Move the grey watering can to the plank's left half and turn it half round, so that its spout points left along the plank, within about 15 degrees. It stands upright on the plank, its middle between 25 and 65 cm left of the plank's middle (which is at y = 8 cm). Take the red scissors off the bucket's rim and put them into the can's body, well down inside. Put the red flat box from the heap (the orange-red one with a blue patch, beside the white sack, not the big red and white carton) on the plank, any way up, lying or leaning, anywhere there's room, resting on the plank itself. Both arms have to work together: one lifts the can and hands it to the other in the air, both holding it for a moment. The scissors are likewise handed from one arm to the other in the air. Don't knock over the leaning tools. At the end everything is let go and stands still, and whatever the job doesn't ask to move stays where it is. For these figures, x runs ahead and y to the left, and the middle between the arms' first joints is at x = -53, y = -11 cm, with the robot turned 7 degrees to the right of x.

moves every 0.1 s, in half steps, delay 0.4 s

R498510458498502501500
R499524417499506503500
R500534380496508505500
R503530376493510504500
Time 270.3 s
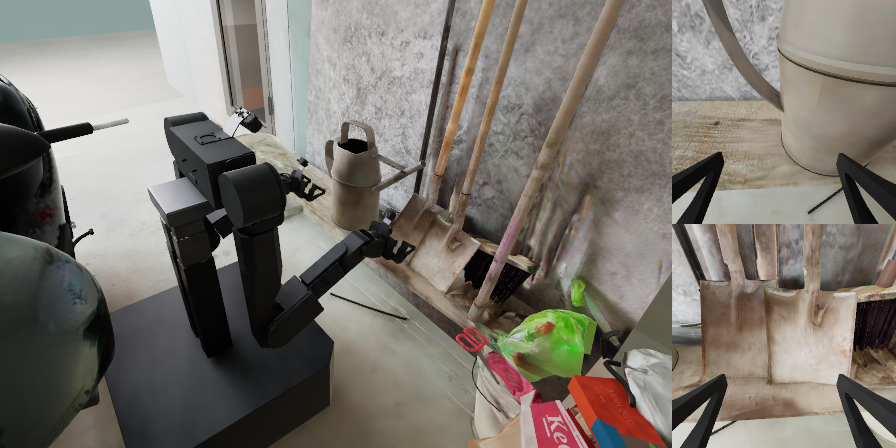C534 R550684497578532554557500418099e462699419 L482690589576537553557502418099e379699531

R507520384496508500500
R505522389498508501500
R517532385495510503500
R524538390496508505500
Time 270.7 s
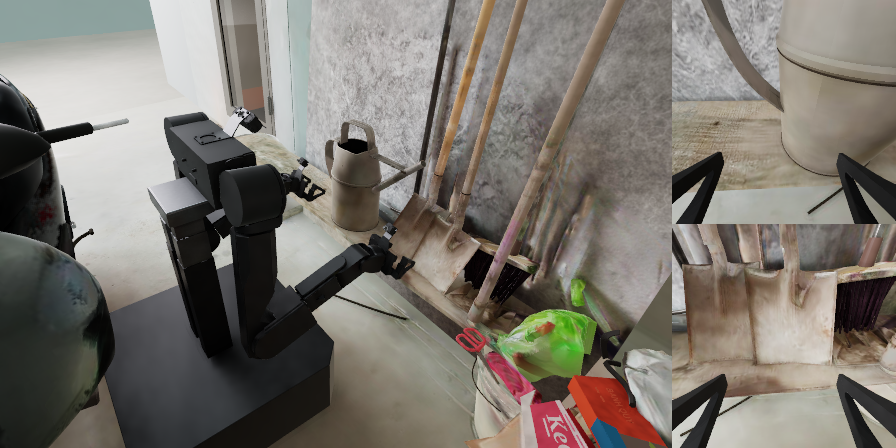C534 R549690482578536552555501417099e456697409 L482690589576537553557502418099e379699531

R539546394494510505500
R546556390492510506500
R556558401495510507500
R563560401493512508500
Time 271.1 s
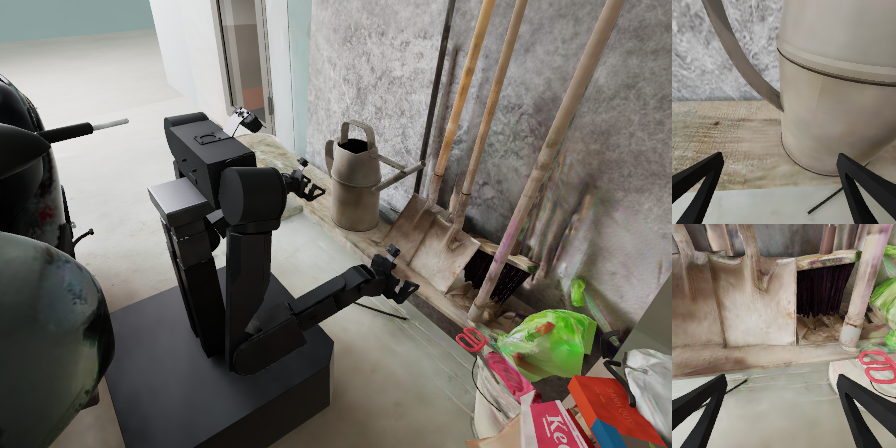C534 R550694463580535549552502415099e451691395 L482690589576537553557502418099e379699531

R572560408495512507500
R577558414497510506500
R583552416498510505500
R582552414496512505500
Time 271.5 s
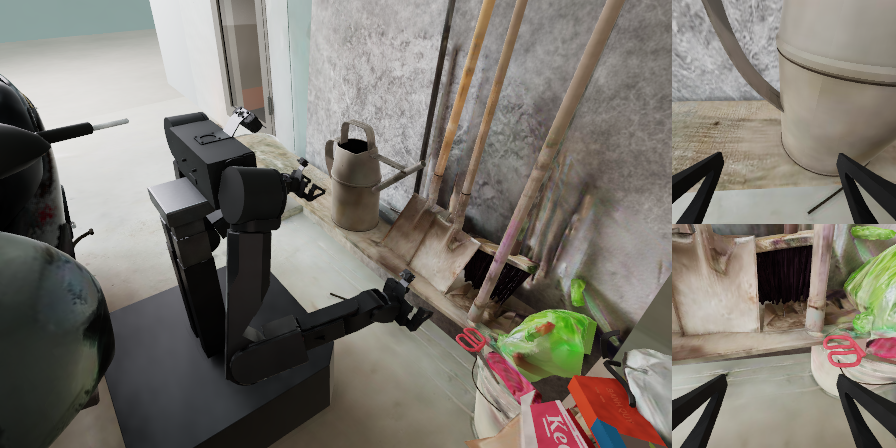C534 R559703445581538544548500412099e453686386 L482690589576537553557502418099e379699531

R553536441497510504500
R524518469499506503500
R506502490
R506496495
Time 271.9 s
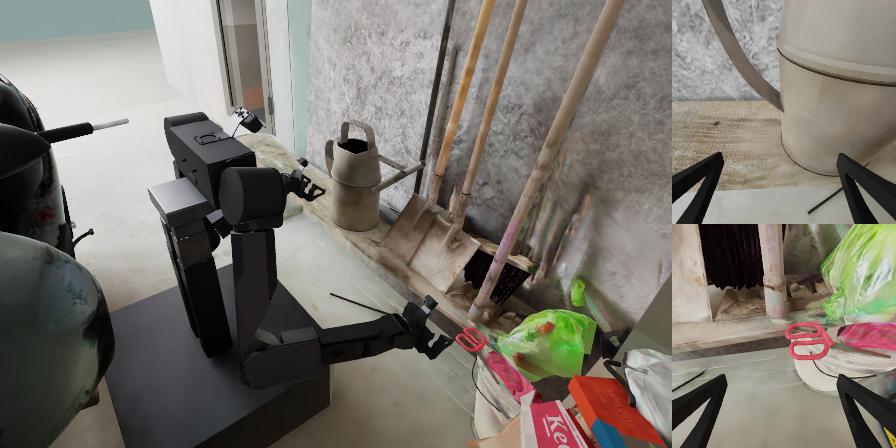C534 R571713431582541540544500410099e461683382 L482690589576537553557502418099e379699531

R506496495
R506494495
R504496495
R504498498
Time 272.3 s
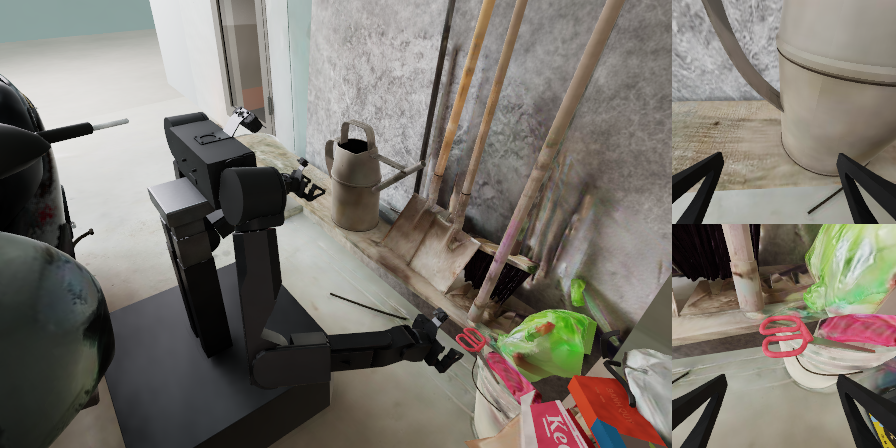C534 R576717426582543537542499409099e465682382 L482690589576537553557502418099e379699531

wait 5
R532510517500512500500
R563520535500522500500
R573526554502514499500
R556542552
R536548517497500506500
R524542508495500507500
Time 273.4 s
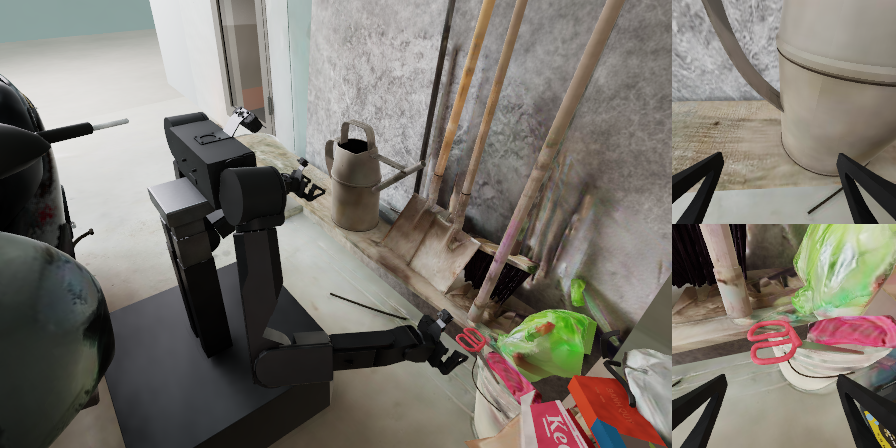C534 R581716425585542531535499406099e467683384 L482690589576537553557502418099e379699531

R512518505495498503472
R505506504496498500472
R499504503496498500484
R497506504
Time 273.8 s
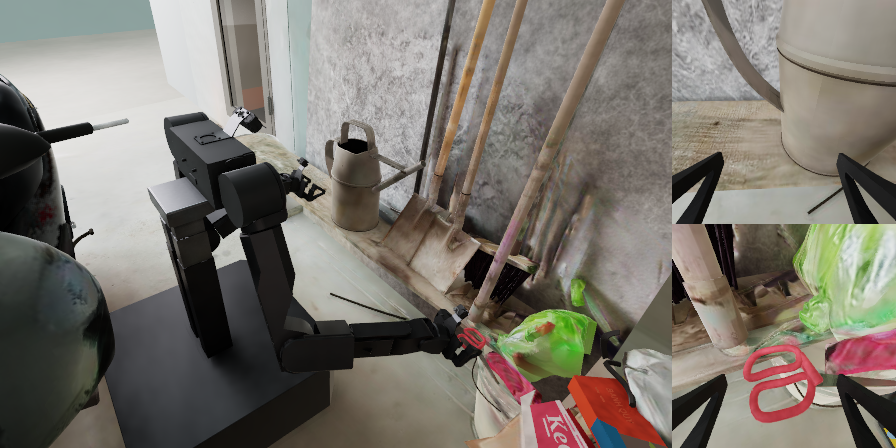C534 R592722433586542528530502405099e478687395 L482690589576537553557502418099e379699531

R497506504
R497506504
R497506504496498502475
R496506502498498501475
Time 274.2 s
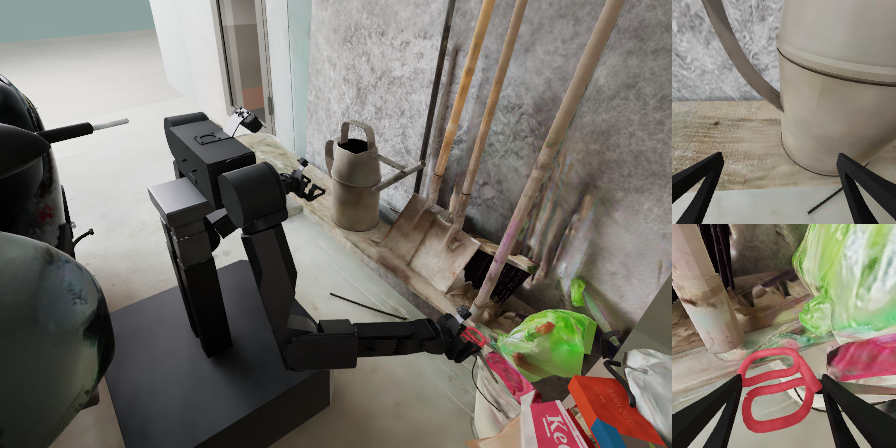C534 R593722433587541528530502405071e480687395 L482690589576537553557502418099e379699531

R496506502498498501476
R496506502498500501477
R496506502498500501477
R496506502
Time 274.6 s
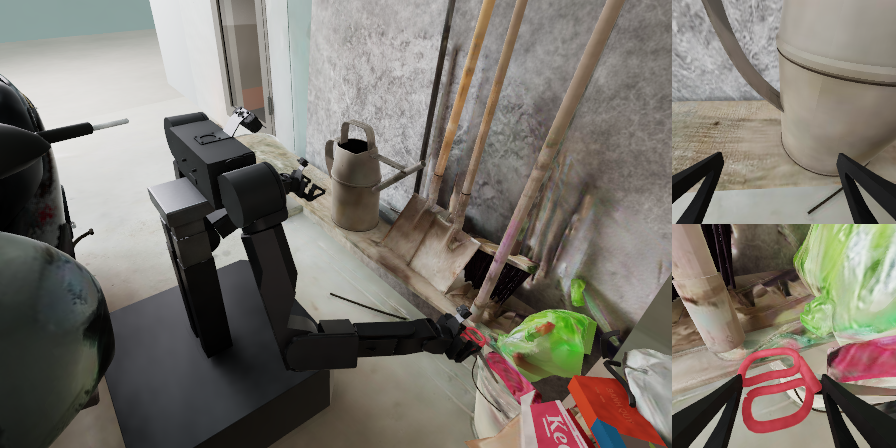C534 R593722433586542528531501405070e480687395 L482690589576537553557502418099e379699531

R496506502
R496506502
R496506502
R496506502
R496506502
R496506502
R496506502
R496506502
R496506502
R496506502
R496506502
R496506502
R496506502
R496506502
R470492495 L464484474
R444476488500498500490 L427468448
R421466492500490500460 L412456426510508493500
R416460503503484501473 L420458429517516489500
R423442522504476495487 L448468448526526489500
R500500500500500500500 L500500500500500500500
R500500500500500500500 L500500500500500500500
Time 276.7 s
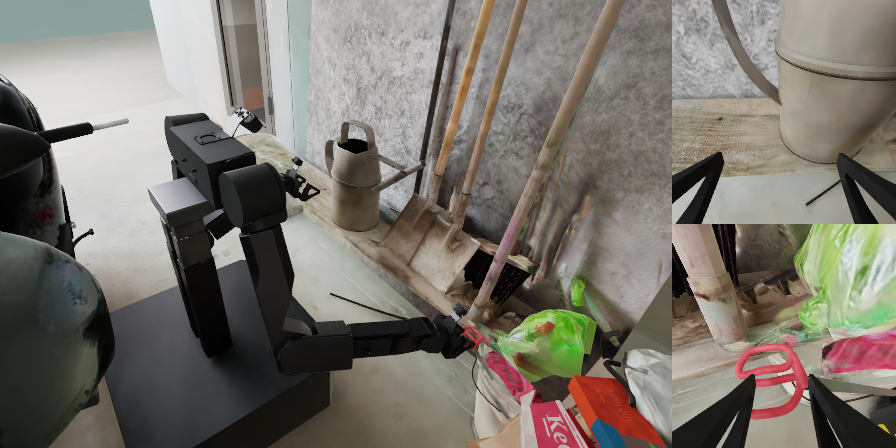C534 R588720431585544528532498405040e476686392 L475686583577536552556502417099e373698528

R502498508 L514476488507506487500
R482486509502494499500 L493490490504506498500
R493494499 L493506495
R496492500 L495504498
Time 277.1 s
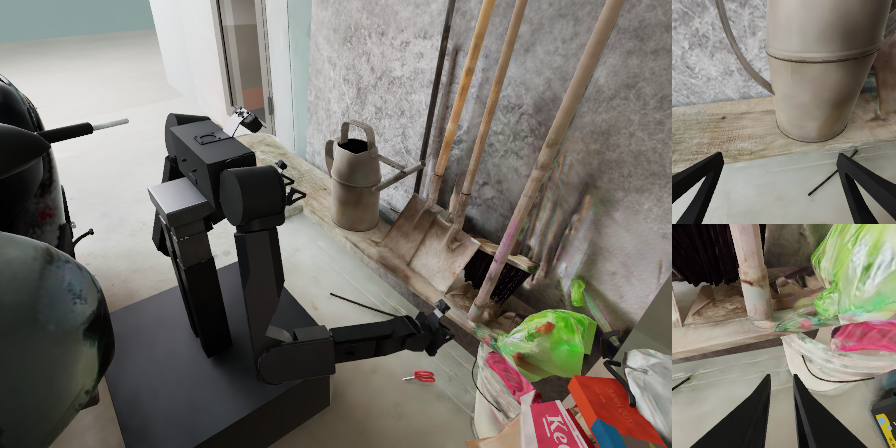C534 R579717432582545535539499408020e467685386 L467684576582529549549506413099e358694524

R497492499 L495504498
R497492499 L495504496
R497494499 L496502497
R497496499
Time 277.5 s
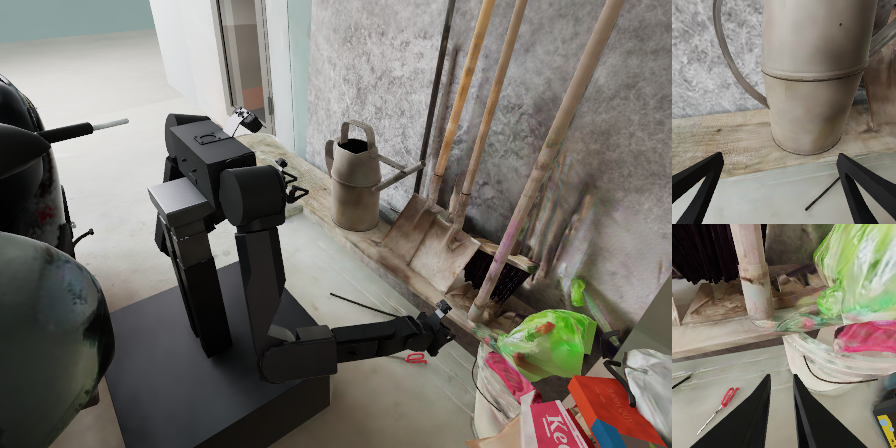C534 R578717433582545536541499409020e468685387 L468681575585524547547506412099e360694524

hold
hold
hold
hold
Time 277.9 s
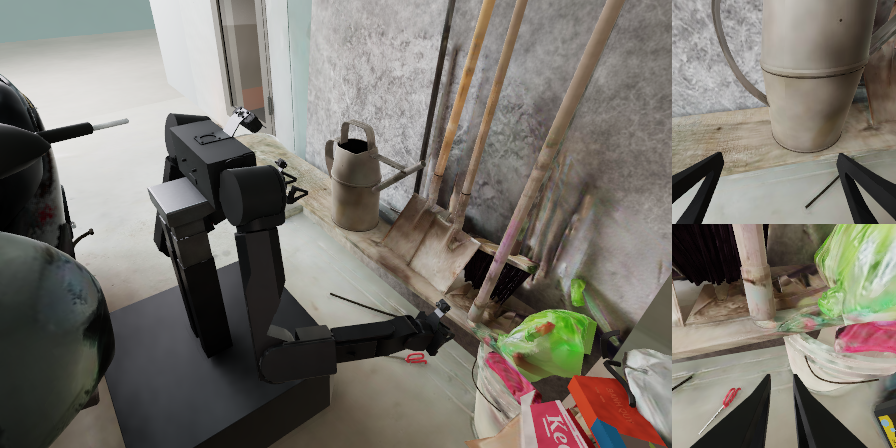C534 R578717434581545537541500409020e468685387 L468682575585525547547506412099e359694524

R492474489517514498507
R483448477533528498507
R474436475539532497511
R469438484542530498507
R477432478541532497510
R479428477540534495508
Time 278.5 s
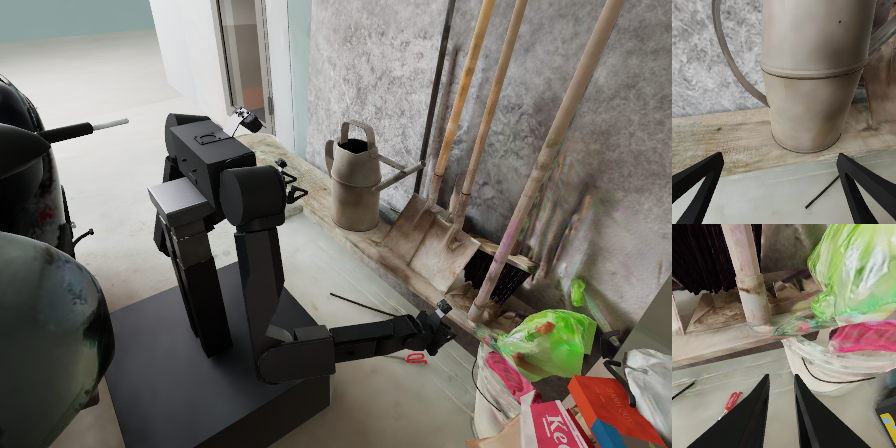C534 R578713431584542534535506406024e466686387 L468681575585525547547506412099e359694524

R484434479542534494511
R494434480543534491507
R510442477540534490510
R519452472537536489507
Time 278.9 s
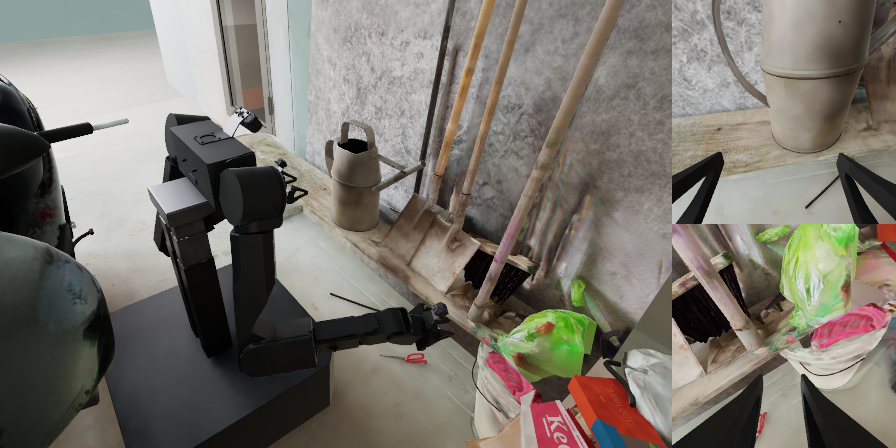C534 R573702425591535524512532406035e455691395 L468681575585525547547506412099e359694524

R531468468536538488510
R540478468538538487506
R553494463536538488509
R565510459534540491506
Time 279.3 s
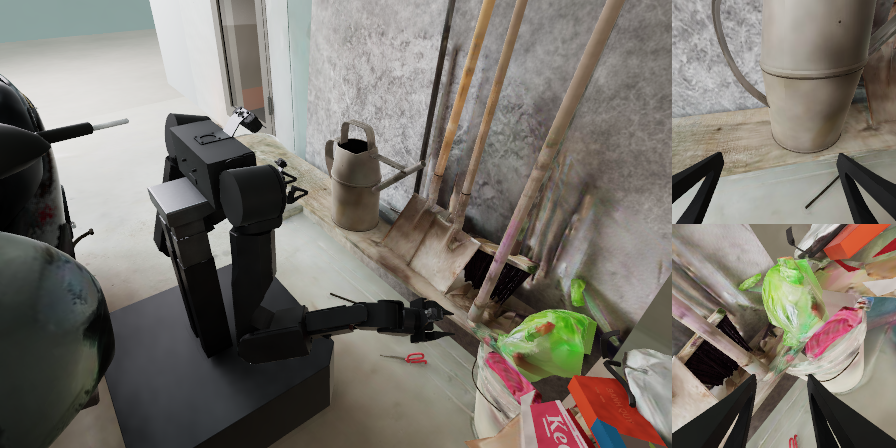C534 R572691419596527509492556418047e452697408 L468681575585525547547506412099e359694524

R573528458535540493508
R575532463534538491506
R577538462535538493508
R579536461535538493506
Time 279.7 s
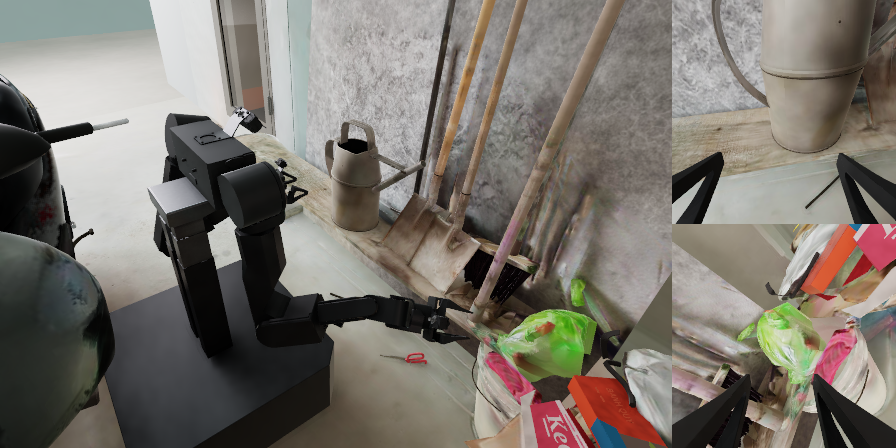C534 R581684410598516487480575437057e461700422 L468681575585525547547506412099e359694524

R581532460530536493507
R584530458528532492505
R573540466519518497500
R564548476509504504500
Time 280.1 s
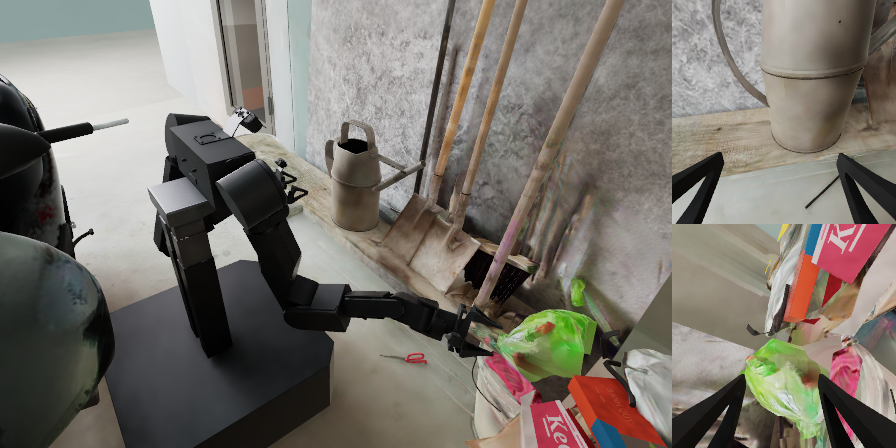C534 R594687401592512463472588462066e477698434 L468681575585525547547506412099e359694524

R535542489504500507500
R513530500505500506500
R506512512
R507504514
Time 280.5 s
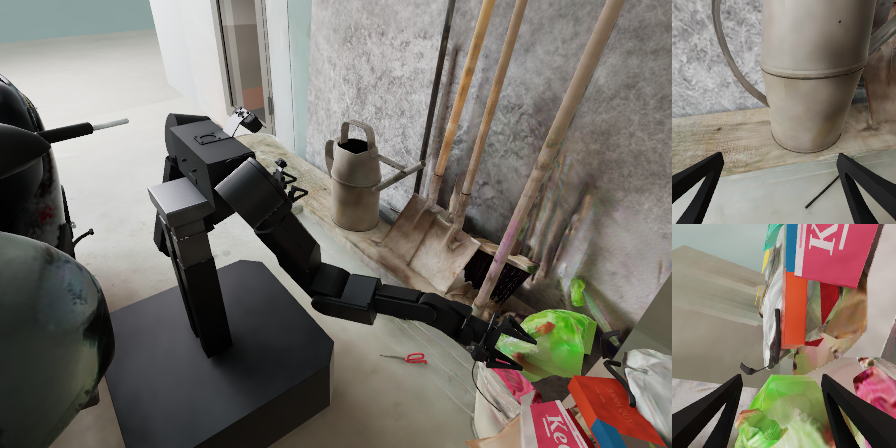C534 R609689392585511448474594479071e494692438 L468681575585525547547506412099e359694524

R505506513
R505506513
R504508512
R500510509
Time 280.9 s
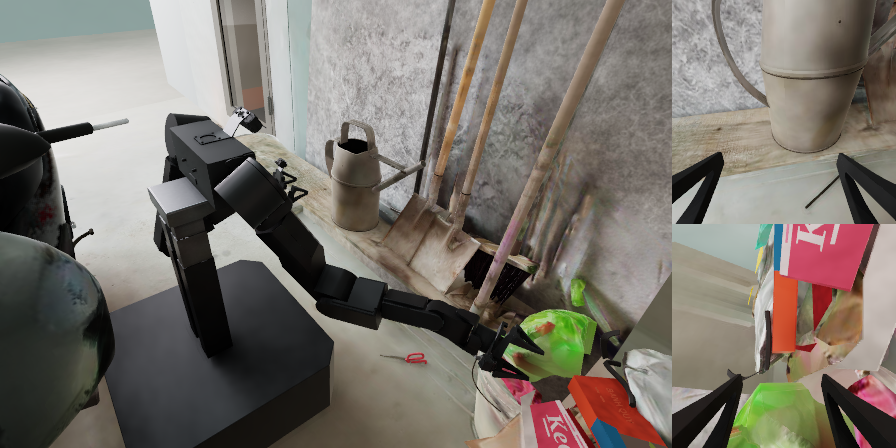C534 R611692389584514448472594479071e497690434 L468681575585525547547506412099e359694524

R501508506
hold
hold
hold
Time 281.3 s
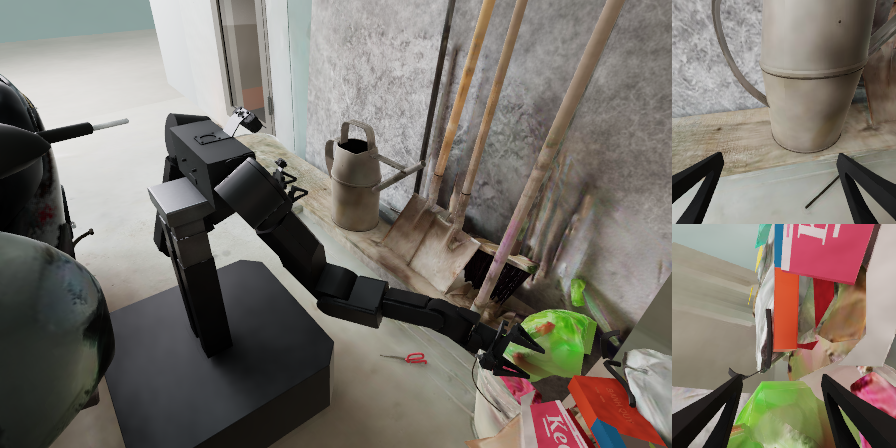C534 R612692390584514448472594480071e497690435 L468681575585525547547506412099e359694524

hold
R520506487500500500493
R541512474500500500493
R552514461501500502491
R552506453
R546508462
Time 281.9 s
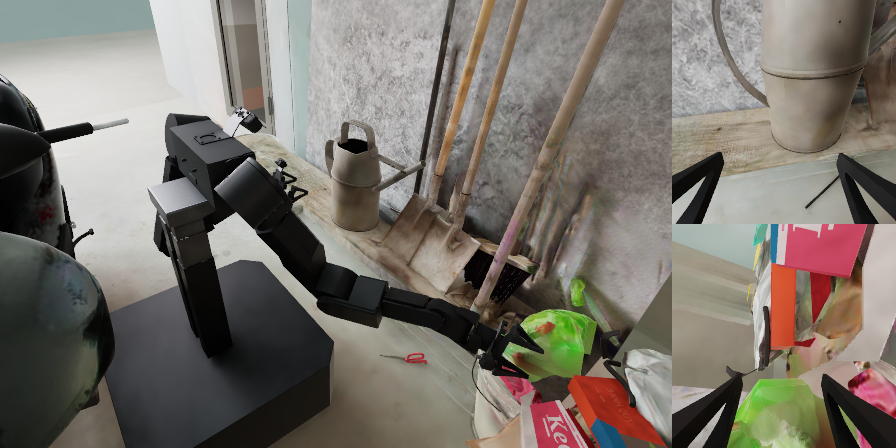C534 R612693391584515448472594481070e498689435 L468681575585525547547506412099e359694524

R542516473
R533512481
R526508484
R514502493
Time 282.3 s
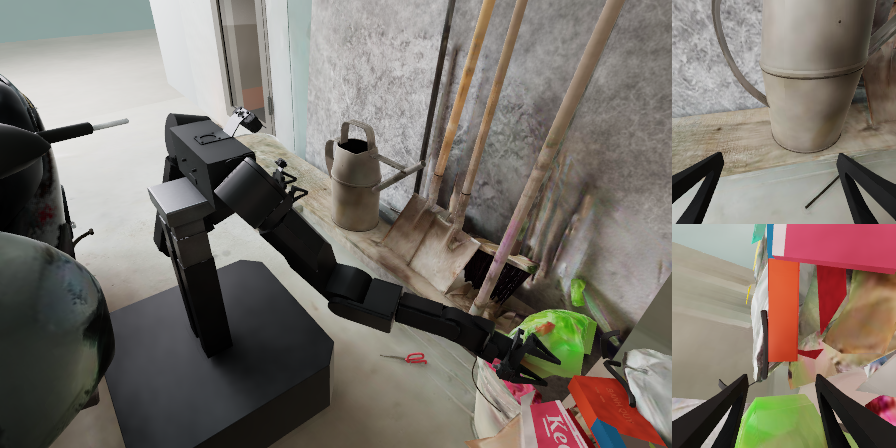C534 R621695385584514448473594481060e505684429 L468681575585525547547506412099e359694524

R507500496
R503496496
R503492496
R502492495
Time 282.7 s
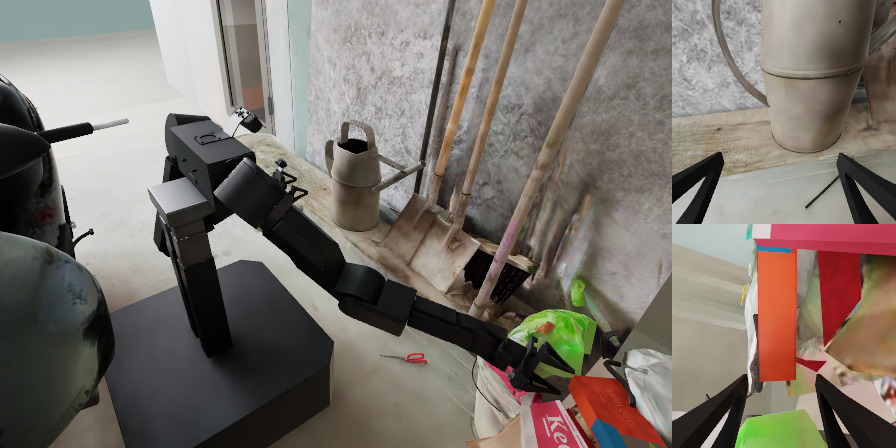C534 R627697382584515448472594482060e511679424 L468681575585525547547506412099e359694524

R502492495
R502492495
R502494495
R500496496
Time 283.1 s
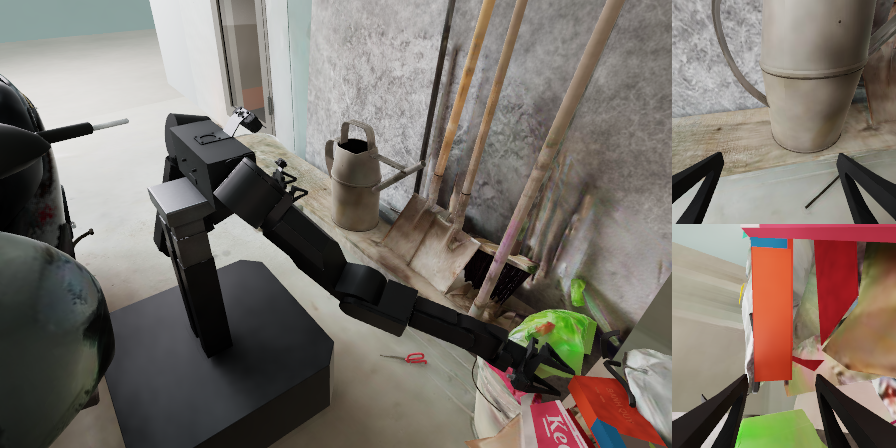C534 R627698382584516449471594482060e512679423 L468681575585525547547506412099e359694524

hold
hold
hold
R502500499
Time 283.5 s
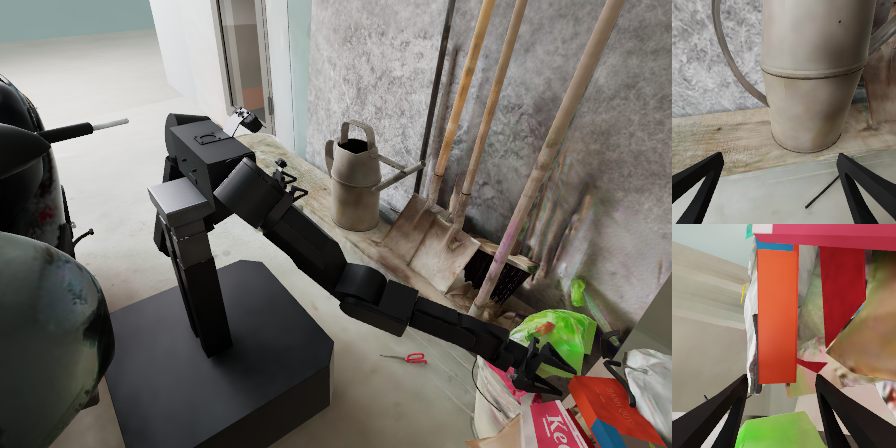C534 R627697382584515448471594481060e512678423 L468681575585525547547506412099e359694524

R505500497
R507502496
R509502495
R508502498
R509502500
R509504500
R509502500
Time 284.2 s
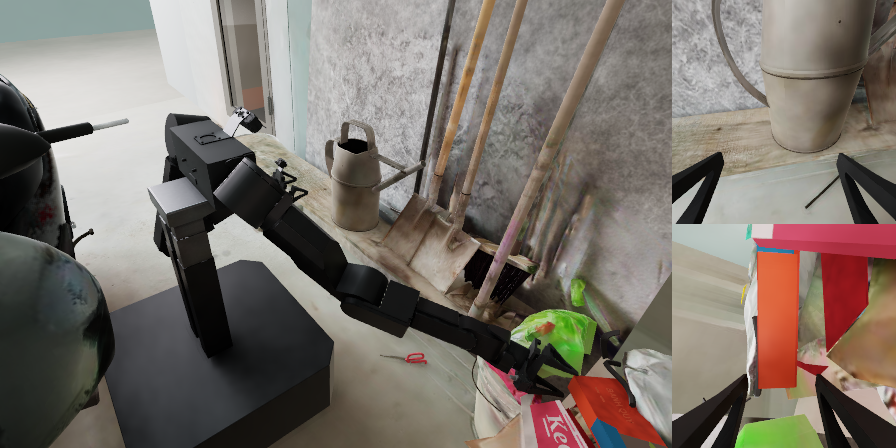C534 R628697381584515448472594481060e513678422 L468681575585525547547506412099e359694524

R500500500
R500500500500500500500
R498498501
hold
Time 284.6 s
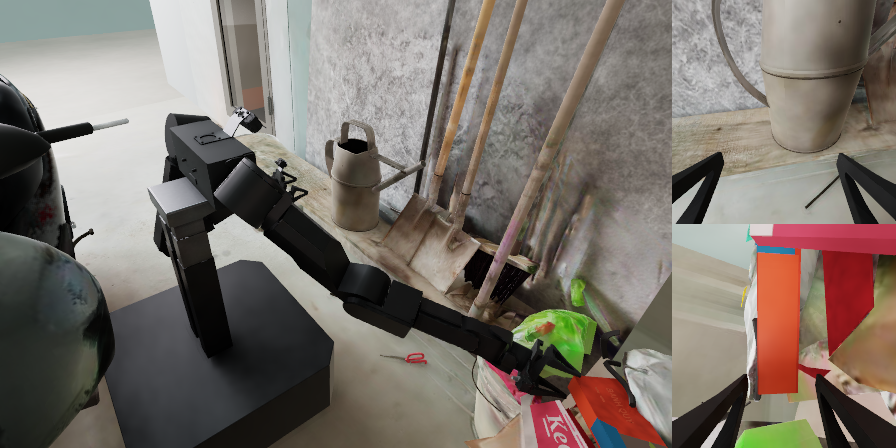C534 R629697380584514447472594481060e514676421 L468681575585525547547506412099e359694524

hold
R499502503
R499502503500500500478
R499502503500500500478
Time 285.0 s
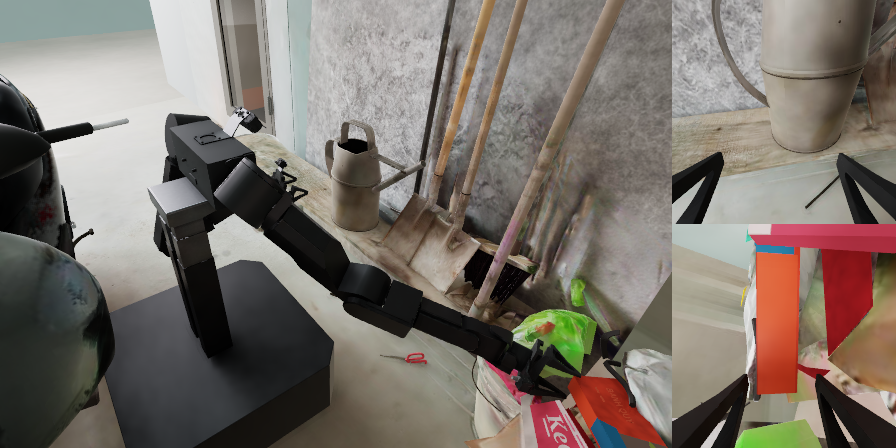C534 R629697380584515447472594481060e514676421 L468681575585525547547506412099e359694524

R501496502499500498487
R503494501501500497494
R503494501502500499495
R502496504
R504496503
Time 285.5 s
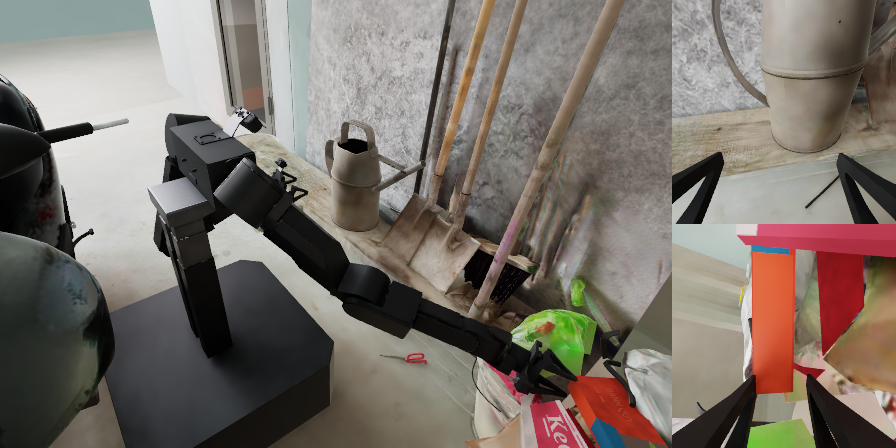C534 R628698380583515447471594481043e514676420 L468681575585525547547506412099e359694524

R503494501499500498474
R503496501
R504496503502500499477
R503494501502500499479
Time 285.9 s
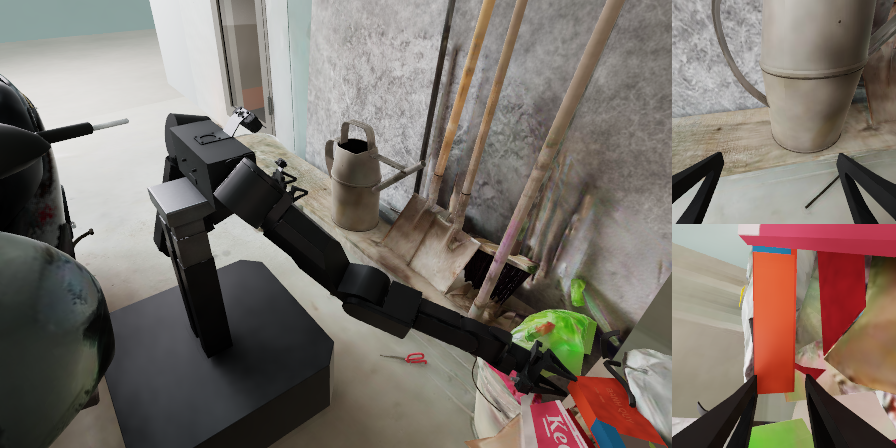C534 R628698380584515447471594481042e514676420 L468681575585525547547506412099e359694524

R503494501502500499480
R504496503500500500481
R504498503500500500482
R503496501500500500483
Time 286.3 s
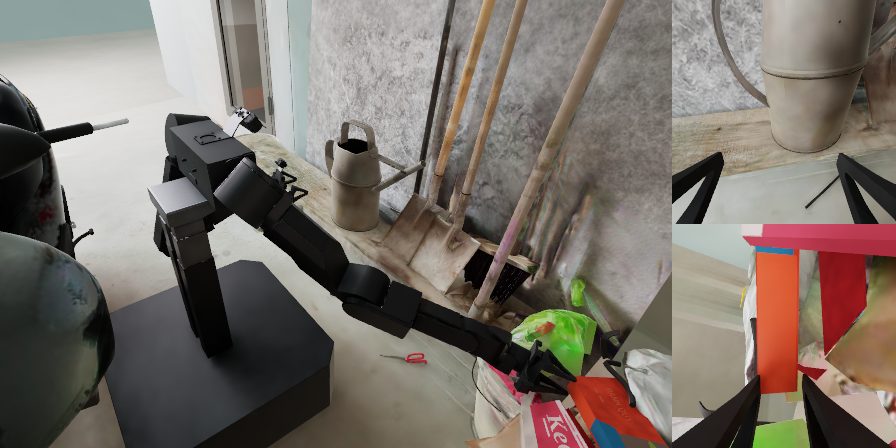C534 R628697380584514447472594481036e513677421 L468681575585525547547506412099e359694524

R503496501
R502496499
R503498501
hold
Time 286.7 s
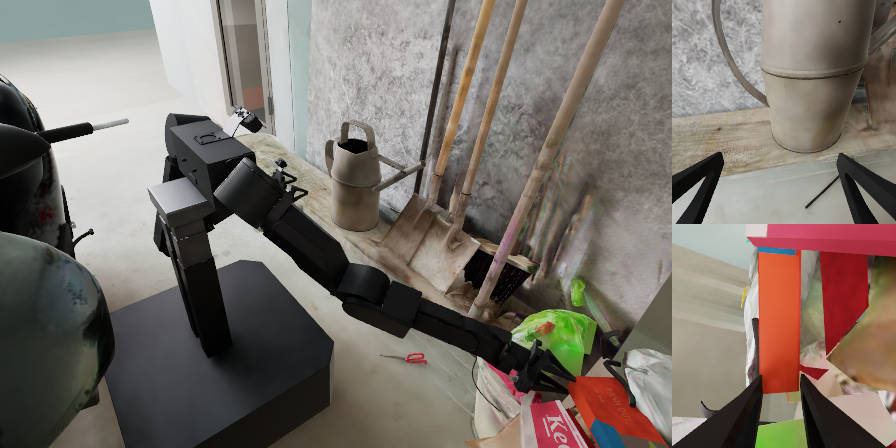C534 R628697380584514447472594481033e513677421 L468681575585525547547506412099e359694524

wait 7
R489496508
R473494517
R459492526
R455496526
R471492509499502498514
R485492492499502498505
R494496489
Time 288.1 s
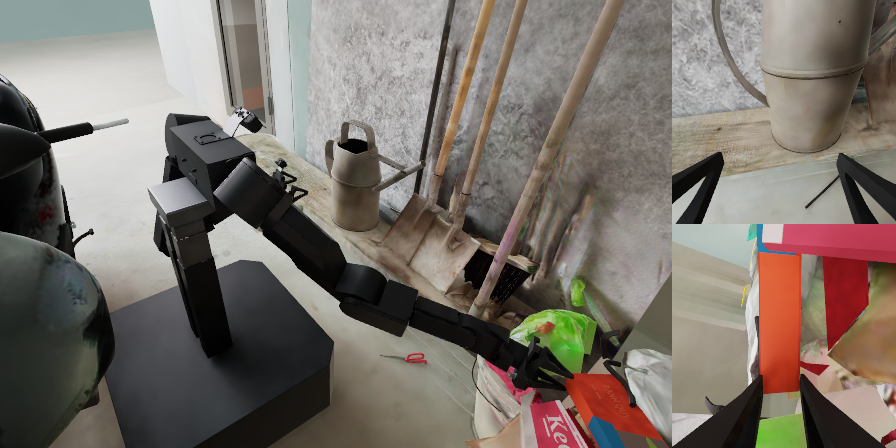C534 R626696382584515448471594481032e511679423 L468681575585525547547506412099e359694524

R494500489
R494502489
R494502489
R495500491
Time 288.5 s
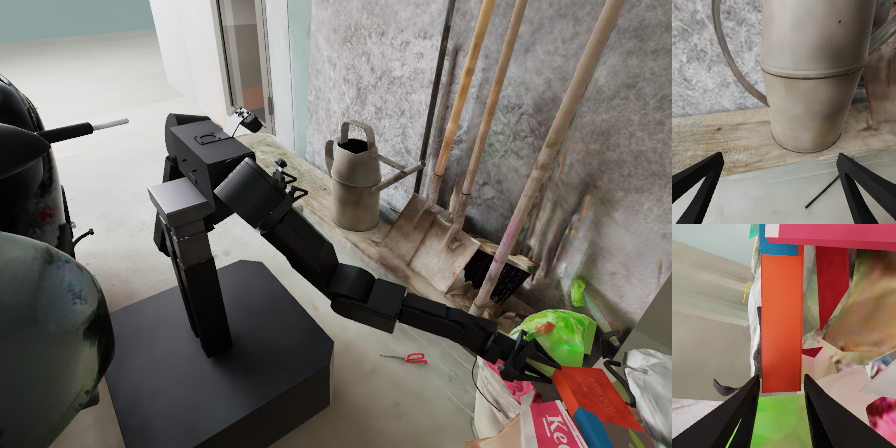C534 R622696386585515449472594481038e506684428 L468681575585525547547506412099e359694524

R496500493498502501520
R497500495500502500520
R499500498500500500512
hold
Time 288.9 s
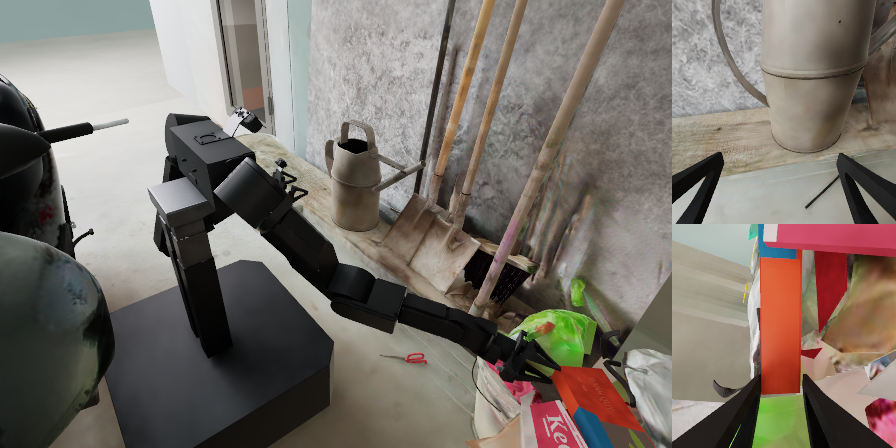C534 R622696386584515448472594481037e506684428 L468681575585525547547506412099e359694524

hold
hold
hold
hold
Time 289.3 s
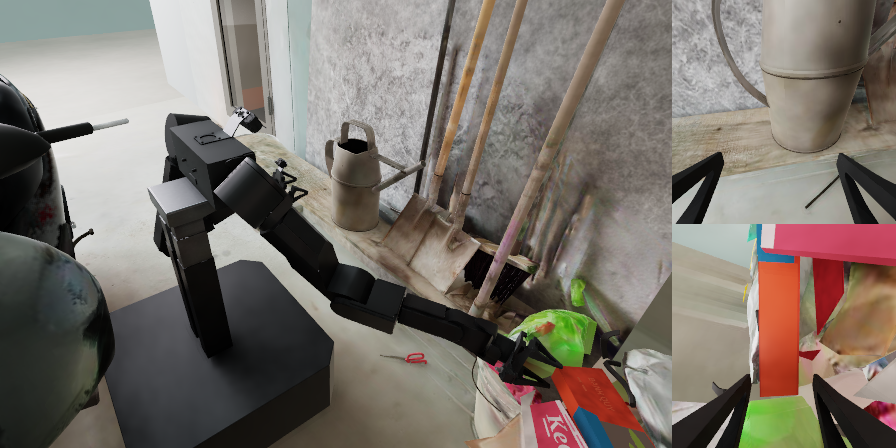C534 R622696385584515448472594482055e507683427 L468681575585525547547506412099e359694524

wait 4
R517500493
R535502484497498504500
R540506481
R537506497
R521514514502498504480
R510520519503496505480
R506512520501496502489
R507506517
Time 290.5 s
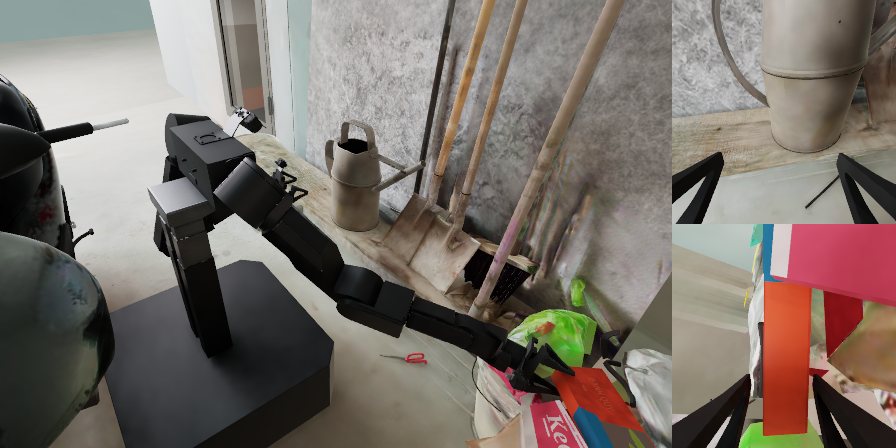C534 R626694379584514447472594480055e510680423 L468681575585525547547506412099e359694524

R505508518
R505508518
R506506515501498502480
R505504513501498502480
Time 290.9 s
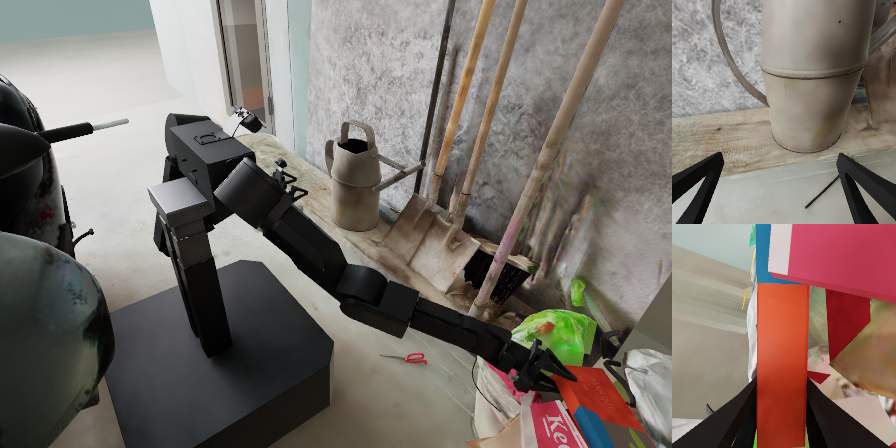C534 R627695379584514447471594480035e512678421 L468681575585525547547506412099e359694524

R504502512501498502483
R501502506500500500484
R500500504500500500484
R500502504
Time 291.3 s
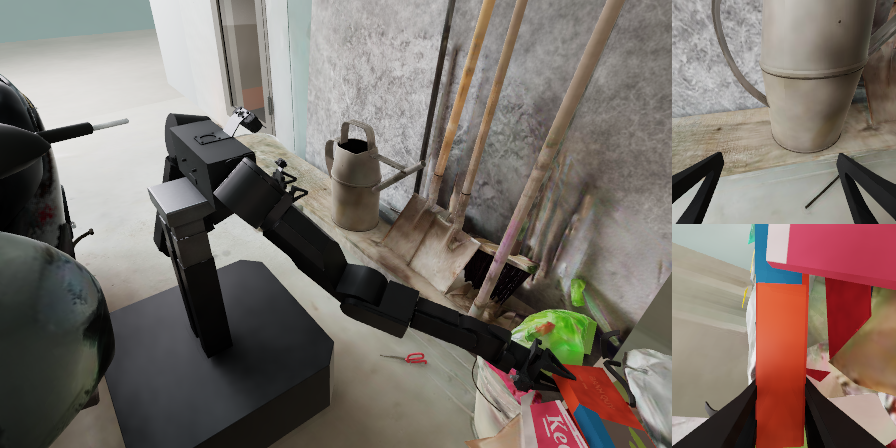C534 R627695380584515447471594480032e512678422 L468681575585525547547506412099e359694524

hold
hold
hold
hold
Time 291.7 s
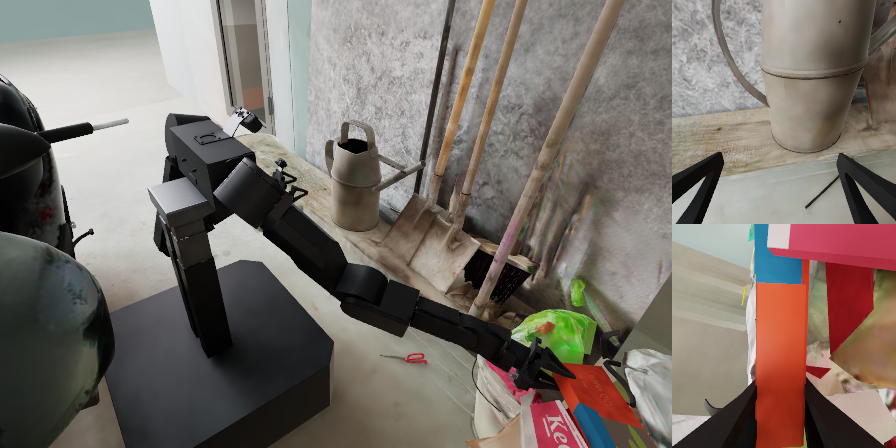C534 R628696381584515448471594480032e512678422 L468681575585525547547506412099e359694524

hold
R504474507495498503490 L500500500502500499463
R506446515489498508490 L500500500502500499463
R499422521483498507490 L500504500501498502477
R496398513481496503490
R478378496476498501490
R459370483471500501490
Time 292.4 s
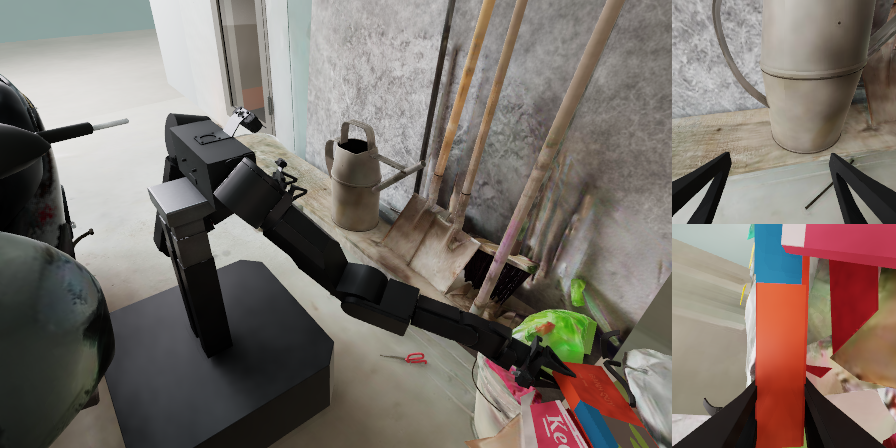C534 R628695382583518448467592478032e513678423 L468681575585525547547506412076e359694524

R436378486474496498490
R422396498480492497490
R406422518487486493490
R399434528494482489490
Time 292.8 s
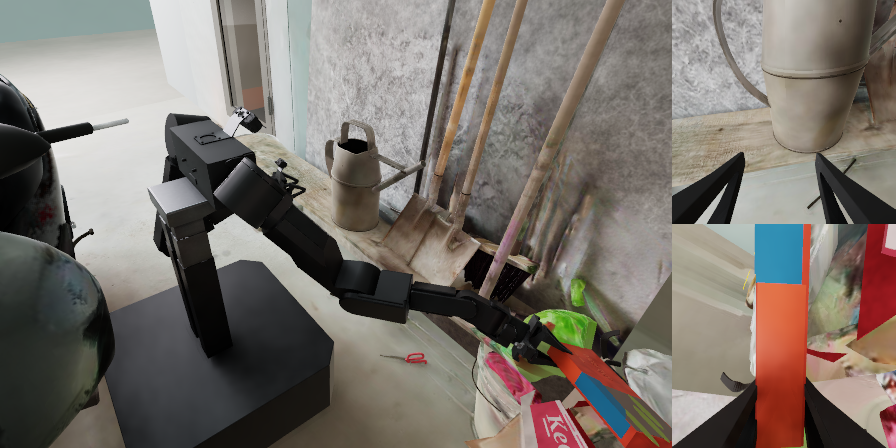C534 R625684388583522450458584467032e510680428 L468681575584525547547508412061e359694524

R390450531502482486490
R386456533507482483490
R384462533511480483490 L500504487509514504500
R382468530512480485490 L500508475518528509500
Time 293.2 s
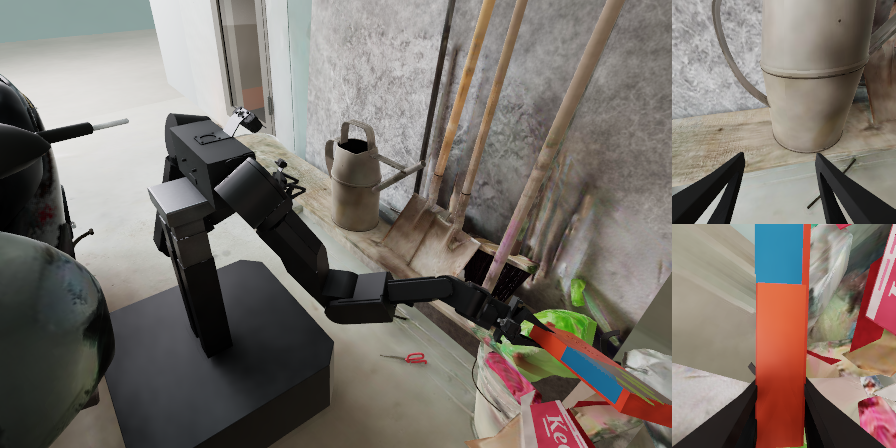C534 R611671391587521456459580457032e500687427 L468681575584525547547508412061e359694524

R383468527512480485490 L495516473524532515500
R383468532512480485490 L495518478526532516500
R383474532511476487490 L498520474525532514500
R383480532513474491490 L497520477525532514500
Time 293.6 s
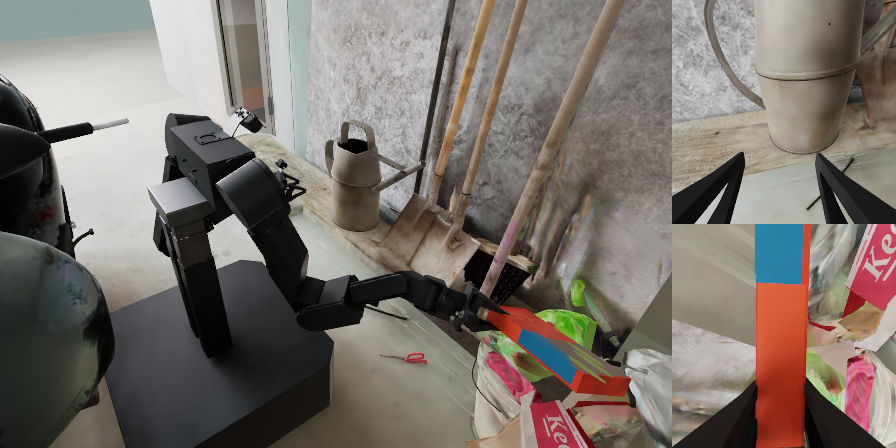C534 R591669402594520473470585458032e482696429 L469681572587524543542511410061e358693525

R387488525512472496490 L497520477524532515500
R390490526512470496490 L497520477524532517500
R400496521511468499490 L498516479525532514500
R407504517511468503490e407486461 L502512478526532511500
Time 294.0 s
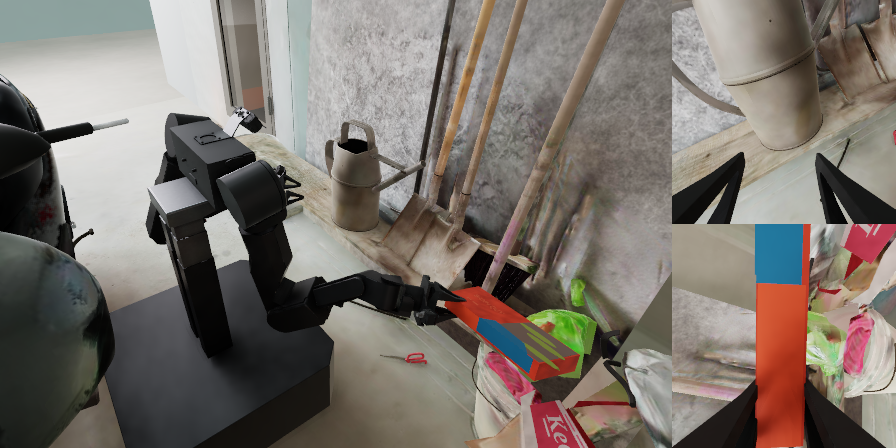C534 R569668412598517493481592465032e462701433 L469683566593524527519530407061e350688536

R421508512508468507490e419482448 L504510482526532511500
R425510512506466511490 L508504485528532510500
R435510509507466510490 L509504486529532508500
R441512508506466508490 L510508481526534507500
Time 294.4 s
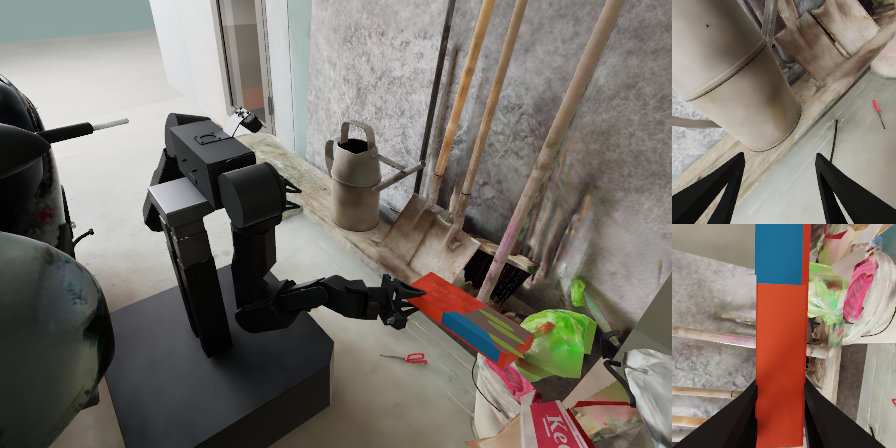C534 R550671420596518520487596474032e442700432 L467688559594531509493546411061e346682547

R445522506506468512490 L513514482526534507500
R447532510507468517490e455472436 L514516484528532506500
R451540514503466519490e459468426 L516520483527532504505
R451548519498462522490 L518524479524534503505
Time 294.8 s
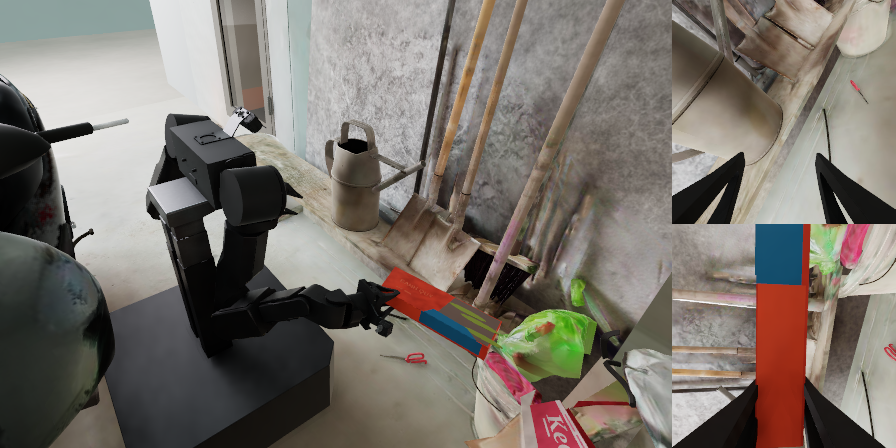C534 R535675426585523547485597480032e428697424 L467691553592538493470559425061e346677558

R458554531500466525490 L522530482524534503507
R461558538498468526490 L523532483525534500505
R464566544492468529490e501466416 L524538481524534499507
R469576541489472531490e514466407 L524544481522534500505
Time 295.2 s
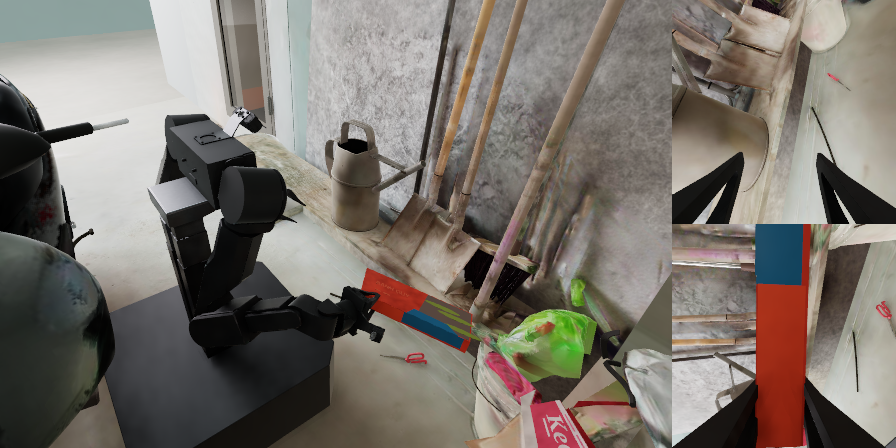C534 R524682430569530566478595480032e419692414 L469695546587544478452569446064e351674566

R470578543485472532490 L528546481521534498507
R479578550484478531490 L531546482521534498506
R488574551483480527490 L532548479521534498508
R497570551484480526490 L535548477521536496506
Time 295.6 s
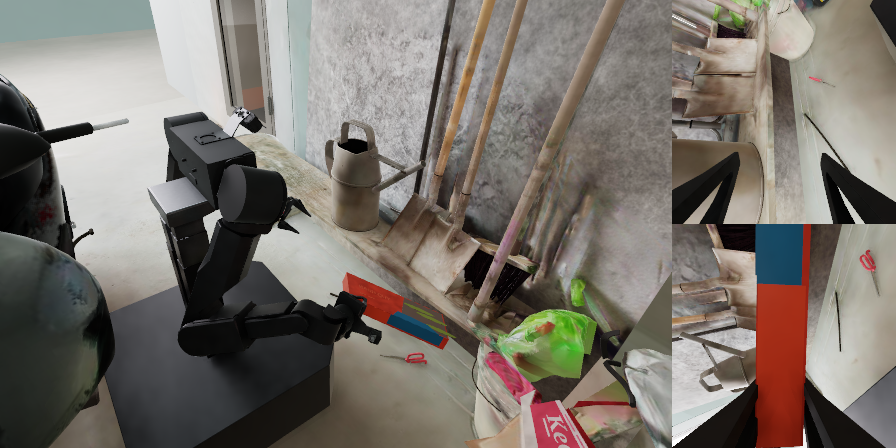C534 R516695439547542578464589474032e418688405 L472703539580548464441576472071e360674573

R507568548488480524490 L534548475521536496508
R511570546489480522490 L535550480521534496506
R522572538491484521490 L534548478521534496508
R532568535492486520490e594512494 L534550478521534496506
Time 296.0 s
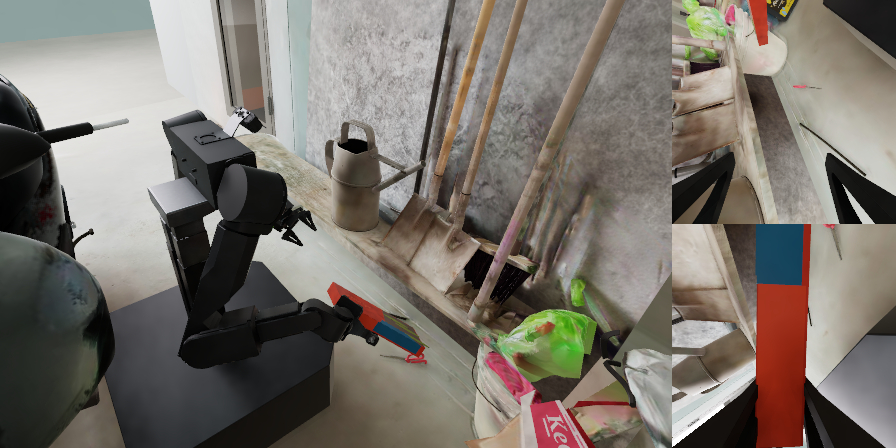C534 R510711449523558578448575459032e425687396 L476713533570553453439579500080e371674578

R547562525496488513490e596508497 L536548479521534496508
R555556519501488511490 L535550481523532497505
R558556515504492512490 L537550481523534497508
R558554517504492512490 L535548481521534496506
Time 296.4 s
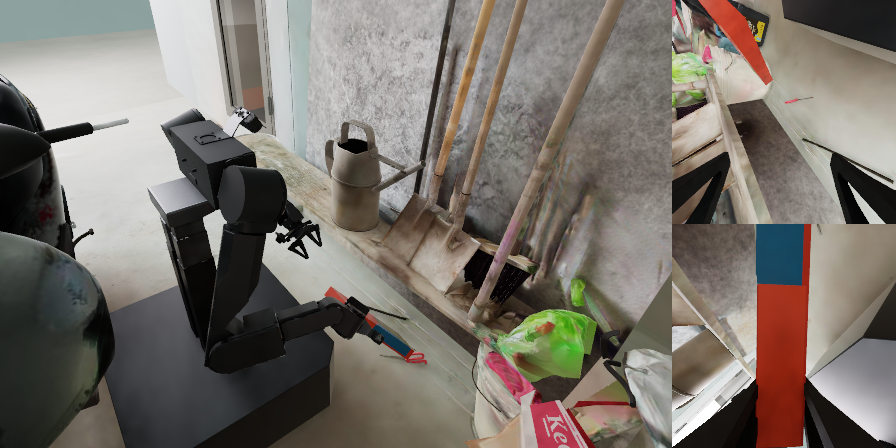C534 R511725459505565576442564449032e440690396 L480723526558558443446580526089e384675581

R540532504501496506490 L528530497514518497500
R521512493 L518510513507502501500
R504500487 L511498517
R503498489 L512496519
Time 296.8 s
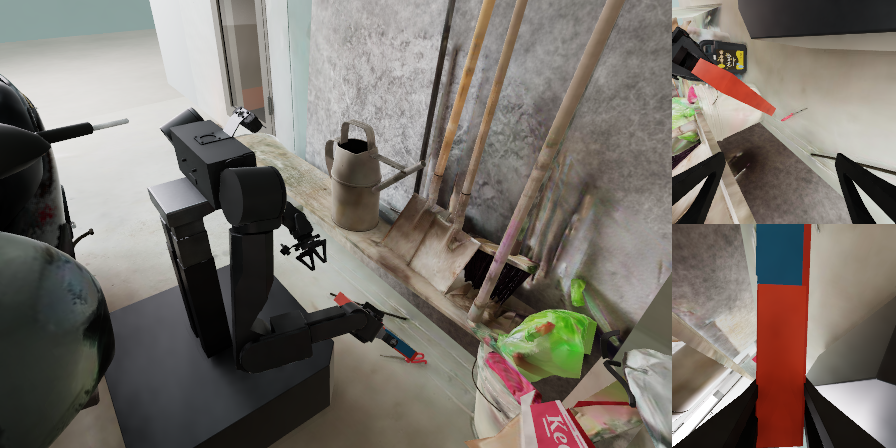C534 R520737465494565576442560445032e454693398 L485733519544565438458576550097e397676581

R503496489 L510496519
R503496489 L510496519
R502498487 L509494513
R501500493 L506496511
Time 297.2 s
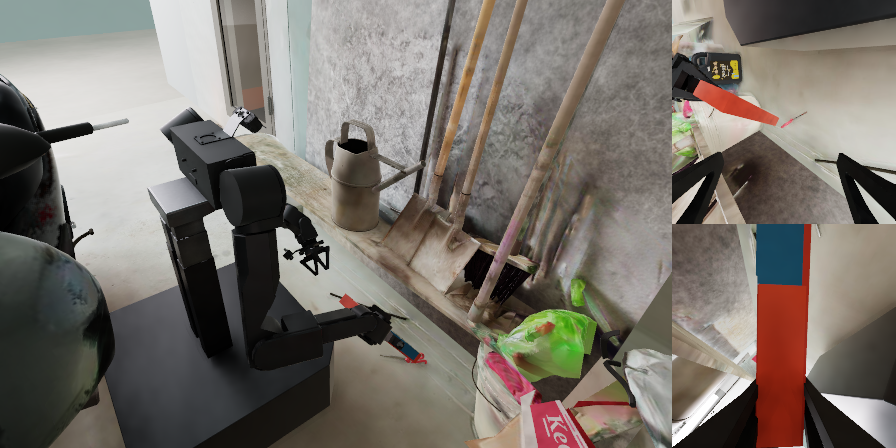C534 R524740466492564576441559444032e460693400 L487736517541567438461574554099e403676580

L501500506
L500500504
L500500504
hold
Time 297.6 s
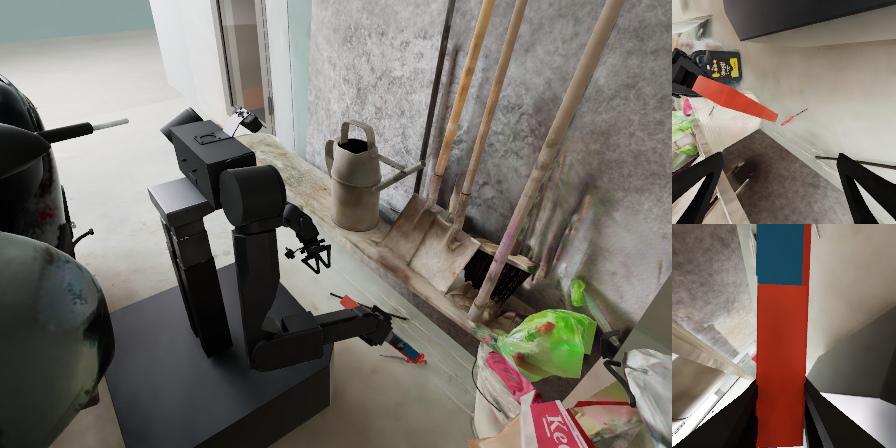C534 R524740465492564576441559444032e460693399 L488735518542567439462574555099e404676580

hold
hold
hold
R514516518506506495490
R526532536513512486490
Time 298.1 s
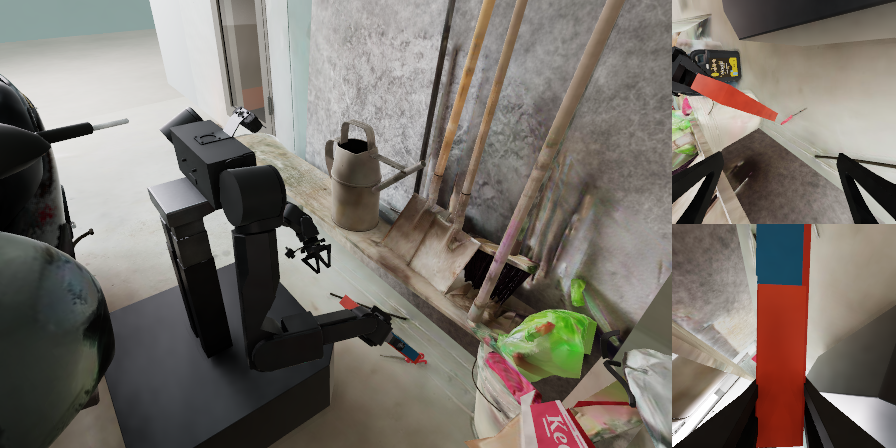C534 R524740465492564576441559444032e460693399 L488735519542567439461574555099e404676580

R530546548517518489490
R524544559520520492490
R532540553516518492490
R535538549514516493490
R539534549512512494490
R539530552512510496490
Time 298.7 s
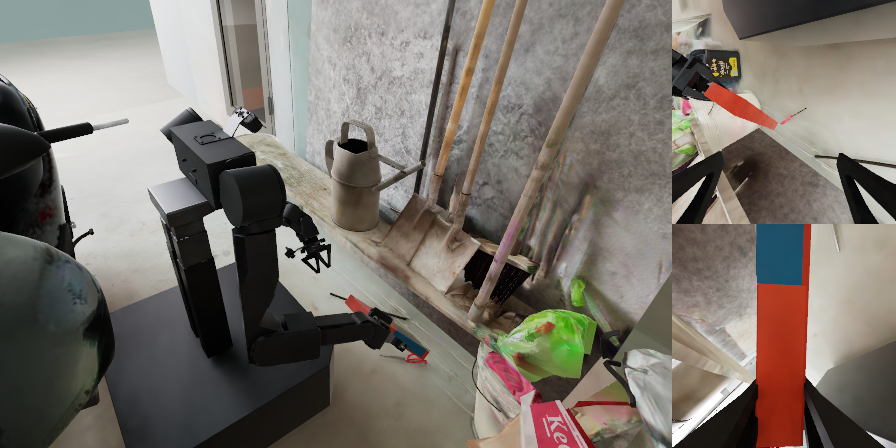C534 R529745471503558581445569453032e459695405 L488735519542567439461574555099e404676580

R539526549508508498490
R541522548507506501490
R541520548505504502490
R540520547504504503490
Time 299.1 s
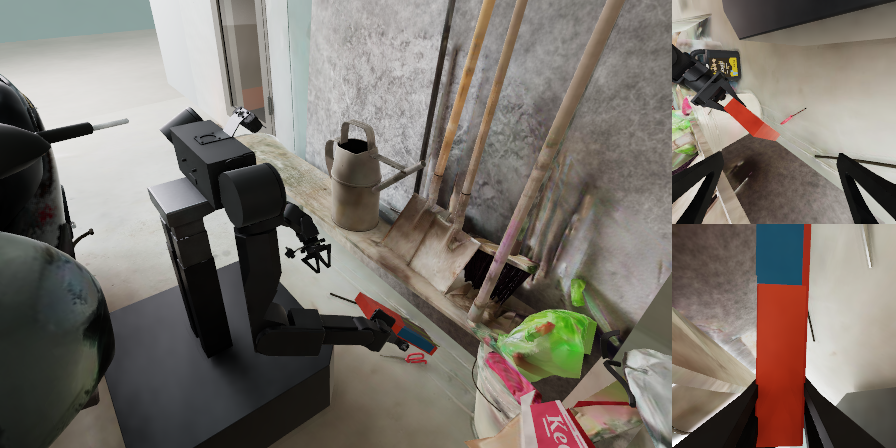C534 R536752479515551585447576464032e461698414 L488735519542567439461574555099e404676580

R535522541500502509490
R531526533496500513490
R529528530492500515490
R533528524490498516490
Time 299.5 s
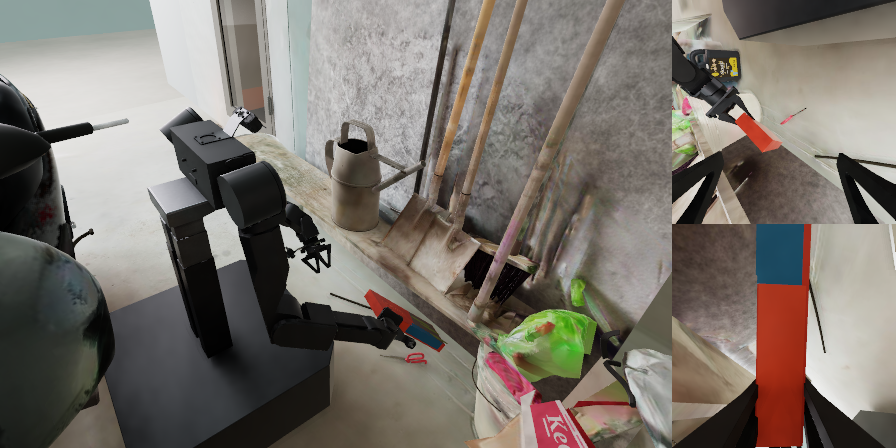C534 R544756486519548586446578468032e469699421 L488735519542567439461574555099e404676580

R523516513491498509490
R510506506495498503490
R497502504
R496502505
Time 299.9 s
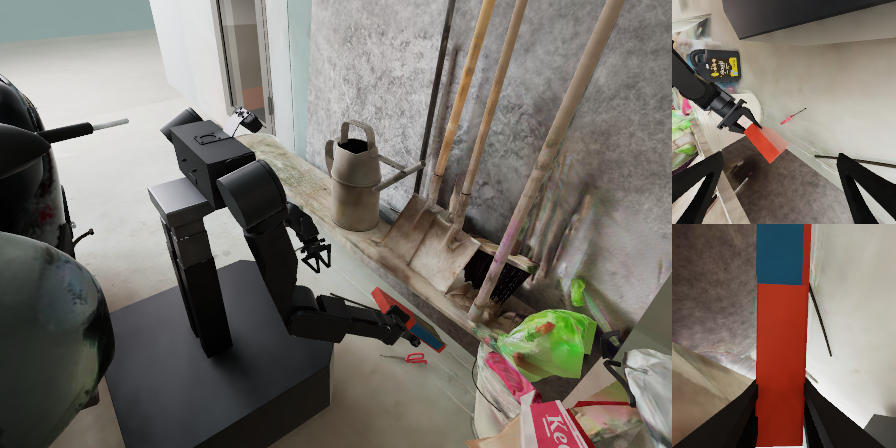C534 R549761492516550585438572469032e478697427 L488735519542567439461574555099e404676580

R496504502
R495502503
R497502504
hold
R499498503
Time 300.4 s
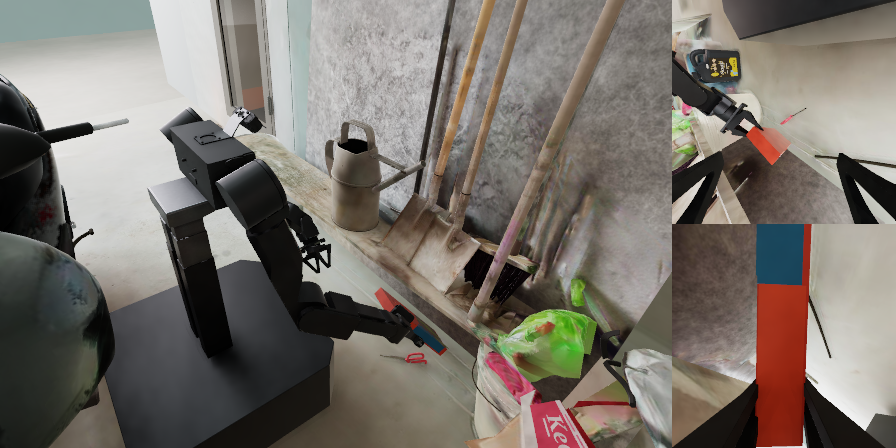C534 R552762493514553584436569467032e483696429 L488735519542567439461574555099e404676580

R499500503
hold
hold
R504502500497500506490
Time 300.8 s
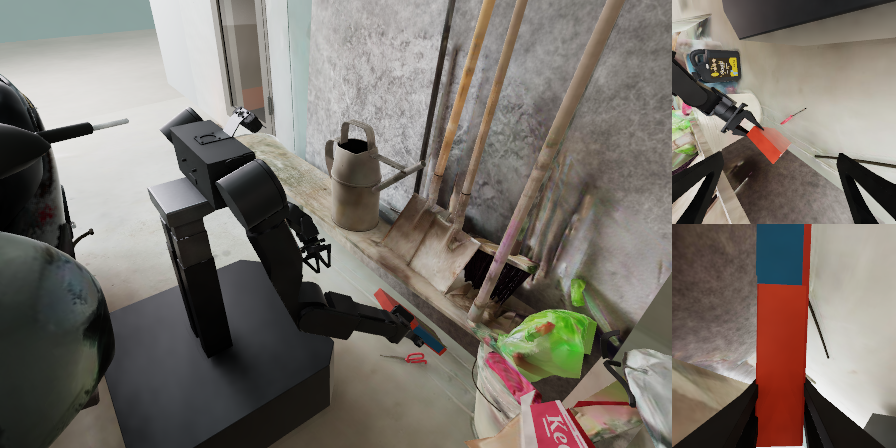C534 R552763493513554583437569466032e484696429 L488735519542567439461574555099e404676580

R510506497494500514490
R516500501496500509490
R523494501
R513502495
R505510497
R505512497
R508508498
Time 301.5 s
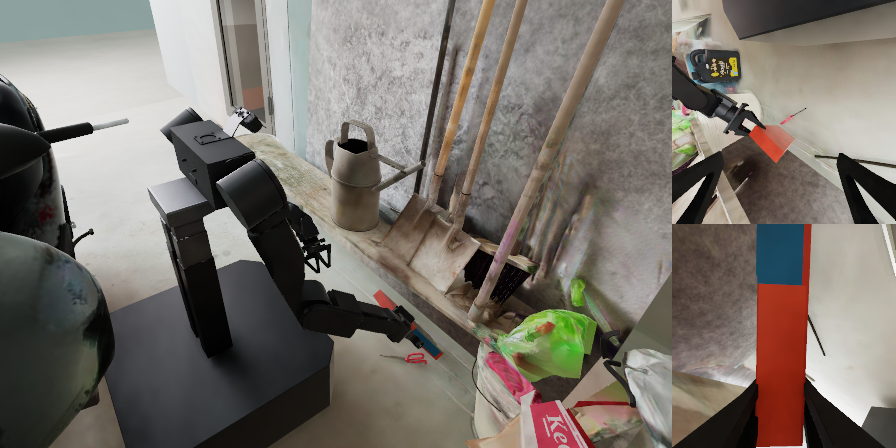C534 R552764493510557582432564464032e486695430 L488735519542567439461574555099e404676580

R512506498
R512508498
R510512497
R500500500500500500490
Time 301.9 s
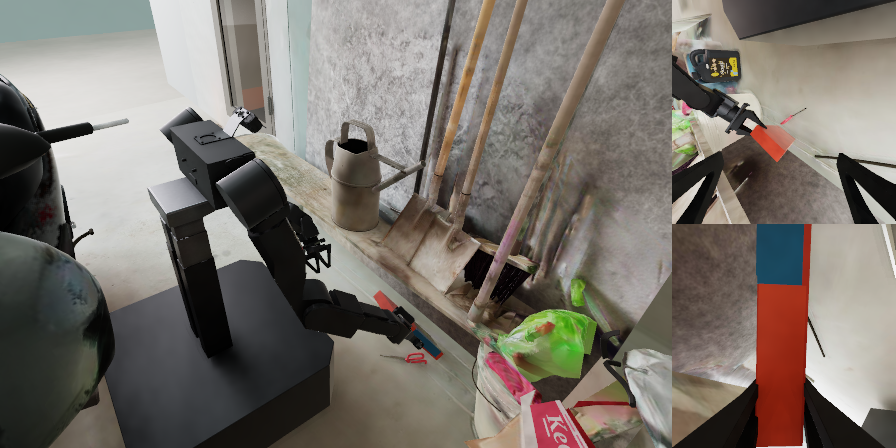C534 R551766493510556582433564464032e487695431 L488735519542567439461574555099e404676580

R500500500
hold
R496506497
R497504499
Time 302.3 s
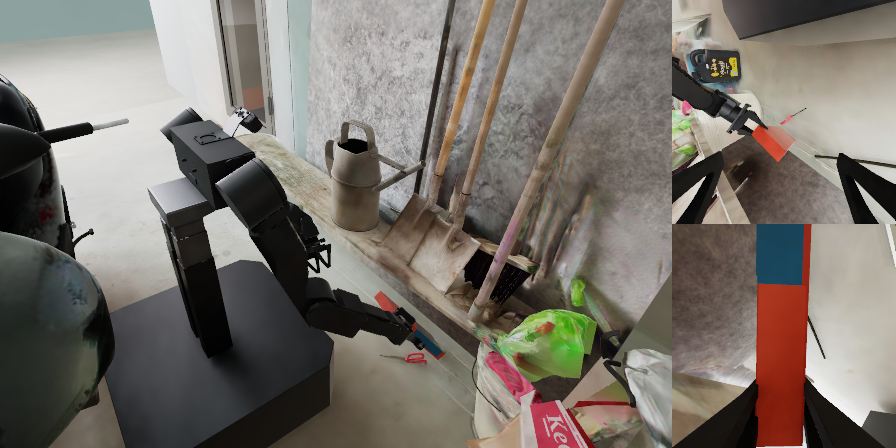C534 R552767493510556582434565464032e489694431 L488735519542567439461574555099e404676580

R496504497
R495498487502496504490
R491494473501492506490
R492492459499490507490
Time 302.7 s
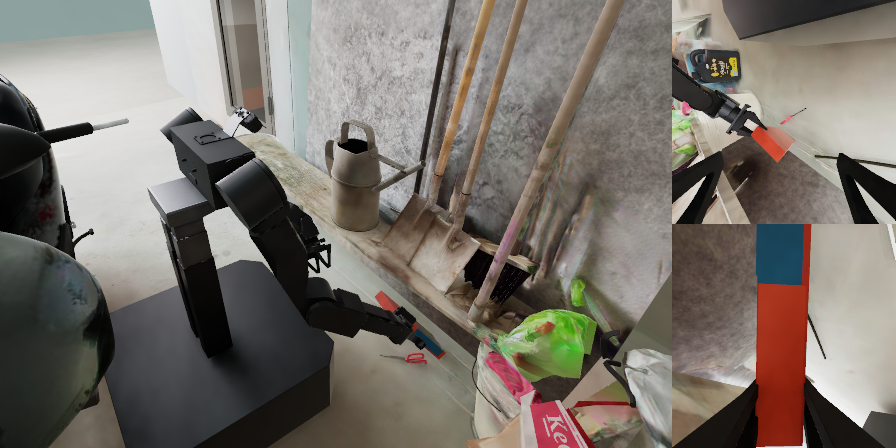C534 R553766493510556582434566464032e489694431 L488735519542567439461574555099e404676580

R496492450498490505490
R498490449498488505490
R499488451499486507490
R500488448497484508490
R500490444496484509490
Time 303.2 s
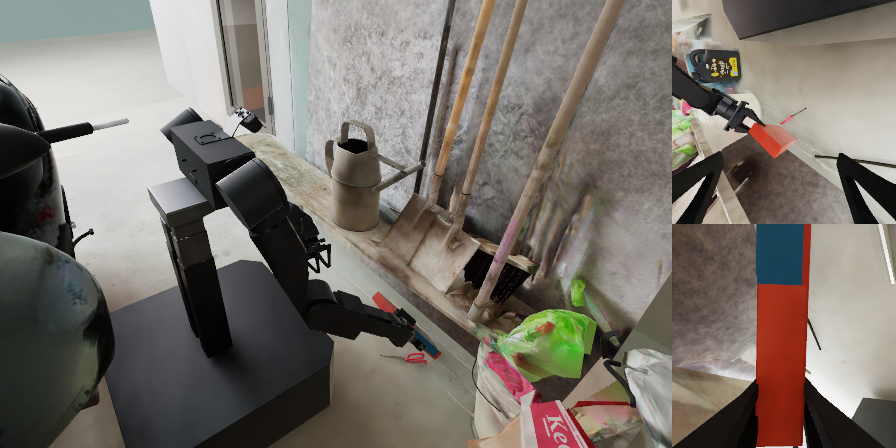C534 R551765490503555584433563461032e490693428 L488735519542567439461574555099e404676580

R500490444495484512490
R498492445495484512490
R495494444493484513490
R489496440494484514490
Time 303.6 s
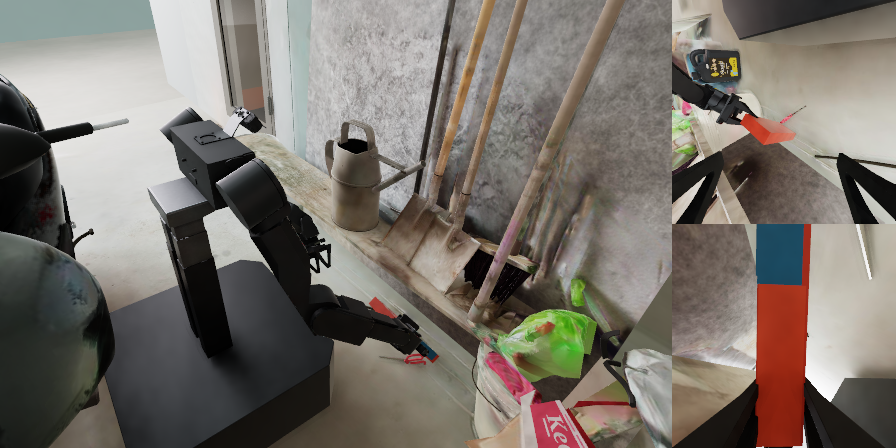C534 R549762481490554583435560454031e493691423 L488735519542567439461574555099e404676580

R486494439492486515490
R485492440490488515490
R482488444489490513490
R475488443489492513490e504480451
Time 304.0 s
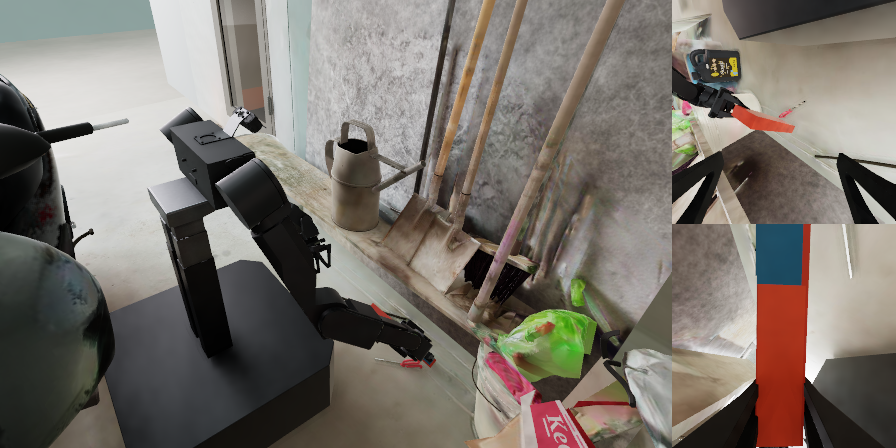C534 R548760472476554580438554444031e498687418 L488735519542567439461574555099e404676580

R471490445488494511490e499480446
R471494445487492509490
R478492462490494507490
R488492486497496504490
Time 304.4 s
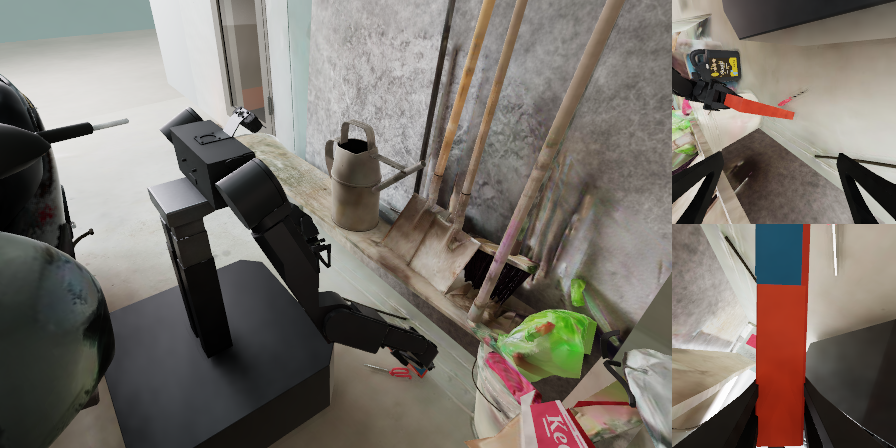C534 R544758463463555575437544436031e500684413 L488735519542567439461574555099e404676580

R494490488496496502490e510482477
R495490482e515478472
R492492472495496503490
R490496476496498505490
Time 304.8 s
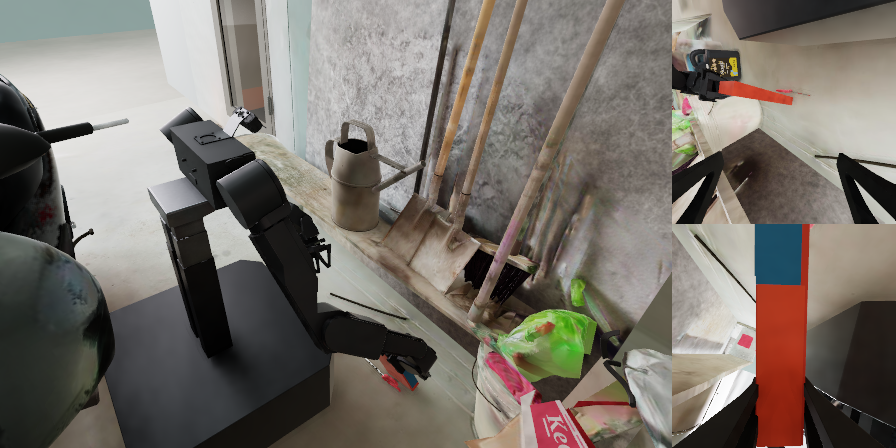C534 R539757454457557570436535432031e499682405 L488735519542567439461574555099e404676580

R489496488497500504490
R489492488497500504490e511480478
R492492484497500504490e516474474
R497494477494496501490
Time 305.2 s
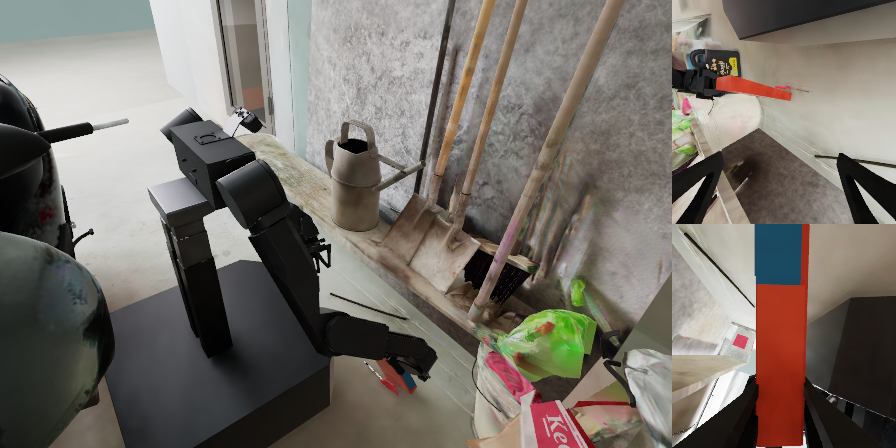C534 R537756451455559567437532429031e501679401 L488735519542567439461574555099e404676580

R502496487
hold
hold
hold
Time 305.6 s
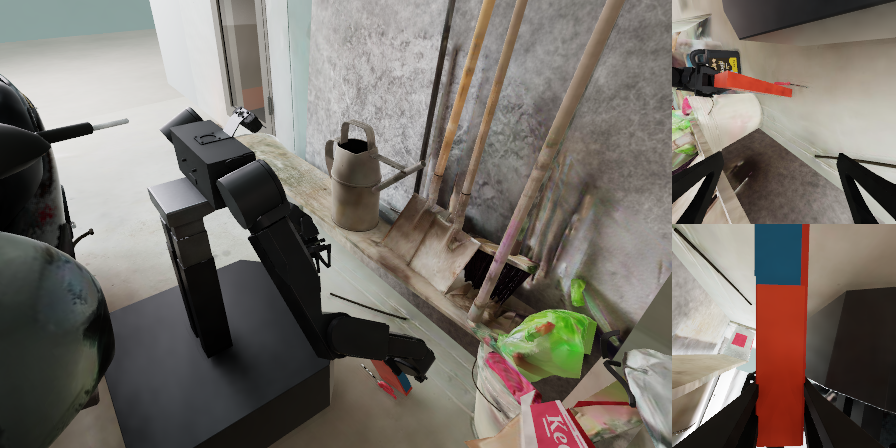C534 R535755450453558566436529429031e502677399 L488735519542567439461574555099e404676580

R484496483495500507490
R468494465487500514490
R459494447483498516490
R459494443483498516490e503468458
R462496450481500515490e514466466
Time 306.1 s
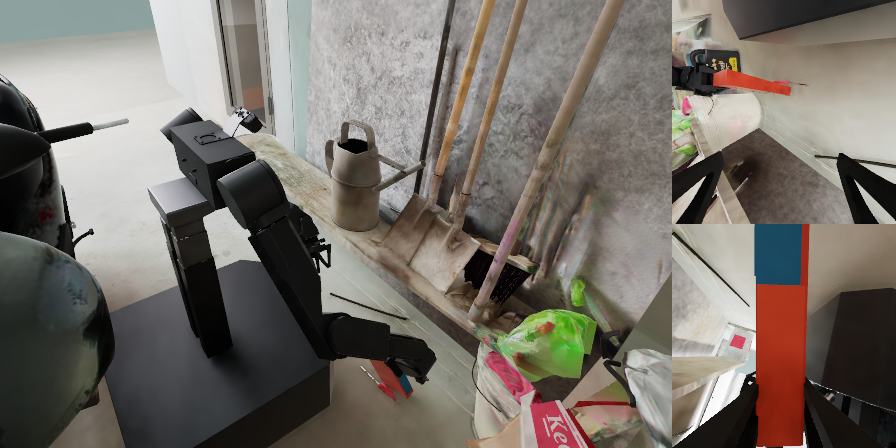C534 R535755449452559565436528428031e502676397 L488735519542567439461574555099e404676580

R466496448477496517490
R466500452478498518490
R463504456477498521490
R463508456475498522490
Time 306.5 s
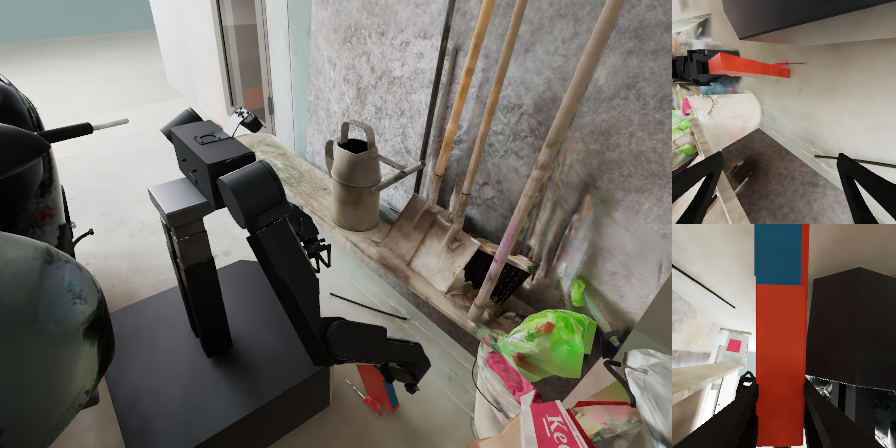C534 R527754440446560559433512427031e501673392 L488735519542567439461574555099e404676580

R467510450471498522490e531478508
R486506469482500514490e533476507
R510500481488498504490
R523496506494500497490
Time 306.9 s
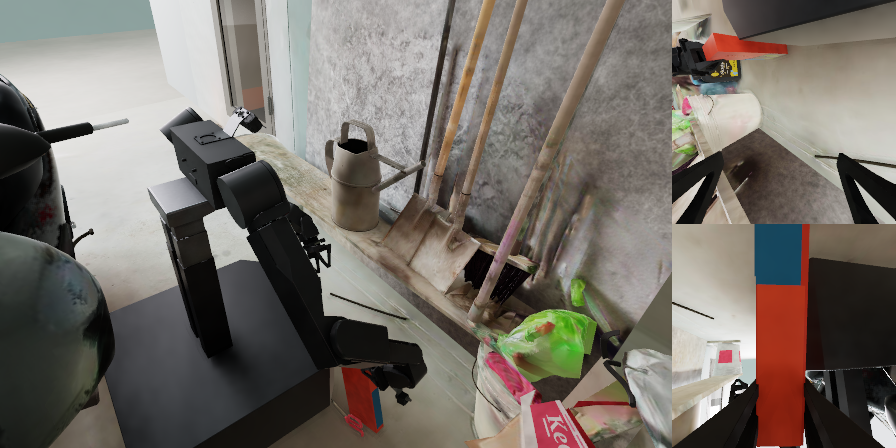C534 R519754432437560549434491426031e504669389 L488735519542567439461574555099e404676580

R524494512
R524492519e524488515
R521494518e524488517
R525492514496500497490
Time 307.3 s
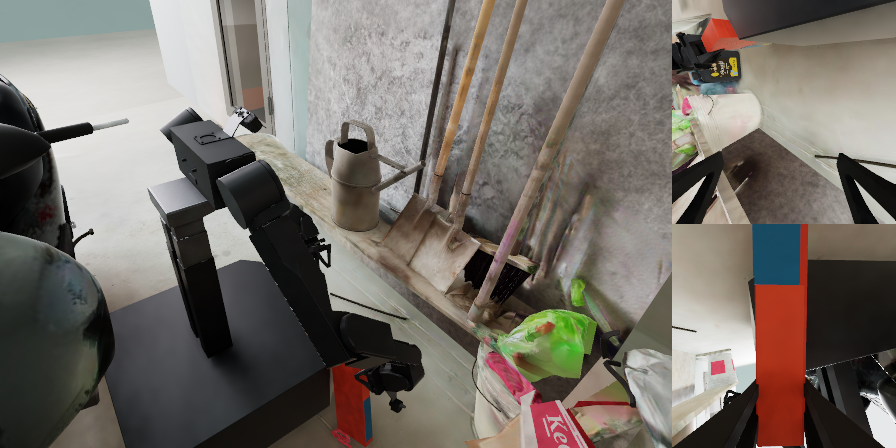C534 R516755428431559542436479426031e508667391 L488735519542567439461574555099e404676580

R524494503
R517496502
R516496505
R521496509
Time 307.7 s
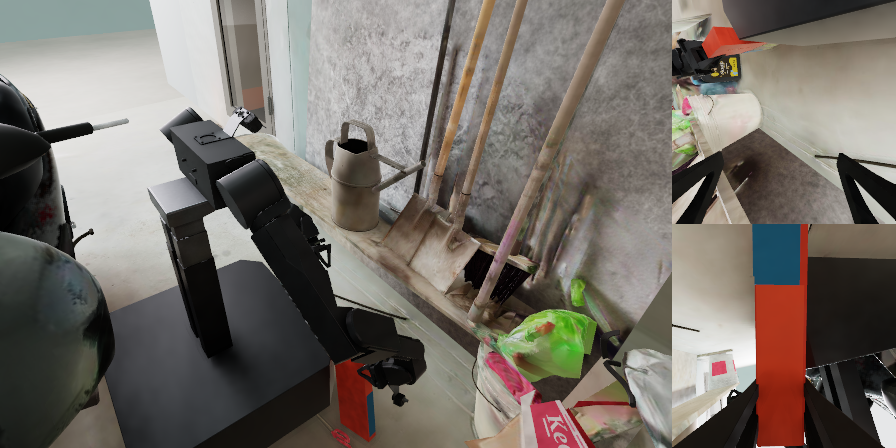C534 R519754432432560542436479426031e511666393 L488735519542567439461574555099e404676580

R522496511
R520496508
R513500507
R507502505
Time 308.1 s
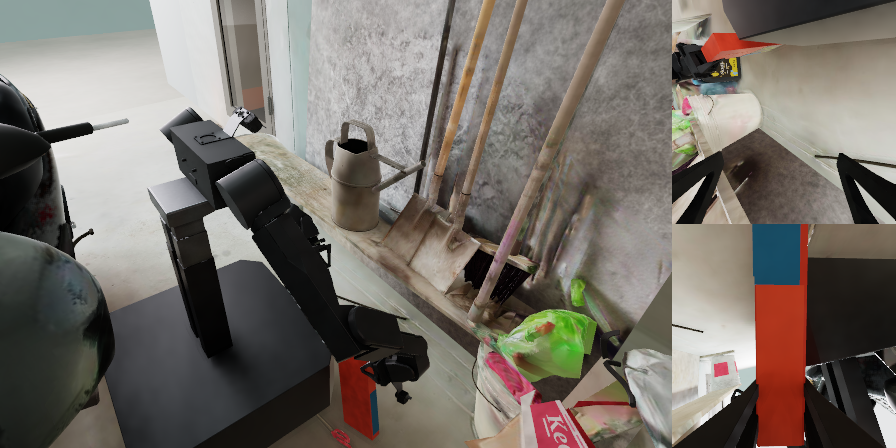C534 R521753433432561541436479426031e512665394 L488735519542567439461574555099e404676580

R505502504
R505502502
R505500502
R505500502
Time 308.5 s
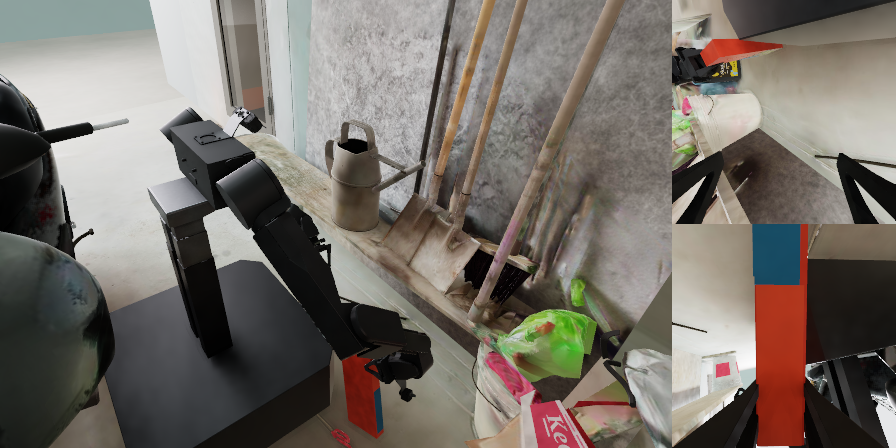C534 R523752434433561541436479426031e513665395 L488735519542567439461574555099e404676580

R505500504
R505500504
hold
hold
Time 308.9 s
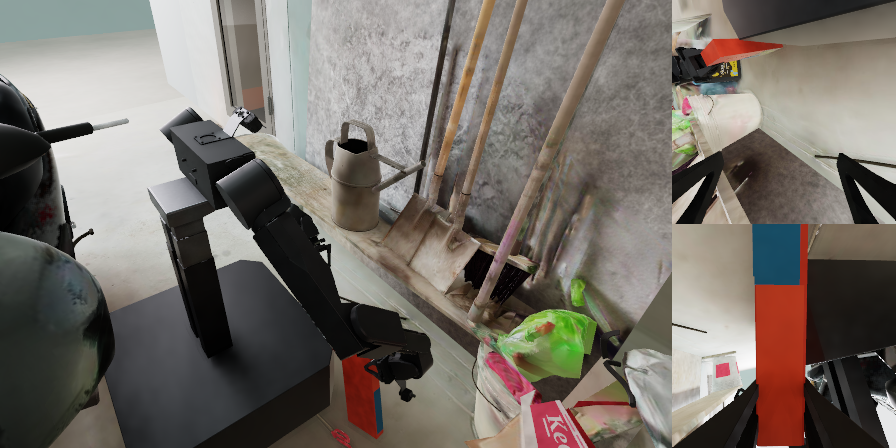C534 R523752434433562541436479427031e513665395 L488735519542567439461574555099e404676580

hold
hold
R493478508508502485490
R484458517518502470490
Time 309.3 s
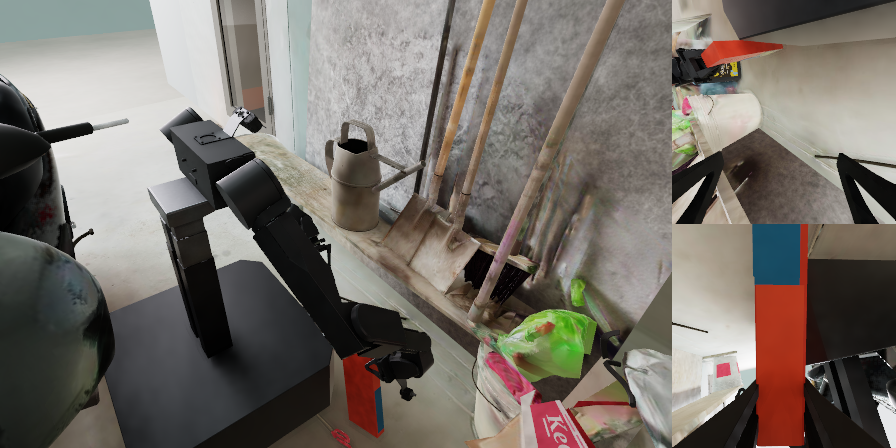C534 R524752435433562541435479427031e512665394 L488735519542567439461574555099e404676580

R468430526532500465490
R475430522528500463490
R476424535530502462490e390514429
R474426541527502461490e379530446
R465430550529506460490
R456428554528504463490
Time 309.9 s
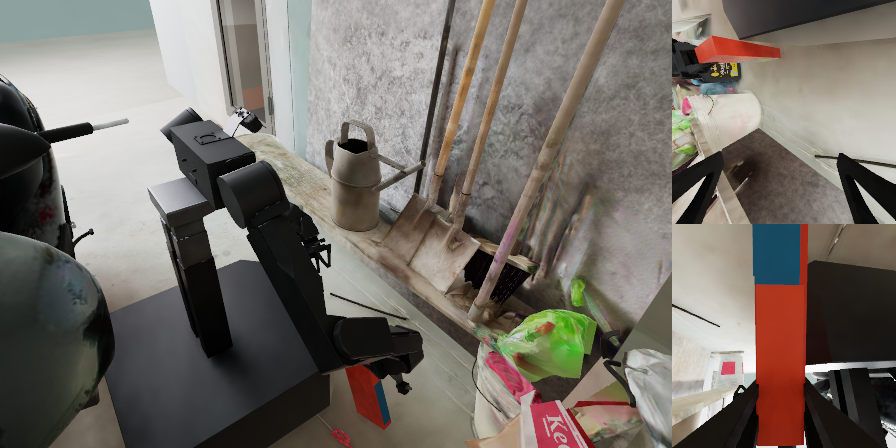C534 R520747436447569549431498428031e502664382 L488735519542567439461574555099e404676580

R465424545524506460490
R468424542524508460490e373532494
R464424539525508462490e369534503
R468428537524510460490
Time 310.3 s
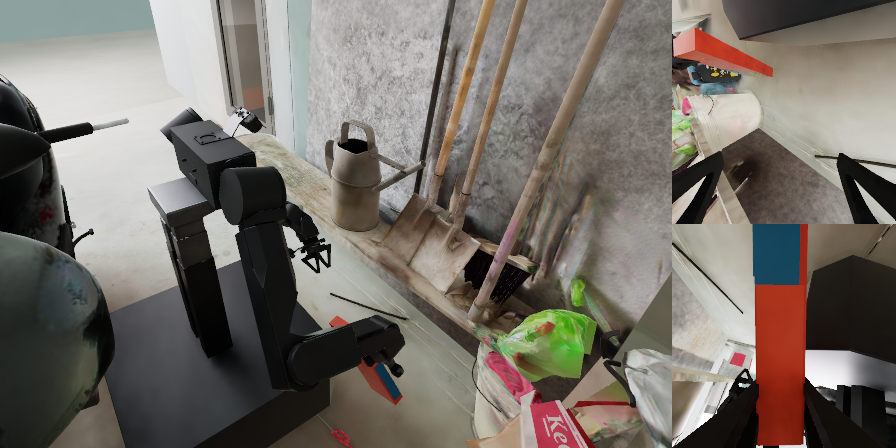C534 R516736442468573560432527432031e481667372 L488735519542567439461574555099e404676580

R474426520522508459490
R488426504519508459490
R490432494520508460490
R493434490520508460490
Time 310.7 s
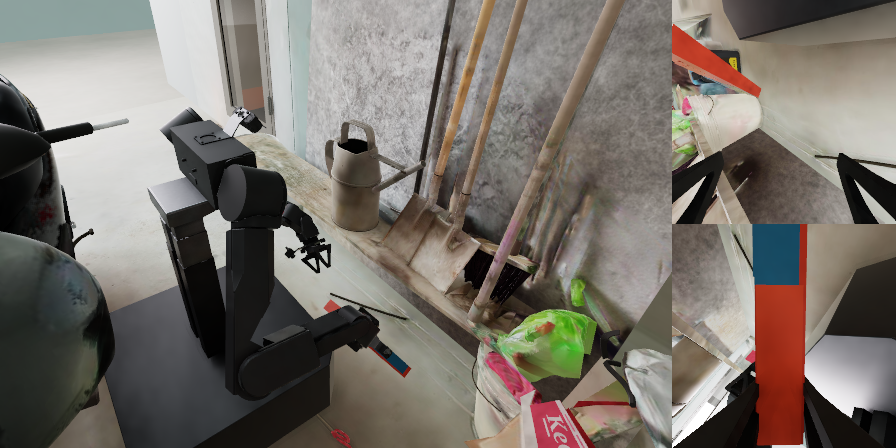C534 R511725449492569572438554442031e458672370 L488735519542567439461574555099e404676580

R499436480518508461490 L483476520492498493500
R503436476518508461490 L467450540485496488500
R508440471515508460490 L450442560484492486500
R508444471513506460490 L444444548480492488500
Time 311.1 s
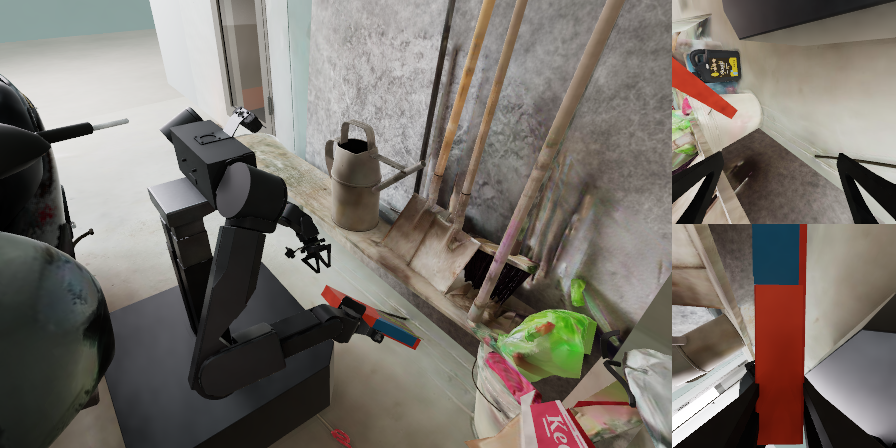C534 R509712450513556582454577455031e441671370 L488735519542567439461574555099e403675581

R506450477509504457490 L442444531477494487500
R508458480506504456490e454508529 L448438534478496484500
R503468489500502457490e462514531 L454432538478494484495
R504474495497502456490 L457432534478492484495
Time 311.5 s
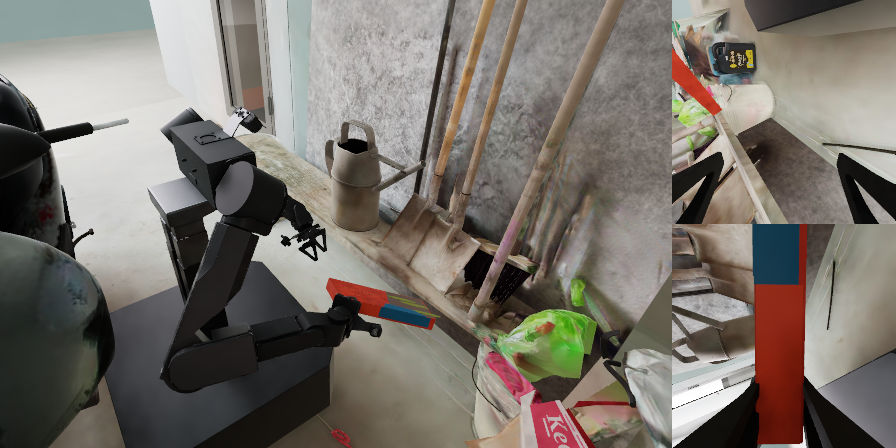C534 R511700447531538587477592468031e427669372 L484725529550557435467582547099e393670587

R507472510494498454490 L459428526476494481489
R508478516489498454490 L460426523475494482493
R506480520489498454490 L466426522475494482488
R503484523487496453490 L468422521475494479492
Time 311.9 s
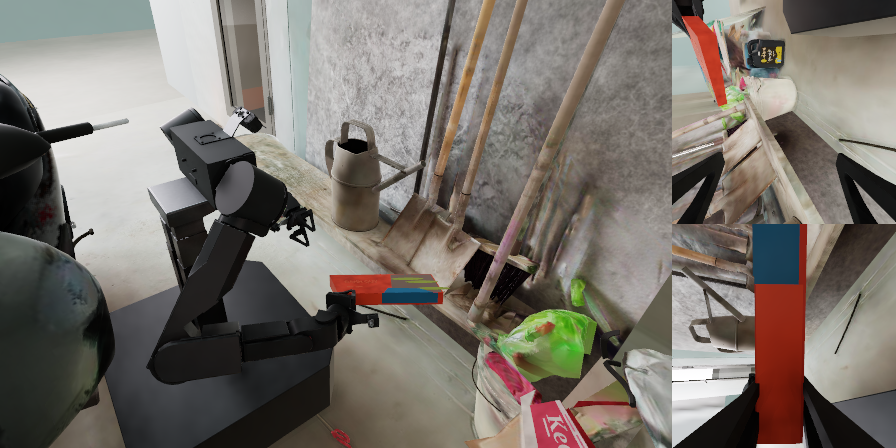C534 R511692445540524588508595470031e419670377 L476711537559540430476592532096e379663590

R503486523486496456490 L471422518475494479487
R505484522488498455490 L468424517475494482492
R505482522487498453490 L477456508485496490500
R504482521487498453490 L487490496
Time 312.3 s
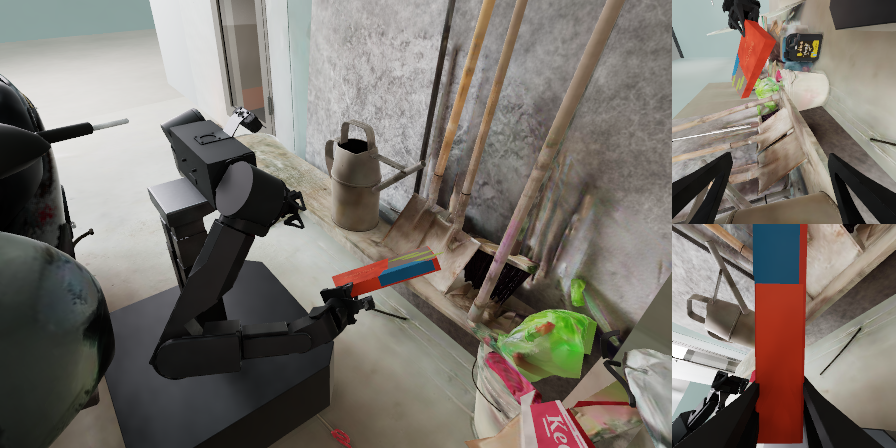C534 R511689449544518588541583463031e418674382 L471694543566517427490598514081e368657591

R504480521487496453490 L492504489
R506480520488498455490 L492504489
R507482521488498455490 L492504489
R505482522487498453490 L493504490
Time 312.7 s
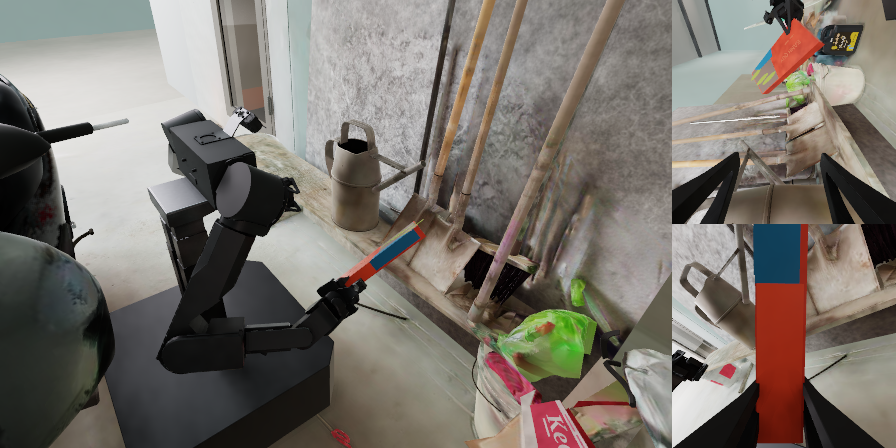C534 R511688455545514588567560456031e417679389 L467682547570500429501600501070e363654591

R507482521487498453490 L495502494
R506480520487500453490
R506480520487500453490e506524558
R504474521487500453490e505520552
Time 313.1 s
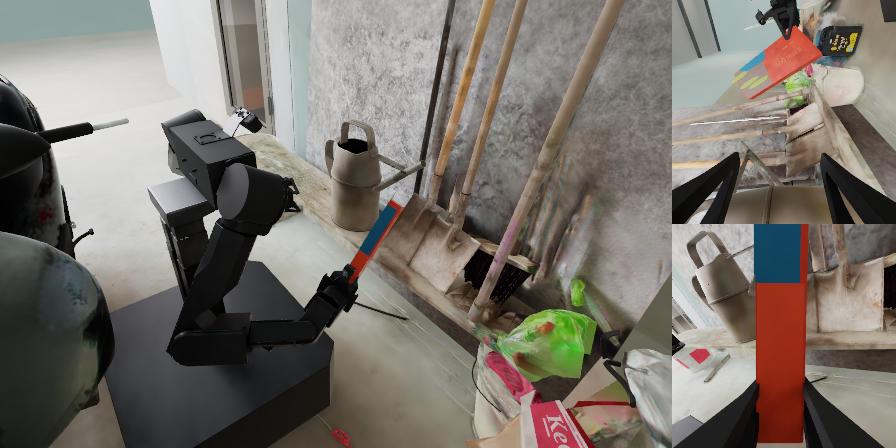C534 R510687460545510589584529454031e418684398 L467682546570500428501600501070e362654591

R496472522483496450490
R501468524485498449490
R501466529486500451490e496498497
R496470527481498451490e492482446
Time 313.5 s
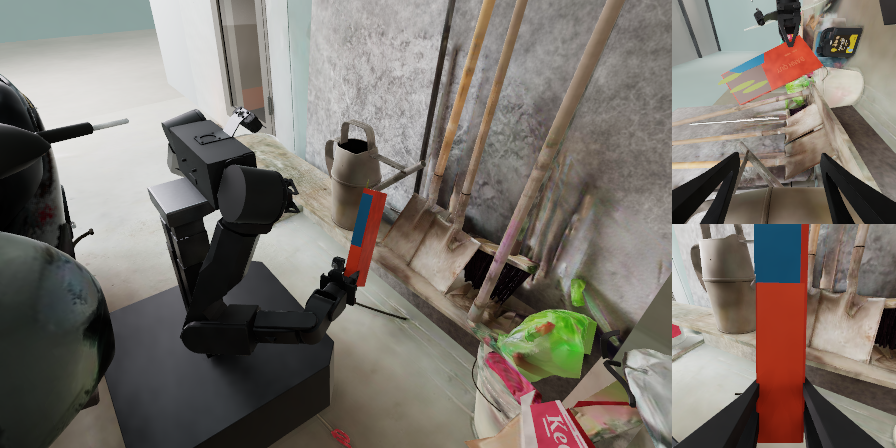C534 R511688465546508589589496454031e419690410 L466682546570500428501600501070e362654591

R472486533476488454490
R480486531479492455490
R483482536480492454490
R485482535480492454490e511484447
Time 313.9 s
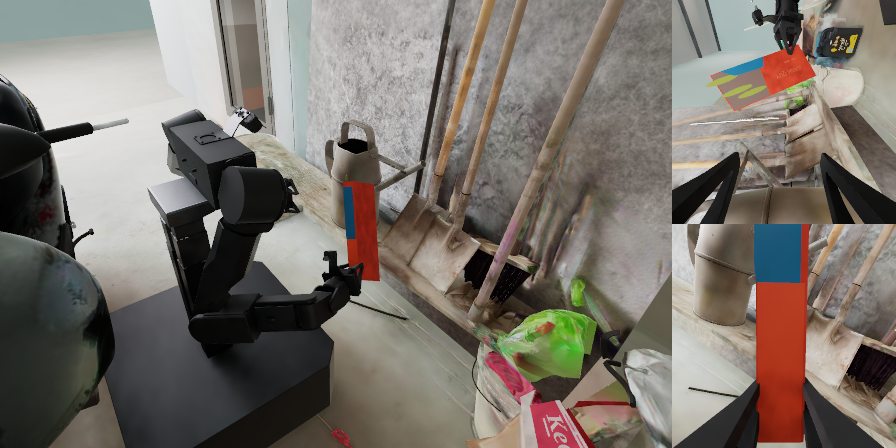C534 R514685469550504587580461455031e419693417 L466682546570500428500600501070e362654591

R483488532480492457490e514484445
R480496531477490456490
R484490531481492456490
R485496532481494460490
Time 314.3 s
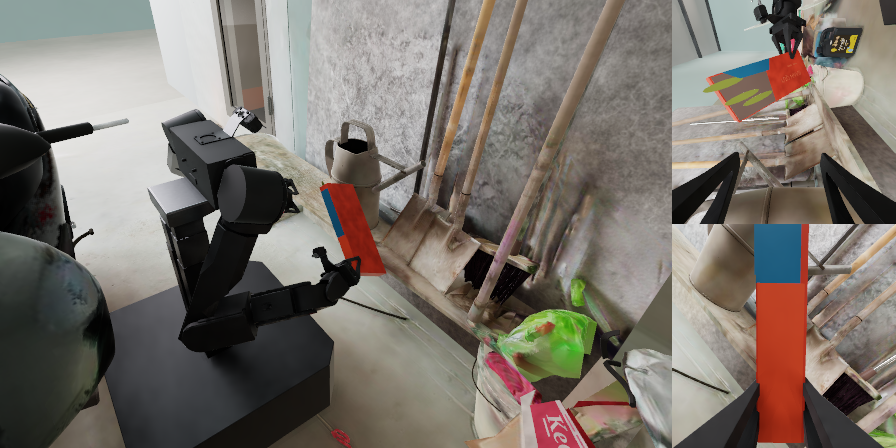C534 R513685475550503587563430466031e419690409 L466682546570500428500600501070e362654591

R488500529480494461490e519496472
R487502527479494459490e526496468
R486504525476494458490
R487506527480494461490
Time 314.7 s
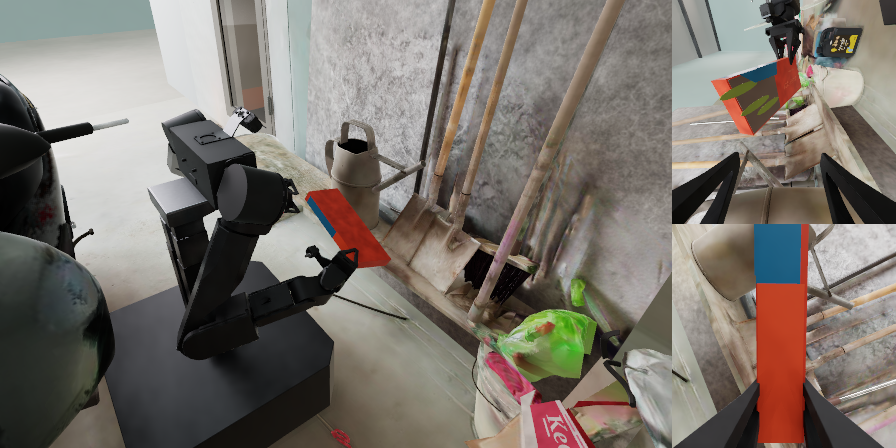C534 R512683480548501587536409481031e421689403 L466682546570500428500600501070e362654591

R490504516489496479490
R494504505
R498496501
R497494499
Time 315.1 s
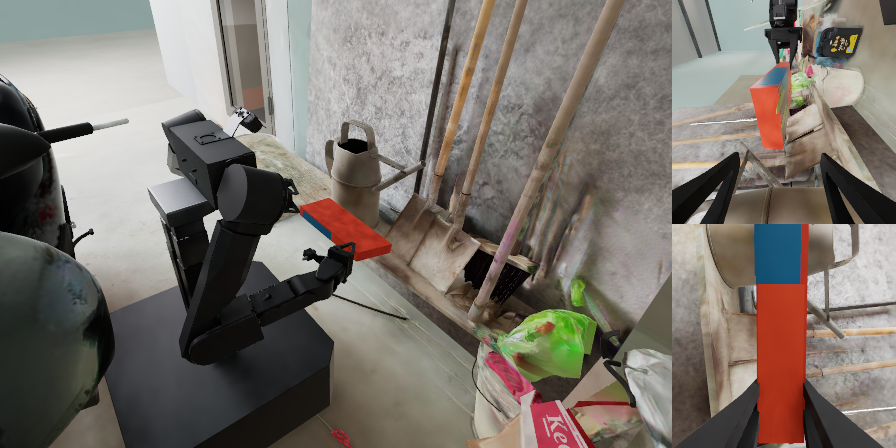C534 R511683486547500588505400497031e425689400 L466682546570500428500600501070e362654591

R497494499
R497492499
R497494499
R498494501
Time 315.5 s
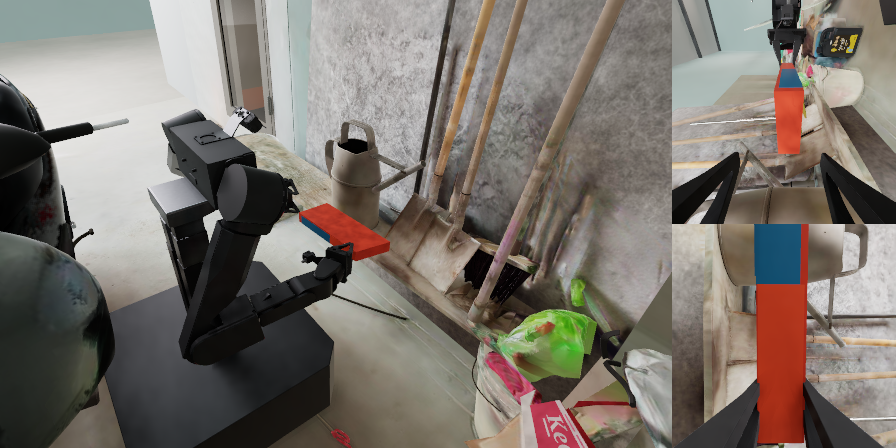C534 R511685487546501589501400501031e425689400 L466682546570500428500600501070e362654591

R498494501
R498494501
hold
hold
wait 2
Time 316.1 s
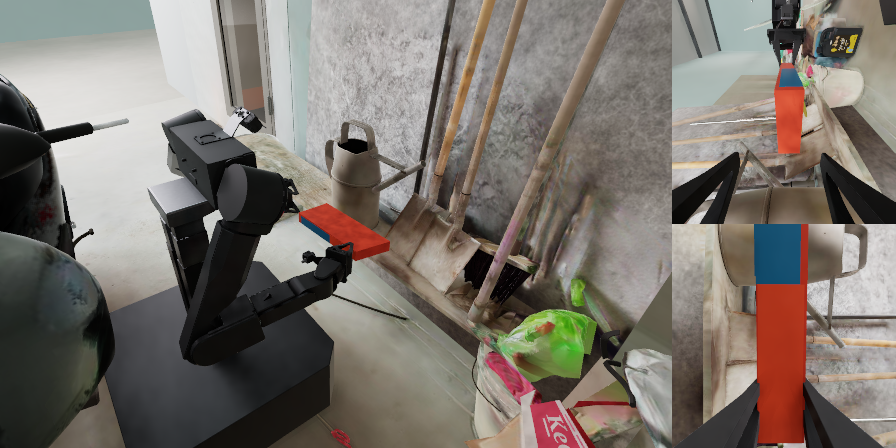C534 R511684487546501589500400501031e426689399 L466682546570500428501600501070e362654591

L521504484
L541508467
L556502455
L560498455
L556494460
L551494460
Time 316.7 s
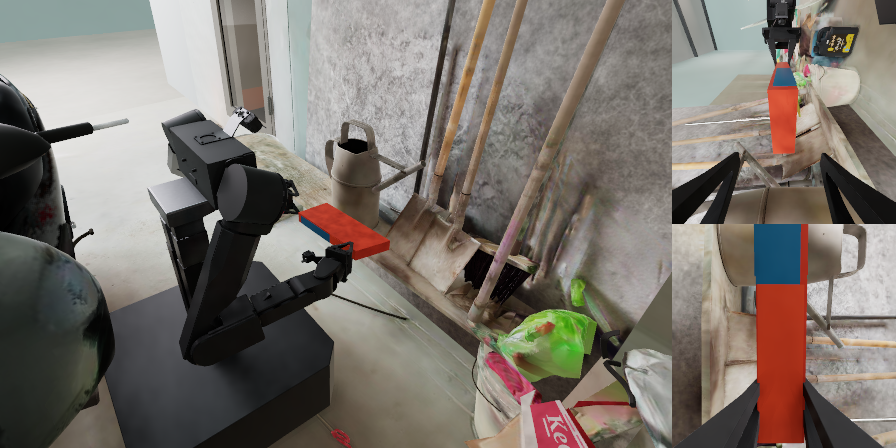C534 R511684487546501589500400501031e426689399 L468684545570502429499600502070e363656590

L548494457
L548492457
L540488463
L531490473
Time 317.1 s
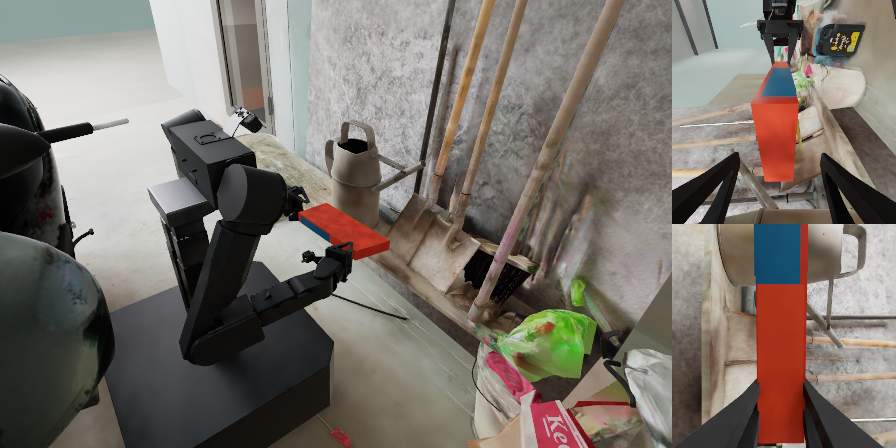C534 R511684487546501589500400501031e426689399 L477686536571501429499600501070e371664587

L519492485501502497471
L512492494501502497471
L509494500502502499483
L509494500
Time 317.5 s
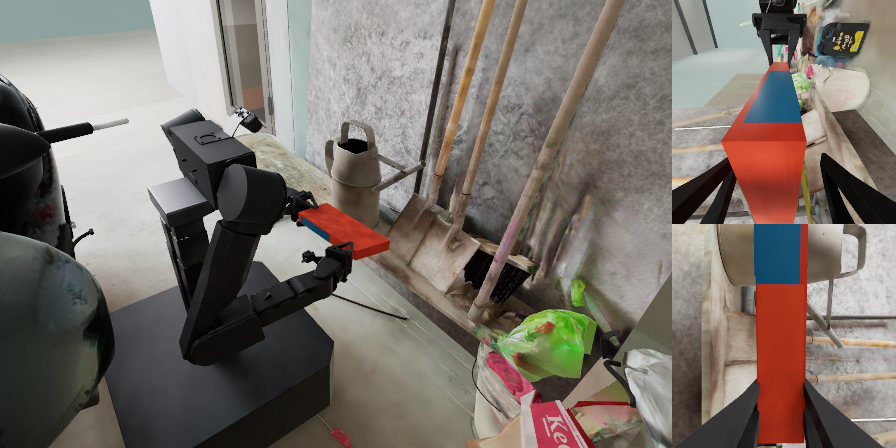C534 R511684487546501589500400501031e426689399 L484686529571501429499600500070e377670585

L509494500
L507494501
L507494501
L504498500
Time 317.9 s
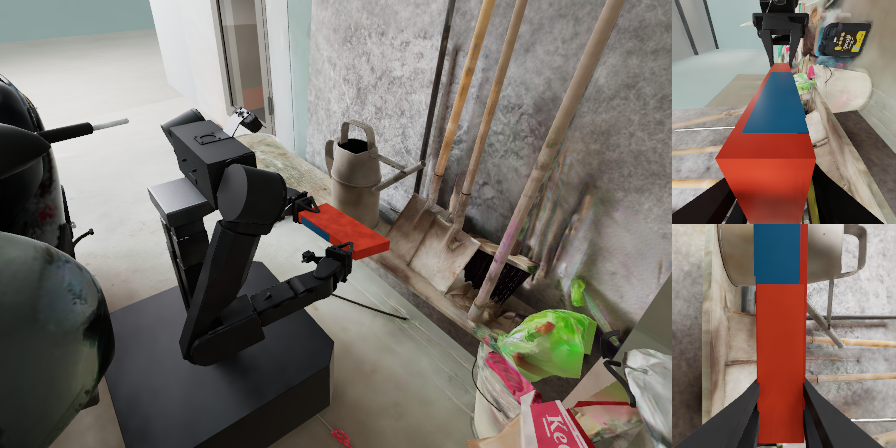C534 R511684487546501589500400501031e426689399 L485685528570501429499600500039e379671584

L502500499500500500472
L502500499500500500472
L500500500500500500481
L500500500500500500484
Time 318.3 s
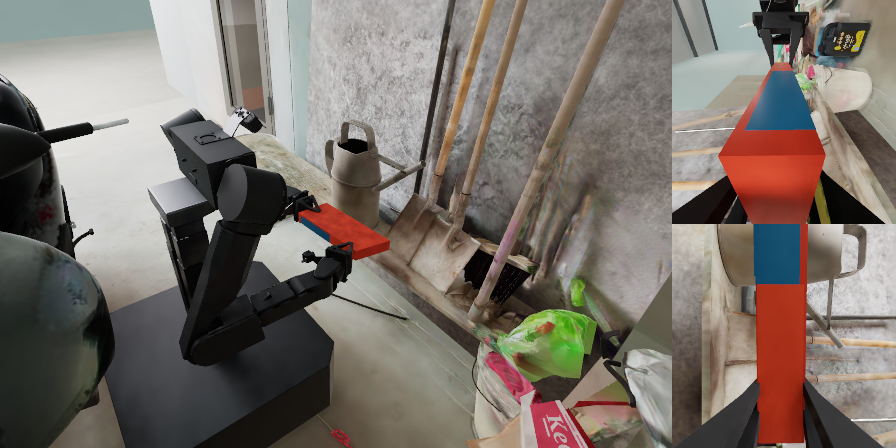C534 R511684487546501589500400501031e426689399 L486685528570501428500600501040e380670585

L500500500500500500484
L500500500500500500484
hold
hold
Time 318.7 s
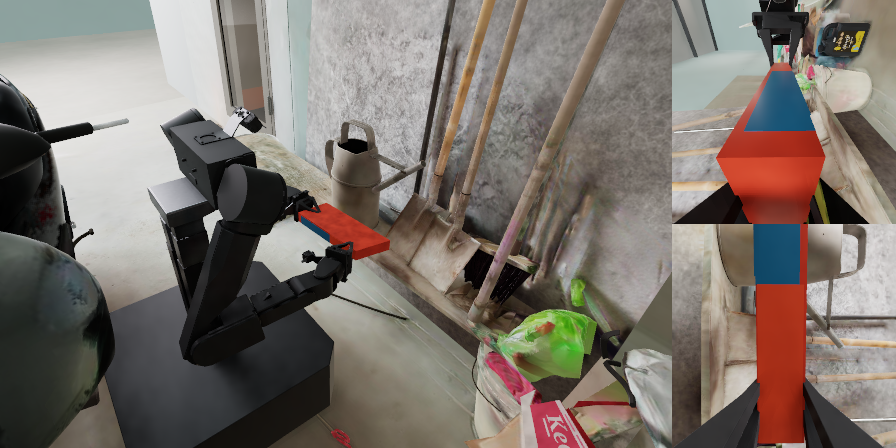C534 R511684487546501589500400501031e426689399 L486685528570501428500600501029e380670585

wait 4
R500502500500500500514
R500502500500500500509
R500502500500500500507
hold
hold
hold
R500502500501500502523
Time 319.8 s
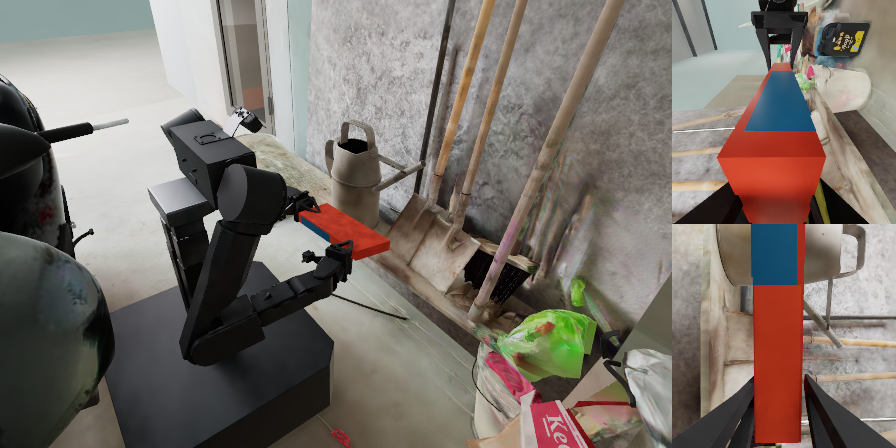C534 R511683487546501589499400501040e426689399 L486685528570501429499600501029e380670585

R500502500501500502523
R500502500500500500514
hold
hold
hold
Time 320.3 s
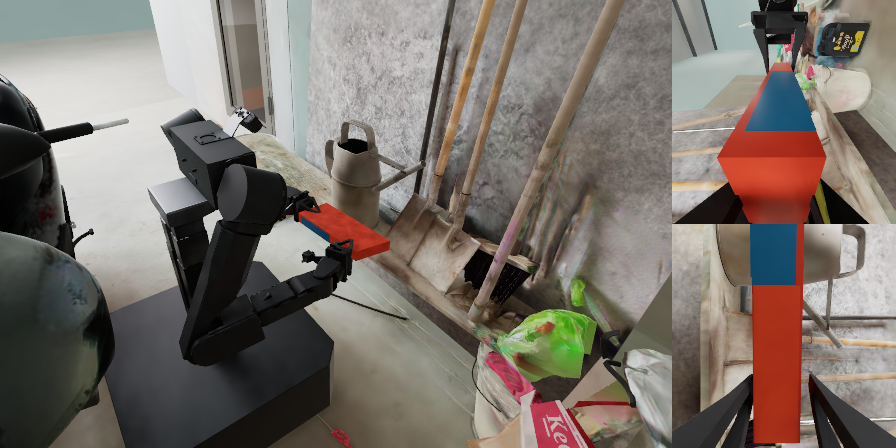C534 R511683487546500589499400501054e426689399 L486685528570501429499600501029e380670585

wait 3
R483500464
R465500428501500502500
R475522414505504522500
R498526427513508538500
R524518456520510542500 L469504523500494500490
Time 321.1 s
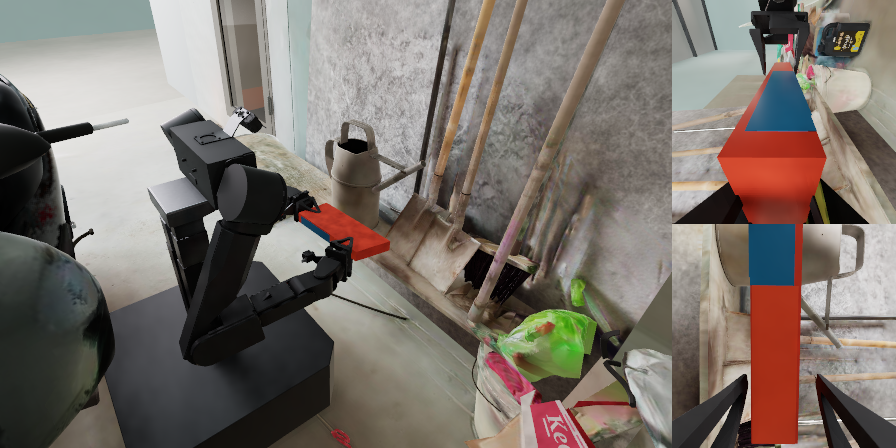C534 R510683487545499589499400499061e425688398 L486685528570501429499600501029e380670585

R532524465521510545500e505498493 L438506546500490500490
R534526471521512545506e512502496 L413516563500486504490
R537532472520510546506 L407520560498486505490
R539526471523510544506 L412510553496484502490
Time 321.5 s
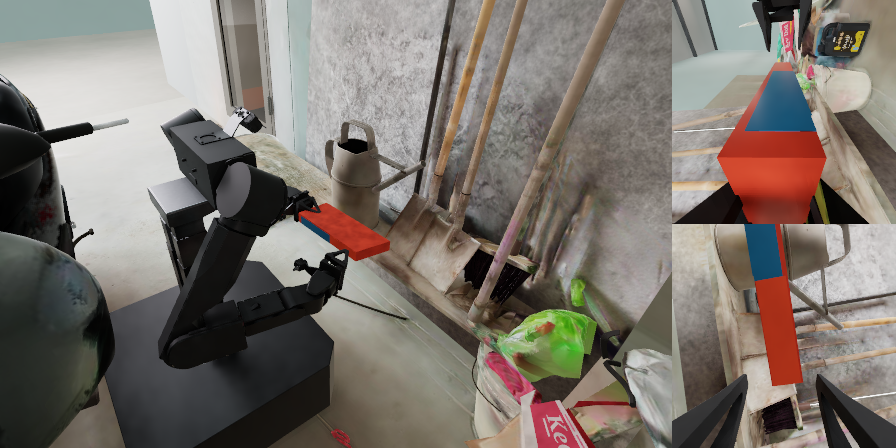C534 R506685474547499588518402489061e417681392 L486684528570500429501600501029e378669585

R541526470523512544500 L412510553499482503490
R540530468522514547500 L407516555500478504490
R541530470522512547500 L404518555500476504490
R541530470522512547500e520512508 L403524553498470505490
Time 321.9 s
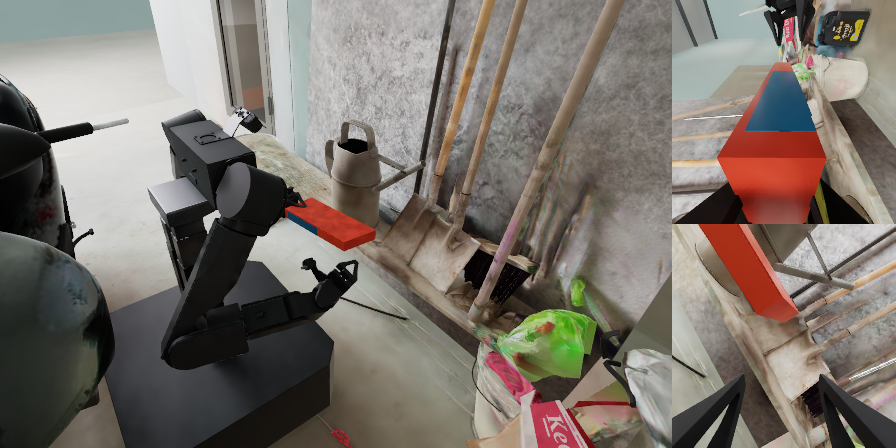C534 R511690470552501586550419471066e418682392 L472686539576499435501600501029e364661587

R540530468522514547500 L403534555498464505490
R537534467522512547506 L403540553499462507490
R541534465524514546506 L406542549502464508490
R539538466524516546505 L413538545501464506490
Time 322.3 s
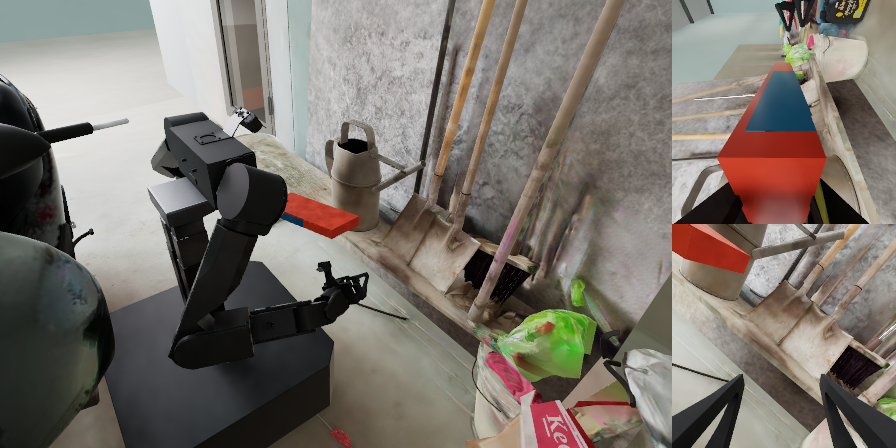C534 R516695466556505583572448454068e421684394 L455687550586498449503600501029e350651586

R536540465526518545500 L420536546501462506490
R531544464526520545500 L431536545499462507490
R528546467527522547500 L439532543498462505490
R524548467529524546500 L452528543502462504490
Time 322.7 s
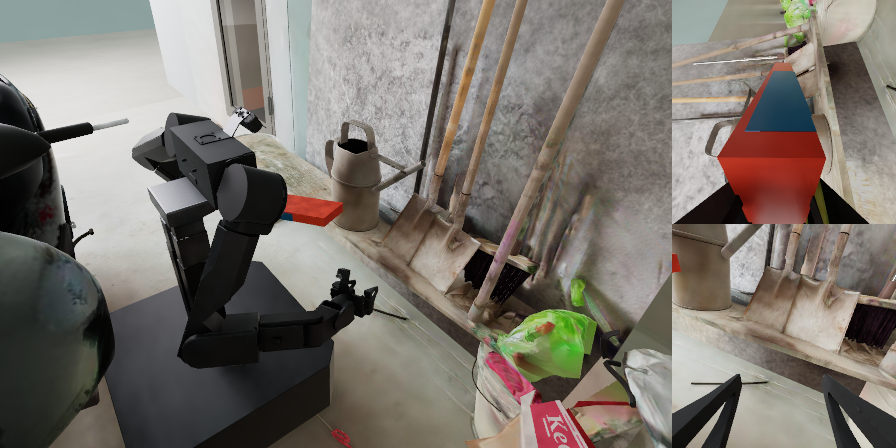C534 R522700462559511580580485442073e423686397 L438692561597497474503600500029e340643583

R523548470529524543500 L460530541499462503490
R524550467528524544506 L476526544499462503490
R522550468528526544506 L486524546499460503490
R520546469529526543505 L501518549500462500490
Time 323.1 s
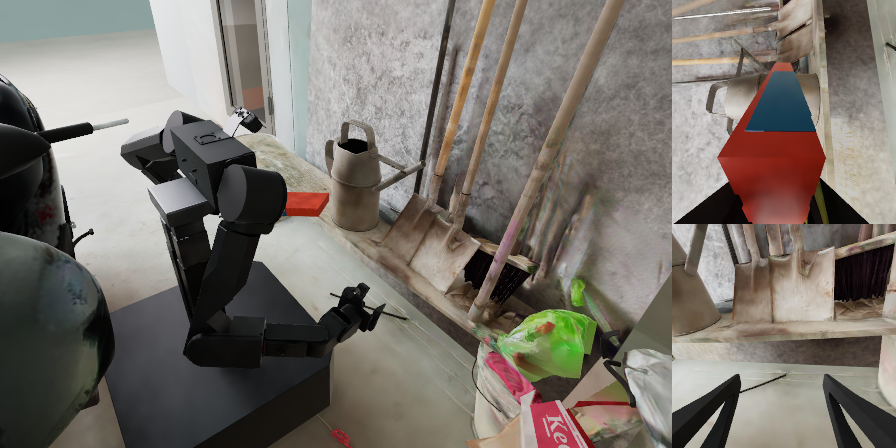C534 R527707456564516575571523434074e425688399 L427697570600499502501600501029e334642579

R519546472531526542500e502506512 L511518551500462500490
R521546471528526542500e506506511 L537516566500464500490
R516548474527522542500 L563506582503466496490
R515546476527522542500 L585494593505474493490
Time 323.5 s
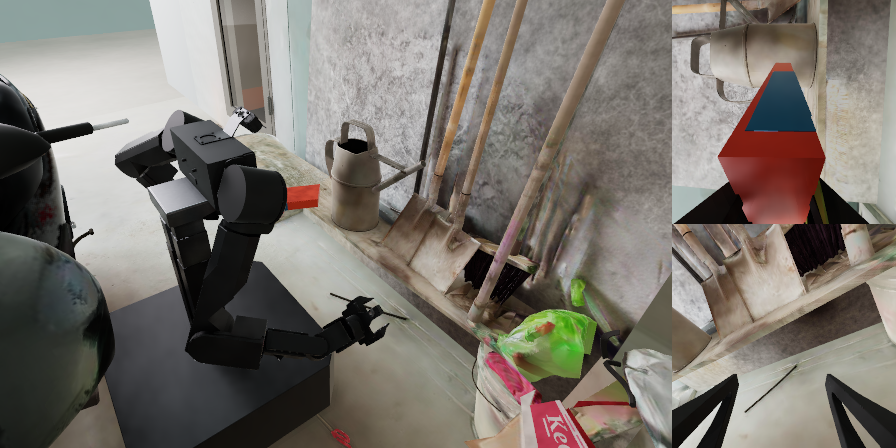C534 R531715451570523568547556432079e425690402 L423702580596500529500600501029e331647572

R515550472525526543500 L591492588504484495490
R506560459519528544505 L592498585504488498490
R499566455514528544505 L592498581503490496490
R487578446504528546500 L584510571501492497490
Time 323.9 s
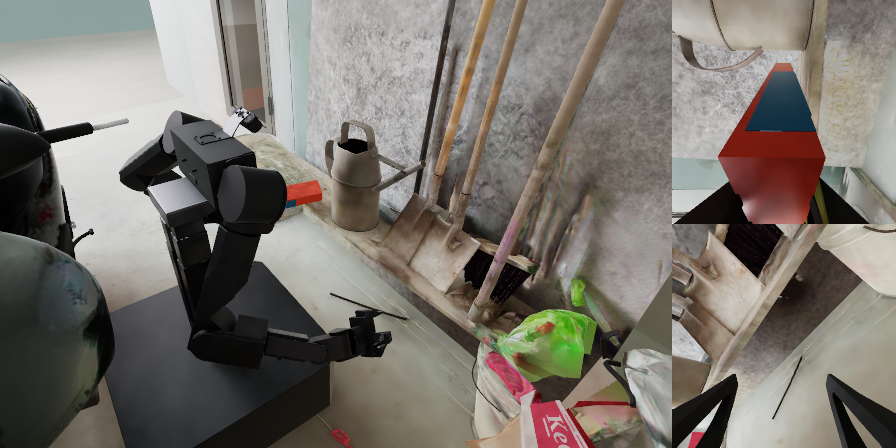C534 R534724445573533561514579441080e425691405 L431707592586502551498600499029e334656568

R479586443496528545500e506500495 L575522562500492500490
R467592441486522541500e506498486 L548544545
R457596439477516542500 L529558530
R451596436469512541500 L507548514
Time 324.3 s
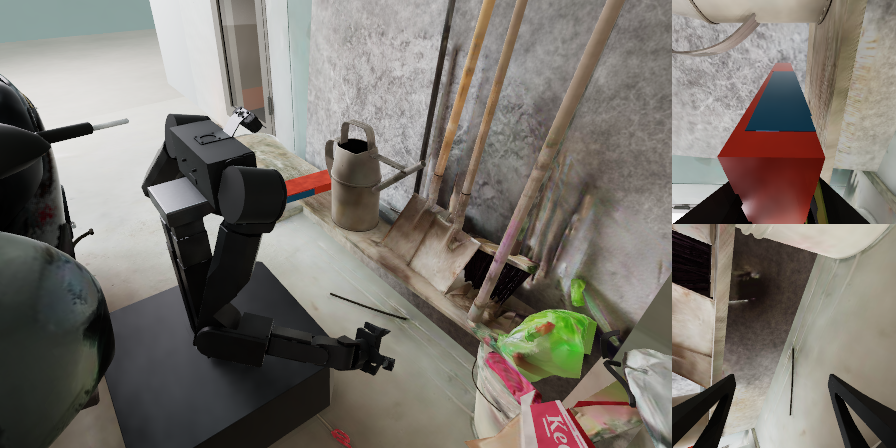C534 R535737437569550552476584451083e426693408 L448707608581500558500600501029e346667570

R447594442470512538500 L499526507
R445588450472510537500
R441584456472508537500 L503494501
R444574466471506535505 L504494503
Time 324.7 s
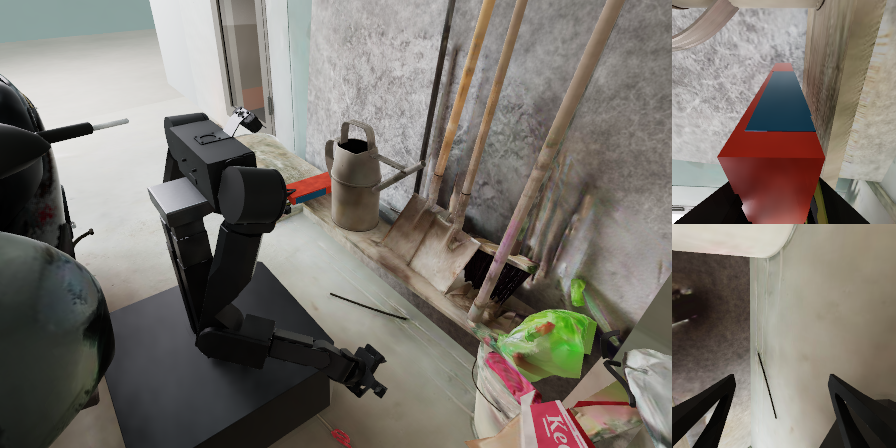C534 R528755426557574535445566449083e428693408 L458714615580500560500600500029e356674570

R443568473472506533505 L503494501
R439564478472504533505 L503494501
R431566480470504534500 L503494501
R458542493483502520500 L504494503
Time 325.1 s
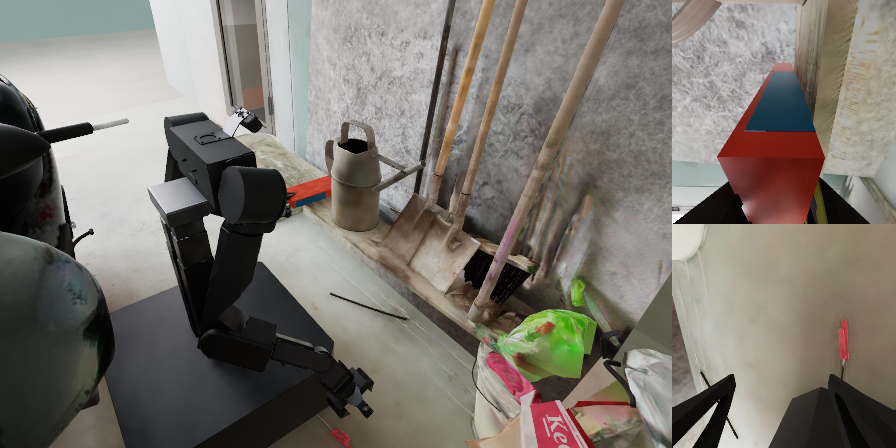C534 R515772416536592513427537443084e430693407 L457717615579501561499600499029e358676570

R487518505497500508500 L503494501
L501496502
R505500502
R504500503
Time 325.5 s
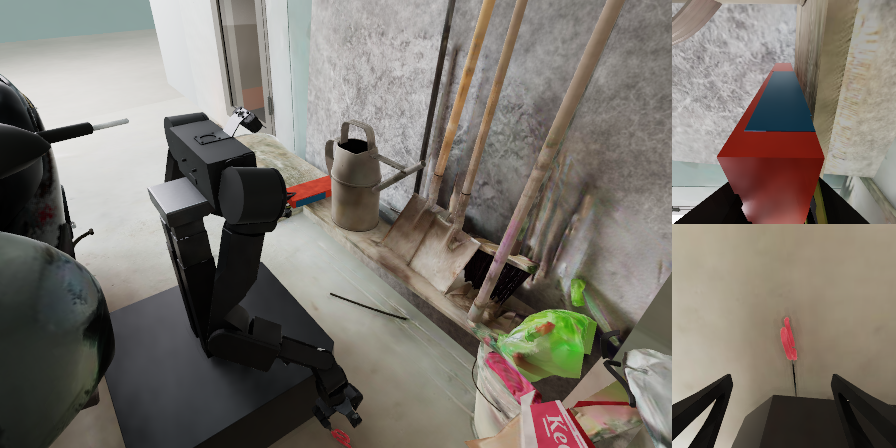C534 R503783410516598493419509441089e433695409 L458716615579501561499600500029e358676570

R504500503
hold
hold
hold
hold
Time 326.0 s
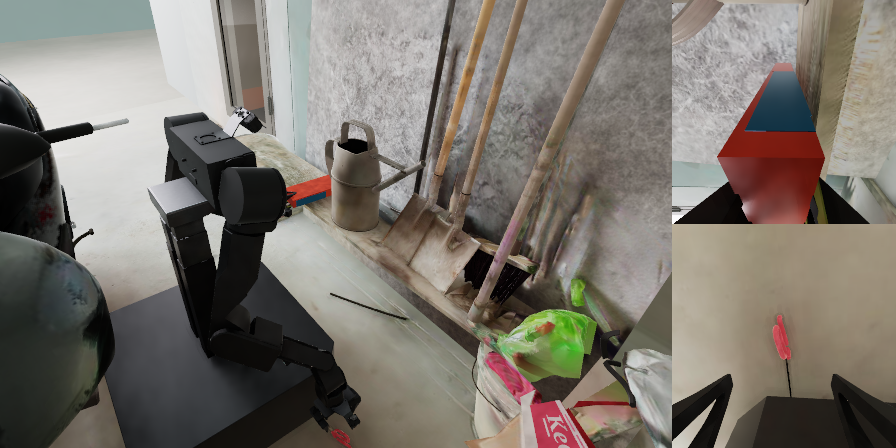C534 R502785410514599492419507441089e434695409 L458716616579501561499600500029e358675570

hold
L500512500
L500524500
L500534500
L498538501
L498528496
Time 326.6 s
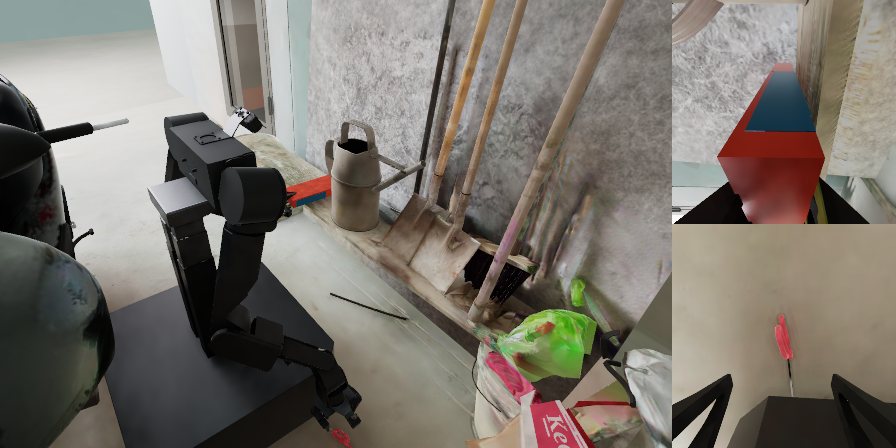C534 R502785410514599492419507441089e434695410 L458716616580500561500600500029e358676570

L500516500
L500508500500498500514
L502508499500500500511
L502510499498500501509
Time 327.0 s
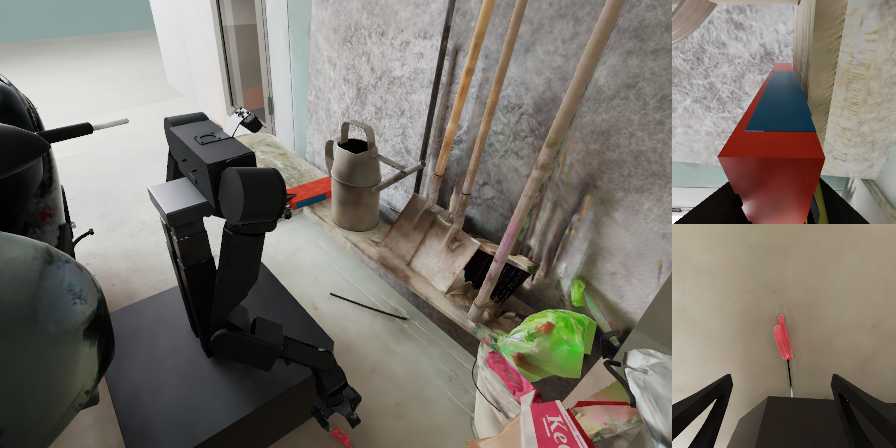C534 R502785410514599492419507441089e434695410 L458719616580500560500600501029e359677569

L498514501
L497510499
L497508499
L497506499498498501528
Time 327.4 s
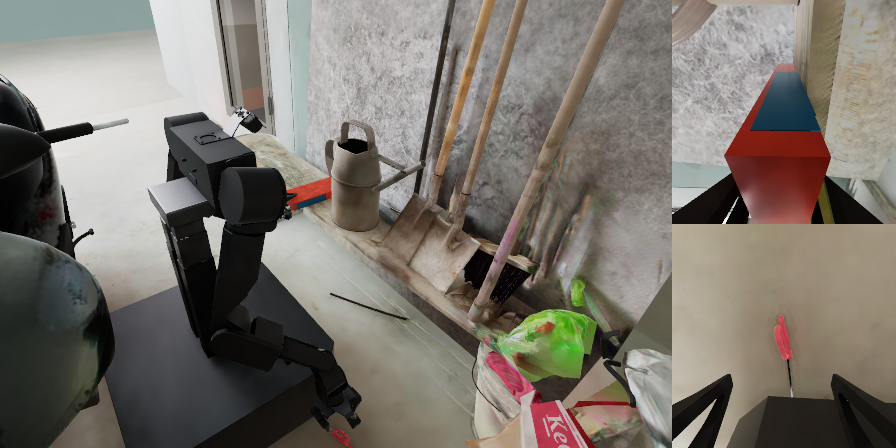C534 R502785410514599492419507441089e434695410 L458719616580499560500600502038e360677569

L497506499498498501528
L497504499500500500517
hold
L498504501
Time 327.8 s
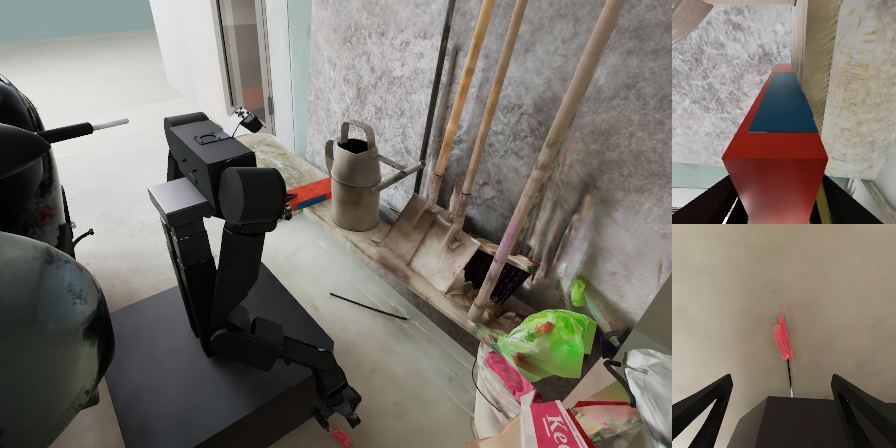C534 R502785410514599492419507441089e434695410 L458720616580500560500600501044e360677569

hold
hold
R505514502497492504496
R512528501496484509500
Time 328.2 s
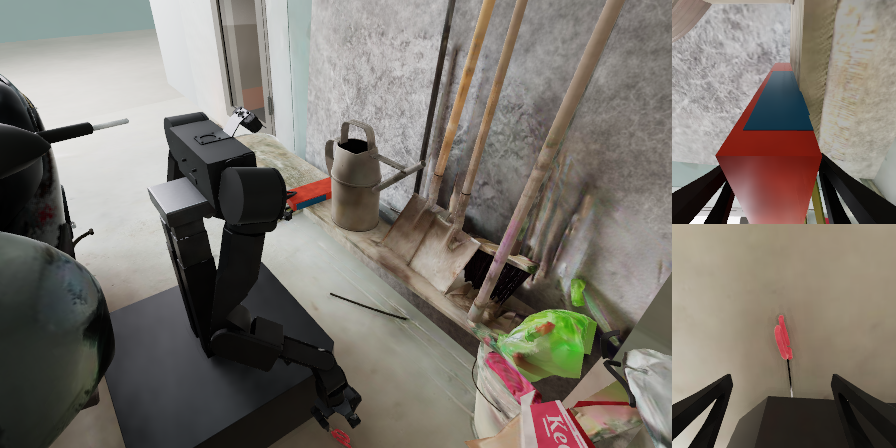C534 R502785410514599492419507441089e434695410 L458720616580500560499600501065e360678569

R520536499497480511491 L477500483
R528534492496480509494 L455500465
R519534493494482510491 L437502449
R511538494495482512494 L427508448
R512538498495480512491 L431498455
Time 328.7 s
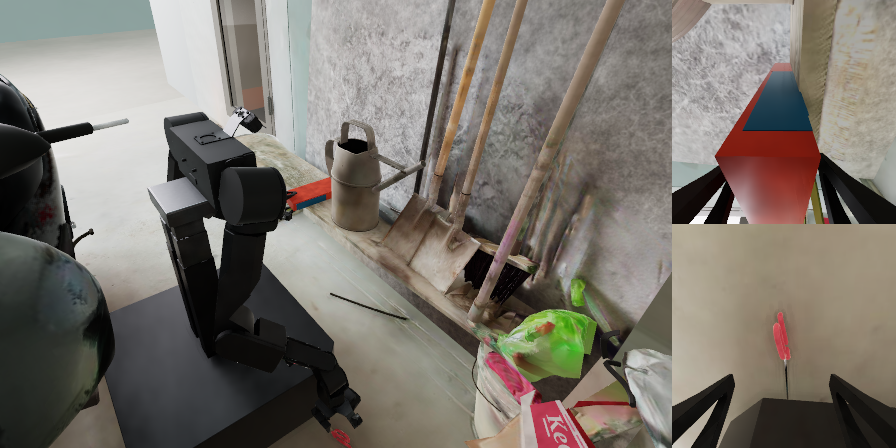C534 R503788411511599492424503436084e438696409 L458720616579499561500600501065e359677568

R516536492493480513495 L438492456
R511520492495490507500 L460494471
R505508493 L480496488
R497502495 L494490501
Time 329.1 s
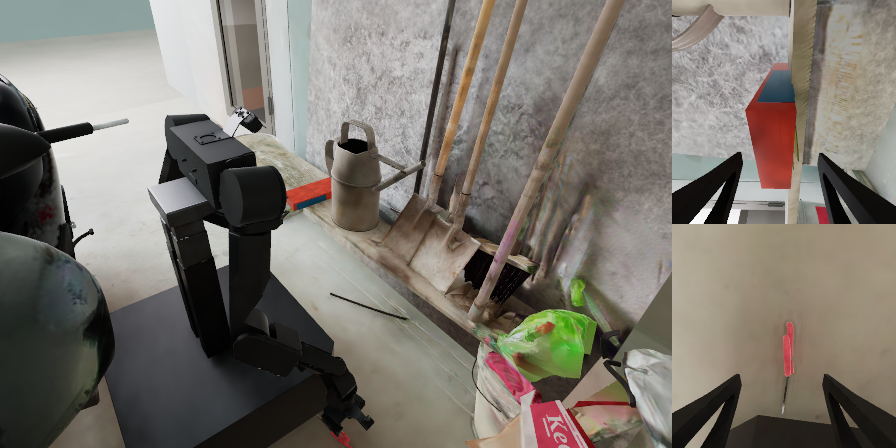C534 R507795412507599490434497425072e448696407 L448721607579500561500600500065e352676565

R493502495 L495490503
R498500496 L495492503
L495492503
L496496500
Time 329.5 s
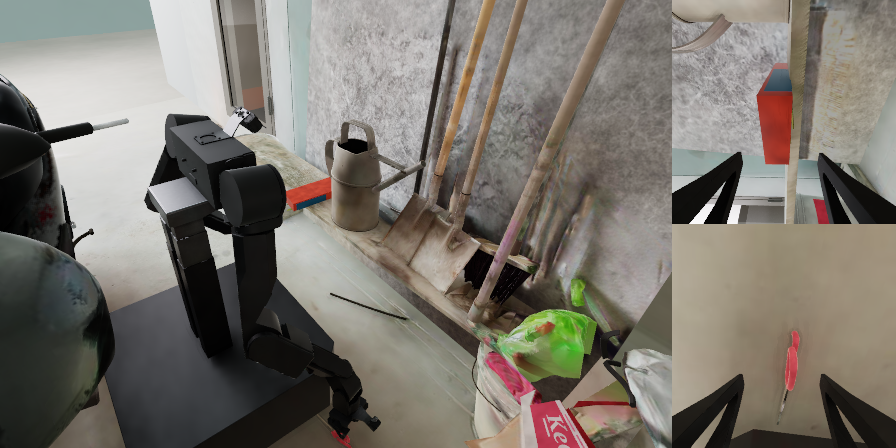C534 R509799411503599489439493421068e456697408 L442721603580500561500600500065e347674563

L494500497
L495502496
hold
hold
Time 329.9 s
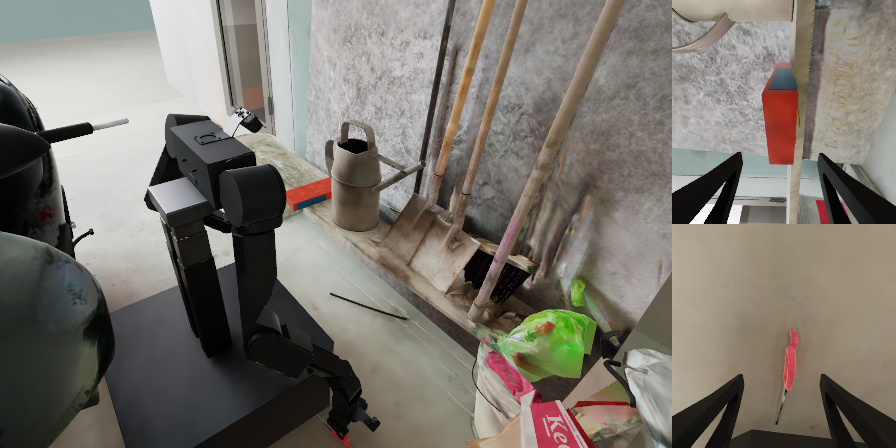C534 R508799411503599488439493421068e456697408 L442720603580499560500600501065e347674563

hold
R502520495501504502500
R503542494501506502500
R503552494501510506494
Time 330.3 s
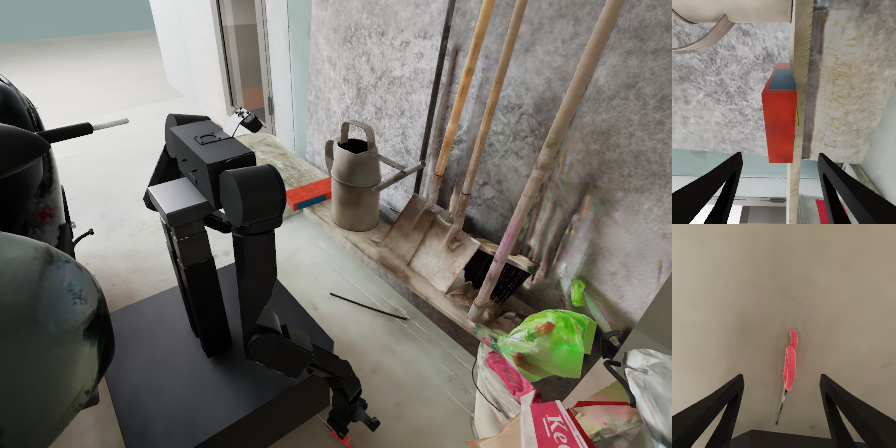C534 R508799411503599488439493421068e456697408 L441720603580500560500600501065e346673563

R508550498501512506494
R501540493500510504500
R489534492501506506500
R484520495500504504474
R483508498500506504474
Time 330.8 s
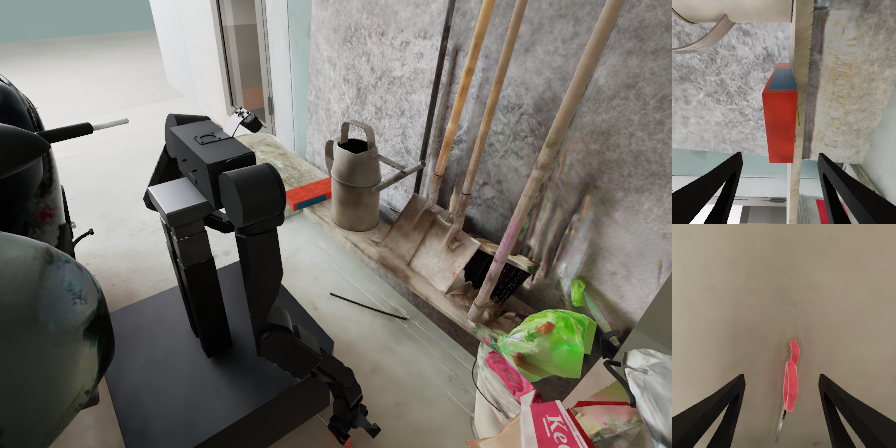C534 R510806410503599488438492422064e464697410 L441720603580500560500600501065e346673563

R498502505503504501486
R501500506
R503500505
R505500506
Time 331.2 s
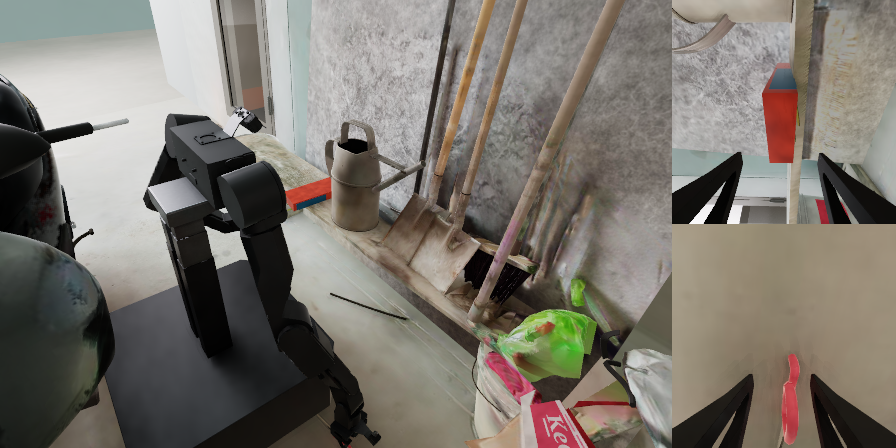C534 R509811408500599487437490423043e474696413 L442720603580500560500600501065e346673563

R503500505
R503500505
R505500504502500499475
R504500503500500500475
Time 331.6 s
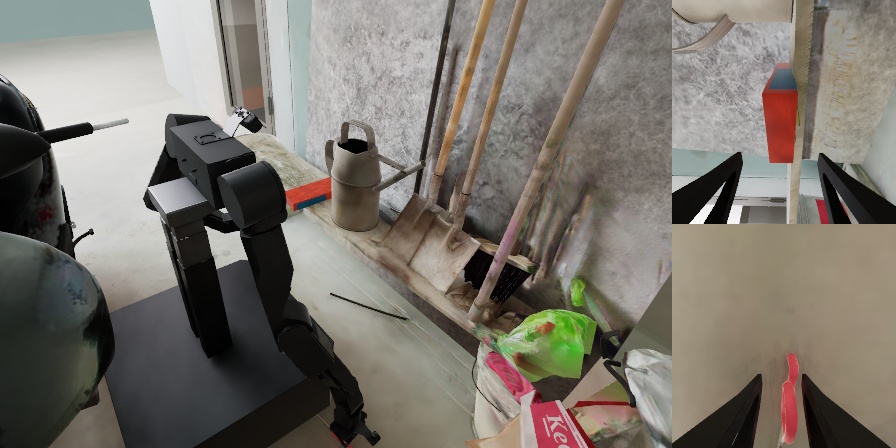C534 R509811409500599488436490424035e474696413 L442720603580500560500600501065e346673563

R504500503500500500483
R501500502500500500483
R499500498500500500483
hold
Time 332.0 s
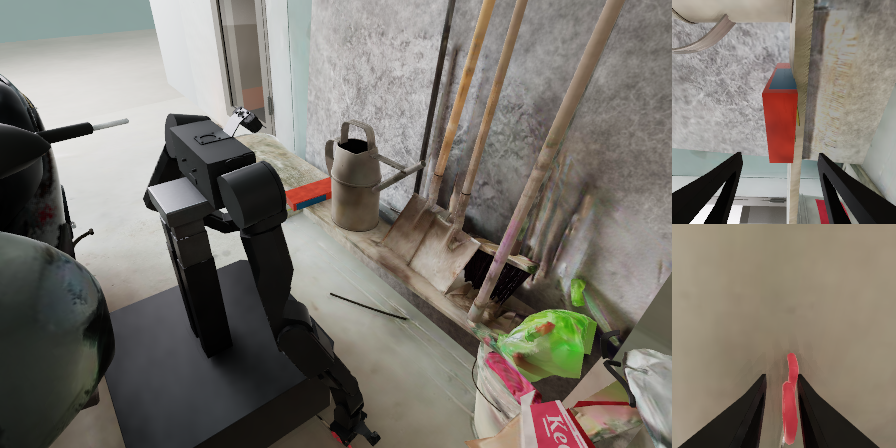C534 R509811409500599488436491424028e474696413 L442720603580500560500600501065e346673563

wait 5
R509478500 L497486486481504490500
R520458499501502497490 L493472470462508479500
R557446509509502479490 L492462450458514477500
R578446529517506473490 L493464443457516475500
R587440540524510469490 L496464441457516475500
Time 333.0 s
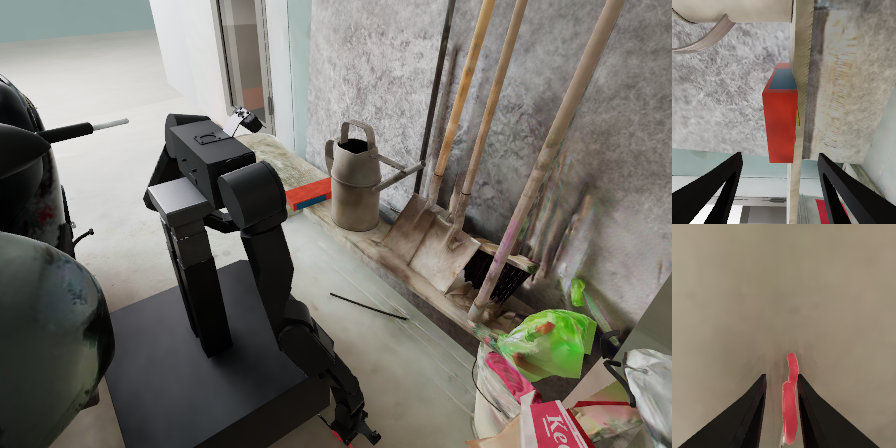C534 R509811409498599488435490425028e473696413 L441720603580500561502600498065e346673563

R585432541526510468490 L494466442457514478500
R562422542525508471490 L494466442456516476500
R540416547526506473490 L494464442456516476500
R531408556528502472490 L495466446457514478500
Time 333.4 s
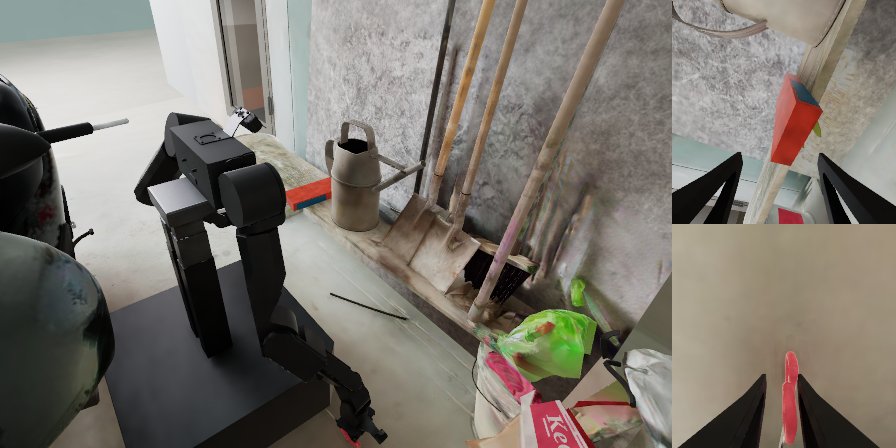C534 R518802409508600495431501428028e464696408 L439713597584502555518593469065e340667564

R531400558528500472490 L497462447457514478500
R530396557528498472490 L503462449456514480500
R530394557527498470490 L505462450456516480500
R521394557525496471490 L512464446457518482500
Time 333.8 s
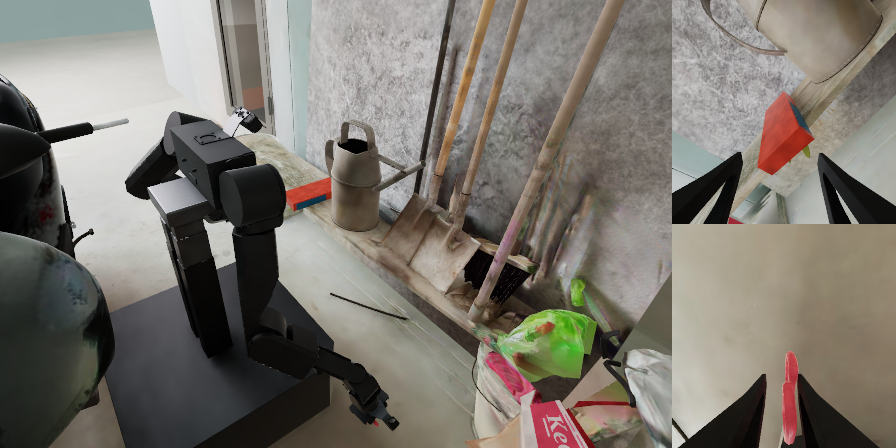C534 R529787417525596512429527435028e456696407 L438706588589503546528574440065e335661565

R514394561526494473490 L517468446457518486500
R506392560528490472490 L522470443455518487500
R504390559528488472490 L527472443456520489500
R495392555525484471490 L532478440455522492500
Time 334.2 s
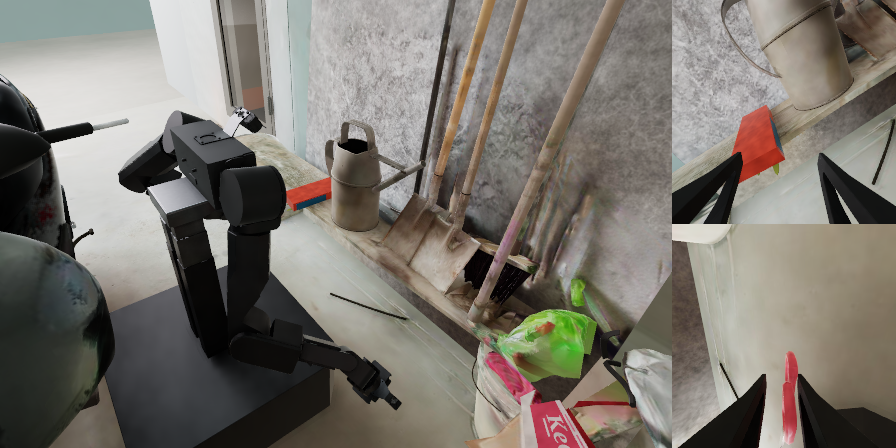C534 R534769428541586531436551442028e445696408 L439700578594504535529546416065e332655567

R489392557525482471490 L539478441457524491500
R482396557525482474490 L545474443457524491500
R480396558524480472490 L548474445458524493500
R479398559524478472490 L547476444458524493500
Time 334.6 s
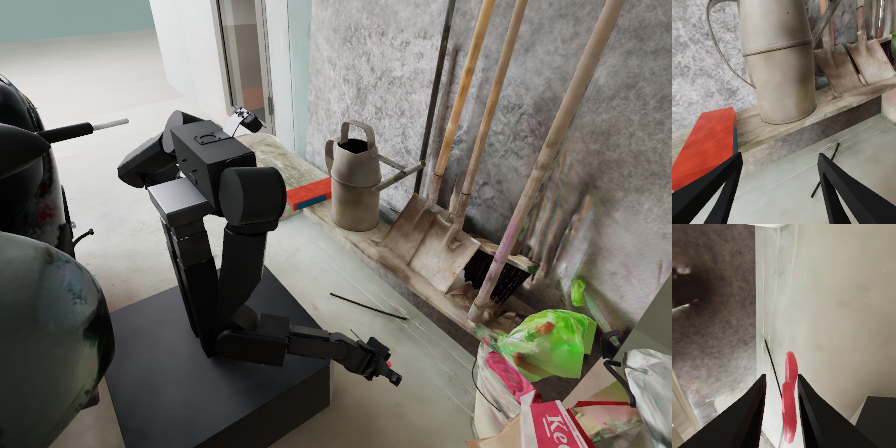C534 R536749439552569550452573451028e437695409 L443696567598507520519514403065e332653569

R474402559522478473490 L546478442457524491500
R473406564523476475490 L546478442457522491500
R471408569523474475490 L547484444455522492500
R469412575523472475490 L545488445456522494500
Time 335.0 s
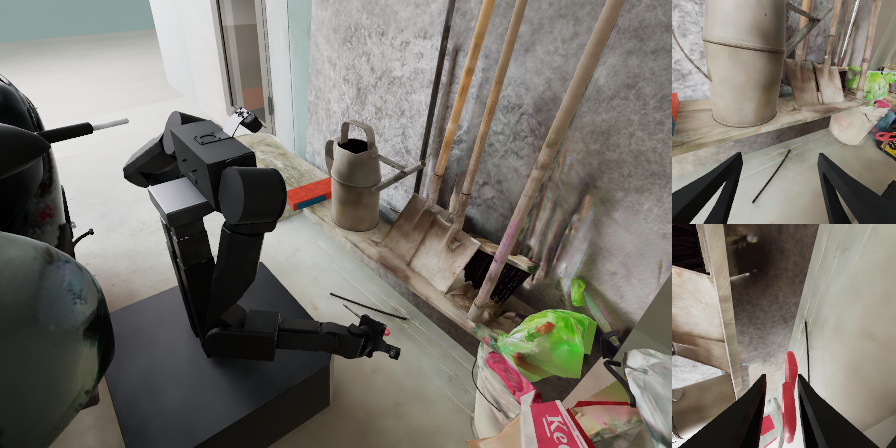C534 R533729450555548569473588461028e431694409 L450692555600507501502481402065e335654571

R467412576524472476490e508500494 L546492449457520495500
R467416580524472476490e515502494 L546492446454522495500
R464420582521468475490 L547492444456522494500
R467424578519468476490 L549494447457520495500
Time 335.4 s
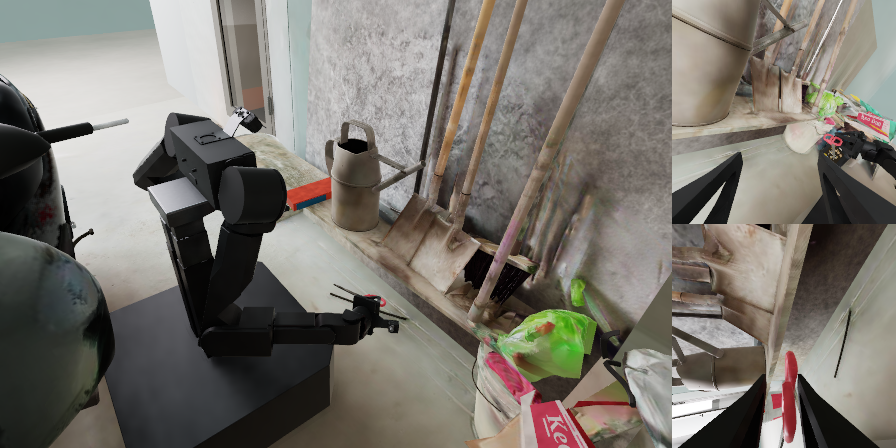C534 R529711461549526583496596473028e429694409 L457687543598499482484451414065e341660572

R470420586520468474490 L548492445455522496500
R470418590522466473490 L559488440459522494500
R468424589521466475490e557516518 L570486441461520495500
R467430587521466475490e562514519 L579482445473514496500
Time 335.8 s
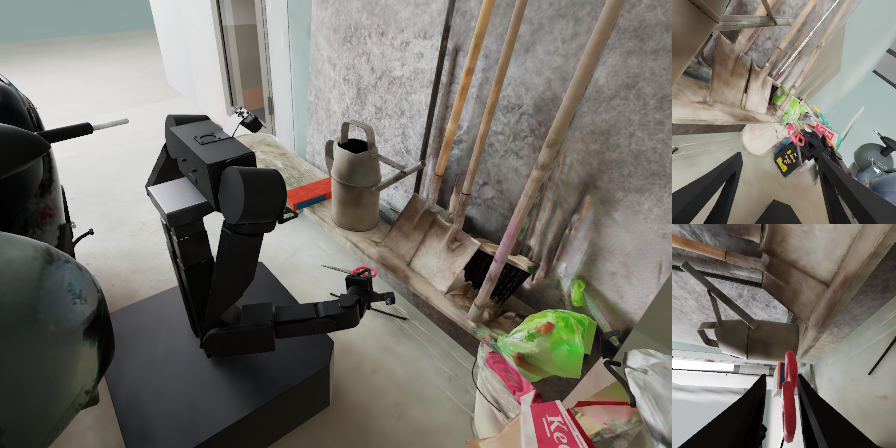C534 R523696475534506594513599489028e431694409 L465684532594488469470428438065e350669570

R464434587519466476490 L582480450487508498500
R465436588520466478490 L584476458495502498500
R465436588520466478490 L584472458
R480464558512480489490 L553480472
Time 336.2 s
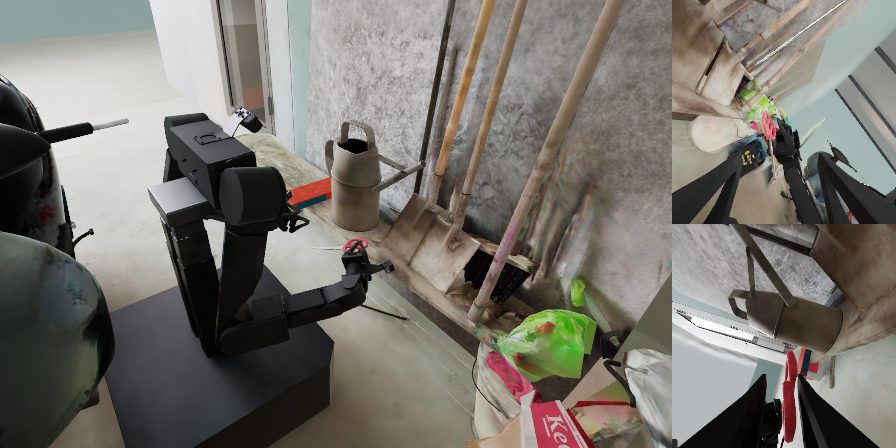C534 R517682491512488598530595508028e440697414 L475680521589475461461415465065e362680566

R492486527505492497490e522502507 L523492488
R493502508e504498491 L507506496
R491506505 L505508497
R496506500 L505508497
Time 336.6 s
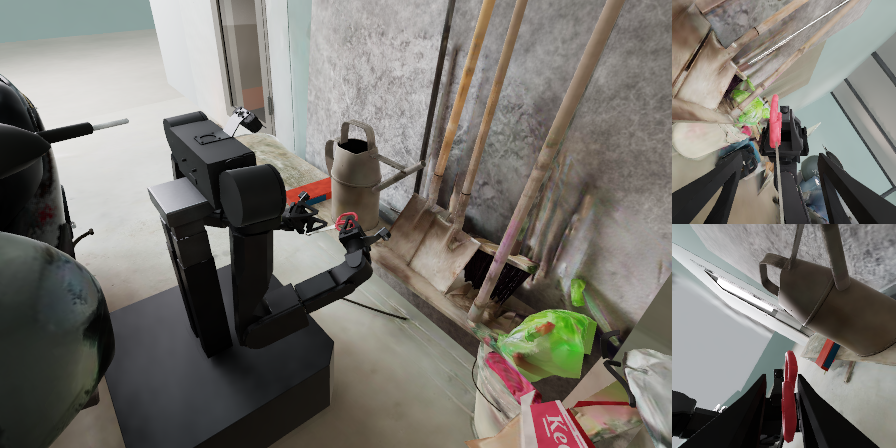C534 R511670506488476596541587527028e451700420 L489676513588473461460414469065e375688560

R495506503 L505506497
R495504503 L505502497
R496502502
hold
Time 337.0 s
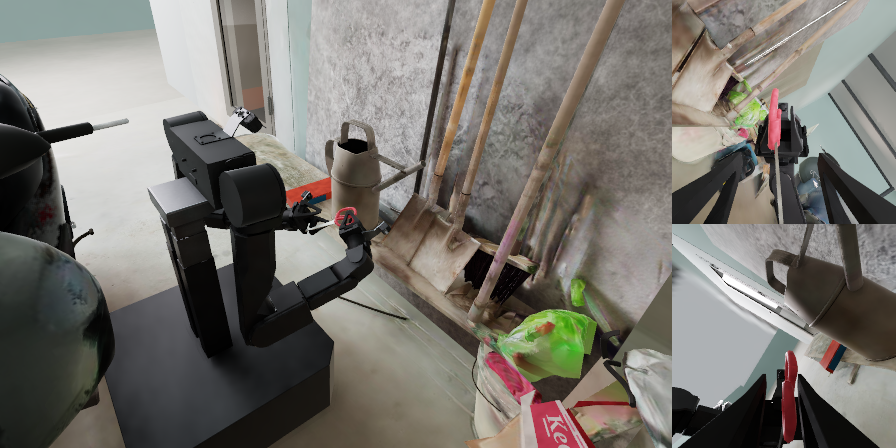C534 R510668508486474596541586529028e453700421 L491675513588472461459414470065e377690559

hold
hold
hold
hold
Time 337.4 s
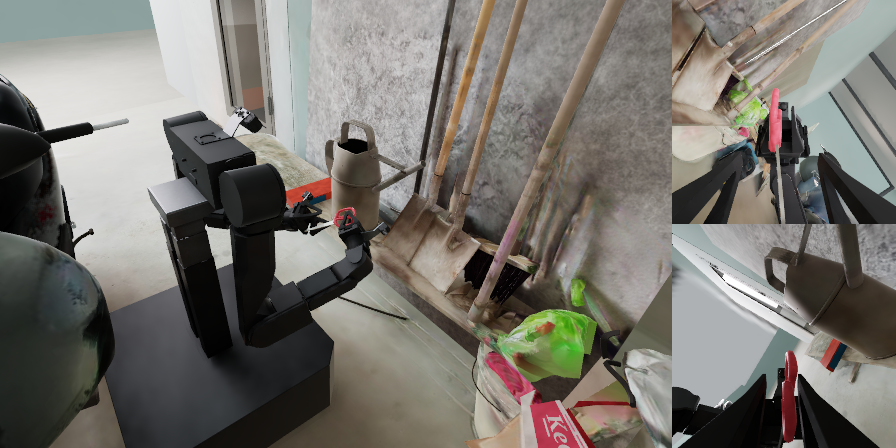C534 R509669508485474596541586529028e453700421 L491676512588473460459414470066e379690559

L520494487
L540488477
L552476466
L551474464
L541484474
L531488482
L516496492499500498471
L506498495497500499471
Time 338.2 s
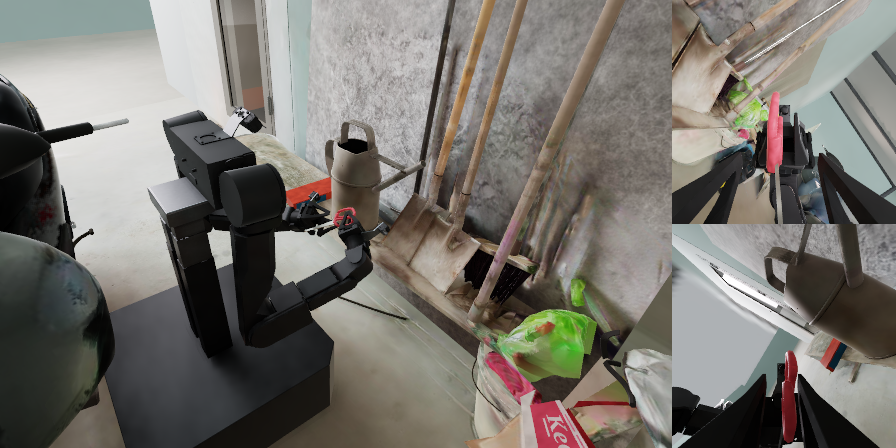C534 R509669508485475596541586529028e453700420 L499674508588473460460414469066e385692557

L502500499498500501482
hold
hold
hold
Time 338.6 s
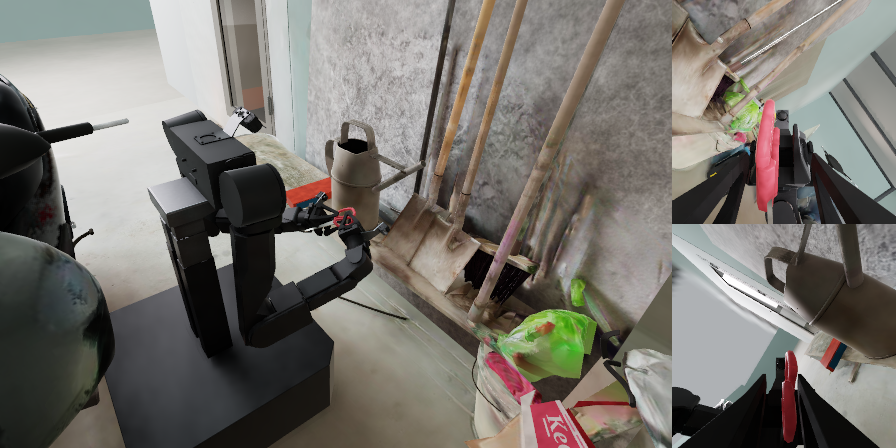C534 R509669508485475596541586529028e453700420 L504672505587473460459414470045e391694554

hold
L499498498500500500475
L499498498500500500475
L500498500500500500483
L500500500500500500483
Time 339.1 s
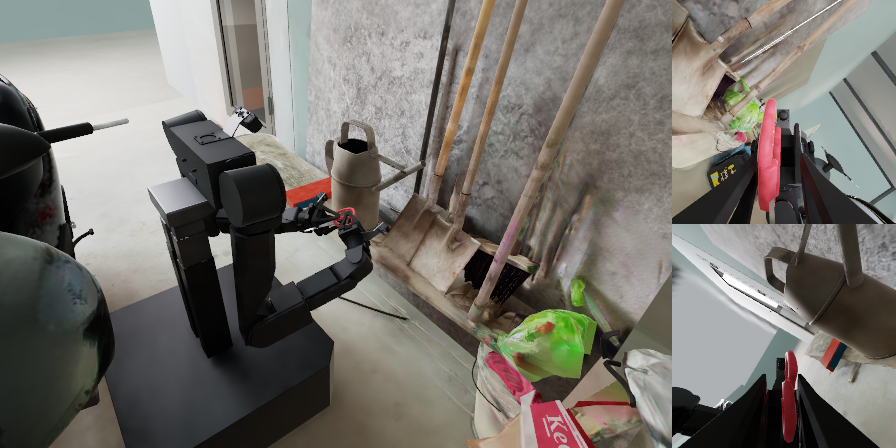C534 R509669508485475596541586529028e453700420 L504672505587473460459414470035e391694554

L500500500500500500483
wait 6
R500500500500500500514
R500500500500500500511
R500500500500500500510
hold
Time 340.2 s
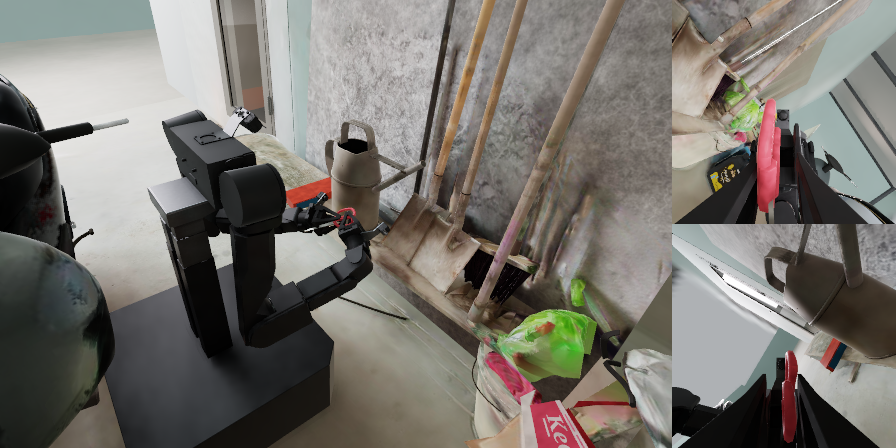C534 R509669508485475596541587529028e453700420 L504672505588473460459414470028e391694554

hold
hold
R500500500500500500529
R500500500500500500529
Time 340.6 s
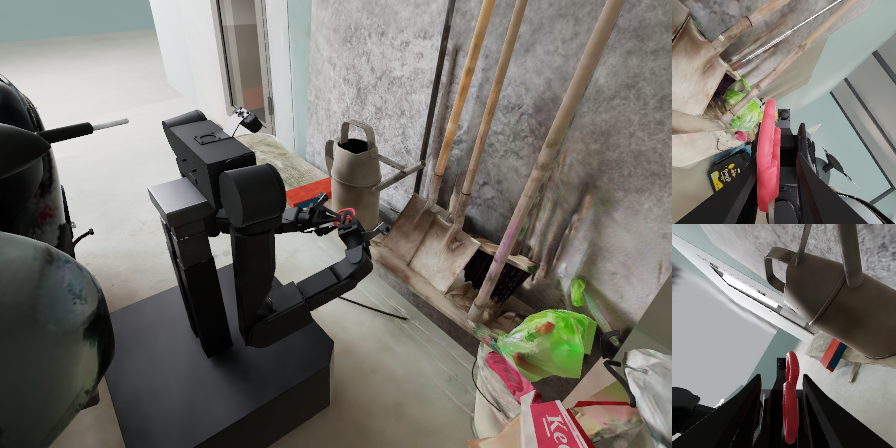C534 R509669508485475596541586529037e453700420 L504672505588473460460414470028e391694554

R500500500500500500517
hold
hold
hold
hold
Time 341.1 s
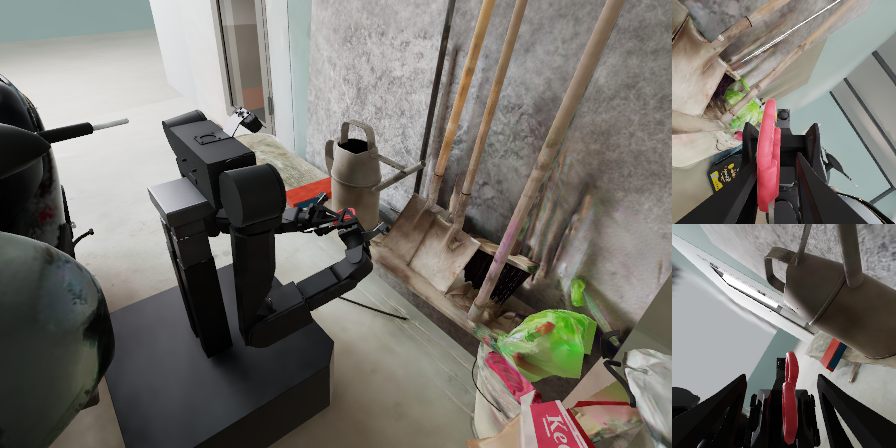C534 R509669508485475596541586529064e453700420 L504672505587473460460414470028e391694554

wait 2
R506510463
R512520428
R525524431493510481500 L460512519
R530512455491518466500e517488459 L420524537
R528490492495518455500e526498493 L404530557517494502490
R524486508493518452500 L413524562533490503490
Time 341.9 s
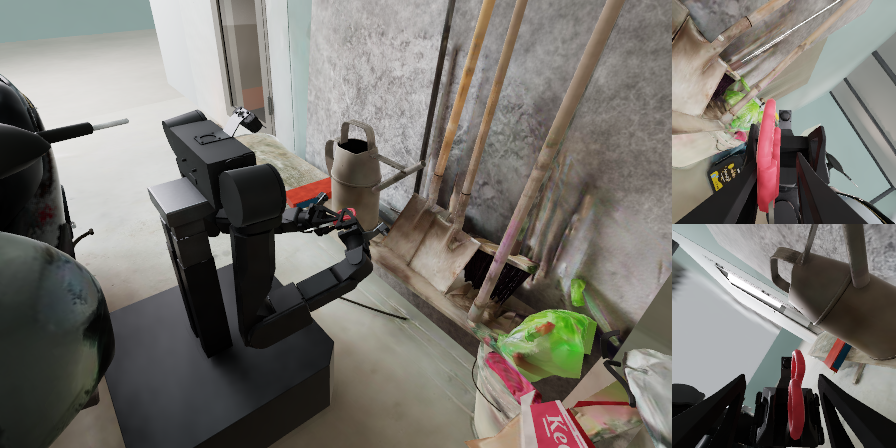C534 R509668504484472595541585532065e453700419 L504672505587473460460414470028e390694554

R531476516497518452500 L440484554542490494490
R529472516498518454500 L457470547547488491490
R528474519498518454500 L467470540546488494490
R524472517498518454500 L466472538546488494490
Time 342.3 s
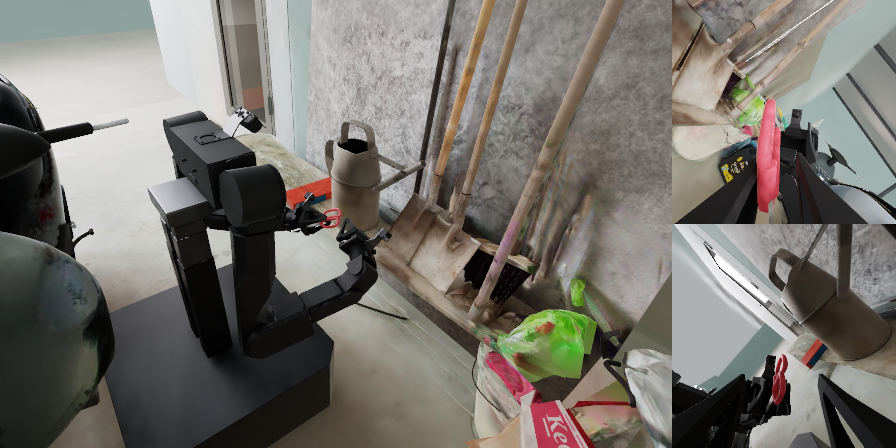C534 R512670497487481597563574523065e455698412 L491677512588476459460416463028e378690559

R524470517498520454500 L464472539546490494490
R524470517500520453500 L464472539547490496490
R523466517502518452500 L466474538549488495490
R524464517499518451500 L465472536546488494490
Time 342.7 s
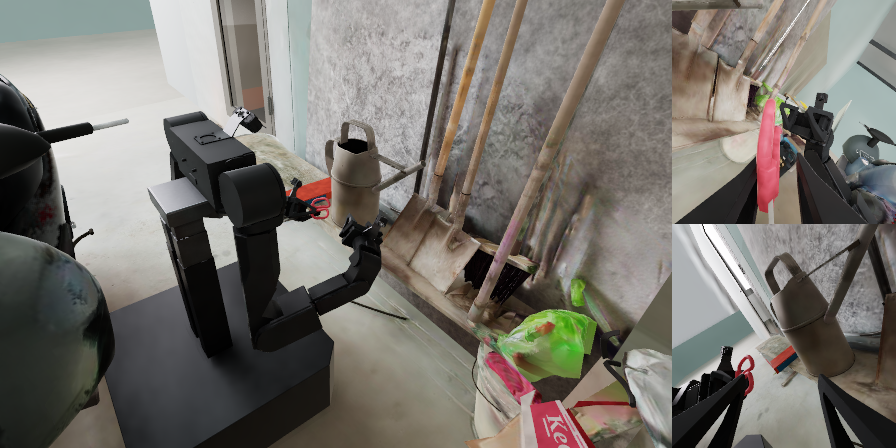C534 R516667501493488599587548512065e459699418 L484674521591487460461436433028e368682567

R524464517499518451500 L466474534546490496490
R524464519499516451500e518502556 L465474536547490496490
R524466524499516451500e521498557 L467474536549492495490
R521468523496514450500 L466478534548492497490
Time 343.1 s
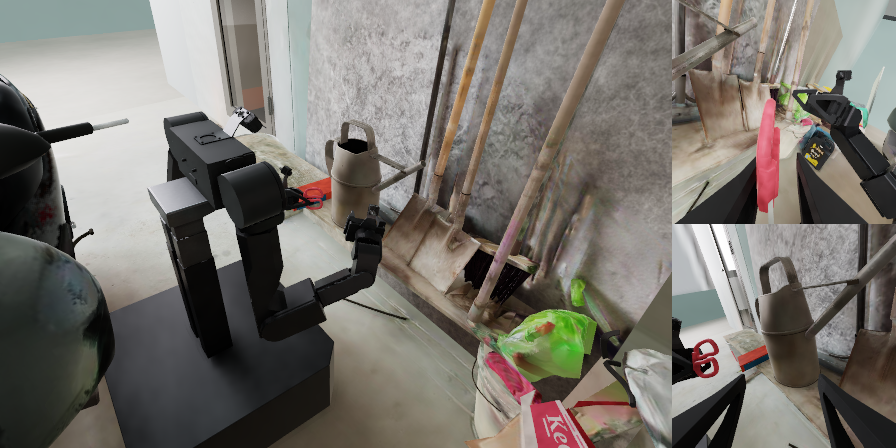C534 R520664504501492600599516500065e461700427 L479670529594497465466465412028e361675573

R519466528497514452500 L467478531548492497490
R519464533499514451500 L466476529548494497490
R520458535500512453500e517488570 L465478527546494498490
R519460533497512452500e532498483 L466478529548494497490
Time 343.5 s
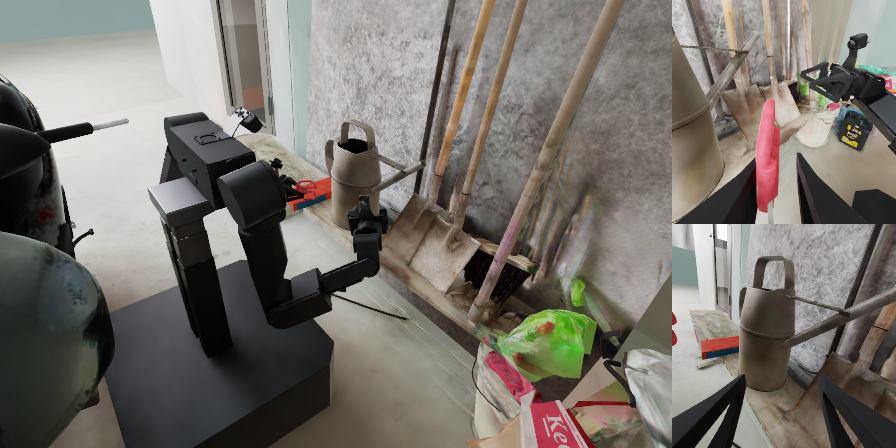C534 R524661509508495600598481492065e464700438 L473667536596506472472499404028e355667577

R507470530488508443500 L465480523547496500490
R494478537484504443500 L466478522548496502490
R494488544484504448495 L466478522547498500490
R497486547487502450495e563484440 L465478520547498500490
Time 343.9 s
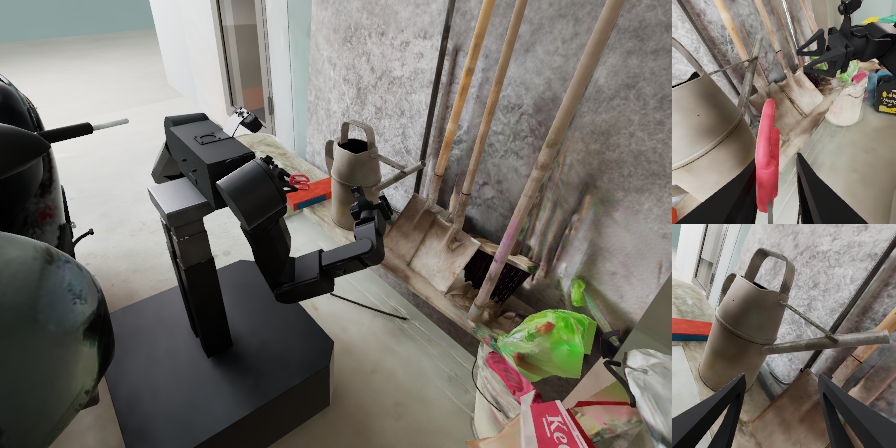C534 R529657517515494599586451484065e467699453 L467664543597512481478534409028e349657581

R497488547486502451495e567478451 L465484520549496504490
R504494546483504450500 L466480518548498502490
R505482549487504450500 L466478518547500500490
R506480551487504450500 L467482519548498502490
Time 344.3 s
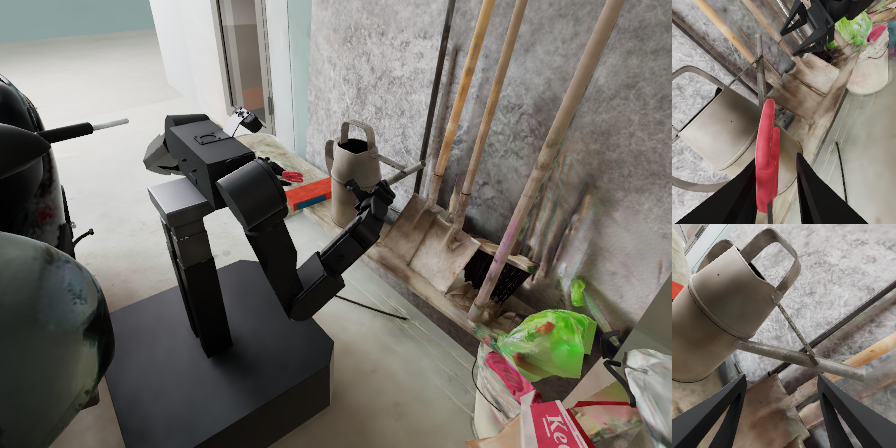C534 R532652524520496598560422484062e478698440 L462661549598518490481564426028e344646585

R510488549486504451500 L467484519549498504490
R513490550484504452500 L468482517547498503490
R510496531490502472500 L468484517547498504490
R505498513497500490500 L468484517547500503490
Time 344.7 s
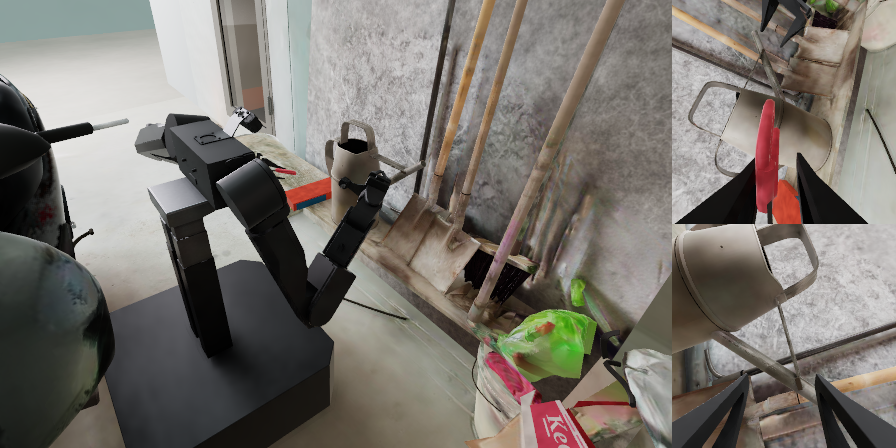C534 R533650532524497597528404490059e489694433 L456658554598520500482587454028e341633588

R503502501 L470484516547500504490
R503506501 L468492517548500509490
R504506500 L471488518547500504490
R504506500 L470504516549502511490e594404532
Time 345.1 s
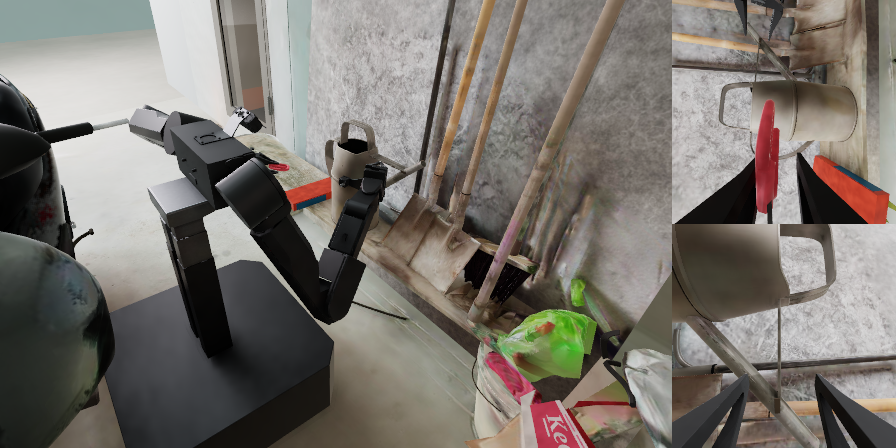C534 R534647539526497597502400496059e499689434 L450654559598518511483598487028e342617591

R504506500 L479510516527498508490
L492512506505500506490
L499506503
L499504503
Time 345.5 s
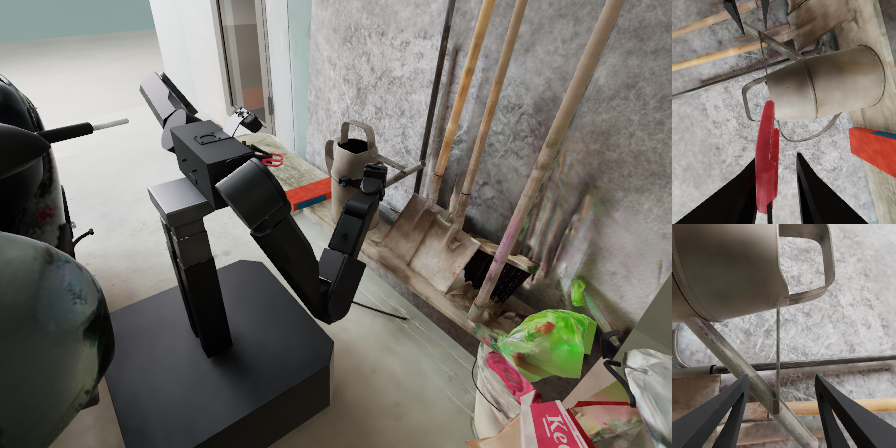C534 R534647540526497597502400496059e499689434 L444649563597512519483596523028e356596599

L499504503
L499504503
L499502503
hold
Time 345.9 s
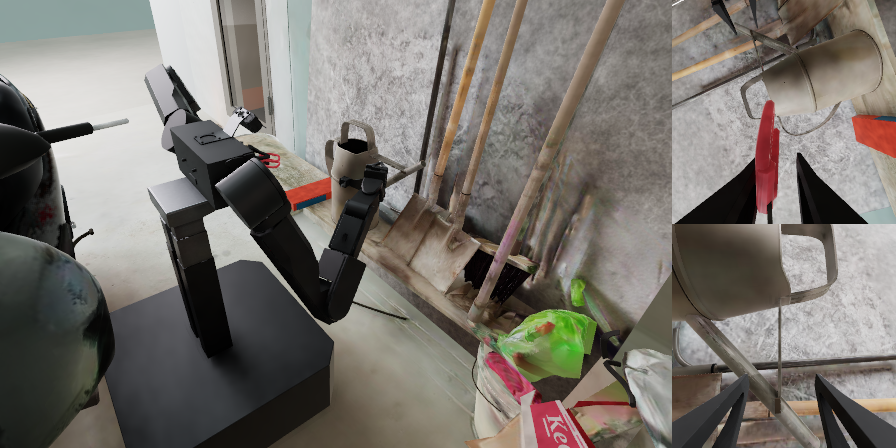C534 R534648540526497597502400497059e499689434 L442650564597513520481594530028e361591600

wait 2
R511500535500498500500
R525500568500496500500
R531496590
R526486593503496501500
R517492584
R518498578
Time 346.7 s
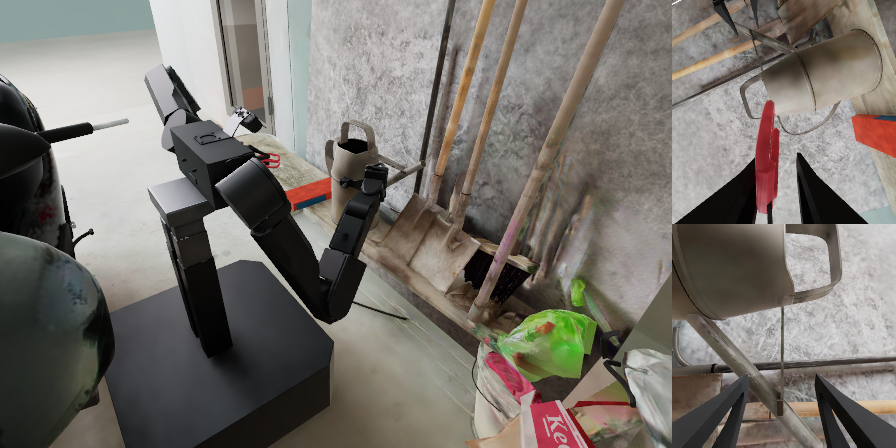C534 R536649542526498597501400498059e500688435 L442650564597514520481594530028e361591600

R510492562
R506490551
R503490528501498502469
R501490515501498502469
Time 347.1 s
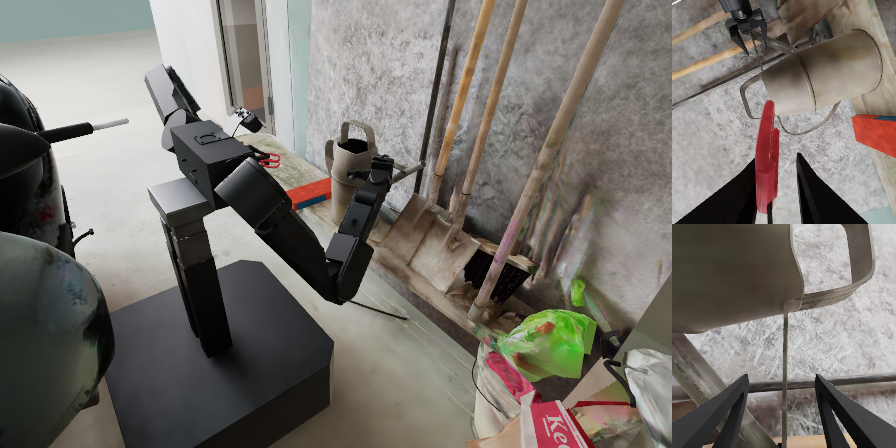C534 R541649558524498597501400498059e505684447 L442650564597514520481594530028e361591600

R497484508503500501481
R497484506
R495482507e506494503
R495482507
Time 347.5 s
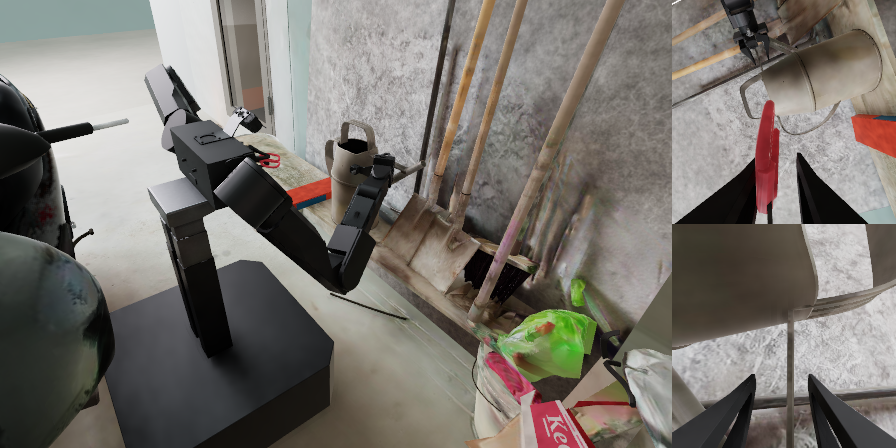C534 R543650565524499597502400499037e507682454 L442650564597514520481594530028e361591600

R494484505
R498490501502500499474
R498496501502498499474
R498496501502498499487
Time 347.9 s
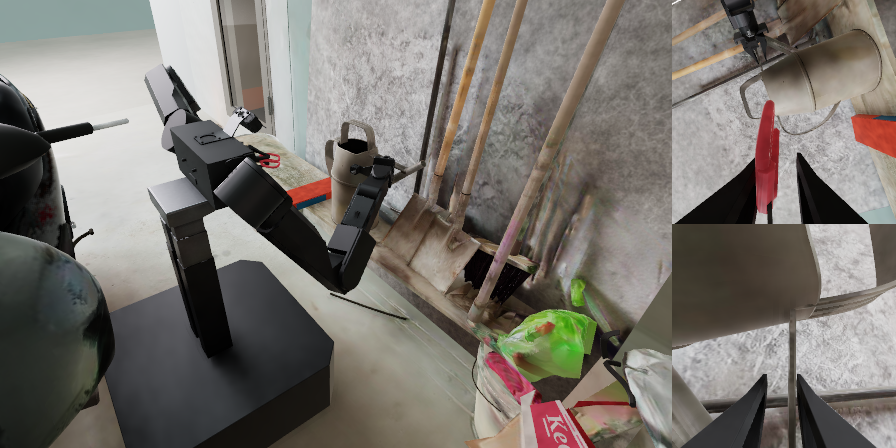C534 R543650565524499597502400499026e507682454 L442650564597514520481594530028e361591600

hold
hold
hold
hold
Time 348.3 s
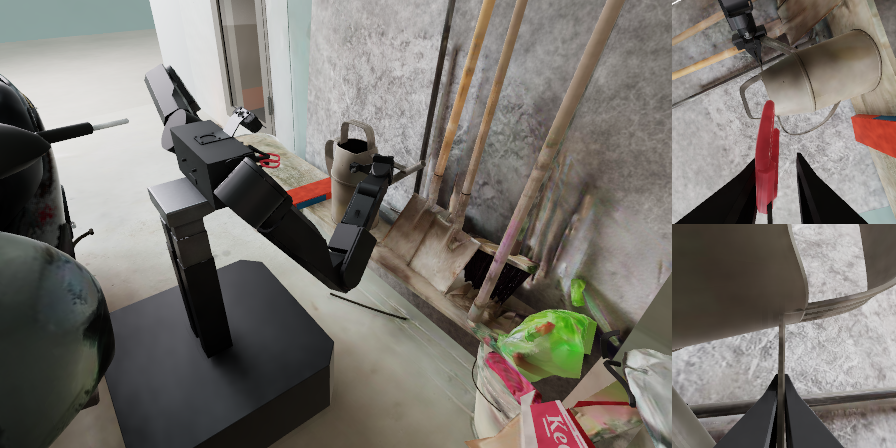C534 R542648566523498597502400498004e508681454 L442650564597514520481594530028e361591600

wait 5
R491464496
R482428491497502499497
R449404479493500490497
R418382468495498482496
R405382466495496473496
R410392470490496469496
R429410476488498468496
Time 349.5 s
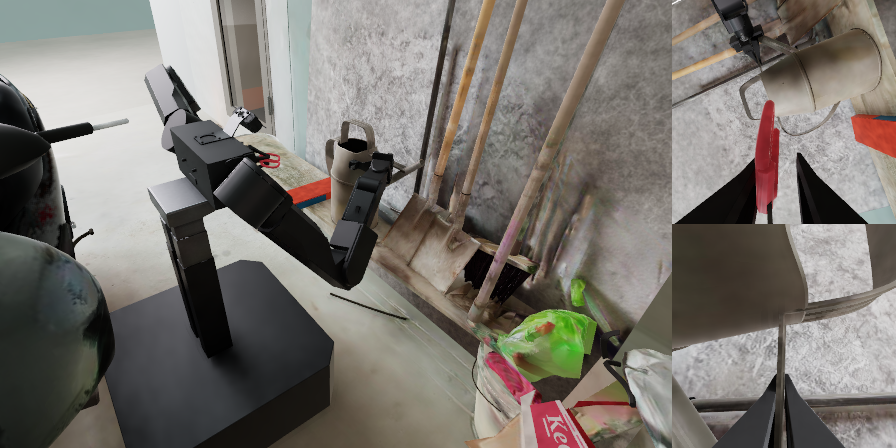C534 R541647565525507596504400506005e510679456 L442650564597514520481594529028e361591600

R440418480488498468496 Le511494503
R447438480487500471496 Le513494504
R450442481487500471496
R452452482485502472496e531436542 L505492502
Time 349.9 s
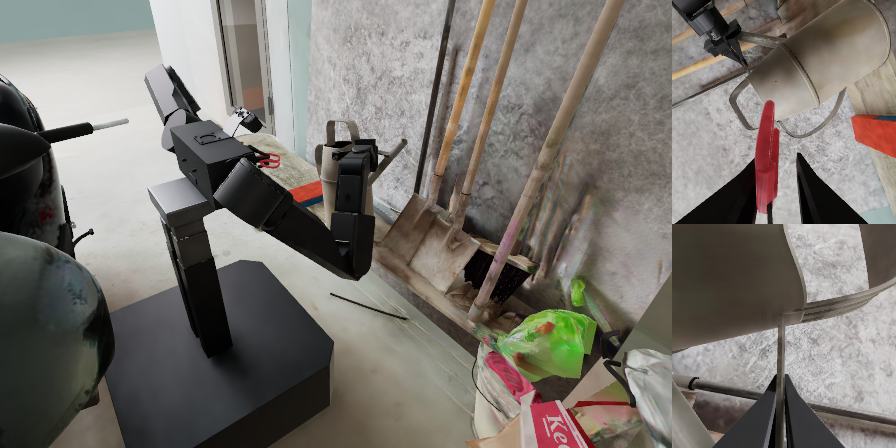C534 R527636560526520594492403523005e515673460 L442650564597514520481594529028e361591600

R455456483482502471496e562398515 L504494503
R458464484481500472496 L503496501
R482470482478504471496e570364495
R510468488479514468496e549374511
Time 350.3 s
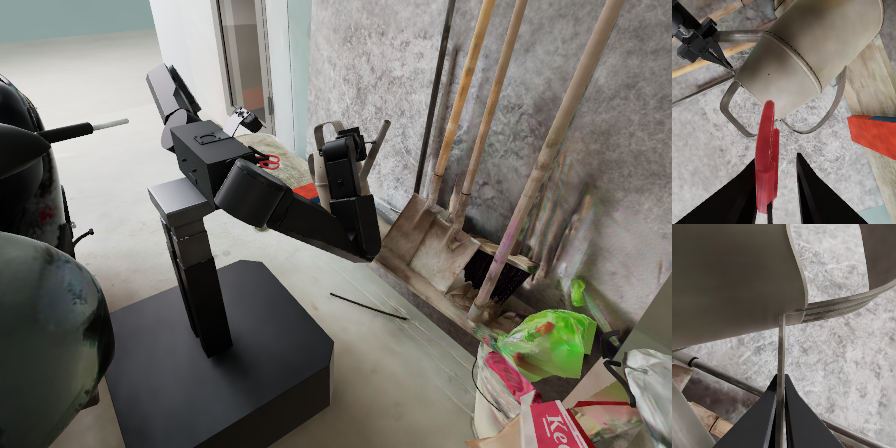C534 R518631556530531590476411539005e522662466 L442651564597515521479594528028e362591601

R507470496480512470497 Le511494503
R490480503479508473497 L520506499e470534495
R478488500475504475497e518328518 L543514496
R488488499478506466497e503316519 L553500502495494491490
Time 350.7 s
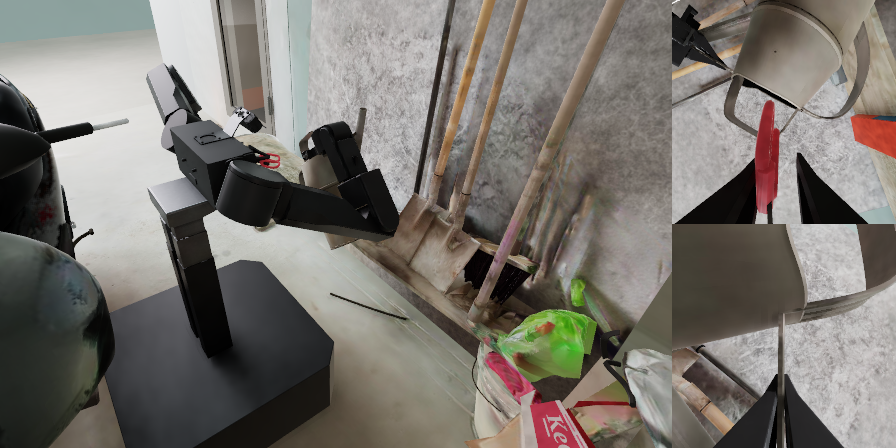C534 R506630553533542584460425553004e532642469 L442650564597514520481594529028e361592601

R495488496479506464497 L556512495e633504543
R487488493479504468497 L566514488499506498490e669486543
R475488495476502472497e441340542 L563518492503508501490
R475478504489498479497e451390532 L530514502
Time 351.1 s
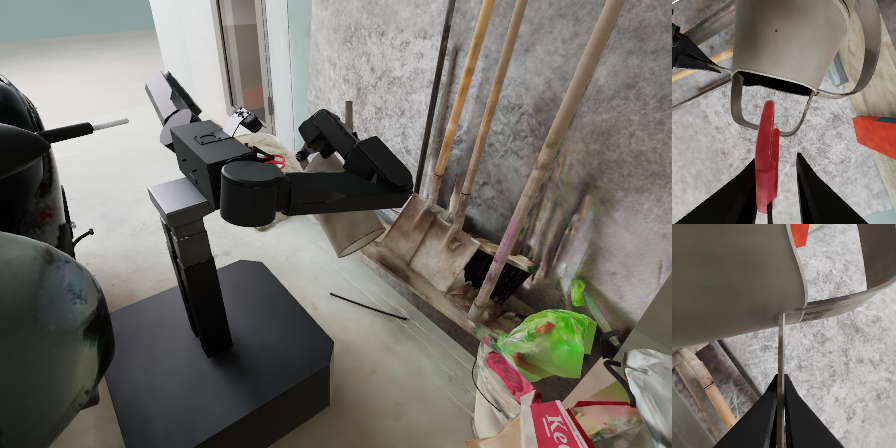C534 R500631553542552575452443567004e536615473 L447652565597514521480593530028e362596601

R495468512503498485497 L508508503e526500502
R509480509507502496497 Le509498500
R509488504 L498504501
R509484504
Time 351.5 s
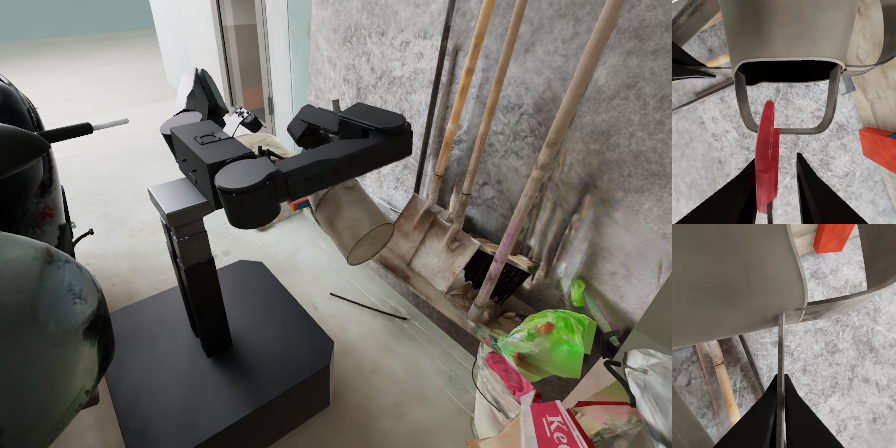C534 R497634550553557563446465577004e531587478 L458654563597513519481594530028e385596607

R507484505
R505484504
R502486504
R502490504
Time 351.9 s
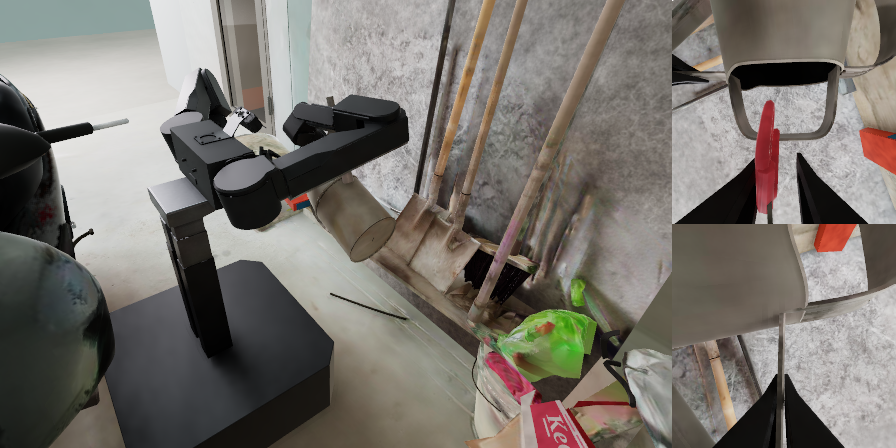C534 R496632550554556563445467577004e528581481 L459654564597513520482594529028e388596608

R501492502
R501494502
R501496502
R501496502
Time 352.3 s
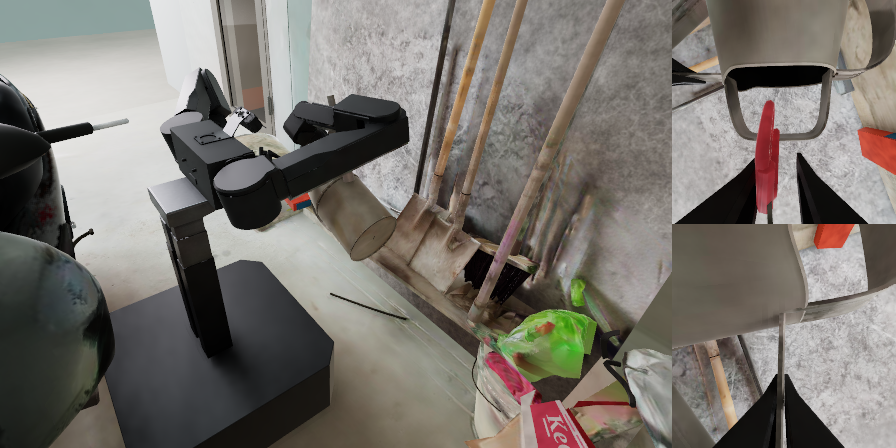C534 R496631551555555563445466577004e528581480 L458655564597514520481594529028e388596608

hold
hold
hold
hold
hold
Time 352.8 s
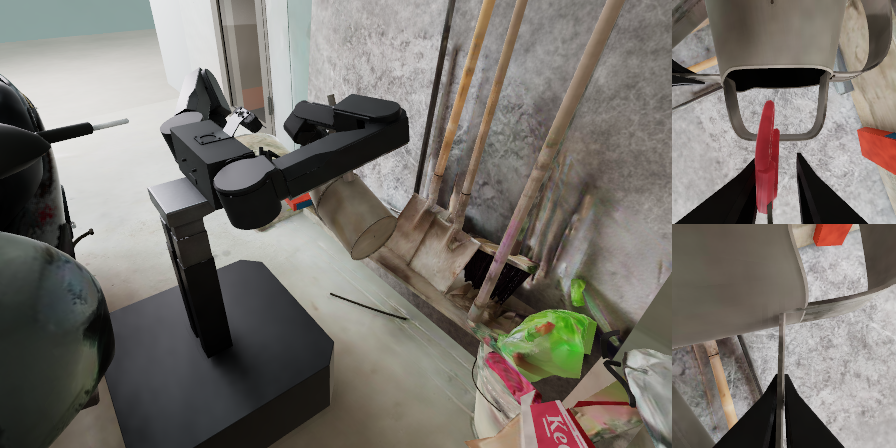C534 R497631551555554564445466576004e528581480 L458655564597514520481594529028e389596608

L523512497498502501490
L545526495
L561532491499506503490e616508498
L560528494e606502492
L558520494501506502490
L553516497498506501490
L547512496496510502490
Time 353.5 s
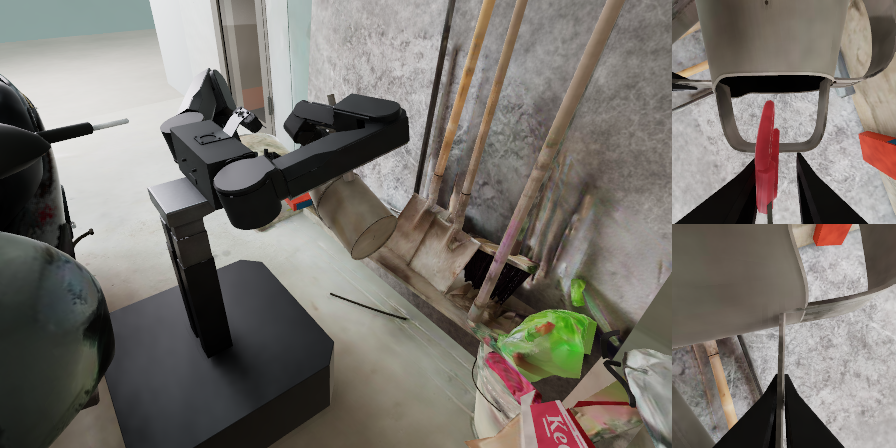C534 R497631551555554564445466576004e528581480 L463657563597514519481594528028e397597608

L544510493497514504490e560480482
L529504499498508501490e554478483
L525506496502512504490
L523502497499514503490
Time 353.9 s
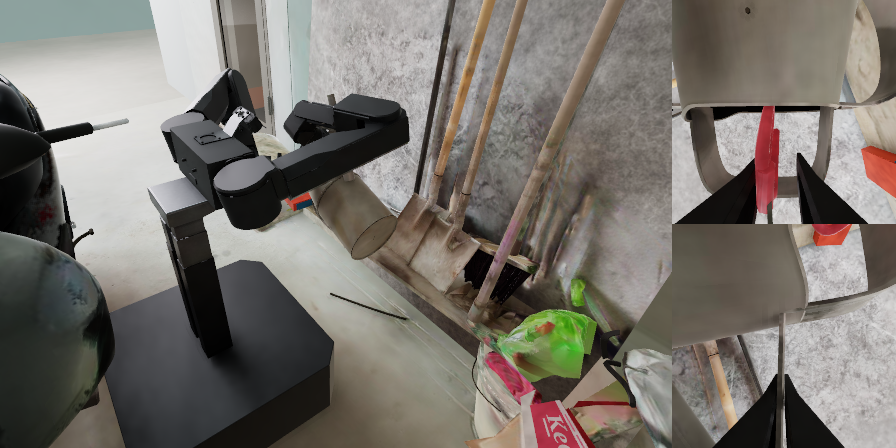C534 R497631551555554564445466576004e528581480 L474661562598516515480594528028e413596606

L523500501501512502490
L519496501503506501490e528480485
L513496500501506502490e530480484
L512500494499512503490
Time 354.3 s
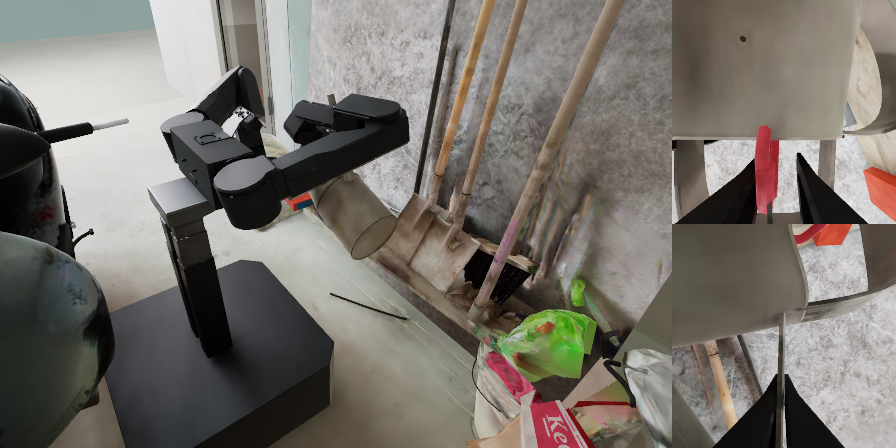C534 R497631551555554564445466576004e528581480 L479664560598520505480594526028e422594603

L514498497501512502490
L515500499501510502490
L514496497500510500490
L510496502e519486488
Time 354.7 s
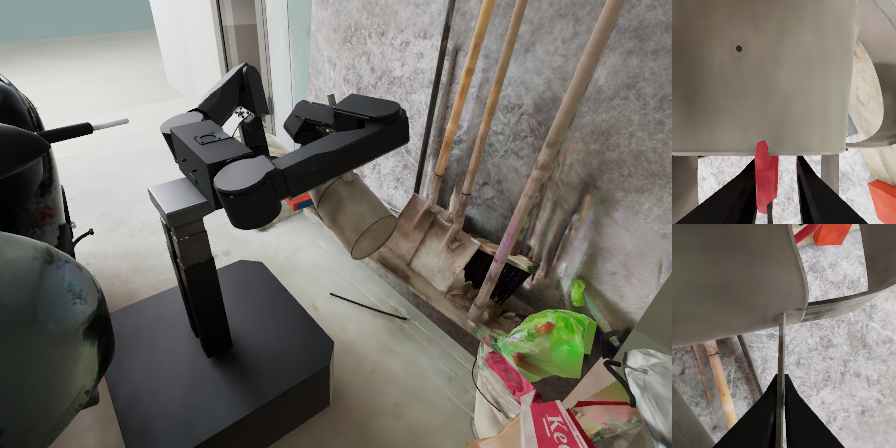C534 R497631551555554564445466576004e528581480 L482664558598522497480594527028e426591601

L505494506e515488490
L506494503
L505492504
L505492504
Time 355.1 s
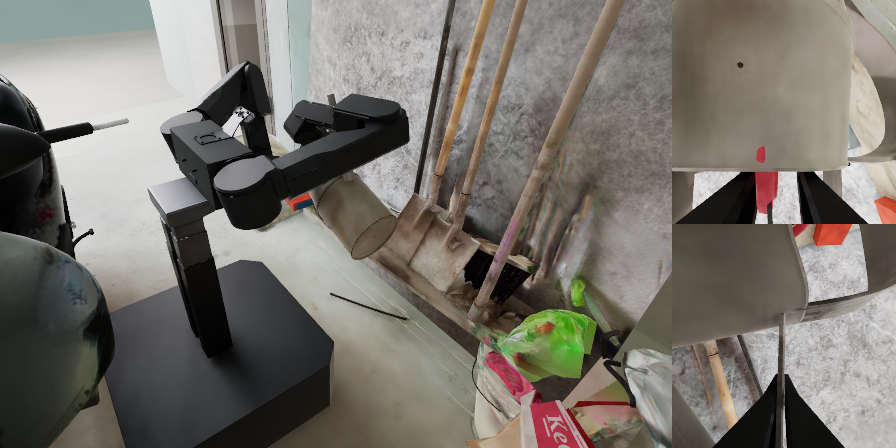C534 R497631551555554564445466576004e528581480 L483665557597523489481594527028e428590600

L505494504
L502494504
L501496502
hold
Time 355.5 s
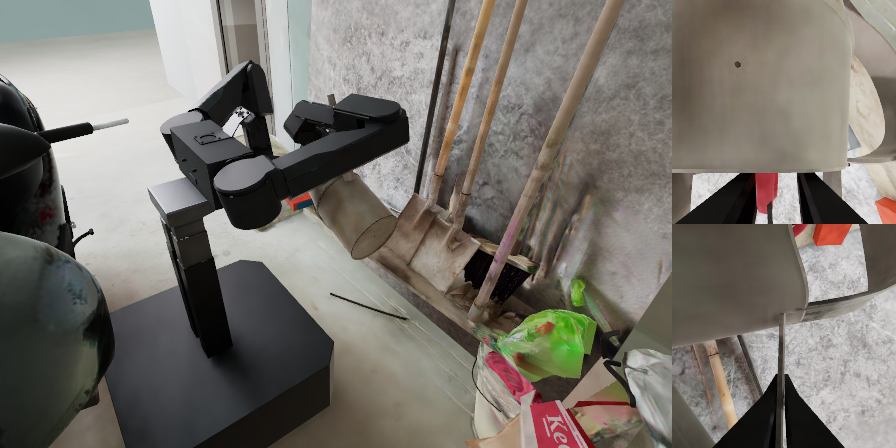C534 R497631551555554564445466576004e528581480 L484666557597523489481594527028e430589599

hold
hold
hold
L500500500500498500514
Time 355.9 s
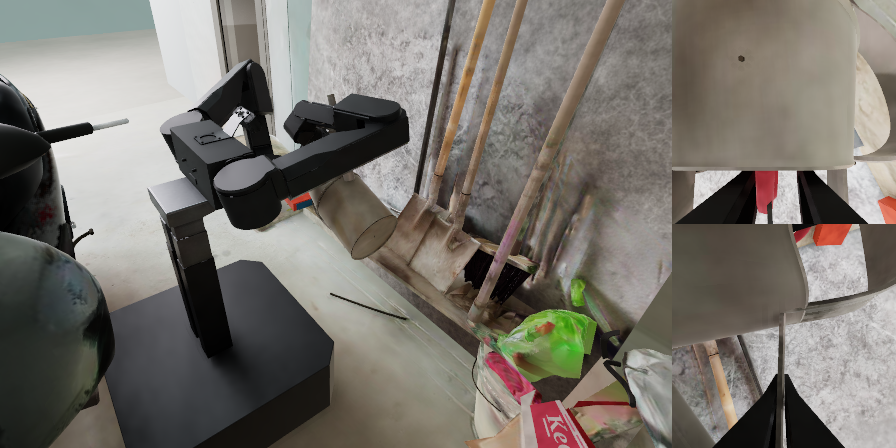C534 R497631551555554564445466576004e528581480 L484665557597523489481594528028e430589599

hold
hold
L501500497498502501492
L499500498498500501490
L500500500500500500494
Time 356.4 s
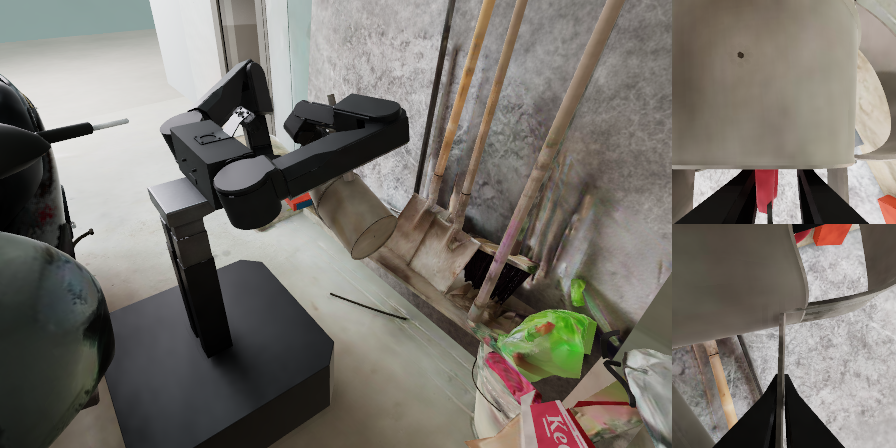C534 R497631551555554564445466576004e528581480 L484665557597523490481594528033e430589599

hold
hold
hold
L500500500500500500520
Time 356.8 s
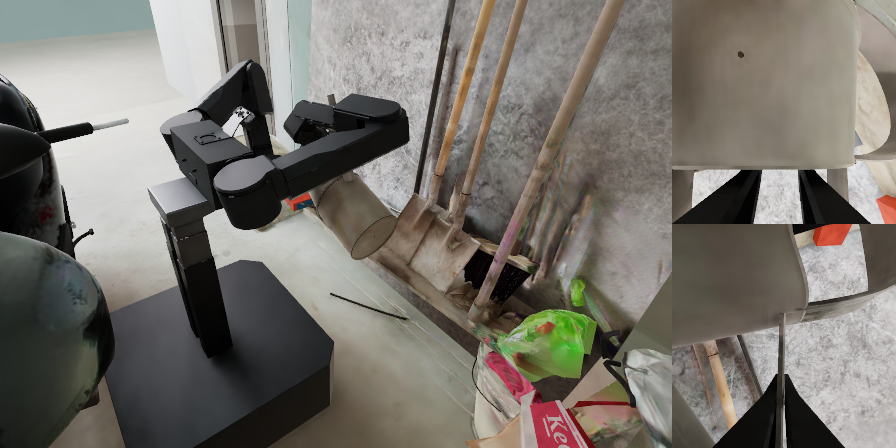C534 R497631551555554564445466576004e528581480 L484665557597523490481594527030e430589599

L500500500500500500520
L500500500500500500513
hold
hold
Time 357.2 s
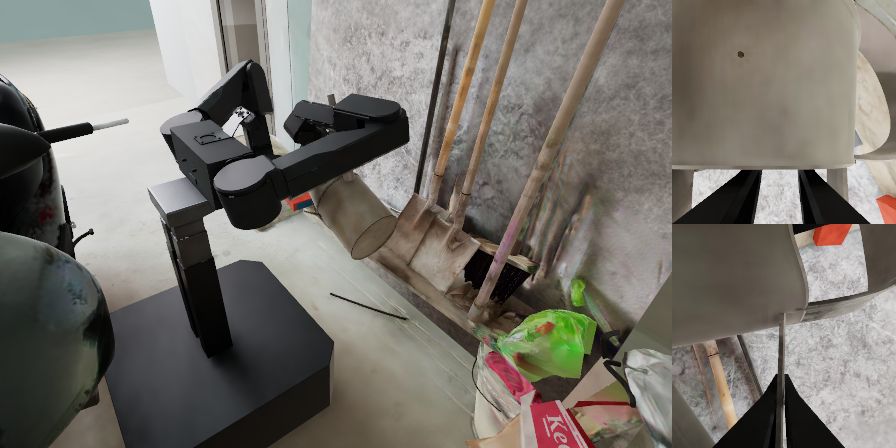C534 R497631551555554564445466576004e528581480 L484665557597523490481594527033e430589599

hold
hold
hold
hold
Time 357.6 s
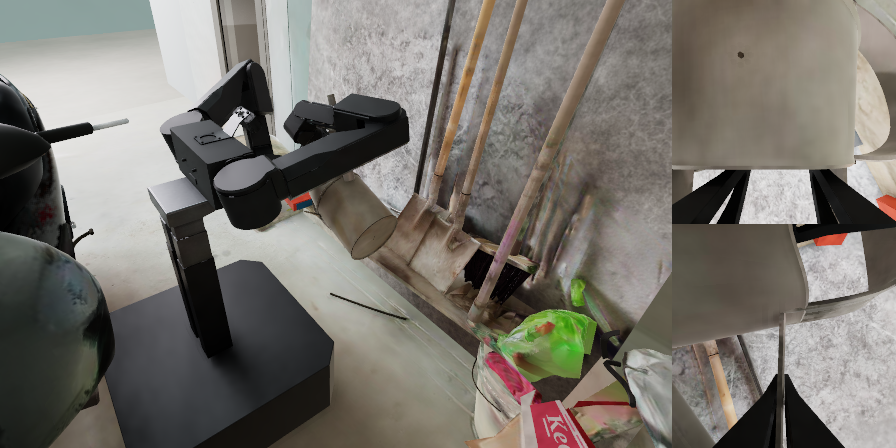C534 R497631551555554564445466576004e528581480 L484665557597523490481594527049e429589599

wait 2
L478492509502492499500
L453484518504484495500
Re487466496 L423480518501484497500
Re482454496 L409482516497486499500
R502496495499498494496 L402478515497488499500
R496506497 L399476514497488499500
R497516499501488515495e509492475 L440468523494500501500
R504516503505480527495e534516448 L481460528488512504500
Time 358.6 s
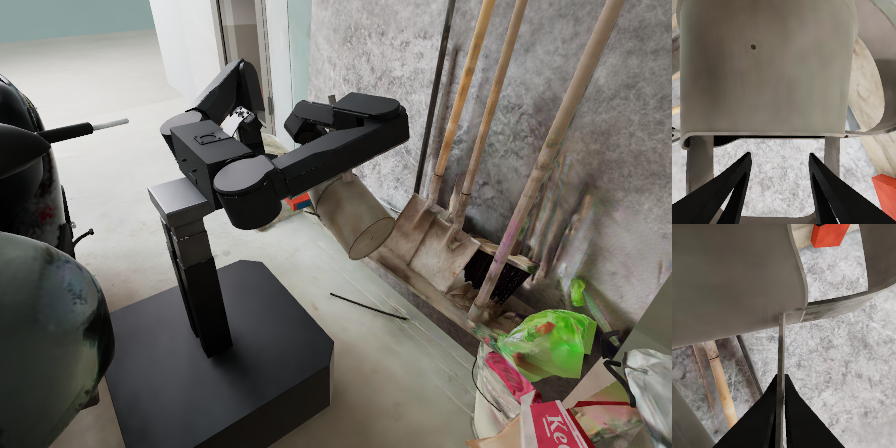C534 R497630552555555563447464577005e527579480 L475662560598520497482594530049e421588602

R521500496509480527496 L506452537495520498500
R521500498511480530496 L506462546498518501500
R510498502511478535496 L504468550499518503500
R503496501510476533496 L504464546500520500500
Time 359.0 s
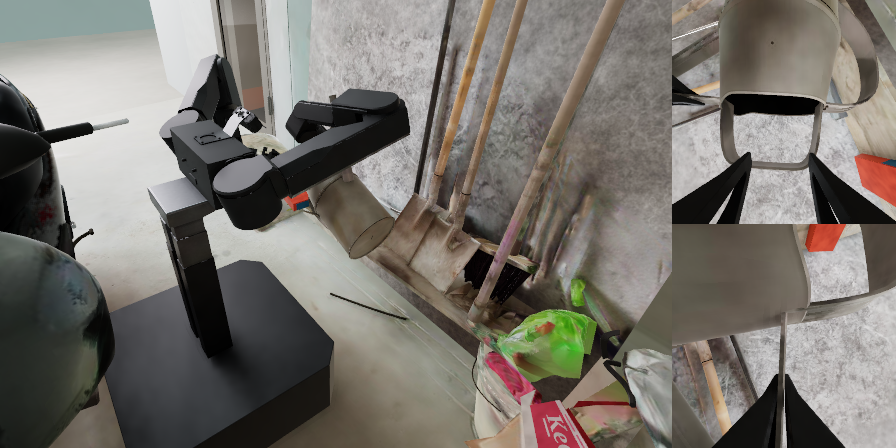C534 R496631552548556567443462573005e528577477 L460656563598520497482595524049e403584605

R504488503512476532496 L504466547498518501500
R505486504514476531496 L504468546499520503500
R506484503513478529496 L505468540499522503500
R505484502511476530496 L506468542499520503500e547474473
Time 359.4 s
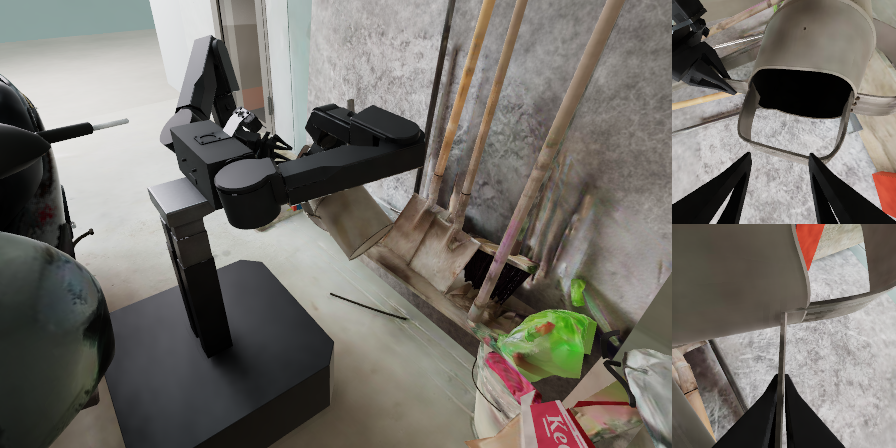C534 R501633552526560576442447562005e537589463 L461646568596518480486597520049e404570599

R507486505512474532496 L503476532498522505500e537482476
R514486509514476531496 L502464526496520500500
R521492509513480529496 L506470515497522504500
R520494508511480530496 L509464509496524500500e417470501
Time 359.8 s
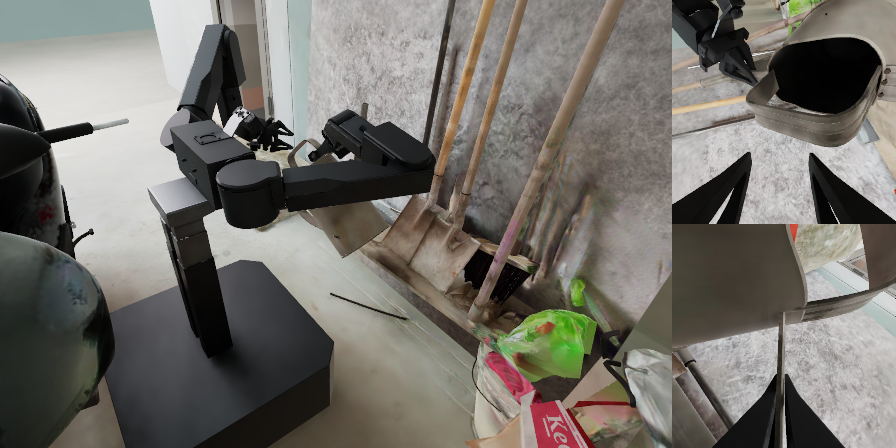C534 R502632553501557582445432549005e542597451 L463637575592516465489598515049e414562593

R515498508512476532496 L516450510491520491500e400478507
R516500510514476531496 L519446515492518489500
R520500508514478531496 L519462501493520495500
R520498508513476529496 L524462494495520494500
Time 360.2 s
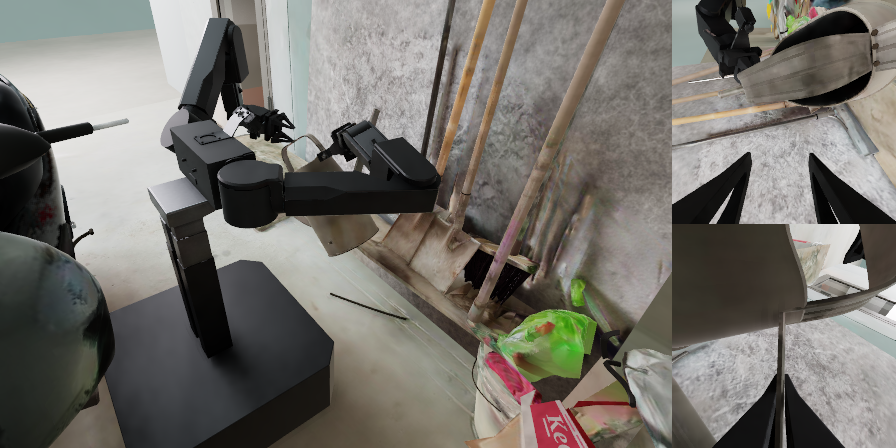C534 R504633553476550583454419536005e544603443 L463633579584519449486598513049e416558589

R517494507515476528496 L523466488493520495500
R518492509516476530496e497548511 L526468484493520495500
R517492507516476530496e495548516 L526470473491520496500
R508490511516474530496 L527478466490520498500
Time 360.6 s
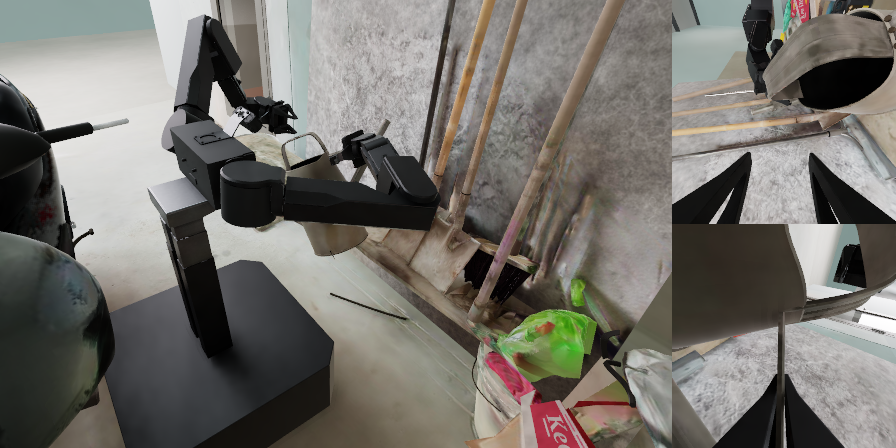C534 R506636554454537580468408524004e544612440 L466625578576513436489599507049e404555590

R502488512517472532496 L528482458491522500505
R501486511517472532496 L531488456491522500505
R505488509517472532496 L530490455491522500500e522512507
R506488508515472533496 L530490455489522501500e520516508
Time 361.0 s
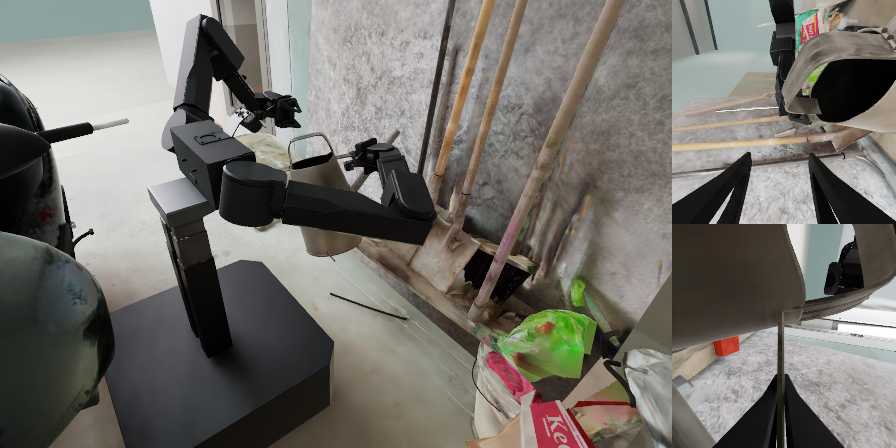C534 R512639554437522575484403515004e543621440 L470618574566507425493600502049e403554589

R503484510513484520496 L518496475493514499500
R497480508511494508496 L511504494
R488472499510492502496 L505510502
R485472497508490503496 L504510503
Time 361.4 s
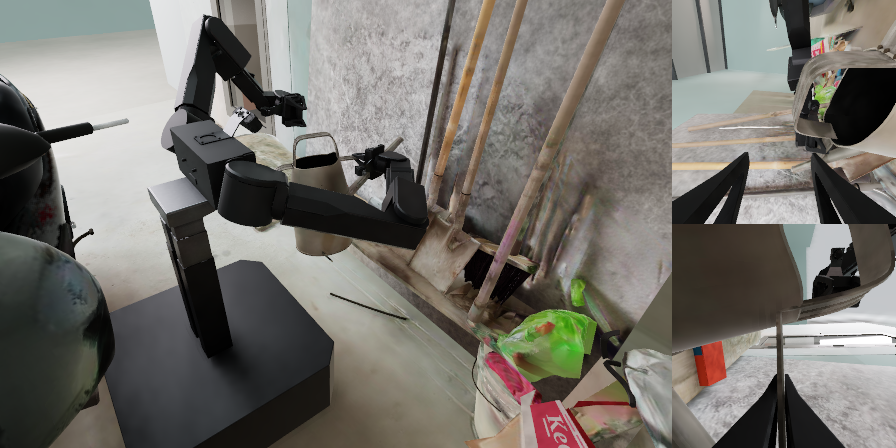C534 R514641554423503563502400508005e542628446 L475613564554502416492600497053e406554588

R485472497508492503496 L504510503
R486472498510492502496 L505510502
R487474500508494503496 L503506501
R488480502504494500496
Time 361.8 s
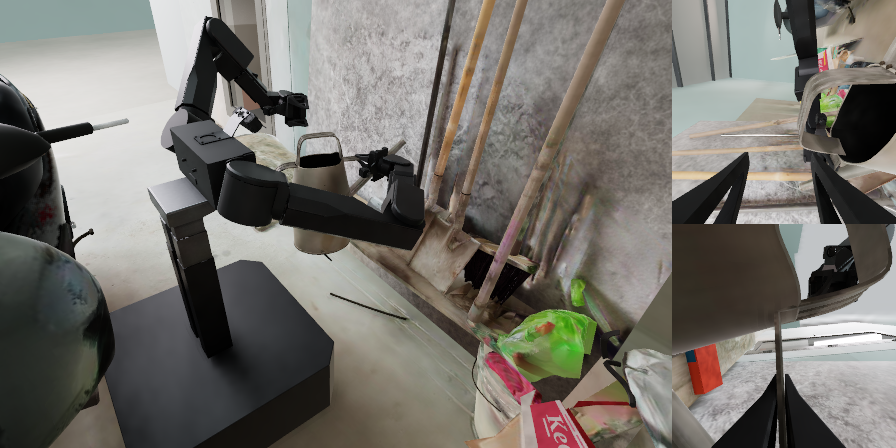C534 R515642556422498563508401507005e541631449 L476612562550500414493600496053e407554589

R491486500
R495492498
hold
hold
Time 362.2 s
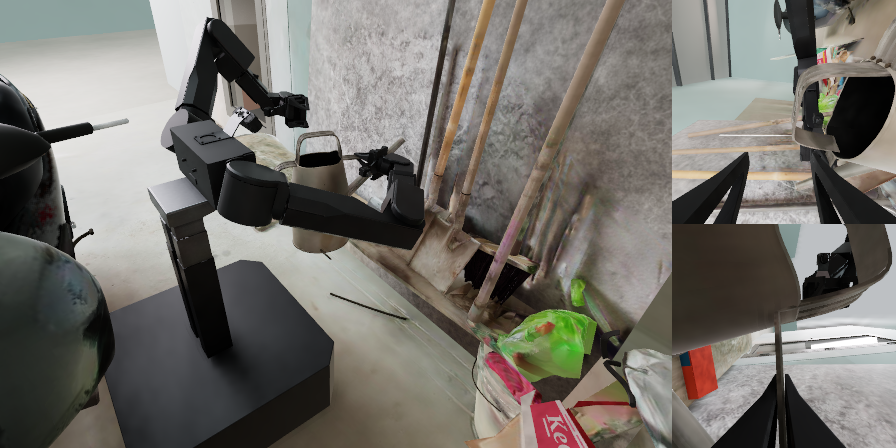C534 R514640555421496561509400505005e541631449 L476613563550500414492600495053e408555589

hold
hold
hold
L509506466500498500500
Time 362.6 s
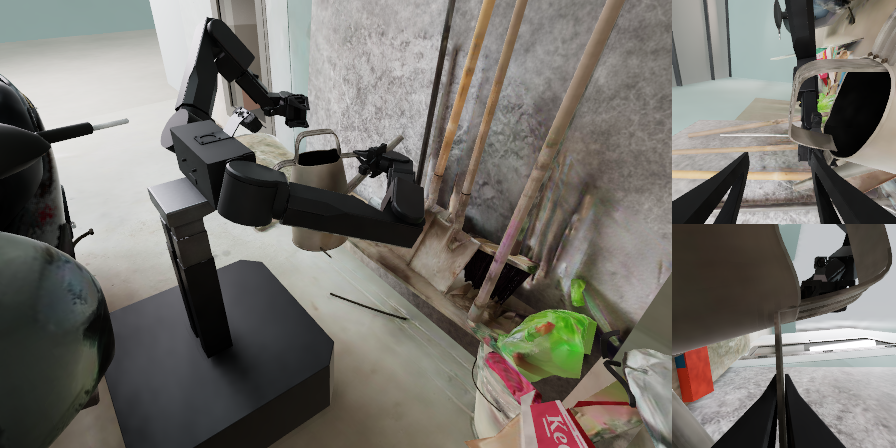C534 R514639556420496559508400503005e541630450 L476613563550500414493600495053e408555589

L519512433500494500500
L516516406
L517512408496504505500
L523506423
L523502427497506504500e537498485
L516502444e525502491
L510498459
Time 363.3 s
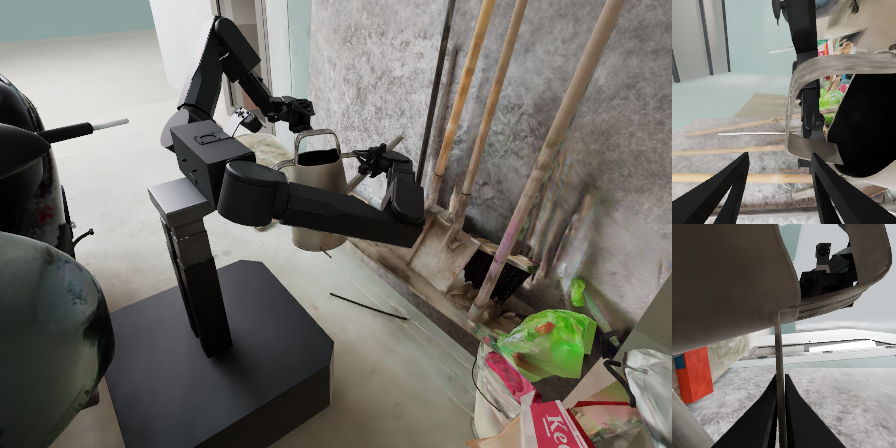C534 R513639556420495559508400503005e541630450 L482615553555500416494600496053e415554586

L501502477498502501474
L494500485498502501474
L492500493498500501485
L493500495
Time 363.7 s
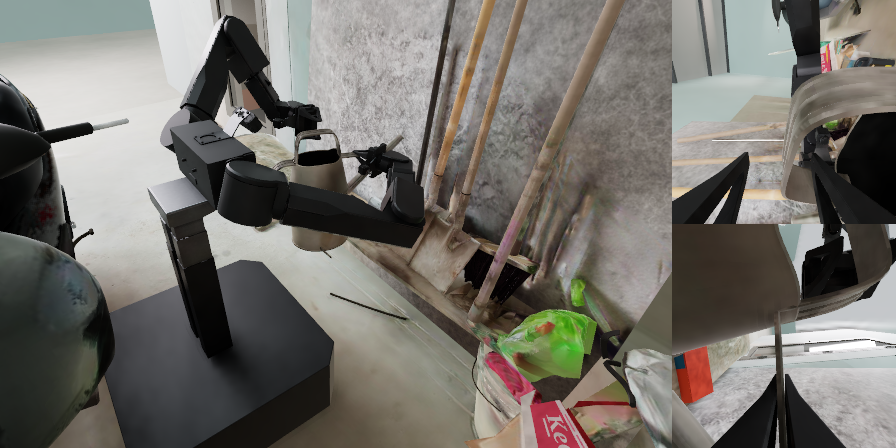C534 R513639556420495559508400503005e541630450 L487615542554500416493600496053e423553583

L493500495
L493502495
L494500497
hold
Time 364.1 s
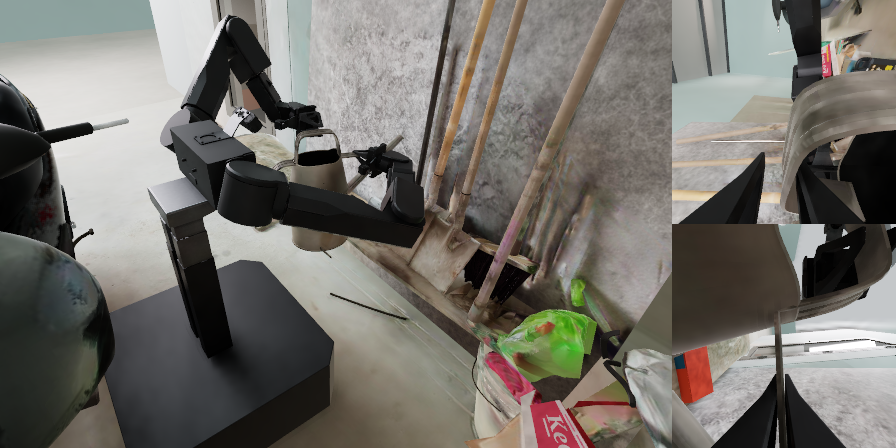C534 R513639556420495559508400503005e541630450 L488615540554500416493600496026e424553582

L498500501500500500473
L500500500500500500473
L500500500500500500486
L500502500501500502493
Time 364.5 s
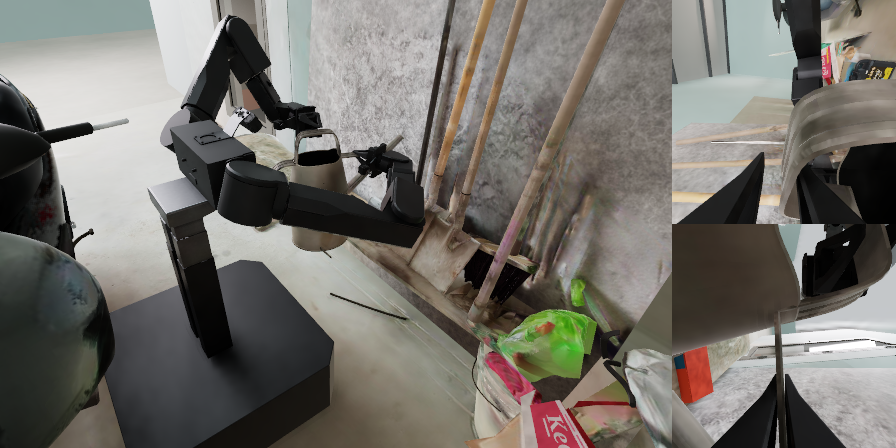C534 R513639556420495559508400503005e541630450 L487615539553500415493600495027e424553582

L500500500501500502493
L500500500501500502493
hold
hold
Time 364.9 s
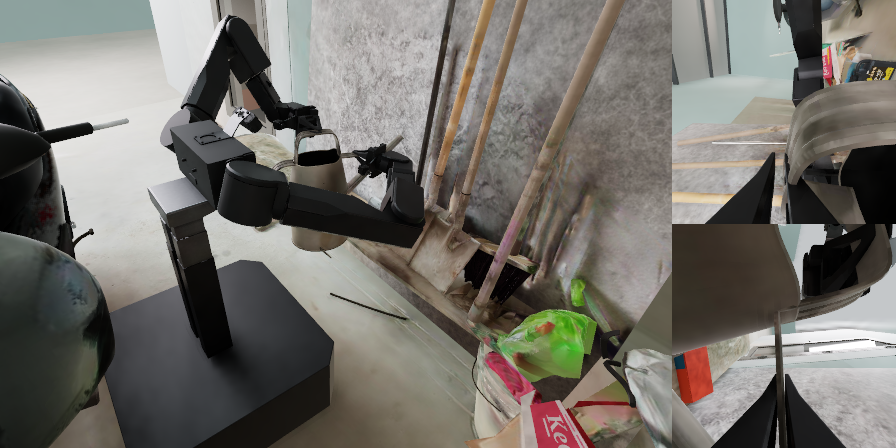C534 R513639556420495559508400503005e541630450 L487615539553499415493600495008e424553582

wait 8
R501498502500500500523
R501496502500500500523
R503498501500502500518
R503502501 L501494502
R500504500 L501494502
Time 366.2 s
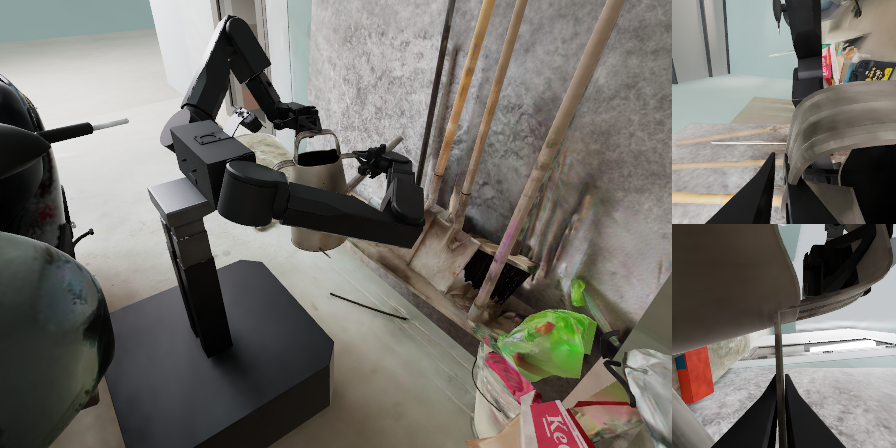C534 R513639555419495559508400504007e541630450 L487615539553500415492600495008e424553582

R498504501 L501496502
R498504501
R500506500500500500528
R500506500500500500528
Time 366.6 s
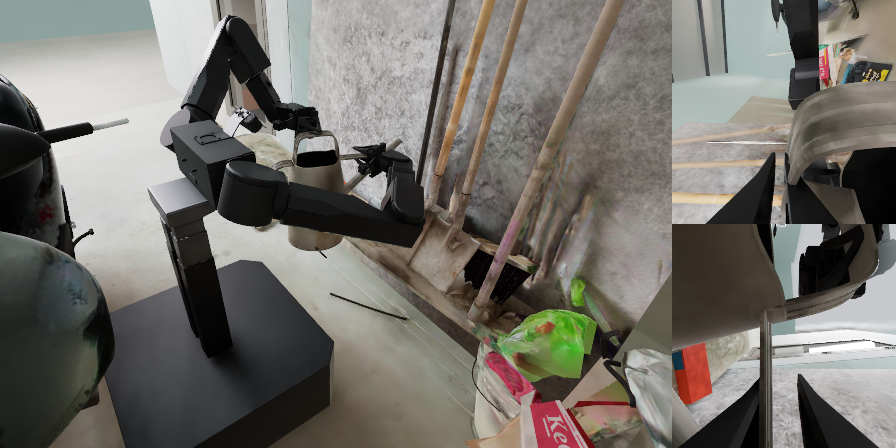C534 R513638556419495559508400503027e541630450 L487616539553501415491599495007e424553582

R498510501498500501517 L502496499
R499514498 L503490496
R499514498 L503490496
R499512498 L503492496
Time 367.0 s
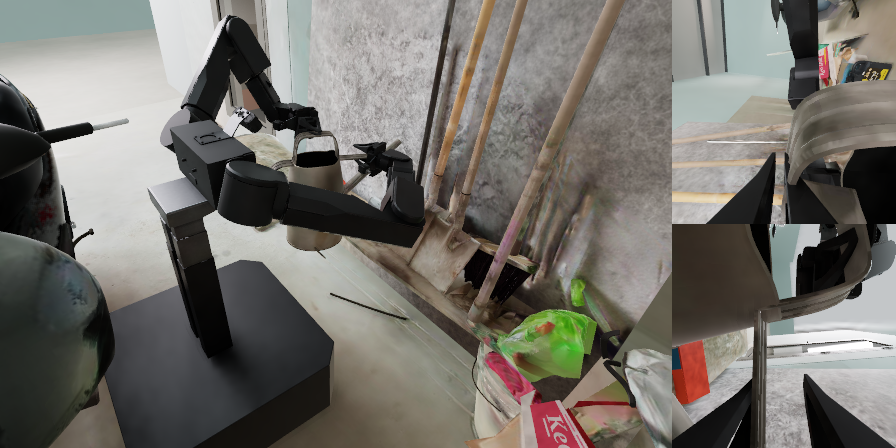C534 R513637556419494559508400502045e541630450 L487617539553502415490599496007e424553583

R498510501 L503492496
R500508500 L501494497
R500508500
R535510473
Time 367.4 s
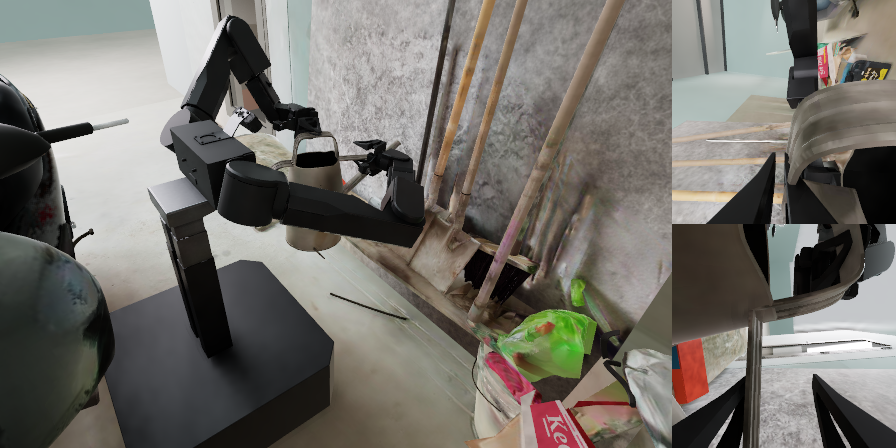C534 R513637556419494559508400502054e541630450 L487617540554501416490599495007e424553583

R570510448
R592518425490518503500 L487490523501484497494
R588526413483532507500 L473482548501468497494
R547528403482534509500 L456476563500462500494
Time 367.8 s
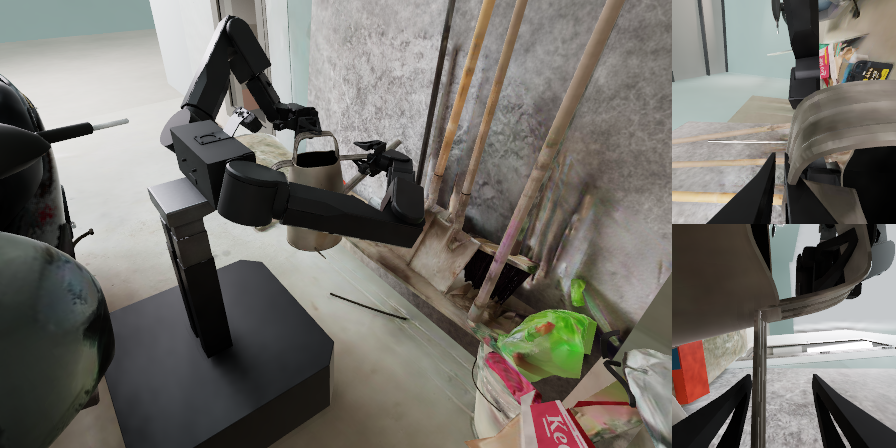C534 R513637555419494558509400502054e541630448 L487616539553501415491599495007e424553583

R508524412481532510500 L453478565498460501494
R485520415481528510500 L454478563498462501494
R484516418482530509500 L453480565498462501494e401486505
R488518416482530509500 L452484572500462500494e396492505
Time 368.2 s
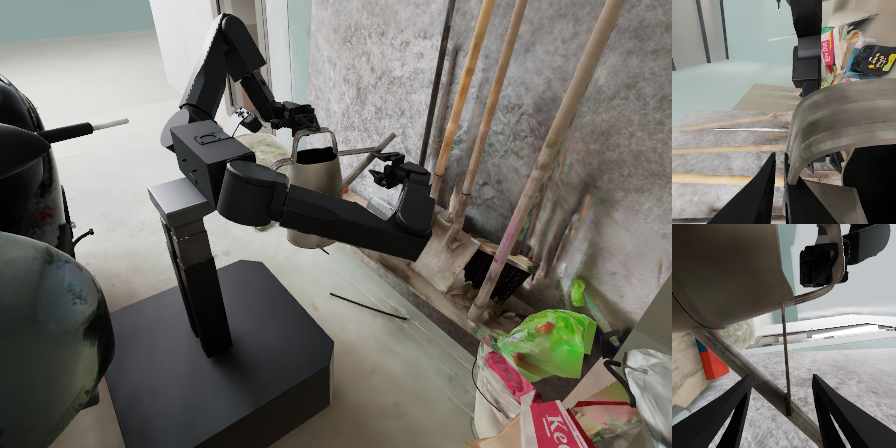C534 R529642541428497569513401509054e542629434 L485615545564501424493600495007e419551583

R488520416481530512500 L452484581499460498494
R490520420481532510500e459486400 L452486586500460500494
R491520419481532510500e455482406 L449488588500462500494
R487506450490516507500 L449492597500460500494e409504494
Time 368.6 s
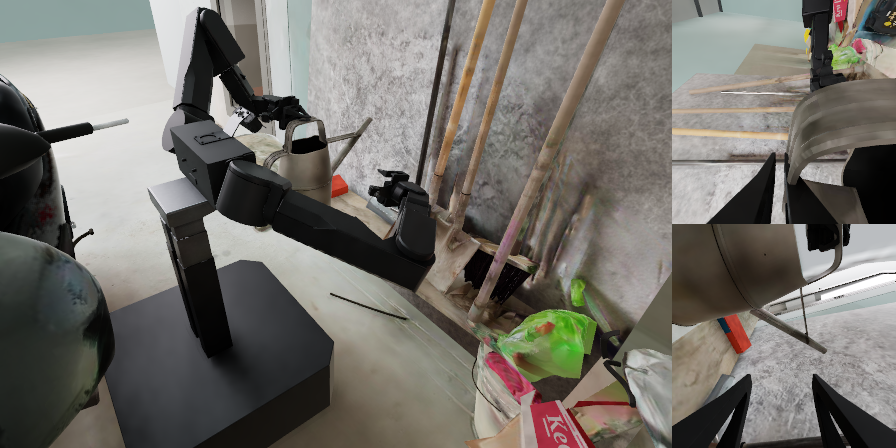C534 R531649525448504586524405519054e538628411 L478611558583501444494600493007e402548584

R487494480 L450494603500460500494e412508492
R492486506 L448492608501460497494
R493486508 L450490616504458498494
R495486507 L452492620504458500494
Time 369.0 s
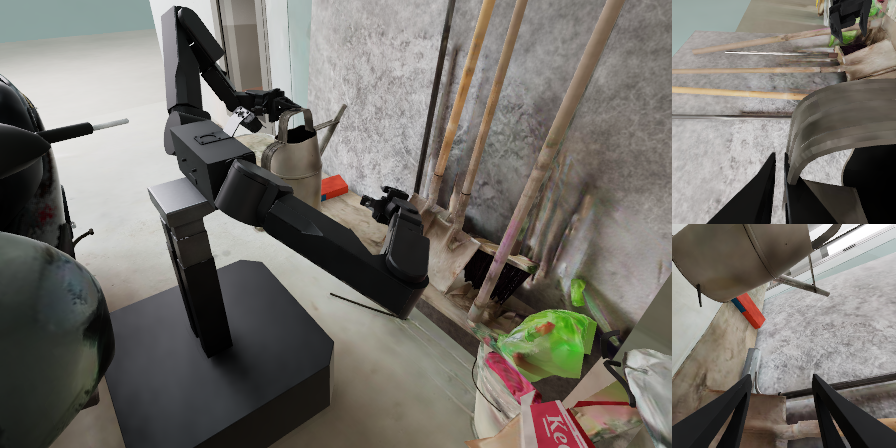C534 R531655510469514594537411525054e532625393 L469609575595501468496600491007e387547583

R497486506 L453494622504458500494e454510495
R498490505 L458494623504460500494e462514500
R499492503 L462492626505460497494
R498496501 L470490628506460499494
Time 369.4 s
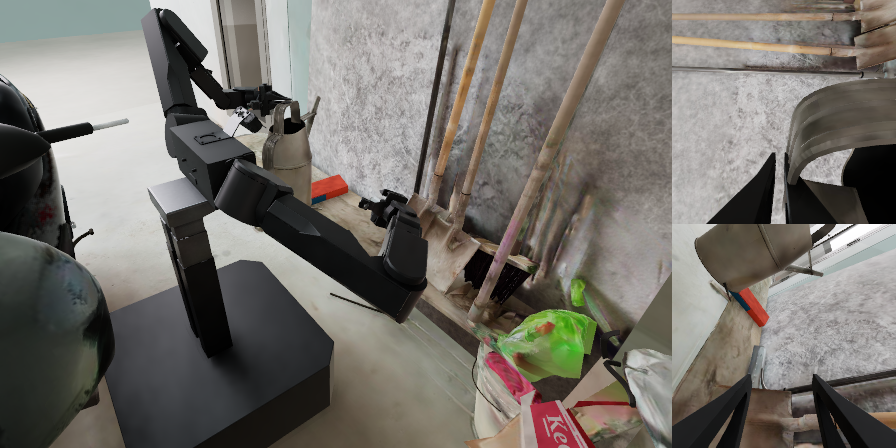C534 R530655508470515594538411526054e530624391 L460608594600501495498599489007e374548581

L474492631506460499494
L482498629507462501494
L491502629505464502494e510526528
L494500627505466502494e513530529
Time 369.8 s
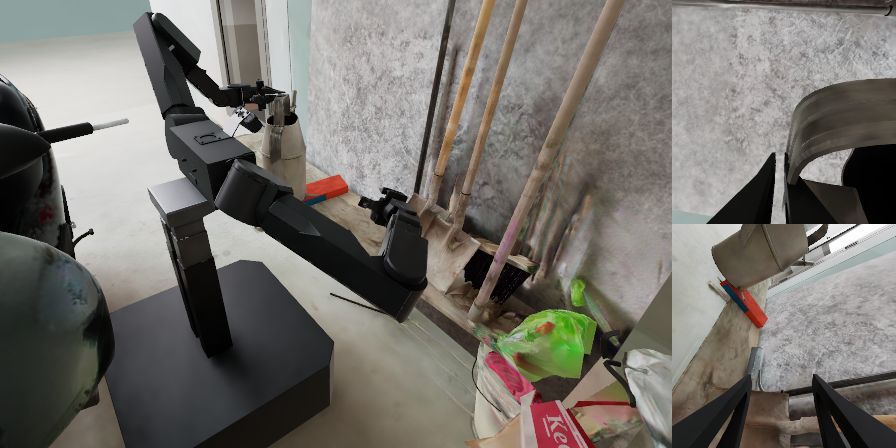C534 R530654509469514594537411526054e531624391 L453608617597501523502599488007e369550582

L496492631506466499494
L498486634509464500494
L499484632509464500494
L498486630509466500494
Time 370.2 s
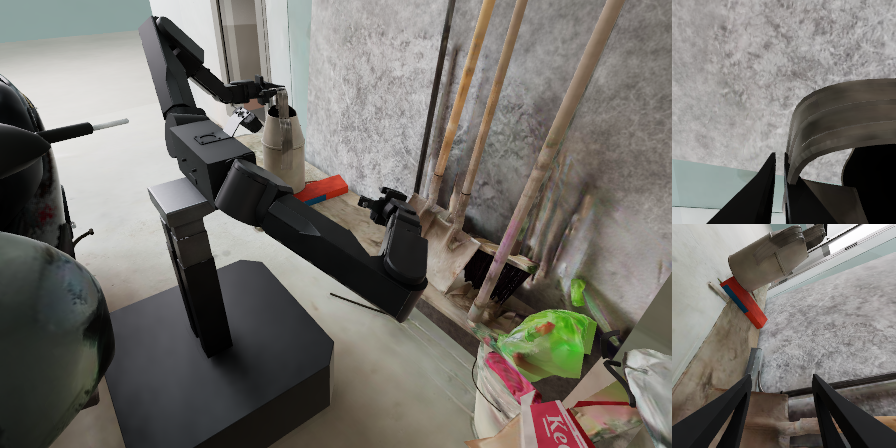C534 R530654509469514594537411525054e531624391 L450610640588503547503599488007e371553585

L501486626510468502494
L501500610511472503494
L505510592511478503494e551542532
L506526558510488502494e534548530
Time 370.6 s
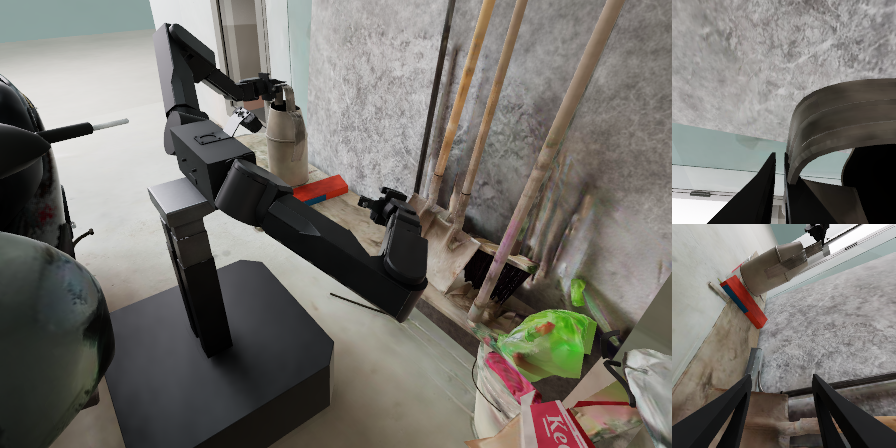C534 R530654509469514594537411525054e531624391 L449612663573503568507599488007e378559591

L503540532509496500494
L497538520507498501494
L497532515
L490522515
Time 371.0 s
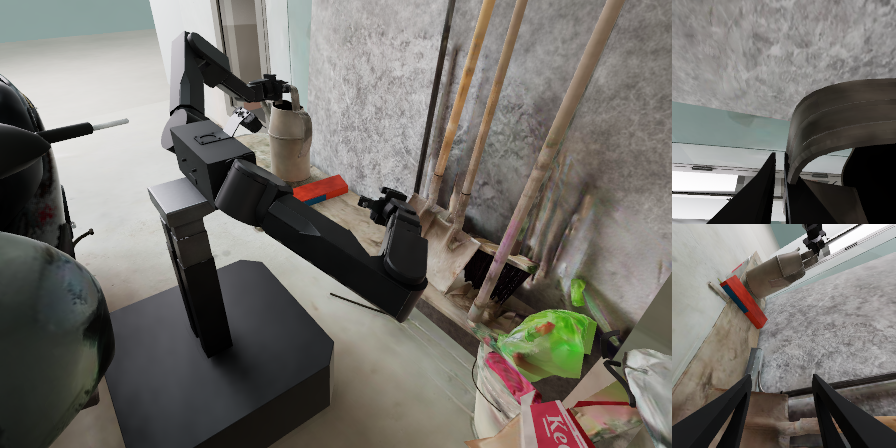C534 R530654509469514594537411525054e531624391 L449618681561503579507599490007e387566597

L488516515
L487516514501498506493
L489516513501498506493
L487516514501498506520
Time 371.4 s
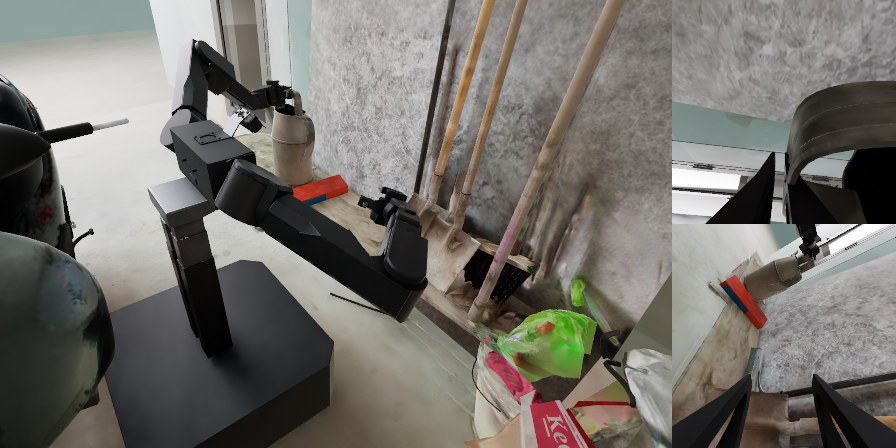C534 R530654509469514594537411525054e531624391 L451623682561499579510599494008e390572601

L489516513501498506520
L488516511501498506518
L493520504
L494514501
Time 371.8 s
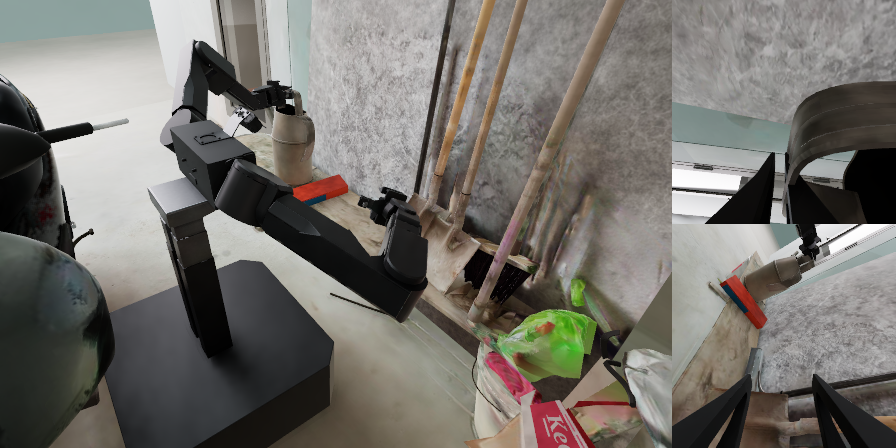C534 R530654509469514594537411525054e531624391 L452623682561499579510599494009e390573601

L496516500
L496514497
L496512497497500504528
L498508496498500501528
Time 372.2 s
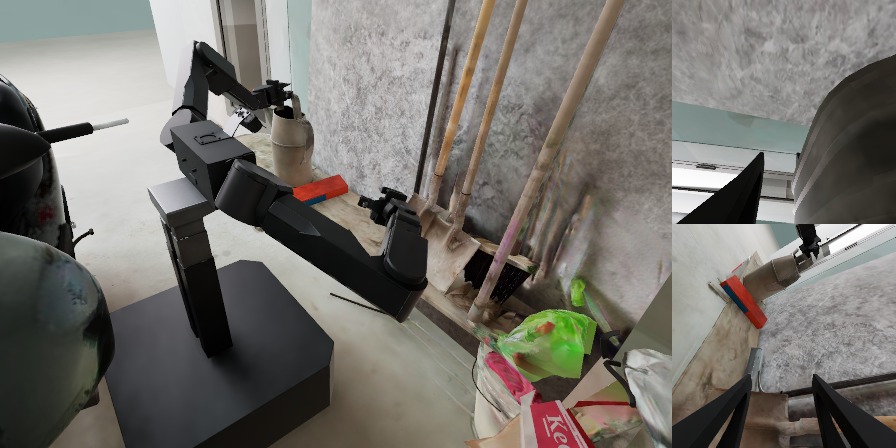C534 R530654509469514594537411525054e531624391 L451622684561498580509599496027e391573601

L501504497499500498517
hold
L501504497
hold
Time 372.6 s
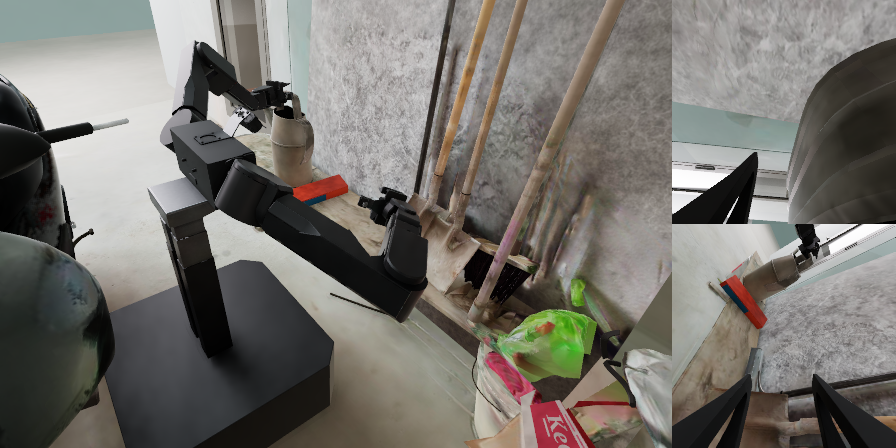C534 R530654509469514594537411525054e531624391 L450624684560499580508600495045e391573601

hold
hold
hold
L476498467
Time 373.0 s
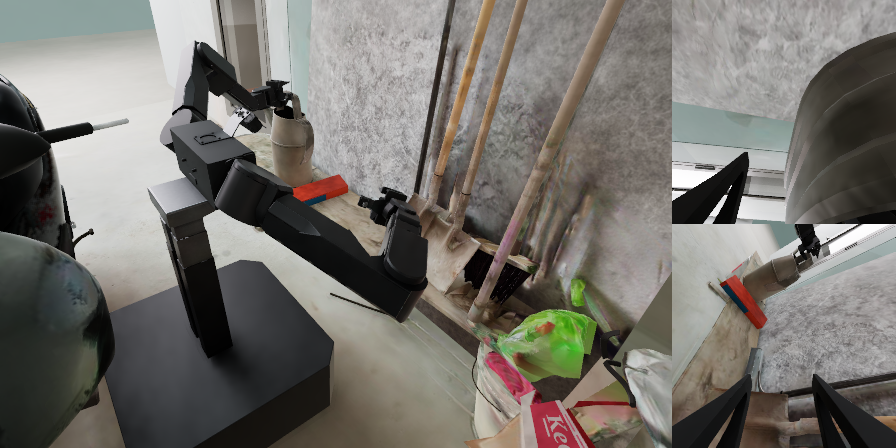C534 R530654509469514594537411525054e531624391 L450624684560499580508600495054e391574601

L453498436
L436502416
L439500414
L441502413e432474473
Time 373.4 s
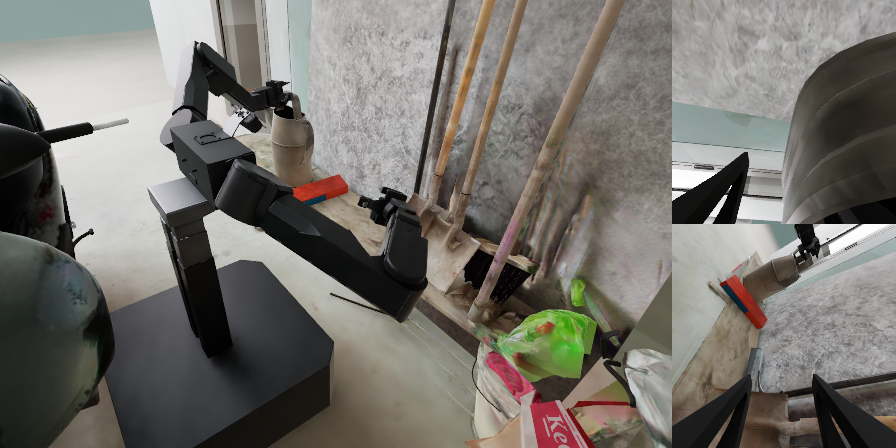C534 R530654509469514594537411525054e531624391 L450625683560499580508600496054e390573601

L439502414e435474471
L460500449
L488504477
L499494498
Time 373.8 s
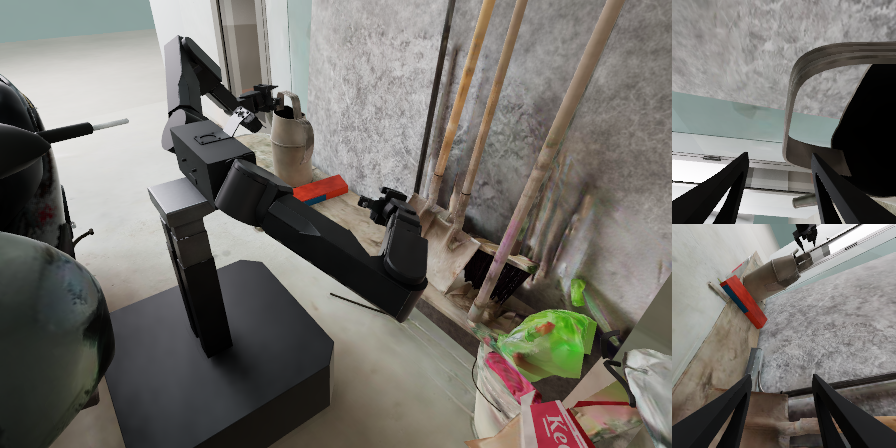C534 R530654509469514594537411525054e531624391 L438625669560499580507600496054e379569598

L498494501
L498494501
L498494501
L498494501
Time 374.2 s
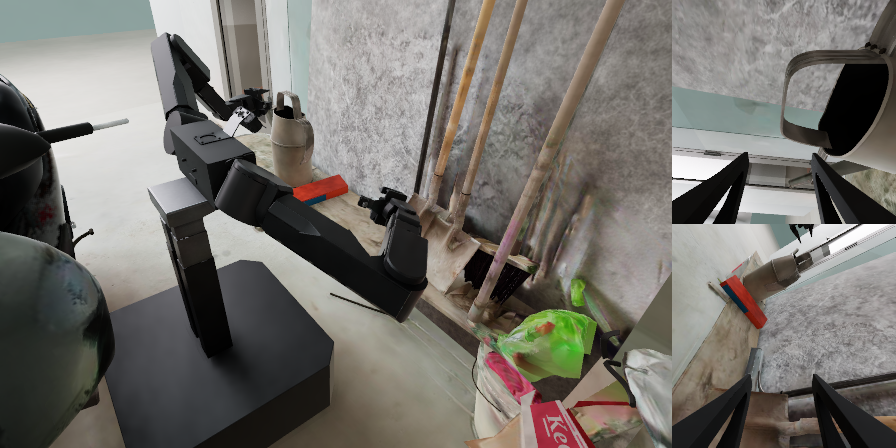C534 R530654509469514594537411525054e531624391 L432626660561500580508600494054e373566595

L498492501
L500494500
hold
hold
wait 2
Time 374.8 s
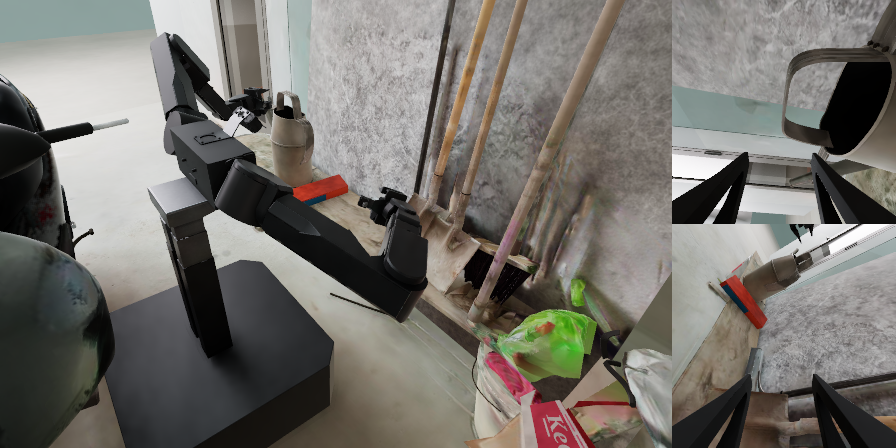C534 R530654509469514594537411525054e531624391 L432625660560499580508600495054e372566595

hold
hold
hold
hold
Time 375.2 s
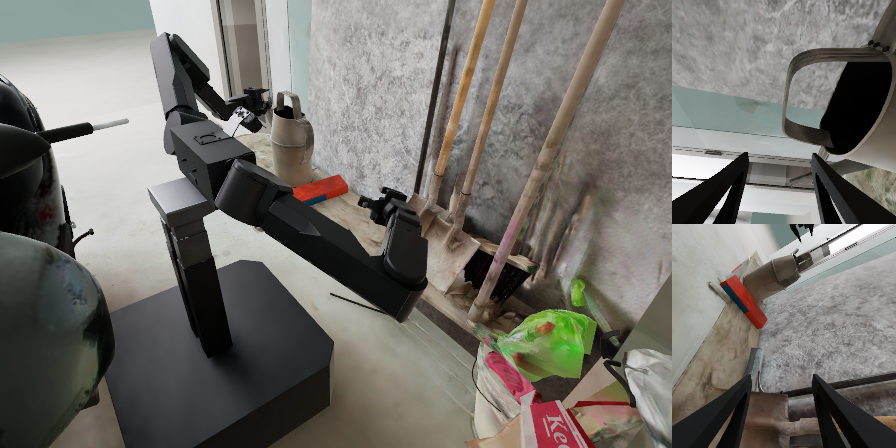C534 R530654509469514594537411525054e531624391 L432625660560499580508600495054e372566595

hold
hold
hold
hold
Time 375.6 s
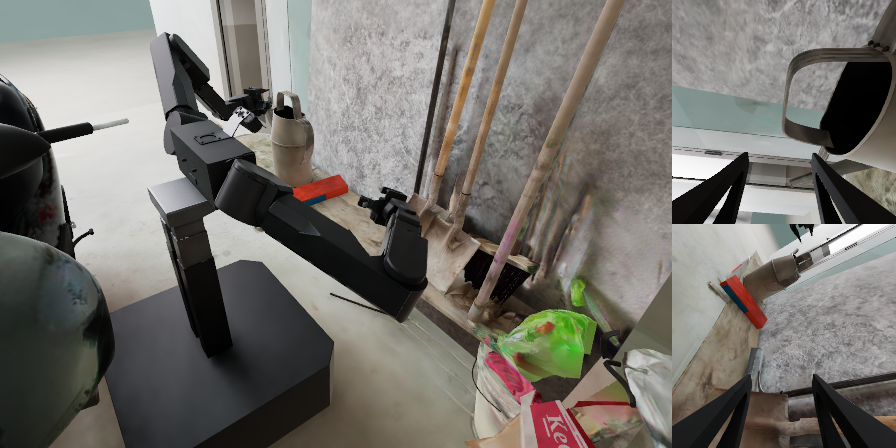C534 R530654509469514594537411525054e531624391 L432625660560499580508600495054e372566595

hold
hold
hold
hold
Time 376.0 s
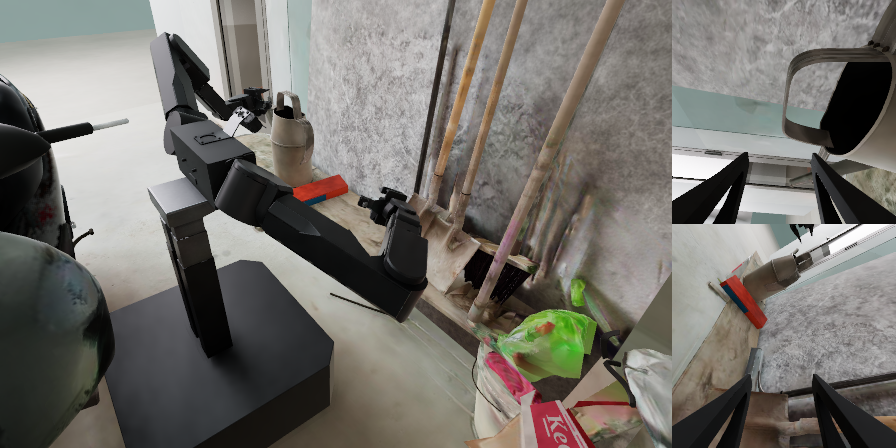C534 R530654509469514594537411525054e531624391 L432625660560499580508600495054e372566595

done
